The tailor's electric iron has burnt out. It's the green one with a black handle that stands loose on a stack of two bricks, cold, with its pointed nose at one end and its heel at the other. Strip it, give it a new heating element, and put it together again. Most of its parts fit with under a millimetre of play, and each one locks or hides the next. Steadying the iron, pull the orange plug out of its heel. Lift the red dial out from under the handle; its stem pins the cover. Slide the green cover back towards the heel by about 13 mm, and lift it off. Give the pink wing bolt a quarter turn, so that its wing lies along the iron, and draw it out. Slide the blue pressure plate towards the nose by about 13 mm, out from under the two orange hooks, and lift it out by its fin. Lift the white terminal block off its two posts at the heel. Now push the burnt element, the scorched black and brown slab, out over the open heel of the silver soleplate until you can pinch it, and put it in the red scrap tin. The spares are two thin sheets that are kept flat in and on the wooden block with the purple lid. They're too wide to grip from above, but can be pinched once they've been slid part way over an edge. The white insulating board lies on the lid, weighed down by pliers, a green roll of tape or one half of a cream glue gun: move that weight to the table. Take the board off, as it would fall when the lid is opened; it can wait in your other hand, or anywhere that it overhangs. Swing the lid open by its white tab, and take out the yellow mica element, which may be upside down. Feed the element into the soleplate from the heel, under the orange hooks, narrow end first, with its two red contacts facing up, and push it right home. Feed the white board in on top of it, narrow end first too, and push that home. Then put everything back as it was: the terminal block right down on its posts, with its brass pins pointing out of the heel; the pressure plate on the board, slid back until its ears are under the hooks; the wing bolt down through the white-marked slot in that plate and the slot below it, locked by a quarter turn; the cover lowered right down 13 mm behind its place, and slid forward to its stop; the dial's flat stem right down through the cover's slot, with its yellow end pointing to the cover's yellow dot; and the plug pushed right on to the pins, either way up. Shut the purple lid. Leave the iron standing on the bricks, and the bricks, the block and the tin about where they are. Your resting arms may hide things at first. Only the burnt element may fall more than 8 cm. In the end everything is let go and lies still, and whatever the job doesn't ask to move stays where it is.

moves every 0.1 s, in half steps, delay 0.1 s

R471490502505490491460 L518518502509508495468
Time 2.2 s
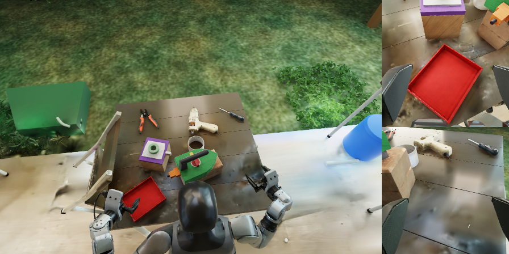C558 R569734338454528584588506546082e567743270 L438716305528558577595496469082e439703233

R443478503508478483460 L538536505517516490468
R443478503508478483469 L540538505515518492482
R441476503510476481488e518488498 L547544508515524494500
R435474502513472477500e522484499 L551546513519528492500
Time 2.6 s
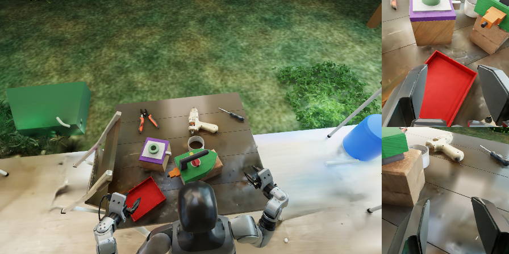C558 R561731339448529580583496555038e568742271 L442720306536548580592494462051e441712231

R424470498518466472500 L554548519523532493500
R428472499518466472500 L553548525523536495500
R434474498520468472500 L550540533520538499500
R440476498520468472500 L548532538518540502500
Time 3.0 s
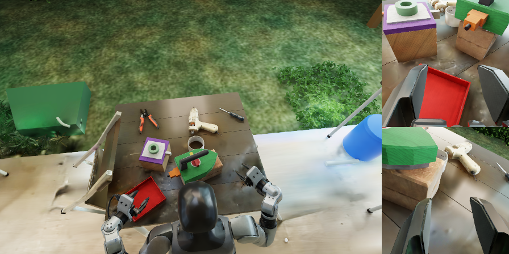C558 R549726339438531572569478569037e572739272 L450727310552533579584497446051e443723234

R446480497520470472500e526478517 L545520546513540506500
R450480498520470470500e530472520 L544512552511542509500
R450482496520470470500 L544502554502540512500
R452480498520470472500 L544496552494538515500
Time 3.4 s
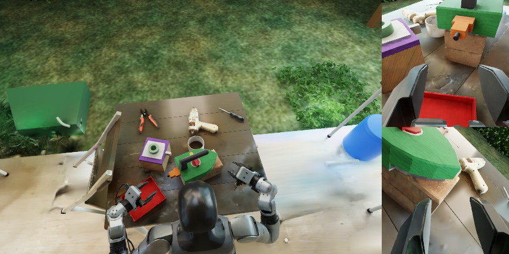C558 R540723338431535563549458576037e576736275 L457729319569528567569506427051e437727245

R458482499520470472500 L550490547486536516500
R462484499520472472500 L553486543480532516500
R466488498520472470500 L560484534474530515500
R468490500520474470500 L561486528472526515500
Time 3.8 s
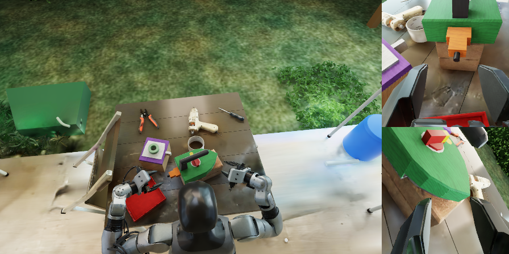C558 R531720337426541554525442578037e579731281 L466726329577541548550509414051e428719261

R470490500520474470500e519460527 L541496513477516507500
R472490500520474470500e519458529 L518508500484504500500
R472488500522474473500 L505510495490500497500
R471488502521472474500 L504496499
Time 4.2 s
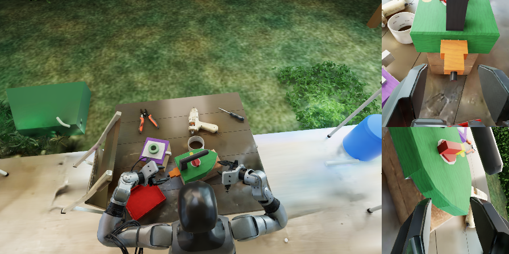C558 R525718336426549547499430572037e582724286 L472726331579550537542500409051e426709270

R475490503520474472500 L504494499
R479492505520476470500 L504492499
R479492505520476468500 L504492499
R481494506520476470500e502450529 L504490499
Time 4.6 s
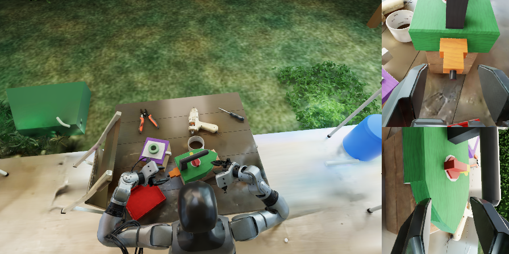C558 R520717335427555540477425562037e582719292 L472726331579550536542499409051e426709270

R483494506520476470500e501450526 L504490499
R483494506520476472500 L504490499
R481492506520476472500 L504490499
R485496508520478468500 L504490501
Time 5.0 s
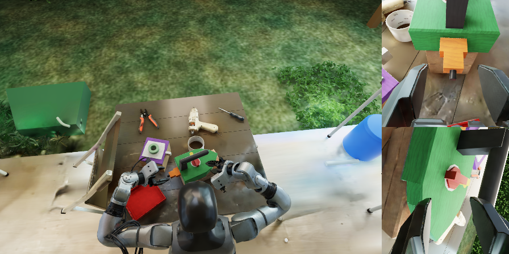C558 R516716335432564536453424546037e582711297 L472727331579550536542499409051e426709270

R487496510520478468500 L504490501
R489496511520478468500e485460526 L504492501
R489496511520478470500e485458524 L502494498
R489498511520478470500 L502494498
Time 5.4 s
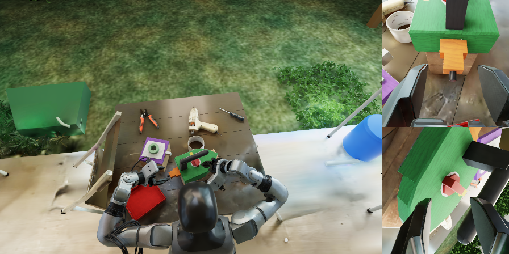C558 R512716335441573533430433524037e578705304 L472726331579550536542499409051e426709270

R487498510518476470500 L502494498
R488496513520476468500 L502492500
R490494515522478469500e475462523 L502494500
R490494515522478471500e476458517 L504494501
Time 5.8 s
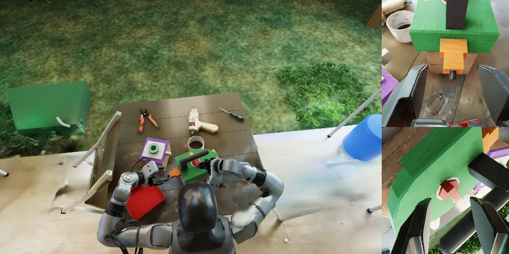C558 R509717335450580533416446504037e574700309 L472726331579550536542499409051e426709270

R492496513520478470500 L504494501
R488496513518476470500 L504494499
R490492515520478468500 L502494498
R490490515522478469500e468462514 L502494500
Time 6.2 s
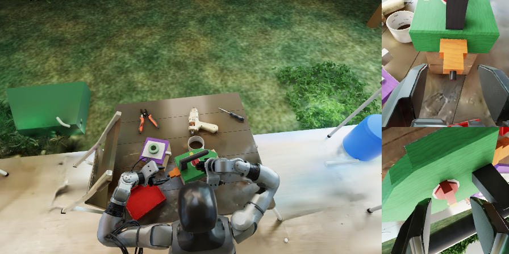C558 R508717336460585534408462486037e570695313 L472726331579550536542499409051e426709270

R492492515522478471500e471458508 L502492500
R492494515522478471500 L504494501
R490498515520478470500 L504494501
R490492517522478469500 L504494499
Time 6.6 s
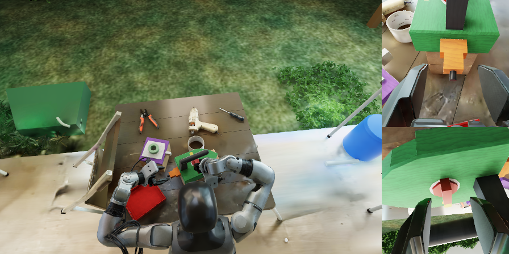C558 R506718337473588540407486466037e563689315 L472726331579550536542499409051e426709270

R494488515516486482500e478472501 L502494498
R496486514509496493500e493476495 L502494498
R499486510 L502492500
R495486505 L502494500
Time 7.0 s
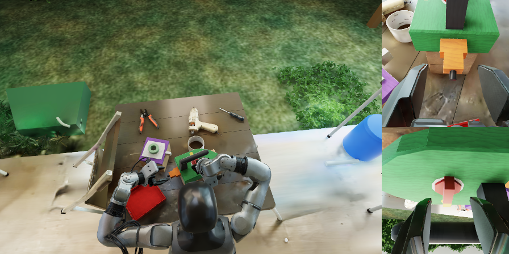C558 R506719338480588544410501457037e560686316 L472726331579550536542499409051e426709270

R493482505505500505500 L504494501
R493482507505500505500 L504494501
R493482505505500505500 L504494499
R493482505505502507500 L502494498
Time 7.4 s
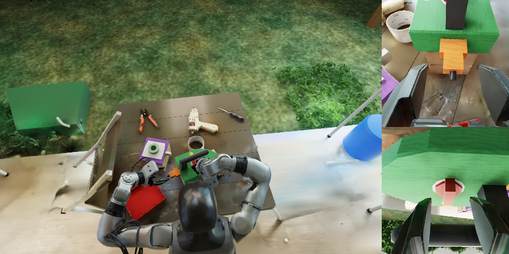C558 R506719338481588543410501457037e560686316 L472726331579550536542499409051e426709270

R493482507505502507500 L502494498
R493482507503502506500 L502492500
R493482507503502504500 L502494500
R493482507503502504500 L504494501
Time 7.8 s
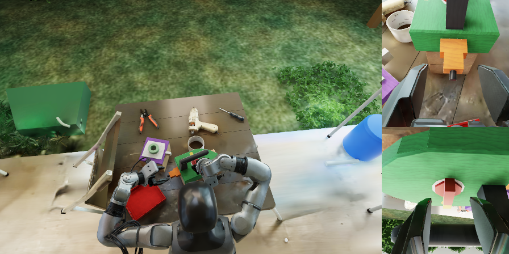C558 R506719338480588543410501457037e560686316 L472726331579550536542499409051e426709270

R493482505503502504500 L504494501
R493482505505502505500 L504494501
R490490513505502507500 L514508504
R487496521507504507500 L522518505
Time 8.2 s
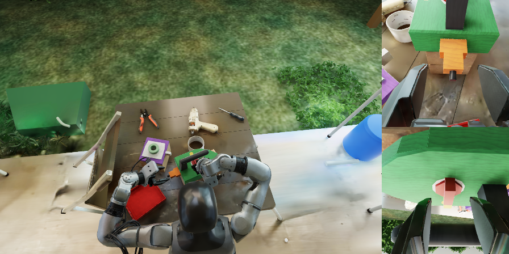C558 R506719338480588543410501457037e560686316 L472726331579550536542499409051e426709271

R487500525507506507500 L524524505504504499500
R487496523507506507500e497482496 L520522505
R490498519505504507500e499476492 L515516506
R492500517505504507500 L516512504
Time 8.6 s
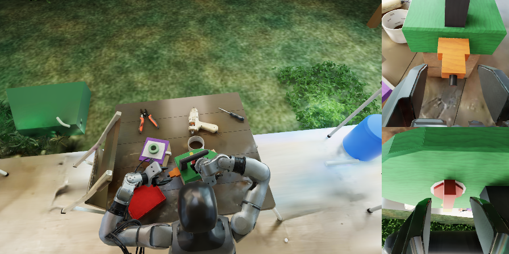C558 R505722341480587545409500458037e559686317 L475730332580549536542499409051e427712272

R492502513503502504500 L514512504
R490496513505502505500 L514510504
R490496513505502505500 L514508504
R490498515505502507500e496488498 L514508504
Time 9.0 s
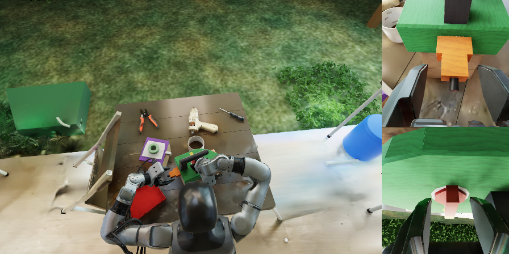C558 R505725342480587545409500459037e559685316 L477733333580549536542499409051e427714273

R490492513505502505500e497482496 L510504503
R493488511505502505500 L506500501
R491486509503502504500 L504496501
R491482509505502505500 L504494501
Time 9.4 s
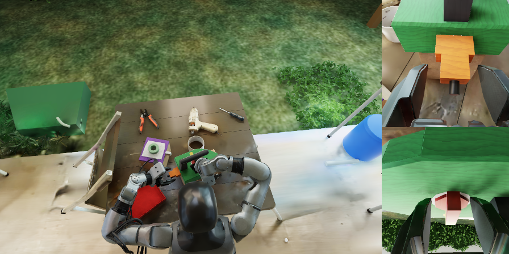C558 R505727342480587545409500459037e559684316 L478735333580549536542499409051e427715274

R491480509505502505500 L504494501
R491478509505502505500 L504494501
R491478509505500507500 L504494501
R491478509505500507500 L504496501
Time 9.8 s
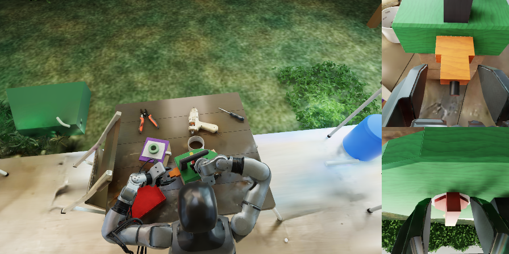C558 R504727342480587545409500459037e559684316 L478734334580549536542499409051e427715274

R491480509505500505500
R491480509505502505500
R491480509505502505500
R491480509505502505500
R491480509505502505500
R491478509505502505500
R493478511507502507500 L500500500500500500462
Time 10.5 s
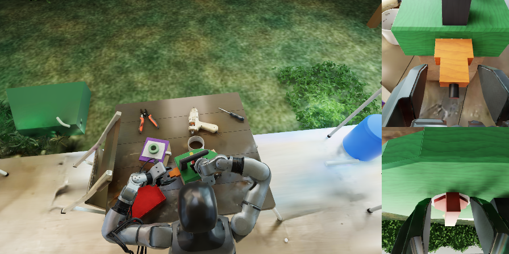C558 R504727342480587544409500459037e559684316 L479734334580549536541500409051e427715274

R491476511507502507500 L500500500500500500462
R491476511507502507500 L500500500500500500477
R489478509507502505500 L500500500500500500488
R489478509507502505500 L500500500498500500488
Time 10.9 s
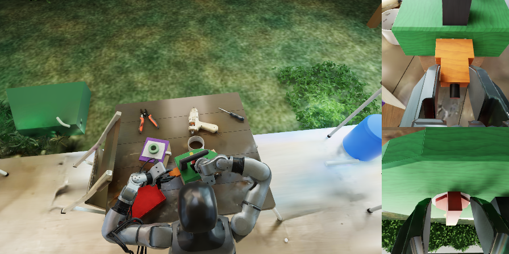C558 R505727342480587545409500460037e559684316 L478734334580549536541501409026e427715274

R491478509507500505500 L500500500500500500488
R491478509507500505500
R491478509505500505500
R491478509505502505500
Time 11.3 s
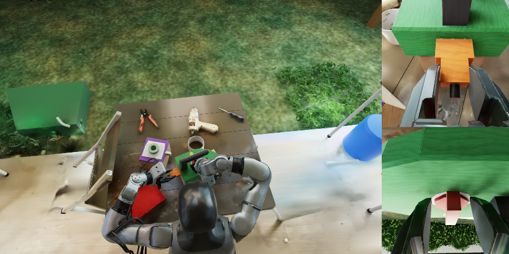C558 R504727342480587545409500460037e559684316 L479734334579549536541501409026e427715274

R491478509505502507500
R491478509507500507500
R491478509507500507500
R489478509505500505500
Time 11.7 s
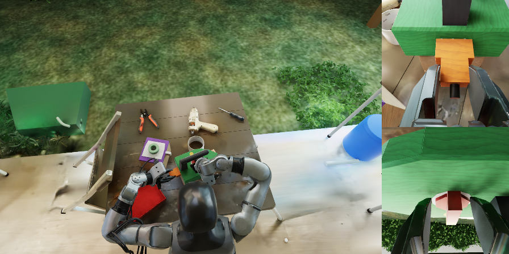C558 R505726343480587545409500460037e559684316 L479734334580549536541501409026e427715274

R491478509505502505500
R491478509505502505500
R491478509505502507500
R491478509507502505463
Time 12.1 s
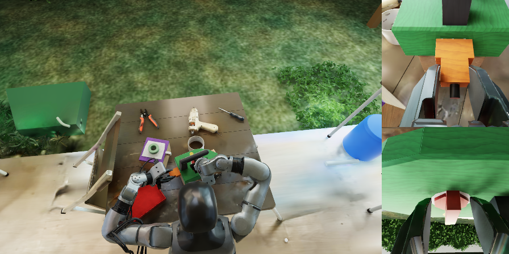C558 R504726343480587545409500459037e559684316 L479734334580549536541501409026e427715274

R491478509507502505463
R493482509505502505479
R493482507505502505489
R493482507503500504489
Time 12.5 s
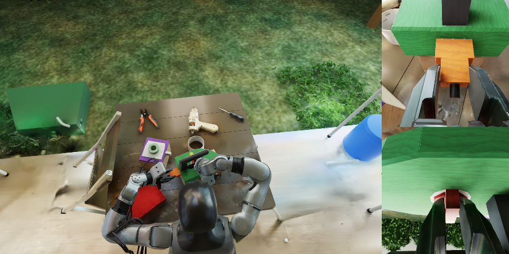C558 R504726343480587546409500460012e559684316 L479734334580549536541501409026e427715274

R493482507505500505489
R493482507505500505490
R493482509505502505490
R493482507503502504490
R493482507503502504490
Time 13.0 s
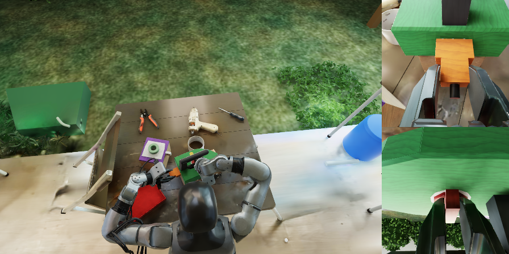C558 R504726343480587545409500459012e559684316 L478734334580549536541501409026e427715274

R493482509505502505490
R491482509505502505490
R491482509505502505490
R491482507505502505490
R493482507505502505490
R493482507503502504490
R493482507503500504490
R493482509505500505490
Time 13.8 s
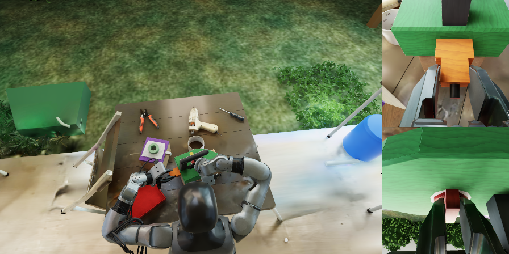C558 R504726343480587546408500460012e559684316 L478734334580549536541501409026e427715274

R491482509505502505490
R493482509505502505490
R493482507503502504490 L489500495
R491482507503502504490 L477500489
R493482507505502505490 L462500485
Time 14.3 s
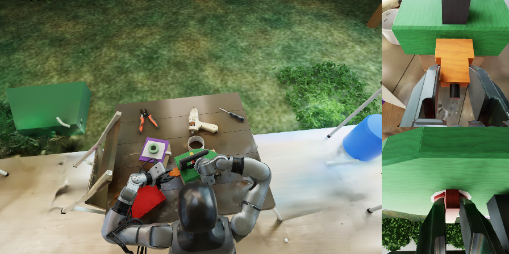C558 R504726343480587546409500460012e559684316 L478734333580548536541501409026e427715273

R493482509505502505490 L454500480
R493480507505500505490 L474514464498506500490
R493482509505500505490 L498522455502510498490
R493482507505502505490 L515528447502514496490
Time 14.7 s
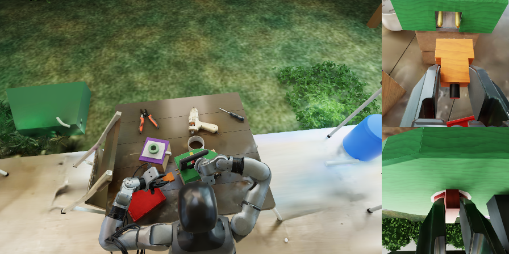C558 R504726343480587546409500460012e559684316 L472737328580550534540497409026e427714266

R493476507503502504490e497480494 L532530452504510499490
R493470505e497476492 L544532455504504501490
R495468507 L550534458
R495468505 L555536461504498501490
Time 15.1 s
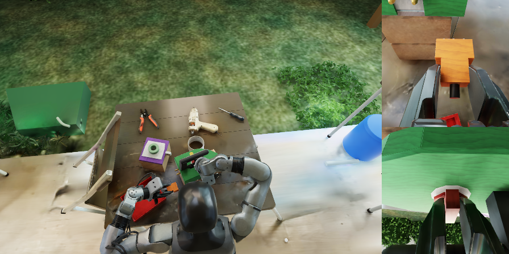C558 R504725343480587546409501459012e559682315 L477744319582549530537496407026e428718260

R495464505 L561540463504496502490
R494462503503500504490 L561540461502496502490
R499466492 L563544462500496502490
R505470478505500505490 L567546462500494502490
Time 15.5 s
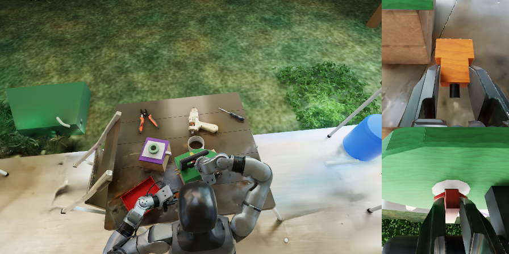C558 R505723342480587545409500459012e559680314 L486750313580549535540500408026e430722255

R506474469505500505490 L567544464
R507476461505500505490 L546546472
R512476455505500505490 L525552481e508516499
R527470449491496509490e539478461 L510546487e504508499
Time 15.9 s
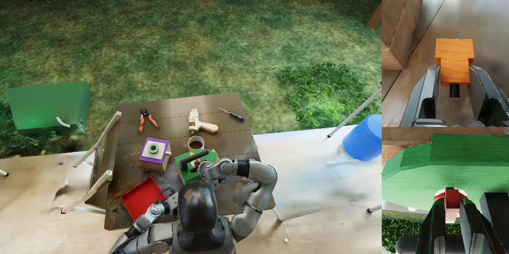C558 R508721336481587545409501459012e563679311 L495757310578549538543501410026e433727255

R537462448476492511490e548482452 L507534491
R525472465479492509490 L507518491
R519486462475488507490 L509508491
R523492459471486506490 L509502491
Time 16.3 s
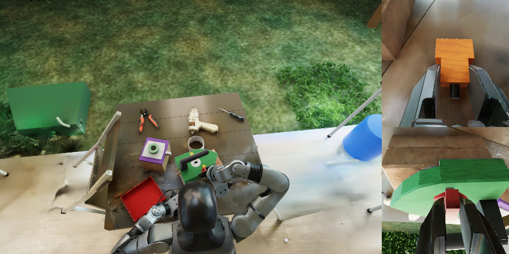C558 R515718327477591534410493457012e570677305 L495763309578550538543501410026e433728255

R526514455465484504490 L509500491
R518534456464482499490 L509500491
R505552464470484494490 L509500491
R495560475477488489490 L509500491
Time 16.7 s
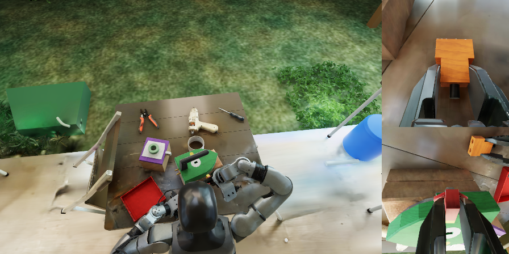C558 R520722320476596513414485452012e573679303 L495763309578550538543501410026e433728255

R490560485485490488490 L509500491
R487562492490494487490 L509500491
R484566496492494483490 L507500493
R482566498494496481490 L504498497e493490505
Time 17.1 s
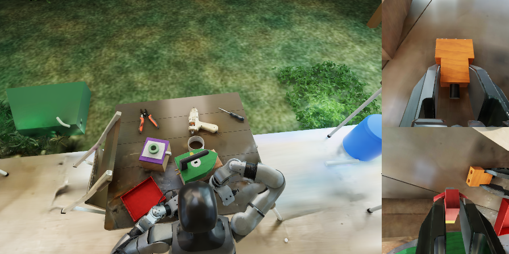C558 R519737314486599496417486446012e569684310 L496763309578550537542500409026e433728255

R483562504499498480490 L502498496e493490505
R485556510503502480490 L502498496
R485548510503502480490
R486538512504504484490
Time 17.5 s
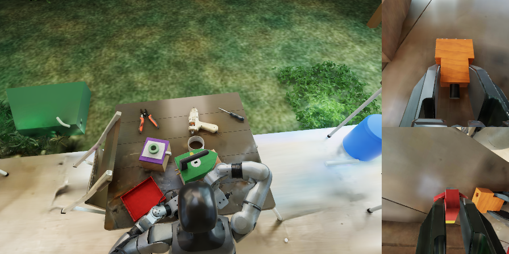C558 R517749311500600490418494443012e560689317 L496763309579550537542502409026e433728256

R490520513505504493490
R494514515506504499490
R494514513
R492516513
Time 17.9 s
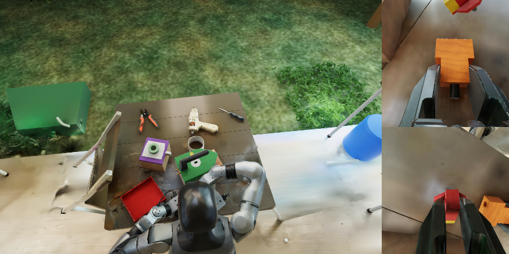C558 R517754311506599490417499444012e556693319 L496763308579549537542501409026e433727256

R490512513
R488510513
R489504511
R489504511
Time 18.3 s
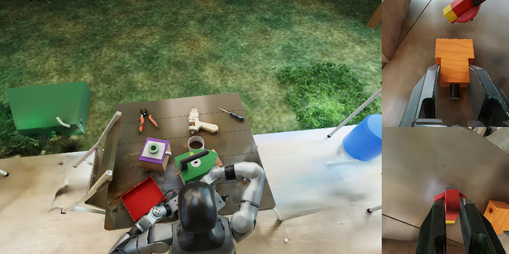C558 R517758311506599490417500444012e556695320 L496763308579549537542501409026e433727256

R491506511 Le493492507
R491506511 Le493490507
R491502511
R491502511
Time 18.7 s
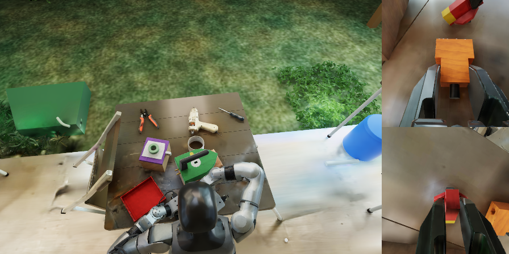C558 R517759311506599491418500443012e556696320 L496763308579550536542500409026e432726256

R491500511
R491500511
R491502511
R491502511
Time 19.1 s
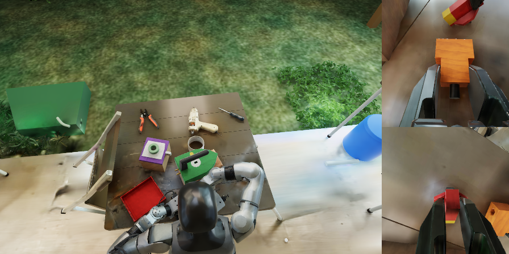C558 R517759311506599491418500443012e556696320 L496763308579549536542500409026e432726256

R491500511
R491500511
R491502511
R491502511502506502490
R491500511502506502490
R491500509502506502490
R491502509504504502490
R491502509504504502490
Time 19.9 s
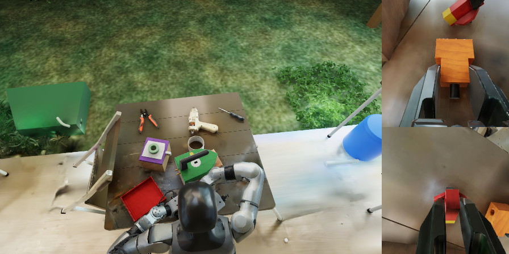C558 R517759311506599490418499443012e556696320 L496763308579549536542500409026e432726256

R491502511504504502540 L500500500500498500540
R491502511504504502540 L500500500500498500540
R491496507502502502531 L500500500500500500530
R491494507504502502511 L502500498500500500510
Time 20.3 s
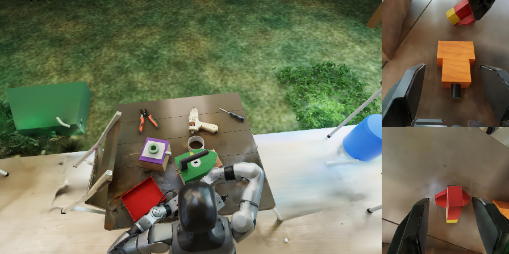C558 R517760312506599491417500444045e556696320 L496763308579549537543501409060e432726256

R491494509
R491492509
R491492509
R491492509
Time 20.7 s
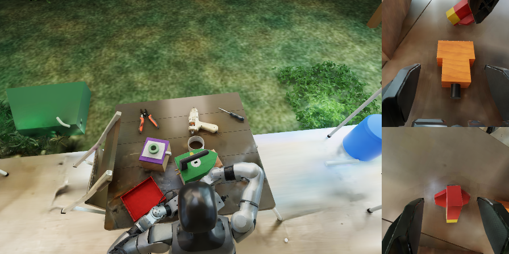C558 R517760312506599491417500445051e556696320 L496763308579549537543500410066e431725256

R489470509 L487480492
R489448511 L472460484
R486440512499510508500 L468446516500502498500
R487448510494520513500 L473440553505506495500
R485454510494526515500 L473448567501504494500
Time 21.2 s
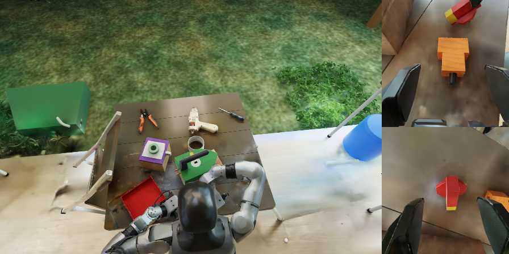C558 R517754312505599489415498448051e557692319 L492757308579550536541500409066e429719256

R482454514496528516500 L466460562494502497500
R482454514496528516500 L466458562494502497500
R484454514496528516500 L466458560494502497500
R482454516496528518500 L467452554495500495500
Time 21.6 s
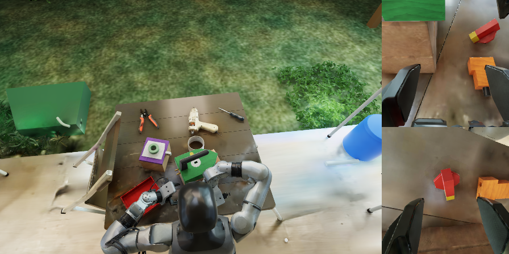C558 R517749313497599485408492461051e561690317 L488750318581549533538500407066e427718264

R482452516496528518500 L467446550497498496500
R482452518496528518500 L468444546497498496500
R484452518496528518500 L467434540501496494500
R483452520496528518500 L468426532503494494500
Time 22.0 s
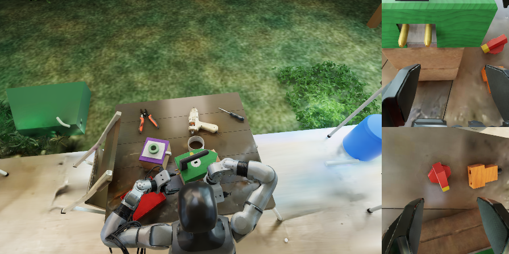C558 R516742315486597481404482479051e565687314 L483740327583547530536498407066e427714270

R483452520496528518500 L468422526505494495500
R483450522496528518500 L469414524509494493500
R485450522496530518500 L465412520509492493500
R487450523496528516500 L466412516509492493500
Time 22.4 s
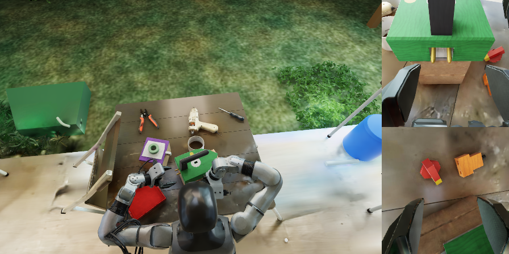C558 R515736317475595479404474497051e569685311 L478728331583545532537498407066e426709272

R487444527494532517500 L476438511507494495500
R484438530493538521500 L487464508507496495500
R486432534491542523500 L493482507504496497500
R486432534491542523500 L493484507504496499500
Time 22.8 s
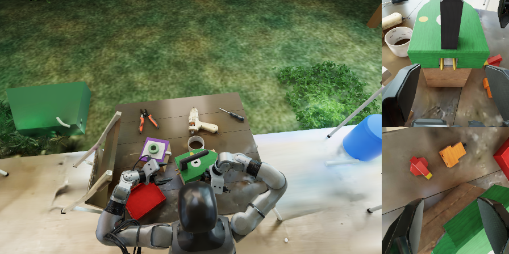C558 R514729320463591480408466518051e572684308 L475721331583543535539499408066e426706271

R485432536489540523500 L493486507
R487432539491540523500 L495486507
R487432541489542523500 L495486507
R488430543489542523500 L495486507
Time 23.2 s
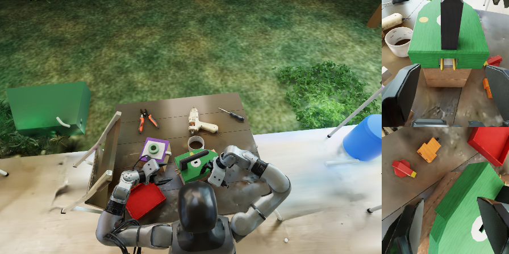C558 R513720325449584483419460543051e574682305 L475720331583543535539499408066e426706271

R488432547489542521500 L493488507
R487432551489542521500 L493488507
R487438553489540521500 L493488507
R485444551490536519500 L493488507
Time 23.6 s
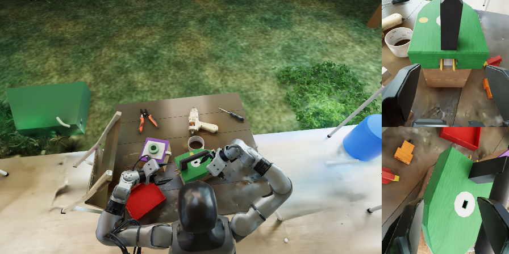C558 R512713331439579490435458563051e574681304 L475720331584543535539499408066e426706271

R487454541494528515500 L493488507
R485462538496522514500 L493488507
R484470534499516510500 L493486507
R484474532499514510500 L493486507
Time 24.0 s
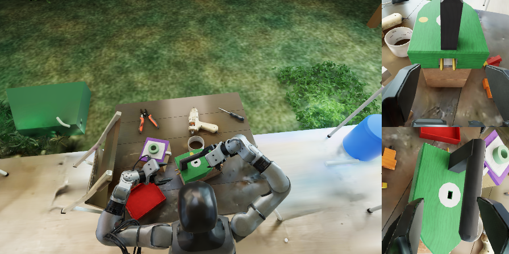C558 R510708339433574495451460577051e572681305 L475721331583543535539498408066e426706271

R488476529499512508500 L493486507
R489476525501512508500 L493488507
R489478523501510508500 L493488507
R487476523501510508500 L493488507
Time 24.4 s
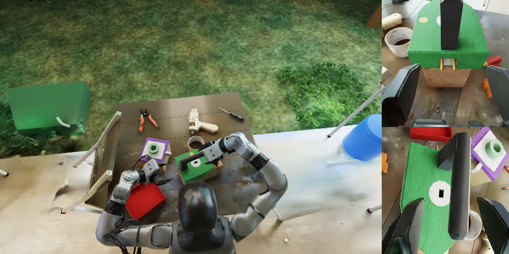C558 R509708342431573497456462581051e570681307 L475720331583543535539499408066e426706271

R487476523501510508500 L495486507
R490478517501508506500 L495486507
R493476511503504506500 L495486507
R493476507505502505500 L493488507
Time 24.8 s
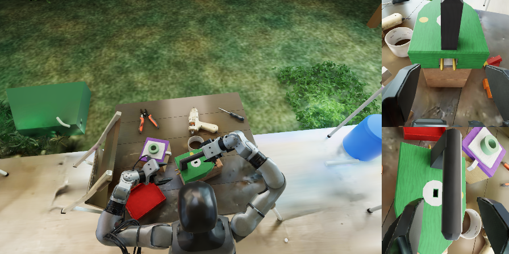C558 R508708345430572499460463584051e569681308 L475720331583543535539499408066e426706271

R493476507505502505500 L495488507
R493476505505500505500 L493488507
R493476505505500505500 L493488507
R493476505505500505500 L493486507
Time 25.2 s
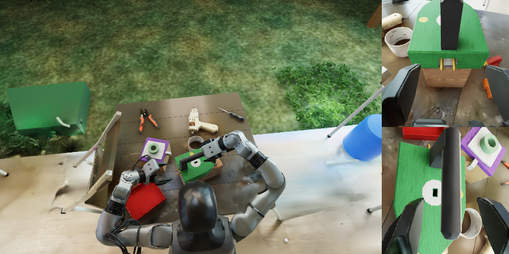C558 R508708345431572499461464585051e569681308 L475721331583543535539498408066e426706271

R494476503505500505500 L493486507
R492476503505500505500 L493486507
R494476503505500505500 L493486507
R493476505505500505500 L495486507
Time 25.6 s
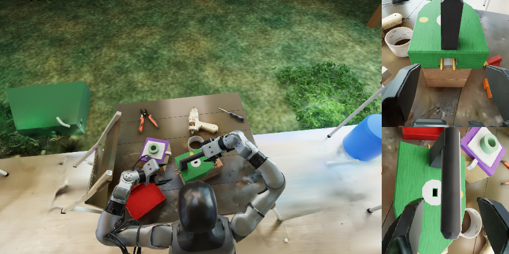C558 R508708345431572499461464585051e569681308 L475720331583543535539499408066e426706271

R491476505505500505500 L495488507
R494476503505500505500 L495490507
R494476503507500505500 L495490505
R494474503507500505500 L495490505
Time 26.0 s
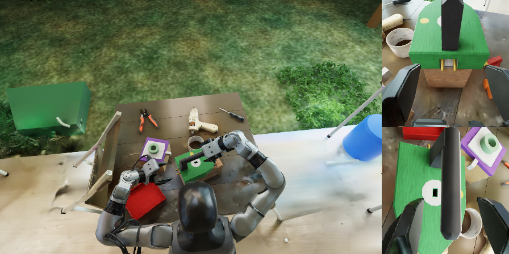C558 R508708345431572499461464585051e569681308 L475720332583543535539499408066e426706271

R493474505507500505500 L495492505
R493474507507500507500 L495490505
R493476507505500507500 L495490505
R493476505505500505500 L495492505
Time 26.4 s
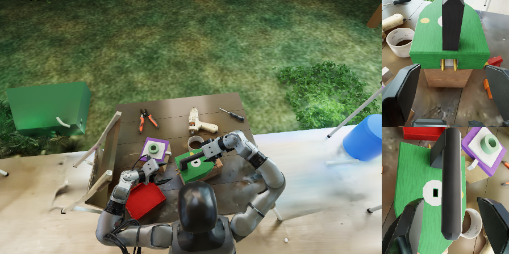C558 R508708345431572499461464584051e569681308 L475720332583543535540499408066e426706271

R493476505505500505500 L495490505
R494476503505500505500 L495490505
R494476503505500505500 L495492505
R493476505505500505500 L497492506
R483486504507502507500 L497490506
R475494505509504509500 L498492504
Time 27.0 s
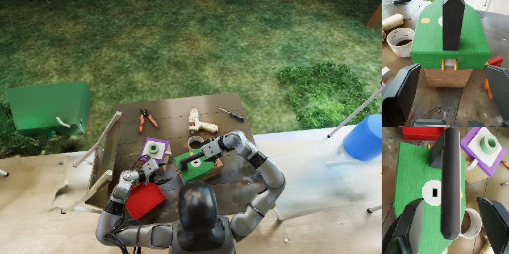C558 R508708345430572499461463584051e569681308 L475720332583543536540499408066e426706271

R475496505509504509500 L498492504
R481496506507502507500 L498492504
R483494506507502505500 L498490504
R485494506508500503500 L498490504
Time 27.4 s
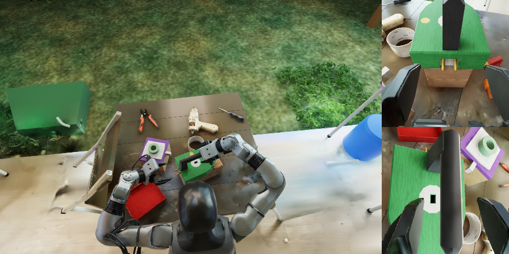C558 R505711345429570501463461584051e569681309 L475720332583543536540499408066e426706271

R485494506506500503500 L498490504
R485494508505502505500 L495492505
R485494508505502505500 L496492503
R489488507505500505500 L498492504
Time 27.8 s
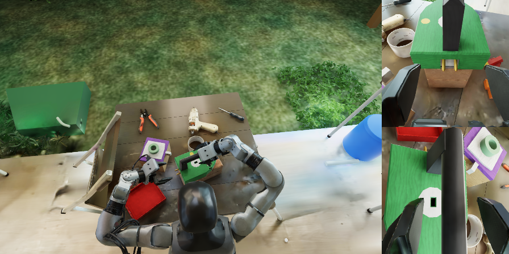C558 R503713345429570501463461584051e568682309 L475720332583542536540499408066e426706271

R491484507506500503500 L498492504
R493480507506500503500 L498494504
R493480507505500505500 L498494504
R495478507507502505500 L498494504
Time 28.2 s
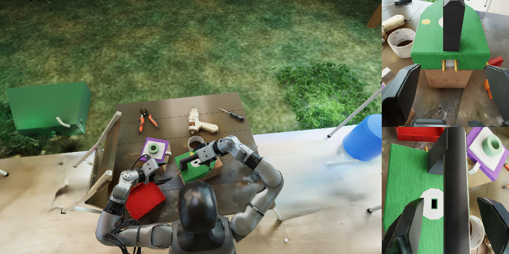C558 R503714345429570501463461584051e568682310 L475719332583542536540499408066e426705271

R495478507507502505500 L498496504
R493478507507500505500 L498496504
R493478509505500505500 L498496504
R493478509505500505500 L498496504
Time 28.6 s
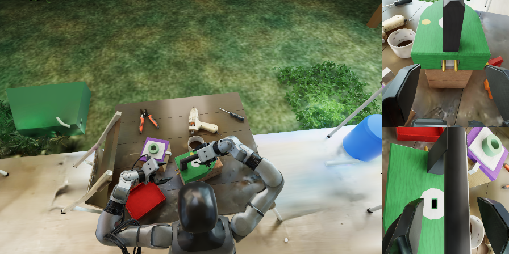C558 R503714345429570501463461584051e568682310 L475720332583542536540499408066e426705271

R495478507506502503500 L498494504
R495478505506500503500 L498494504
R495478505506500503500 L498496502
R493476507505500505500 L498496502
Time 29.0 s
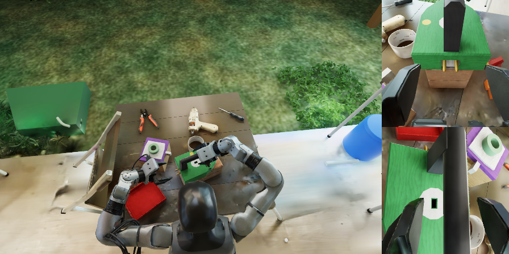C558 R503715345429571501463461584051e568682310 L475719332583542536540500408066e426705271

R493476507507500505500 L498496502
R493476509507500505500 L498496502
R493476509507500505500 L498496502
R495476509507502505500 L498496502
R493478509507502505500 L498496502
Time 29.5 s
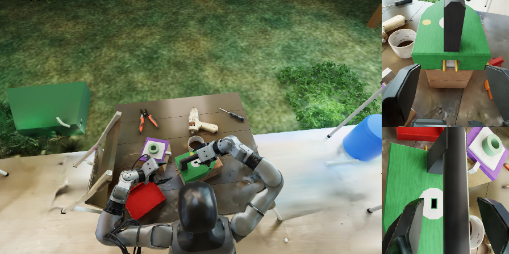C558 R503715345429570501463461584051e568682310 L475719332583542536540500408066e426705271

R493478507507500505500 L498496502
R493478507506500503500 L498498502
R493478507506500503500 L498498502
R495478507506500503500
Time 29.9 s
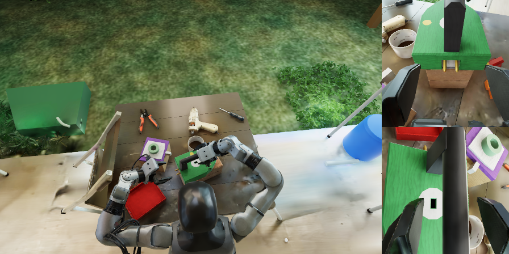C558 R503715345429570501463461584051e568682310 L475719332583542536540500408066e426705271

R495476509507502505500
R495476507507502505500
R495476507507502505500
R495476507505500505500
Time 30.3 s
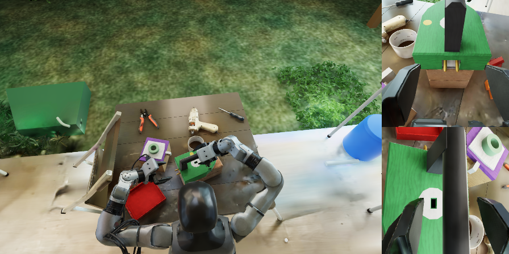C558 R503715345429571501463461584051e568682310 L475719332583542537540500409066e426705271

R493476509505500505500
R493476509505500505500
R493478507505500505500
R495478505505500505460
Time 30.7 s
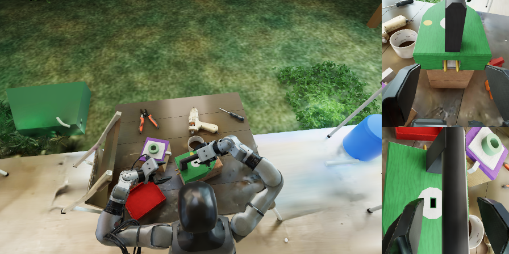C558 R503715345429571501463461584051e568682310 L475719332583542537540500409066e426705271

R493478505507500505460
R493478505505500505474
R496480503506500503487
R496480503506500503487
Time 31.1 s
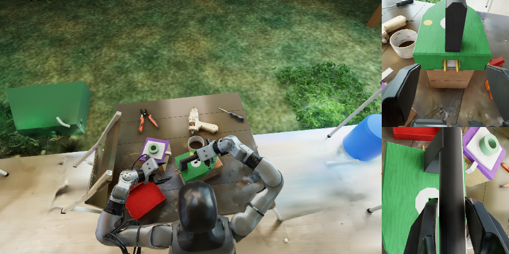C558 R503714346429570502464460584024e568682310 L475719332583542537540500409066e426705271

R496480503506500503487
R496480503
R496480503
R495480505
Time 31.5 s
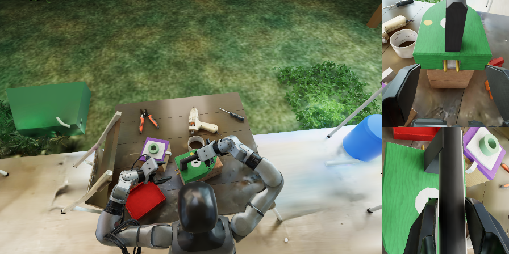C558 R503714346429570503464460584024e568682310 L475719332583542537540500409066e426705271

R495480505
R495480505
R496480503
R494480503
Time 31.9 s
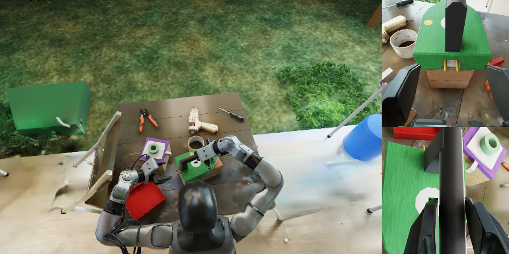C558 R503714346429571502463460584024e568682310 L475719332583542537540500409066e426705271

R494482503503500504490
R494482503503500504490
R494482503505500505490
R494482503505500505490
R494482503505500505490
R494482503505498505490
R494482503505500505490
R494482503505500505490
R496486503503500504490
R496490501
R496492501
R496494499501500504490
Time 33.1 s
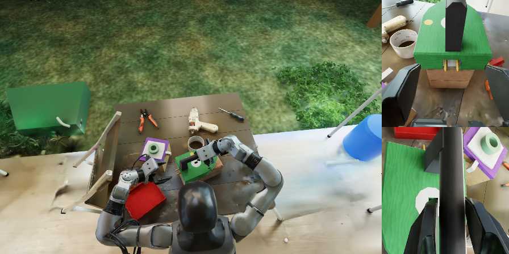C558 R503714345430571502463461584024e568682310 L475719332583542537540500409066e426705271

R496498499
R496500499499500504490
R490500497498498504490
R485500494
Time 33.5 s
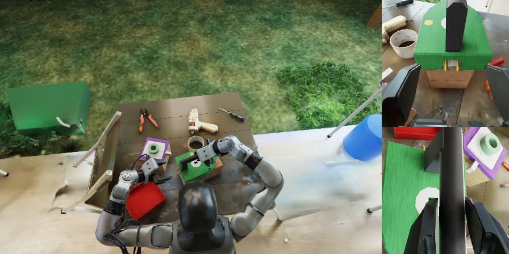C558 R503714345429570502463460584024e568682310 L475719332583542537540500409066e426705271

R483500492
R481500492498498504490
R481500490
R479498489498496504490
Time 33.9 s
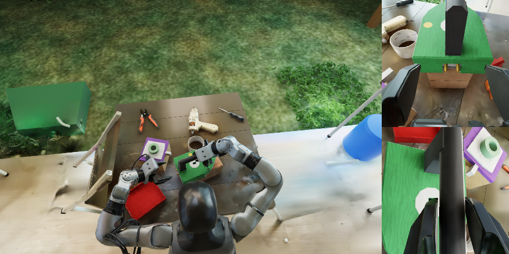C558 R501714345428570502463460584024e567682310 L475719332583542537540500409066e426705271

R487500492
R491500495
R493498495
R493498495
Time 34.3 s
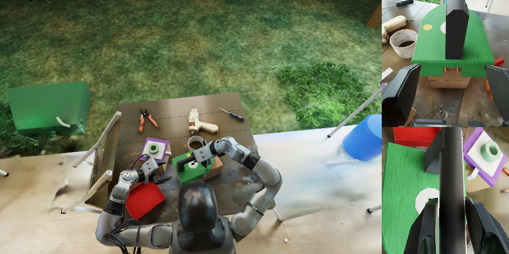C558 R499714344428569501463460584024e567682311 L475719332583542537540500409066e426705271

R495500495
R495500495
R495500495
R495500495
R495500495
R495500495
R496500498
R496498498
R496498498
R496500498
R496500498
R496500498
R496500498
R496498498
hold
R498496500500500498490
R498494500
R500482500
R498472498
R498456498
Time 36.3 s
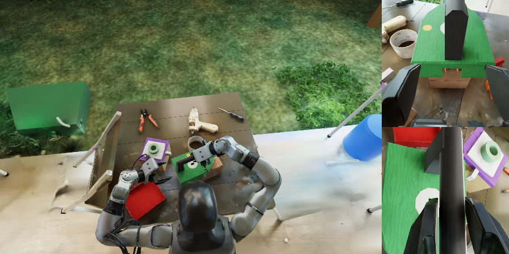C558 R499713344428570500463461584024e566682311 L475719332583542537540500409066e426705271

R500448500
R502442502
R502442502
R516442514504518501490
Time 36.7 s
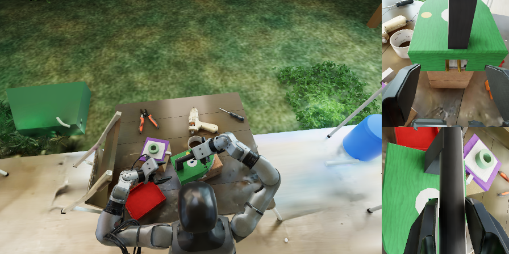C558 R498706343429570498461462584024e565679310 L475719332583542537540500409066e426705271

R532446530504536501490
R549454541504546501490
R555464545502548500490
R562474552502548500490
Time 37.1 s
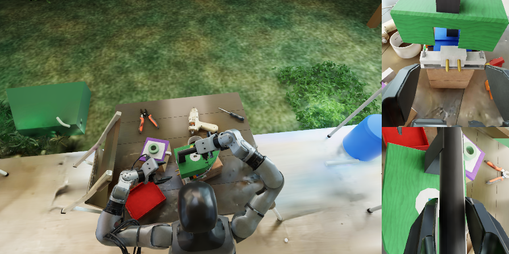C558 R503697346430570512476461589024e566675307 L475719332583542537540500409066e426705271

R567480557502548500490
R575486562504550501490
R579490562504550499490
R557494546504536499490e510510497
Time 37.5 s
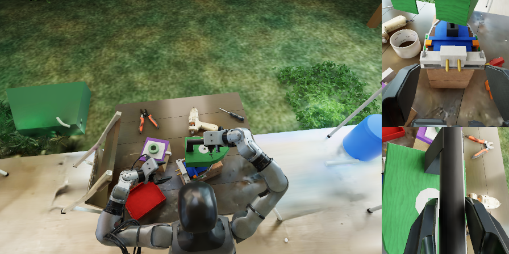C558 R513694354434570529500462592024e568674304 L475719332583542537540500409066e426705271

R557500546506534499490e512514500
R564500549506538501490
R555496541508532501490
R559506544506534501490
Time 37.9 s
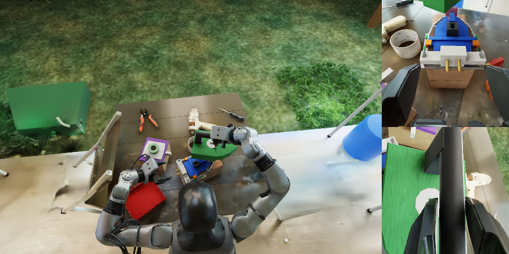C558 R522696361441570541517461591024e570676304 L475719332583542537540500409066e426705271

R569516547504536499490
R561516542504534499490
R563520542504534499490
R569528543504538499490
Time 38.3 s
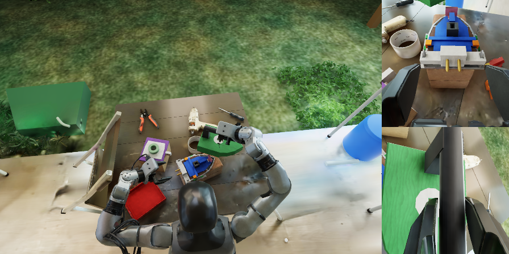C558 R529698366448569550531461587024e571677304 L475719332583542537540500409066e426705271

R562524538502534498490
R562528536502534500490
R564534538504536501490
R560534532504532499490
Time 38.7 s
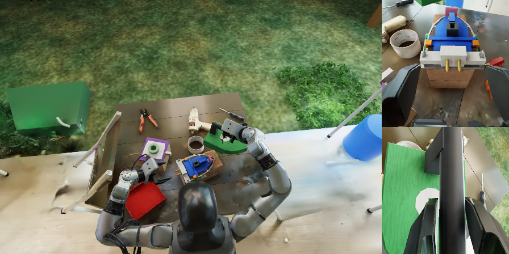C558 R539705373459569559548461579024e573680304 L475719332583542537540500409066e426705271

R559536530504532499490
R562542532504534499490
R559542528502534498490
R555542527504532499490
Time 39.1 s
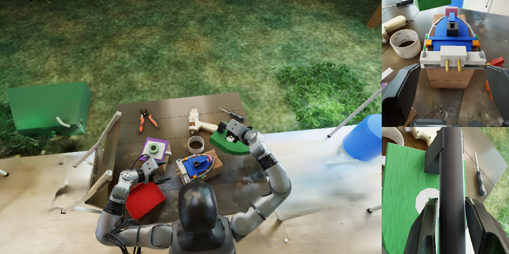C558 R548714378470570565561462569024e574683305 L475719332583542537540500409066e426705271

R553550525504534499490
R552550523504532499490
R546544520506530499490e505534509
R542542517506528499490e505534507
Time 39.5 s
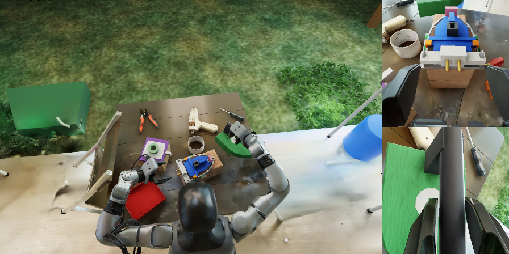C558 R554724380481571568572463559024e574686306 L475719332583542537540500409066e426705271

R538532517506526499490
R534516518508522497490
R527510513506514497490
R521508511506508497490
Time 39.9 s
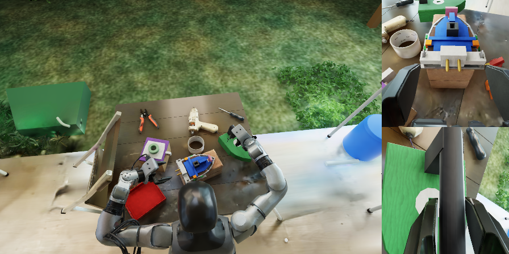C558 R559735382490571569580464548024e574692308 L475719332583542537540500409066e426705271

R515508508506504497490
R513508508506504497490
R511504507506504497490
R509502507506502497490
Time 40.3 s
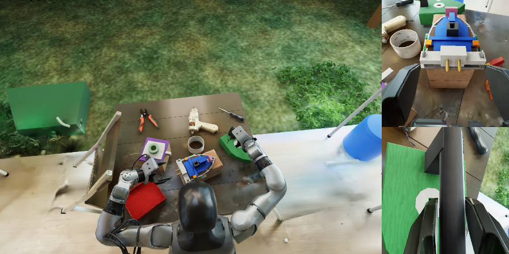C558 R560738382492571570581464546024e574694308 L475719332583542537540500409066e426705271

R511498505504502497490
R511498505504502497490
R511504505504502497490
R511506505504502497490
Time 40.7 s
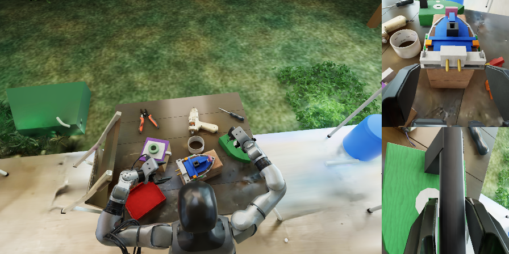C558 R560739383492570571581463546024e574695308 L475719332583542537540500409066e426705271

R514506502
R514504500
R514504498
R514504498499502494490
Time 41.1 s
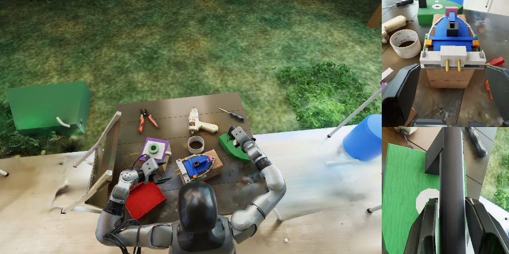C558 R560740383491568572581463545024e575696308 L475719332583542537540500409066e426705271

R514504498
R514504498
R514504498
R514504498
R514504498
R514504498
R514504498
R512504498
R510504497
R508502497
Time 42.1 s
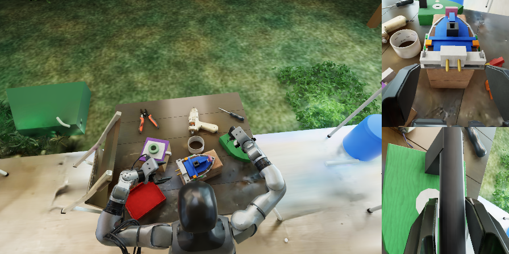C558 R560740383492569572581462545024e575696308 L475719332583542537540500409066e426705271

R508502499
R508502499
R508502499
R506502499
R506502497
R504502499
R504502499
R504502499
R504502499
R504502499
R504502499
R504502499
R504502499
R504502499
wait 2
R502500498500500500514 L485504526498488502510
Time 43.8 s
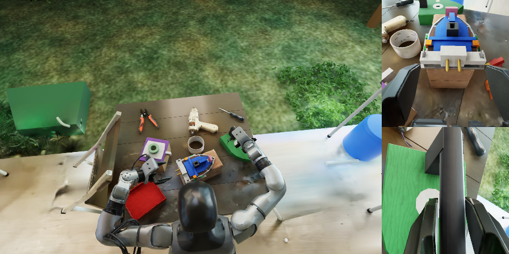C558 R561740383493569572581461545024e575696308 L475719332583542537541500409066e426705271

R502500498500500500514 L467508552496476503510
R498496502502500502510 L463514556492472503506
R488466496506496503500 L459526555485466504500
R488446484506496503500 L454528561483462506500
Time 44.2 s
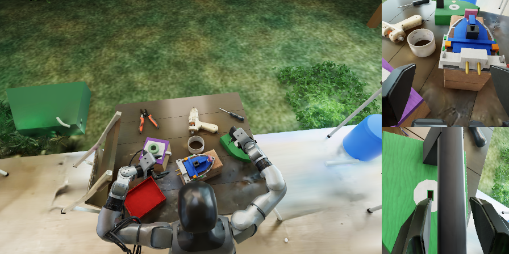C558 R564742382496571570581461544036e575695308 L470718340578543546551501414076e427705275

R484450486505496505500 L464522546487472506500
R457448487507484495500 L460524541483470506500
R440442484506472481500 L456522545483464508500
R449450489506476483500 L467514534487472506500
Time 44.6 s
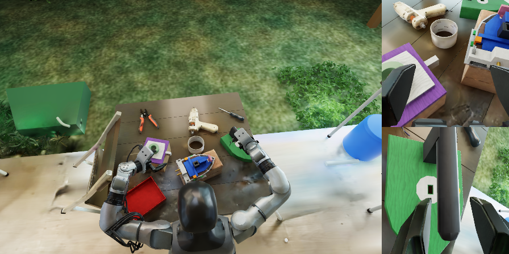C558 R564736378496571570580460544037e577692305 L465721348568548555564497423076e427706279

R451462486505472480500 L464518530485472508500
R450460482505468478500 L461514535485466510500
R440454478505460474500 L456512541482462514500
R443462477504460472500 L455518535480460518500
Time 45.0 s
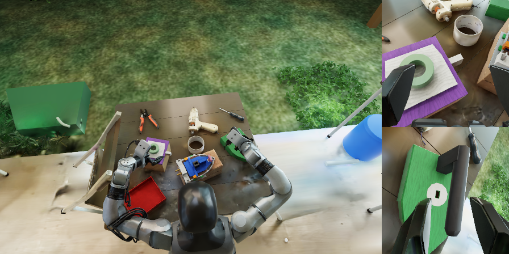C558 R555728374494571570563448558037e576688304 L459721356553555565579495439076e429706286

R444468477504458472500 L453528534477462521500
R446470477503458474500 L455534535477464523500
R448474477503456474500 L467528522482476518500
R450476478503456474500 L479518505491488511500
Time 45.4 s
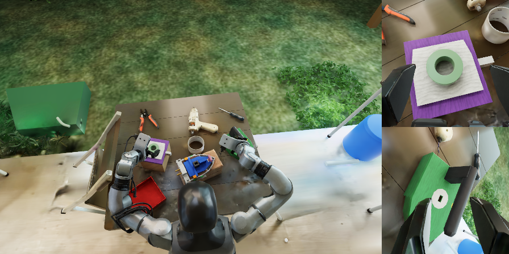C558 R547724370490572568539440570037e576685304 L452725363532567567591498458076e433704294

R452478480503454474500 L490506499497496506500
R452480480501454476500
R454482482501454476500 L502494502
R454484480501454476500 L504496501
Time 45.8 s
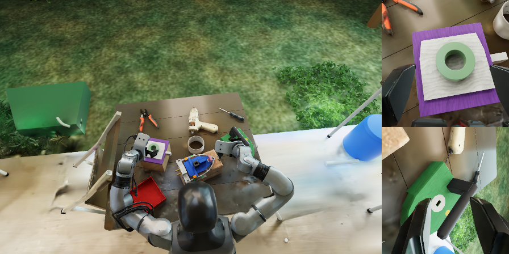C558 R541721366485575565512437576037e575682303 L450727363528570566592500462076e434704295

R458486481503454476500 L504496502
R458488481503454476500e500502502 L504494502
R460488483501452476500e499504504 L504494501e499488496
R458484485503452476500 L504494501e499486496
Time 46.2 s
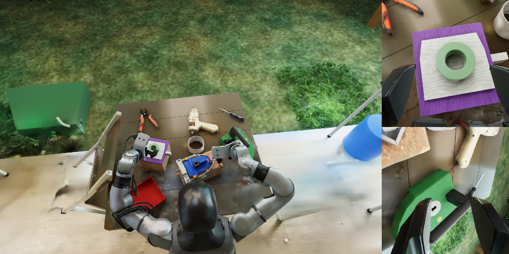C558 R537721362481578559485438577037e575682302 L449727363527571566593500462076e434704295

R458482485505450476500 L508494501
R462488483503452476500 L508498503
R466492484501452476500 L506494503
R466492484501452476500 L506492503
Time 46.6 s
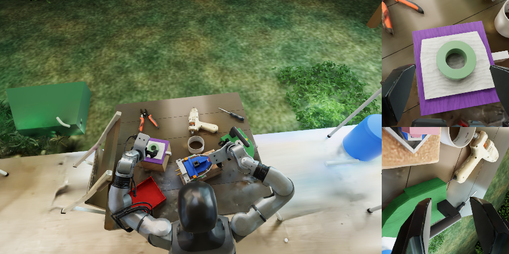C558 R532720360478581554457442569037e575682302 L449727363527571565592501462076e433703294

R468492484503452476500 L506492503
R468494484503452476500 L506492503
R472496484501452476500 L506492503
R472496484501452476500 L506494501
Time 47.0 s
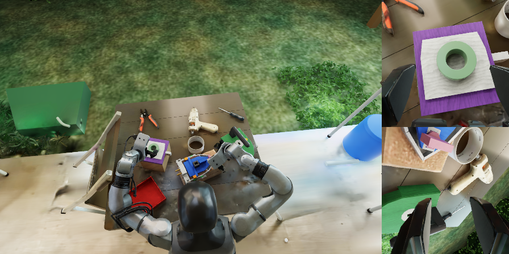C558 R528720357476585548434450555037e574681304 L449727363527571566592501462076e433703294

R474496485501452478500 L506494501
R474496483501452478500 L504496501
R478496485503452478500 L504496501
R478496485503452478500 L504496501
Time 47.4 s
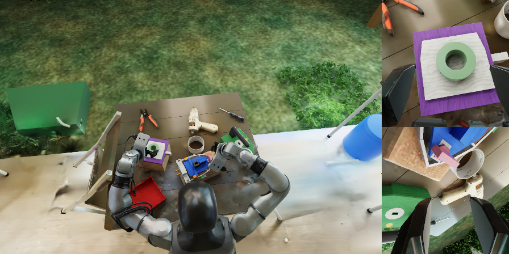C558 R525721355476588542418459539037e572681305 L450727363527570566592501462076e433703294

R480498485503452476500e483506520 L504496501
R480498485503452476500e481506522 L504496501e499488496
R481494488503452478500 L504496501e499488496
R483494490503452478500
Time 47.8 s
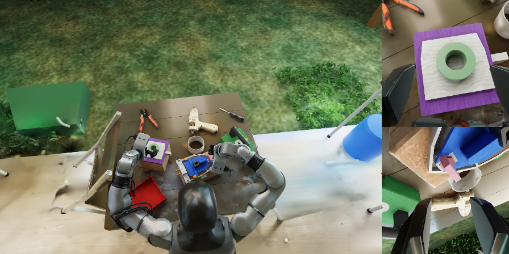C558 R523722353479591535405473512037e569682309 L450726363527570566592501462076e433702294

R483498490503452478500
R485496490505452480500
R485496490505452480500
R485496490505452480500
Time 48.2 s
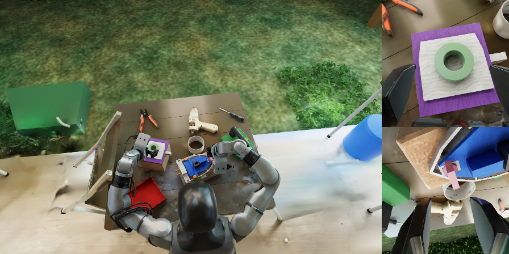C558 R522723352482593531402486487037e565682312 L450727363527570566592501461076e433702294

R487498490505452478500
R489498491505452478500
R491496493504468486500
R493492493501482494500
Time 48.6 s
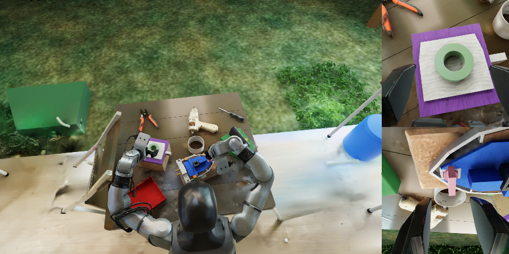C558 R521725352487595529407498463037e560682314 L450726363527570566592501461076e433701294

R493490495500492500500
R491490495500492500500
R489492493502492500500
R489492493502492500500
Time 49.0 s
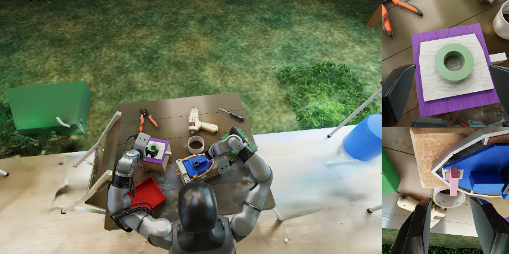C558 R521724352488595528408500461037e559682315 L450726363527570566592501461076e433701294

R489492493502494502500
R491492495
R491492495500494502500
R491492495500494500500
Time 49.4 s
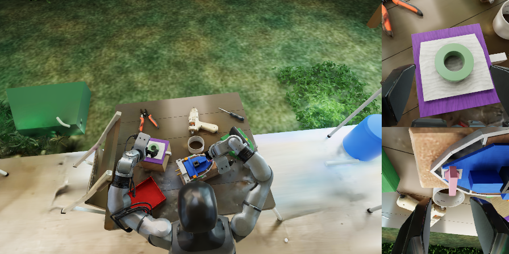C558 R521724352487595529408499460037e560682315 L450726363527570566592501461076e433701294

R491494493500494500500
R491494493500494500500
R491494493500494500500
R491492493500494500500
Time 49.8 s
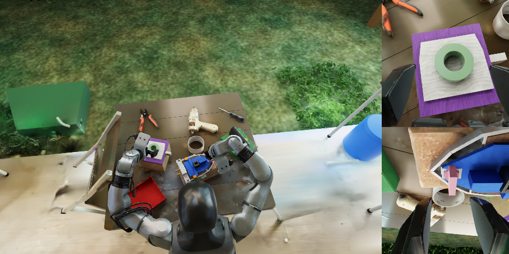C558 R521724352487595529408499460037e560682315 L450726363527570566592501461076e433701294

R491494493500494500500
R491504493500494500481 L505516507
R489512495500492500481 L508528513
R491516495500492498490 L510534515498500498500
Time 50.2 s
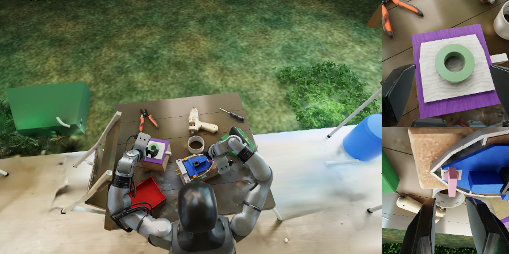C558 R521725352487595529408500460024e560682315 L451727364527570566592501461076e433702294

R488512496500492498500 L508530513
R488512496500494500500 L505526511
R488512496500494500500 L503522508
R488510496500494500500 L501520508
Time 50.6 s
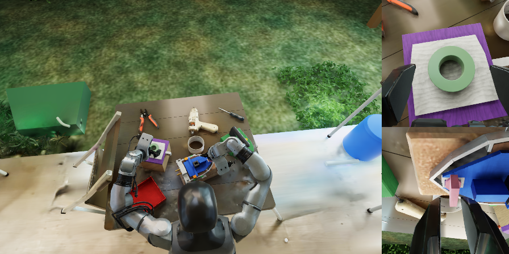C558 R521728352488595528408501460018e560684316 L452731366529570566592499461076e434704295

R488508498500494500500 L499520508
R488508498500494502500 L501520508
R488508498500494502500 L501520508
R488502496502494502500 L499516506
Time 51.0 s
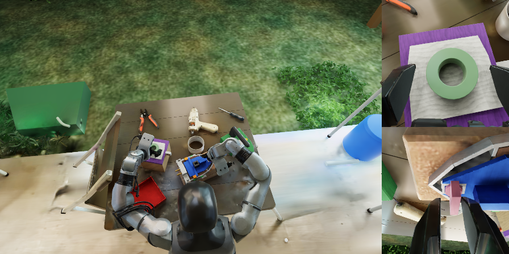C558 R520732353488595528408500460018e560685316 L453734368529570566592499461076e435706296

R489498495502494500500 L498510502
R489494493500494500500 L498508500
R491494495500494500500 L498506500
R491494495500494500500 L500504500
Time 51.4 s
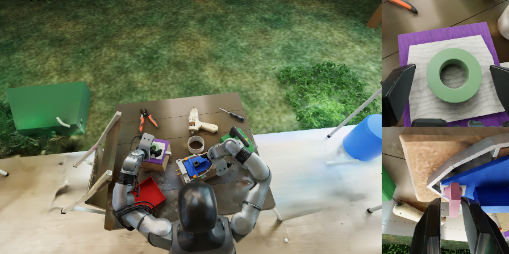C558 R520732353488595529408500460018e560686316 L453735368528570566592499461076e435706297

R491494493500494500500 L498506500
R491494493500494500500 L498506500
R491494493500494500500 L500506500
R491494493500494500500 L500504500
R493494493500494500500 L500506498
R493494495500494502500 L500506498
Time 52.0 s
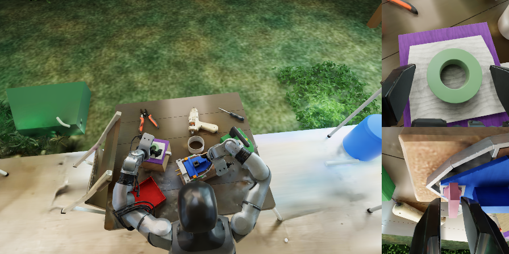C558 R520733353488595529408500460018e560686316 L453735368528570566592500461076e435706297

R493494495 L500504498
R494494497
R496494498
R496494498
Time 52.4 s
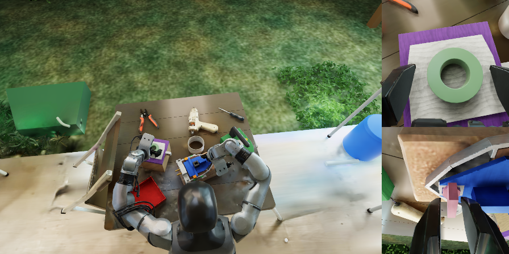C558 R520732352487595528409500459018e560686316 L453735368528570566592500462076e435706297

R494496497
R494496497
R494496497
R494494497
R494494497
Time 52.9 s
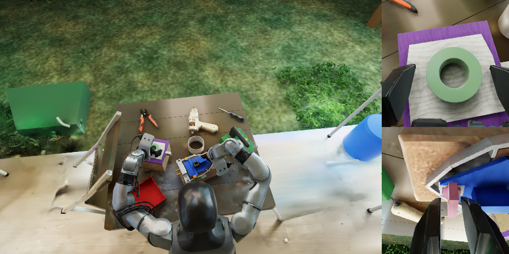C558 R520732352487595528409500459018e560686316 L453736368528570566592500461076e435706297

R494496497
R494496497
R495494495500496500482 L500502500498500500463
R495494495500496500482 L500502500498500500463
R495496495500496500493 L498500502500498500478
R495494495500496500493 L498498502500498500489
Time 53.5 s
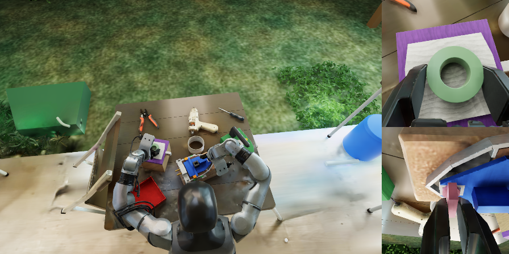C558 R520732353487595528409500459007e560686316 L453736368528571565592500461051e435706297

R495494495500496500493 L500498502500500500489
R495496495 L498498502500500500489
R495496495
R493494495
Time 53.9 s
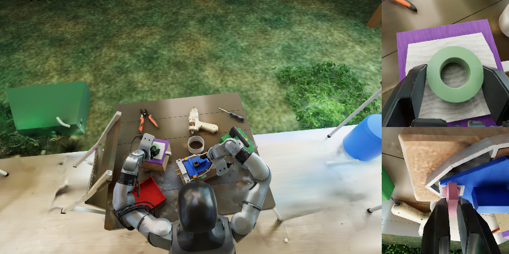C558 R520732352487595528409500459007e560686316 L453736368527571565592500461051e435706297

R495496495
R495496495
R495496495
R495496495
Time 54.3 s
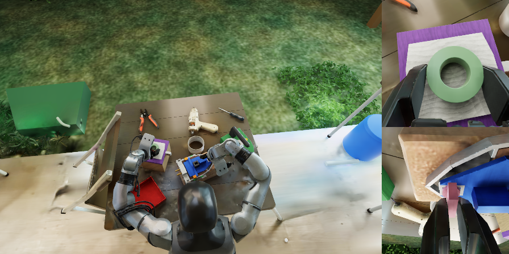C558 R520732352488595528409500459007e560686316 L453736368527571565592500461051e435706297

R495496495
R495496495
R494496497
R494496497
R496496499
R496496499
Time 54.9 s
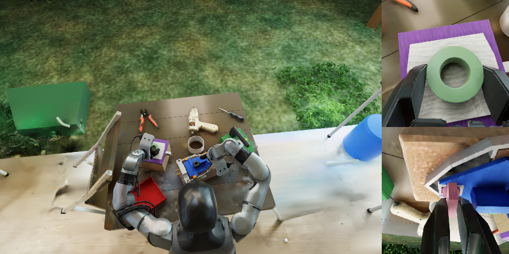C558 R520732352488595528409501458007e559686317 L453736368527571565592500461051e435706297

R496496499
R496496499
R496496499
R496496499
R496496499
R496496499
R498496502
R498496502
R498498502
R498498502500516502493
R500498502500532502493
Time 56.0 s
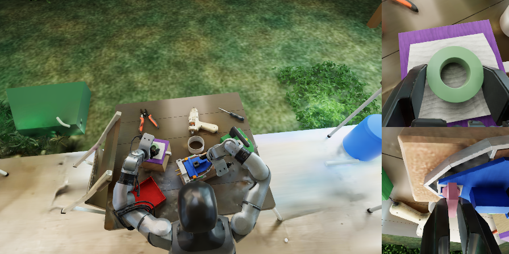C558 R519732352488595528410501457007e559686317 L453736368527571565592500462051e435706297

R500498502500542502493
R500498502500544502493
R500498502502544502493
R500498500502544502493
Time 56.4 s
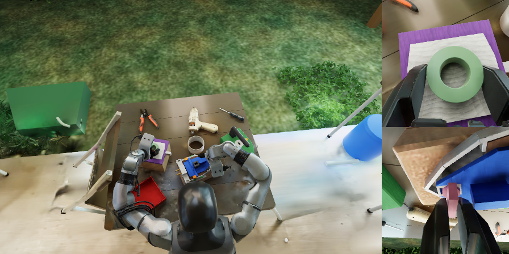C558 R519732352495595530402501480007e560685316 L453736368527571565592500462051e435706297

R500498500502544502493
R500498500500544502493
R500498502500544502493
R498498502502544502493e484480500
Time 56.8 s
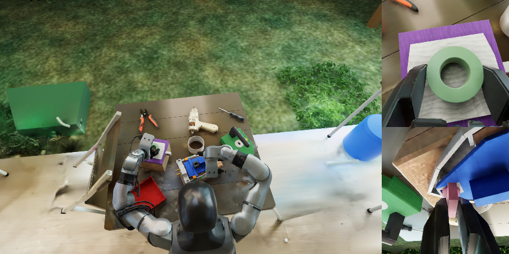C558 R520732352502595530400501503007e560685316 L453736368527571565592500462051e435706297

R498498502502544500493e480476499
R500500500502544500493
R502504500500546502493
R502500502502546502493
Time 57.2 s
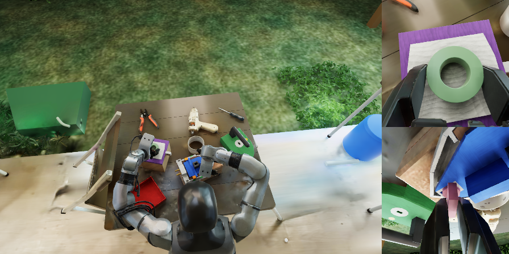C558 R520732351511595529405501532007e556682316 L453736368527571565592500462051e435706297

R501498504502546502493
R501498504502544502493e470480500
R499498504502544500493e466476498
R501500506502546500493
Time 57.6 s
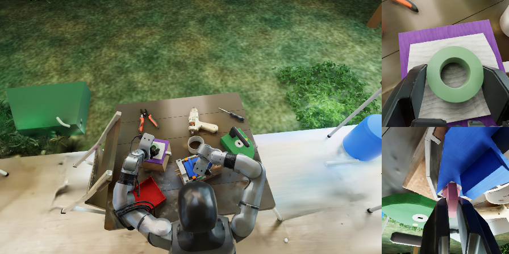C558 R520732351517595525415501553007e553681317 L453736368527571565592500462051e435706297

R503502506502548502493
R503496506504548502493
R503498506504546501493
R503498506504546501493e464488497
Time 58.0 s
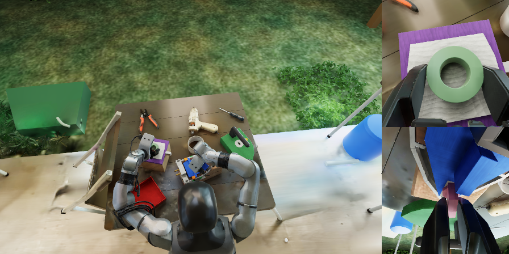C558 R520732351523595519433501574007e547679317 L453736368527571565592500462051e435706297

R501498506504546501493e462486495
R503498506504546501493
R505500507504532501493
R507498507504516501493
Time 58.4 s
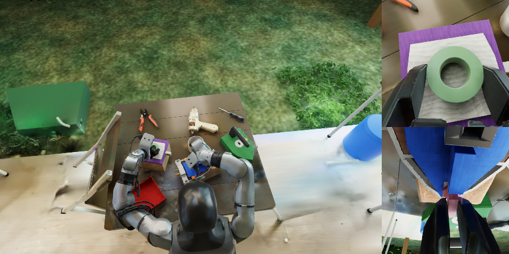C558 R519732350528595512457501590007e541678317 L453736368527571565592500462051e435706297

R505498507502506498493
R505498509
R505498509
R505498507
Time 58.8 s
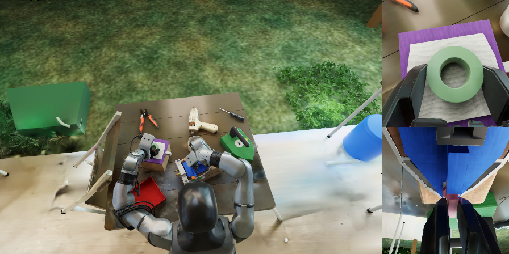C558 R519732350528595511461501592007e540678317 L453736368527571565592500462051e435706297

R505498507
R505498507
R505498507
R505498507
R505498507
R503498506
R503500504
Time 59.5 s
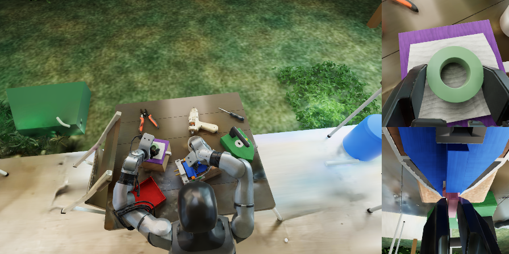C558 R520732351528595511461501592007e540678317 L453736368527571565592500462051e435706297

R503500504
R503500504
R503500504
R503500504
R501500504
R501500504
R501500504
hold
R501500504
R502500502504500502493
R500502502
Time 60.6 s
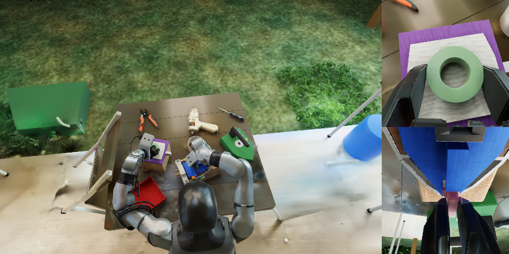C558 R520732351529595511461501592007e540678317 L453736368527571565592500462051e435706297

R500496502
R500490502
R500484502e492478487
R500478502e490472485
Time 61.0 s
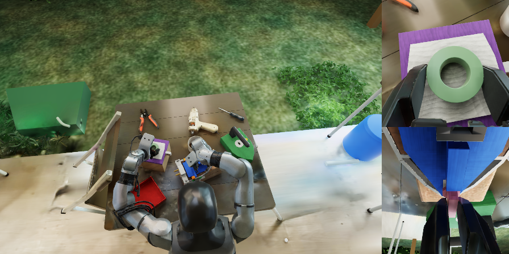C558 R520731351528595512461500592007e540677317 L453736368527571565592500462051e435706297

R500482500
R501492490494502501493
R499496492
R499498492
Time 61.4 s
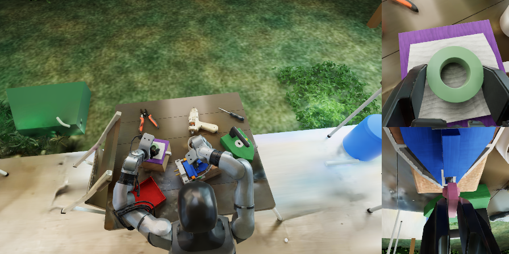C558 R520728352527595515461497592007e539674315 L453736368527571565592500462051e435706297

R499502492
R499502492
R499502492
R499502492
R499502492
R499502490
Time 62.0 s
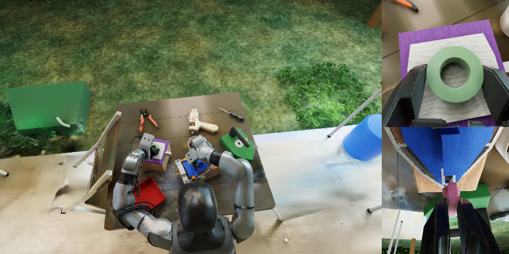C558 R520727352527595515462497592007e539674315 L453736368527571565592500462051e435706297

R499502492
R499502496
hold
hold
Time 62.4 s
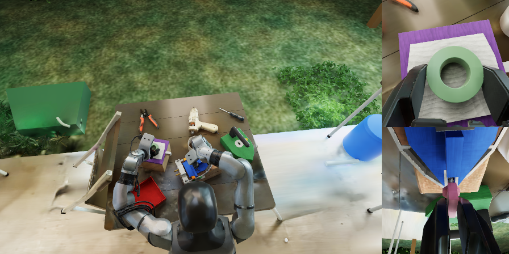C558 R520728352527595513462498592007e539674315 L453736368527571565592500462051e435706297

R501480496 L502488498
R499460496 L500476498
R514468484496496516493 L500458498
R532486472492494529493 L500450498
R536506456487490537493e595480470 L495470493509488495490
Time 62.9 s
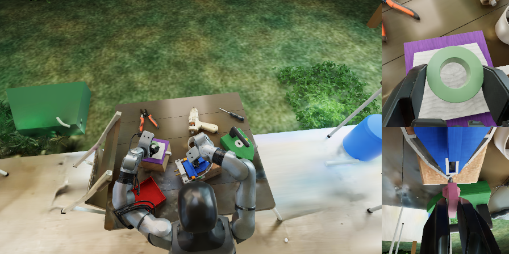C558 R522722351522597513463497593007e543671312 L453729369528569567592501461051e435704297

R522516450487484537493e585492466 L489494491519478492490
R519528448483484536493 L498494486530476486490
R519536448483484536493 L503472492540476483490
R511540447481484536493 L492472483540474483490
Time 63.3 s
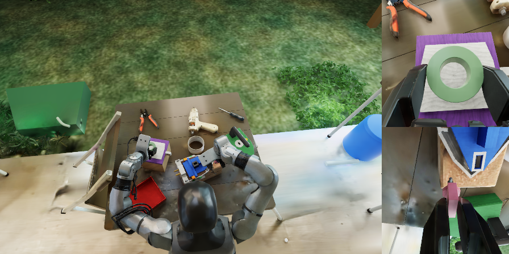C558 R529724344498600507460493591007e560670307 L450730366520562576597501474051e432708291

R509542449481484536493 L485474476540472483490
R504540454482484532493 L475480460534476486490e482530421
R501536460482486528493 L470484452528482489490e488526418
R499534464485486526493 L462482449523486493490
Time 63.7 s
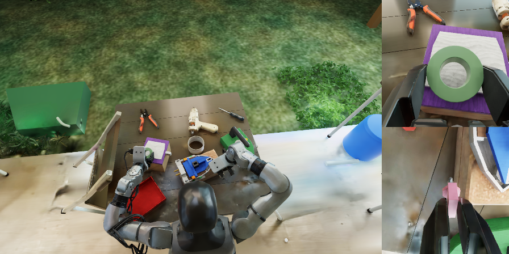C558 R532730337479598498456493590007e571675303 L446732361511549587599496489051e428714279

R498534466485488526493 L460484449517490496490
R498532467485490524493 L458490446512494500490
R498532469485490524493 L459498442506498501490
R497520479490494519493 L471496462
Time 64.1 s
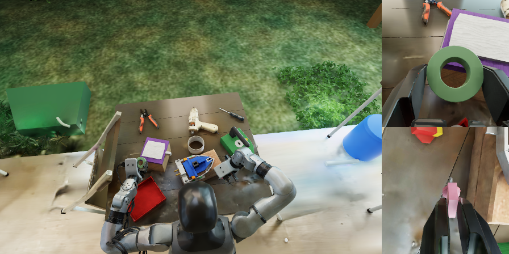C558 R534737331465593486452495587007e576680301 L438735348506543590600491497051e427717263

R495522479490494519493 L471502458499500504490
R497526477487494521493 L466518447493502505490
R500532472483494524493 L458530432489502505490
R497520479490494519493 L470516454493502505490
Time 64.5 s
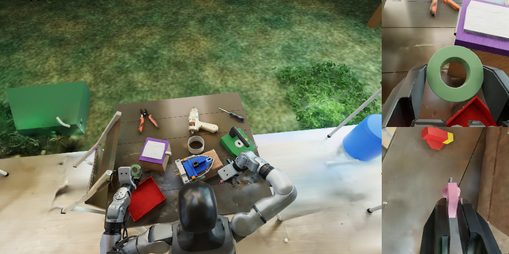C558 R535742328456587478450496586007e577683301 L432737340507544589600491497051e429719254

R494520481490494519493 L472518452491502505490
R495526479485494522493 L471526442487504506490
R499534478483494524493 L461538428485504506490
R496520485489496521493 L472524450489504507490
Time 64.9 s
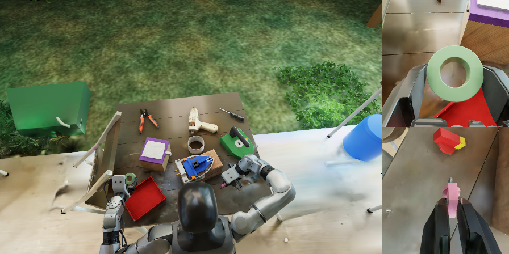C558 R536748324449581470447498585007e578687302 L427740331508549587600493495051e432719247

R496518487490498519493 L470524448489502507490
R496524483487498521493 L467530439485502506490
R498532482483498524493 L461538426481502506490
R498520488487498521493 L469528444487502504490
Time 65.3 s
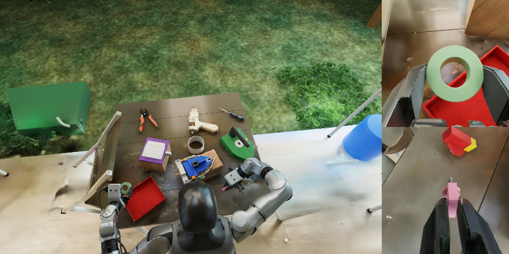C558 R537753321442573463446500584007e577693305 L422745321508555583600495493051e434717241

R495516495494500513493 L469528442487504506490
R492518499499500508493 L466532433483504506490
R492526499 L460540422479504507490
R494520499 L469530440485502506490
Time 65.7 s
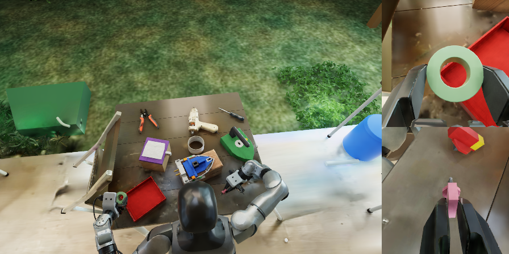C558 R537757320439568460445500584007e576698307 L418749313510560580600496491051e437716237

R496514499e504518497 L472530438485504506490
R494508497e505516495 L474534434483504504490
R494506499 L471536430481504506490
R494504499 L476530438483502504490
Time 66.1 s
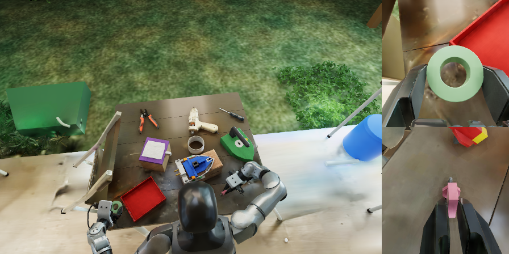C558 R537761321438568460445499584007e576701307 L413754303510566575599499487051e438714234

R495506495 L482524451486502502490
R495502493 L490528466490500501490
R495500493 L495532475492498501490
R495500493 L498532482494498501490
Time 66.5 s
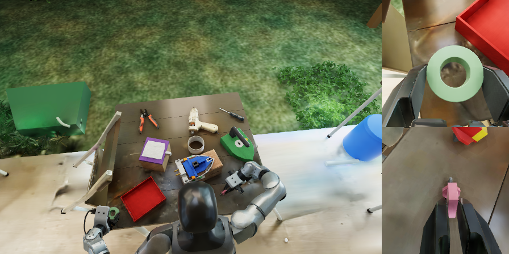C558 R537762321438568460445499583007e576702308 L410757298510569572599500486051e439714234

R495500495 L498530482492498501490
R495500495 L496526481492498499490
R495500493 L498520482492498499490
R495500493 L498520482494498499490
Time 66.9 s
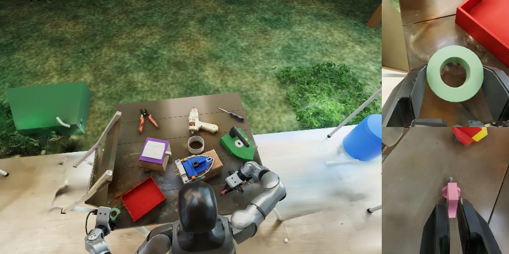C558 R537762321438568460445499583007e576702308 L410760297510569572599500486051e439716234

R495500493 L498522484494498499490
R497500494 L498522484494498499490
R495500493 L498518482492498501490
R495500493 L498512482494498501490
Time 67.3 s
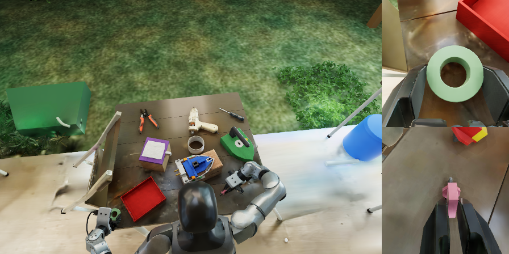C558 R537762321438568460445499583007e576702308 L410762297511569572599500485051e439717234

R495500493 L498510482494498499490
R495500493 L500508482494498499490
R497500494 L500508484494498499490
R497500496 L500508484494500499490
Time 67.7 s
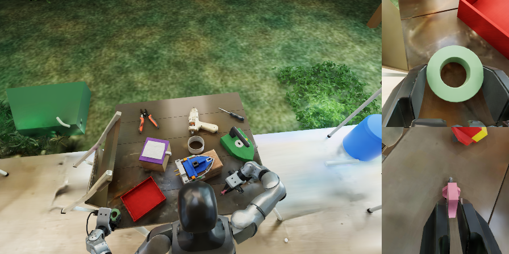C558 R537762321438568460445499583007e576702308 L410763297510569572599501486051e439717234

R499500496 L502508484494500499490
L500508484494498499490
L500508484494498499490
L500508484494498499490
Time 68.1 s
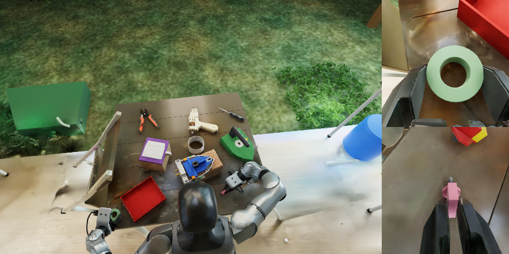C558 R537762321438567460445499584007e576702307 L410763297510569572599501486051e439717234

L500508484494500499490
L500508484492498499490
L500508484494498499490
L500508484492498499490
L502508484494500499490
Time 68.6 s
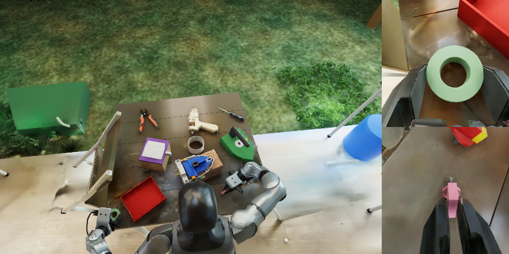C558 R537762320437567460445499584007e576702307 L410763297510569572599500486051e439717234

L502508484494500499490
R500500500500500500529 L502508484494500499516
R500500500500500500529 L500508484494498499516
R500500502500500500520 L500508484494498499510
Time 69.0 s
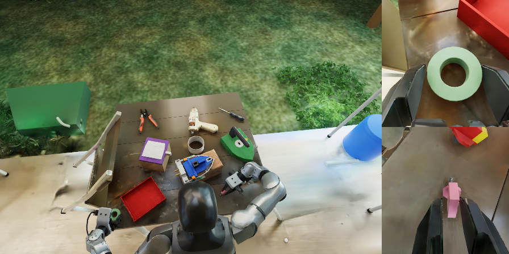C558 R537762320437567460445499584023e576702307 L410763297510569572599501486060e439717235

L500508484494498499500
L500508484494498499500
L500508482494498499500
L500508482494498499500
R509478507 L500486470494498499500
R522458515 L497466459492500499500
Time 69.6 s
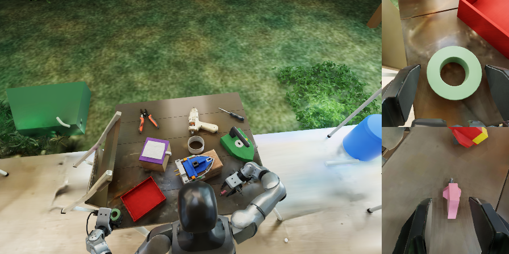C558 R537761320437566459445500584035e576702307 L410763297510569572599501486066e439717234

R509438527507502495500 L518458488499506496500
R491430535511502489500 L539464525507514491500
R481430536512504483500 L555470545510520487500
R488460517506502487500 L537484527504512488500
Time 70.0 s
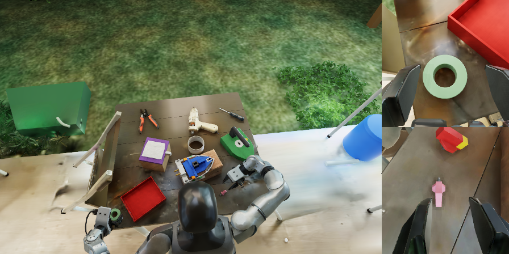C558 R538750326439571464446497584035e577695306 L413756298515567573598499480066e439714233

R486462518506504487500 L537486527504512488500
R479452526508504485500 L544484534505516489500
R471436537512504481500 L555478545508520487500
R481460522508504487500 L539490523504514488500
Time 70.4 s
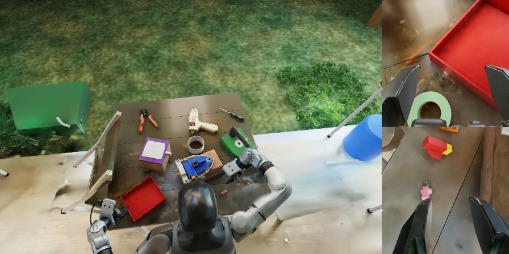C558 R534742330445578469448498585035e576689305 L420751307526561575595496470066e437714236

R477462523506504487500 L539490523504514488500
R468456528508506485500 L544486532505516489500
R459442539512506481500 L555478545510520487500
R472460527510506487500 L539490527503514490500
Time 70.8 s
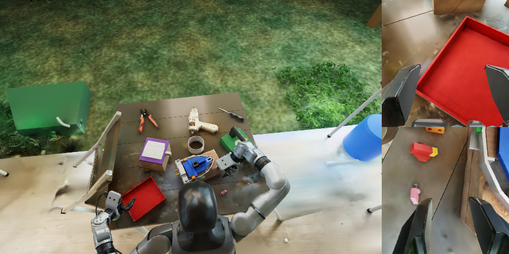C558 R529734335453584474450499586035e572684307 L428747315538553576591494459066e434715240

R466464530510508485500 L539490525503514490500
R455458537512510481500 L547488530505518491500
R444452543513510477500 L555482539507522489500
R442464545513514477500 L557482540507524489500
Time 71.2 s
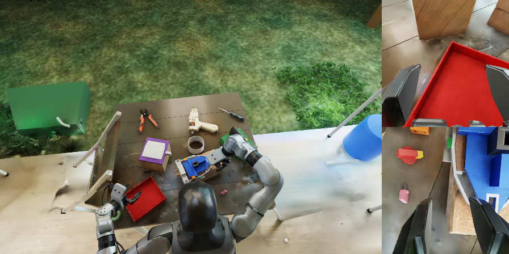C558 R522728340462590480452500588035e565679310 L436742322548547574585493448066e432716245

R438474546513516475500 L557480540509526489500
R440480545513516477500 L550484535507522489500
R466482532512512487500 L553486531505522491500
R491484521508508497500 L556486531505526491500
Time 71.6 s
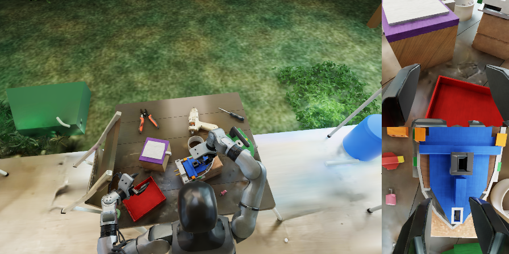C558 R511725346475596486457502590035e551676315 L446736331562537569576496435066e429717254

R500486512506504501500 L551488529505524493500
R499488510 L554490523503524494500
R499490508 L560488518502526496500
R497490506 L559488516502524498500
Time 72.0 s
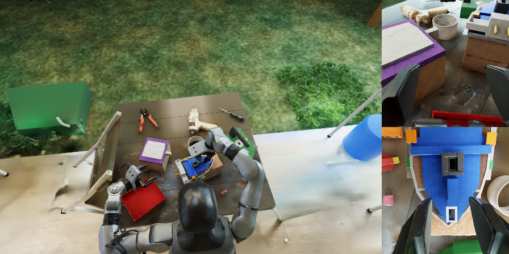C558 R511724347476596488460501592035e550676315 L454732337572531562566499425066e427716262

R497492506 L562492506498524502500
R497492506 L569492497493524505500
R497490506 L572492491491524507500
R497490506e491486493 L548502490489516505500
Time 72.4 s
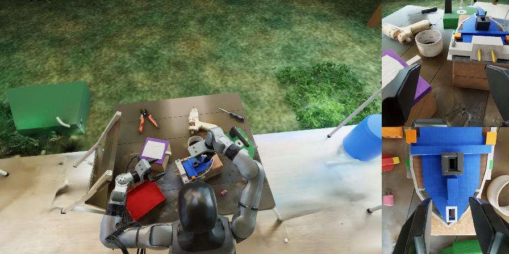C558 R511724347476596488460502592035e550675315 L468725340581530550551505414066e427714270

R497490506e491486493 L538510487487510504500
R499494506 L535508482485506506500
R501494508 L537504482487506506500
R499492508 L530504484487506506500
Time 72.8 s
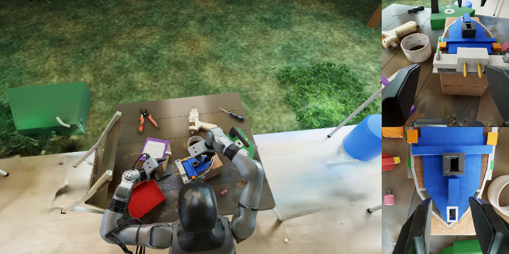C558 R511724347476596488460502591035e549674314 L475724338583535543544504410066e427712274

R499492508 L524506485489504505500
R499492508 L520508488489502505500
R499492508 L518508488492502503500
R499492508 L515508490492502503500
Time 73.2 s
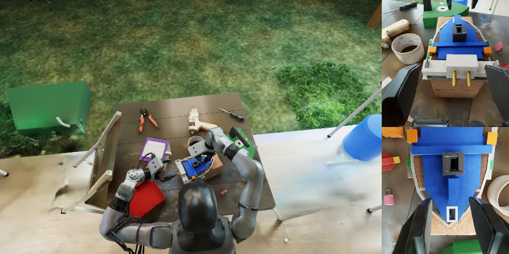C558 R511724347476596488459502591035e549674314 L480723337583539540542503409066e427710275

R499492506 L513508490492502503500
R499492506e491488495 L513506492492502503500
R497492506e491488493 L509508493492502501500
R497494506 L503510494492500499500
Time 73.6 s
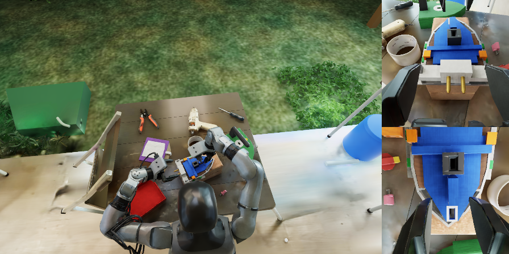C558 R511724347476596488459502591035e548674314 L482722336583542538540503408066e427709277

R499494508 L501510496494500499500
R499492508 L501508496
R499492508 L501508496
R499492508 L501508496
R499492508 L498508498
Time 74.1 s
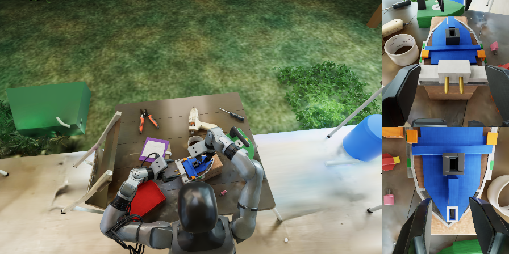C558 R511724347476596488460501591035e548673314 L483722336583542537540502408066e427709277

R499494506 L498508498
L498508498
L498508498
L498508498
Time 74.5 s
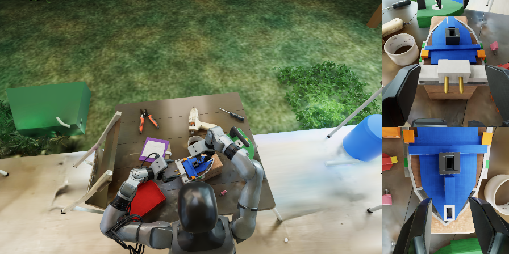C558 R511723348475596489460500592035e548673314 L483722336583542537540502408066e427709277

L500506498
L500504498
L500504498
L500504498
L500504498
L500504498
L500504498
L500504498
L500504498
L500504498
R500516498500496498500 L510518501
R500528498 L518530504496498498500
R502534498498494498500 L520534505
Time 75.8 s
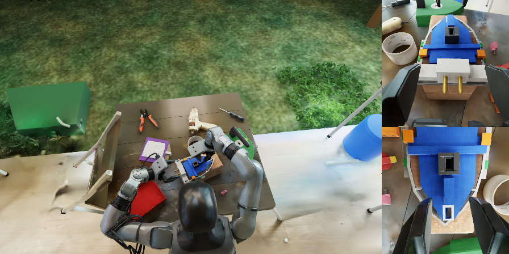C558 R510723348476596490459499591035e548673314 L483723336583542536540501408066e427710277

R504532499 L515530506
R500526498 L513524506
R500522498 L511520505
R499522496 L509518505
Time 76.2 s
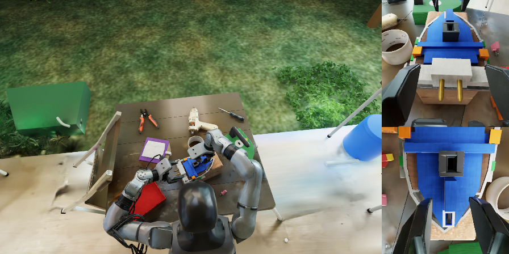C558 R510728348477597489457500590035e548674315 L487728336583541536540499409066e428714279

R501522496 L507516505
R501522496 L509514505
R500522498 L509514505
R500516498 L505510505
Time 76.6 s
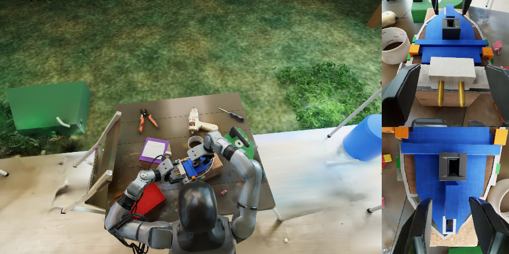C558 R510731348476597489457500590035e548675315 L489731337583542536541498409066e429716280

R500510498 L502506502
R502506498
R502506498
R502506498
R502506498
R502506498
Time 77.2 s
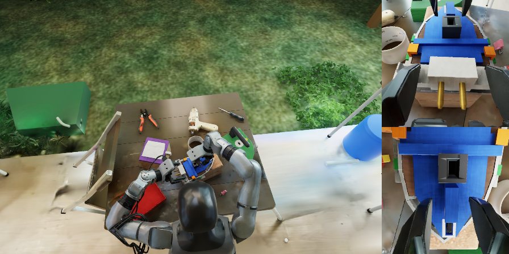C558 R510732348477597489457500590035e547676316 L489732337583542536541499409066e429716281

R502506498
R502504498
hold
hold
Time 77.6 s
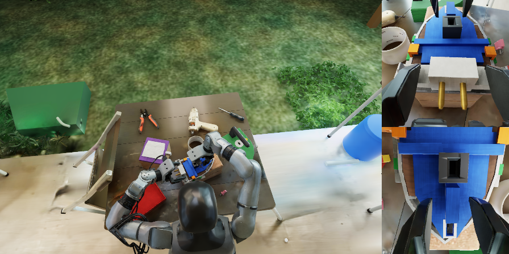C558 R510733347477597489457500590035e547676316 L489732337583542536541499409066e429716281

R502502500500500500465 L500500500500500500465
R500502498500500500465 L500500500500500500465
R500500500500500500480 L500500500500500500480
R502500498500500500489 L500500500498500500488
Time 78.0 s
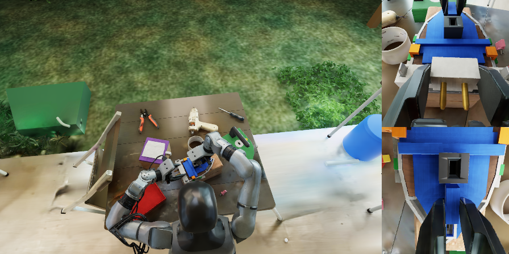C558 R510733347477597489457500590012e547676316 L489732338583542537541500409044e429716281

R502500498500500500489 L500500500498500500488
R500500498500500498489 L500500500498500500488
hold
hold
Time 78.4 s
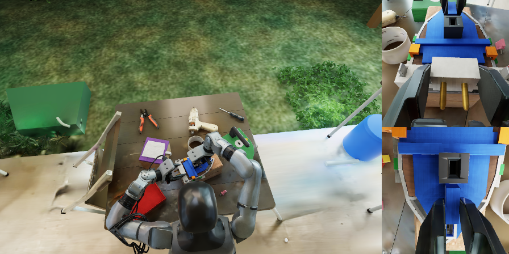C558 R510733347477597489457500590012e548676316 L489732338583543537541500409044e429716281

hold
hold
R502498500501500496490
R504496501503500494490
R510498503
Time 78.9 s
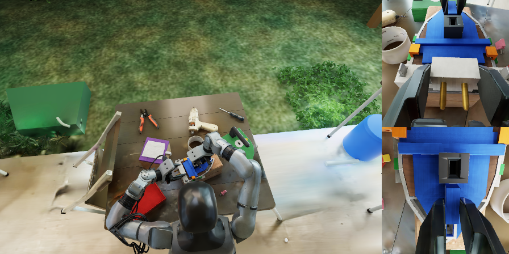C558 R510733347478597489457500590012e547676316 L489732338583543537541500409044e429716281

R517500506
R523500509
R529500512
R523500511
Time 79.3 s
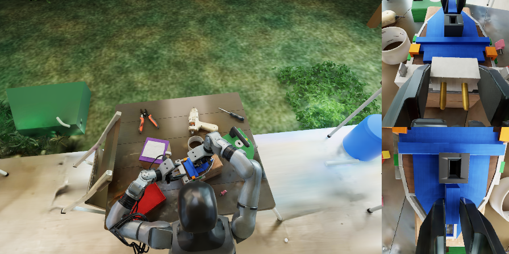C558 R511732348479597490456500590012e548675315 L489732338583543537541499409044e429716281

R515486508
R505472505
R504474502
R499480506
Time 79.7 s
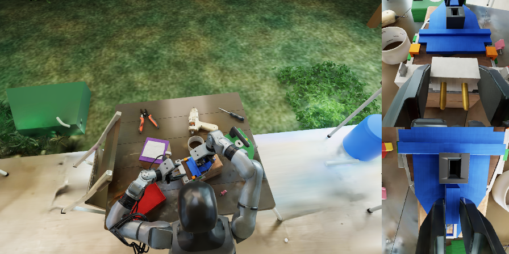C558 R514731348481598489457501590012e548675315 L489732338583542537541499409044e429716281

R499488504
R497490506
R496490503
R496490503
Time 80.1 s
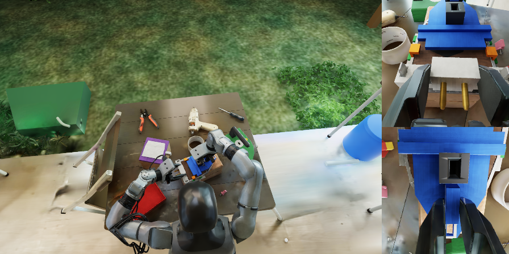C558 R514730349481598490457501590012e549675315 L489732338583542537541499409044e429716281

R496490503
R496490503
R498490504
R498492504
R496492503
R496490503
R496490503
R496476503 L500494500
R496462501 L500490500
R525464493505490507490 L500488500
R553474483507480511490 L500486502
R572486475507472511490 L500484502
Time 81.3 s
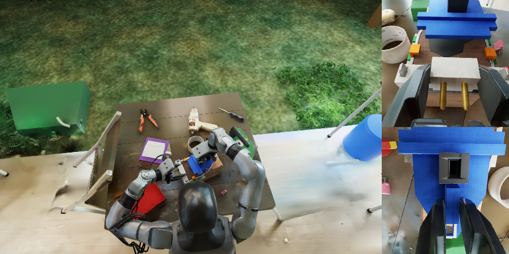C558 R517726348479597490455499590012e551674313 L489732337583543536541498409044e429716281

R570500471505470509490 L502474502
R570508473505470507490 L502464502
R570514475505472507490 L502458502
R542510483503480504490 L500472500
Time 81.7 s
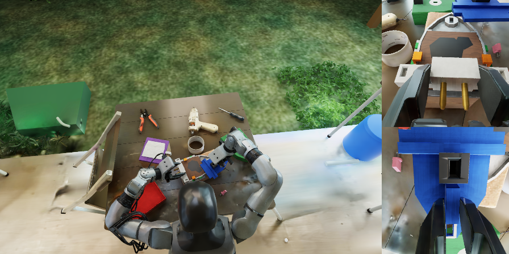C558 R531726344475596491443493582012e564674308 L489727337583543536541499409044e429714282

R540516485502482502490 L479484491496498503490
R548526484502482502490 L458490485491496507490
R567534482501480504490 L446490479487496508490
R542520489501486504490 L468490486494498503490
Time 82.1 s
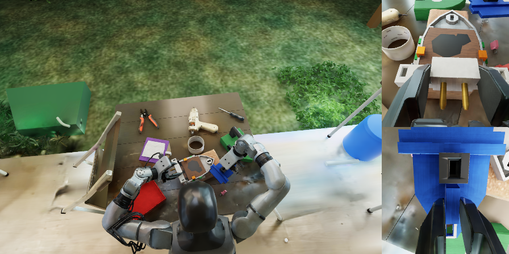C558 R540729341476596489436493577012e570677305 L485725336581547536542497409044e428710280

R537522493502488502490 L481514490495498505490
R544534489502488502490 L487542488496498512490
R560546487500488500490 L486558486498498518490
R539528493502490500490 L491538493502500514490
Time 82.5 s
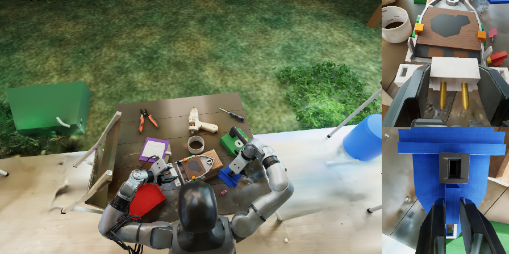C558 R551736338476596486430493571012e574681303 L480730332577554533544491411044e427707276

R535530494500492500490 L494538499504500513490
R539540493500494500490 L493550505504498515490
R554554489496494498490 L492572503500498518490e503536506
R533532494 L494550503500500514490e503528506
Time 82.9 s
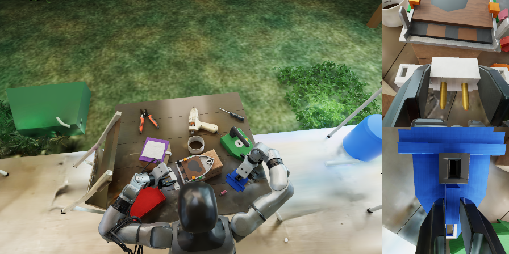C558 R559744337479596484427495568012e576684304 L479739332573560534546495411044e427709275

R531534494500496500490 L491550507500498516490
R533538492500498500490 L489552511500498516490
R538544489496498498490 L493554511500498514490
R529534496498498498490 L491548511500498514490
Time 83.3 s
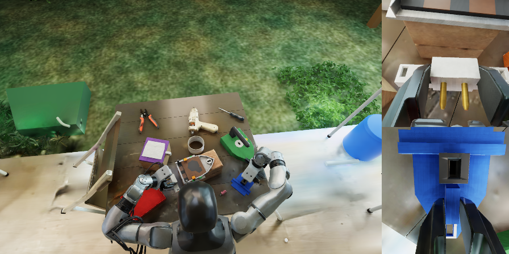C558 R566751335481597482425498567012e576689305 L478748332568566533546497411044e427714276

R518522498 L493534509503500510490
R510520499 L495528507503500506490
R504522501 L497526506
R500522500 L499524504
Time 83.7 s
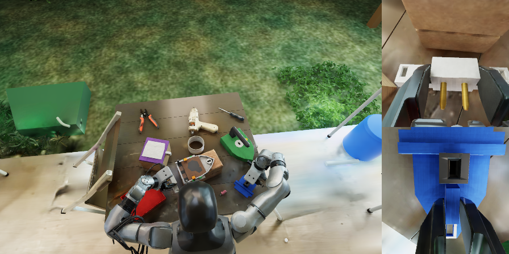C558 R569756334483597481425500566012e575692307 L477754333564569534547499412044e428717277

R500518500 L499520504
R500514500 L499518504
R502510500 L500512502
R502510500 L500512502
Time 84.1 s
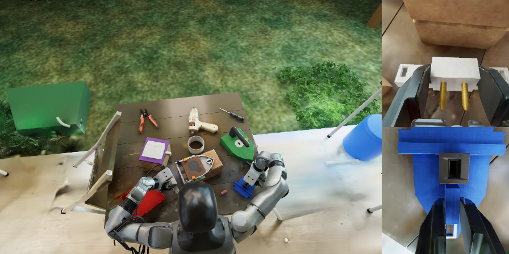C558 R569760334483597481424500566012e575694308 L477758334564569534548499412044e429719277

R500512498 L500512502
R500512498 L500514502
R500508498 L502508502
L502504502
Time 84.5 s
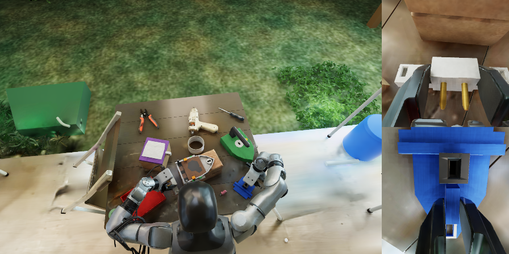C558 R569761335483597481424499565012e574695308 L476760334564569534548499412044e429719277

R502502496
hold
hold
hold
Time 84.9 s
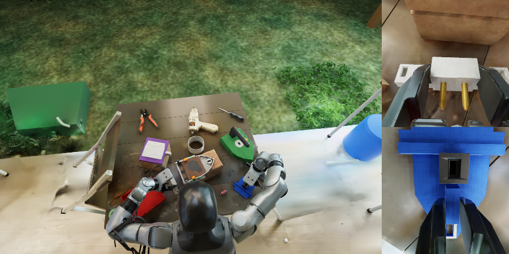C558 R569761335483597481424499565012e574695308 L476760334564569534548499412044e429720277

hold
hold
hold
hold
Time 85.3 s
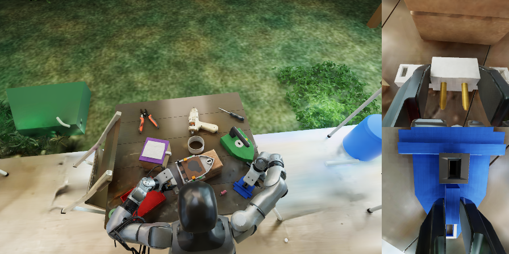C558 R569761335482597482425498566012e575695308 L476760334564569535547500412044e429720277

hold
hold
hold
R500502498498500500525 L502498500500500500514
R500502498498500500525 L502498500500500500514
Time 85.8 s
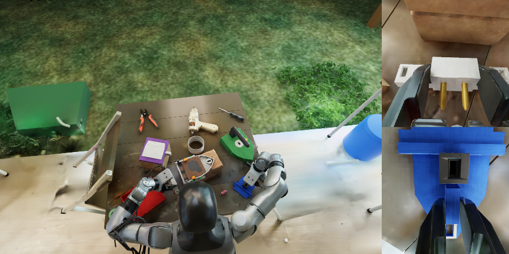C558 R569762335482597482425498566015e575695308 L476760334564569535547500412046e429720277

R500500502500500500518 L500500498500500500510
R497496506
R497496506
R497494506
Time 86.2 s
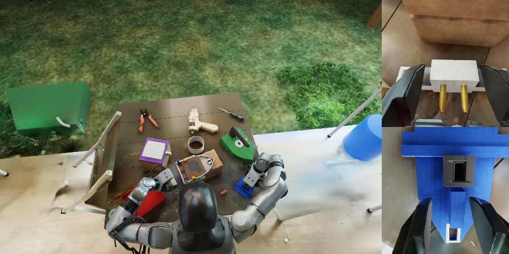C558 R569762334482596480425499566036e575696308 L477760334564569535547501412057e429720277

R499494508
R501472510 L487480492
R504450515 L475458487
R477440523503510504500 L485458490510502501500
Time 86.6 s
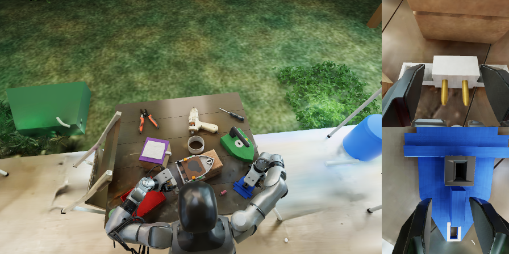C558 R569760334482596480425500566036e575695308 L475759333562570535548502412057e428718276

R452442530505520509500 L501466496520504501500
R434448530503526510500 L508474501528504502500
R430452527500526512500 L503476504532504502500
R428452525500528512500 L503476506534504504500
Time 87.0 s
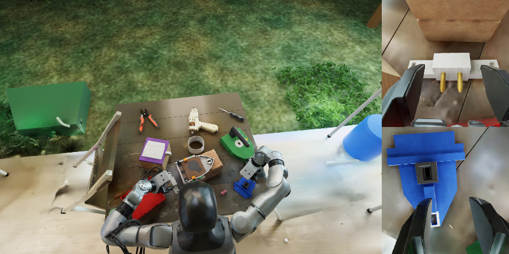C558 R562751338476596484433496574036e575689307 L474754331562567541546511412057e427713271

R428450527500528512500 L501474508535504507500
R428450525499528510500 L501474508535506507500
R426450525499528510500 L501476508533506506500
R424448525499526510500 L501478506533506506500
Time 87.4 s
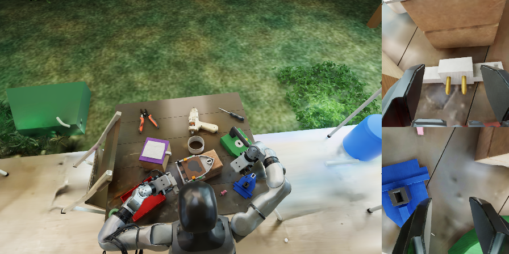C558 R551743342468594488447493585036e573684306 L474751332561560552544528415057e426712267

R421450522499526510500 L499480504533506508500e501510476
R419452522499528510500e483484508 L499480504533506508500e503514476
R419452520499528510500e481486510 L499480504533506508500
R415454521499528510500 L498482502531506510500
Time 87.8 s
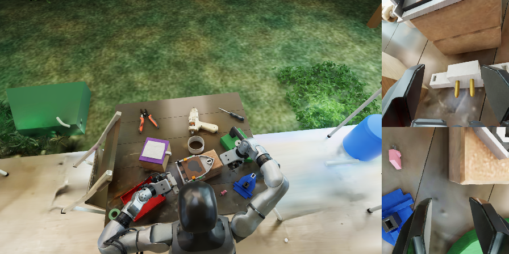C558 R539737345463592491463494593036e570680307 L474748332561552560540546421057e427713263

R411458519497528508500 L500484500531508508500
R413462517497526508500 L500484502531508508500
R414472511495526505500 L498488502531506508500
R418482508496526503500 L494492499527506509500
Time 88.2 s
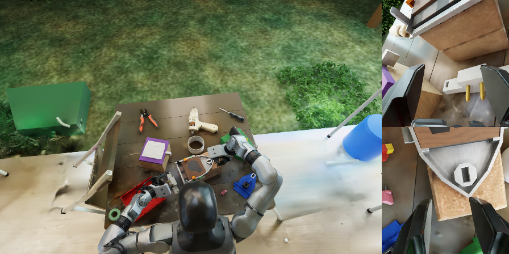C558 R525732348459591494479497598036e564678310 L474745332562542566534562429057e427714260

R427486507498524504500 L494494497523506509500
R441486507499518504500 L496496499517504506500
R463482505502510502500 L494496497523506507500
R479480507506504503500 L494494497533508510500
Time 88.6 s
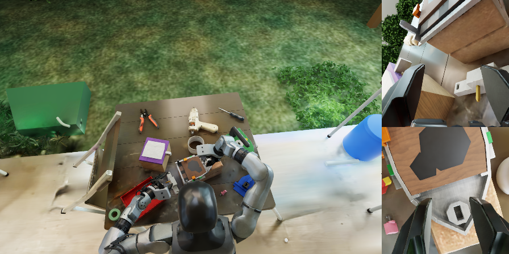C558 R514733348459591495492502600036e558677313 L473743332562535570529573438057e428716258

R487480508508500503500e502500500 L495494495539512513500
R487480506506498503500 L495494493538514515500
R489482505506496503500 L495496491536518515500
R491482505506496503500 L495498491536518515500
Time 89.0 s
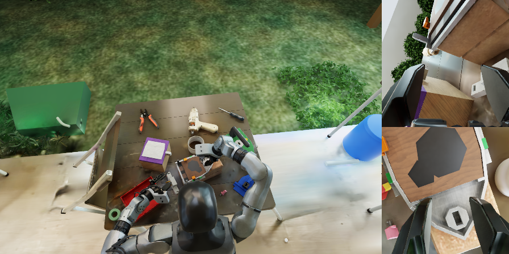C558 R513733348458591496495502600036e557677314 L473741332566522572519588456057e429720256

R491484505506498503500 L495498493536520515500
R491484505506498503500 L497502492532522514500
R491484505506498503500 L497502492531526512500
R492484503506496501500 L497504490529528510500
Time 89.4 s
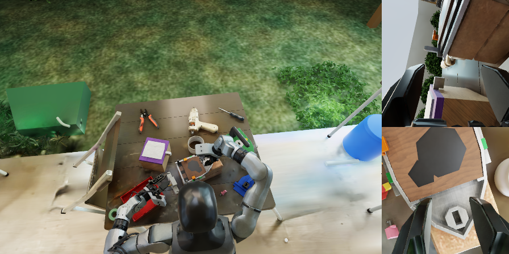C558 R513732348458591496495502600036e557677314 L472738332573511567506597478057e430723259

R492484503506496501500 L497504490525530507500
R492486503506498501500 L499504490521534507500
R489484505506498503500 L501502492514536502500
R489484505506498503500 L503502492508536499500
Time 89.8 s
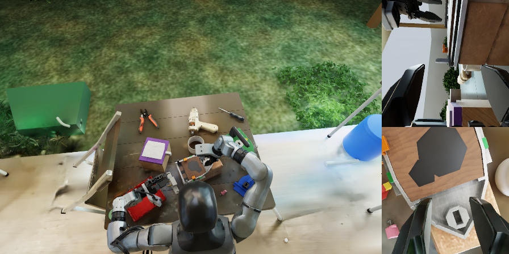C558 R513733348458591495494503600036e557677314 L472736331585503553498600498057e430726267

R491482505506496503500 L501508492501526496500
R491484505506496503500 L499514492494514497500
R491484507506498503500 L499512494494504499500
R491484505506498503500 L500506498
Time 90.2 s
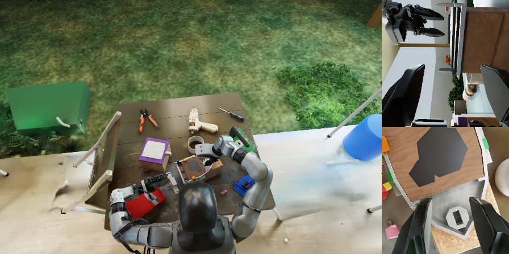C558 R513733348458591495494502600036e557677314 L473736331592501540499600501057e432727275

R491484505506498503500
R491484505506498501500
R489484505506496501500
R490484503506496503500
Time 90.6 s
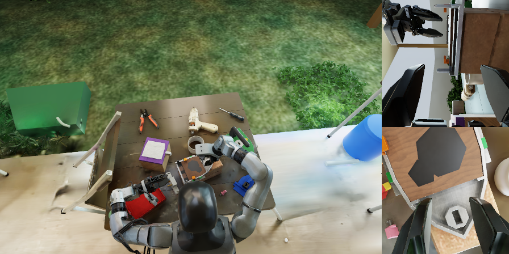C558 R513733348458591496495502600036e558677314 L473737330592501540499600500057e432727275

R489484505506496503500
R489484505506498503500
R489484505506498503500
R489484505506498503500
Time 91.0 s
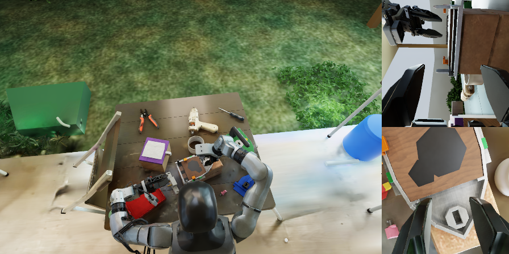C558 R513733348458591496495502600036e557677314 L473737330592501540499600500057e432727275

R491484505506496501500
R491484505506496501500
R491484505506496503500
R489484505506498503500
R489492505506498503464 L502498500500500500483
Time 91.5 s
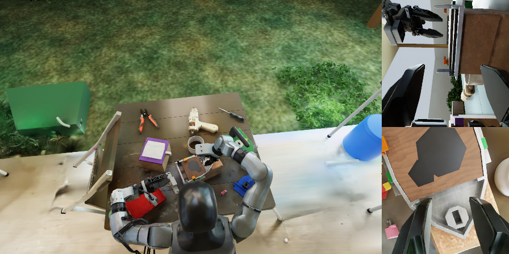C558 R513733348458591496494502600036e557677314 L473737330592501540499600500057e432727275

R490500503508498501464 L506498503500500500483
R488504502508496501480 L508500503500500500491
R488506502508496501500 L510500503
R489504505506498503500 L510500503e494486501
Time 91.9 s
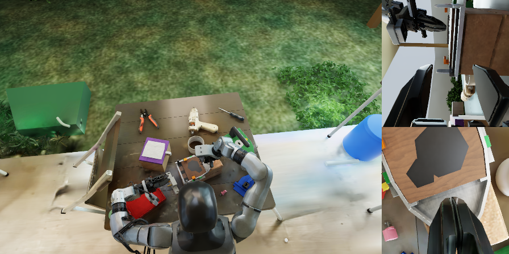C558 R513735348458591497495501600000e558678314 L473737331592500540500600499041e432727275

R488502502506496503500 L510498503e492482501
R488500502506496503500 L517498506
R488500502506496501500 L525496509
R474496497506496501500 L527498511
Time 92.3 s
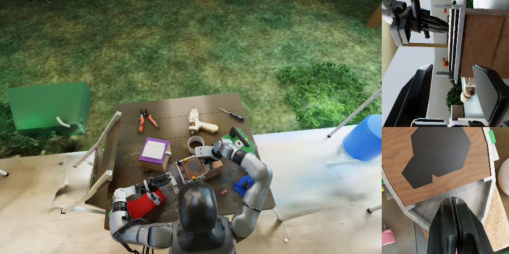C558 R513738348458591497495501600000e558679314 L476737332592500540500600499041e431726275

R463492491506496501500 L527498511
R457490487 L525496511
R460490485 L523496511
R463490487 L519496508
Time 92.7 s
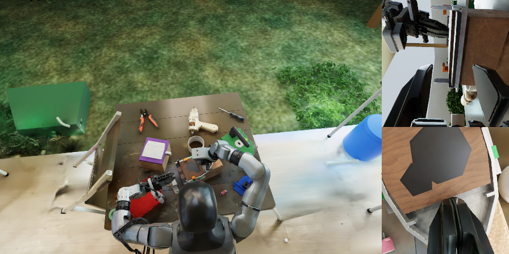C558 R509738347458591499495499600000e556679315 L480737333592500540500600499041e432727276

R475490491 L511496505
R477490493 L506496503
R477490493 L504496501
R473490491 L504496501
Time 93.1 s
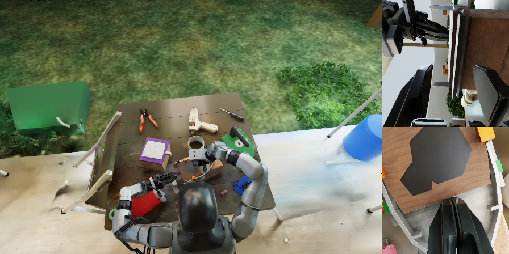C558 R506738346458591499495499600000e554679315 L481737334592500540500600499041e432727277

R473490491 L504496501
R473490491
R479490491
R485490494
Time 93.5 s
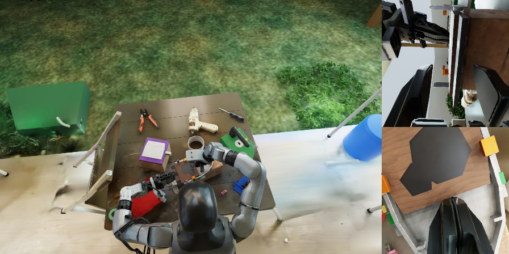C558 R503738345458591499495499600000e552678316 L482737334592500540500600499041e432728277

R488490496
R488490496
R488490496
R488490496
R488490496
R488490496
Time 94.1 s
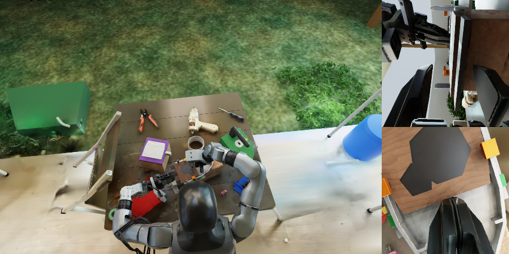C558 R503738344458591499495499600000e552678316 L482737334592500540500600500041e432728277

R492490499
R494492501
R496492503
R498492504
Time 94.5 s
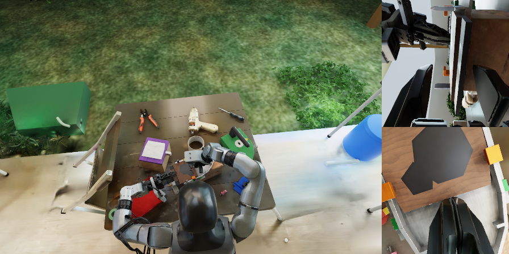C558 R502738344458591498493499600000e552678316 L482737334592500540500600500041e432728277

R498494504
R498492504
R498492504
R498492504
R498492504
R498492504e506506501
R499496504
R501498504
R502500502
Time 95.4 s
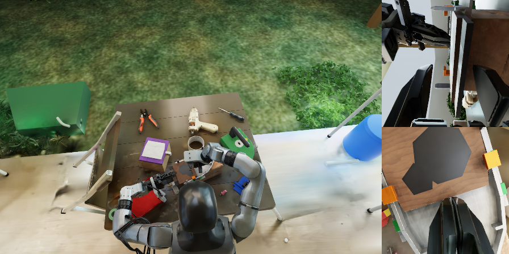C558 R501737344458591498493499600000e552679316 L482736334592500540500600500041e432728277

R504500502
hold
hold
hold
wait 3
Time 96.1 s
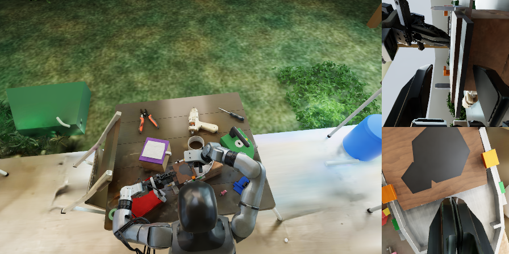C558 R501737344458591499493498600000e552679316 L482736334592500540500600500041e432728277

hold
L500500500500500500460
L500500500500500500460
L500500500500500500476
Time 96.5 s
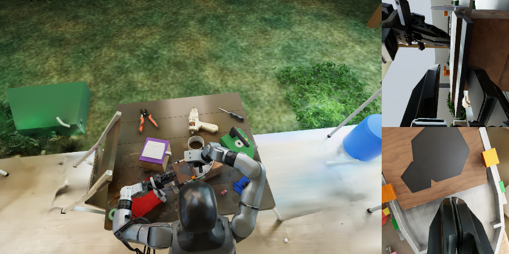C558 R501737344458591499493498600000e552679316 L482737334592500540500600500017e432727277

L500500500500500500493
L500500500500500500492
L500500500500500500492
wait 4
R508478501498502500540 L485500494
R518454500494502499540 L471500488
R523456507509494505528 L460504483
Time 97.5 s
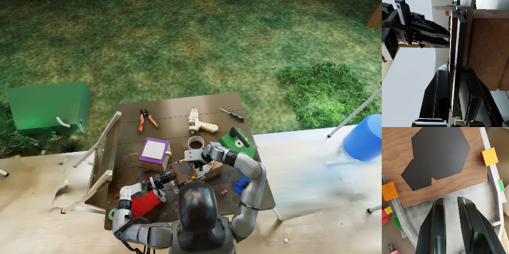C558 R502736344458591498493499600012e553679316 L482736334592500540500600500009e432727277

R525472511525484513508 L460506483
R521484509534476516500 L448506477
R515488506536474519500 L437506472
R511488505536474519500 L427506469
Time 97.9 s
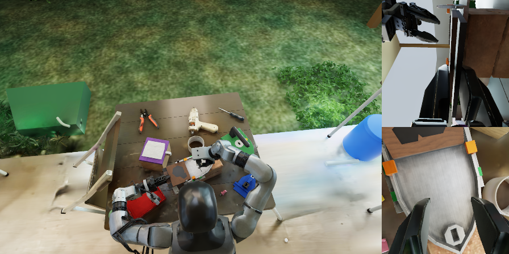C558 R508729346450586507488485598039e562677311 L473736331592499540501600501009e431725275

R511488505536472521500 L426506466e485464492
R510486503536472521500 L438510468492492517492e479448471
R512484504538474521500 L454518468488486531492
R510484501537474523500 L469506474490482533492
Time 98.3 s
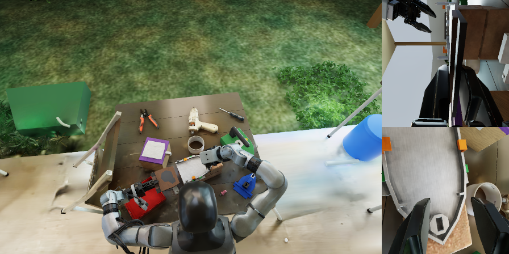C558 R512727349438577517478462590039e571680307 L461738325590507542493600497009e428718272

R508484501537476523500 L473488487496482534492
R506482499537476523500 L476482495496482532492
R508480501537478525500e524528483 L478478499496484532492
R510480499537478525500e522528485 L475474503494484531492e504460472
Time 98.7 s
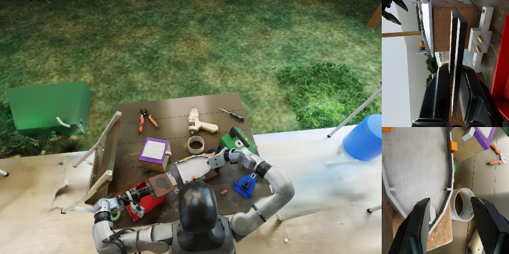C558 R515725350428565524475443578039e576684302 L456740320583529549475596487009e426708263

R506472501539478527500 L473472507492486533492
R504466501543480528500 L473474507488488533492
R508472499541482527500 L472478500484488530492
R508474497539484525500 L469486492478488529492
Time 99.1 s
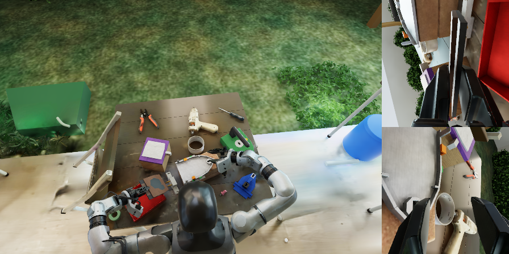C558 R518722351416545529477421557039e580689300 L451738318568552552455585473009e427701258

R508474497539484525500 L467486490476490527492
R506476497541486525500 L463490487474494527492
R506478497541488525500 L460492485472494527492
R502478496540492521500 L469512490484494516492
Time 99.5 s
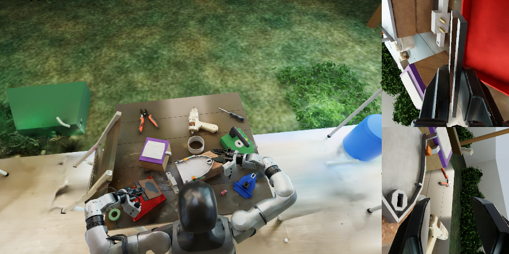C558 R520719351408525531486407535039e580691300 L445738316554572543441569458009e427697258

R500480498534496518500 L484522498495496505492
R500482500528498516500 L488536498
R498486500517500510500 L489534493494496503492
R496488499513500508500 L491530493496496503492
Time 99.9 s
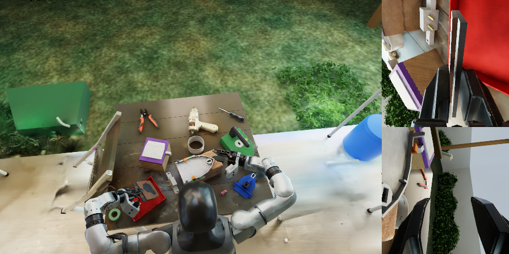C558 R521717351406511532494401515039e581693300 L443740315551575541439566455009e427697259

R496490499513502508500 L493524495
R496492499513502508500 L491526495
R496490499513502508500 L491526495
R496490499513504508500 L491526495
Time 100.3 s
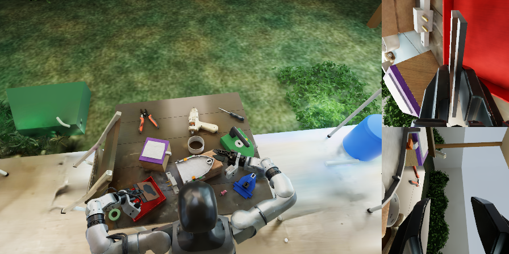C558 R521716351406506534496400507039e581694300 L443744315551576541439565455009e427697259

R496490499513504508500 L493524495
R496490499509502507500 L493522495
R496492499505500505500 L493516495
R498494500 L491510495
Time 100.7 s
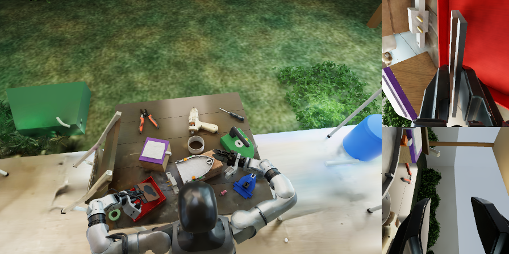C558 R521715351407502536498400500039e581694299 L443746315551576541439565455009e427698259

R496496498 L493508495
R496496498 L492506497
R496496498 L492506497
R496496498 L492506497
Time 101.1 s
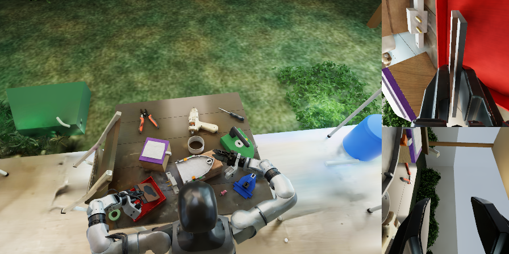C558 R521715351407502536498400500039e581694299 L443747315551576541439565455009e427698259

R496496498 L493506495
R496496498 L493506495
R496496498 L490506497
R496496498 L491506495
R498496500 L493506495
L490506497
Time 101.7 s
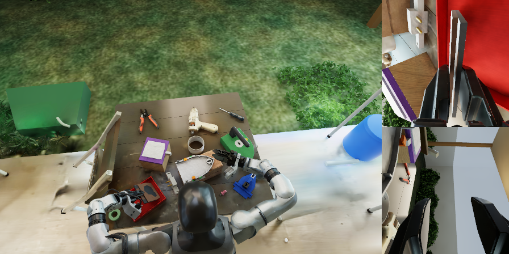C558 R521715351407501536499400500039e581694299 L443747315551576541439565455009e427698259

L490506497
L491506495
L493506495496498501540
L493506495496498501540
L490506497498498502540
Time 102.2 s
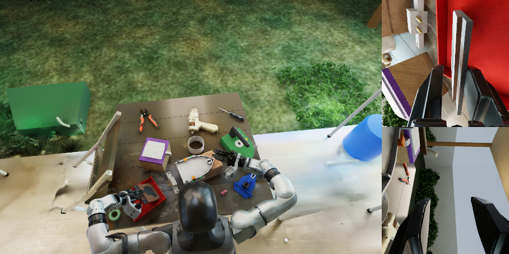C558 R521715351407500536500400500039e581694299 L443747315551576541439565455028e427698259

L491506495498496500540
L491506495498496502530
L491508495496498501515
L491508495
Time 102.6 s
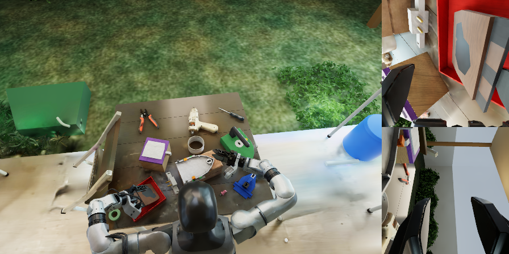C558 R521715351407500536500400500039e581694299 L443747315551576541439565455080e427698260

L491506495
L489508493
L491508495
L474484483
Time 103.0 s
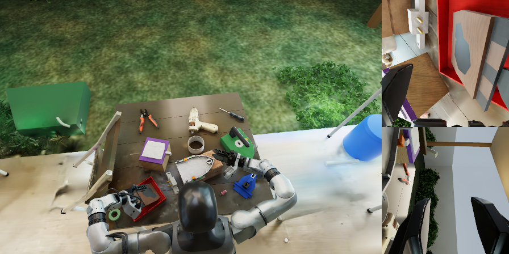C558 R521715351407500536500400500039e581694299 L443747315551576541439566455081e427697260

L460462469
L466462482513490506500
L480480495529486508500
L493494509539484513500
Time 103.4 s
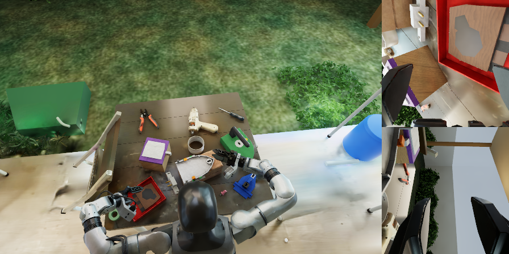C558 R521715351407500536500400500039e581694299 L439741313549574546440567456081e428699256

L494502517538484515500
L497504524536482515500
L496506528535478512500
L501508538533476510500
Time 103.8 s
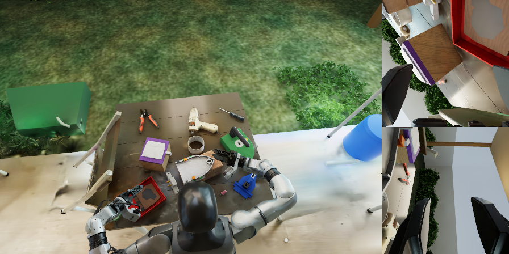C558 R521715351407500536500400500039e581694299 L439739317539560570440574469081e431709245

L504506549531474506500
L510506562522472501500
L511510568511468495500
L512512564503472492500
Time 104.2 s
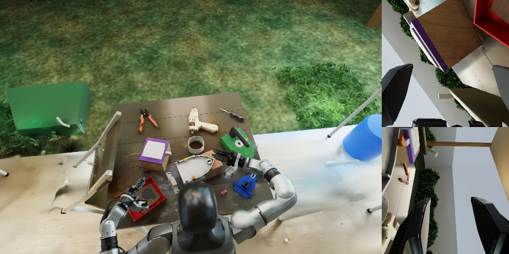C558 R521715351407500536500400500039e581694299 L441738328526544586443579476081e433718244

L512512562490472487500
L516512565478472483500
L512514548478478483500
L509522539470478482500e480474560
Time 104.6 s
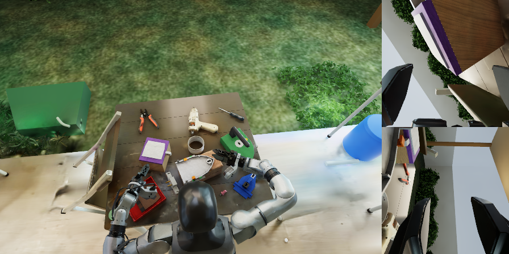C558 R521715351407500536500400500039e581694299 L445736341517544588453582468081e430721254

L507522537464478483500e481466568
L505516527471482488500
L499524520466482486500
L497522520463482487500
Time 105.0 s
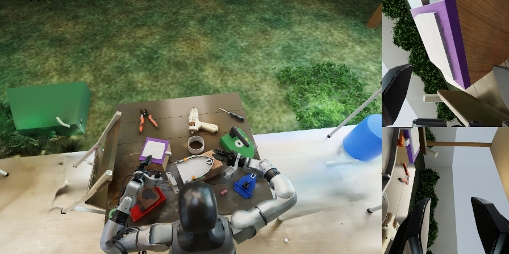C558 R521715351407500536500400500039e581694299 L448735348513555582464580452081e427716266

L498516518469484490500
L495528509465486491500
L493522509467486494500
L495516511470488494500
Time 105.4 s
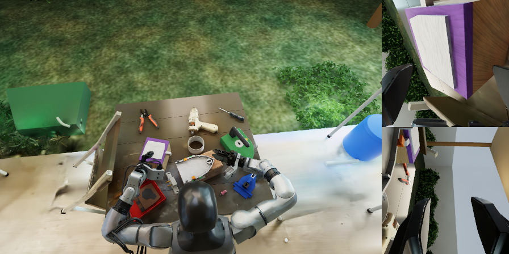C558 R521715351407500536500400500039e581694299 L450735352512567573473573438081e427714275

L491522505474490495500
L493516507476490497500
L495508509474488497500
L495506511472488496500
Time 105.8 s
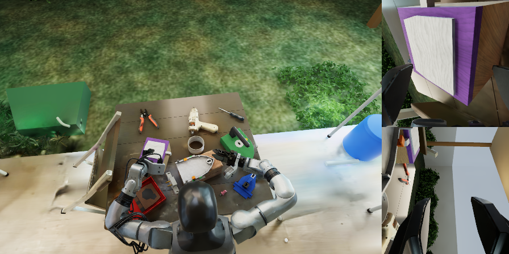C558 R521715351407500536500400500039e581694299 L451736354512575565478566428081e429715282

L489510507476490497500
L488512502486492500500
L488508500494494501500
L492502501
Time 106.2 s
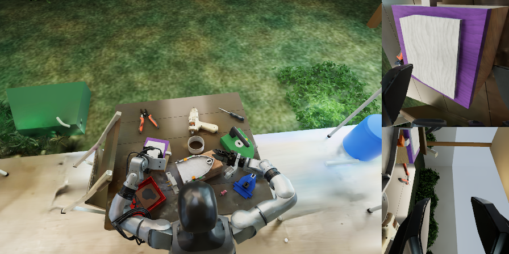C558 R521715351407500536500400500039e581694299 L451736355512583555483556419081e431714288

L494498503
L494498503
L494498503
L492498503
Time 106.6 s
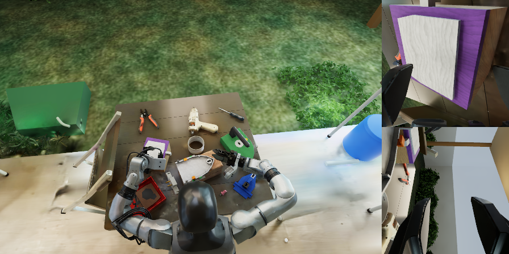C558 R521715351407500536500400500039e581694299 L451737355512583554484556418081e431714288

L492498503
L492498503
L492498503
L492498503
L494498501
L496498501
L498498502
hold
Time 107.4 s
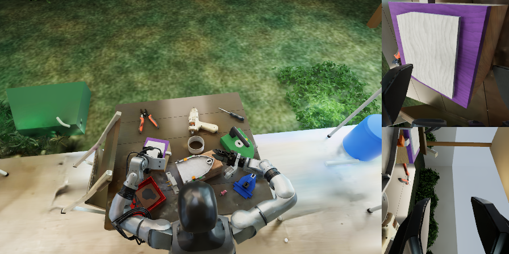C558 R521715351407500536500400500039e581694299 L450737355511583554484555418082e431715288

hold
L498516504
L499536506
L498544504
L498538502
L496522483
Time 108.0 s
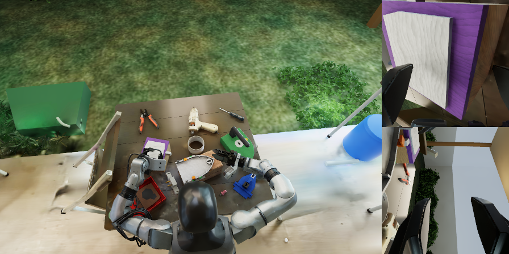C558 R521715351407500536500400500039e581694299 L450742356511583555485556418082e431716287

L494512465
L494508451
L497506447
L499506445494504497500
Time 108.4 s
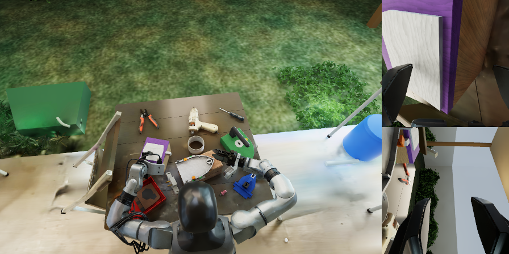C558 R521715351407500536500400500039e581694299 L448743351509581557484558420082e429716281

L499506445494504497500
L503504460494504497500
L506504472
L506492485
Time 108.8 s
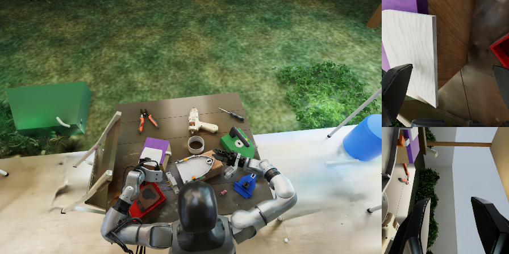C558 R521715351407500536500400500039e581694299 L447743345510582557484558420082e427713274

L504478488
L504480499515500496500
L505486507531500492500
L505490511541500491500
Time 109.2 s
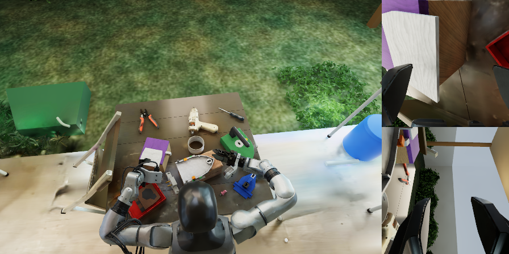C558 R521715351407500536500400500039e581694299 L447742342512581558485559421082e427713272

L504478519549502494500
L504478517551502494500
L504480515549502494500
L504484513547502496500
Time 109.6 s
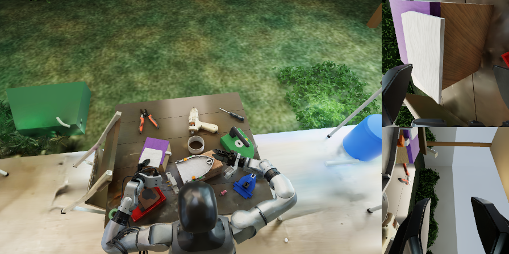C558 R521715351407500536500400500039e581694299 L448741345516561577491579439082e428719264

L505488511547502496500
L505492509545502496500
L503496508543502495500e515524478
L503500506541502495500e514522484
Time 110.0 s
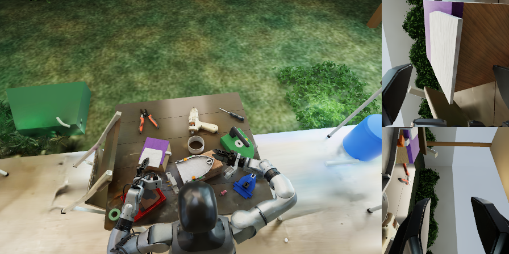C558 R521715351407500536500400500039e581694299 L448738347518535592495594465082e431727259

L505504505541502493500
L506504503541502493500
L508504503541502493500
L508504501525502497500
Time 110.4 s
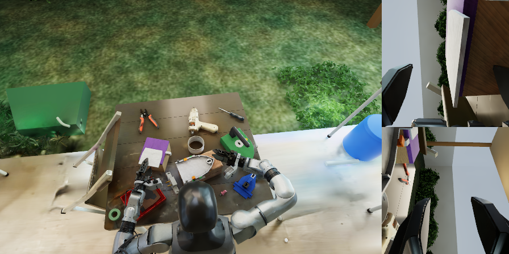C558 R521715351407500536500400500039e581694299 L448737349518508598499600492082e434731257

L508508497508504499500
L507508495
L505508495
L504506497
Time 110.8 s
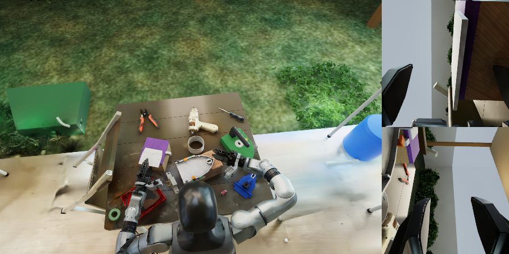C558 R521715351407500536500400500039e581694299 L448737349519500598500600500082e436733258

L506506497
L504506497
L504506497
L504506497
L507504495
L507504495
L504504497
L504504497
L504504497
L504504497
L504504497498500500460
L504504497498500500460
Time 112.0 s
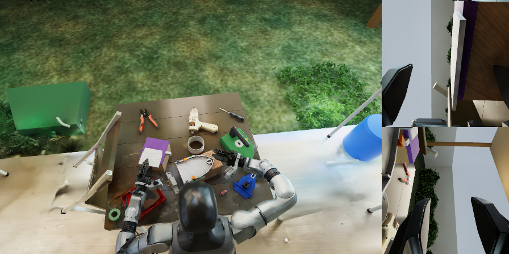C558 R521715351407500536500400500039e581694299 L448737349520500598500600500075e436733258

L504502497500500500460
L502504498500500500460
L502504498500502498464
L502502498498500498482
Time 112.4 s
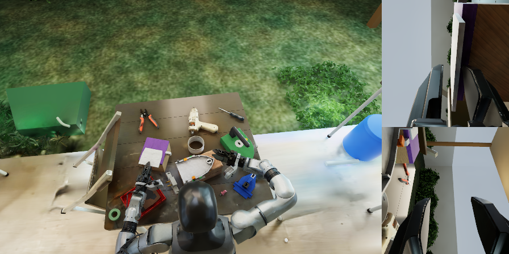C558 R521715351407500536500400500039e581694299 L449737349520500598500600500012e436733257

hold
hold
hold
hold
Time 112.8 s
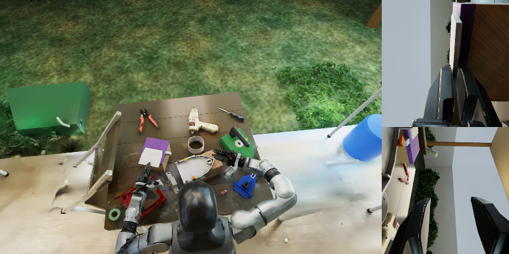C558 R521715351407500536500400500039e581694299 L449737349520501598500600499004e436733257

hold
hold
hold
L500486498
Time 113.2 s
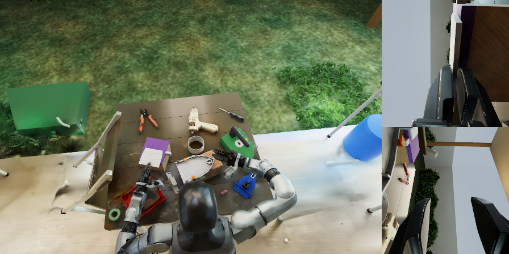C558 R521715351407500536500400500039e581694299 L449737349520501598500600499004e436733257

L500470498
L514458502502518500497
L530454504502534502497
L548456504500544500497
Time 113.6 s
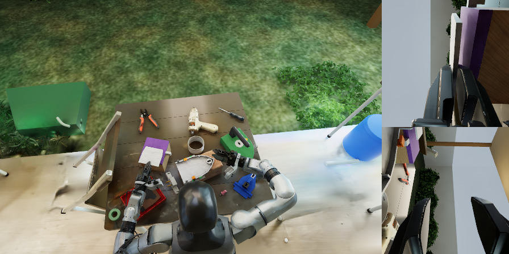C558 R521715351407500536500400500039e581694299 L451733349525501597500600499004e434731258

L554458503500544498497
L564460504500544498497
L570468505498544500497
L548484502496530499497
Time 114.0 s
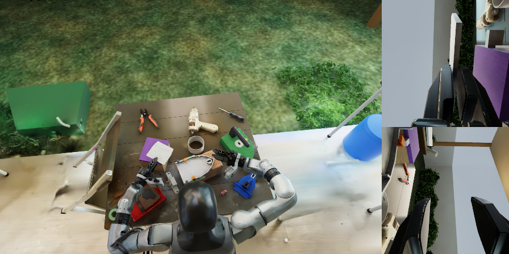C558 R521715351407500536500400500039e581694299 L461724350551500586499600501004e430726265

L550490502496526498497
L560486506496528498497
L560482508498528500497
L562490508496526499497
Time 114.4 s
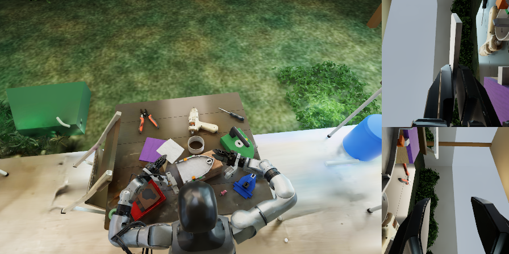C558 R521715351407500536500400500039e581694299 L472720351566499575500600501004e430725272

L565490508496528499497
L567486509498528500497
L542496505496518499497
L534500504496514499497
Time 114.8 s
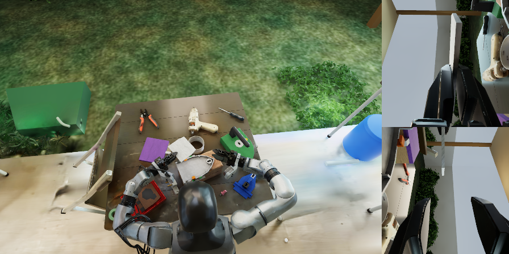C558 R521715351407500536500400500039e581694299 L483717352577499564500600501004e432726281

L531496506498512500497
L535488507500514500497
L528492506500510500497
L522494505500508500497
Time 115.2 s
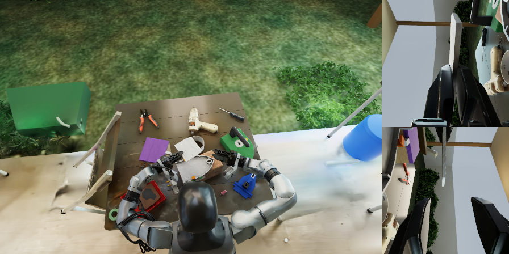C558 R521715351407500536500400500039e581694299 L490716352583500556500600500004e435726286

L517494506500508498497
L515492506502506500497
L515492506500506500497
L516492504502506500497
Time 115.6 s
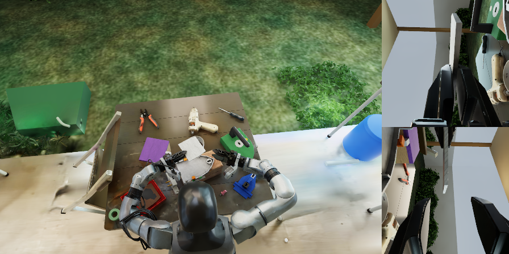C558 R521715351407500536500400500039e581694299 L494716353585500552500600499004e436727289

L513492506502506498497
L507492505
L503494504
L499494504
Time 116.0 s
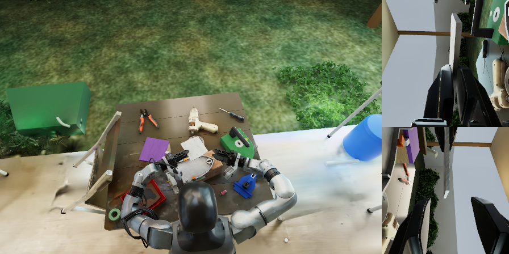C558 R521715351407500536500400500039e581694299 L496716353587500550501600499004e437727291

L499492504
L499492504
L500492502
L500492502
L500492502
L500492502
L500492502
L500492502
L500496502
L500496502
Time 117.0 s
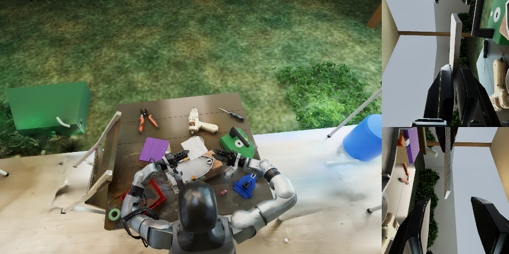C558 R521715351407500536500400500039e581694299 L496715353587500550501600500004e437727291

L500496502
L500496502
L500496502
L500496502
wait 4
R481500508
R466500514
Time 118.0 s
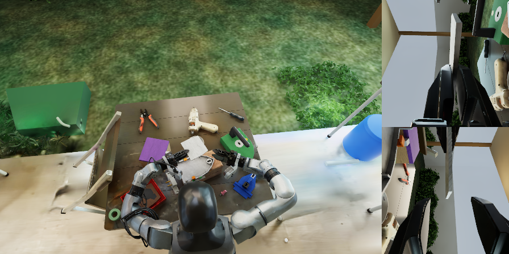C558 R521715351406500535500400500039e581694300 L496715353587499550501600500004e438726291

R459496519
R476494513
R480494512504502501500
R481494510
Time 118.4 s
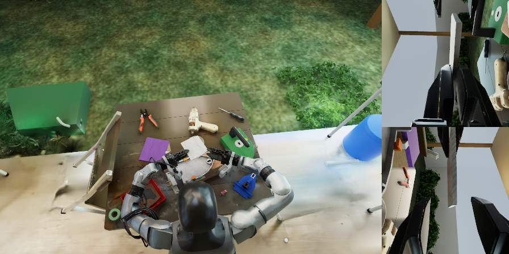C558 R515715353406501535500400500039e579695303 L496715353587499550501600500004e438726291

R478494511
R483494510
R483494510
R485492508
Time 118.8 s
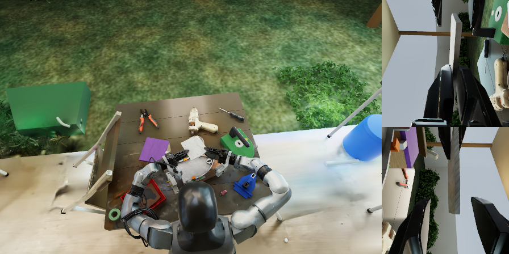C558 R512716355406500535500400500039e578696304 L496715353587499550501600500004e438726291

R485492508
R487492508
R491492505
R497492506
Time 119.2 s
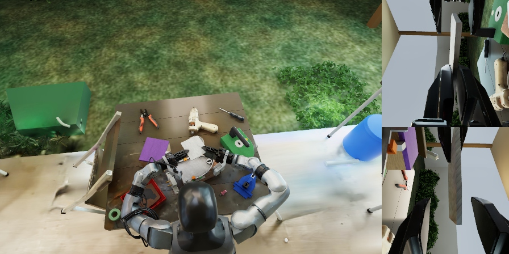C558 R509716355406500535500400500039e577697306 L496715353587499550500600500004e438726291

R499492504
R499492504
R498492502
R498492502
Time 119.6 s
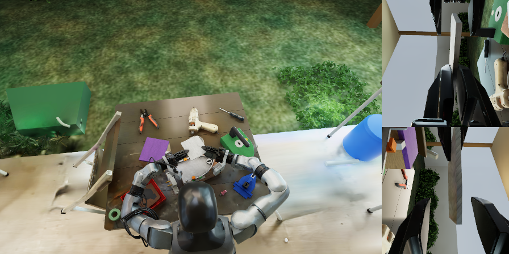C558 R509716356407500536500400500039e577697306 L496715353587499550500600500004e438726291

R498492502
R498492502
R498492502
R498492502
R498492502
R498492502
R498492502
R498492502504498502461
R498492502504498502461
R498492500504498501476
hold
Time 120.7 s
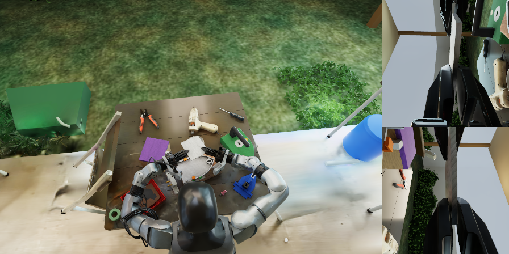C558 R509715356406499535501400499004e577697306 L496715353587500550500600500004e438726291

hold
R498496500
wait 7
L500500500498500500540
L500500500498500500540
L500504500500500502540
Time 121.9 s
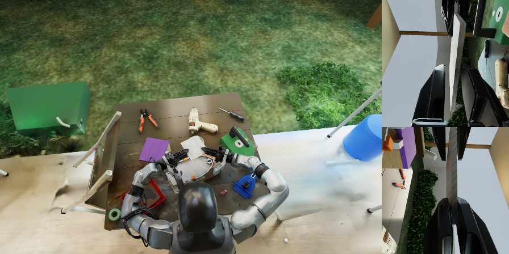C558 R509715356406500535500400498004e577697306 L496715353587499550501600500025e438726291

L500504500499500504540
L500504500499500504534
L500506500499500504519
L500506500500500502506
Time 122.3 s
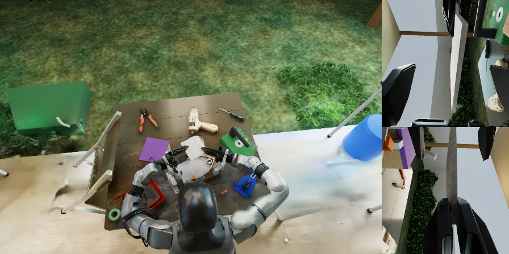C558 R509715356406500535500400498004e577697306 L496714353587499550501600500079e438726291

L500506500
L500506500
L498506502
L487498494
L474492485
R520492503 L464484479
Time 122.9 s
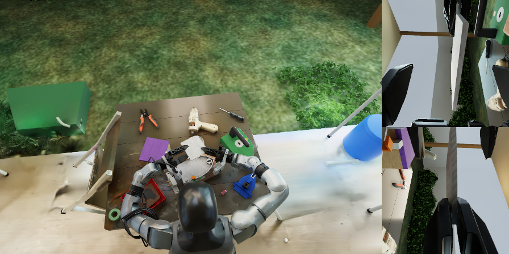C558 R509715356406499535500400498004e577697306 L496714353587498550502600500081e437726291

R540484505 L467482476
R553480509 L466486482490490499500
R555480509 L468494486478480497500
R536488505 L471494492472472494500
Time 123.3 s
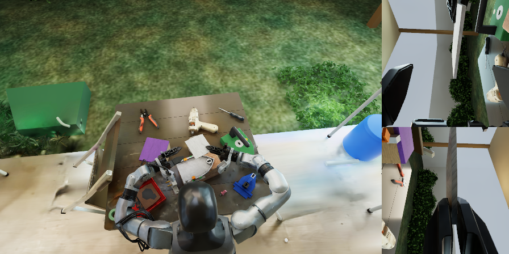C558 R515712357406499535500400498004e578695305 L488711349585500553502600497081e433722285

R518494502 L472492494470470494500
R506498501 L472496496470470496500
R504500501 L470498498470468496500
R506500503 L472504500470468498500
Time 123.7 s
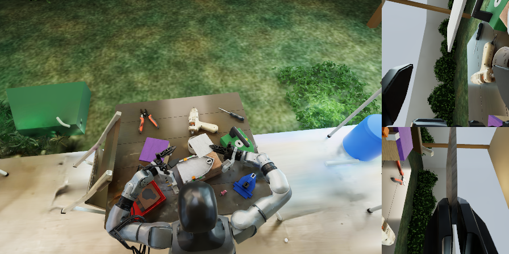C558 R518711357406499534500400499004e578695304 L484710348576507565507598482081e429718278

R504500502 L471508502470468500500
R504500502 L471512504468468500500
R504500502 L469518506467468502500
R504500502 L469526508467468502500
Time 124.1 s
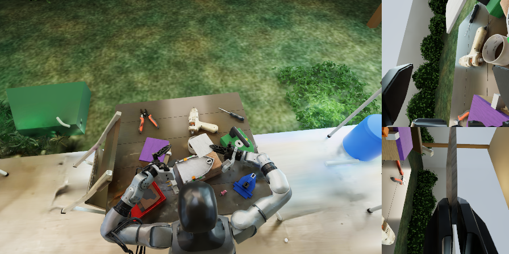C558 R518711357406499534500400499004e578695304 L479710349561520577515592465081e427712274

R504500502 L468528512467468504500
R504500502 L468536514467466504500
R504500502 L466548516463464505500
R504500502 L465560520461464505500
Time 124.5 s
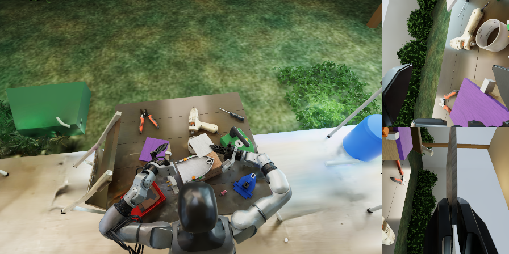C558 R518711357406499534500400498004e578695304 L475711351547532582522586454081e427708277

L465566522461464505500
L465574524461464507500
L462574527463464509500
L460572531466464510500
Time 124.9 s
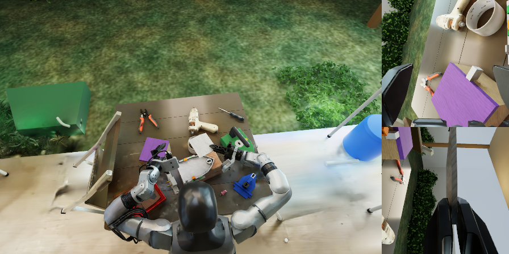C558 R518711357406499534500400498004e578695304 L473719354533549581530575442081e430708287

L458564531471464508500
L464550526479470507500
L469538522485476508500
L473528521489480509500
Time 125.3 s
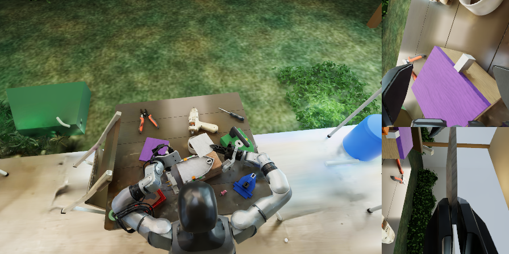C558 R518711357406499535500400498004e578695304 L470729358519563575538566435081e434709295

L477522519493484507500
L480518516495486505500
L480514514495488505500
L482508516498488504500
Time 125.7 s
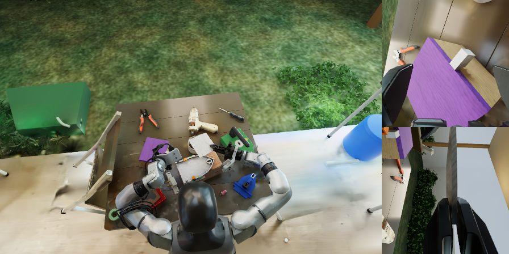C558 R518711357406499535500400498004e578695304 L469734360512569572541562433081e437710298

L482508516498488504500
L484510514498488504500
L484504512499492506500
L487498510503494504500
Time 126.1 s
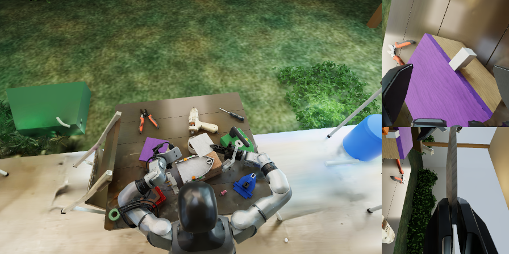C558 R518711357406499535500400498004e578695304 L468736362509571569544560433081e438710300

L487494508503496504500
L489494507504496502500
L489494507504496502500
L489494507504496502500
L489494507504496502500
L489494507504496502500
L489494507504496502500
L489494507504496502500
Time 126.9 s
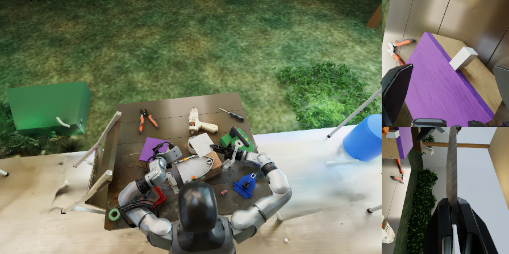C558 R518711357406499535500400498004e578695304 L467736362508572569544560433081e439710301

L491496505
L496496503
hold
hold
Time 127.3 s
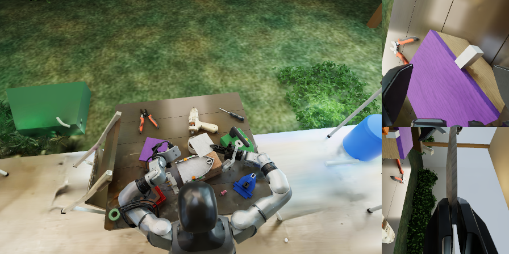C558 R518711357406499535500400498004e578695304 L466736363506571570544561435081e439711301

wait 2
L499512510
L499524520
L501532526500502502500
L500534528
L502522531
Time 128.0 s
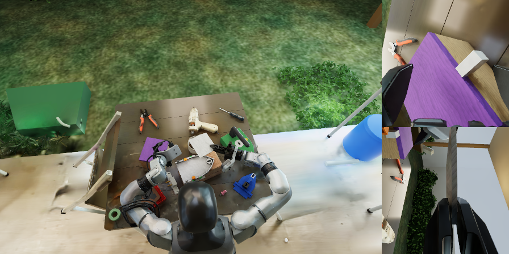C558 R518711357406499535500400498004e578695304 L466739366506571570544561435081e440712302

L504512531
L501490520500496500500
L499474510500494498500
L494460501509490495500
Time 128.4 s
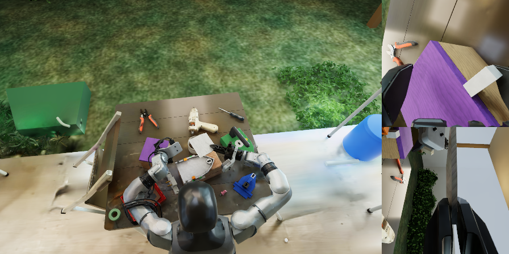C558 R518711357406499535500400498004e578695304 L467741370506571570545561434082e442713304

L492448499517488492500
L488438498521486491500
L484438498524486489500
L480440497524486489500
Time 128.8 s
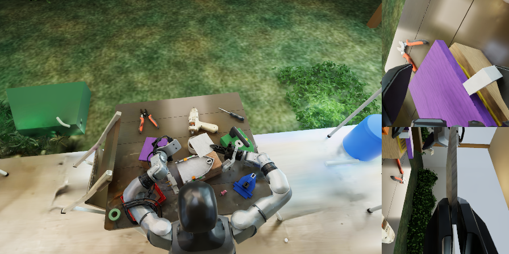C558 R518711357406499535500400498004e578695304 L466733370504566575552563442082e442712304

L478442497524486489500
L474444499521486491500
L472446498521488491500
L468450498522486489500
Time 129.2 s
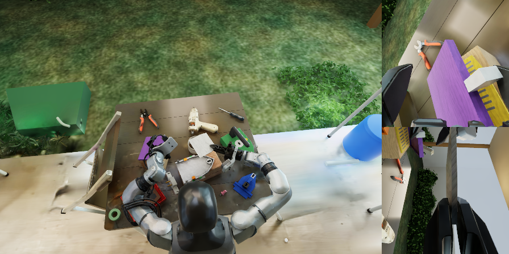C558 R518711357406499535500400498004e578695304 L463723370502555583561566455082e441713302

L466454496522486487500
L464456497520486484500e484500482
L462456497522486485500e482500480
L464462497520488482500
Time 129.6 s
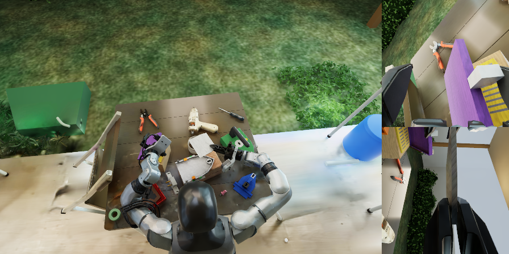C558 R518711357406499535500400498004e578695304 L456715370498544590569565469082e439714300

L466470498520490482500
L454464500517488480500
L447462501511488477500
L439466506505488474500
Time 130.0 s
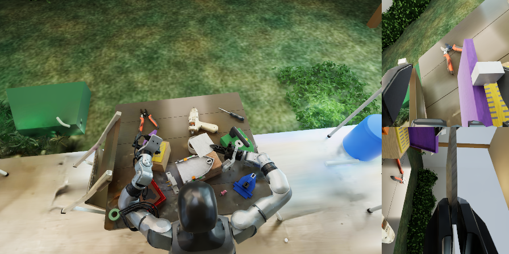C558 R518711357406499535500400498004e578695304 L450711370496536593577560480082e437715297

L434474508504490472500
L434480508503492474500
L445486507503494476500
L455492506502496482500
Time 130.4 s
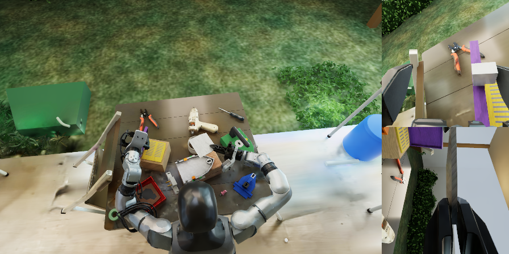C558 R518711357406499535500400498004e578695304 L437706371494534594588546489082e435713295

L473496503502498488500
L480498501501498492500
L482500502501498492500
L480502501501498492500
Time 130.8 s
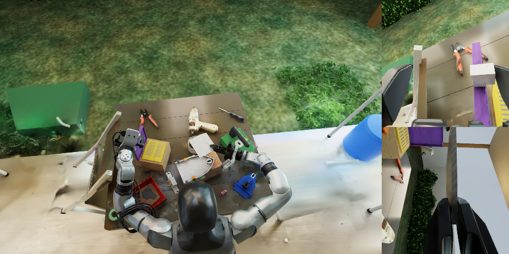C558 R518711357406499535500400498004e578695304 L432705372495534594592538491082e434712295

L480502501501498494500
L482502502501498494500
L484502502499498494500
L484502502
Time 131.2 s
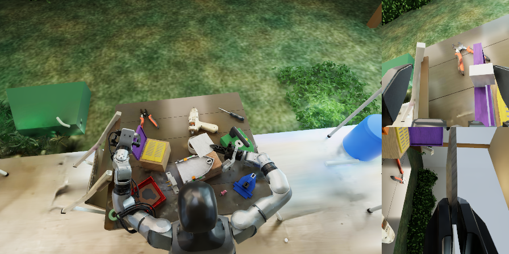C558 R518711357406499535500400498004e578695304 L428705372495534594594534493082e434712294

L486500500501498496500
L492500501
L496498499
hold
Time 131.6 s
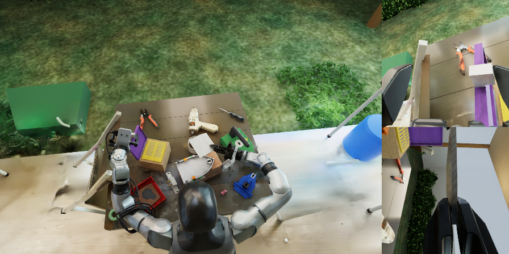C558 R518711357406499535500400498004e578695304 L426706372495534594595531494082e434712294

hold
hold
L502490472
L503480442
L509478443
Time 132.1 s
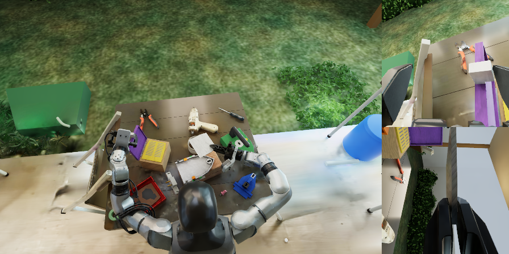C558 R518711357406499535500400498004e578695304 L425705370493534594595532495082e433713293

L521498448504500484500
L523526446506494469500
L525536445507488461500
L523528448507484461500
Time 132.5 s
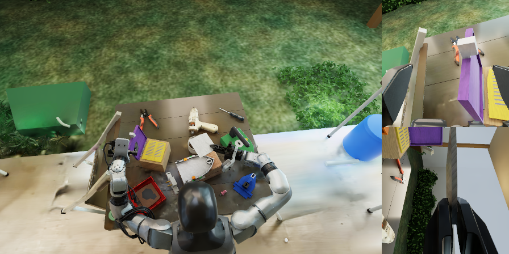C558 R518711357406499535500400498004e578695304 L428707360494534594598520499082e432718289

L520530456503482460500
L529536463499486460500
L538538473499488458500
L537538479497488459500
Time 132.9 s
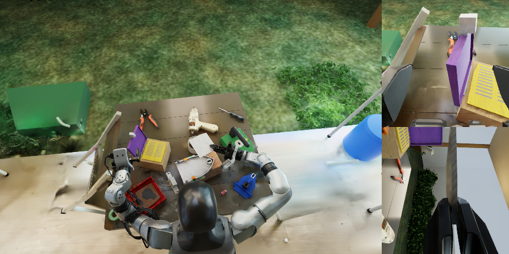C558 R518711357406499535500400498004e578695304 L429713353488533594599495514082e436727288

L536538484497486461500e508534469
L534536490497482461500e503532460
L539536497497482463500
L540532503499482462500
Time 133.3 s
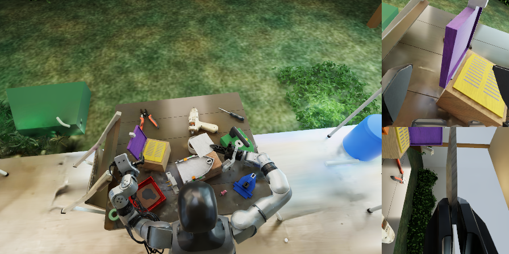C558 R518711357406499535500400498004e578695304 L433721350484538591592473528082e439734285

L538538505495482463500
L535540507495480463500
L535544509492480465500
L533542510492478465500e536526505
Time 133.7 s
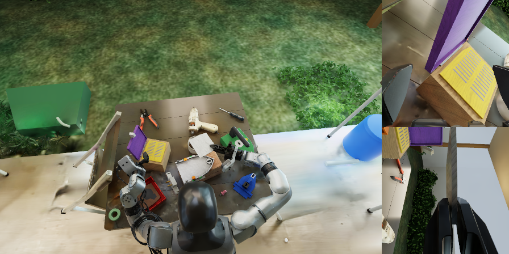C558 R518711357406499535500400498004e578695304 L438727351481545587578453541082e444739284

L528538514494478469500e533520506
L527534513495480475500
L523532511495484479500
L521520511496488485500
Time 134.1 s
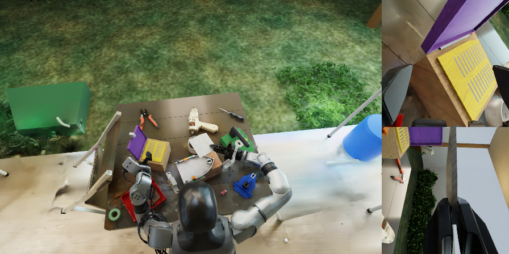C558 R518711357406499535500400498004e578695304 L441734353478551583562441553082e450743286

L519516510498492488500
L519516508497494490500
L517516508497494492500
L519514508497496492500
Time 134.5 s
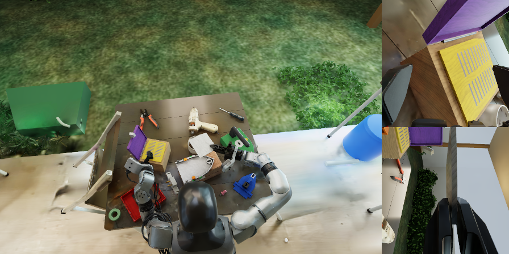C558 R518711357406499535500400498004e578695304 L443737355476555580550437559082e455745287

L519514510499496492500
L517510508
L515504506
L516500504
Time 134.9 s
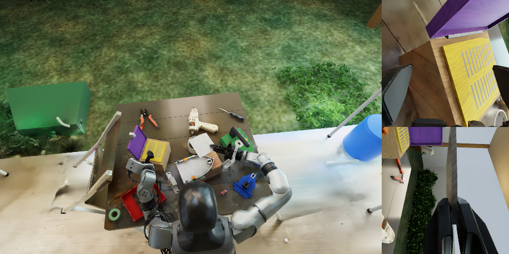C558 R518711357406499535500400498004e578695304 L443740355474557578544435562082e458745288

L516500504
L516500504
L516500504
L516500504
L516500502
L512500502
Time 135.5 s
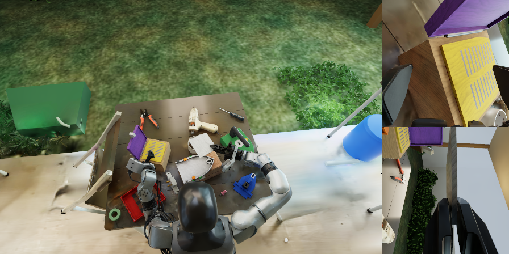C558 R518711357406499535500400498004e578695304 L444740356475557578544435562082e458745288

L508498501
L506498501
L506498501
L506498501
L506498501
L506498501
L504498501
hold
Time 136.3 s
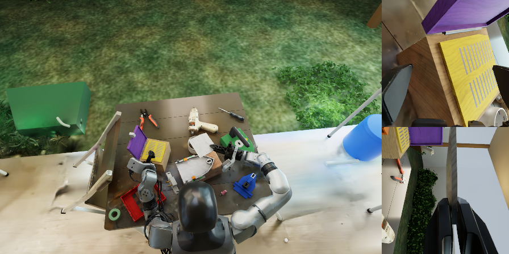C558 R518711357406499535500400498004e578695304 L444740356475557578545435561082e458746288

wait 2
L506510499
L510520499
L508530499
L504530501
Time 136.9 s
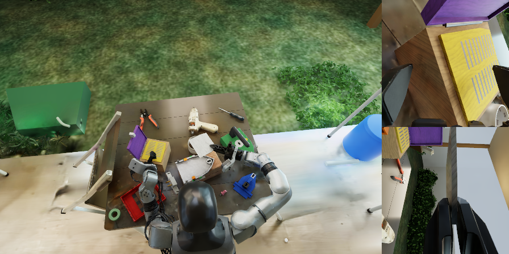C558 R518711357406499535500400498004e578695304 L446741356477557579546435560082e459746287

L502530500
L500532500
L494524485
L492514471
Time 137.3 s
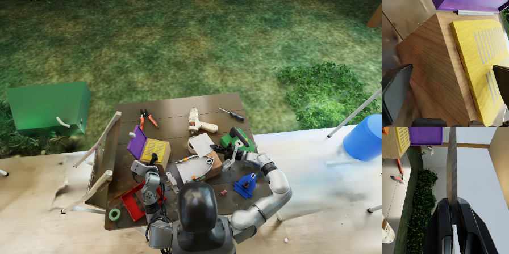C558 R518711357406499535500400498004e578695304 L447746356477556580546434560082e460748283

L491508461
L489508456
L489506456
L489508456
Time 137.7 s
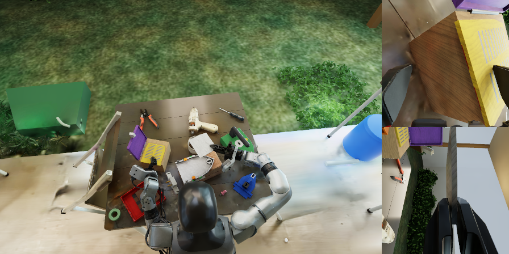C558 R518711357406499535500400498004e578695304 L446747350477555580546433559082e460750279

L490506466
L491504477
L494492485
L495480489
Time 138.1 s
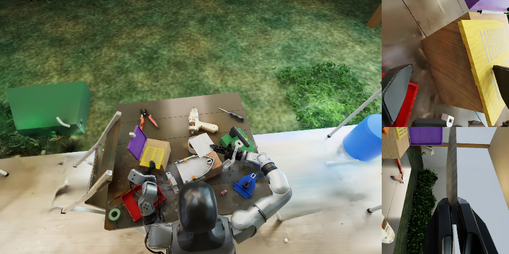C558 R518711357406499535500400498004e578695304 L445747346476556580546434560082e459750275

L500476498509504493500
L501482504522508485500
L501488506531510480500
L501488506533512480500
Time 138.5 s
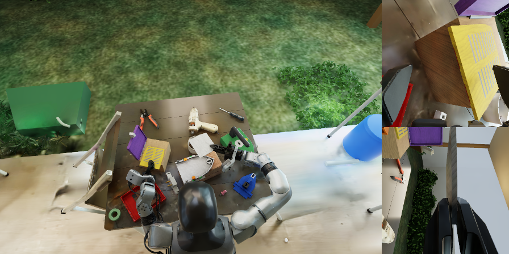C558 R518711357406499535500400498004e578695304 L445743345480552583545430555082e458750275

L501488508533512480500
L501490508533512478500
L501490508533512478500
L499490506533512478500
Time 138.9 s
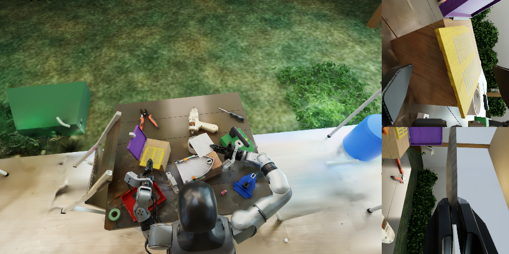C558 R518711357406499535500400498004e578695304 L446740348494533594538413532082e460751270

L499490506533512480500
L499492504533512480500
L499492504533512478500e518504500
L501492504533512478500e517504506
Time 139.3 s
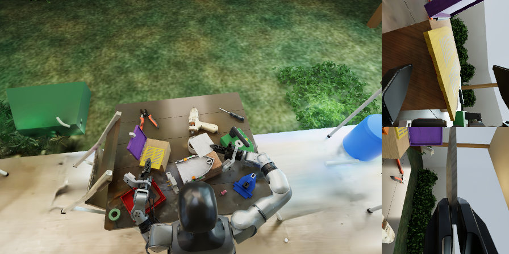C558 R518711357406499535500400498004e578695304 L447737349504512599529405510082e461751267

L500496502520506486500
L496504499507502495500
L496504498
L496506498
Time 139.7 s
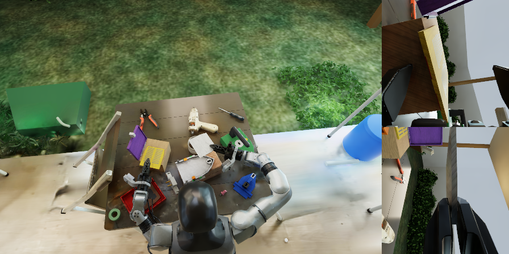C558 R518711357406499535500400498004e578695304 L447736350509499600521402497082e463752268

L498504498
L498506498
L498506498
L498506498
L498506498
L498506498
L498506498
L498506498
L498506498
L498504500
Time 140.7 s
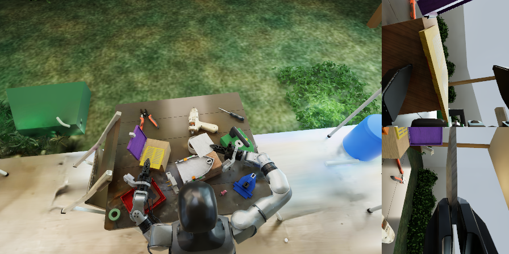C558 R518711357406499535500400498004e578695304 L447736350509499600521402497082e463752268

L498504500
hold
hold
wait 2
L500500500500500500460
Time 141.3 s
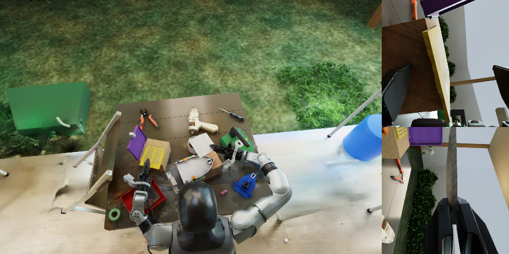C558 R518711357406499535500400498004e578695304 L447737350509499600521402498082e463752268

L500500500500500500460
L500500500500500500460
L500500500500500500460
L500500500500500500464
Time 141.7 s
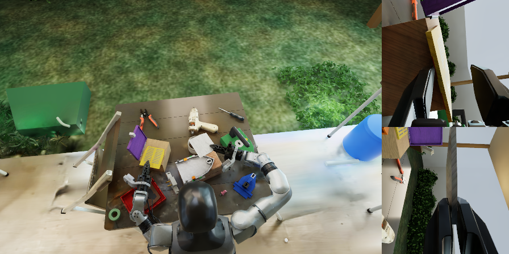C558 R518711357406499535500400498004e578695304 L447737350509499600521402498028e463752268

L500500500500500500482
hold
hold
hold
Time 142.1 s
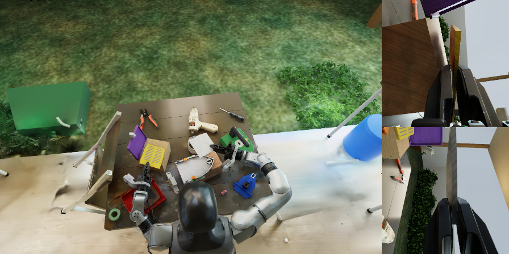C558 R518711357406499535500400498004e578695304 L447737350509499600521402498004e463752268

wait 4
L499482490502500516497
L499464480502500533497
L503454476505492543497
L511456479507484541497
L513462479507478539497
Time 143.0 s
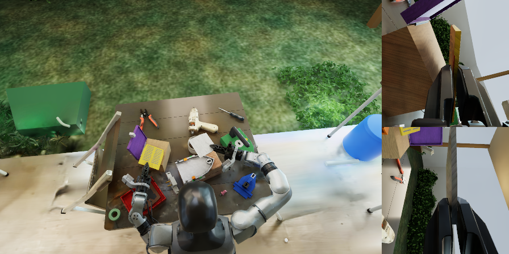C558 R518711357406499535500400498004e578695304 L447732347508500600535406497004e461752266

L513462479507476541497
L513464479505480543497
L513466479505480543497
L513468479505482543497
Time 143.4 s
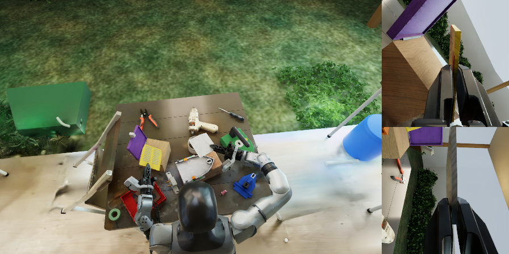C558 R518711357406499535500400498004e578695304 L449726343494497600559419501004e467752264

L515470480505484543497
L515470480504486545497
L515474478504486545497
L515476478502488545497
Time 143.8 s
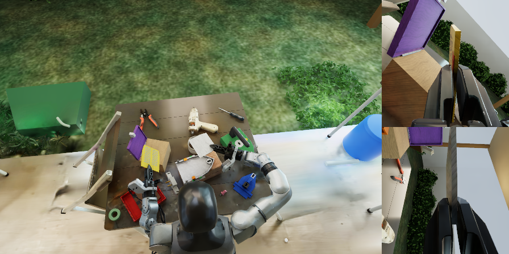C558 R518711357406499535500400498004e578695304 L451722340486493599576435506004e470753262

L519466476507492543497
L521460476511494540497
L515464474512494536497
L514466472509494537497
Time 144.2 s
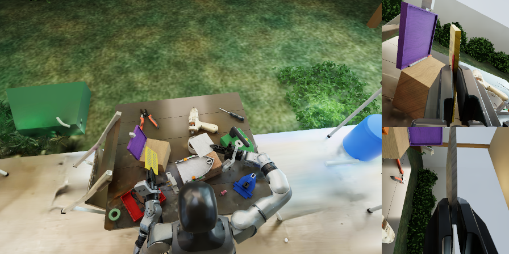C558 R518711357406499535500400498004e578695304 L454720336485490598593464511004e447741250

L512468471507496539497e414400509
L512472471507500539497
L510474471507500537497
L511474473507504539497
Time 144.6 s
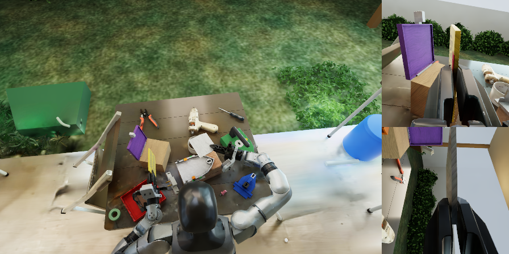C558 R518711357406499535500400498004e578695304 L455718332487487598599491512004e433724250

L515474476507508539497
L513476477509508539497
L517474480511512542497
L517478480509514543497e500450486
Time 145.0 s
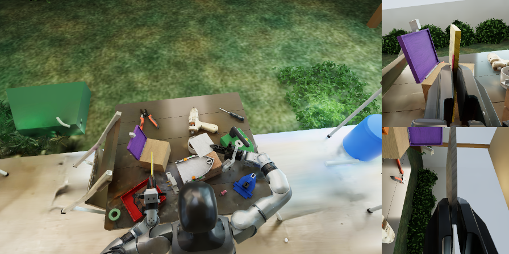C558 R518711357406499535500400498004e578695304 L457718327493487599598516509004e429711250

L516480482509518543497e504452484
L514484484509520543497
L508488485509520543497
L508496487509522543497
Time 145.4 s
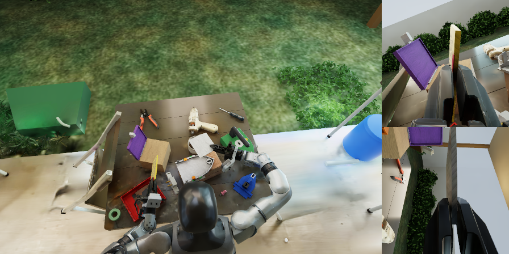C558 R518711357406499535500400498004e578695304 L459718324507488599592539499004e430704246

L510500487507524543497
L508506487507524543497
L506508487507526541497
L505510491509528539497
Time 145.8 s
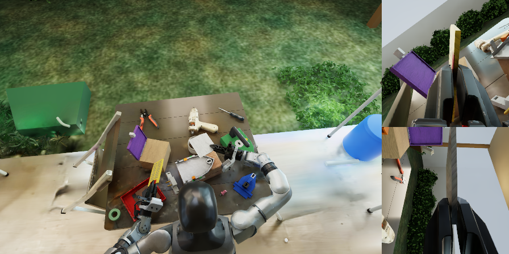C558 R518711357406499535500400498004e578695304 L461720321523489597579560488004e432701242

L503514490509528539497
L501516490509528537497
L501516492511528538497
L501516494514530536497
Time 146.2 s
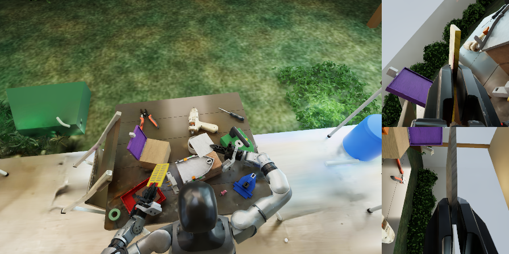C558 R518711357406499535500400498004e578695304 L462722319542492591561577479004e432701243

L499516496514530534497
L497520496514530532497
L495522495514530532497
L492526497516530530497
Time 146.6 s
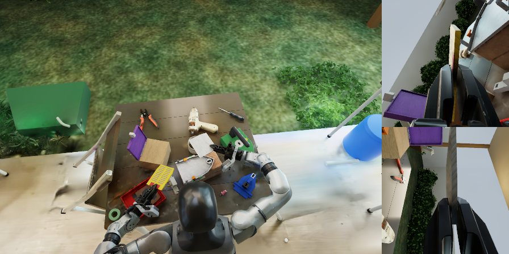C558 R518711357406499535500400498004e578695304 L463726319560495580539589476004e430702248

L492526497517528528497
L490528499519528527497
L490528499519528525497
L488528498517526522497
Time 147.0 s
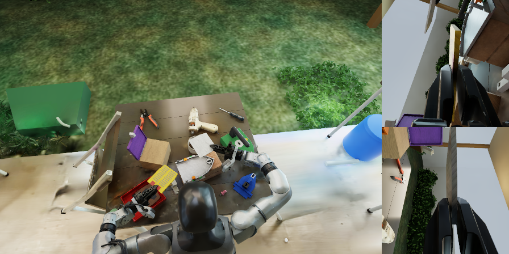C558 R518711357406499535500400498004e578695304 L463729319575496566519597483004e427704255

L488530496514522520497
L488528496510516515497
L488526498510516515497
L488524500512516514497
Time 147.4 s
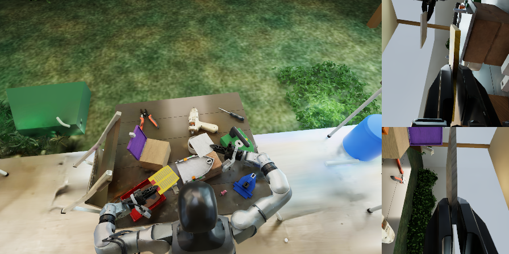C558 R518711357406499535500400498004e578695304 L463732319585498553507599492004e426707262

L488522502514516514497
L490520499507508511497
L490512499501502506497
L492500501
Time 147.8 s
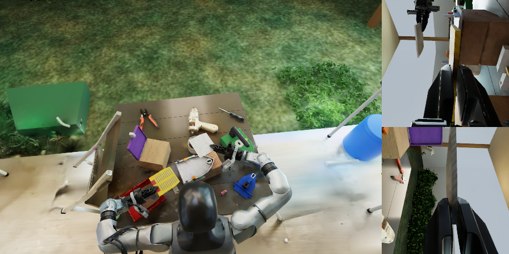C558 R518711357406499535500400498004e578695304 L462736319589500545500600499004e426712265

L493496505
L493494505
L493494505
L493494505
L493494507
L493494507
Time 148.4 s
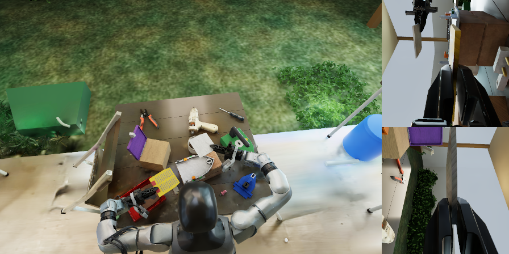C558 R518711357406499535500400498004e578695304 L462736318589501545500600498004e426712265

L493494505
L496494503
L496494503
L496494503
L496494503
L496494503
L496494503
L495494505
L495494505
L495494505
L496494503
L496494503
L503496510502506500497
L508496519502514500497
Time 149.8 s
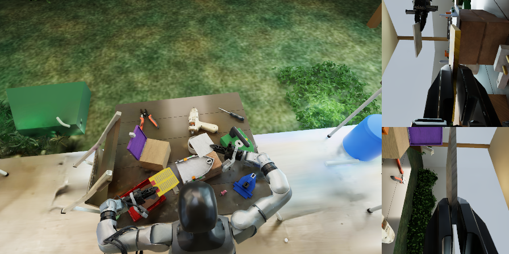C558 R518711357406499535500400498004e578695304 L462736319589500545500600499004e427713266

L512504520500520502497
L510514515494522501497
L515516512494516503497
L517514512494510503497
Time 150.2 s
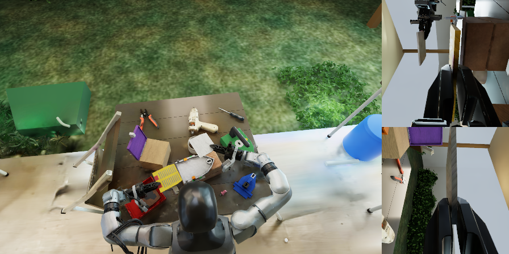C558 R518711357406499535500400498004e578695304 L465735323594498534501600503004e428717274

L519508512496506501497
L522502519498508502497e505498527
L524502517e503494521
L528502516
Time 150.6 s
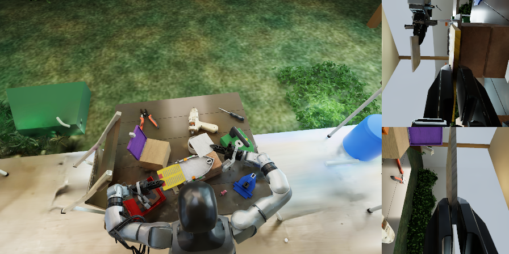C558 R518711357406499535500400498004e578695304 L469736326596501528499600500004e429719278

L530500516
L534492518
L534492518
L534494518
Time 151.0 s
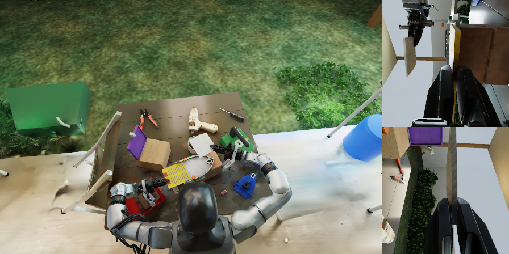C558 R518711357406499535500400498004e578695304 L474737328596502528499600499004e430720280

L523494513
L521494513
L519494512
L521494511e501496508
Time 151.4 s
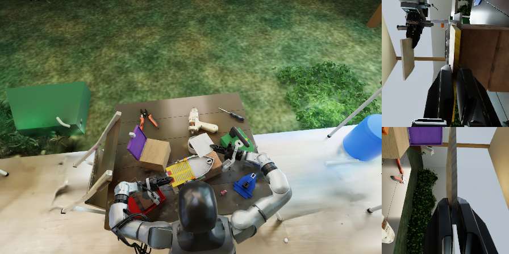C558 R518711357406499535500400498004e578695304 L479738330596501528499600499004e430721281

L513492508e499492504
L513494508
L513494510
L517494510
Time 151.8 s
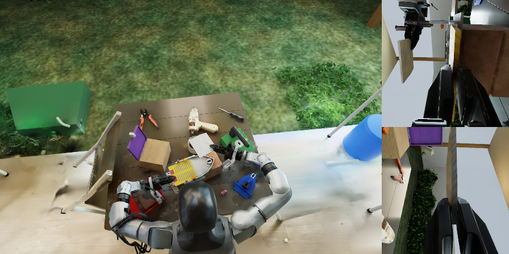C558 R518711357406499535500400498004e578695304 L481738331596501528499600499004e431721282

L517494510
L513494508
L507494507
L503494504
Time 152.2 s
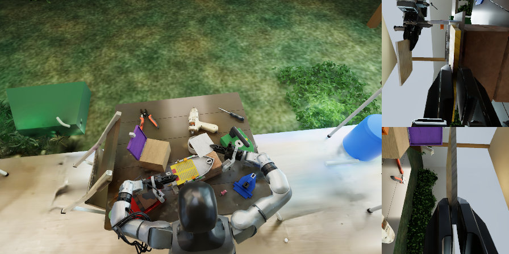C558 R518711357406499535500400498004e578695304 L483738332596501528499600499004e431721283

L503494504
L501494504
L501494504
L502494502
L501494504
L501494504
L501494504
L499494504
L499494504
L499494504
L500494502
L502494502502498498540
L501494504502498498540
L499492504502500498540
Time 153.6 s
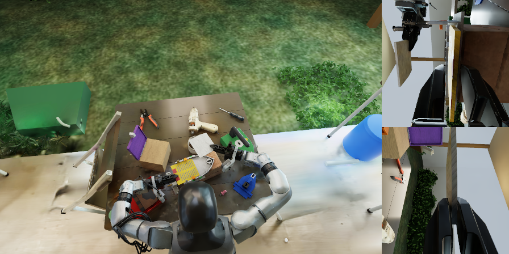C558 R518711357406499535500400498004e578695304 L484738332596502528499600499025e431721283

L499490504502500498540
L500492502502500498534
L500494502502500498519
L500494502502500498506
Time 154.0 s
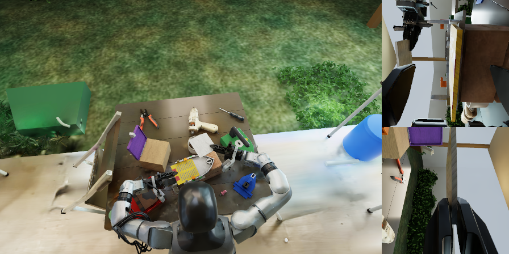C558 R518711357406499535500400498004e578695304 L484738332596501528499600499079e431721283

L500494502
L500496502
L500496502
L496496501
L492496499
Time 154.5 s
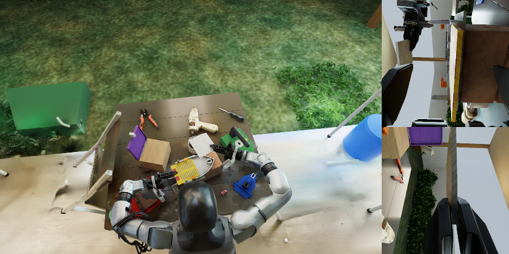C558 R518711357406499535500400498004e578695304 L484737332596501528499600499081e431721283

L490500501496496514500
L490502503490494529500
L496498503487492537500
L499500504487494537500
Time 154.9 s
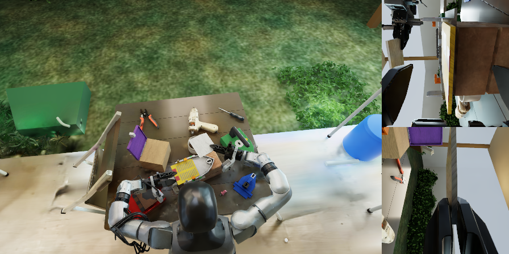C558 R518711357406499535500400498004e578695304 L482739332594515529486599495081e430718282

L499500504485494536500
L498502502485492536500
L498502502483492536500
L498504502483492536500
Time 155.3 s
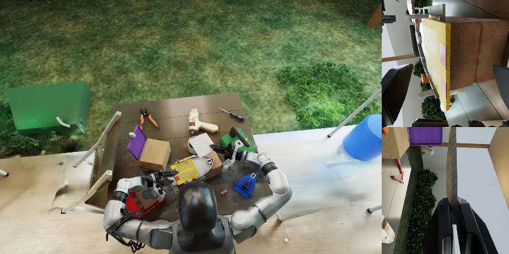C558 R518711357406499535500400498004e578695304 L480741332586541530462591486081e428710281

L498504504485492536500
L494506501483492538500
L494506501483492538500
L494506501483490538500
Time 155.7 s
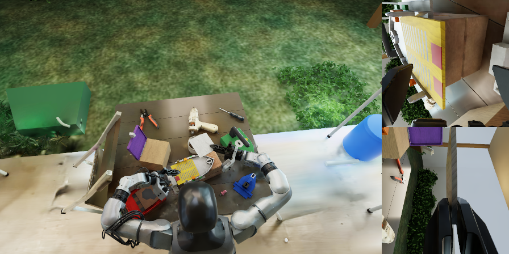C558 R518711357406499535500400498004e578695304 L479742333572563528441577477081e428706281

L496516501489492525500
L498526502495496509500
L504520502
L503510504
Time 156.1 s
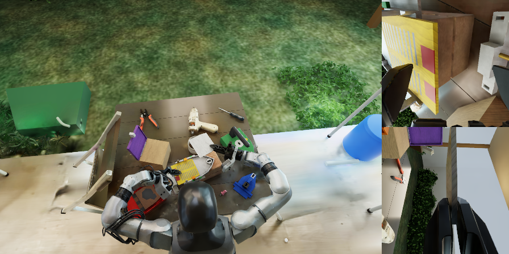C558 R518711357406499535500400498004e578695304 L479744333563573526433568470082e428705283

L511508509
L522508515e508526519
L528506516e509528523
L528506516
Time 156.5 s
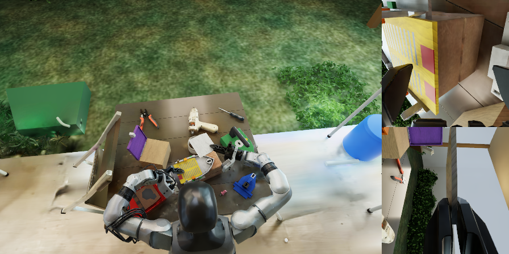C558 R518711357406499535500400498004e578695304 L483745334564572527434569471082e429708285

L526506515499498506500
L524506515
L515506510
L509506505
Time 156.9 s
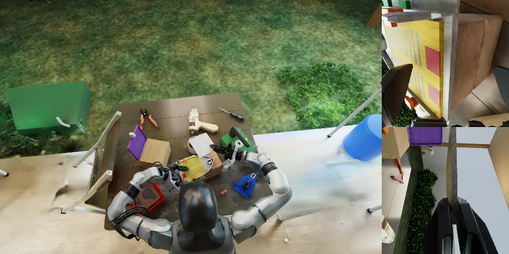C558 R518711357406499535500400498004e578695304 L489745337563573527434569471082e431711289

L505506505
L504490502
L500472500
L500474500
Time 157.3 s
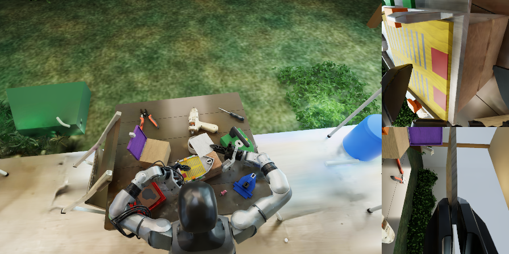C558 R518711357406499535500400498004e578695304 L489744338562574527432567470082e432711290

L502480502
L503488504
L503488504
L503488504
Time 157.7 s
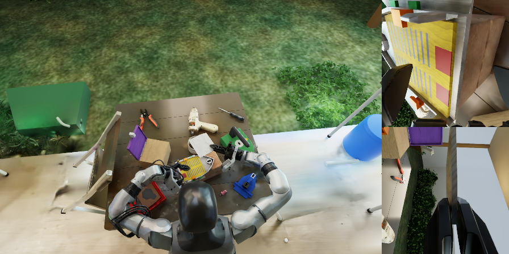C558 R518711357406499535500400498004e578695304 L489743337561575526431566469082e432710290

L503488504
L503488504
L503488504
L503488504
L502490502
L502492502
L502492502
L501492504
L502492502
L502492502
L502492502
L499494504
L501494504
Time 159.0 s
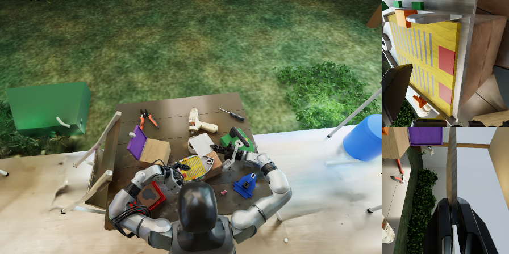C558 R518711357406499535500400498004e578695304 L489742337561575526432567470082e431710290

L499494504
L499494504
L500496502
L500496502
L499496504
L500496502
L500496502
L500496502
L500496502
L500496502
L484478496502500500460
L471460488502500500460
L464430497506502485469
L468408510510502467488
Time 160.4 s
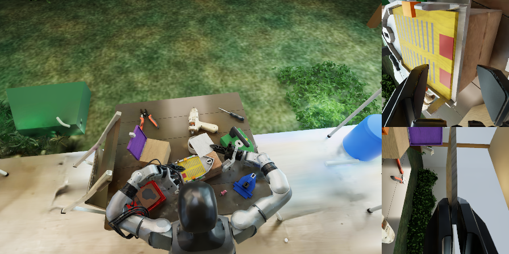C558 R518711357406499535500400498004e578695304 L486738337561574528432567470045e430708288

L485408524513498457500
L505416527518498456500
L523432529520496456500
L529444528520494456500
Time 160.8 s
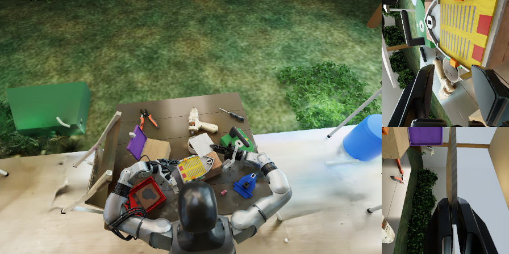C558 R518711357406499535500400498004e578695304 L484723340576555534450583476037e429706286

L533456528519492458500e505534507
L534464531521490462500e507540509
L537466527525490463500
L531470526527490463500
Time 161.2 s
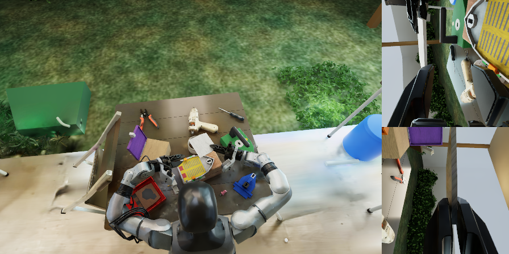C558 R518711357406499535500400498004e578695304 L491716345586529541475596484037e430712287

L529478524527490463500
L525482523527490465500
L529488522517492480500
L531494522509496493500
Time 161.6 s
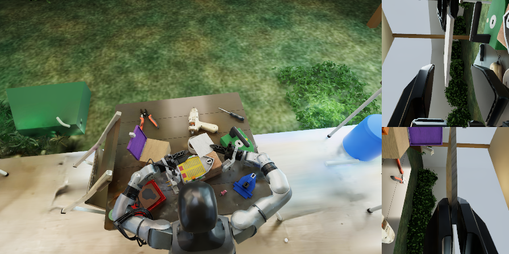C558 R518711357406499535500400498004e578695304 L497712349588503548499600497037e433719289

L530500520
L519506512
L512510514
L515506512
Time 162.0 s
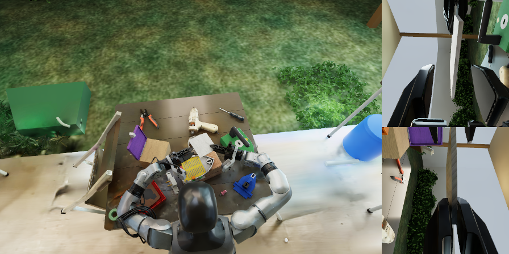C558 R518711357406499535500400498004e578695304 L501710351587499549501600500037e435721292

L517506512
L515506512
L515506510
L515504510
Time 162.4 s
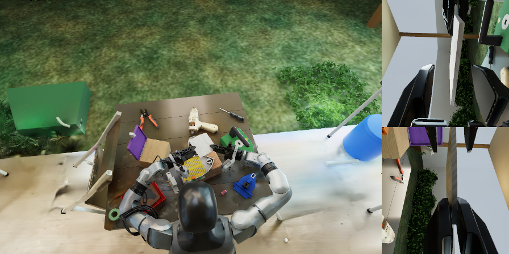C558 R518711357406499535500400498004e578695304 L504711353587499549501600500037e437722294

L513504510
L507504507
L504506502
L502504500
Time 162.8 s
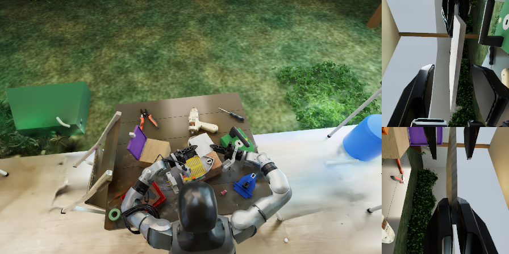C558 R518711357406499535500400498004e578695304 L505711354587499549501600500037e438722296

hold
hold
hold
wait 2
L502502500500500500463
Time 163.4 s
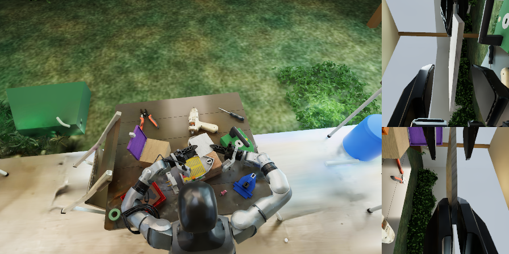C558 R518711357406499535500400498004e578695304 L505711354587500550500600500037e439722296

L502500500500500500463
L502500500500500500479
hold
hold
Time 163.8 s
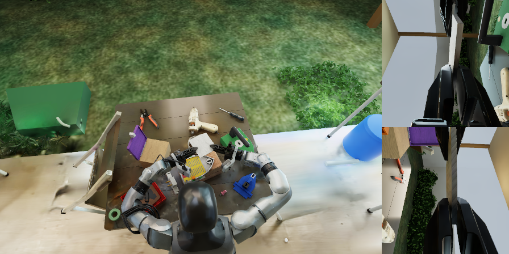C558 R518711357406499535500400498004e578695304 L506711354587500550500600500004e439722296

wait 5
R500500500500500500532
R500500500500500500532
R500500500498500500522
R500500500498500500505 L498496500
L498496500
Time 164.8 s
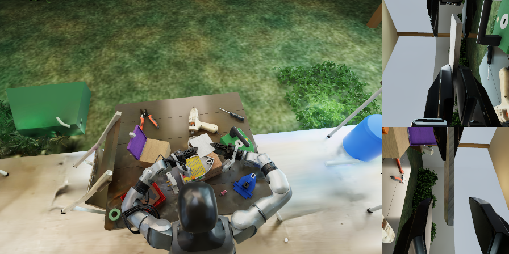C558 R518711357406499535500400498035e578695304 L506712354587501550500600499004e439722296

L498496500
L498496500
R517502494 L498496500
R534502488 L498496500
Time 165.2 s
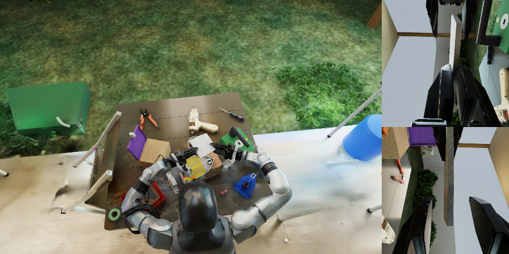C558 R518711357406499535500400499035e578695304 L506712354587501549500600499004e439722296

R545502482 L472498486
R545506480 L445498471
R528506487 L457496474
R521508497493502491500 L462494467505502489497
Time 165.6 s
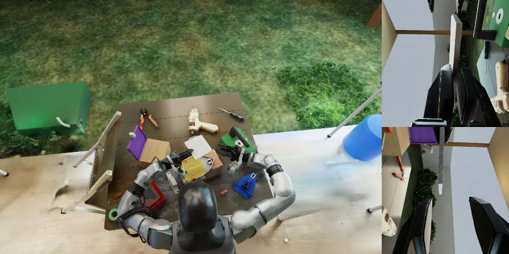C558 R525710355406499535500400498035e580693301 L500713352586502551498600499004e435721291

R522510503486504482500 L450500463508502483497
R524510503483504478500 L439506458510500483497
R526512503481504477500 L441502458512500487497
R526516501479504475500 L435506457507498491497
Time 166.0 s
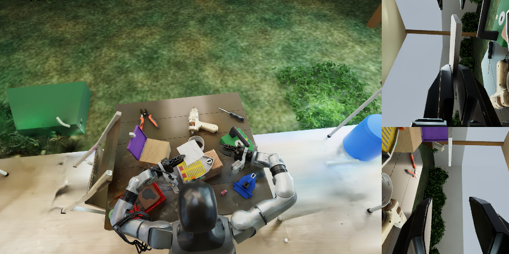C558 R529711355407511536490401505035e581692300 L491714346586493551507600503004e431720283

R526516501479504477500 L439506460507498493497
R526516501479506477500 L443516458504498497497e490494450
R526518499479506475500 L445526457502498500497e492496451
R524518499479504477500 L447528459499496504497
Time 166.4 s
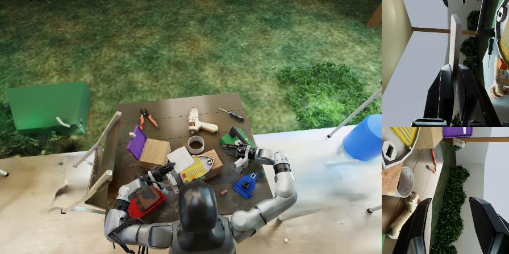C558 R533713355411529536475405517035e580690300 L480717338585489552510599505004e428718273

R527520497479504477500 L451534459499498508497
R529522498479506477500 L453544458497498510497
R527522495479506477500 L457548460497498510497
R527524495479506477500 L459552460495496511497
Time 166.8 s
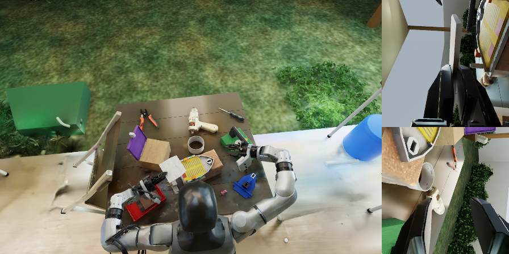C558 R537715355417544534463411526035e579688300 L473723331584492553508600503004e427717267

R527526493477504477500 L459556460495496511497
R525526493479504477500 L461558461493496511497
R532532490475504473500 L473538476495498507497
R538538487472506468500 L485520488496500503497
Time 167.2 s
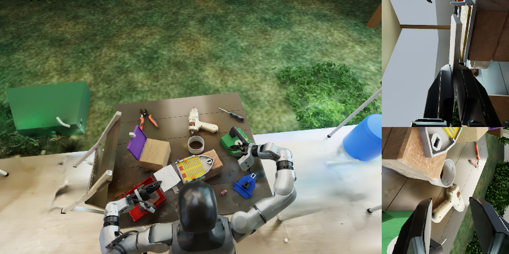C558 R542719354426562528450423539035e578687301 L466733324584498555501600501004e428718261

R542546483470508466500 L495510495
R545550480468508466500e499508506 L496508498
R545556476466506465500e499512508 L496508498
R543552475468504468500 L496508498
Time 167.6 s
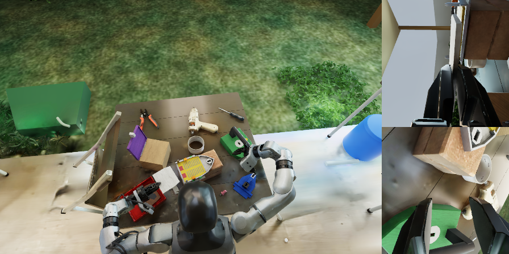C558 R549727350442580517437443553035e578687302 L465733323584499554500600502004e428719260

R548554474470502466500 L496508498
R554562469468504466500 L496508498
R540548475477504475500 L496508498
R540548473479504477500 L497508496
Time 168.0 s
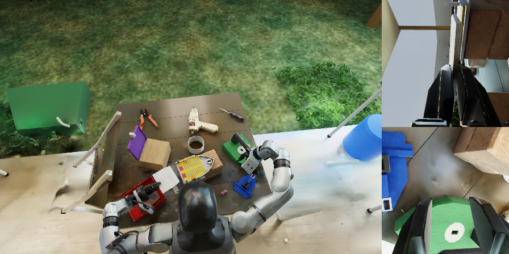C558 R556736346458591503429465562035e577689304 L465733323584499554500600502004e428719261

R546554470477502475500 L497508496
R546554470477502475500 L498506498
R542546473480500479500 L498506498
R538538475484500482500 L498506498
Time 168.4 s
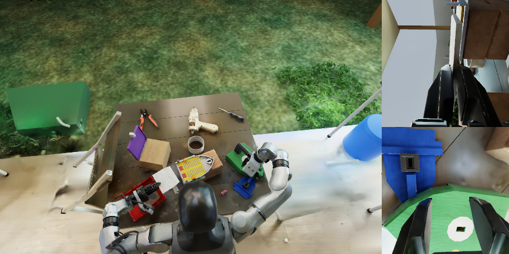C558 R562743342468595494427480565035e577690305 L465734323584500554500600501004e428719260

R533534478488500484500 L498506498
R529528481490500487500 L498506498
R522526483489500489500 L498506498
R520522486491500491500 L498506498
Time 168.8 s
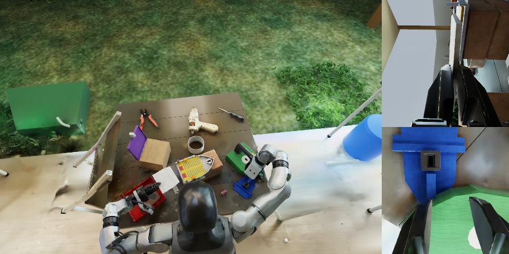C558 R566748339476596487425490566035e576692306 L465734323584500554500600501004e428719260

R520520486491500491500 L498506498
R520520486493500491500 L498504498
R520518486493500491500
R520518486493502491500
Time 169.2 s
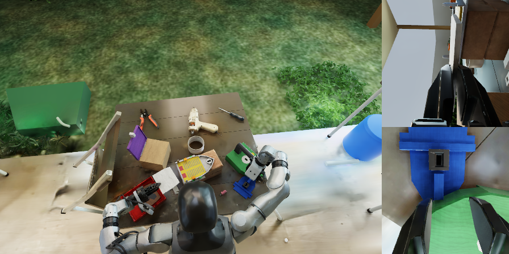C558 R568750338479597484425495566035e576693306 L465734323584500555500600500004e428719260

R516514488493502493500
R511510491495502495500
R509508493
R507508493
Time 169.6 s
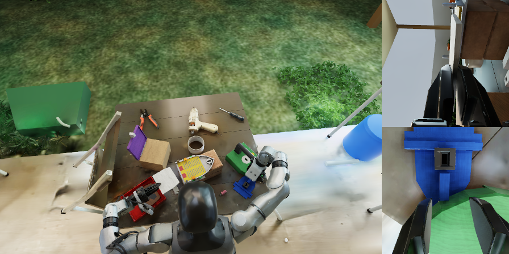C558 R569751337481597483425497566035e576693306 L465735323584500555500600499004e428719260

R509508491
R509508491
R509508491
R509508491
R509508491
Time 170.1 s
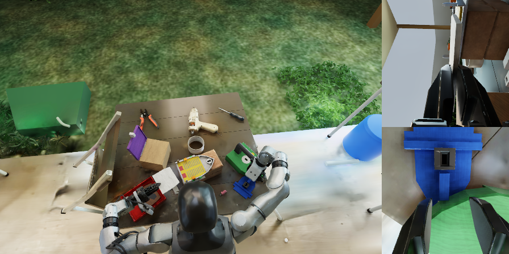C558 R569751337481597483425497566035e576694306 L465734323584500555500600499004e428719260

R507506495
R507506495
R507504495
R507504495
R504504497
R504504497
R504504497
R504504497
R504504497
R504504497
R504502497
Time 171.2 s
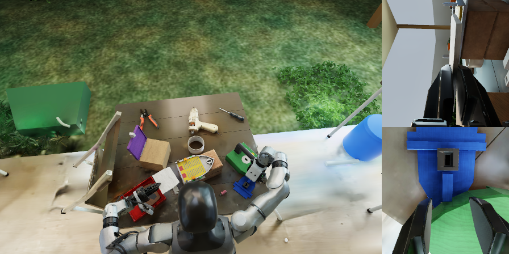C558 R570752336482597482425498566035e576694307 L465734323584500555500600499004e428719260

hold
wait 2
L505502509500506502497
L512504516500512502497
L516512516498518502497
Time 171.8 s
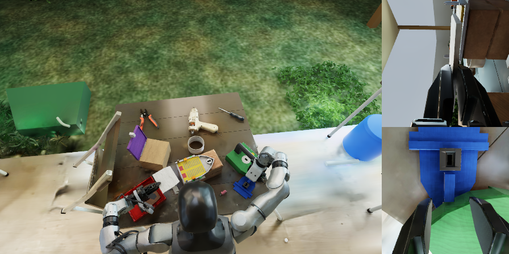C558 R570752336482597481425499566035e576694306 L465733324585499553500600501004e428719262

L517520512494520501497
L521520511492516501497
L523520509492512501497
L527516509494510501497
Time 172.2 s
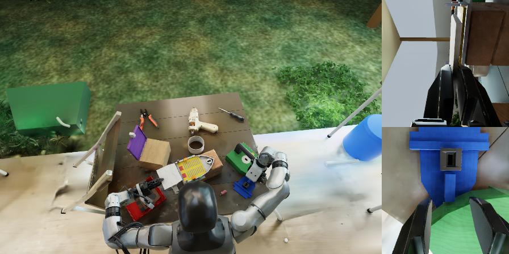C558 R570752336482597481425499566035e576694306 L468734328590500545499600501004e429721270

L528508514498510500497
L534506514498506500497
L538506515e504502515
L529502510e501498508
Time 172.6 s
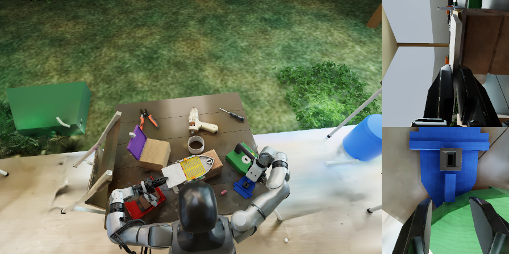C558 R570752336482597481425499567035e576694306 L473736330591501541499600500004e430723274

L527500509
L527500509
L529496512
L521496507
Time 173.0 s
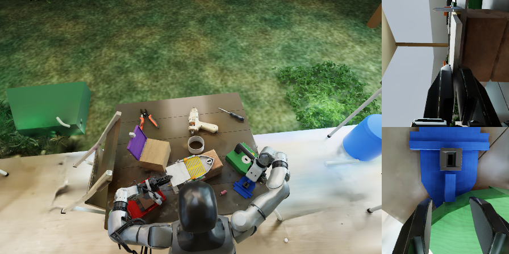C558 R570752336482597481425499567035e576694306 L478736332591502541498600499004e430723275

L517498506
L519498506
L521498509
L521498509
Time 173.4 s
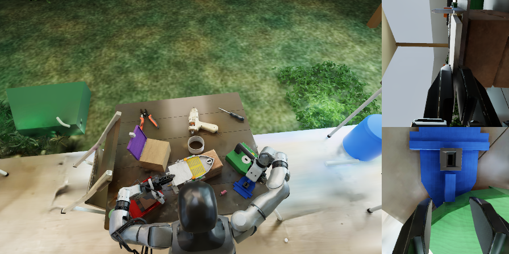C558 R570752336482597481425499567035e576694306 L480737333591501541499600499004e430724276

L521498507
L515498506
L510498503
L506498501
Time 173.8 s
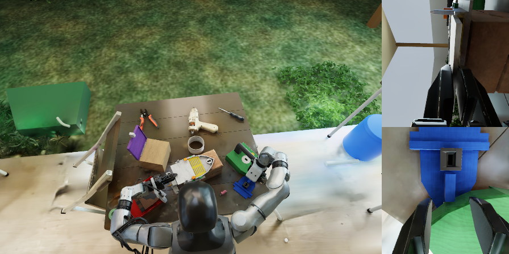C558 R570752336482597481425499567035e576694306 L483737334591501540499600499004e431725276

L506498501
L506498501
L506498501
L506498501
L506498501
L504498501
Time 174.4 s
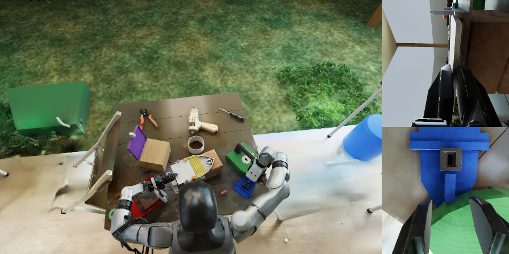C558 R570752336482597481425499567035e576694306 L483737334591501540499600499004e431725277

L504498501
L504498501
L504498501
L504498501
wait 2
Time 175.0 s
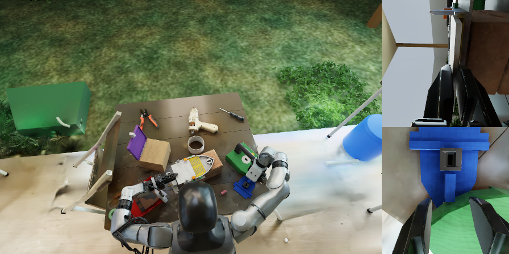C558 R570752336482597481425499567035e576694306 L483737334592501540499600499004e431725277

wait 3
L500498498500502498540
L500498498500502498540
L498500500500500500540
L498504500498500502540
L498504500500500502534
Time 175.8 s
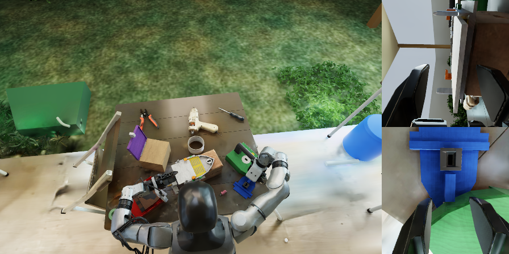C558 R570752336482597481425499567035e576694306 L484736334592500540500600500056e431726277

L498504500500500502519
L498502500500498500505
hold
hold
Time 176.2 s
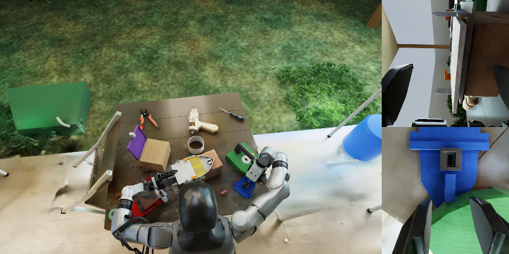C558 R570752336482597481425499567035e576694306 L484736334592500540500600500081e431726277

hold
L473500491
L450500480
L452510482492500517500
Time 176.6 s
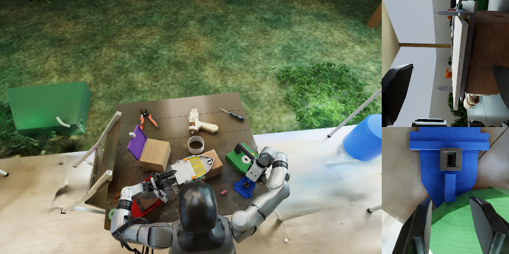C558 R570752336482597481425499567035e576694306 L481736333592499540501600500081e431724276

L471512488486500532500
L483512494481500538500
L491508495479500538500
L488510496479500538500
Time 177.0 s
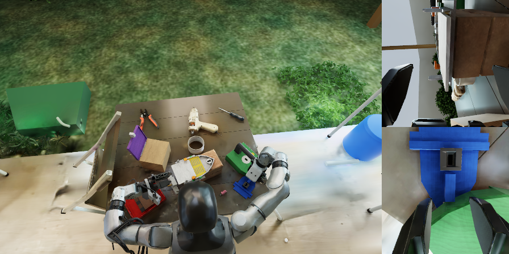C558 R570752336482597481425499567035e576694306 L475738331590521539481598492081e428717274

L489512495479498538500
L487516494479498538500
L487516494479498538500
L485514494479498538500
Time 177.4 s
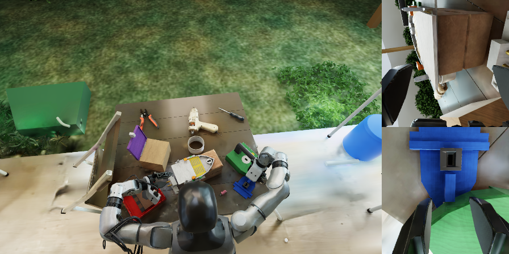C558 R570752336482597481425499567035e576694306 L473740330581547535457589482081e427708275

L483516492477498539500
L483516494477498539500
L483516494477496539500
L490520497485496524500
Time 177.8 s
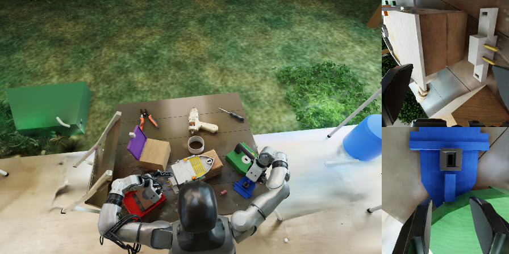C558 R570752336482597481425499567035e576694306 L471742329567569529437573473081e427705276

L502522500491496511500
L515516508
L521510513
L524504515
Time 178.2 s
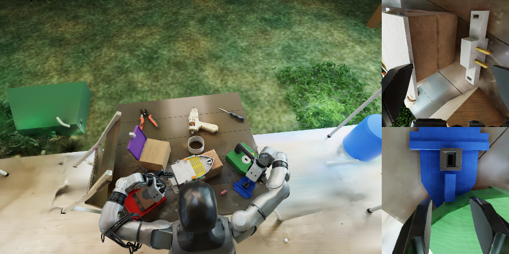C558 R570752336482597481425499567035e576694306 L473744330562575525432567468081e427706278

L526502517
L517490512
L505478507
L511480507
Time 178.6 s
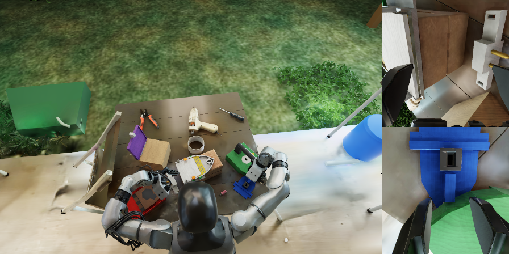C558 R570752336482597481425499567035e576694306 L477743332561575526432566468081e428708281

L524488515e508520519
L521510513e506528515
L505522509
L495520507
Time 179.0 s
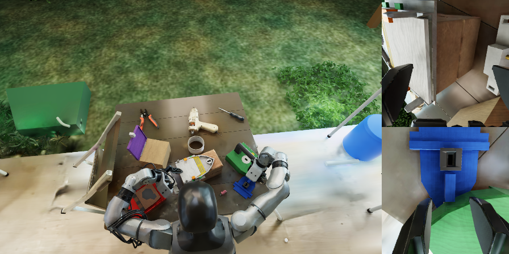C558 R570752336482597481425499567035e576694306 L481743333562574525433567468081e429710284

L499510508
L509510511
L518508514
L522510515
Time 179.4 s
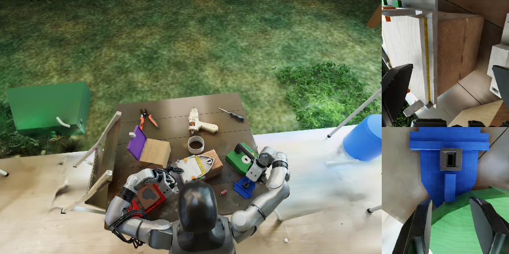C558 R570752336482597481425499567035e576694306 L483743334563574526433568469081e429712285

L524510515
L524510515
L522510515
L513510512
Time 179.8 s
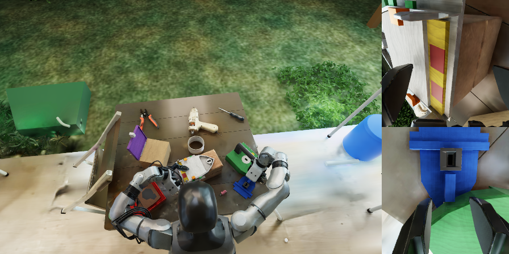C558 R570752336482597481425499567035e576694306 L488743337563574526433568469082e432715289

L505510507
L501510504
L499492504
L498474504
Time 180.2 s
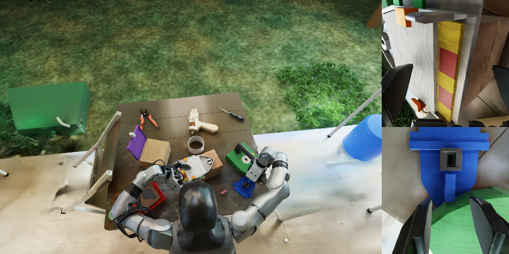C558 R570752336482597481425499567035e576694306 L491743338563574526434568468082e433716291

L498476502
L500486502
L499494504
L497494506
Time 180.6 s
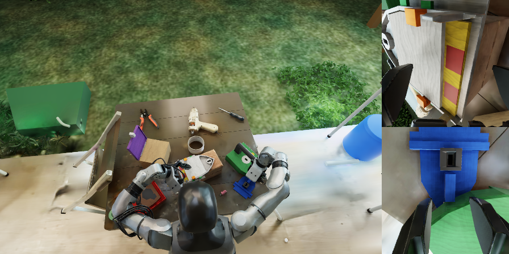C558 R570752336482597481425499567035e576694306 L490741338561576525432565468082e433714292

L497494506
L497494506
L497494506
L497494506
L498496504
L498496504
L498496504
L498498504
L498498504
L498498504
L498498504
L498498504
L498498504
L499498504
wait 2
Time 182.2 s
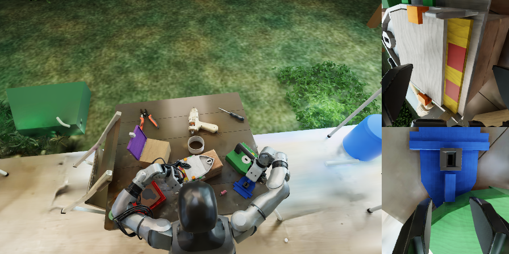C558 R570752336482597481425499567035e576694306 L490741338560575526432566468082e433714292

hold
hold
R498502498505500495486 L485482494
R497506496509500491486 L470462486
R493508491512498487493 L474462485492488499500
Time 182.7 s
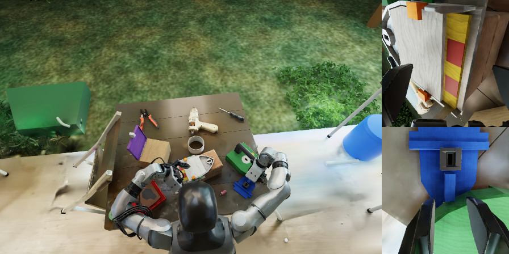C558 R570752336483597483426499567026e577692305 L488739338559576527431565467082e432713291

R491512491512498485500 L488474486482476498500
R491510493512498485500 L496484487474466497500
R491510495512498485500 L494488487472462496500
R491508495514498486500 L494490487472462496500
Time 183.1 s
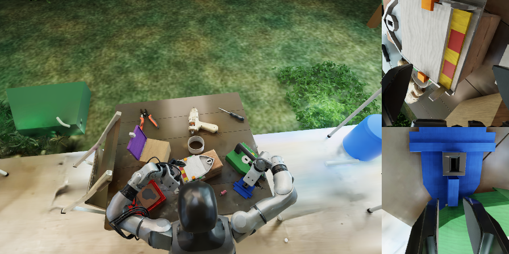C558 R570754334491599490426500567022e580688300 L485734336555578528438561451082e430709288

R491506495514498486500 L492494487474460497500
R490504499509496491500 L492496487474460497500
R492500503504496497500 L490498487474460497500
R495498507 L490498487474460497500
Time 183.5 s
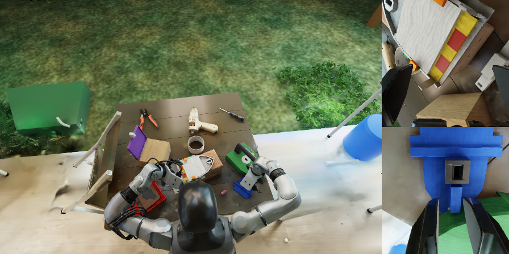C558 R569755332498600496426501567022e581687296 L483732335550582529453553430082e430706287

R495498505 L488502486474458495500
R495498505 L488504486475458493500
R495498505 L488506486477458493500e501504504
R495498505 L488508486479458491500e501506504
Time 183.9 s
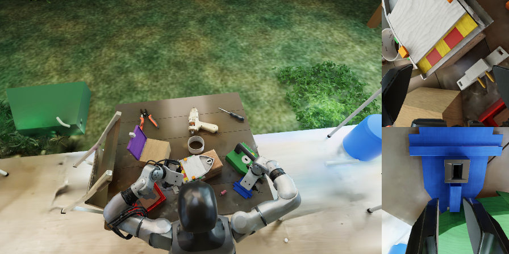C558 R569755333498600496426501567022e581687296 L482732332546584528474543414082e430704287

R495498505 L486510486479456491500
R496498503 L484514486479456489500
R496498503 L486518486481458488500
R496498503 L485524488482460484500
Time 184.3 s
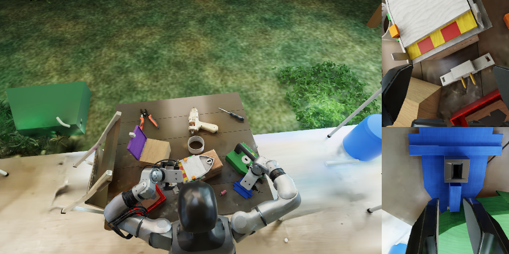C558 R569755333498600496426501567022e581687296 L480733330544585530500533406082e430705287

R496498503 L485526490484460482500
R496498503 L483530494485462478500
R496498503 L482532498487464474500
R496498503 L479536503490468470500
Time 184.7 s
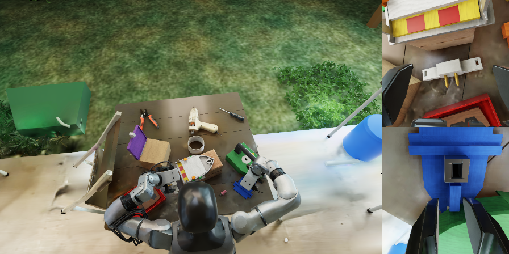C558 R569755333498600496426501567022e581687296 L477739328547583531526520406082e429710284

R496498501 L480532512494474471500
L486520516499482478500
L490514519502490482500
L488518515502494486500
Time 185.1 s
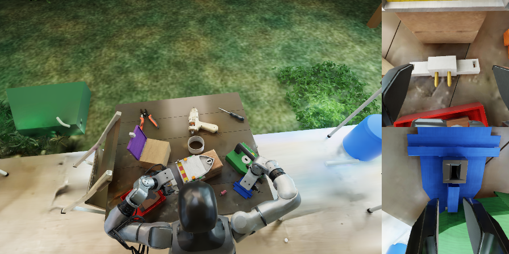C558 R568755333498600496425501567022e581687296 L475745328556576533542508410082e428717277

L486520512500496488500
L489516511501496490500
L491514509501496492500
L491516507499496494500
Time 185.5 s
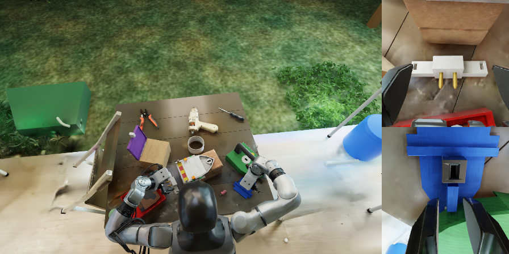C558 R568755333498600497425501566022e581687296 L473748330561571534546504411082e428719275

L491516507499498494500
L492518503497498494500
L494516499
L496510498
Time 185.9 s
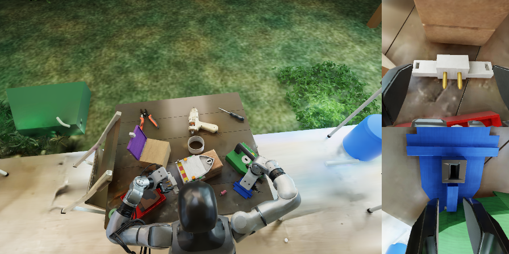C558 R568755333498600497425501566022e581687296 L472750332564569535547502412082e429721274

L496508498
L497508496
L497508496
L499508496
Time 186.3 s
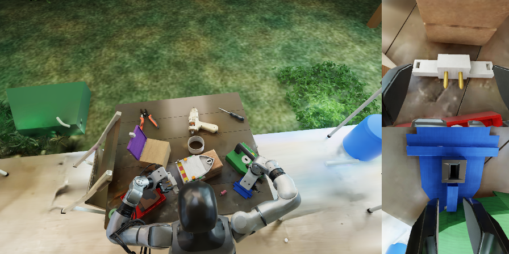C558 R568755333498600497425501566022e581687296 L472750332564568535547501412082e429722274

L499506496
L499506496
L498506498
L499506496
L499506496
L499506496
L499506496
R500508502 L504522499500500502485
R500512502 L512534502500500500485
R502516500 L516538504500500500492
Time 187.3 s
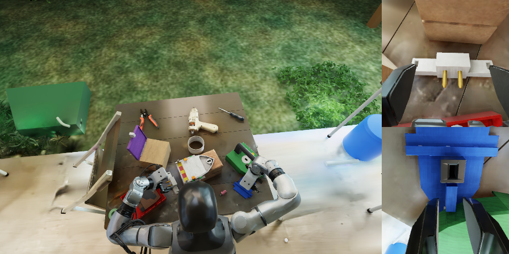C558 R568755333498600497425500566022e581687297 L473752332564568535547500412071e429722273

R504514499 L510532503
R504518497 L507524505
R504518497 L507518505
R506520497 L507516505
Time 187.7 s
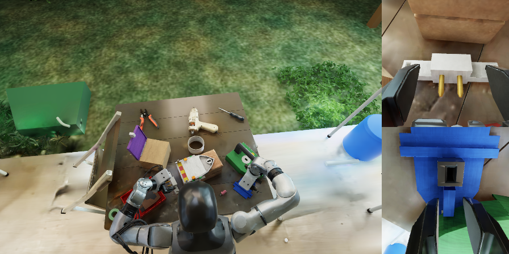C558 R568757334498600497425500566022e581688298 L475757332564568535548500412067e431725274

R506518497 L507516505
R504518497 L507516505
R504518497 L507516505
R504514497 L503512504
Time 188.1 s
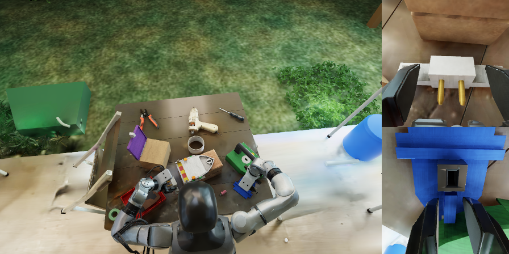C558 R568760334498600497425500566022e580689299 L476760333564568535548500412067e431727275

R506508497 L502506502
R506504497
R505504495
R505504495
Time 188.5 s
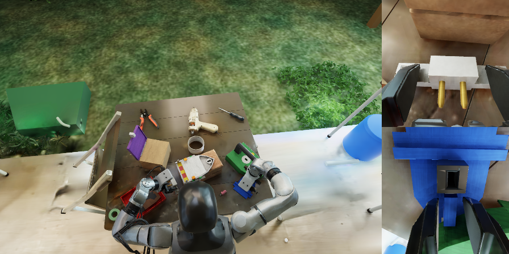C558 R568761334498600498425500566022e580689299 L476761333564568535548500412067e432728275

R505504495
R505504495
R505504495
R505504495
R504504497
R502502498
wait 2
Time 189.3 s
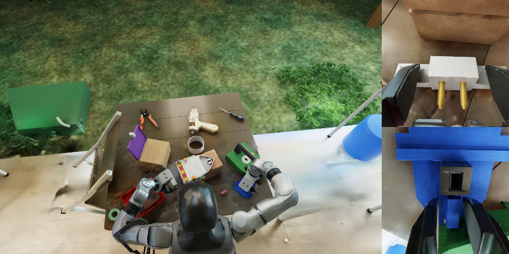C558 R568761333498600497425500566022e580689299 L476761333564568535548500412067e432728275

hold
R500500500500500500478 L500500500500500500464
R500500500500500500478 L500500500500500500464
R502500500500500500489 L500500500500500500479
R502500498500500500489 L500500500500500500488
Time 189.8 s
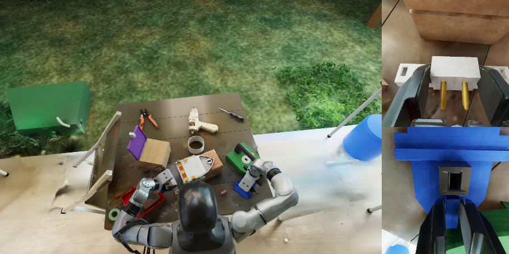C558 R568761334498600497425500566012e580689299 L476761334564568535548500412044e432727275

R502500498500500500489 L500500500500500500488
L500500500500500500488
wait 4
R493496489 L500472498
R487492478 L500444498
R479492461 L503420492503502492490
R474492452 L506416487504506486490
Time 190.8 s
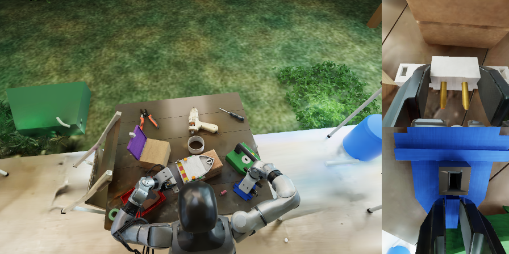C558 R567761330497600497426500567012e582688296 L476755334563569536548502412044e431725276

R472494448 L506422485504506484490
R478460465 L510410485506506483490
R484428482 L514394488509508479490
R460410511494506499490 L524386499509508475490
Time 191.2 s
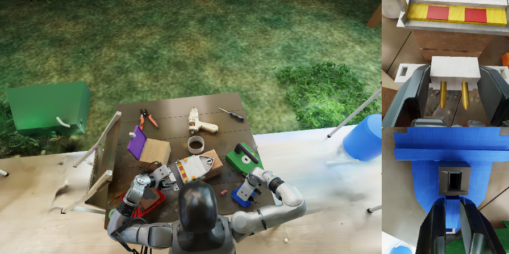C558 R564756323498600498426500567012e584686290 L477740332570561536545501411044e429721277

R434412528486510500490 L531388508509508473490
R429424535484516500490 L540420519505506476490
R441432533486520500490 L545452528503502480490
R448438532488520500490 L548476534498502484490
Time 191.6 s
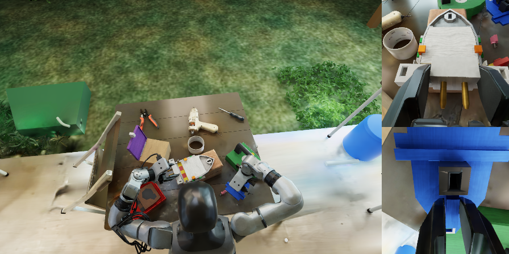C558 R555742327500600491429506570012e581683294 L484721334580548537540504408044e430718283

R443438533492520501490 L529502522497500490490
R443440535494520499490 L509524509495498495490
R443440535494520499490 L500534502
R441444535496522499490 L499516504
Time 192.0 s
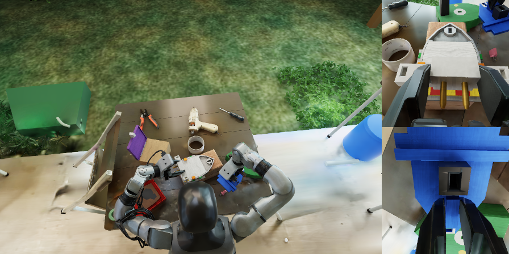C558 R545733333500599485437512576012e574680303 L489722337583544535540500408044e433720288

R439450535498524500490 L500504502
R441456533498526500490
R437464534504526502490
R433470536508528503490
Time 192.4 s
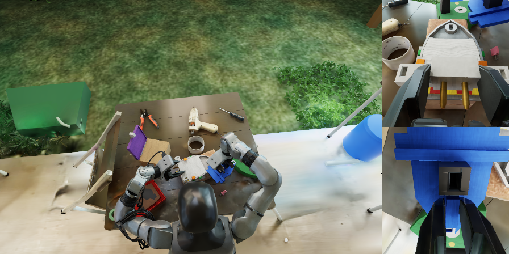C558 R534725339500599484446514583012e562674309 L489724338583543536540500408044e433721287

R429476537512528502490
R425484533516524504490
R432490530519522506490e443482503
R443494523519518506490e452484498
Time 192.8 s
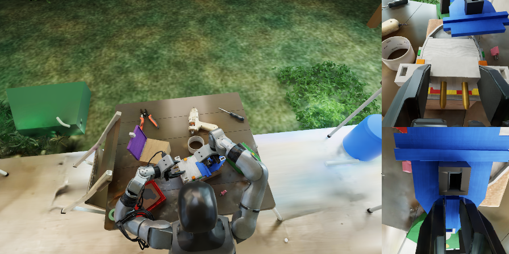C558 R523723344500599488457511589012e552672312 L489724338583543536540500408044e433722287

R455496520516516504490
R467498518512514502490
R478492515510510501490
R487498508508506501490
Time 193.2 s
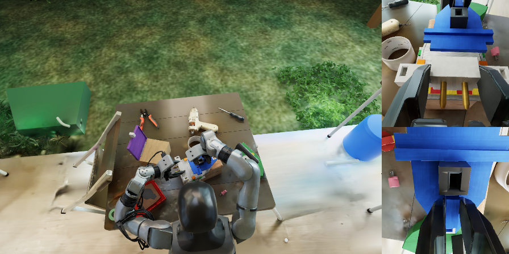C558 R514724346498600496464503593012e544671313 L489724338583543536540500408044e433721287

R491502507506502503490
R492506503
R492508501504500501490
R492508501
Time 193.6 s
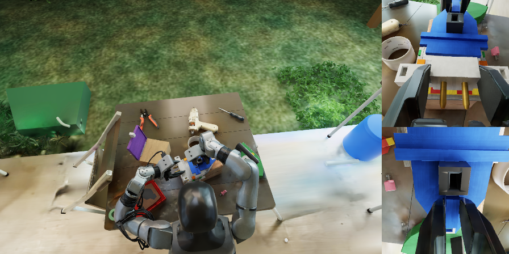C558 R513726347497600498466501594012e544671313 L489724338583543536540500408044e433721287

R494510501
R494506503504502499490
R496498503e489492495
R496494503
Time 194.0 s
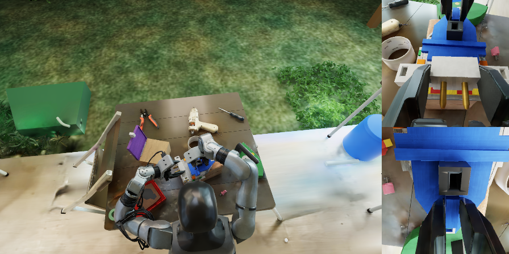C558 R513729346498600498466501594012e543672314 L489724338583543536540500408044e433721287

R499492506
R497492506
R497490506
R497490506
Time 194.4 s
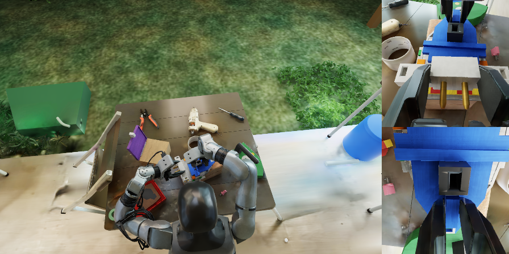C558 R513729346499600498466501594012e542671313 L489724338583543536540500408044e433721287

R497488506
R497488506
R497488506
R497488506
R497488506
R497488506
R497492506
R499494504
R500496502
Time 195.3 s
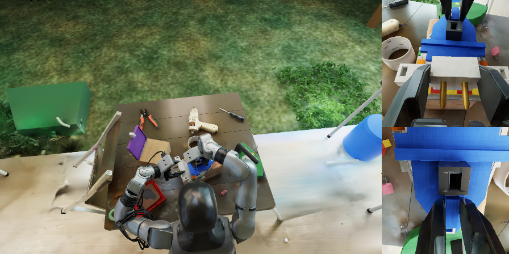C558 R512728347499600500466500594012e542671313 L489724338583543536540500408044e433721287

hold
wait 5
L500506500
L500510500
L500514500
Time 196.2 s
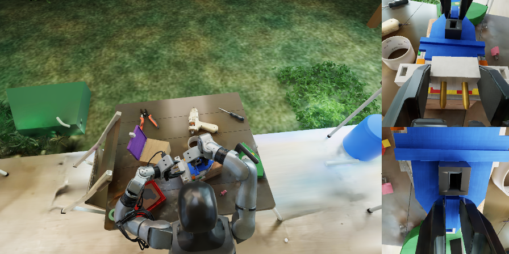C558 R512728347498600500466499594012e542671313 L489724338583543536540500408044e433722287

L502514500500500502490
L504516499
L504518499
L504518499
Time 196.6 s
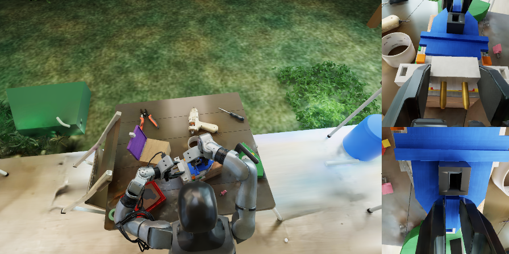C558 R512728347498600500466499594012e542671313 L488726338582544537541500409044e433723286

L502518498
L502520498
L500514500
L500512500
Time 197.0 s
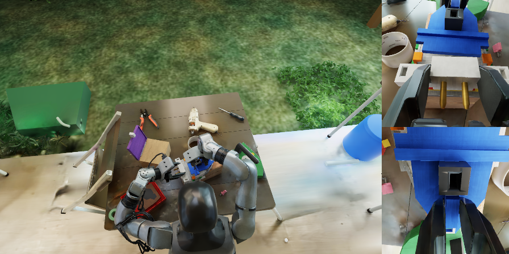C558 R512728347498600500466499594012e542671313 L489728338583543536540500408044e433724285

L500506500
L500506500
L500506498
L500506500
L500506500
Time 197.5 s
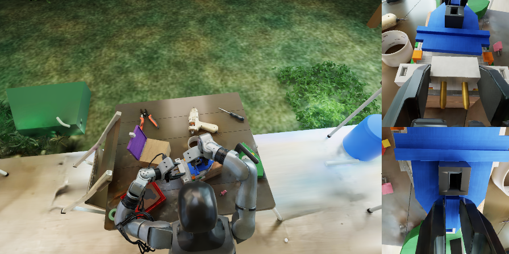C558 R512728347498600500466499594012e542671313 L489729338583543536540500408044e433724285

L500504500
L500504500
L500504498
L500504500
L500504500
L500504500
R504506499498500502490 L500512498
R508508499496502501490 L500518498
R504520497 L500524498
R501530496 L500524498499500504490
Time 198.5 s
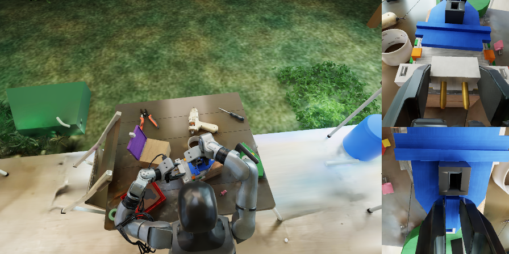C558 R513728347498600499467500595012e543671313 L489731338583543536540500408044e433725284

R498530498 L500516498
R498524498 L500510498
R496516499 L500506498
R494510499 L500506498
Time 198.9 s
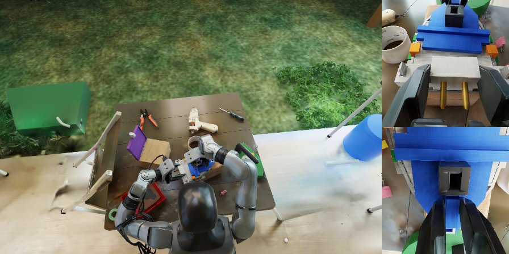C558 R513732347497600499468500595012e542672314 L489732338582544536540501408044e433726283

R490506497 L500506498
R486504496 L500506498
R491504489 L500506498
R496504483 L500506498
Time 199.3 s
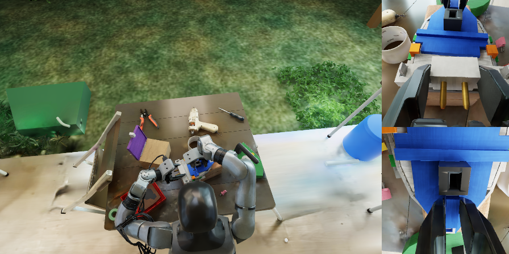C558 R512733347498600499468500595012e541673314 L489732338582544536540501408044e433726283

R496504485498494500490 L500506500
R493504493500490500490 L500506500
R488504498500488500490 L500506498
R486504498498486500490 L500506498
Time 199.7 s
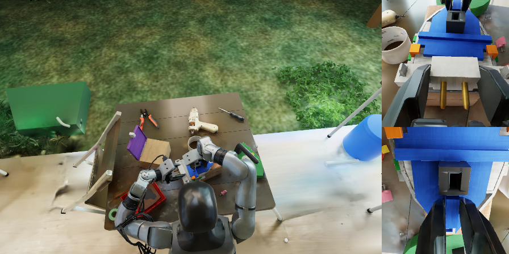C558 R511733346497600500466499594012e542672314 L489732338582544536540501408044e433726283

R484502498498490500490 L500506500
R482500498498494500490 L500506500
R484500496 L500506500
R490500499 L500506500
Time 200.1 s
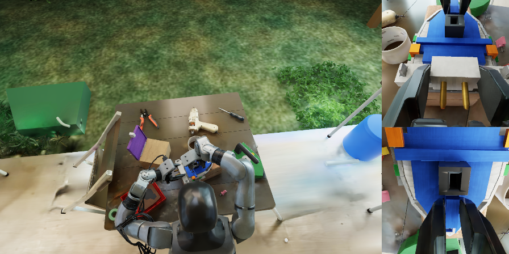C558 R509733346498600499462500592012e540673314 L489732338582544536540501408044e433726283

R494500499 L500506500
R494500499 L500506500
R494500499 L500506498
R494500499 L500506500
R494500499 L500506500
R494500497 L500506500
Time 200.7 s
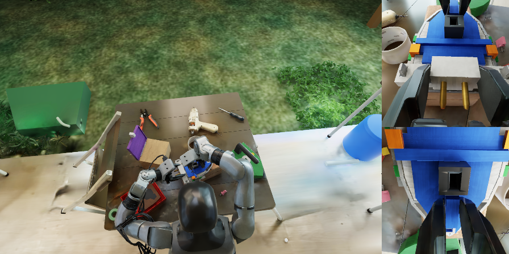C558 R508732346498600499462501593012e539673314 L489732338582544536540501408044e433726283

R494500497 L500506500
R496500498 L500506500
R496500498 L500506500
R496500498 L500506498
R496500498 L500506498
R496500498 L500506500
R496500498500498502517 L500506500496500501523
R496500498500498502517 L500506500496500501523
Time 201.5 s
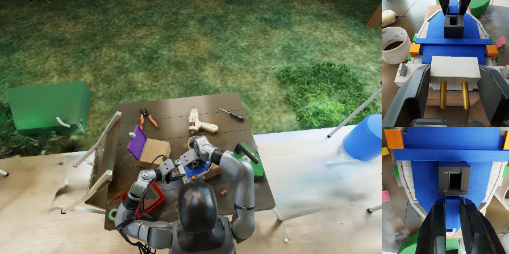C558 R508732346498600499461500592014e539673314 L489732338582544537540502408047e433726283

R502502498498500500512 L501504496496502499515
R508504501 L501504494
R508504501 L501504496
R510504503 L501504496
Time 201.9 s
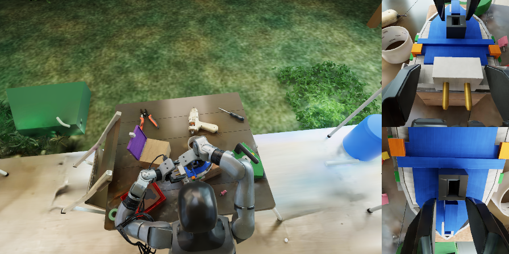C558 R506732345496600499460499592027e539673314 L489732338582544537540502409065e433726283

R510504501 L501504496
R510482501 L485486490
R512460502 L470466484
R537456497497498510500 L456448478
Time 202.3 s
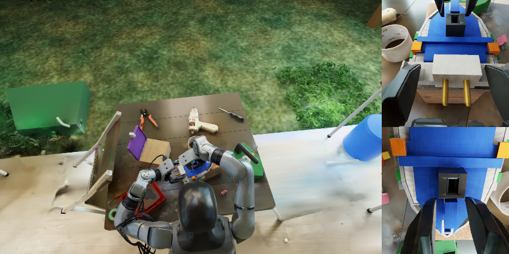C558 R506730345495600498460500592027e541672314 L487732337581546536540501409066e432725283

R562464490491492521500 L455438476503504492500
R560484486492490517500 L466450482503504492500
R555506477490484517500 L464448483505504491500
R564522472485486522500 L456444478505504493500
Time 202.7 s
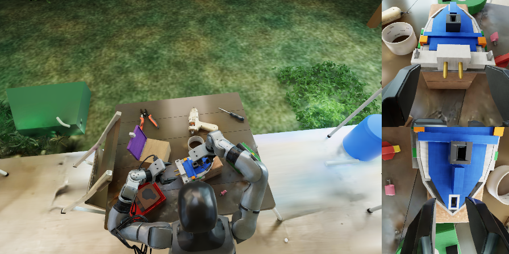C558 R514722344482598496458496590027e552670310 L479725334581546535540500408066e429719278

R557524477488490519500 L462454483505502495500
R548536470486488516500 L483466492505502495500
R551546466483486520500 L499480496505502495500
R550544470484490518500 L500488498
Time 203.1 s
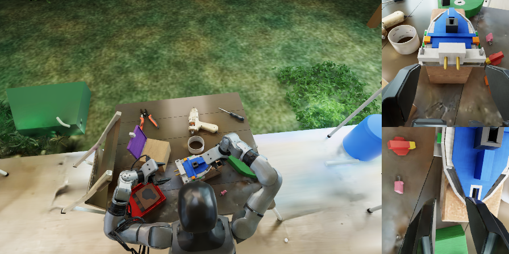C558 R524726341468594488453496588027e564674308 L474720331582545536539501408066e428717275

R542548467486488518500 L500490498
R541556461483490520500 L502490498
R541556463483492522500 L502490498
R535556462483492522500 L502490498
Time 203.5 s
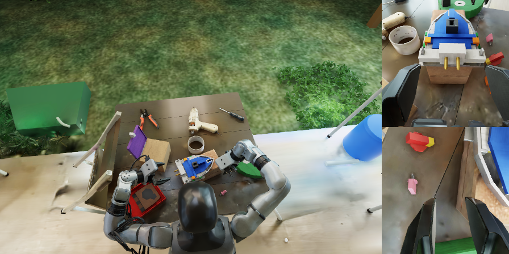C558 R533734335456587478450497586027e572681305 L473720331582544536540501408066e428717275

R531556462483492522500 L502490498
R527554463483494522500 L502490498
R515534474488496515500 L502492498
R511528477490498513500 L502492498
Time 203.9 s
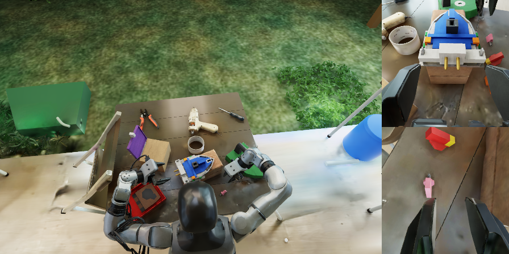C558 R538743330447579469447497585027e576688305 L473720331582544536540501408066e428717275

R509530475488498513500 L500492498
R509534475487498510500 L502492498
R507526479489498509500 L502494498
R506522481491498507500 L502494500
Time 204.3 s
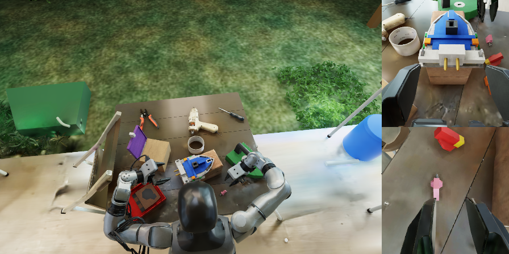C558 R539748327442573465446497584027e576692306 L473719331582544536539501408066e428717275

R508520481491500507500 L500494500
R506520483491500505500 L500494500
R506518483491500505500 L502496498
R506518483491500505500 L502496498
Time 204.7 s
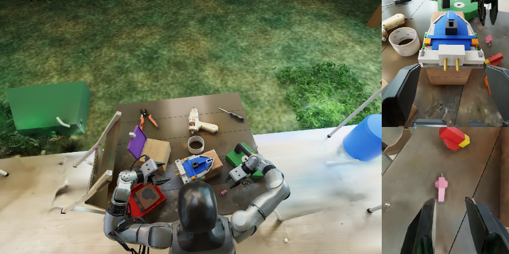C558 R540751325439570463445497584027e576695306 L473719331583544536539501408066e428717275

R506516483492500503500 L502496498
R504510486492500501500 L500496498
R502506488492500501500 L500496498
R502506488494500499500 L502496500
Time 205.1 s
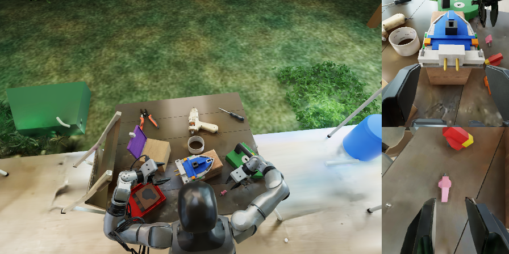C558 R541752325438568462445496584027e576696307 L473719331583544536539501408066e428717275

R504508488494500499500 L502496500
R504508488494500499500 L502496500
R503506490494500499500 L502496500
R504506488494500499500
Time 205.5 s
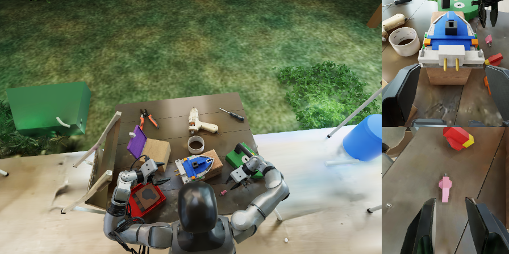C558 R541752324438568462445497583027e576696307 L473719331583543536539501408066e428717275

R502506488494500499500
R502506488494500499500
R504506488492500499500
R504506488492500499500
R503506490494502499500
R504508488494502499500
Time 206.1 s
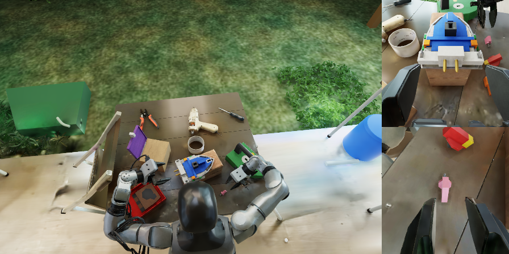C558 R541752325438568461445497583027e576697307 L474719331583543535539501408066e428717275

R504508488494500499500
R496524481492502497500
R493536477490502497500
R491542473489502495500
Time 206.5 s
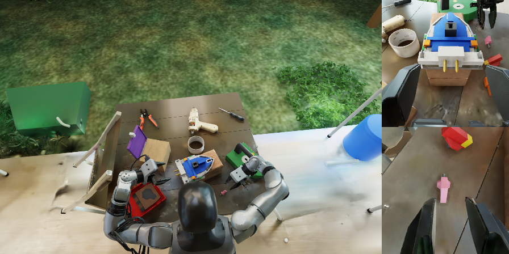C558 R540753324437568462445496584027e576697307 L474719331583543535539501408066e428717275

R495536473489502495500
R497530475491502495500
R497528477492502497500
R497526479492500497500
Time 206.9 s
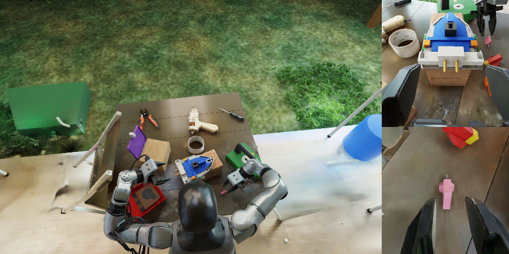C558 R538758323438568462446498584027e575699308 L474719331583543536539501408066e428717275

R497524479492500497500
R499522480492500497500
R499524480492500497500
R501520480492500497500
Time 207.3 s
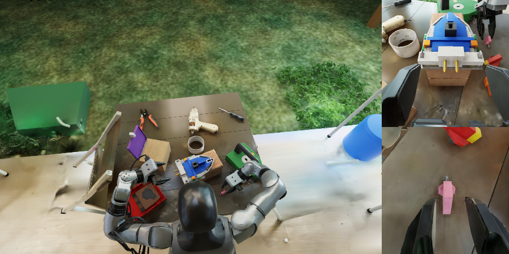C558 R537760322438568462446498584027e575700308 L474719331583543536539501408066e428717275

R504514482492500497500
R506510485492500497500
R506510485492500497500
R506508485492500497500
R506508485492502499500
R506508485492502499500
R506508485492500499500
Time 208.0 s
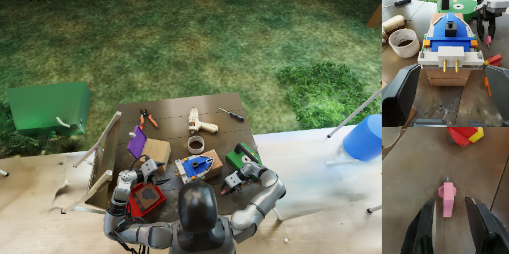C558 R536761321438568461446499584027e575700309 L474719331583543536539501408066e428717275

R506508487494500497500
R506508487494500497500
R504508484492500497500
R504506486492500497500
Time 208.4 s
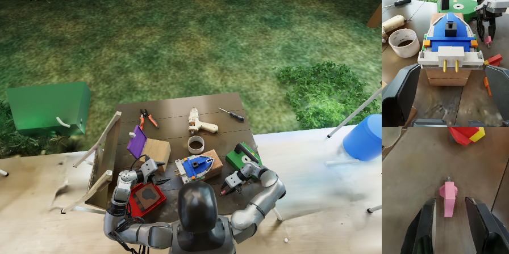C558 R536762321438568461446499584027e575700309 L474719331583543536539501408066e428717275

R504506486492500497500
R504506486494500499500
R504506486494500499500
R504506486494500499500
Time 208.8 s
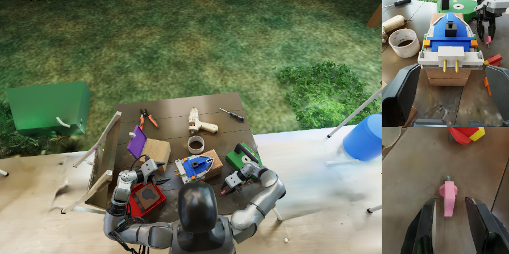C558 R536762321438568461446499584027e575700309 L474719331583543536539501408066e428717275

R504506486494500499500
R504506486492500499500
R506508487492502497473
R504508486492502497473
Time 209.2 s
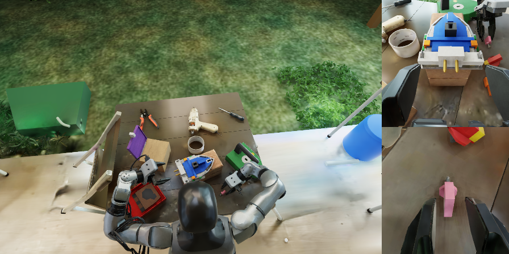C558 R536761321438568461446499584020e575700309 L474719331583543536539501408066e428717275

R506508485494502497487
R506508485494500497493
R506508485494500497493
R506508487492500497493
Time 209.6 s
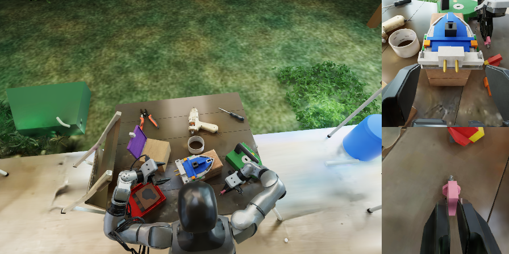C558 R536762321438568461446499584007e575700309 L474719331583543536539501408066e428717275

R506508487492500497493
R506506487492500497493
R504508486494500499493
R504508486494500499493
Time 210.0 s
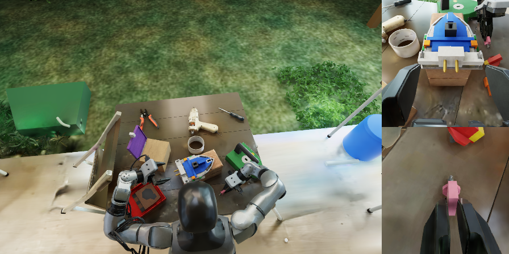C558 R536762321438568461446499584007e575700309 L474719331583543536539501408066e428717275

R504506486494500497493
R506508485492500497493
R506508485492500497493
R506508487492500497493
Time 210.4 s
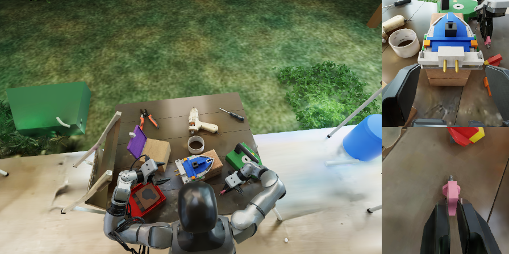C558 R536761321438568461446499584007e575700309 L474719331583543536539501408066e428717275

R504508486492500499493
R504508486494500499493
R504506486494502499493
R506508485492502497493
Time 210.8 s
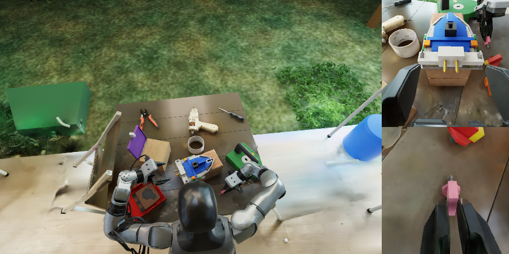C558 R536762321438568461446499584007e574701309 L474719331583543536539501408066e428717275

R506508485492500497493
R506508485494500497493
R506508487494500497493
R506480485494500497493
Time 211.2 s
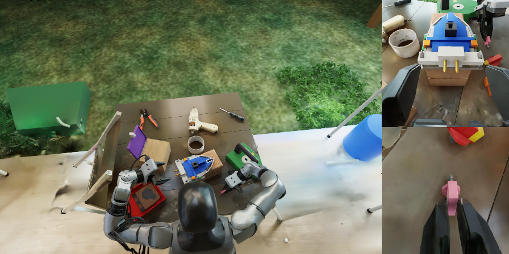C558 R536762321438568461446499584007e575700308 L474719331583543536539501408066e428717275

R504452484492500497493
R503436490500502484493
R501440496508504473493
R502446498511506461493
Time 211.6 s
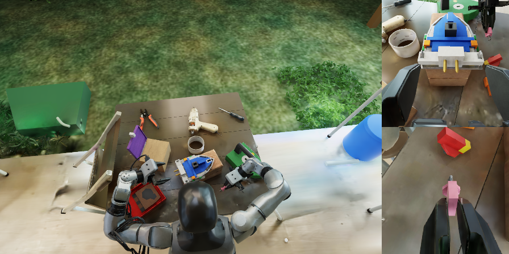C558 R536751324440573467448496585007e577692305 L474719331583543536539501408066e428717275

R502454498511506459493
R499454506512508457493
R496454512512508457493
R492452519514510455493
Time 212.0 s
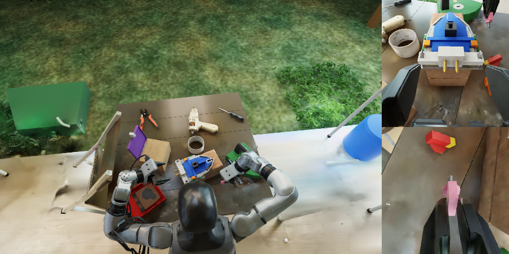C558 R535739328457588480450495586007e577681300 L474719331583543536539501408066e428717275

R489454525514512455493e472472517
R484454530514512455493e458470529
R481452540517512458493
R476452547519512458493
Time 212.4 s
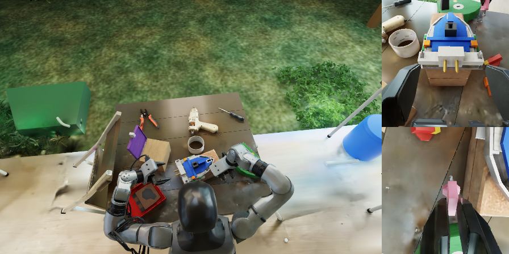C558 R531729333480598492453497588007e571675302 L474719331583543536539501408066e428717275

R477458552519514458493
R473468555517514458493
R473476557517514460493
R487486541513512473493
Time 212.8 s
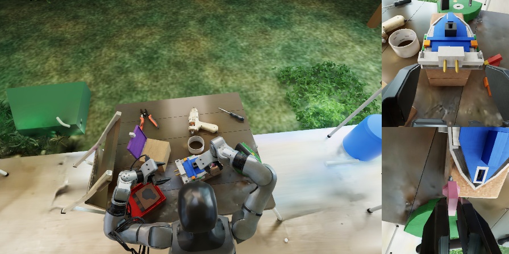C558 R525722341502600503454498589007e557669308 L474719331583543536539501408066e428717275

R491496537511512477493
R492506533509512477493e435500506
R486510534509508475493e427504507
R496508530506510481493
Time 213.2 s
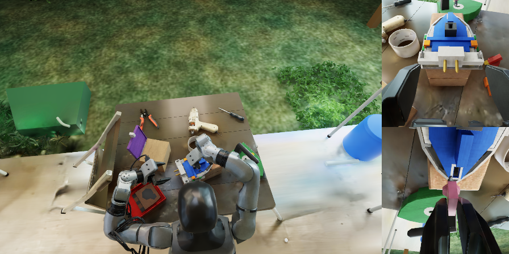C558 R519721348520597511456499590007e543669311 L474719331583543536539501408066e428717275

R503506523506510487493
R511512511501508492493
R515518508501506494493
R515522506501506496493e490500499
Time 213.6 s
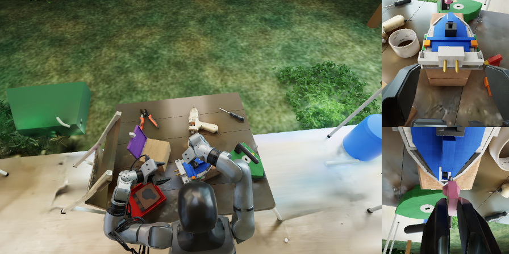C558 R516722350525596513458499591007e536669311 L474719331583543536539501408066e428717275

R515522506501504494493e488498496
R514522502499504496493
R516520504499504496493
R514516502499504496493
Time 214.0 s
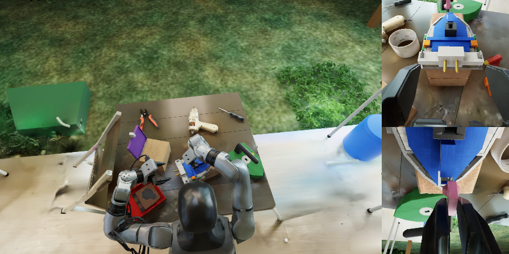C558 R516725351525596513458498591007e535670311 L474719331583543536539501408066e428717275

R516512502499506494493
R514508502501504494493
R516508502501506494493
R516506502501504496493
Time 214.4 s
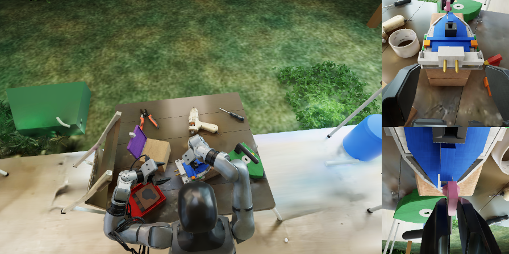C558 R516726351525596513458499591007e534670311 L474719331583543536539501408066e428717275

R516504504501506496493
R516504502499504496493
R514504504499504494493
R514504504501504494493
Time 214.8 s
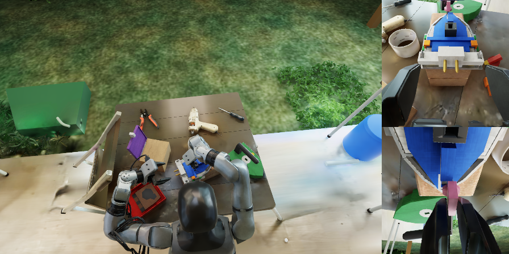C558 R516726351525596513458498591007e534670311 L474719331583543536539501408066e428717275

R516504504501506496493
R518504504501506496493
R516504502499506496493
R516506502499504494493
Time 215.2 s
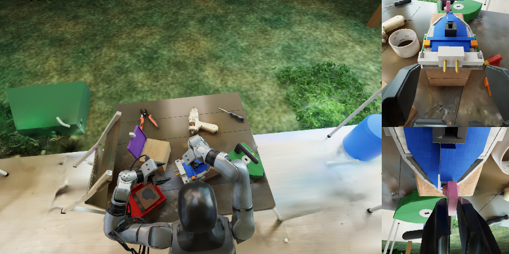C558 R516726351525596513458498591007e534670311 L474719331583543536539501408066e428717275

R516504502501504496493
R520508501501506494493
R524510499499508492493
R526510499499508490493
R522508501501506492493
R518508500501504494493
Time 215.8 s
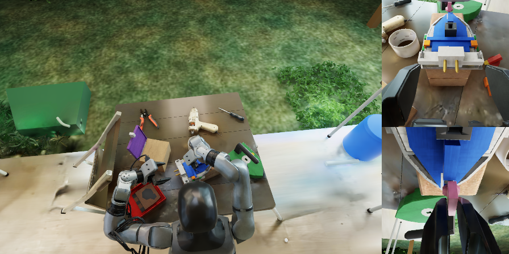C558 R518727350527595513459499591007e535670312 L474719331583543536539501408066e428717275

R516504502501504494493
R516502502501504496493
R516502504501506496493
R514502504501504496493
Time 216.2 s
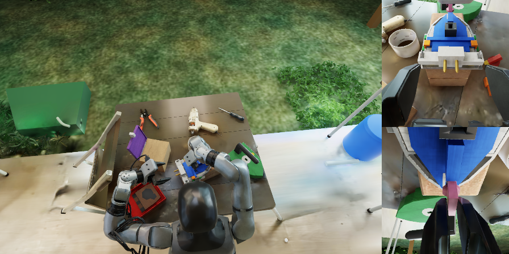C558 R518727350527595513459499591007e535670312 L474719331583543536539501408066e428717275

R514502504501504494493
R514502504501504494493
R514502504501504496493
R514502504501504496493
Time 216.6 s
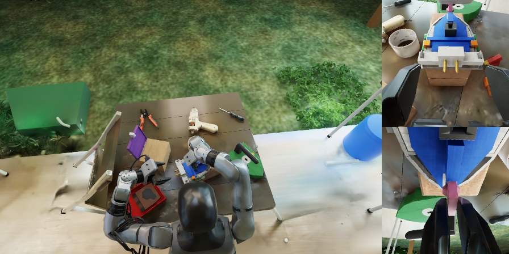C558 R518727350527595513459499591007e535670312 L474719331583543536539501408066e428717275

R514502504501504496493
R514502504501504496493
R514502502501504496493
R514502504499506496493
R514502504499506496493
R513502506499506496493
R516506504499504494493
R516506502499504494493
R516506502499504494493
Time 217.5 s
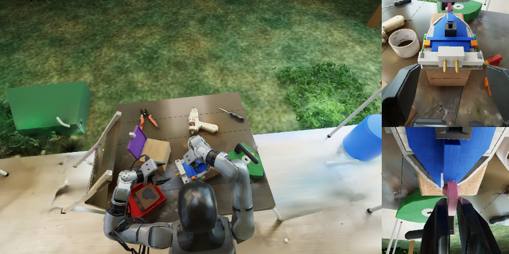C558 R518727351527596512460499592007e535670312 L474719331583543536539501408066e428717275

R516504502501504494493
R516504502501504494493
R516504502499504494493
R516504504501504496493
R516504504501504496493
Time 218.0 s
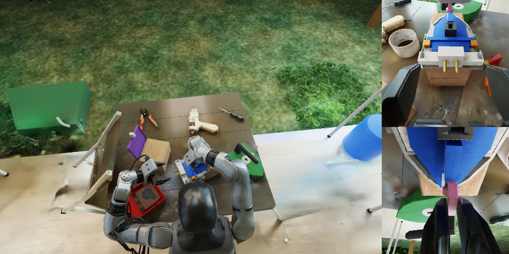C558 R518727350527595512460500592007e534670312 L474719331583543536539501408066e428717275

R516504504501506494493
R516504504501506494493
R516504504501506496493
R516504504499504496493
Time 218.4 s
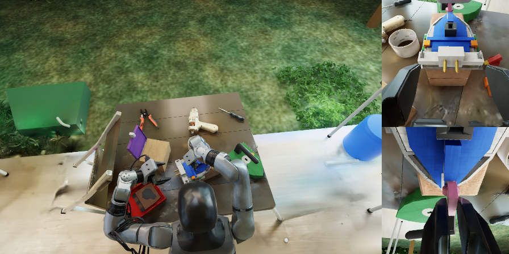C558 R518727350527595512460500592007e534670312 L474719331583543536539501408066e428717275

R516504502499504496493
R516504504501504496493
R516504502501504494493
R516504502499504494493
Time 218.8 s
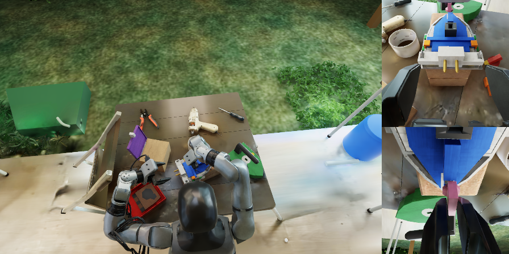C558 R518727350527596512460500592007e535670312 L474719331583543536539501408066e428717275

R516504502501506494493
R514502504501504496493
R516504504501504494493
R514504502499504494493
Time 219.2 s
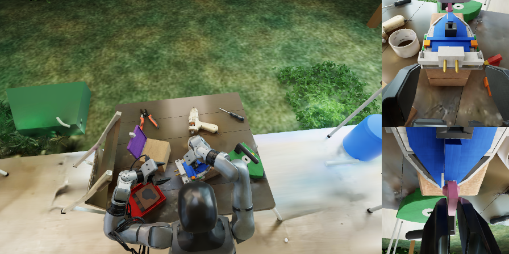C558 R518727350527595512460500592007e535670312 L474719331583543536539501408066e428717275

R516504504501504494493
R516504504501504496493
R516504504501504496493
R516504502501504496493
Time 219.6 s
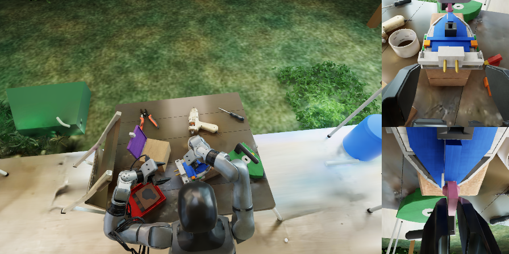C558 R518727350527595512460500592007e534670312 L474719331583543536539501408066e428717275

R514504502501504494493
R516504502499506496493
R516502504499506496493
R513502506499506496493
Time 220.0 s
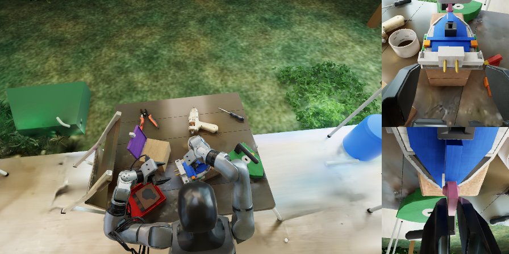C558 R518727350527595512460500592007e535670312 L474719331583543536539501408066e428717275

R516504504499504496493
R516504502501504496493
R516504502501504496493
R514504502501504494493
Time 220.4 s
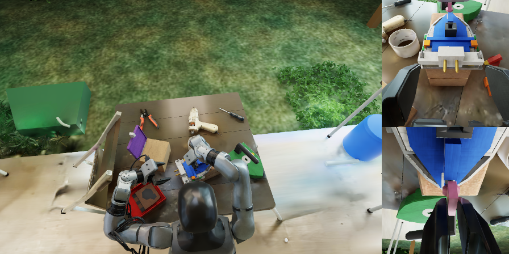C558 R518727350527596511460500592007e535670312 L474719331583543536539501408066e428717275

R514502504501504494493
R514502504501504496493
R514502504501506496493
R514502504501504496493
R514502504501504496493
R514502504501504496493
R514502504501504496493
R514502504501504496493
R520504505501506492493
R524504505501508490493
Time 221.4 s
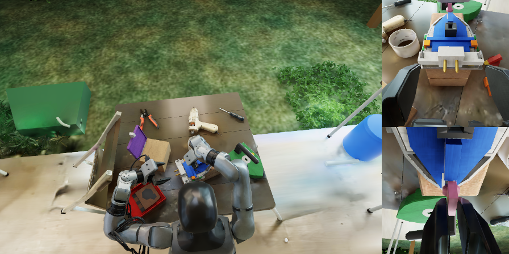C558 R518727350527596511460500592007e535670312 L474719331583543536539501408066e428717275

R520504505501508490493
R516504504501506494493
R514504504501504496493
R514504504
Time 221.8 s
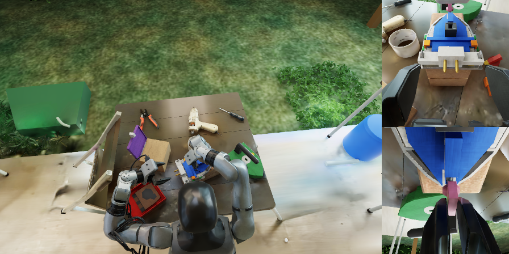C558 R519727351529595512462501592007e534670312 L474719331583543536539501408066e428717275

R512504502
R512504502
R512504502
R512502502
R512502502
R512502502
R512502504
R512502504
R512502504
R510504503
R508504503
R508504503
R510504503
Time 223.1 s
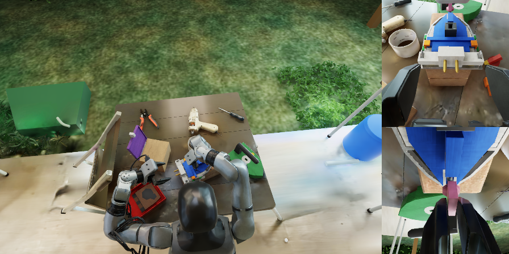C558 R519727351529595511462501593007e534670312 L474719331583543536539501408066e428717275

R510504501
R510504501
R510504501
R510504501
R510504501
R508502501
R506502503
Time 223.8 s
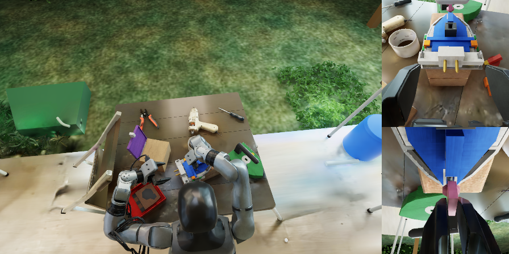C558 R520728351530595511463501593007e534671312 L474719331583543536539501408066e428717275

hold
hold
hold
hold
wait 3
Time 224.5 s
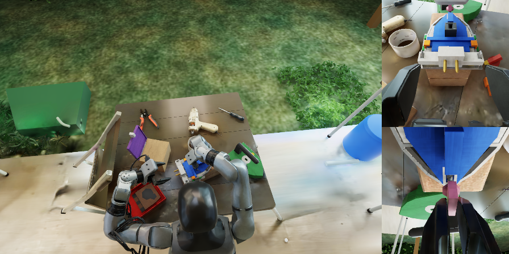C558 R520728351531594511463501593007e534671312 L474719331583543536539501408066e428717275

R496504498498498502493
R493510495498498504493
R495514495
R497516496
R497520496
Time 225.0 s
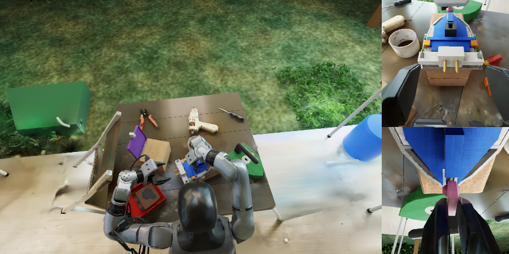C558 R520729351530595511464501593007e534671312 L474719331583543536539501408066e428717275

R499524496
R499528496
R499528494496496501493
R499526494494496501493
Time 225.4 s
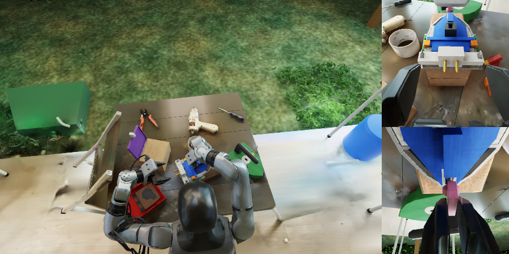C558 R520729351530594513464499593007e534671312 L474719331583543536539501408066e428717275

R499526494494496501493e492504501
R499526494494496501493e492504503
R499528494494496501493
R499526494494496501493
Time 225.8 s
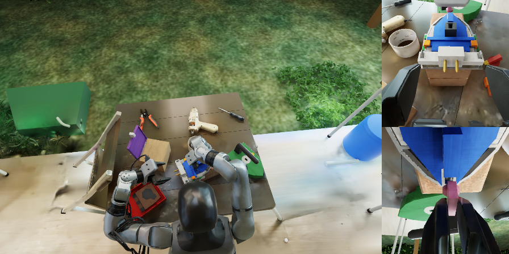C558 R520729351530594513464499593007e534670312 L474719331583543536539501408066e428717275

R499526494494496501493
R499526494494496501493
R499526494494496501493
R499526494494496501493
R499526494494496499493
R499526494494496499493
R499526494494498501493
R499526494494498501493
R499526494494498501493
R497516494494498501493
R497506496494496501493
R496496498494496501493
R496488498494498501493
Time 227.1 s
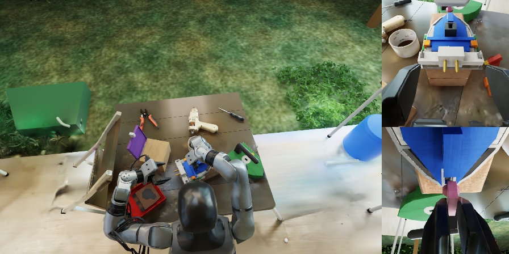C558 R520729351530595512463500593007e534670312 L474719331583543536539501408066e428717275

R498488498
R498492500
R500496500
hold
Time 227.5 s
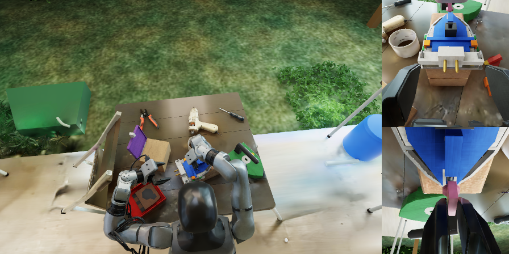C558 R520728351529595510462502593007e534670312 L474719331583543536539501408066e428717275

hold
hold
R500500498
R500504498
R500508498
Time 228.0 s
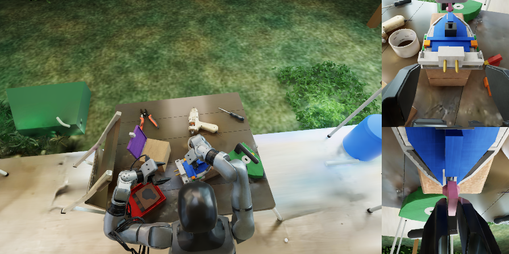C558 R520728351529595510462502593007e534670312 L474719331583543536539501408066e428717275

R500510498
R500514498
R501516496
R501518496
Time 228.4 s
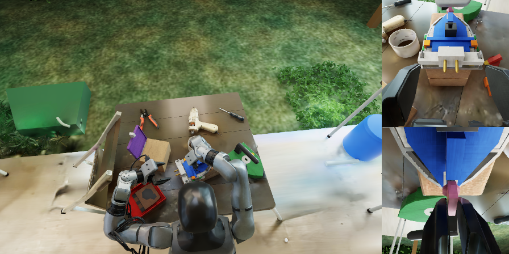C558 R520729351529595511462501592007e534670312 L474719331583543536539501408066e428717275

R501518496
R501518496
R501514496
R501508496
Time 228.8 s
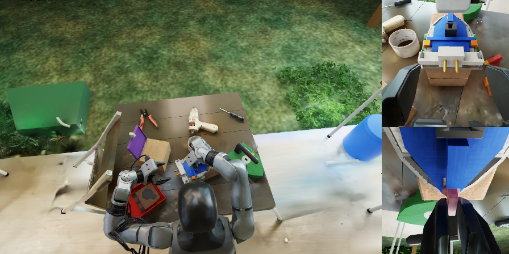C558 R520732351529595511462501593007e534671312 L474719331583543536539501408066e428717275

R499504496
R499504496
R499504496
R499504496
R499504496
R499504496
R499504496
hold
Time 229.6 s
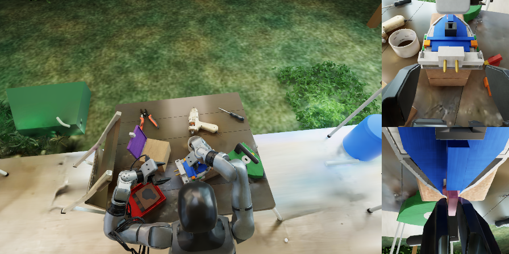C558 R520732351529595511462501593007e534671312 L474719331583543536539501408066e428717275

hold
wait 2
R498502498498484500493
R498502500498468500493
R496502499498456500493
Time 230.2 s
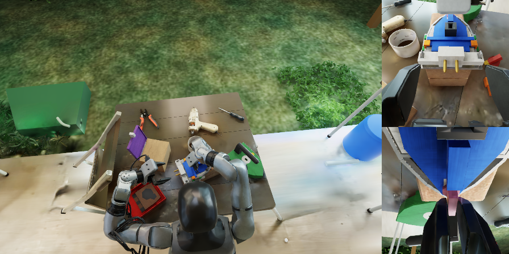C558 R520732351528595512459500591007e535671312 L474719331583543536539501408066e428717275

R496504498498452500493
R494504497498452500493
R494504499498450498493
R494504499498450498493
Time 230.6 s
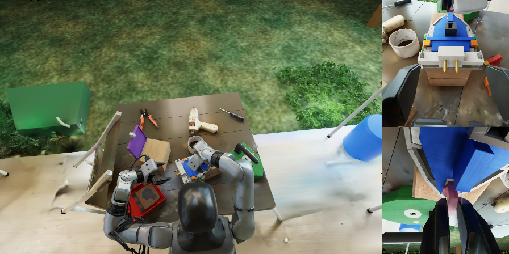C558 R520732351524595519437500577007e539669311 L474719331583543536539501408066e428717275

R496502499498450500493
R496502498498448500493
R496502498498448500493
R496502498498448498493e532508502
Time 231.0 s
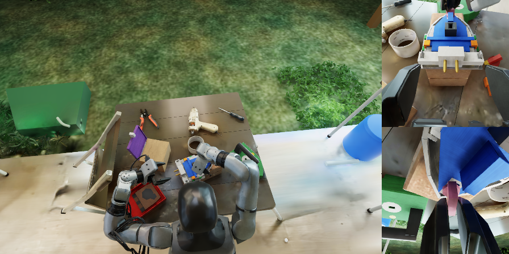C558 R520732351518596523420501559007e543668311 L474719331583543536539501408066e428717275

R497502496498448498493e532510504
R494502497498448500493
R495502495498448500493
R495502495498450500493
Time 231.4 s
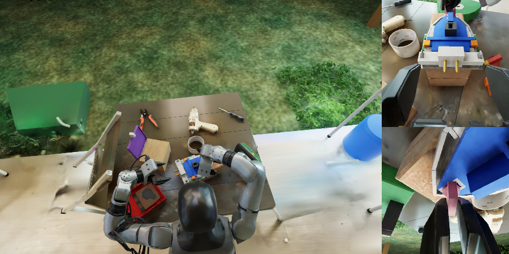C558 R519732351509596528405501530007e549669311 L474719331583543536539501408066e428717275

R495502495500450500493
R494500497498450500493
R496500498498450500493
R497500496498448500493
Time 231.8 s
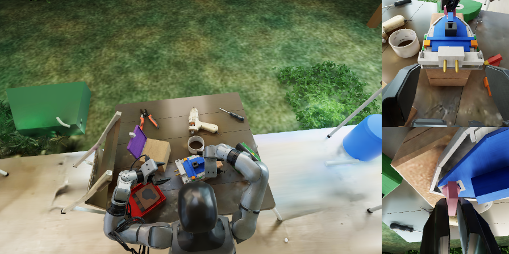C558 R519732351501596530400500501007e552670311 L474719331583543536539501408066e428717275

R497500496500448500493
R497500496498450500493
R497500496498450500493e513518510
R497500496498466500493e509516507
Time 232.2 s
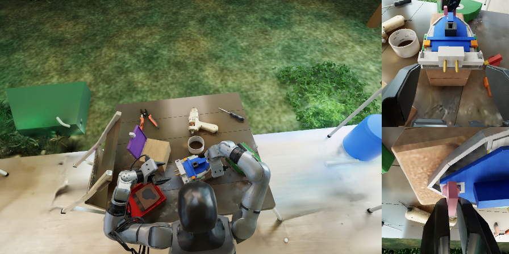C558 R519732351492596528404500472007e553672312 L474719331583543536539501408066e428717275

R497498496500482500493
R497500496500494500493
R497500496
R497500496
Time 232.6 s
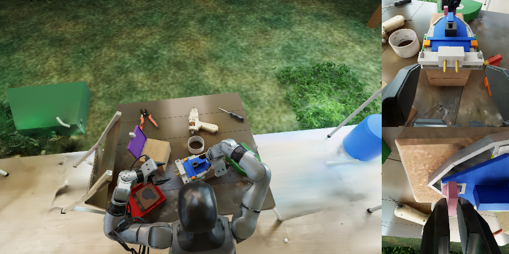C558 R519732351490596528407501463007e555673312 L474719331583543536539501408066e428717275

R497500496
R495500495
R497500496
R497500496
R497500496
R497500496
R497500496
R497500496
R498500498
hold
R498500498498498500514 L494500503498484504460
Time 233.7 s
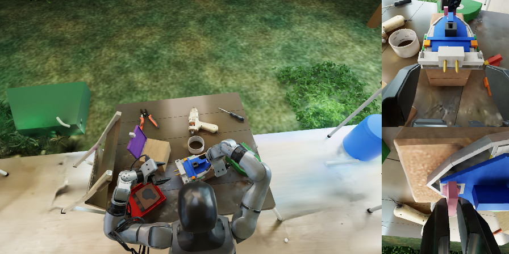C558 R519732351489595528407500463007e555673312 L474719331583543536539501408066e428717275

R498500498498498500513 L489500507495468505460
R501476496500500500509 L483500506493458507460
R502450496 L479500507493456509476
R502456498503518508500 L471502506493456509489
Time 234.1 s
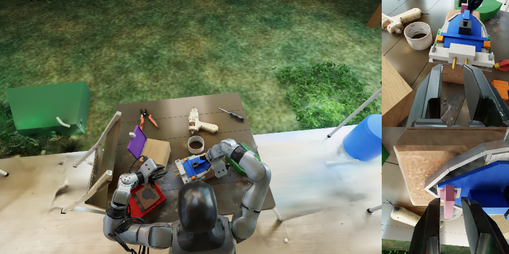C558 R519730349489596525408500460019e555673312 L471718333573546550556501417015e428716275

R505476505504534515500 L465502508495456509500
R503490506504544519500 L457504509493456511500e494480487
R501490506506546519500 L451504508493458511500e491468479
R499490506506546519500 L444500511495458509500
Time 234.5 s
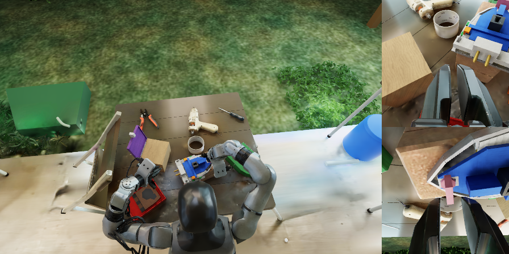C558 R519726349486595528403493477019e558671309 L464719335552553566577504436007e427715275

R499490508506546519500 L441492517499458508500
R501490508505546521500 L431496517496456512500
R503490508507546521500e528508489 L423502518496456512500e497462475
R503490508507544521500e525510491 L419504522499458510500e497466475
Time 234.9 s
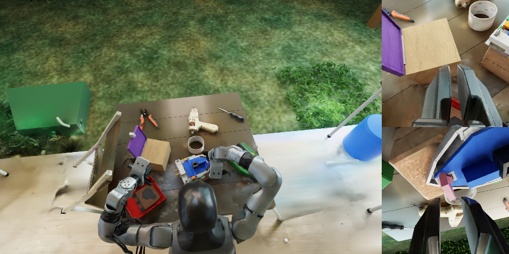C558 R520726349484593534402482503019e562670306 L452719338528558576590510459007e426709272

R499488508507540521500 L418492528505460511500
R499488508506530515500 L440486525507470507500
R501492508504528515500 L434496524503470510500
R501490508506530515500 L426506527503470510500
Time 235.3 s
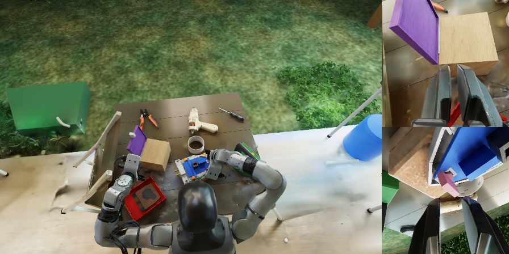C558 R520725349482590539407472524019e566672305 L440718342508559580596516479007e426705269

R501488508506528515500 L426506527502470512500
R501488510508528515500 L425508533504470513500
R503488510508530517500 L426510539506470513500
R503488510508530517500 L426510543508470513500
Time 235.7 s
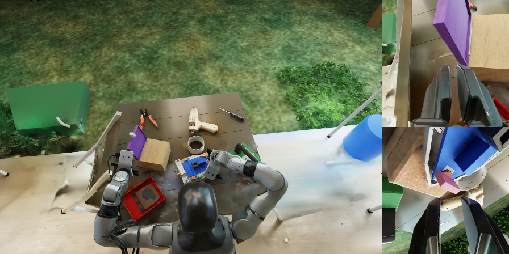C558 R520725349482588543415464538019e567672304 L429719347491558581597523495007e426702270

R505488509508528517500 L447522554513472512500
R505488511508528517500 L466534564515476508500
R505488511508528517500 L480562566509480507500
R507488511507534521500 L494552528497486508500
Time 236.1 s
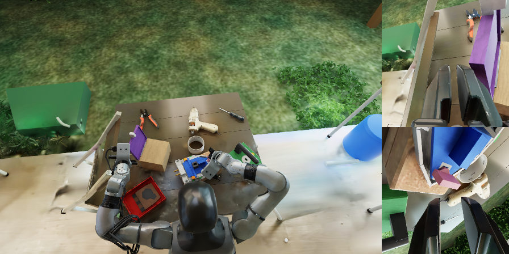C558 R521725350481586548424456549019e568672303 L422718357478546586596526511007e427701275

R509488509509538523500 L526508501500494502500
R513490510509542525500 L552480488502502496500
R517492510507542525500e509516505 L568474490505506491500
R521492511507542527500e511518505 L582478490506512485500
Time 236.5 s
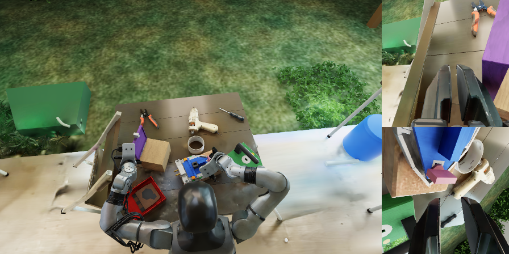C558 R522724350480582554445445563019e568672303 L425724359471547583594528517007e427707279

R519488512509540527500 L588482489508514481500
R511486509508526517500 L562488492506510487500e503524508
R515490510506526517500 L560504491506510485500e505536511
R519492510507530521500 L566516488504510484500
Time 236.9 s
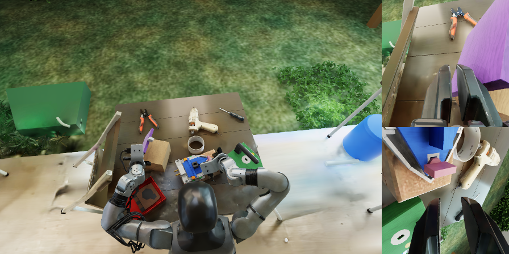C558 R525724351481578560467438571019e570675304 L437722357480547586597519512007e428709280

R517494508506524517500 L554512491504508488500
R519492508506526519500 L551520492506508487500
R523492509505530523500 L550538490504508484500
R519494508504524517500 L541532493504508488500
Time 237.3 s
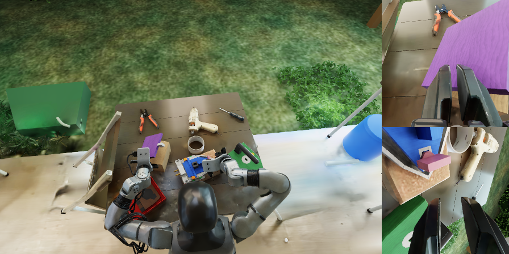C558 R528724352481575564486434574019e571677303 L447728355488548587599510508007e429715281

R523494509506524519500 L524520499507506493500e511540495
R531494512505530523500 L516526500507504493500e513542492
R543498510502536529500 L516538498505506493500
R545498510502536531500 L514534500505506495500
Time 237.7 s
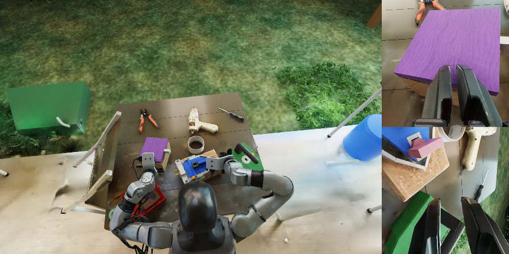C558 R533725352483572567508433574019e574679301 L452735354495549587600502504007e430723279

R551502511502534531500 L510518501504504497500
R553502511500534530500 L506504503
R561504512500532530500 L504504499
R569508511498532532500 L504504499
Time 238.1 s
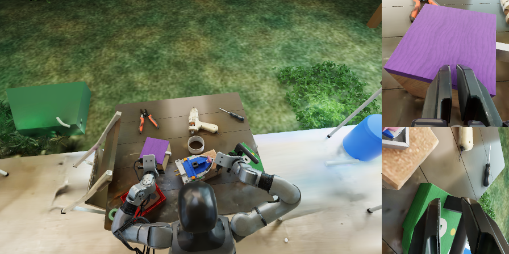C558 R542726353485570570536438570019e580682295 L453738355498547588600500503007e431726278

R575512510496528530500 L504504499
R573510509495524526500 L504504499
R561508510495518520500 L504504499
R553508509496514516500 L504504499
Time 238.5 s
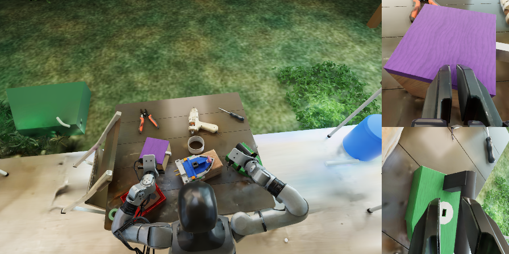C558 R555729354484570570559450563019e584684286 L453738355498547588600500503007e431726278

R546508506496510512500 L504504499
R544506506497508508500 L502504498
R536506505497506506500 L502504498
R532504504499506504500 L502504498e504510501
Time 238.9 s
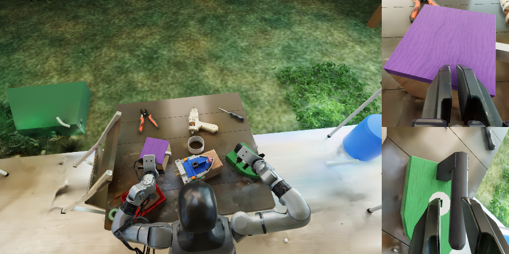C558 R562730355483570569567457560019e585684282 L453738355498546589600500502007e431726278

R526504501499506504500 L502504498e506510501
R524502501498506502500 L500504498
R522504503498504502500 L501504496
R522504503498504502500 L501504496
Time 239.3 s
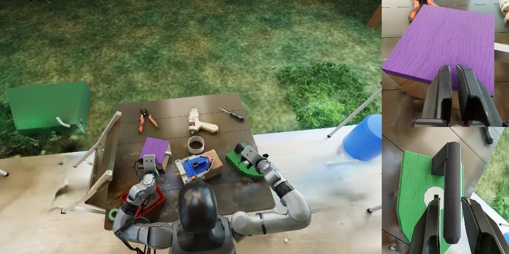C558 R566731355482570569570460559019e585685281 L454738355498546589600500502007e432727278

R522504501498504502500 L500504498
R518502500 L500504498
R512500500 L500504498
R508500501 L500504498
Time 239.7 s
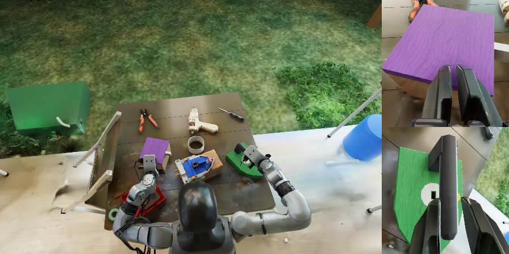C558 R568731355482571568572462558019e585685281 L454738355498546589600500502007e432727278

R508500501 L500504498
R508500501 L500504498
R506500501 L500504498
R506500501 L500504498
R506500501
R506500499
R506500501
R504500501
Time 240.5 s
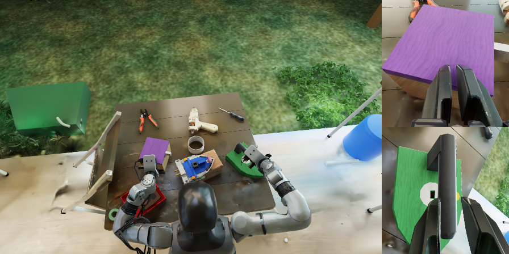C558 R568731355482571569572462558019e585685281 L454738355498546589600500502007e432727278

R504500501
hold
hold
hold
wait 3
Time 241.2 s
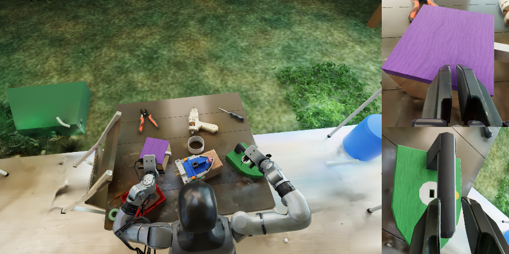C558 R569731355483571568572462558019e585685281 L454738355498546589600500502007e432727278

R499514508502502500533
R496524514502502500533
R494528515502502502518
R496518512
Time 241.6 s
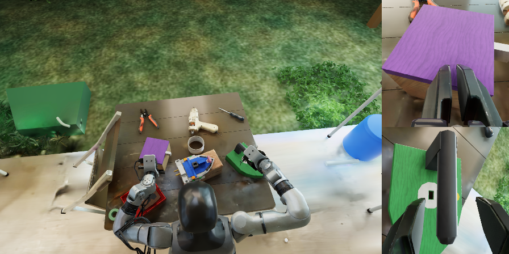C558 R568734357484571569572461557050e585685283 L454738355498546589600500502007e432727278

R499514510
R499514508
R499516508
R499514508
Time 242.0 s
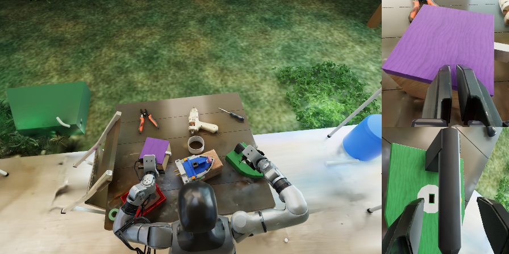C558 R568737359484570569572461557051e585685286 L454738355498546589600500502007e432727278

R499512510
R499512510
R499508506
R500504502
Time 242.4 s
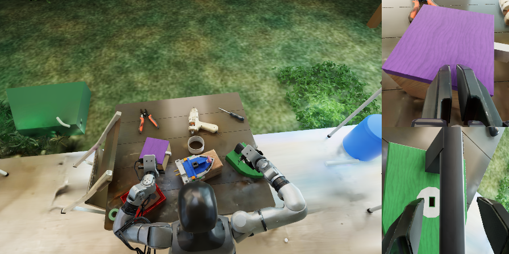C558 R568740360484571569572461557051e584686288 L454738355498546589600500502007e432727278

hold
hold
hold
R498500500500500502460
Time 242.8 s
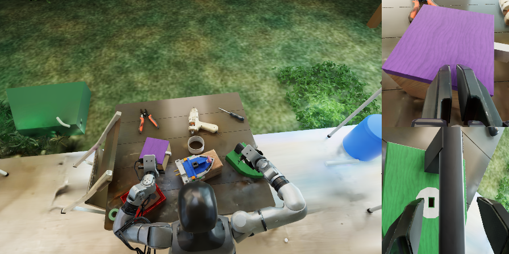C558 R568740360484570569572461557051e584686288 L454738355498546589600500502007e432727278

R498500500500500500460
R500500500500500500474
R500500500500500500488
R500500500500500500488
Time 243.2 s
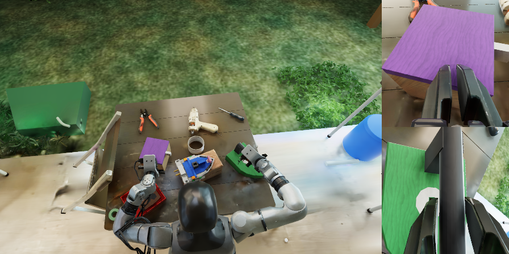C558 R568740360484570569572461557024e584686288 L454738355498546589600500502007e432727278

R500500500500500500487
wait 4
R500472500 L500474486500500500540
R500444500 L499450474500500500540
R487428521502492500490 L513448475502512496529
R475430541502482498490 L515448492511520493510
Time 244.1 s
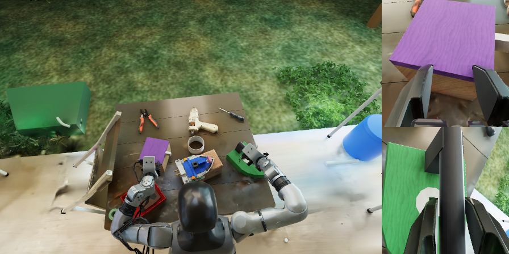C558 R568735360483571568572462557024e584685288 L453737351498551586600503500043e431725276

R475436551502478496490 L514454502513524494500
R475430551504478497490 L512454504515526494500
R472428549504476497490 L507452505515526496500
R468426544504474497490 L503454504514524498500
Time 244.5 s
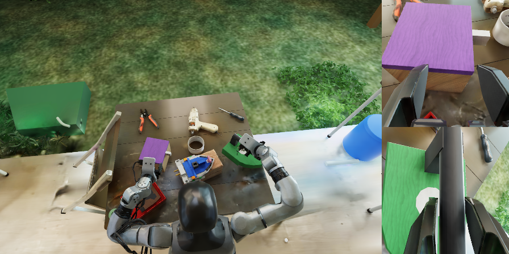C558 R561725368474572564563462568024e581684294 L457734348514551585599500484049e429722274

R465426538504474497490 L505452505516524498500e498498498
R458422531506472499490 L508454503517526496500e500500498
R459428523506472499490 L506456503515524496500
R454430514506472499490 L506458501514524498500
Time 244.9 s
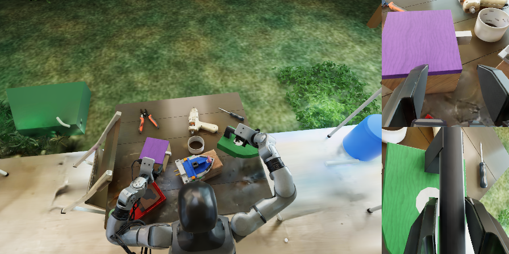C558 R554715374465573559550461578024e576682301 L459732346530549582594499466049e429721272

R449432508504470499490 L508456501514526498500
R451438502504472501490e475494523 L508458503514524500500
R448442493504472501490e480496518 L508456501516524500500
R441440484506470503490 L512456500516528498500
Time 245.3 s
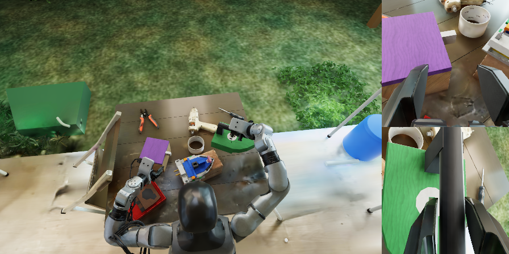C558 R545706375455573551535461585024e571680306 L461730344544549575587498451049e428719271

R444446483506472501490 L510456501516524498500
R443452475506472501490 L510456499516526498500
R438456468504470501490 L515458496516528498500
R438460466504470502490 L512458498516526498500
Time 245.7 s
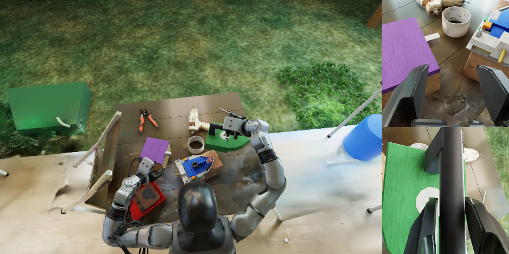C558 R535698371447573544520460590024e569679308 L464728341557548567578497437049e427717271

R437466460504468502490 L515460496516526500500
R433470453504468502490 L517462492514528500500
R432472451504468502490 L517462492514528500500
R432478449503468504490 L519462490514528498500
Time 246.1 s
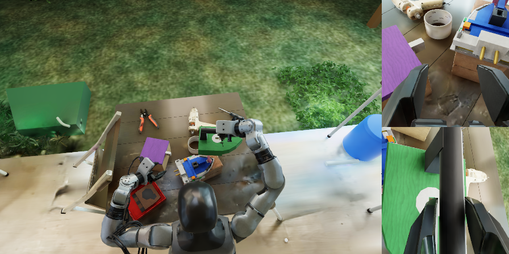C558 R525695365440573534504460591024e567677308 L466726338567546557566496425049e427715271

R432484445503468504490 L520462488514530498500
R434486445503470504490 L520462488516528500500
R436490446503470504490 L520460482514528500500
R435496443505468507490 L523460477512530500500
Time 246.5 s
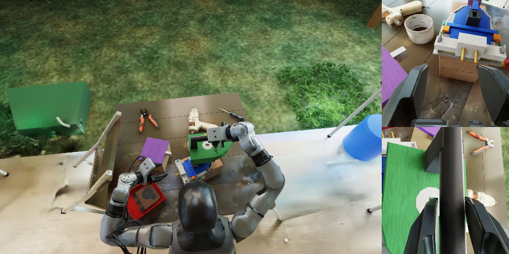C558 R514694356435572523487460591024e567677308 L470724335577545545553496415049e427713271

R439500444505470507490 L523460477512530500500
R446508449505472507490 L515468490514520500500
R455512458503476504490 L506474501514508500500
R460512465503478504490 L501476506514502500500
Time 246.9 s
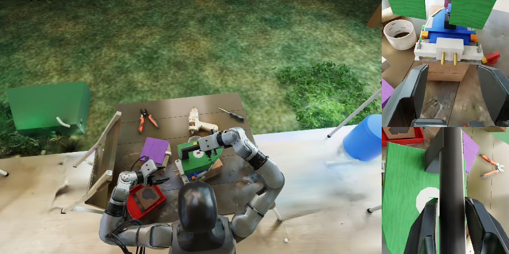C558 R505697347430571512473459587024e567677308 L473722330583545534540495409049e426712272

R466508469505482507490 L501474506514502500500
R473504474505484507490 L501474508514502500500
R482498482503490504490 L501476508514502500500
R489498493503494504490 L503476506514502500500
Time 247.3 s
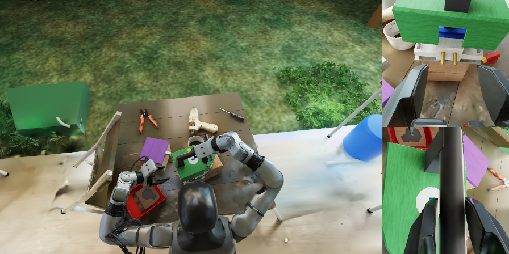C558 R500700343429570506466458584024e567678309 L473722330583545534540495409049e426712272

R492502497 L501476508514502500500
R494506497 L501476508514502500500
R494506497 L501476508514502500500
R496508498 L501476508514502500500
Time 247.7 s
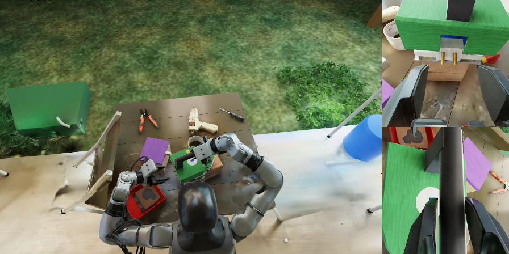C558 R499702342428569504464457583024e567679309 L473722330583545534540495409049e426712272

R498508500 L501474508514502500500
L501480506510502499500
R500496502 L501486504506500499500
R500492502 L500490502
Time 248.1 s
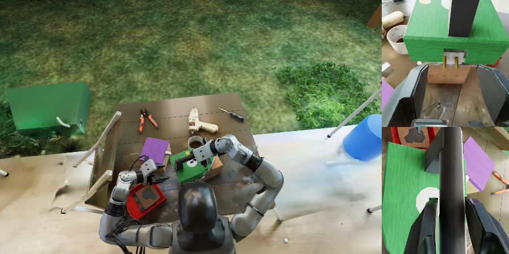C558 R499704341428569504464458583024e567680309 L473720331583543535540498408049e426711272

R500492502 L500492502
R500490502 L500492502
R500490502 L502492502
R500492502 L502492502
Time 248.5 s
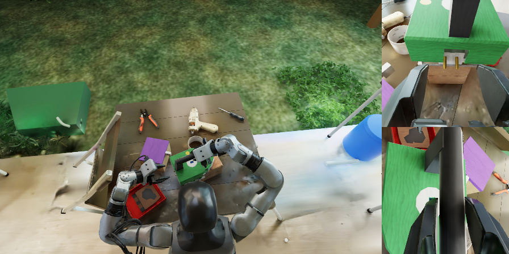C558 R499704341428569504464458583024e567680309 L473720331583543535540499408049e426711272

R500492502 L502492502
R500490502 L502492500
R500490502 L502492500
R500490502 L502492500
R500490502 L502492502
R498490502 L502494500
R498492502 L502494500
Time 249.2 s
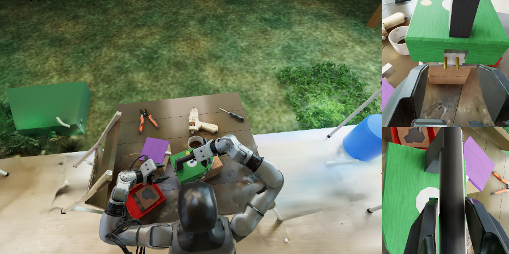C558 R499704341428569504464457583024e567680309 L473719331583543536540499408049e426711272

R498492500 L502496500
R498492500 L502494500
R498494500 L502494500
R498494500 L502494500
R498494500 L502494500
R498494500 L502494500
R498494500 L502496500
R498494500 L500496500
R498496500
hold
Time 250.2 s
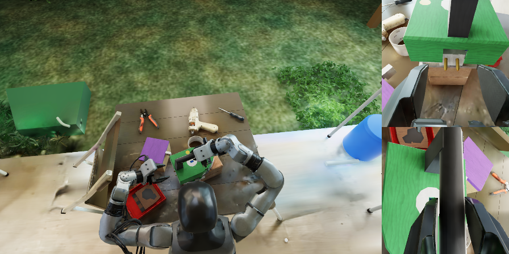C558 R499704342427568505464456583024e568680309 L473719331583543536540500408049e426711272

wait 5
R500504500500502500490
R504510499
R506516499498502498490
R506518499
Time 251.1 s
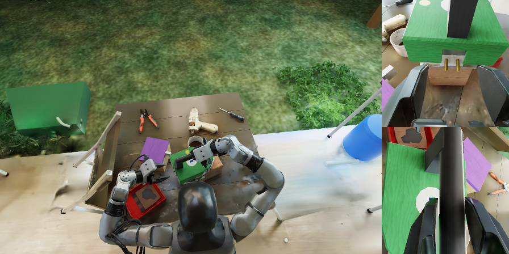C558 R499704341427568506465455582024e568680309 L473719331583542536540500408049e426711272

R504514501
R504512501
R502508500
R502508500
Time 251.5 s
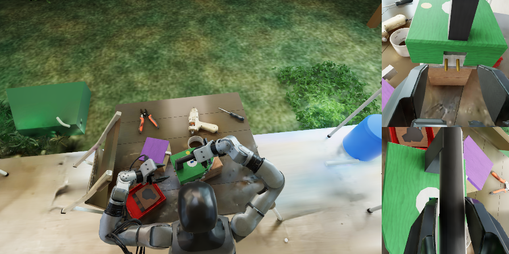C558 R499705341427568506465456583024e568680309 L473719331583542536540500408049e426711272

R502508500
R502508500
R502508500
R502508500
R502506500
R502504500
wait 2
R500510498
R502516498
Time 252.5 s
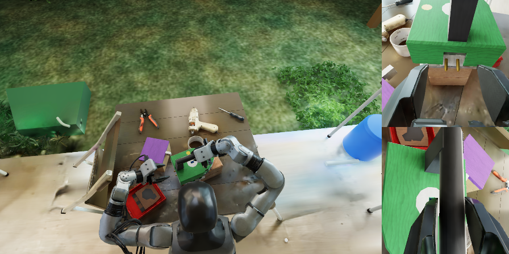C558 R500706342427569505465457583024e568681309 L473719331583542536540500408049e426711272

R500516498
R500512500
R498506504
R497504508
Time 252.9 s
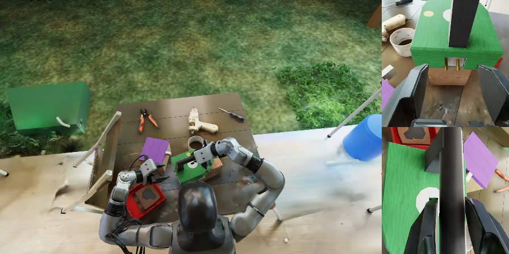C558 R500708341428569505465457583024e569681309 L473719331583542536540500408049e426711272

R497504510496502499490
R497508508494502499490
R499510506492500497490
R499510508492502497490
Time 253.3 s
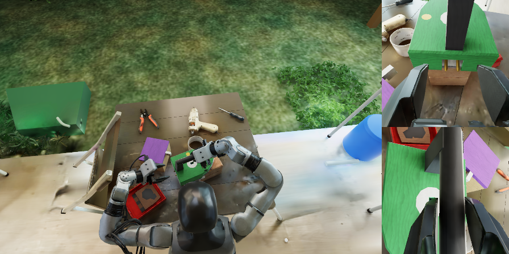C558 R499710343428569504465459584024e568682310 L473719331583542536540500408049e426711272

R499506506494500497490
hold
hold
hold
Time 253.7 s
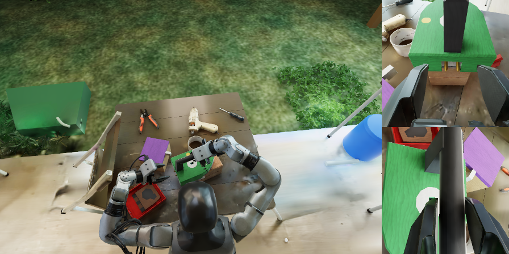C558 R499711343429571502464462585024e566682311 L473719331583542536540500408049e426711272

hold
R500506498
R500510498
R501510496
R500510498
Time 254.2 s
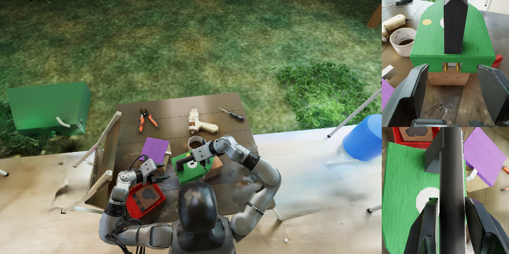C558 R499712343429571502464462585024e567683311 L473719331583542536540500408049e426711272

R500512498
R498514500
R498510498
R498504500
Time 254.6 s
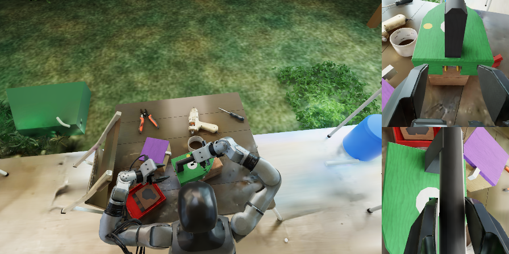C558 R499714343429571502464462585024e567684311 L473719331583542536540500408049e426711272

R500504498
hold
hold
hold
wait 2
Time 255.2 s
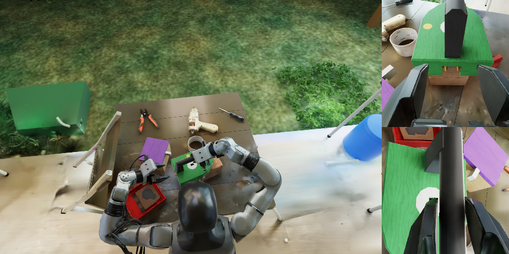C558 R499714343429570502464462585024e567684311 L473719331583542536540500408049e426711272

hold
R506502503500502498490
R509502505501502496490
R515500508
R519500508501504494490
R517500508501504494490
R517500508501504494490
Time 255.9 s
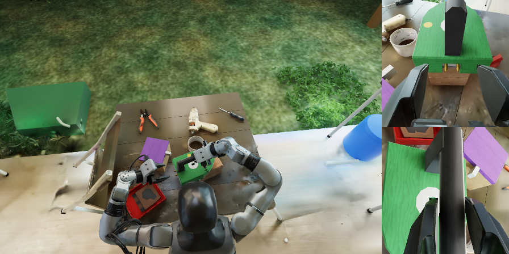C558 R500714344429571502464461585024e568684311 L473719331583542536540500408049e426711272

R519500508501504494490
R517500510501504496490
R511500507
R507500505
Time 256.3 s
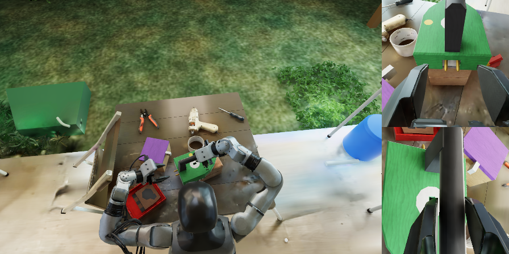C558 R502714344430572503464462585024e568683310 L473719331583542536540500408049e426711272

R507500505
R507500505
R507500505
R507500505
R507500505
R506500503
R506500503
R505500505
R506500503
R505500505
R506500503
R505500505500502498514 L508526487500502502500
R506500503500502498514 L516552472
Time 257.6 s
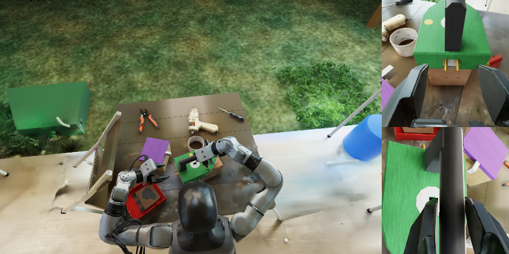C558 R502714344431572503464462585025e568683310 L473719331583542536540499408049e427712271

R502496502500502500510 L518554470501502504500
R510480499 L518548468503502506500
R519464496 L521552464503502506500
R519458496 L521550464
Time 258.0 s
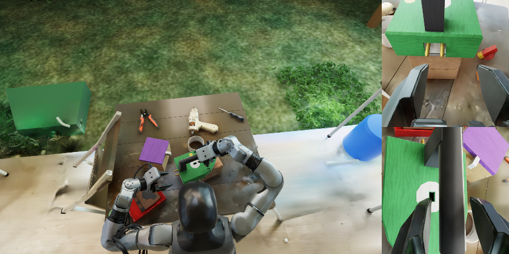C558 R504713345432573504465462586036e569683310 L476730325583544534539497408049e427718266

R519460476506488499500 L523548465505502505500
R524466457512478498500 L525550459503500506500
R522470450515474496500 L525548461503500506500
R514490451513470494500 L529548459503500506500
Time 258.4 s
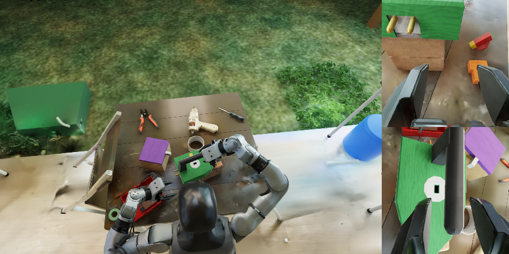C558 R509707341432574504460459582036e572681306 L480739317583545534539497408049e430723258

R510504455513468492500 L534552458503500506500
R507510461513472492500 L532548458
R505518462511472491500 L535548460501500506500
R505526462511470489500 L542554459501498506500e514498466
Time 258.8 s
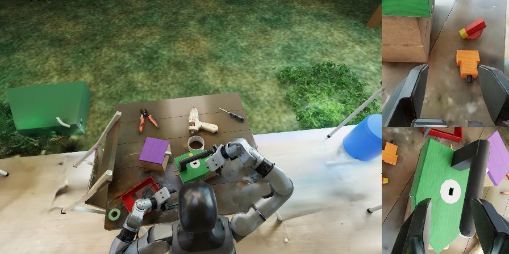C558 R512708335436577499446455571036e575681303 L484748311580547536541499409049e433726251

R504526468509472491500 L541550461501498504500e512496471
R504534466512470487500 L530528474
R505542464512466485500 L518508486
R505550462512462483500 L511500491
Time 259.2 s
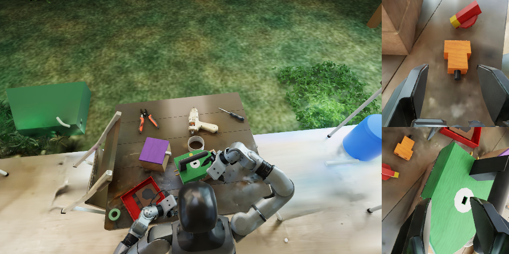C558 R512713329442581494431455557036e575682303 L489755307578550538543501410049e435725247

R502552466512460483500 L509500491
R502552468512460483500 L509500491
R502552470512460483500 L509500491e492486503
R504552472512460481500 L509500491e491484505
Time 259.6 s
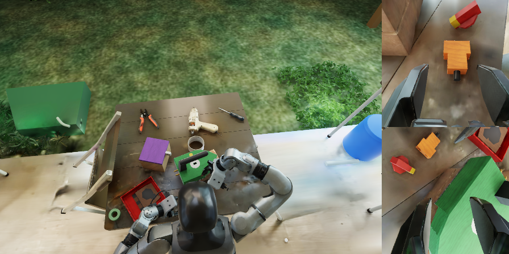C558 R513722323453587488416459536036e575684304 L489755307578550538543502410049e435725247

R504550472512460481500 L509498491
R503548474512460481500 L509498493
R505548476510460481500 L507500493
R505548478510462481500 L507502491
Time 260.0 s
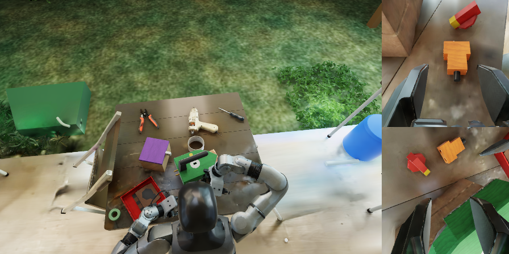C558 R514731319466593485406467511036e572686308 L489755306578550538542503409049e433723247

R506546481510462481500 L507502491
R506544481510460481500 L507500491e493488505
R508542483508460481500 L507502493e491486507
R510540485508462481500 L509500491
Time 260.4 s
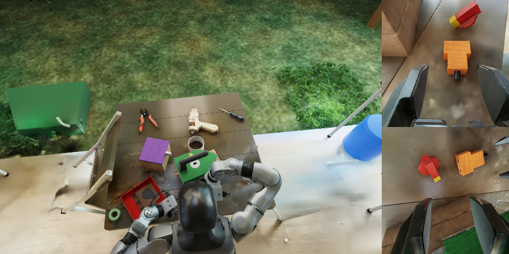C558 R514739316479597485404477487036e568688312 L489755306578550538542503409049e433722248

R510536487508464481500 L509500493
R507524493506476487500 L507500493
R507520493505478489500 L507500491
R509518493505478489500 L507500491
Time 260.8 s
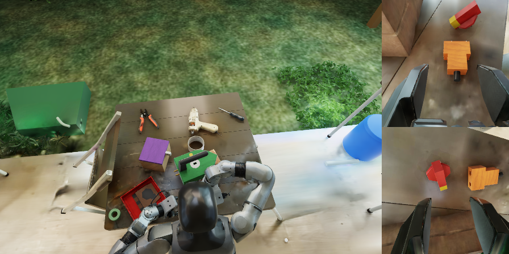C558 R515744314491599487406487467036e563690316 L489755306578550538542503410049e432721248

R507520491505476489500 L507500491e493486505
R507514493503482490500 L507500493e491486507
R507514493503482490500 L507502493
R509514493504480488500 L507500493
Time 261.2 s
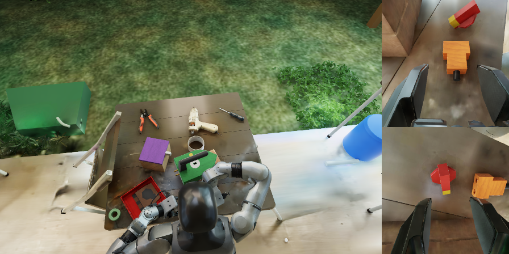C558 R515747313497599489411493456036e560690317 L489755306578550538542503409049e431719249

R507516493504478488500e477488507 L507500493
R507512495503482490500e479484505 L507500493
R506508497501490494500 L507500493
R506506497 L507500491e496492503
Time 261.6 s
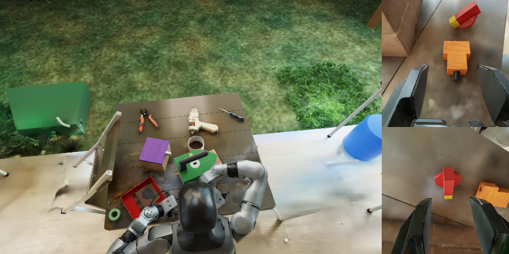C558 R516749313504600492416499446036e557689318 L489755306578550538542503409049e431719249

R502502496 L507500491e496492503
L507500491
L507500493
L507502493
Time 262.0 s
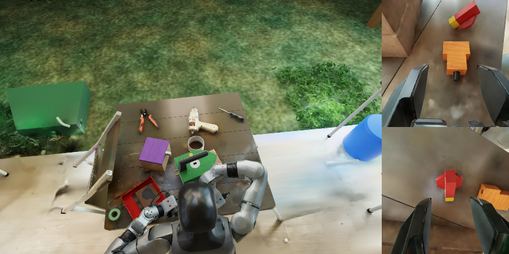C558 R516749313504600492416499445036e557689318 L489755306578550538542503409049e430718250

L507502493
L507502493
L507502493
L505502493
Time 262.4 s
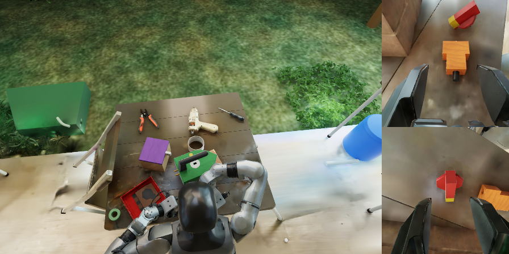C558 R517749312505600492416500445036e557689318 L489755306578550538542502409049e430719250

L505502493
L505500493
L507500493
L507500493
R502514498500498498500 L519514494494500501500
R503526494500496498500 L527526497491500505500
R505532495502494498500 L529534494489502507500
R504528497 L526534485487502506500
R504524499 L522528487489502505500
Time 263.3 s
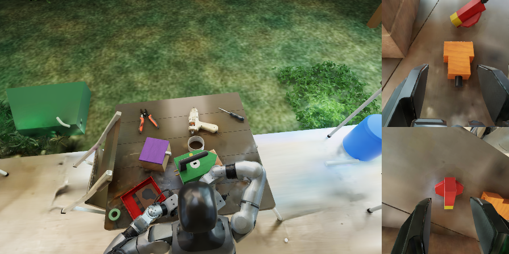C558 R517753311506600492418501443036e556691319 L492758308576553537543502410049e430722254

R502520500 L520522488494502501500
R502518500 L517518490
R502518500 L515518494e500508512
R502518500 L515518496e500508514
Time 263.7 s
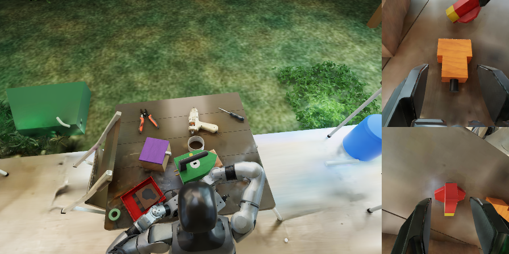C558 R517756311506600493418501443036e556693319 L494762308575555536543500410049e431725256

R502518500 L515518494
R502512500 L513512492
R502508500 L509506493
L509500493
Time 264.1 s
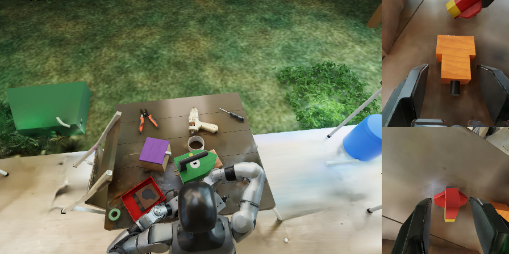C558 R517758311506600493418501442036e556695320 L495764308575556535543499410049e431726258

L509498495
L509500493
L507500493
L507500493
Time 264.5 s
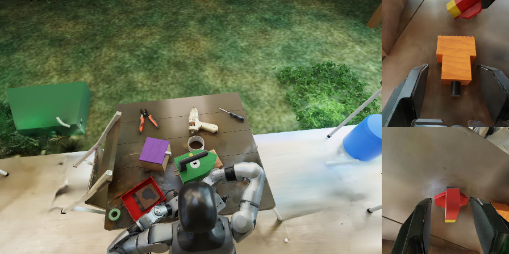C558 R517759311506600493418501443036e556695320 L496764308575556536543500410049e431726258

L507500493
L507500493
L507500493
L507500493
L507500493
L505498495
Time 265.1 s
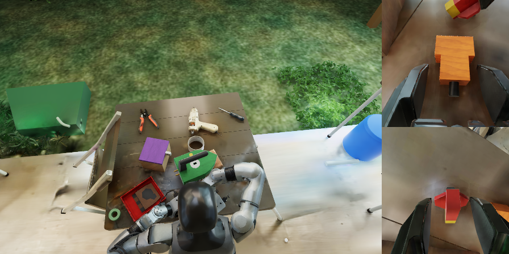C558 R518759311506600493418501443036e556695320 L496764308575555535543499410049e431726258

L502498496
hold
hold
R500500500500498500463 L502500498500500500464
R500500500500498500463 L502500498500500500464
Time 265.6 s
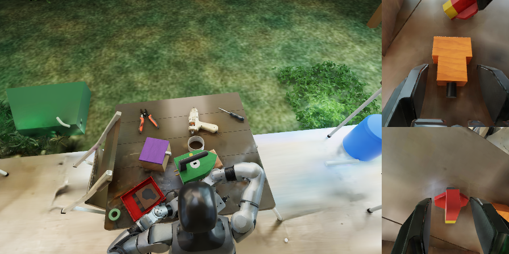C558 R517759311506600493418501443029e556695320 L496764307576555535542499409042e431726258

R500500500500498500479 L500500498498500500478
R500498500500500500489 L500500498498502500488
R500498500500500500489 L500500498498502500488
R500498500500500500489 L500500500500500500488
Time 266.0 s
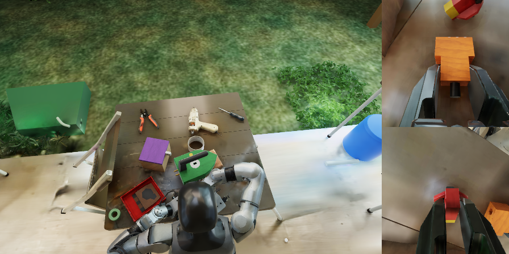C558 R518759311506600493418501442011e556695320 L496764307576555535542499409026e431726258

hold
hold
hold
hold
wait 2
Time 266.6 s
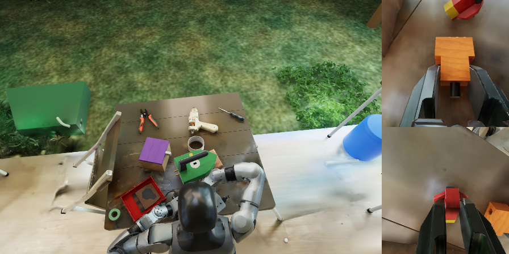C558 R518759311506600492418501442011e556695319 L496764307576555535542499409026e431726258

R498472502 L500472498
R498444500 L500444498
R501426504497500510490 L480436512494504499490
R506422503494498519490 L459446525490506501490
R505420507495498524490 L443454537486506500490
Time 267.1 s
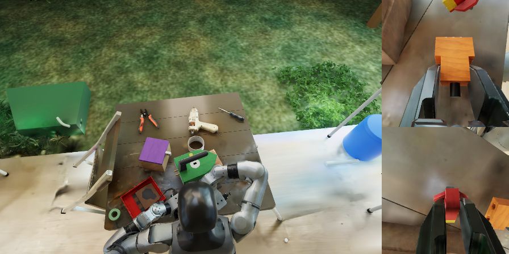C558 R518749312503600493418498443011e559689318 L494757308576557532541498409026e429721260

R498448502496498518490 L460468531492502499490
R498448502500500516490 L456468533496500498490
R497438506504504517490 L446464531496502498490
R498420512508506519490 L430458540496502498490e495460507
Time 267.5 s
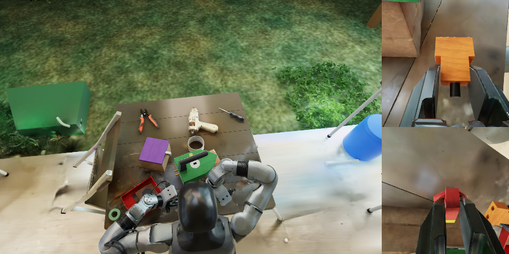C558 R518740313493599492419490443011e564685313 L487752312576559527538493408026e427715262

R497448506502504512490 L454466532
R495456509507506511490 L453464534504498497490
R492454513513510512490 L447458536507498495490
R491440521521514513490 L432452544509498495490
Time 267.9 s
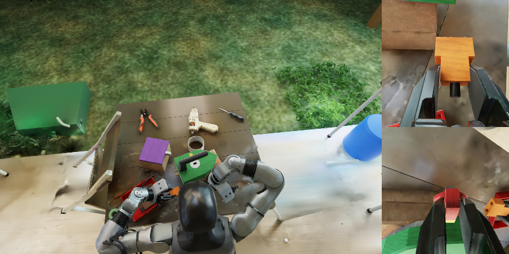C558 R518727315483599499418485445011e568680308 L477746316578559523536490407026e426710263

R492462513513510508490 L452464532508498497490
R490476515513510506490 L461458539517494496490
R485482520517512506490 L466446548523494495490
R482476528525514507490 L460436559527490491490
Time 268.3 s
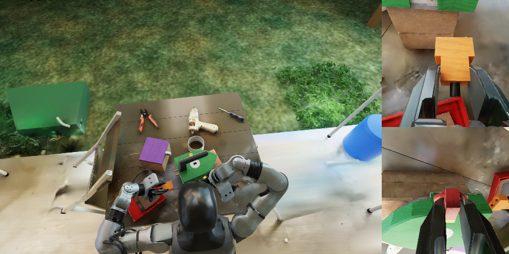C558 R516720318478597510416486448012e569677306 L470740322579555527536493407026e426709264

R477484537532518504490 L490454549517494494490
R470492547538520503490 L522476535507496495490
R463506554542520503490 L524492519
R460514557542520503490 L511500507
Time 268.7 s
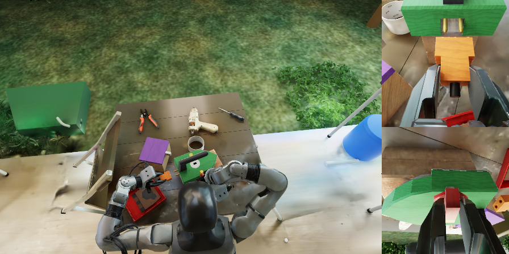C558 R512718323478593530412494454012e567675306 L469733329580550534538502407026e426708267

R473510541528514504490 L499498504
R482504544514510502490 L497492506
R486502547504506501490e483496510 L497490506
R486502549e481498510 L497490508
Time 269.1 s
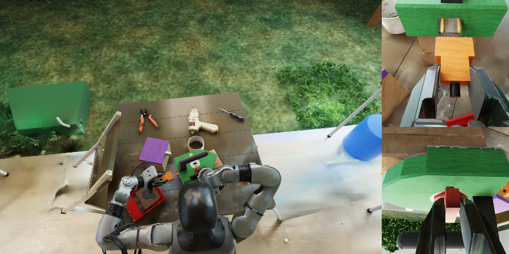C558 R507720329479587545409500458012e563675309 L470735329580550533538499408026e426708268

R494500533 L497490508
R494500528 L497490508
R494500528 L497490508
R492502527 L497488508
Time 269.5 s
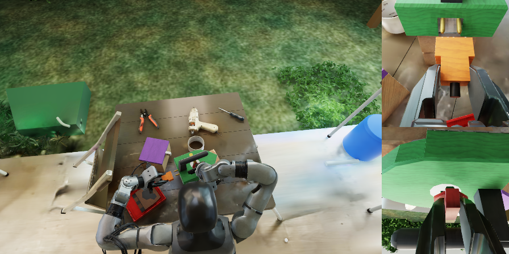C558 R505720335480587545409500459012e560674310 L470735329580550533538500408026e426708268

R495502526 L495492505
R495502524 L495492505
R495500524 L495492505
R495500524 L495492505
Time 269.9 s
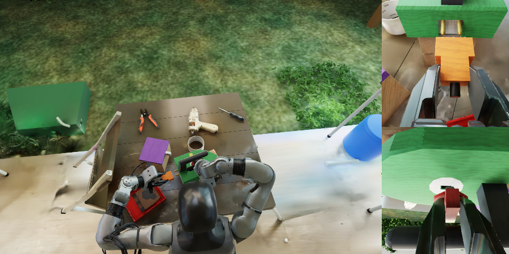C558 R504720338480587545409500459012e559675311 L471734329580550533538500408026e426708268

R498500518 L495492505
R498500512 L495492505
R499502508 L495494505
R499502508 L498496504
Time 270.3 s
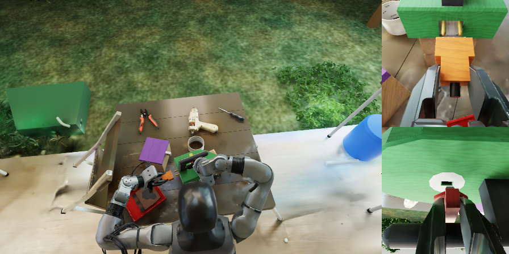C558 R503720340480587545409500459012e558675312 L470734329580550533538500408026e426708268

R501500508 L498496504
R501500508 L498494504
R501500506 L498494504
R501500508 L498494504
R501500508 L498496504
R501500508 L498494504
R501500506 L498494504
R501500506 L498494504
R499500504 L498496504
R499502504 L498496504
R499500504 L498496504
R501500504 L498496504
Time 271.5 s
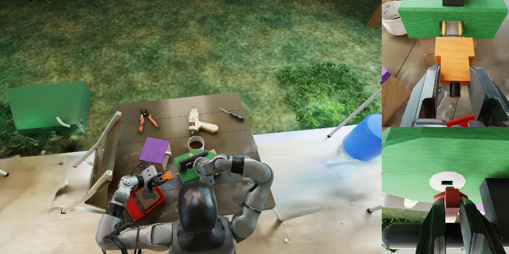C558 R503720340480587545409500459012e557675312 L470734329580550533538500408026e426708268

R501500504 L498496502
R499500504 L498496502
R499502504 L500496502
R499500504
R501500504
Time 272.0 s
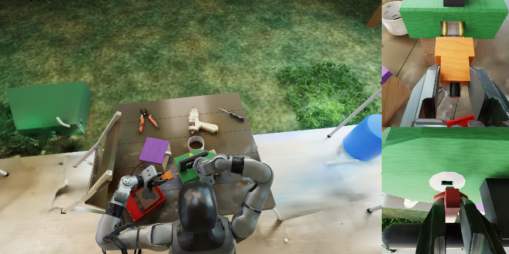C558 R503720340480587545409500459012e557675312 L470734330580549534539500408026e426708268

R501500504
R499500504
R499500504
R499500504
R499500504
R499500504
R503506506502504500490 L506504501
R507510507504506501490 L512508500502498498490
R507514505 L510510497
R508514501 L506508497
R504516502 L502502498
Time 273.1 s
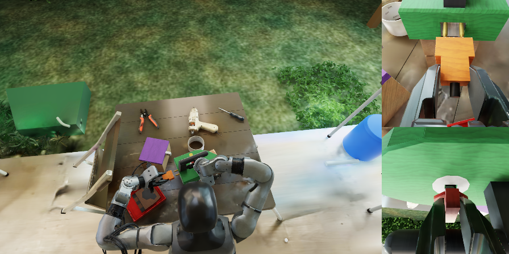C558 R504722341481586546408500461012e558676312 L471734330580549535540501408026e426708268

R500516502
R500520502 L502502498
R500520502
R500520502
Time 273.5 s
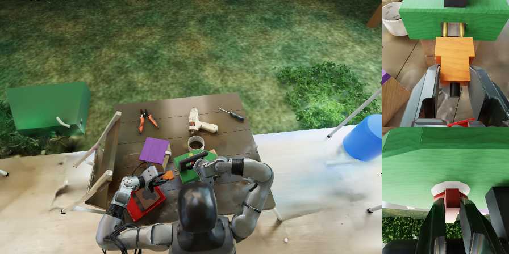C558 R504724341480586547408499462012e558677313 L471734330580549535540501408026e426708268

R500512502
R502506502
hold
hold
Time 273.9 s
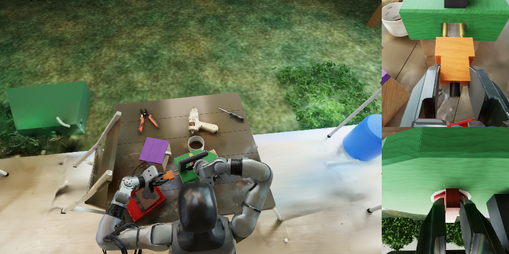C558 R503726341480586547408500462012e558678314 L471734330580548535540501408026e426708268

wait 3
L504500501
L508500503498502500490
L514500504
L514504504
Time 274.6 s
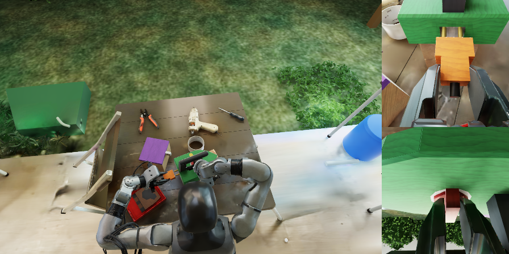C558 R503726341480586547408500462012e558678314 L473733330581548535539502408026e426709268

L516506504494498499490
L520504505
L517504506
L516502504
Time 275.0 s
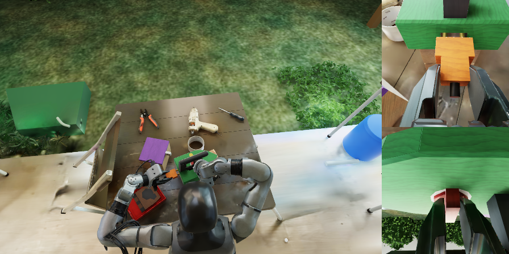C558 R503726341480586547408500462012e558678314 L475734332580549535539501408026e426709271

L515502506
L517500506
L516500504
L510500503
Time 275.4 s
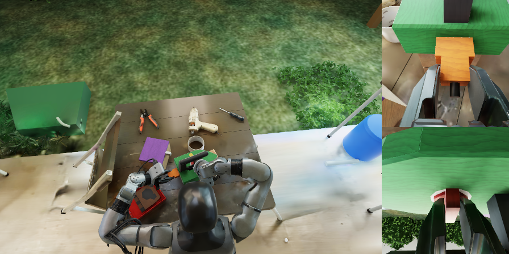C558 R503726341480586547408500462012e558678314 L477734333580550534539500408026e426710273

L508500501
L508500501
L506500501
L506500501
L506500501
L506500501
L506500501
L506500501
L506500501
L506500501
L506500501
L506500501
R500500498500500500525 L506500501501500496525
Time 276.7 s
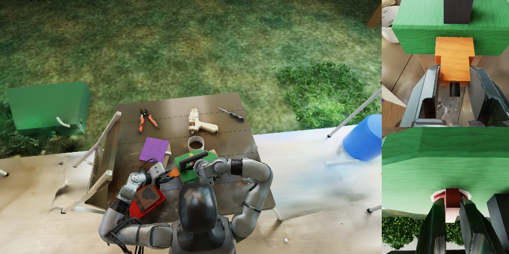C558 R504726341480586547408500462012e558678314 L478734333580550534539500408026e427710273

R500500500500500500525 L506500501501500496525
R498500498500498500518 L502498498500500498517
R493500495
R493500495
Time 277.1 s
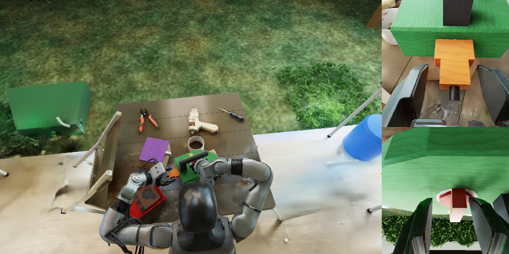C558 R505726342482586549407502464035e558678314 L478735333580549534539500408050e427711273

R493498495
R493500495
R496480483 L483488492
R501462474 L466478486
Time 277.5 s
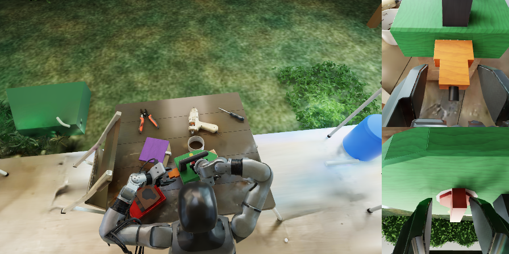C558 R505726342482586548407502463035e559678313 L478734333580549534539500408050e427710273

R526458471491494511500 L462456485504502499500
R551458482485494520500 L467434492511502493500
R546470486484492518500 L476438495511502493500
R550482488493492509500 L470450494506500497500
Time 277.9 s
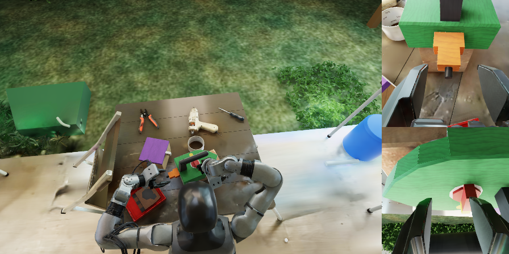C558 R512721339478588542407494463036e566677308 L472729329581548533538499408050e426705268

R554488489499494504500 L461464489500498502500
R564490492506496503500 L453474488498496504500
R539492493506494501500 L463482493499496506500
R531494496508496499500 L478490499
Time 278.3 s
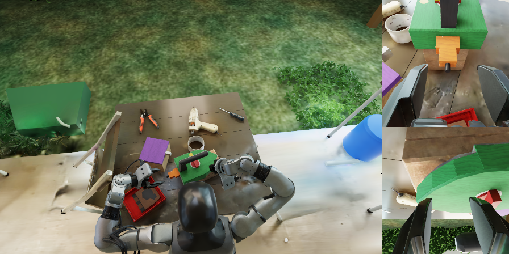C558 R524721337476589539408491463036e575678301 L467723327581547533538500408050e426705266

R529494498508496497500 L490498501
R530494500510498497500 L492502501
R522494501510498497500 L494504501
R516494500508498497500 L494504501
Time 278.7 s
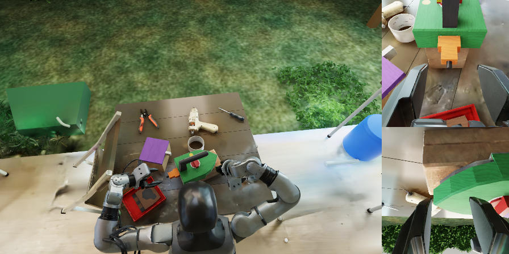C558 R530721337478588542408495462036e578680296 L465721327581548534538501408050e426705265

R512494500508498499500 L494504501
R510494501506498499500 L494504501
R510494501506498501500 L494504501
R508492501506498501500 L494506501
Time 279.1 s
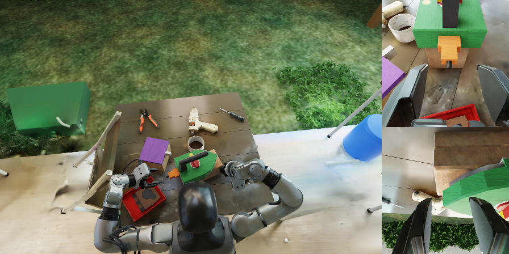C558 R534722337481587544407498462036e580680294 L465721327581548534538501408050e426705265

R510492501508498501500 L494506501
R502492500506498501500 L496504501
R498492502 L496502501
R494492501 L496502501
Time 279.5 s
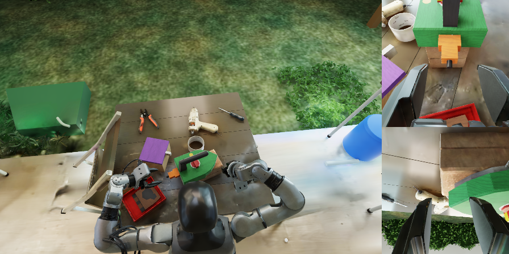C558 R536722336481587546407500463036e581681292 L465722327581548534539501408050e426706265

R494492503 L496502501
R494492503 L496502501
R494492503 L496504501
R494490503 L498502502
R494490503 L498502500
R496492501
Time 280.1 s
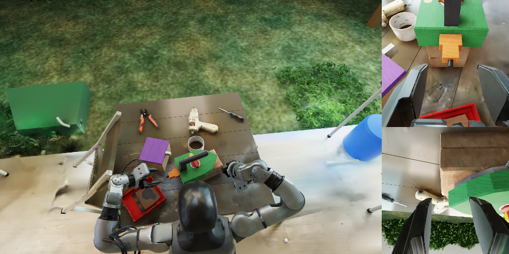C558 R536722337481587546407500463036e581681292 L465722327580548534539500408050e426706265

R496492501
R496492501
R496494501
R496494501
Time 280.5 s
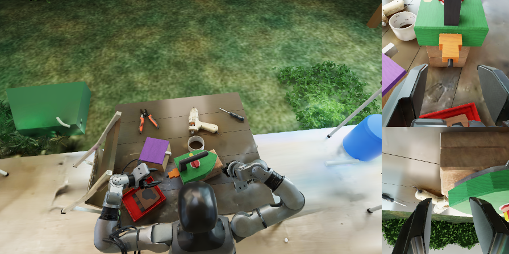C558 R536722337481587546407500462036e581681292 L465722327580549534539500408050e426705265

R494494501
R494494501
R496494501
R496492501
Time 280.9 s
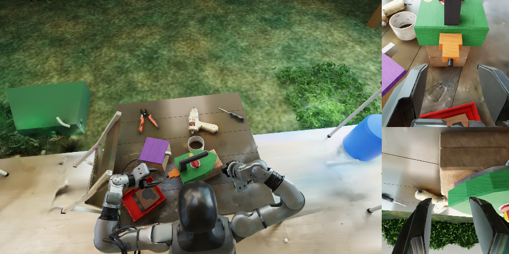C558 R536722337481587546407500462036e581681292 L465722327580549534539500408050e426706265

R496492501
R496494501
R496494501
R496492501
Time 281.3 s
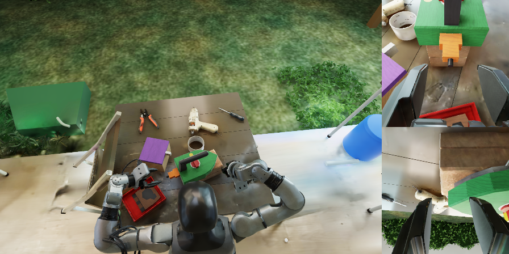C558 R536722337481587546407500462036e581681292 L465722327580549534539500408050e426706265

R494494501
R494494501
done
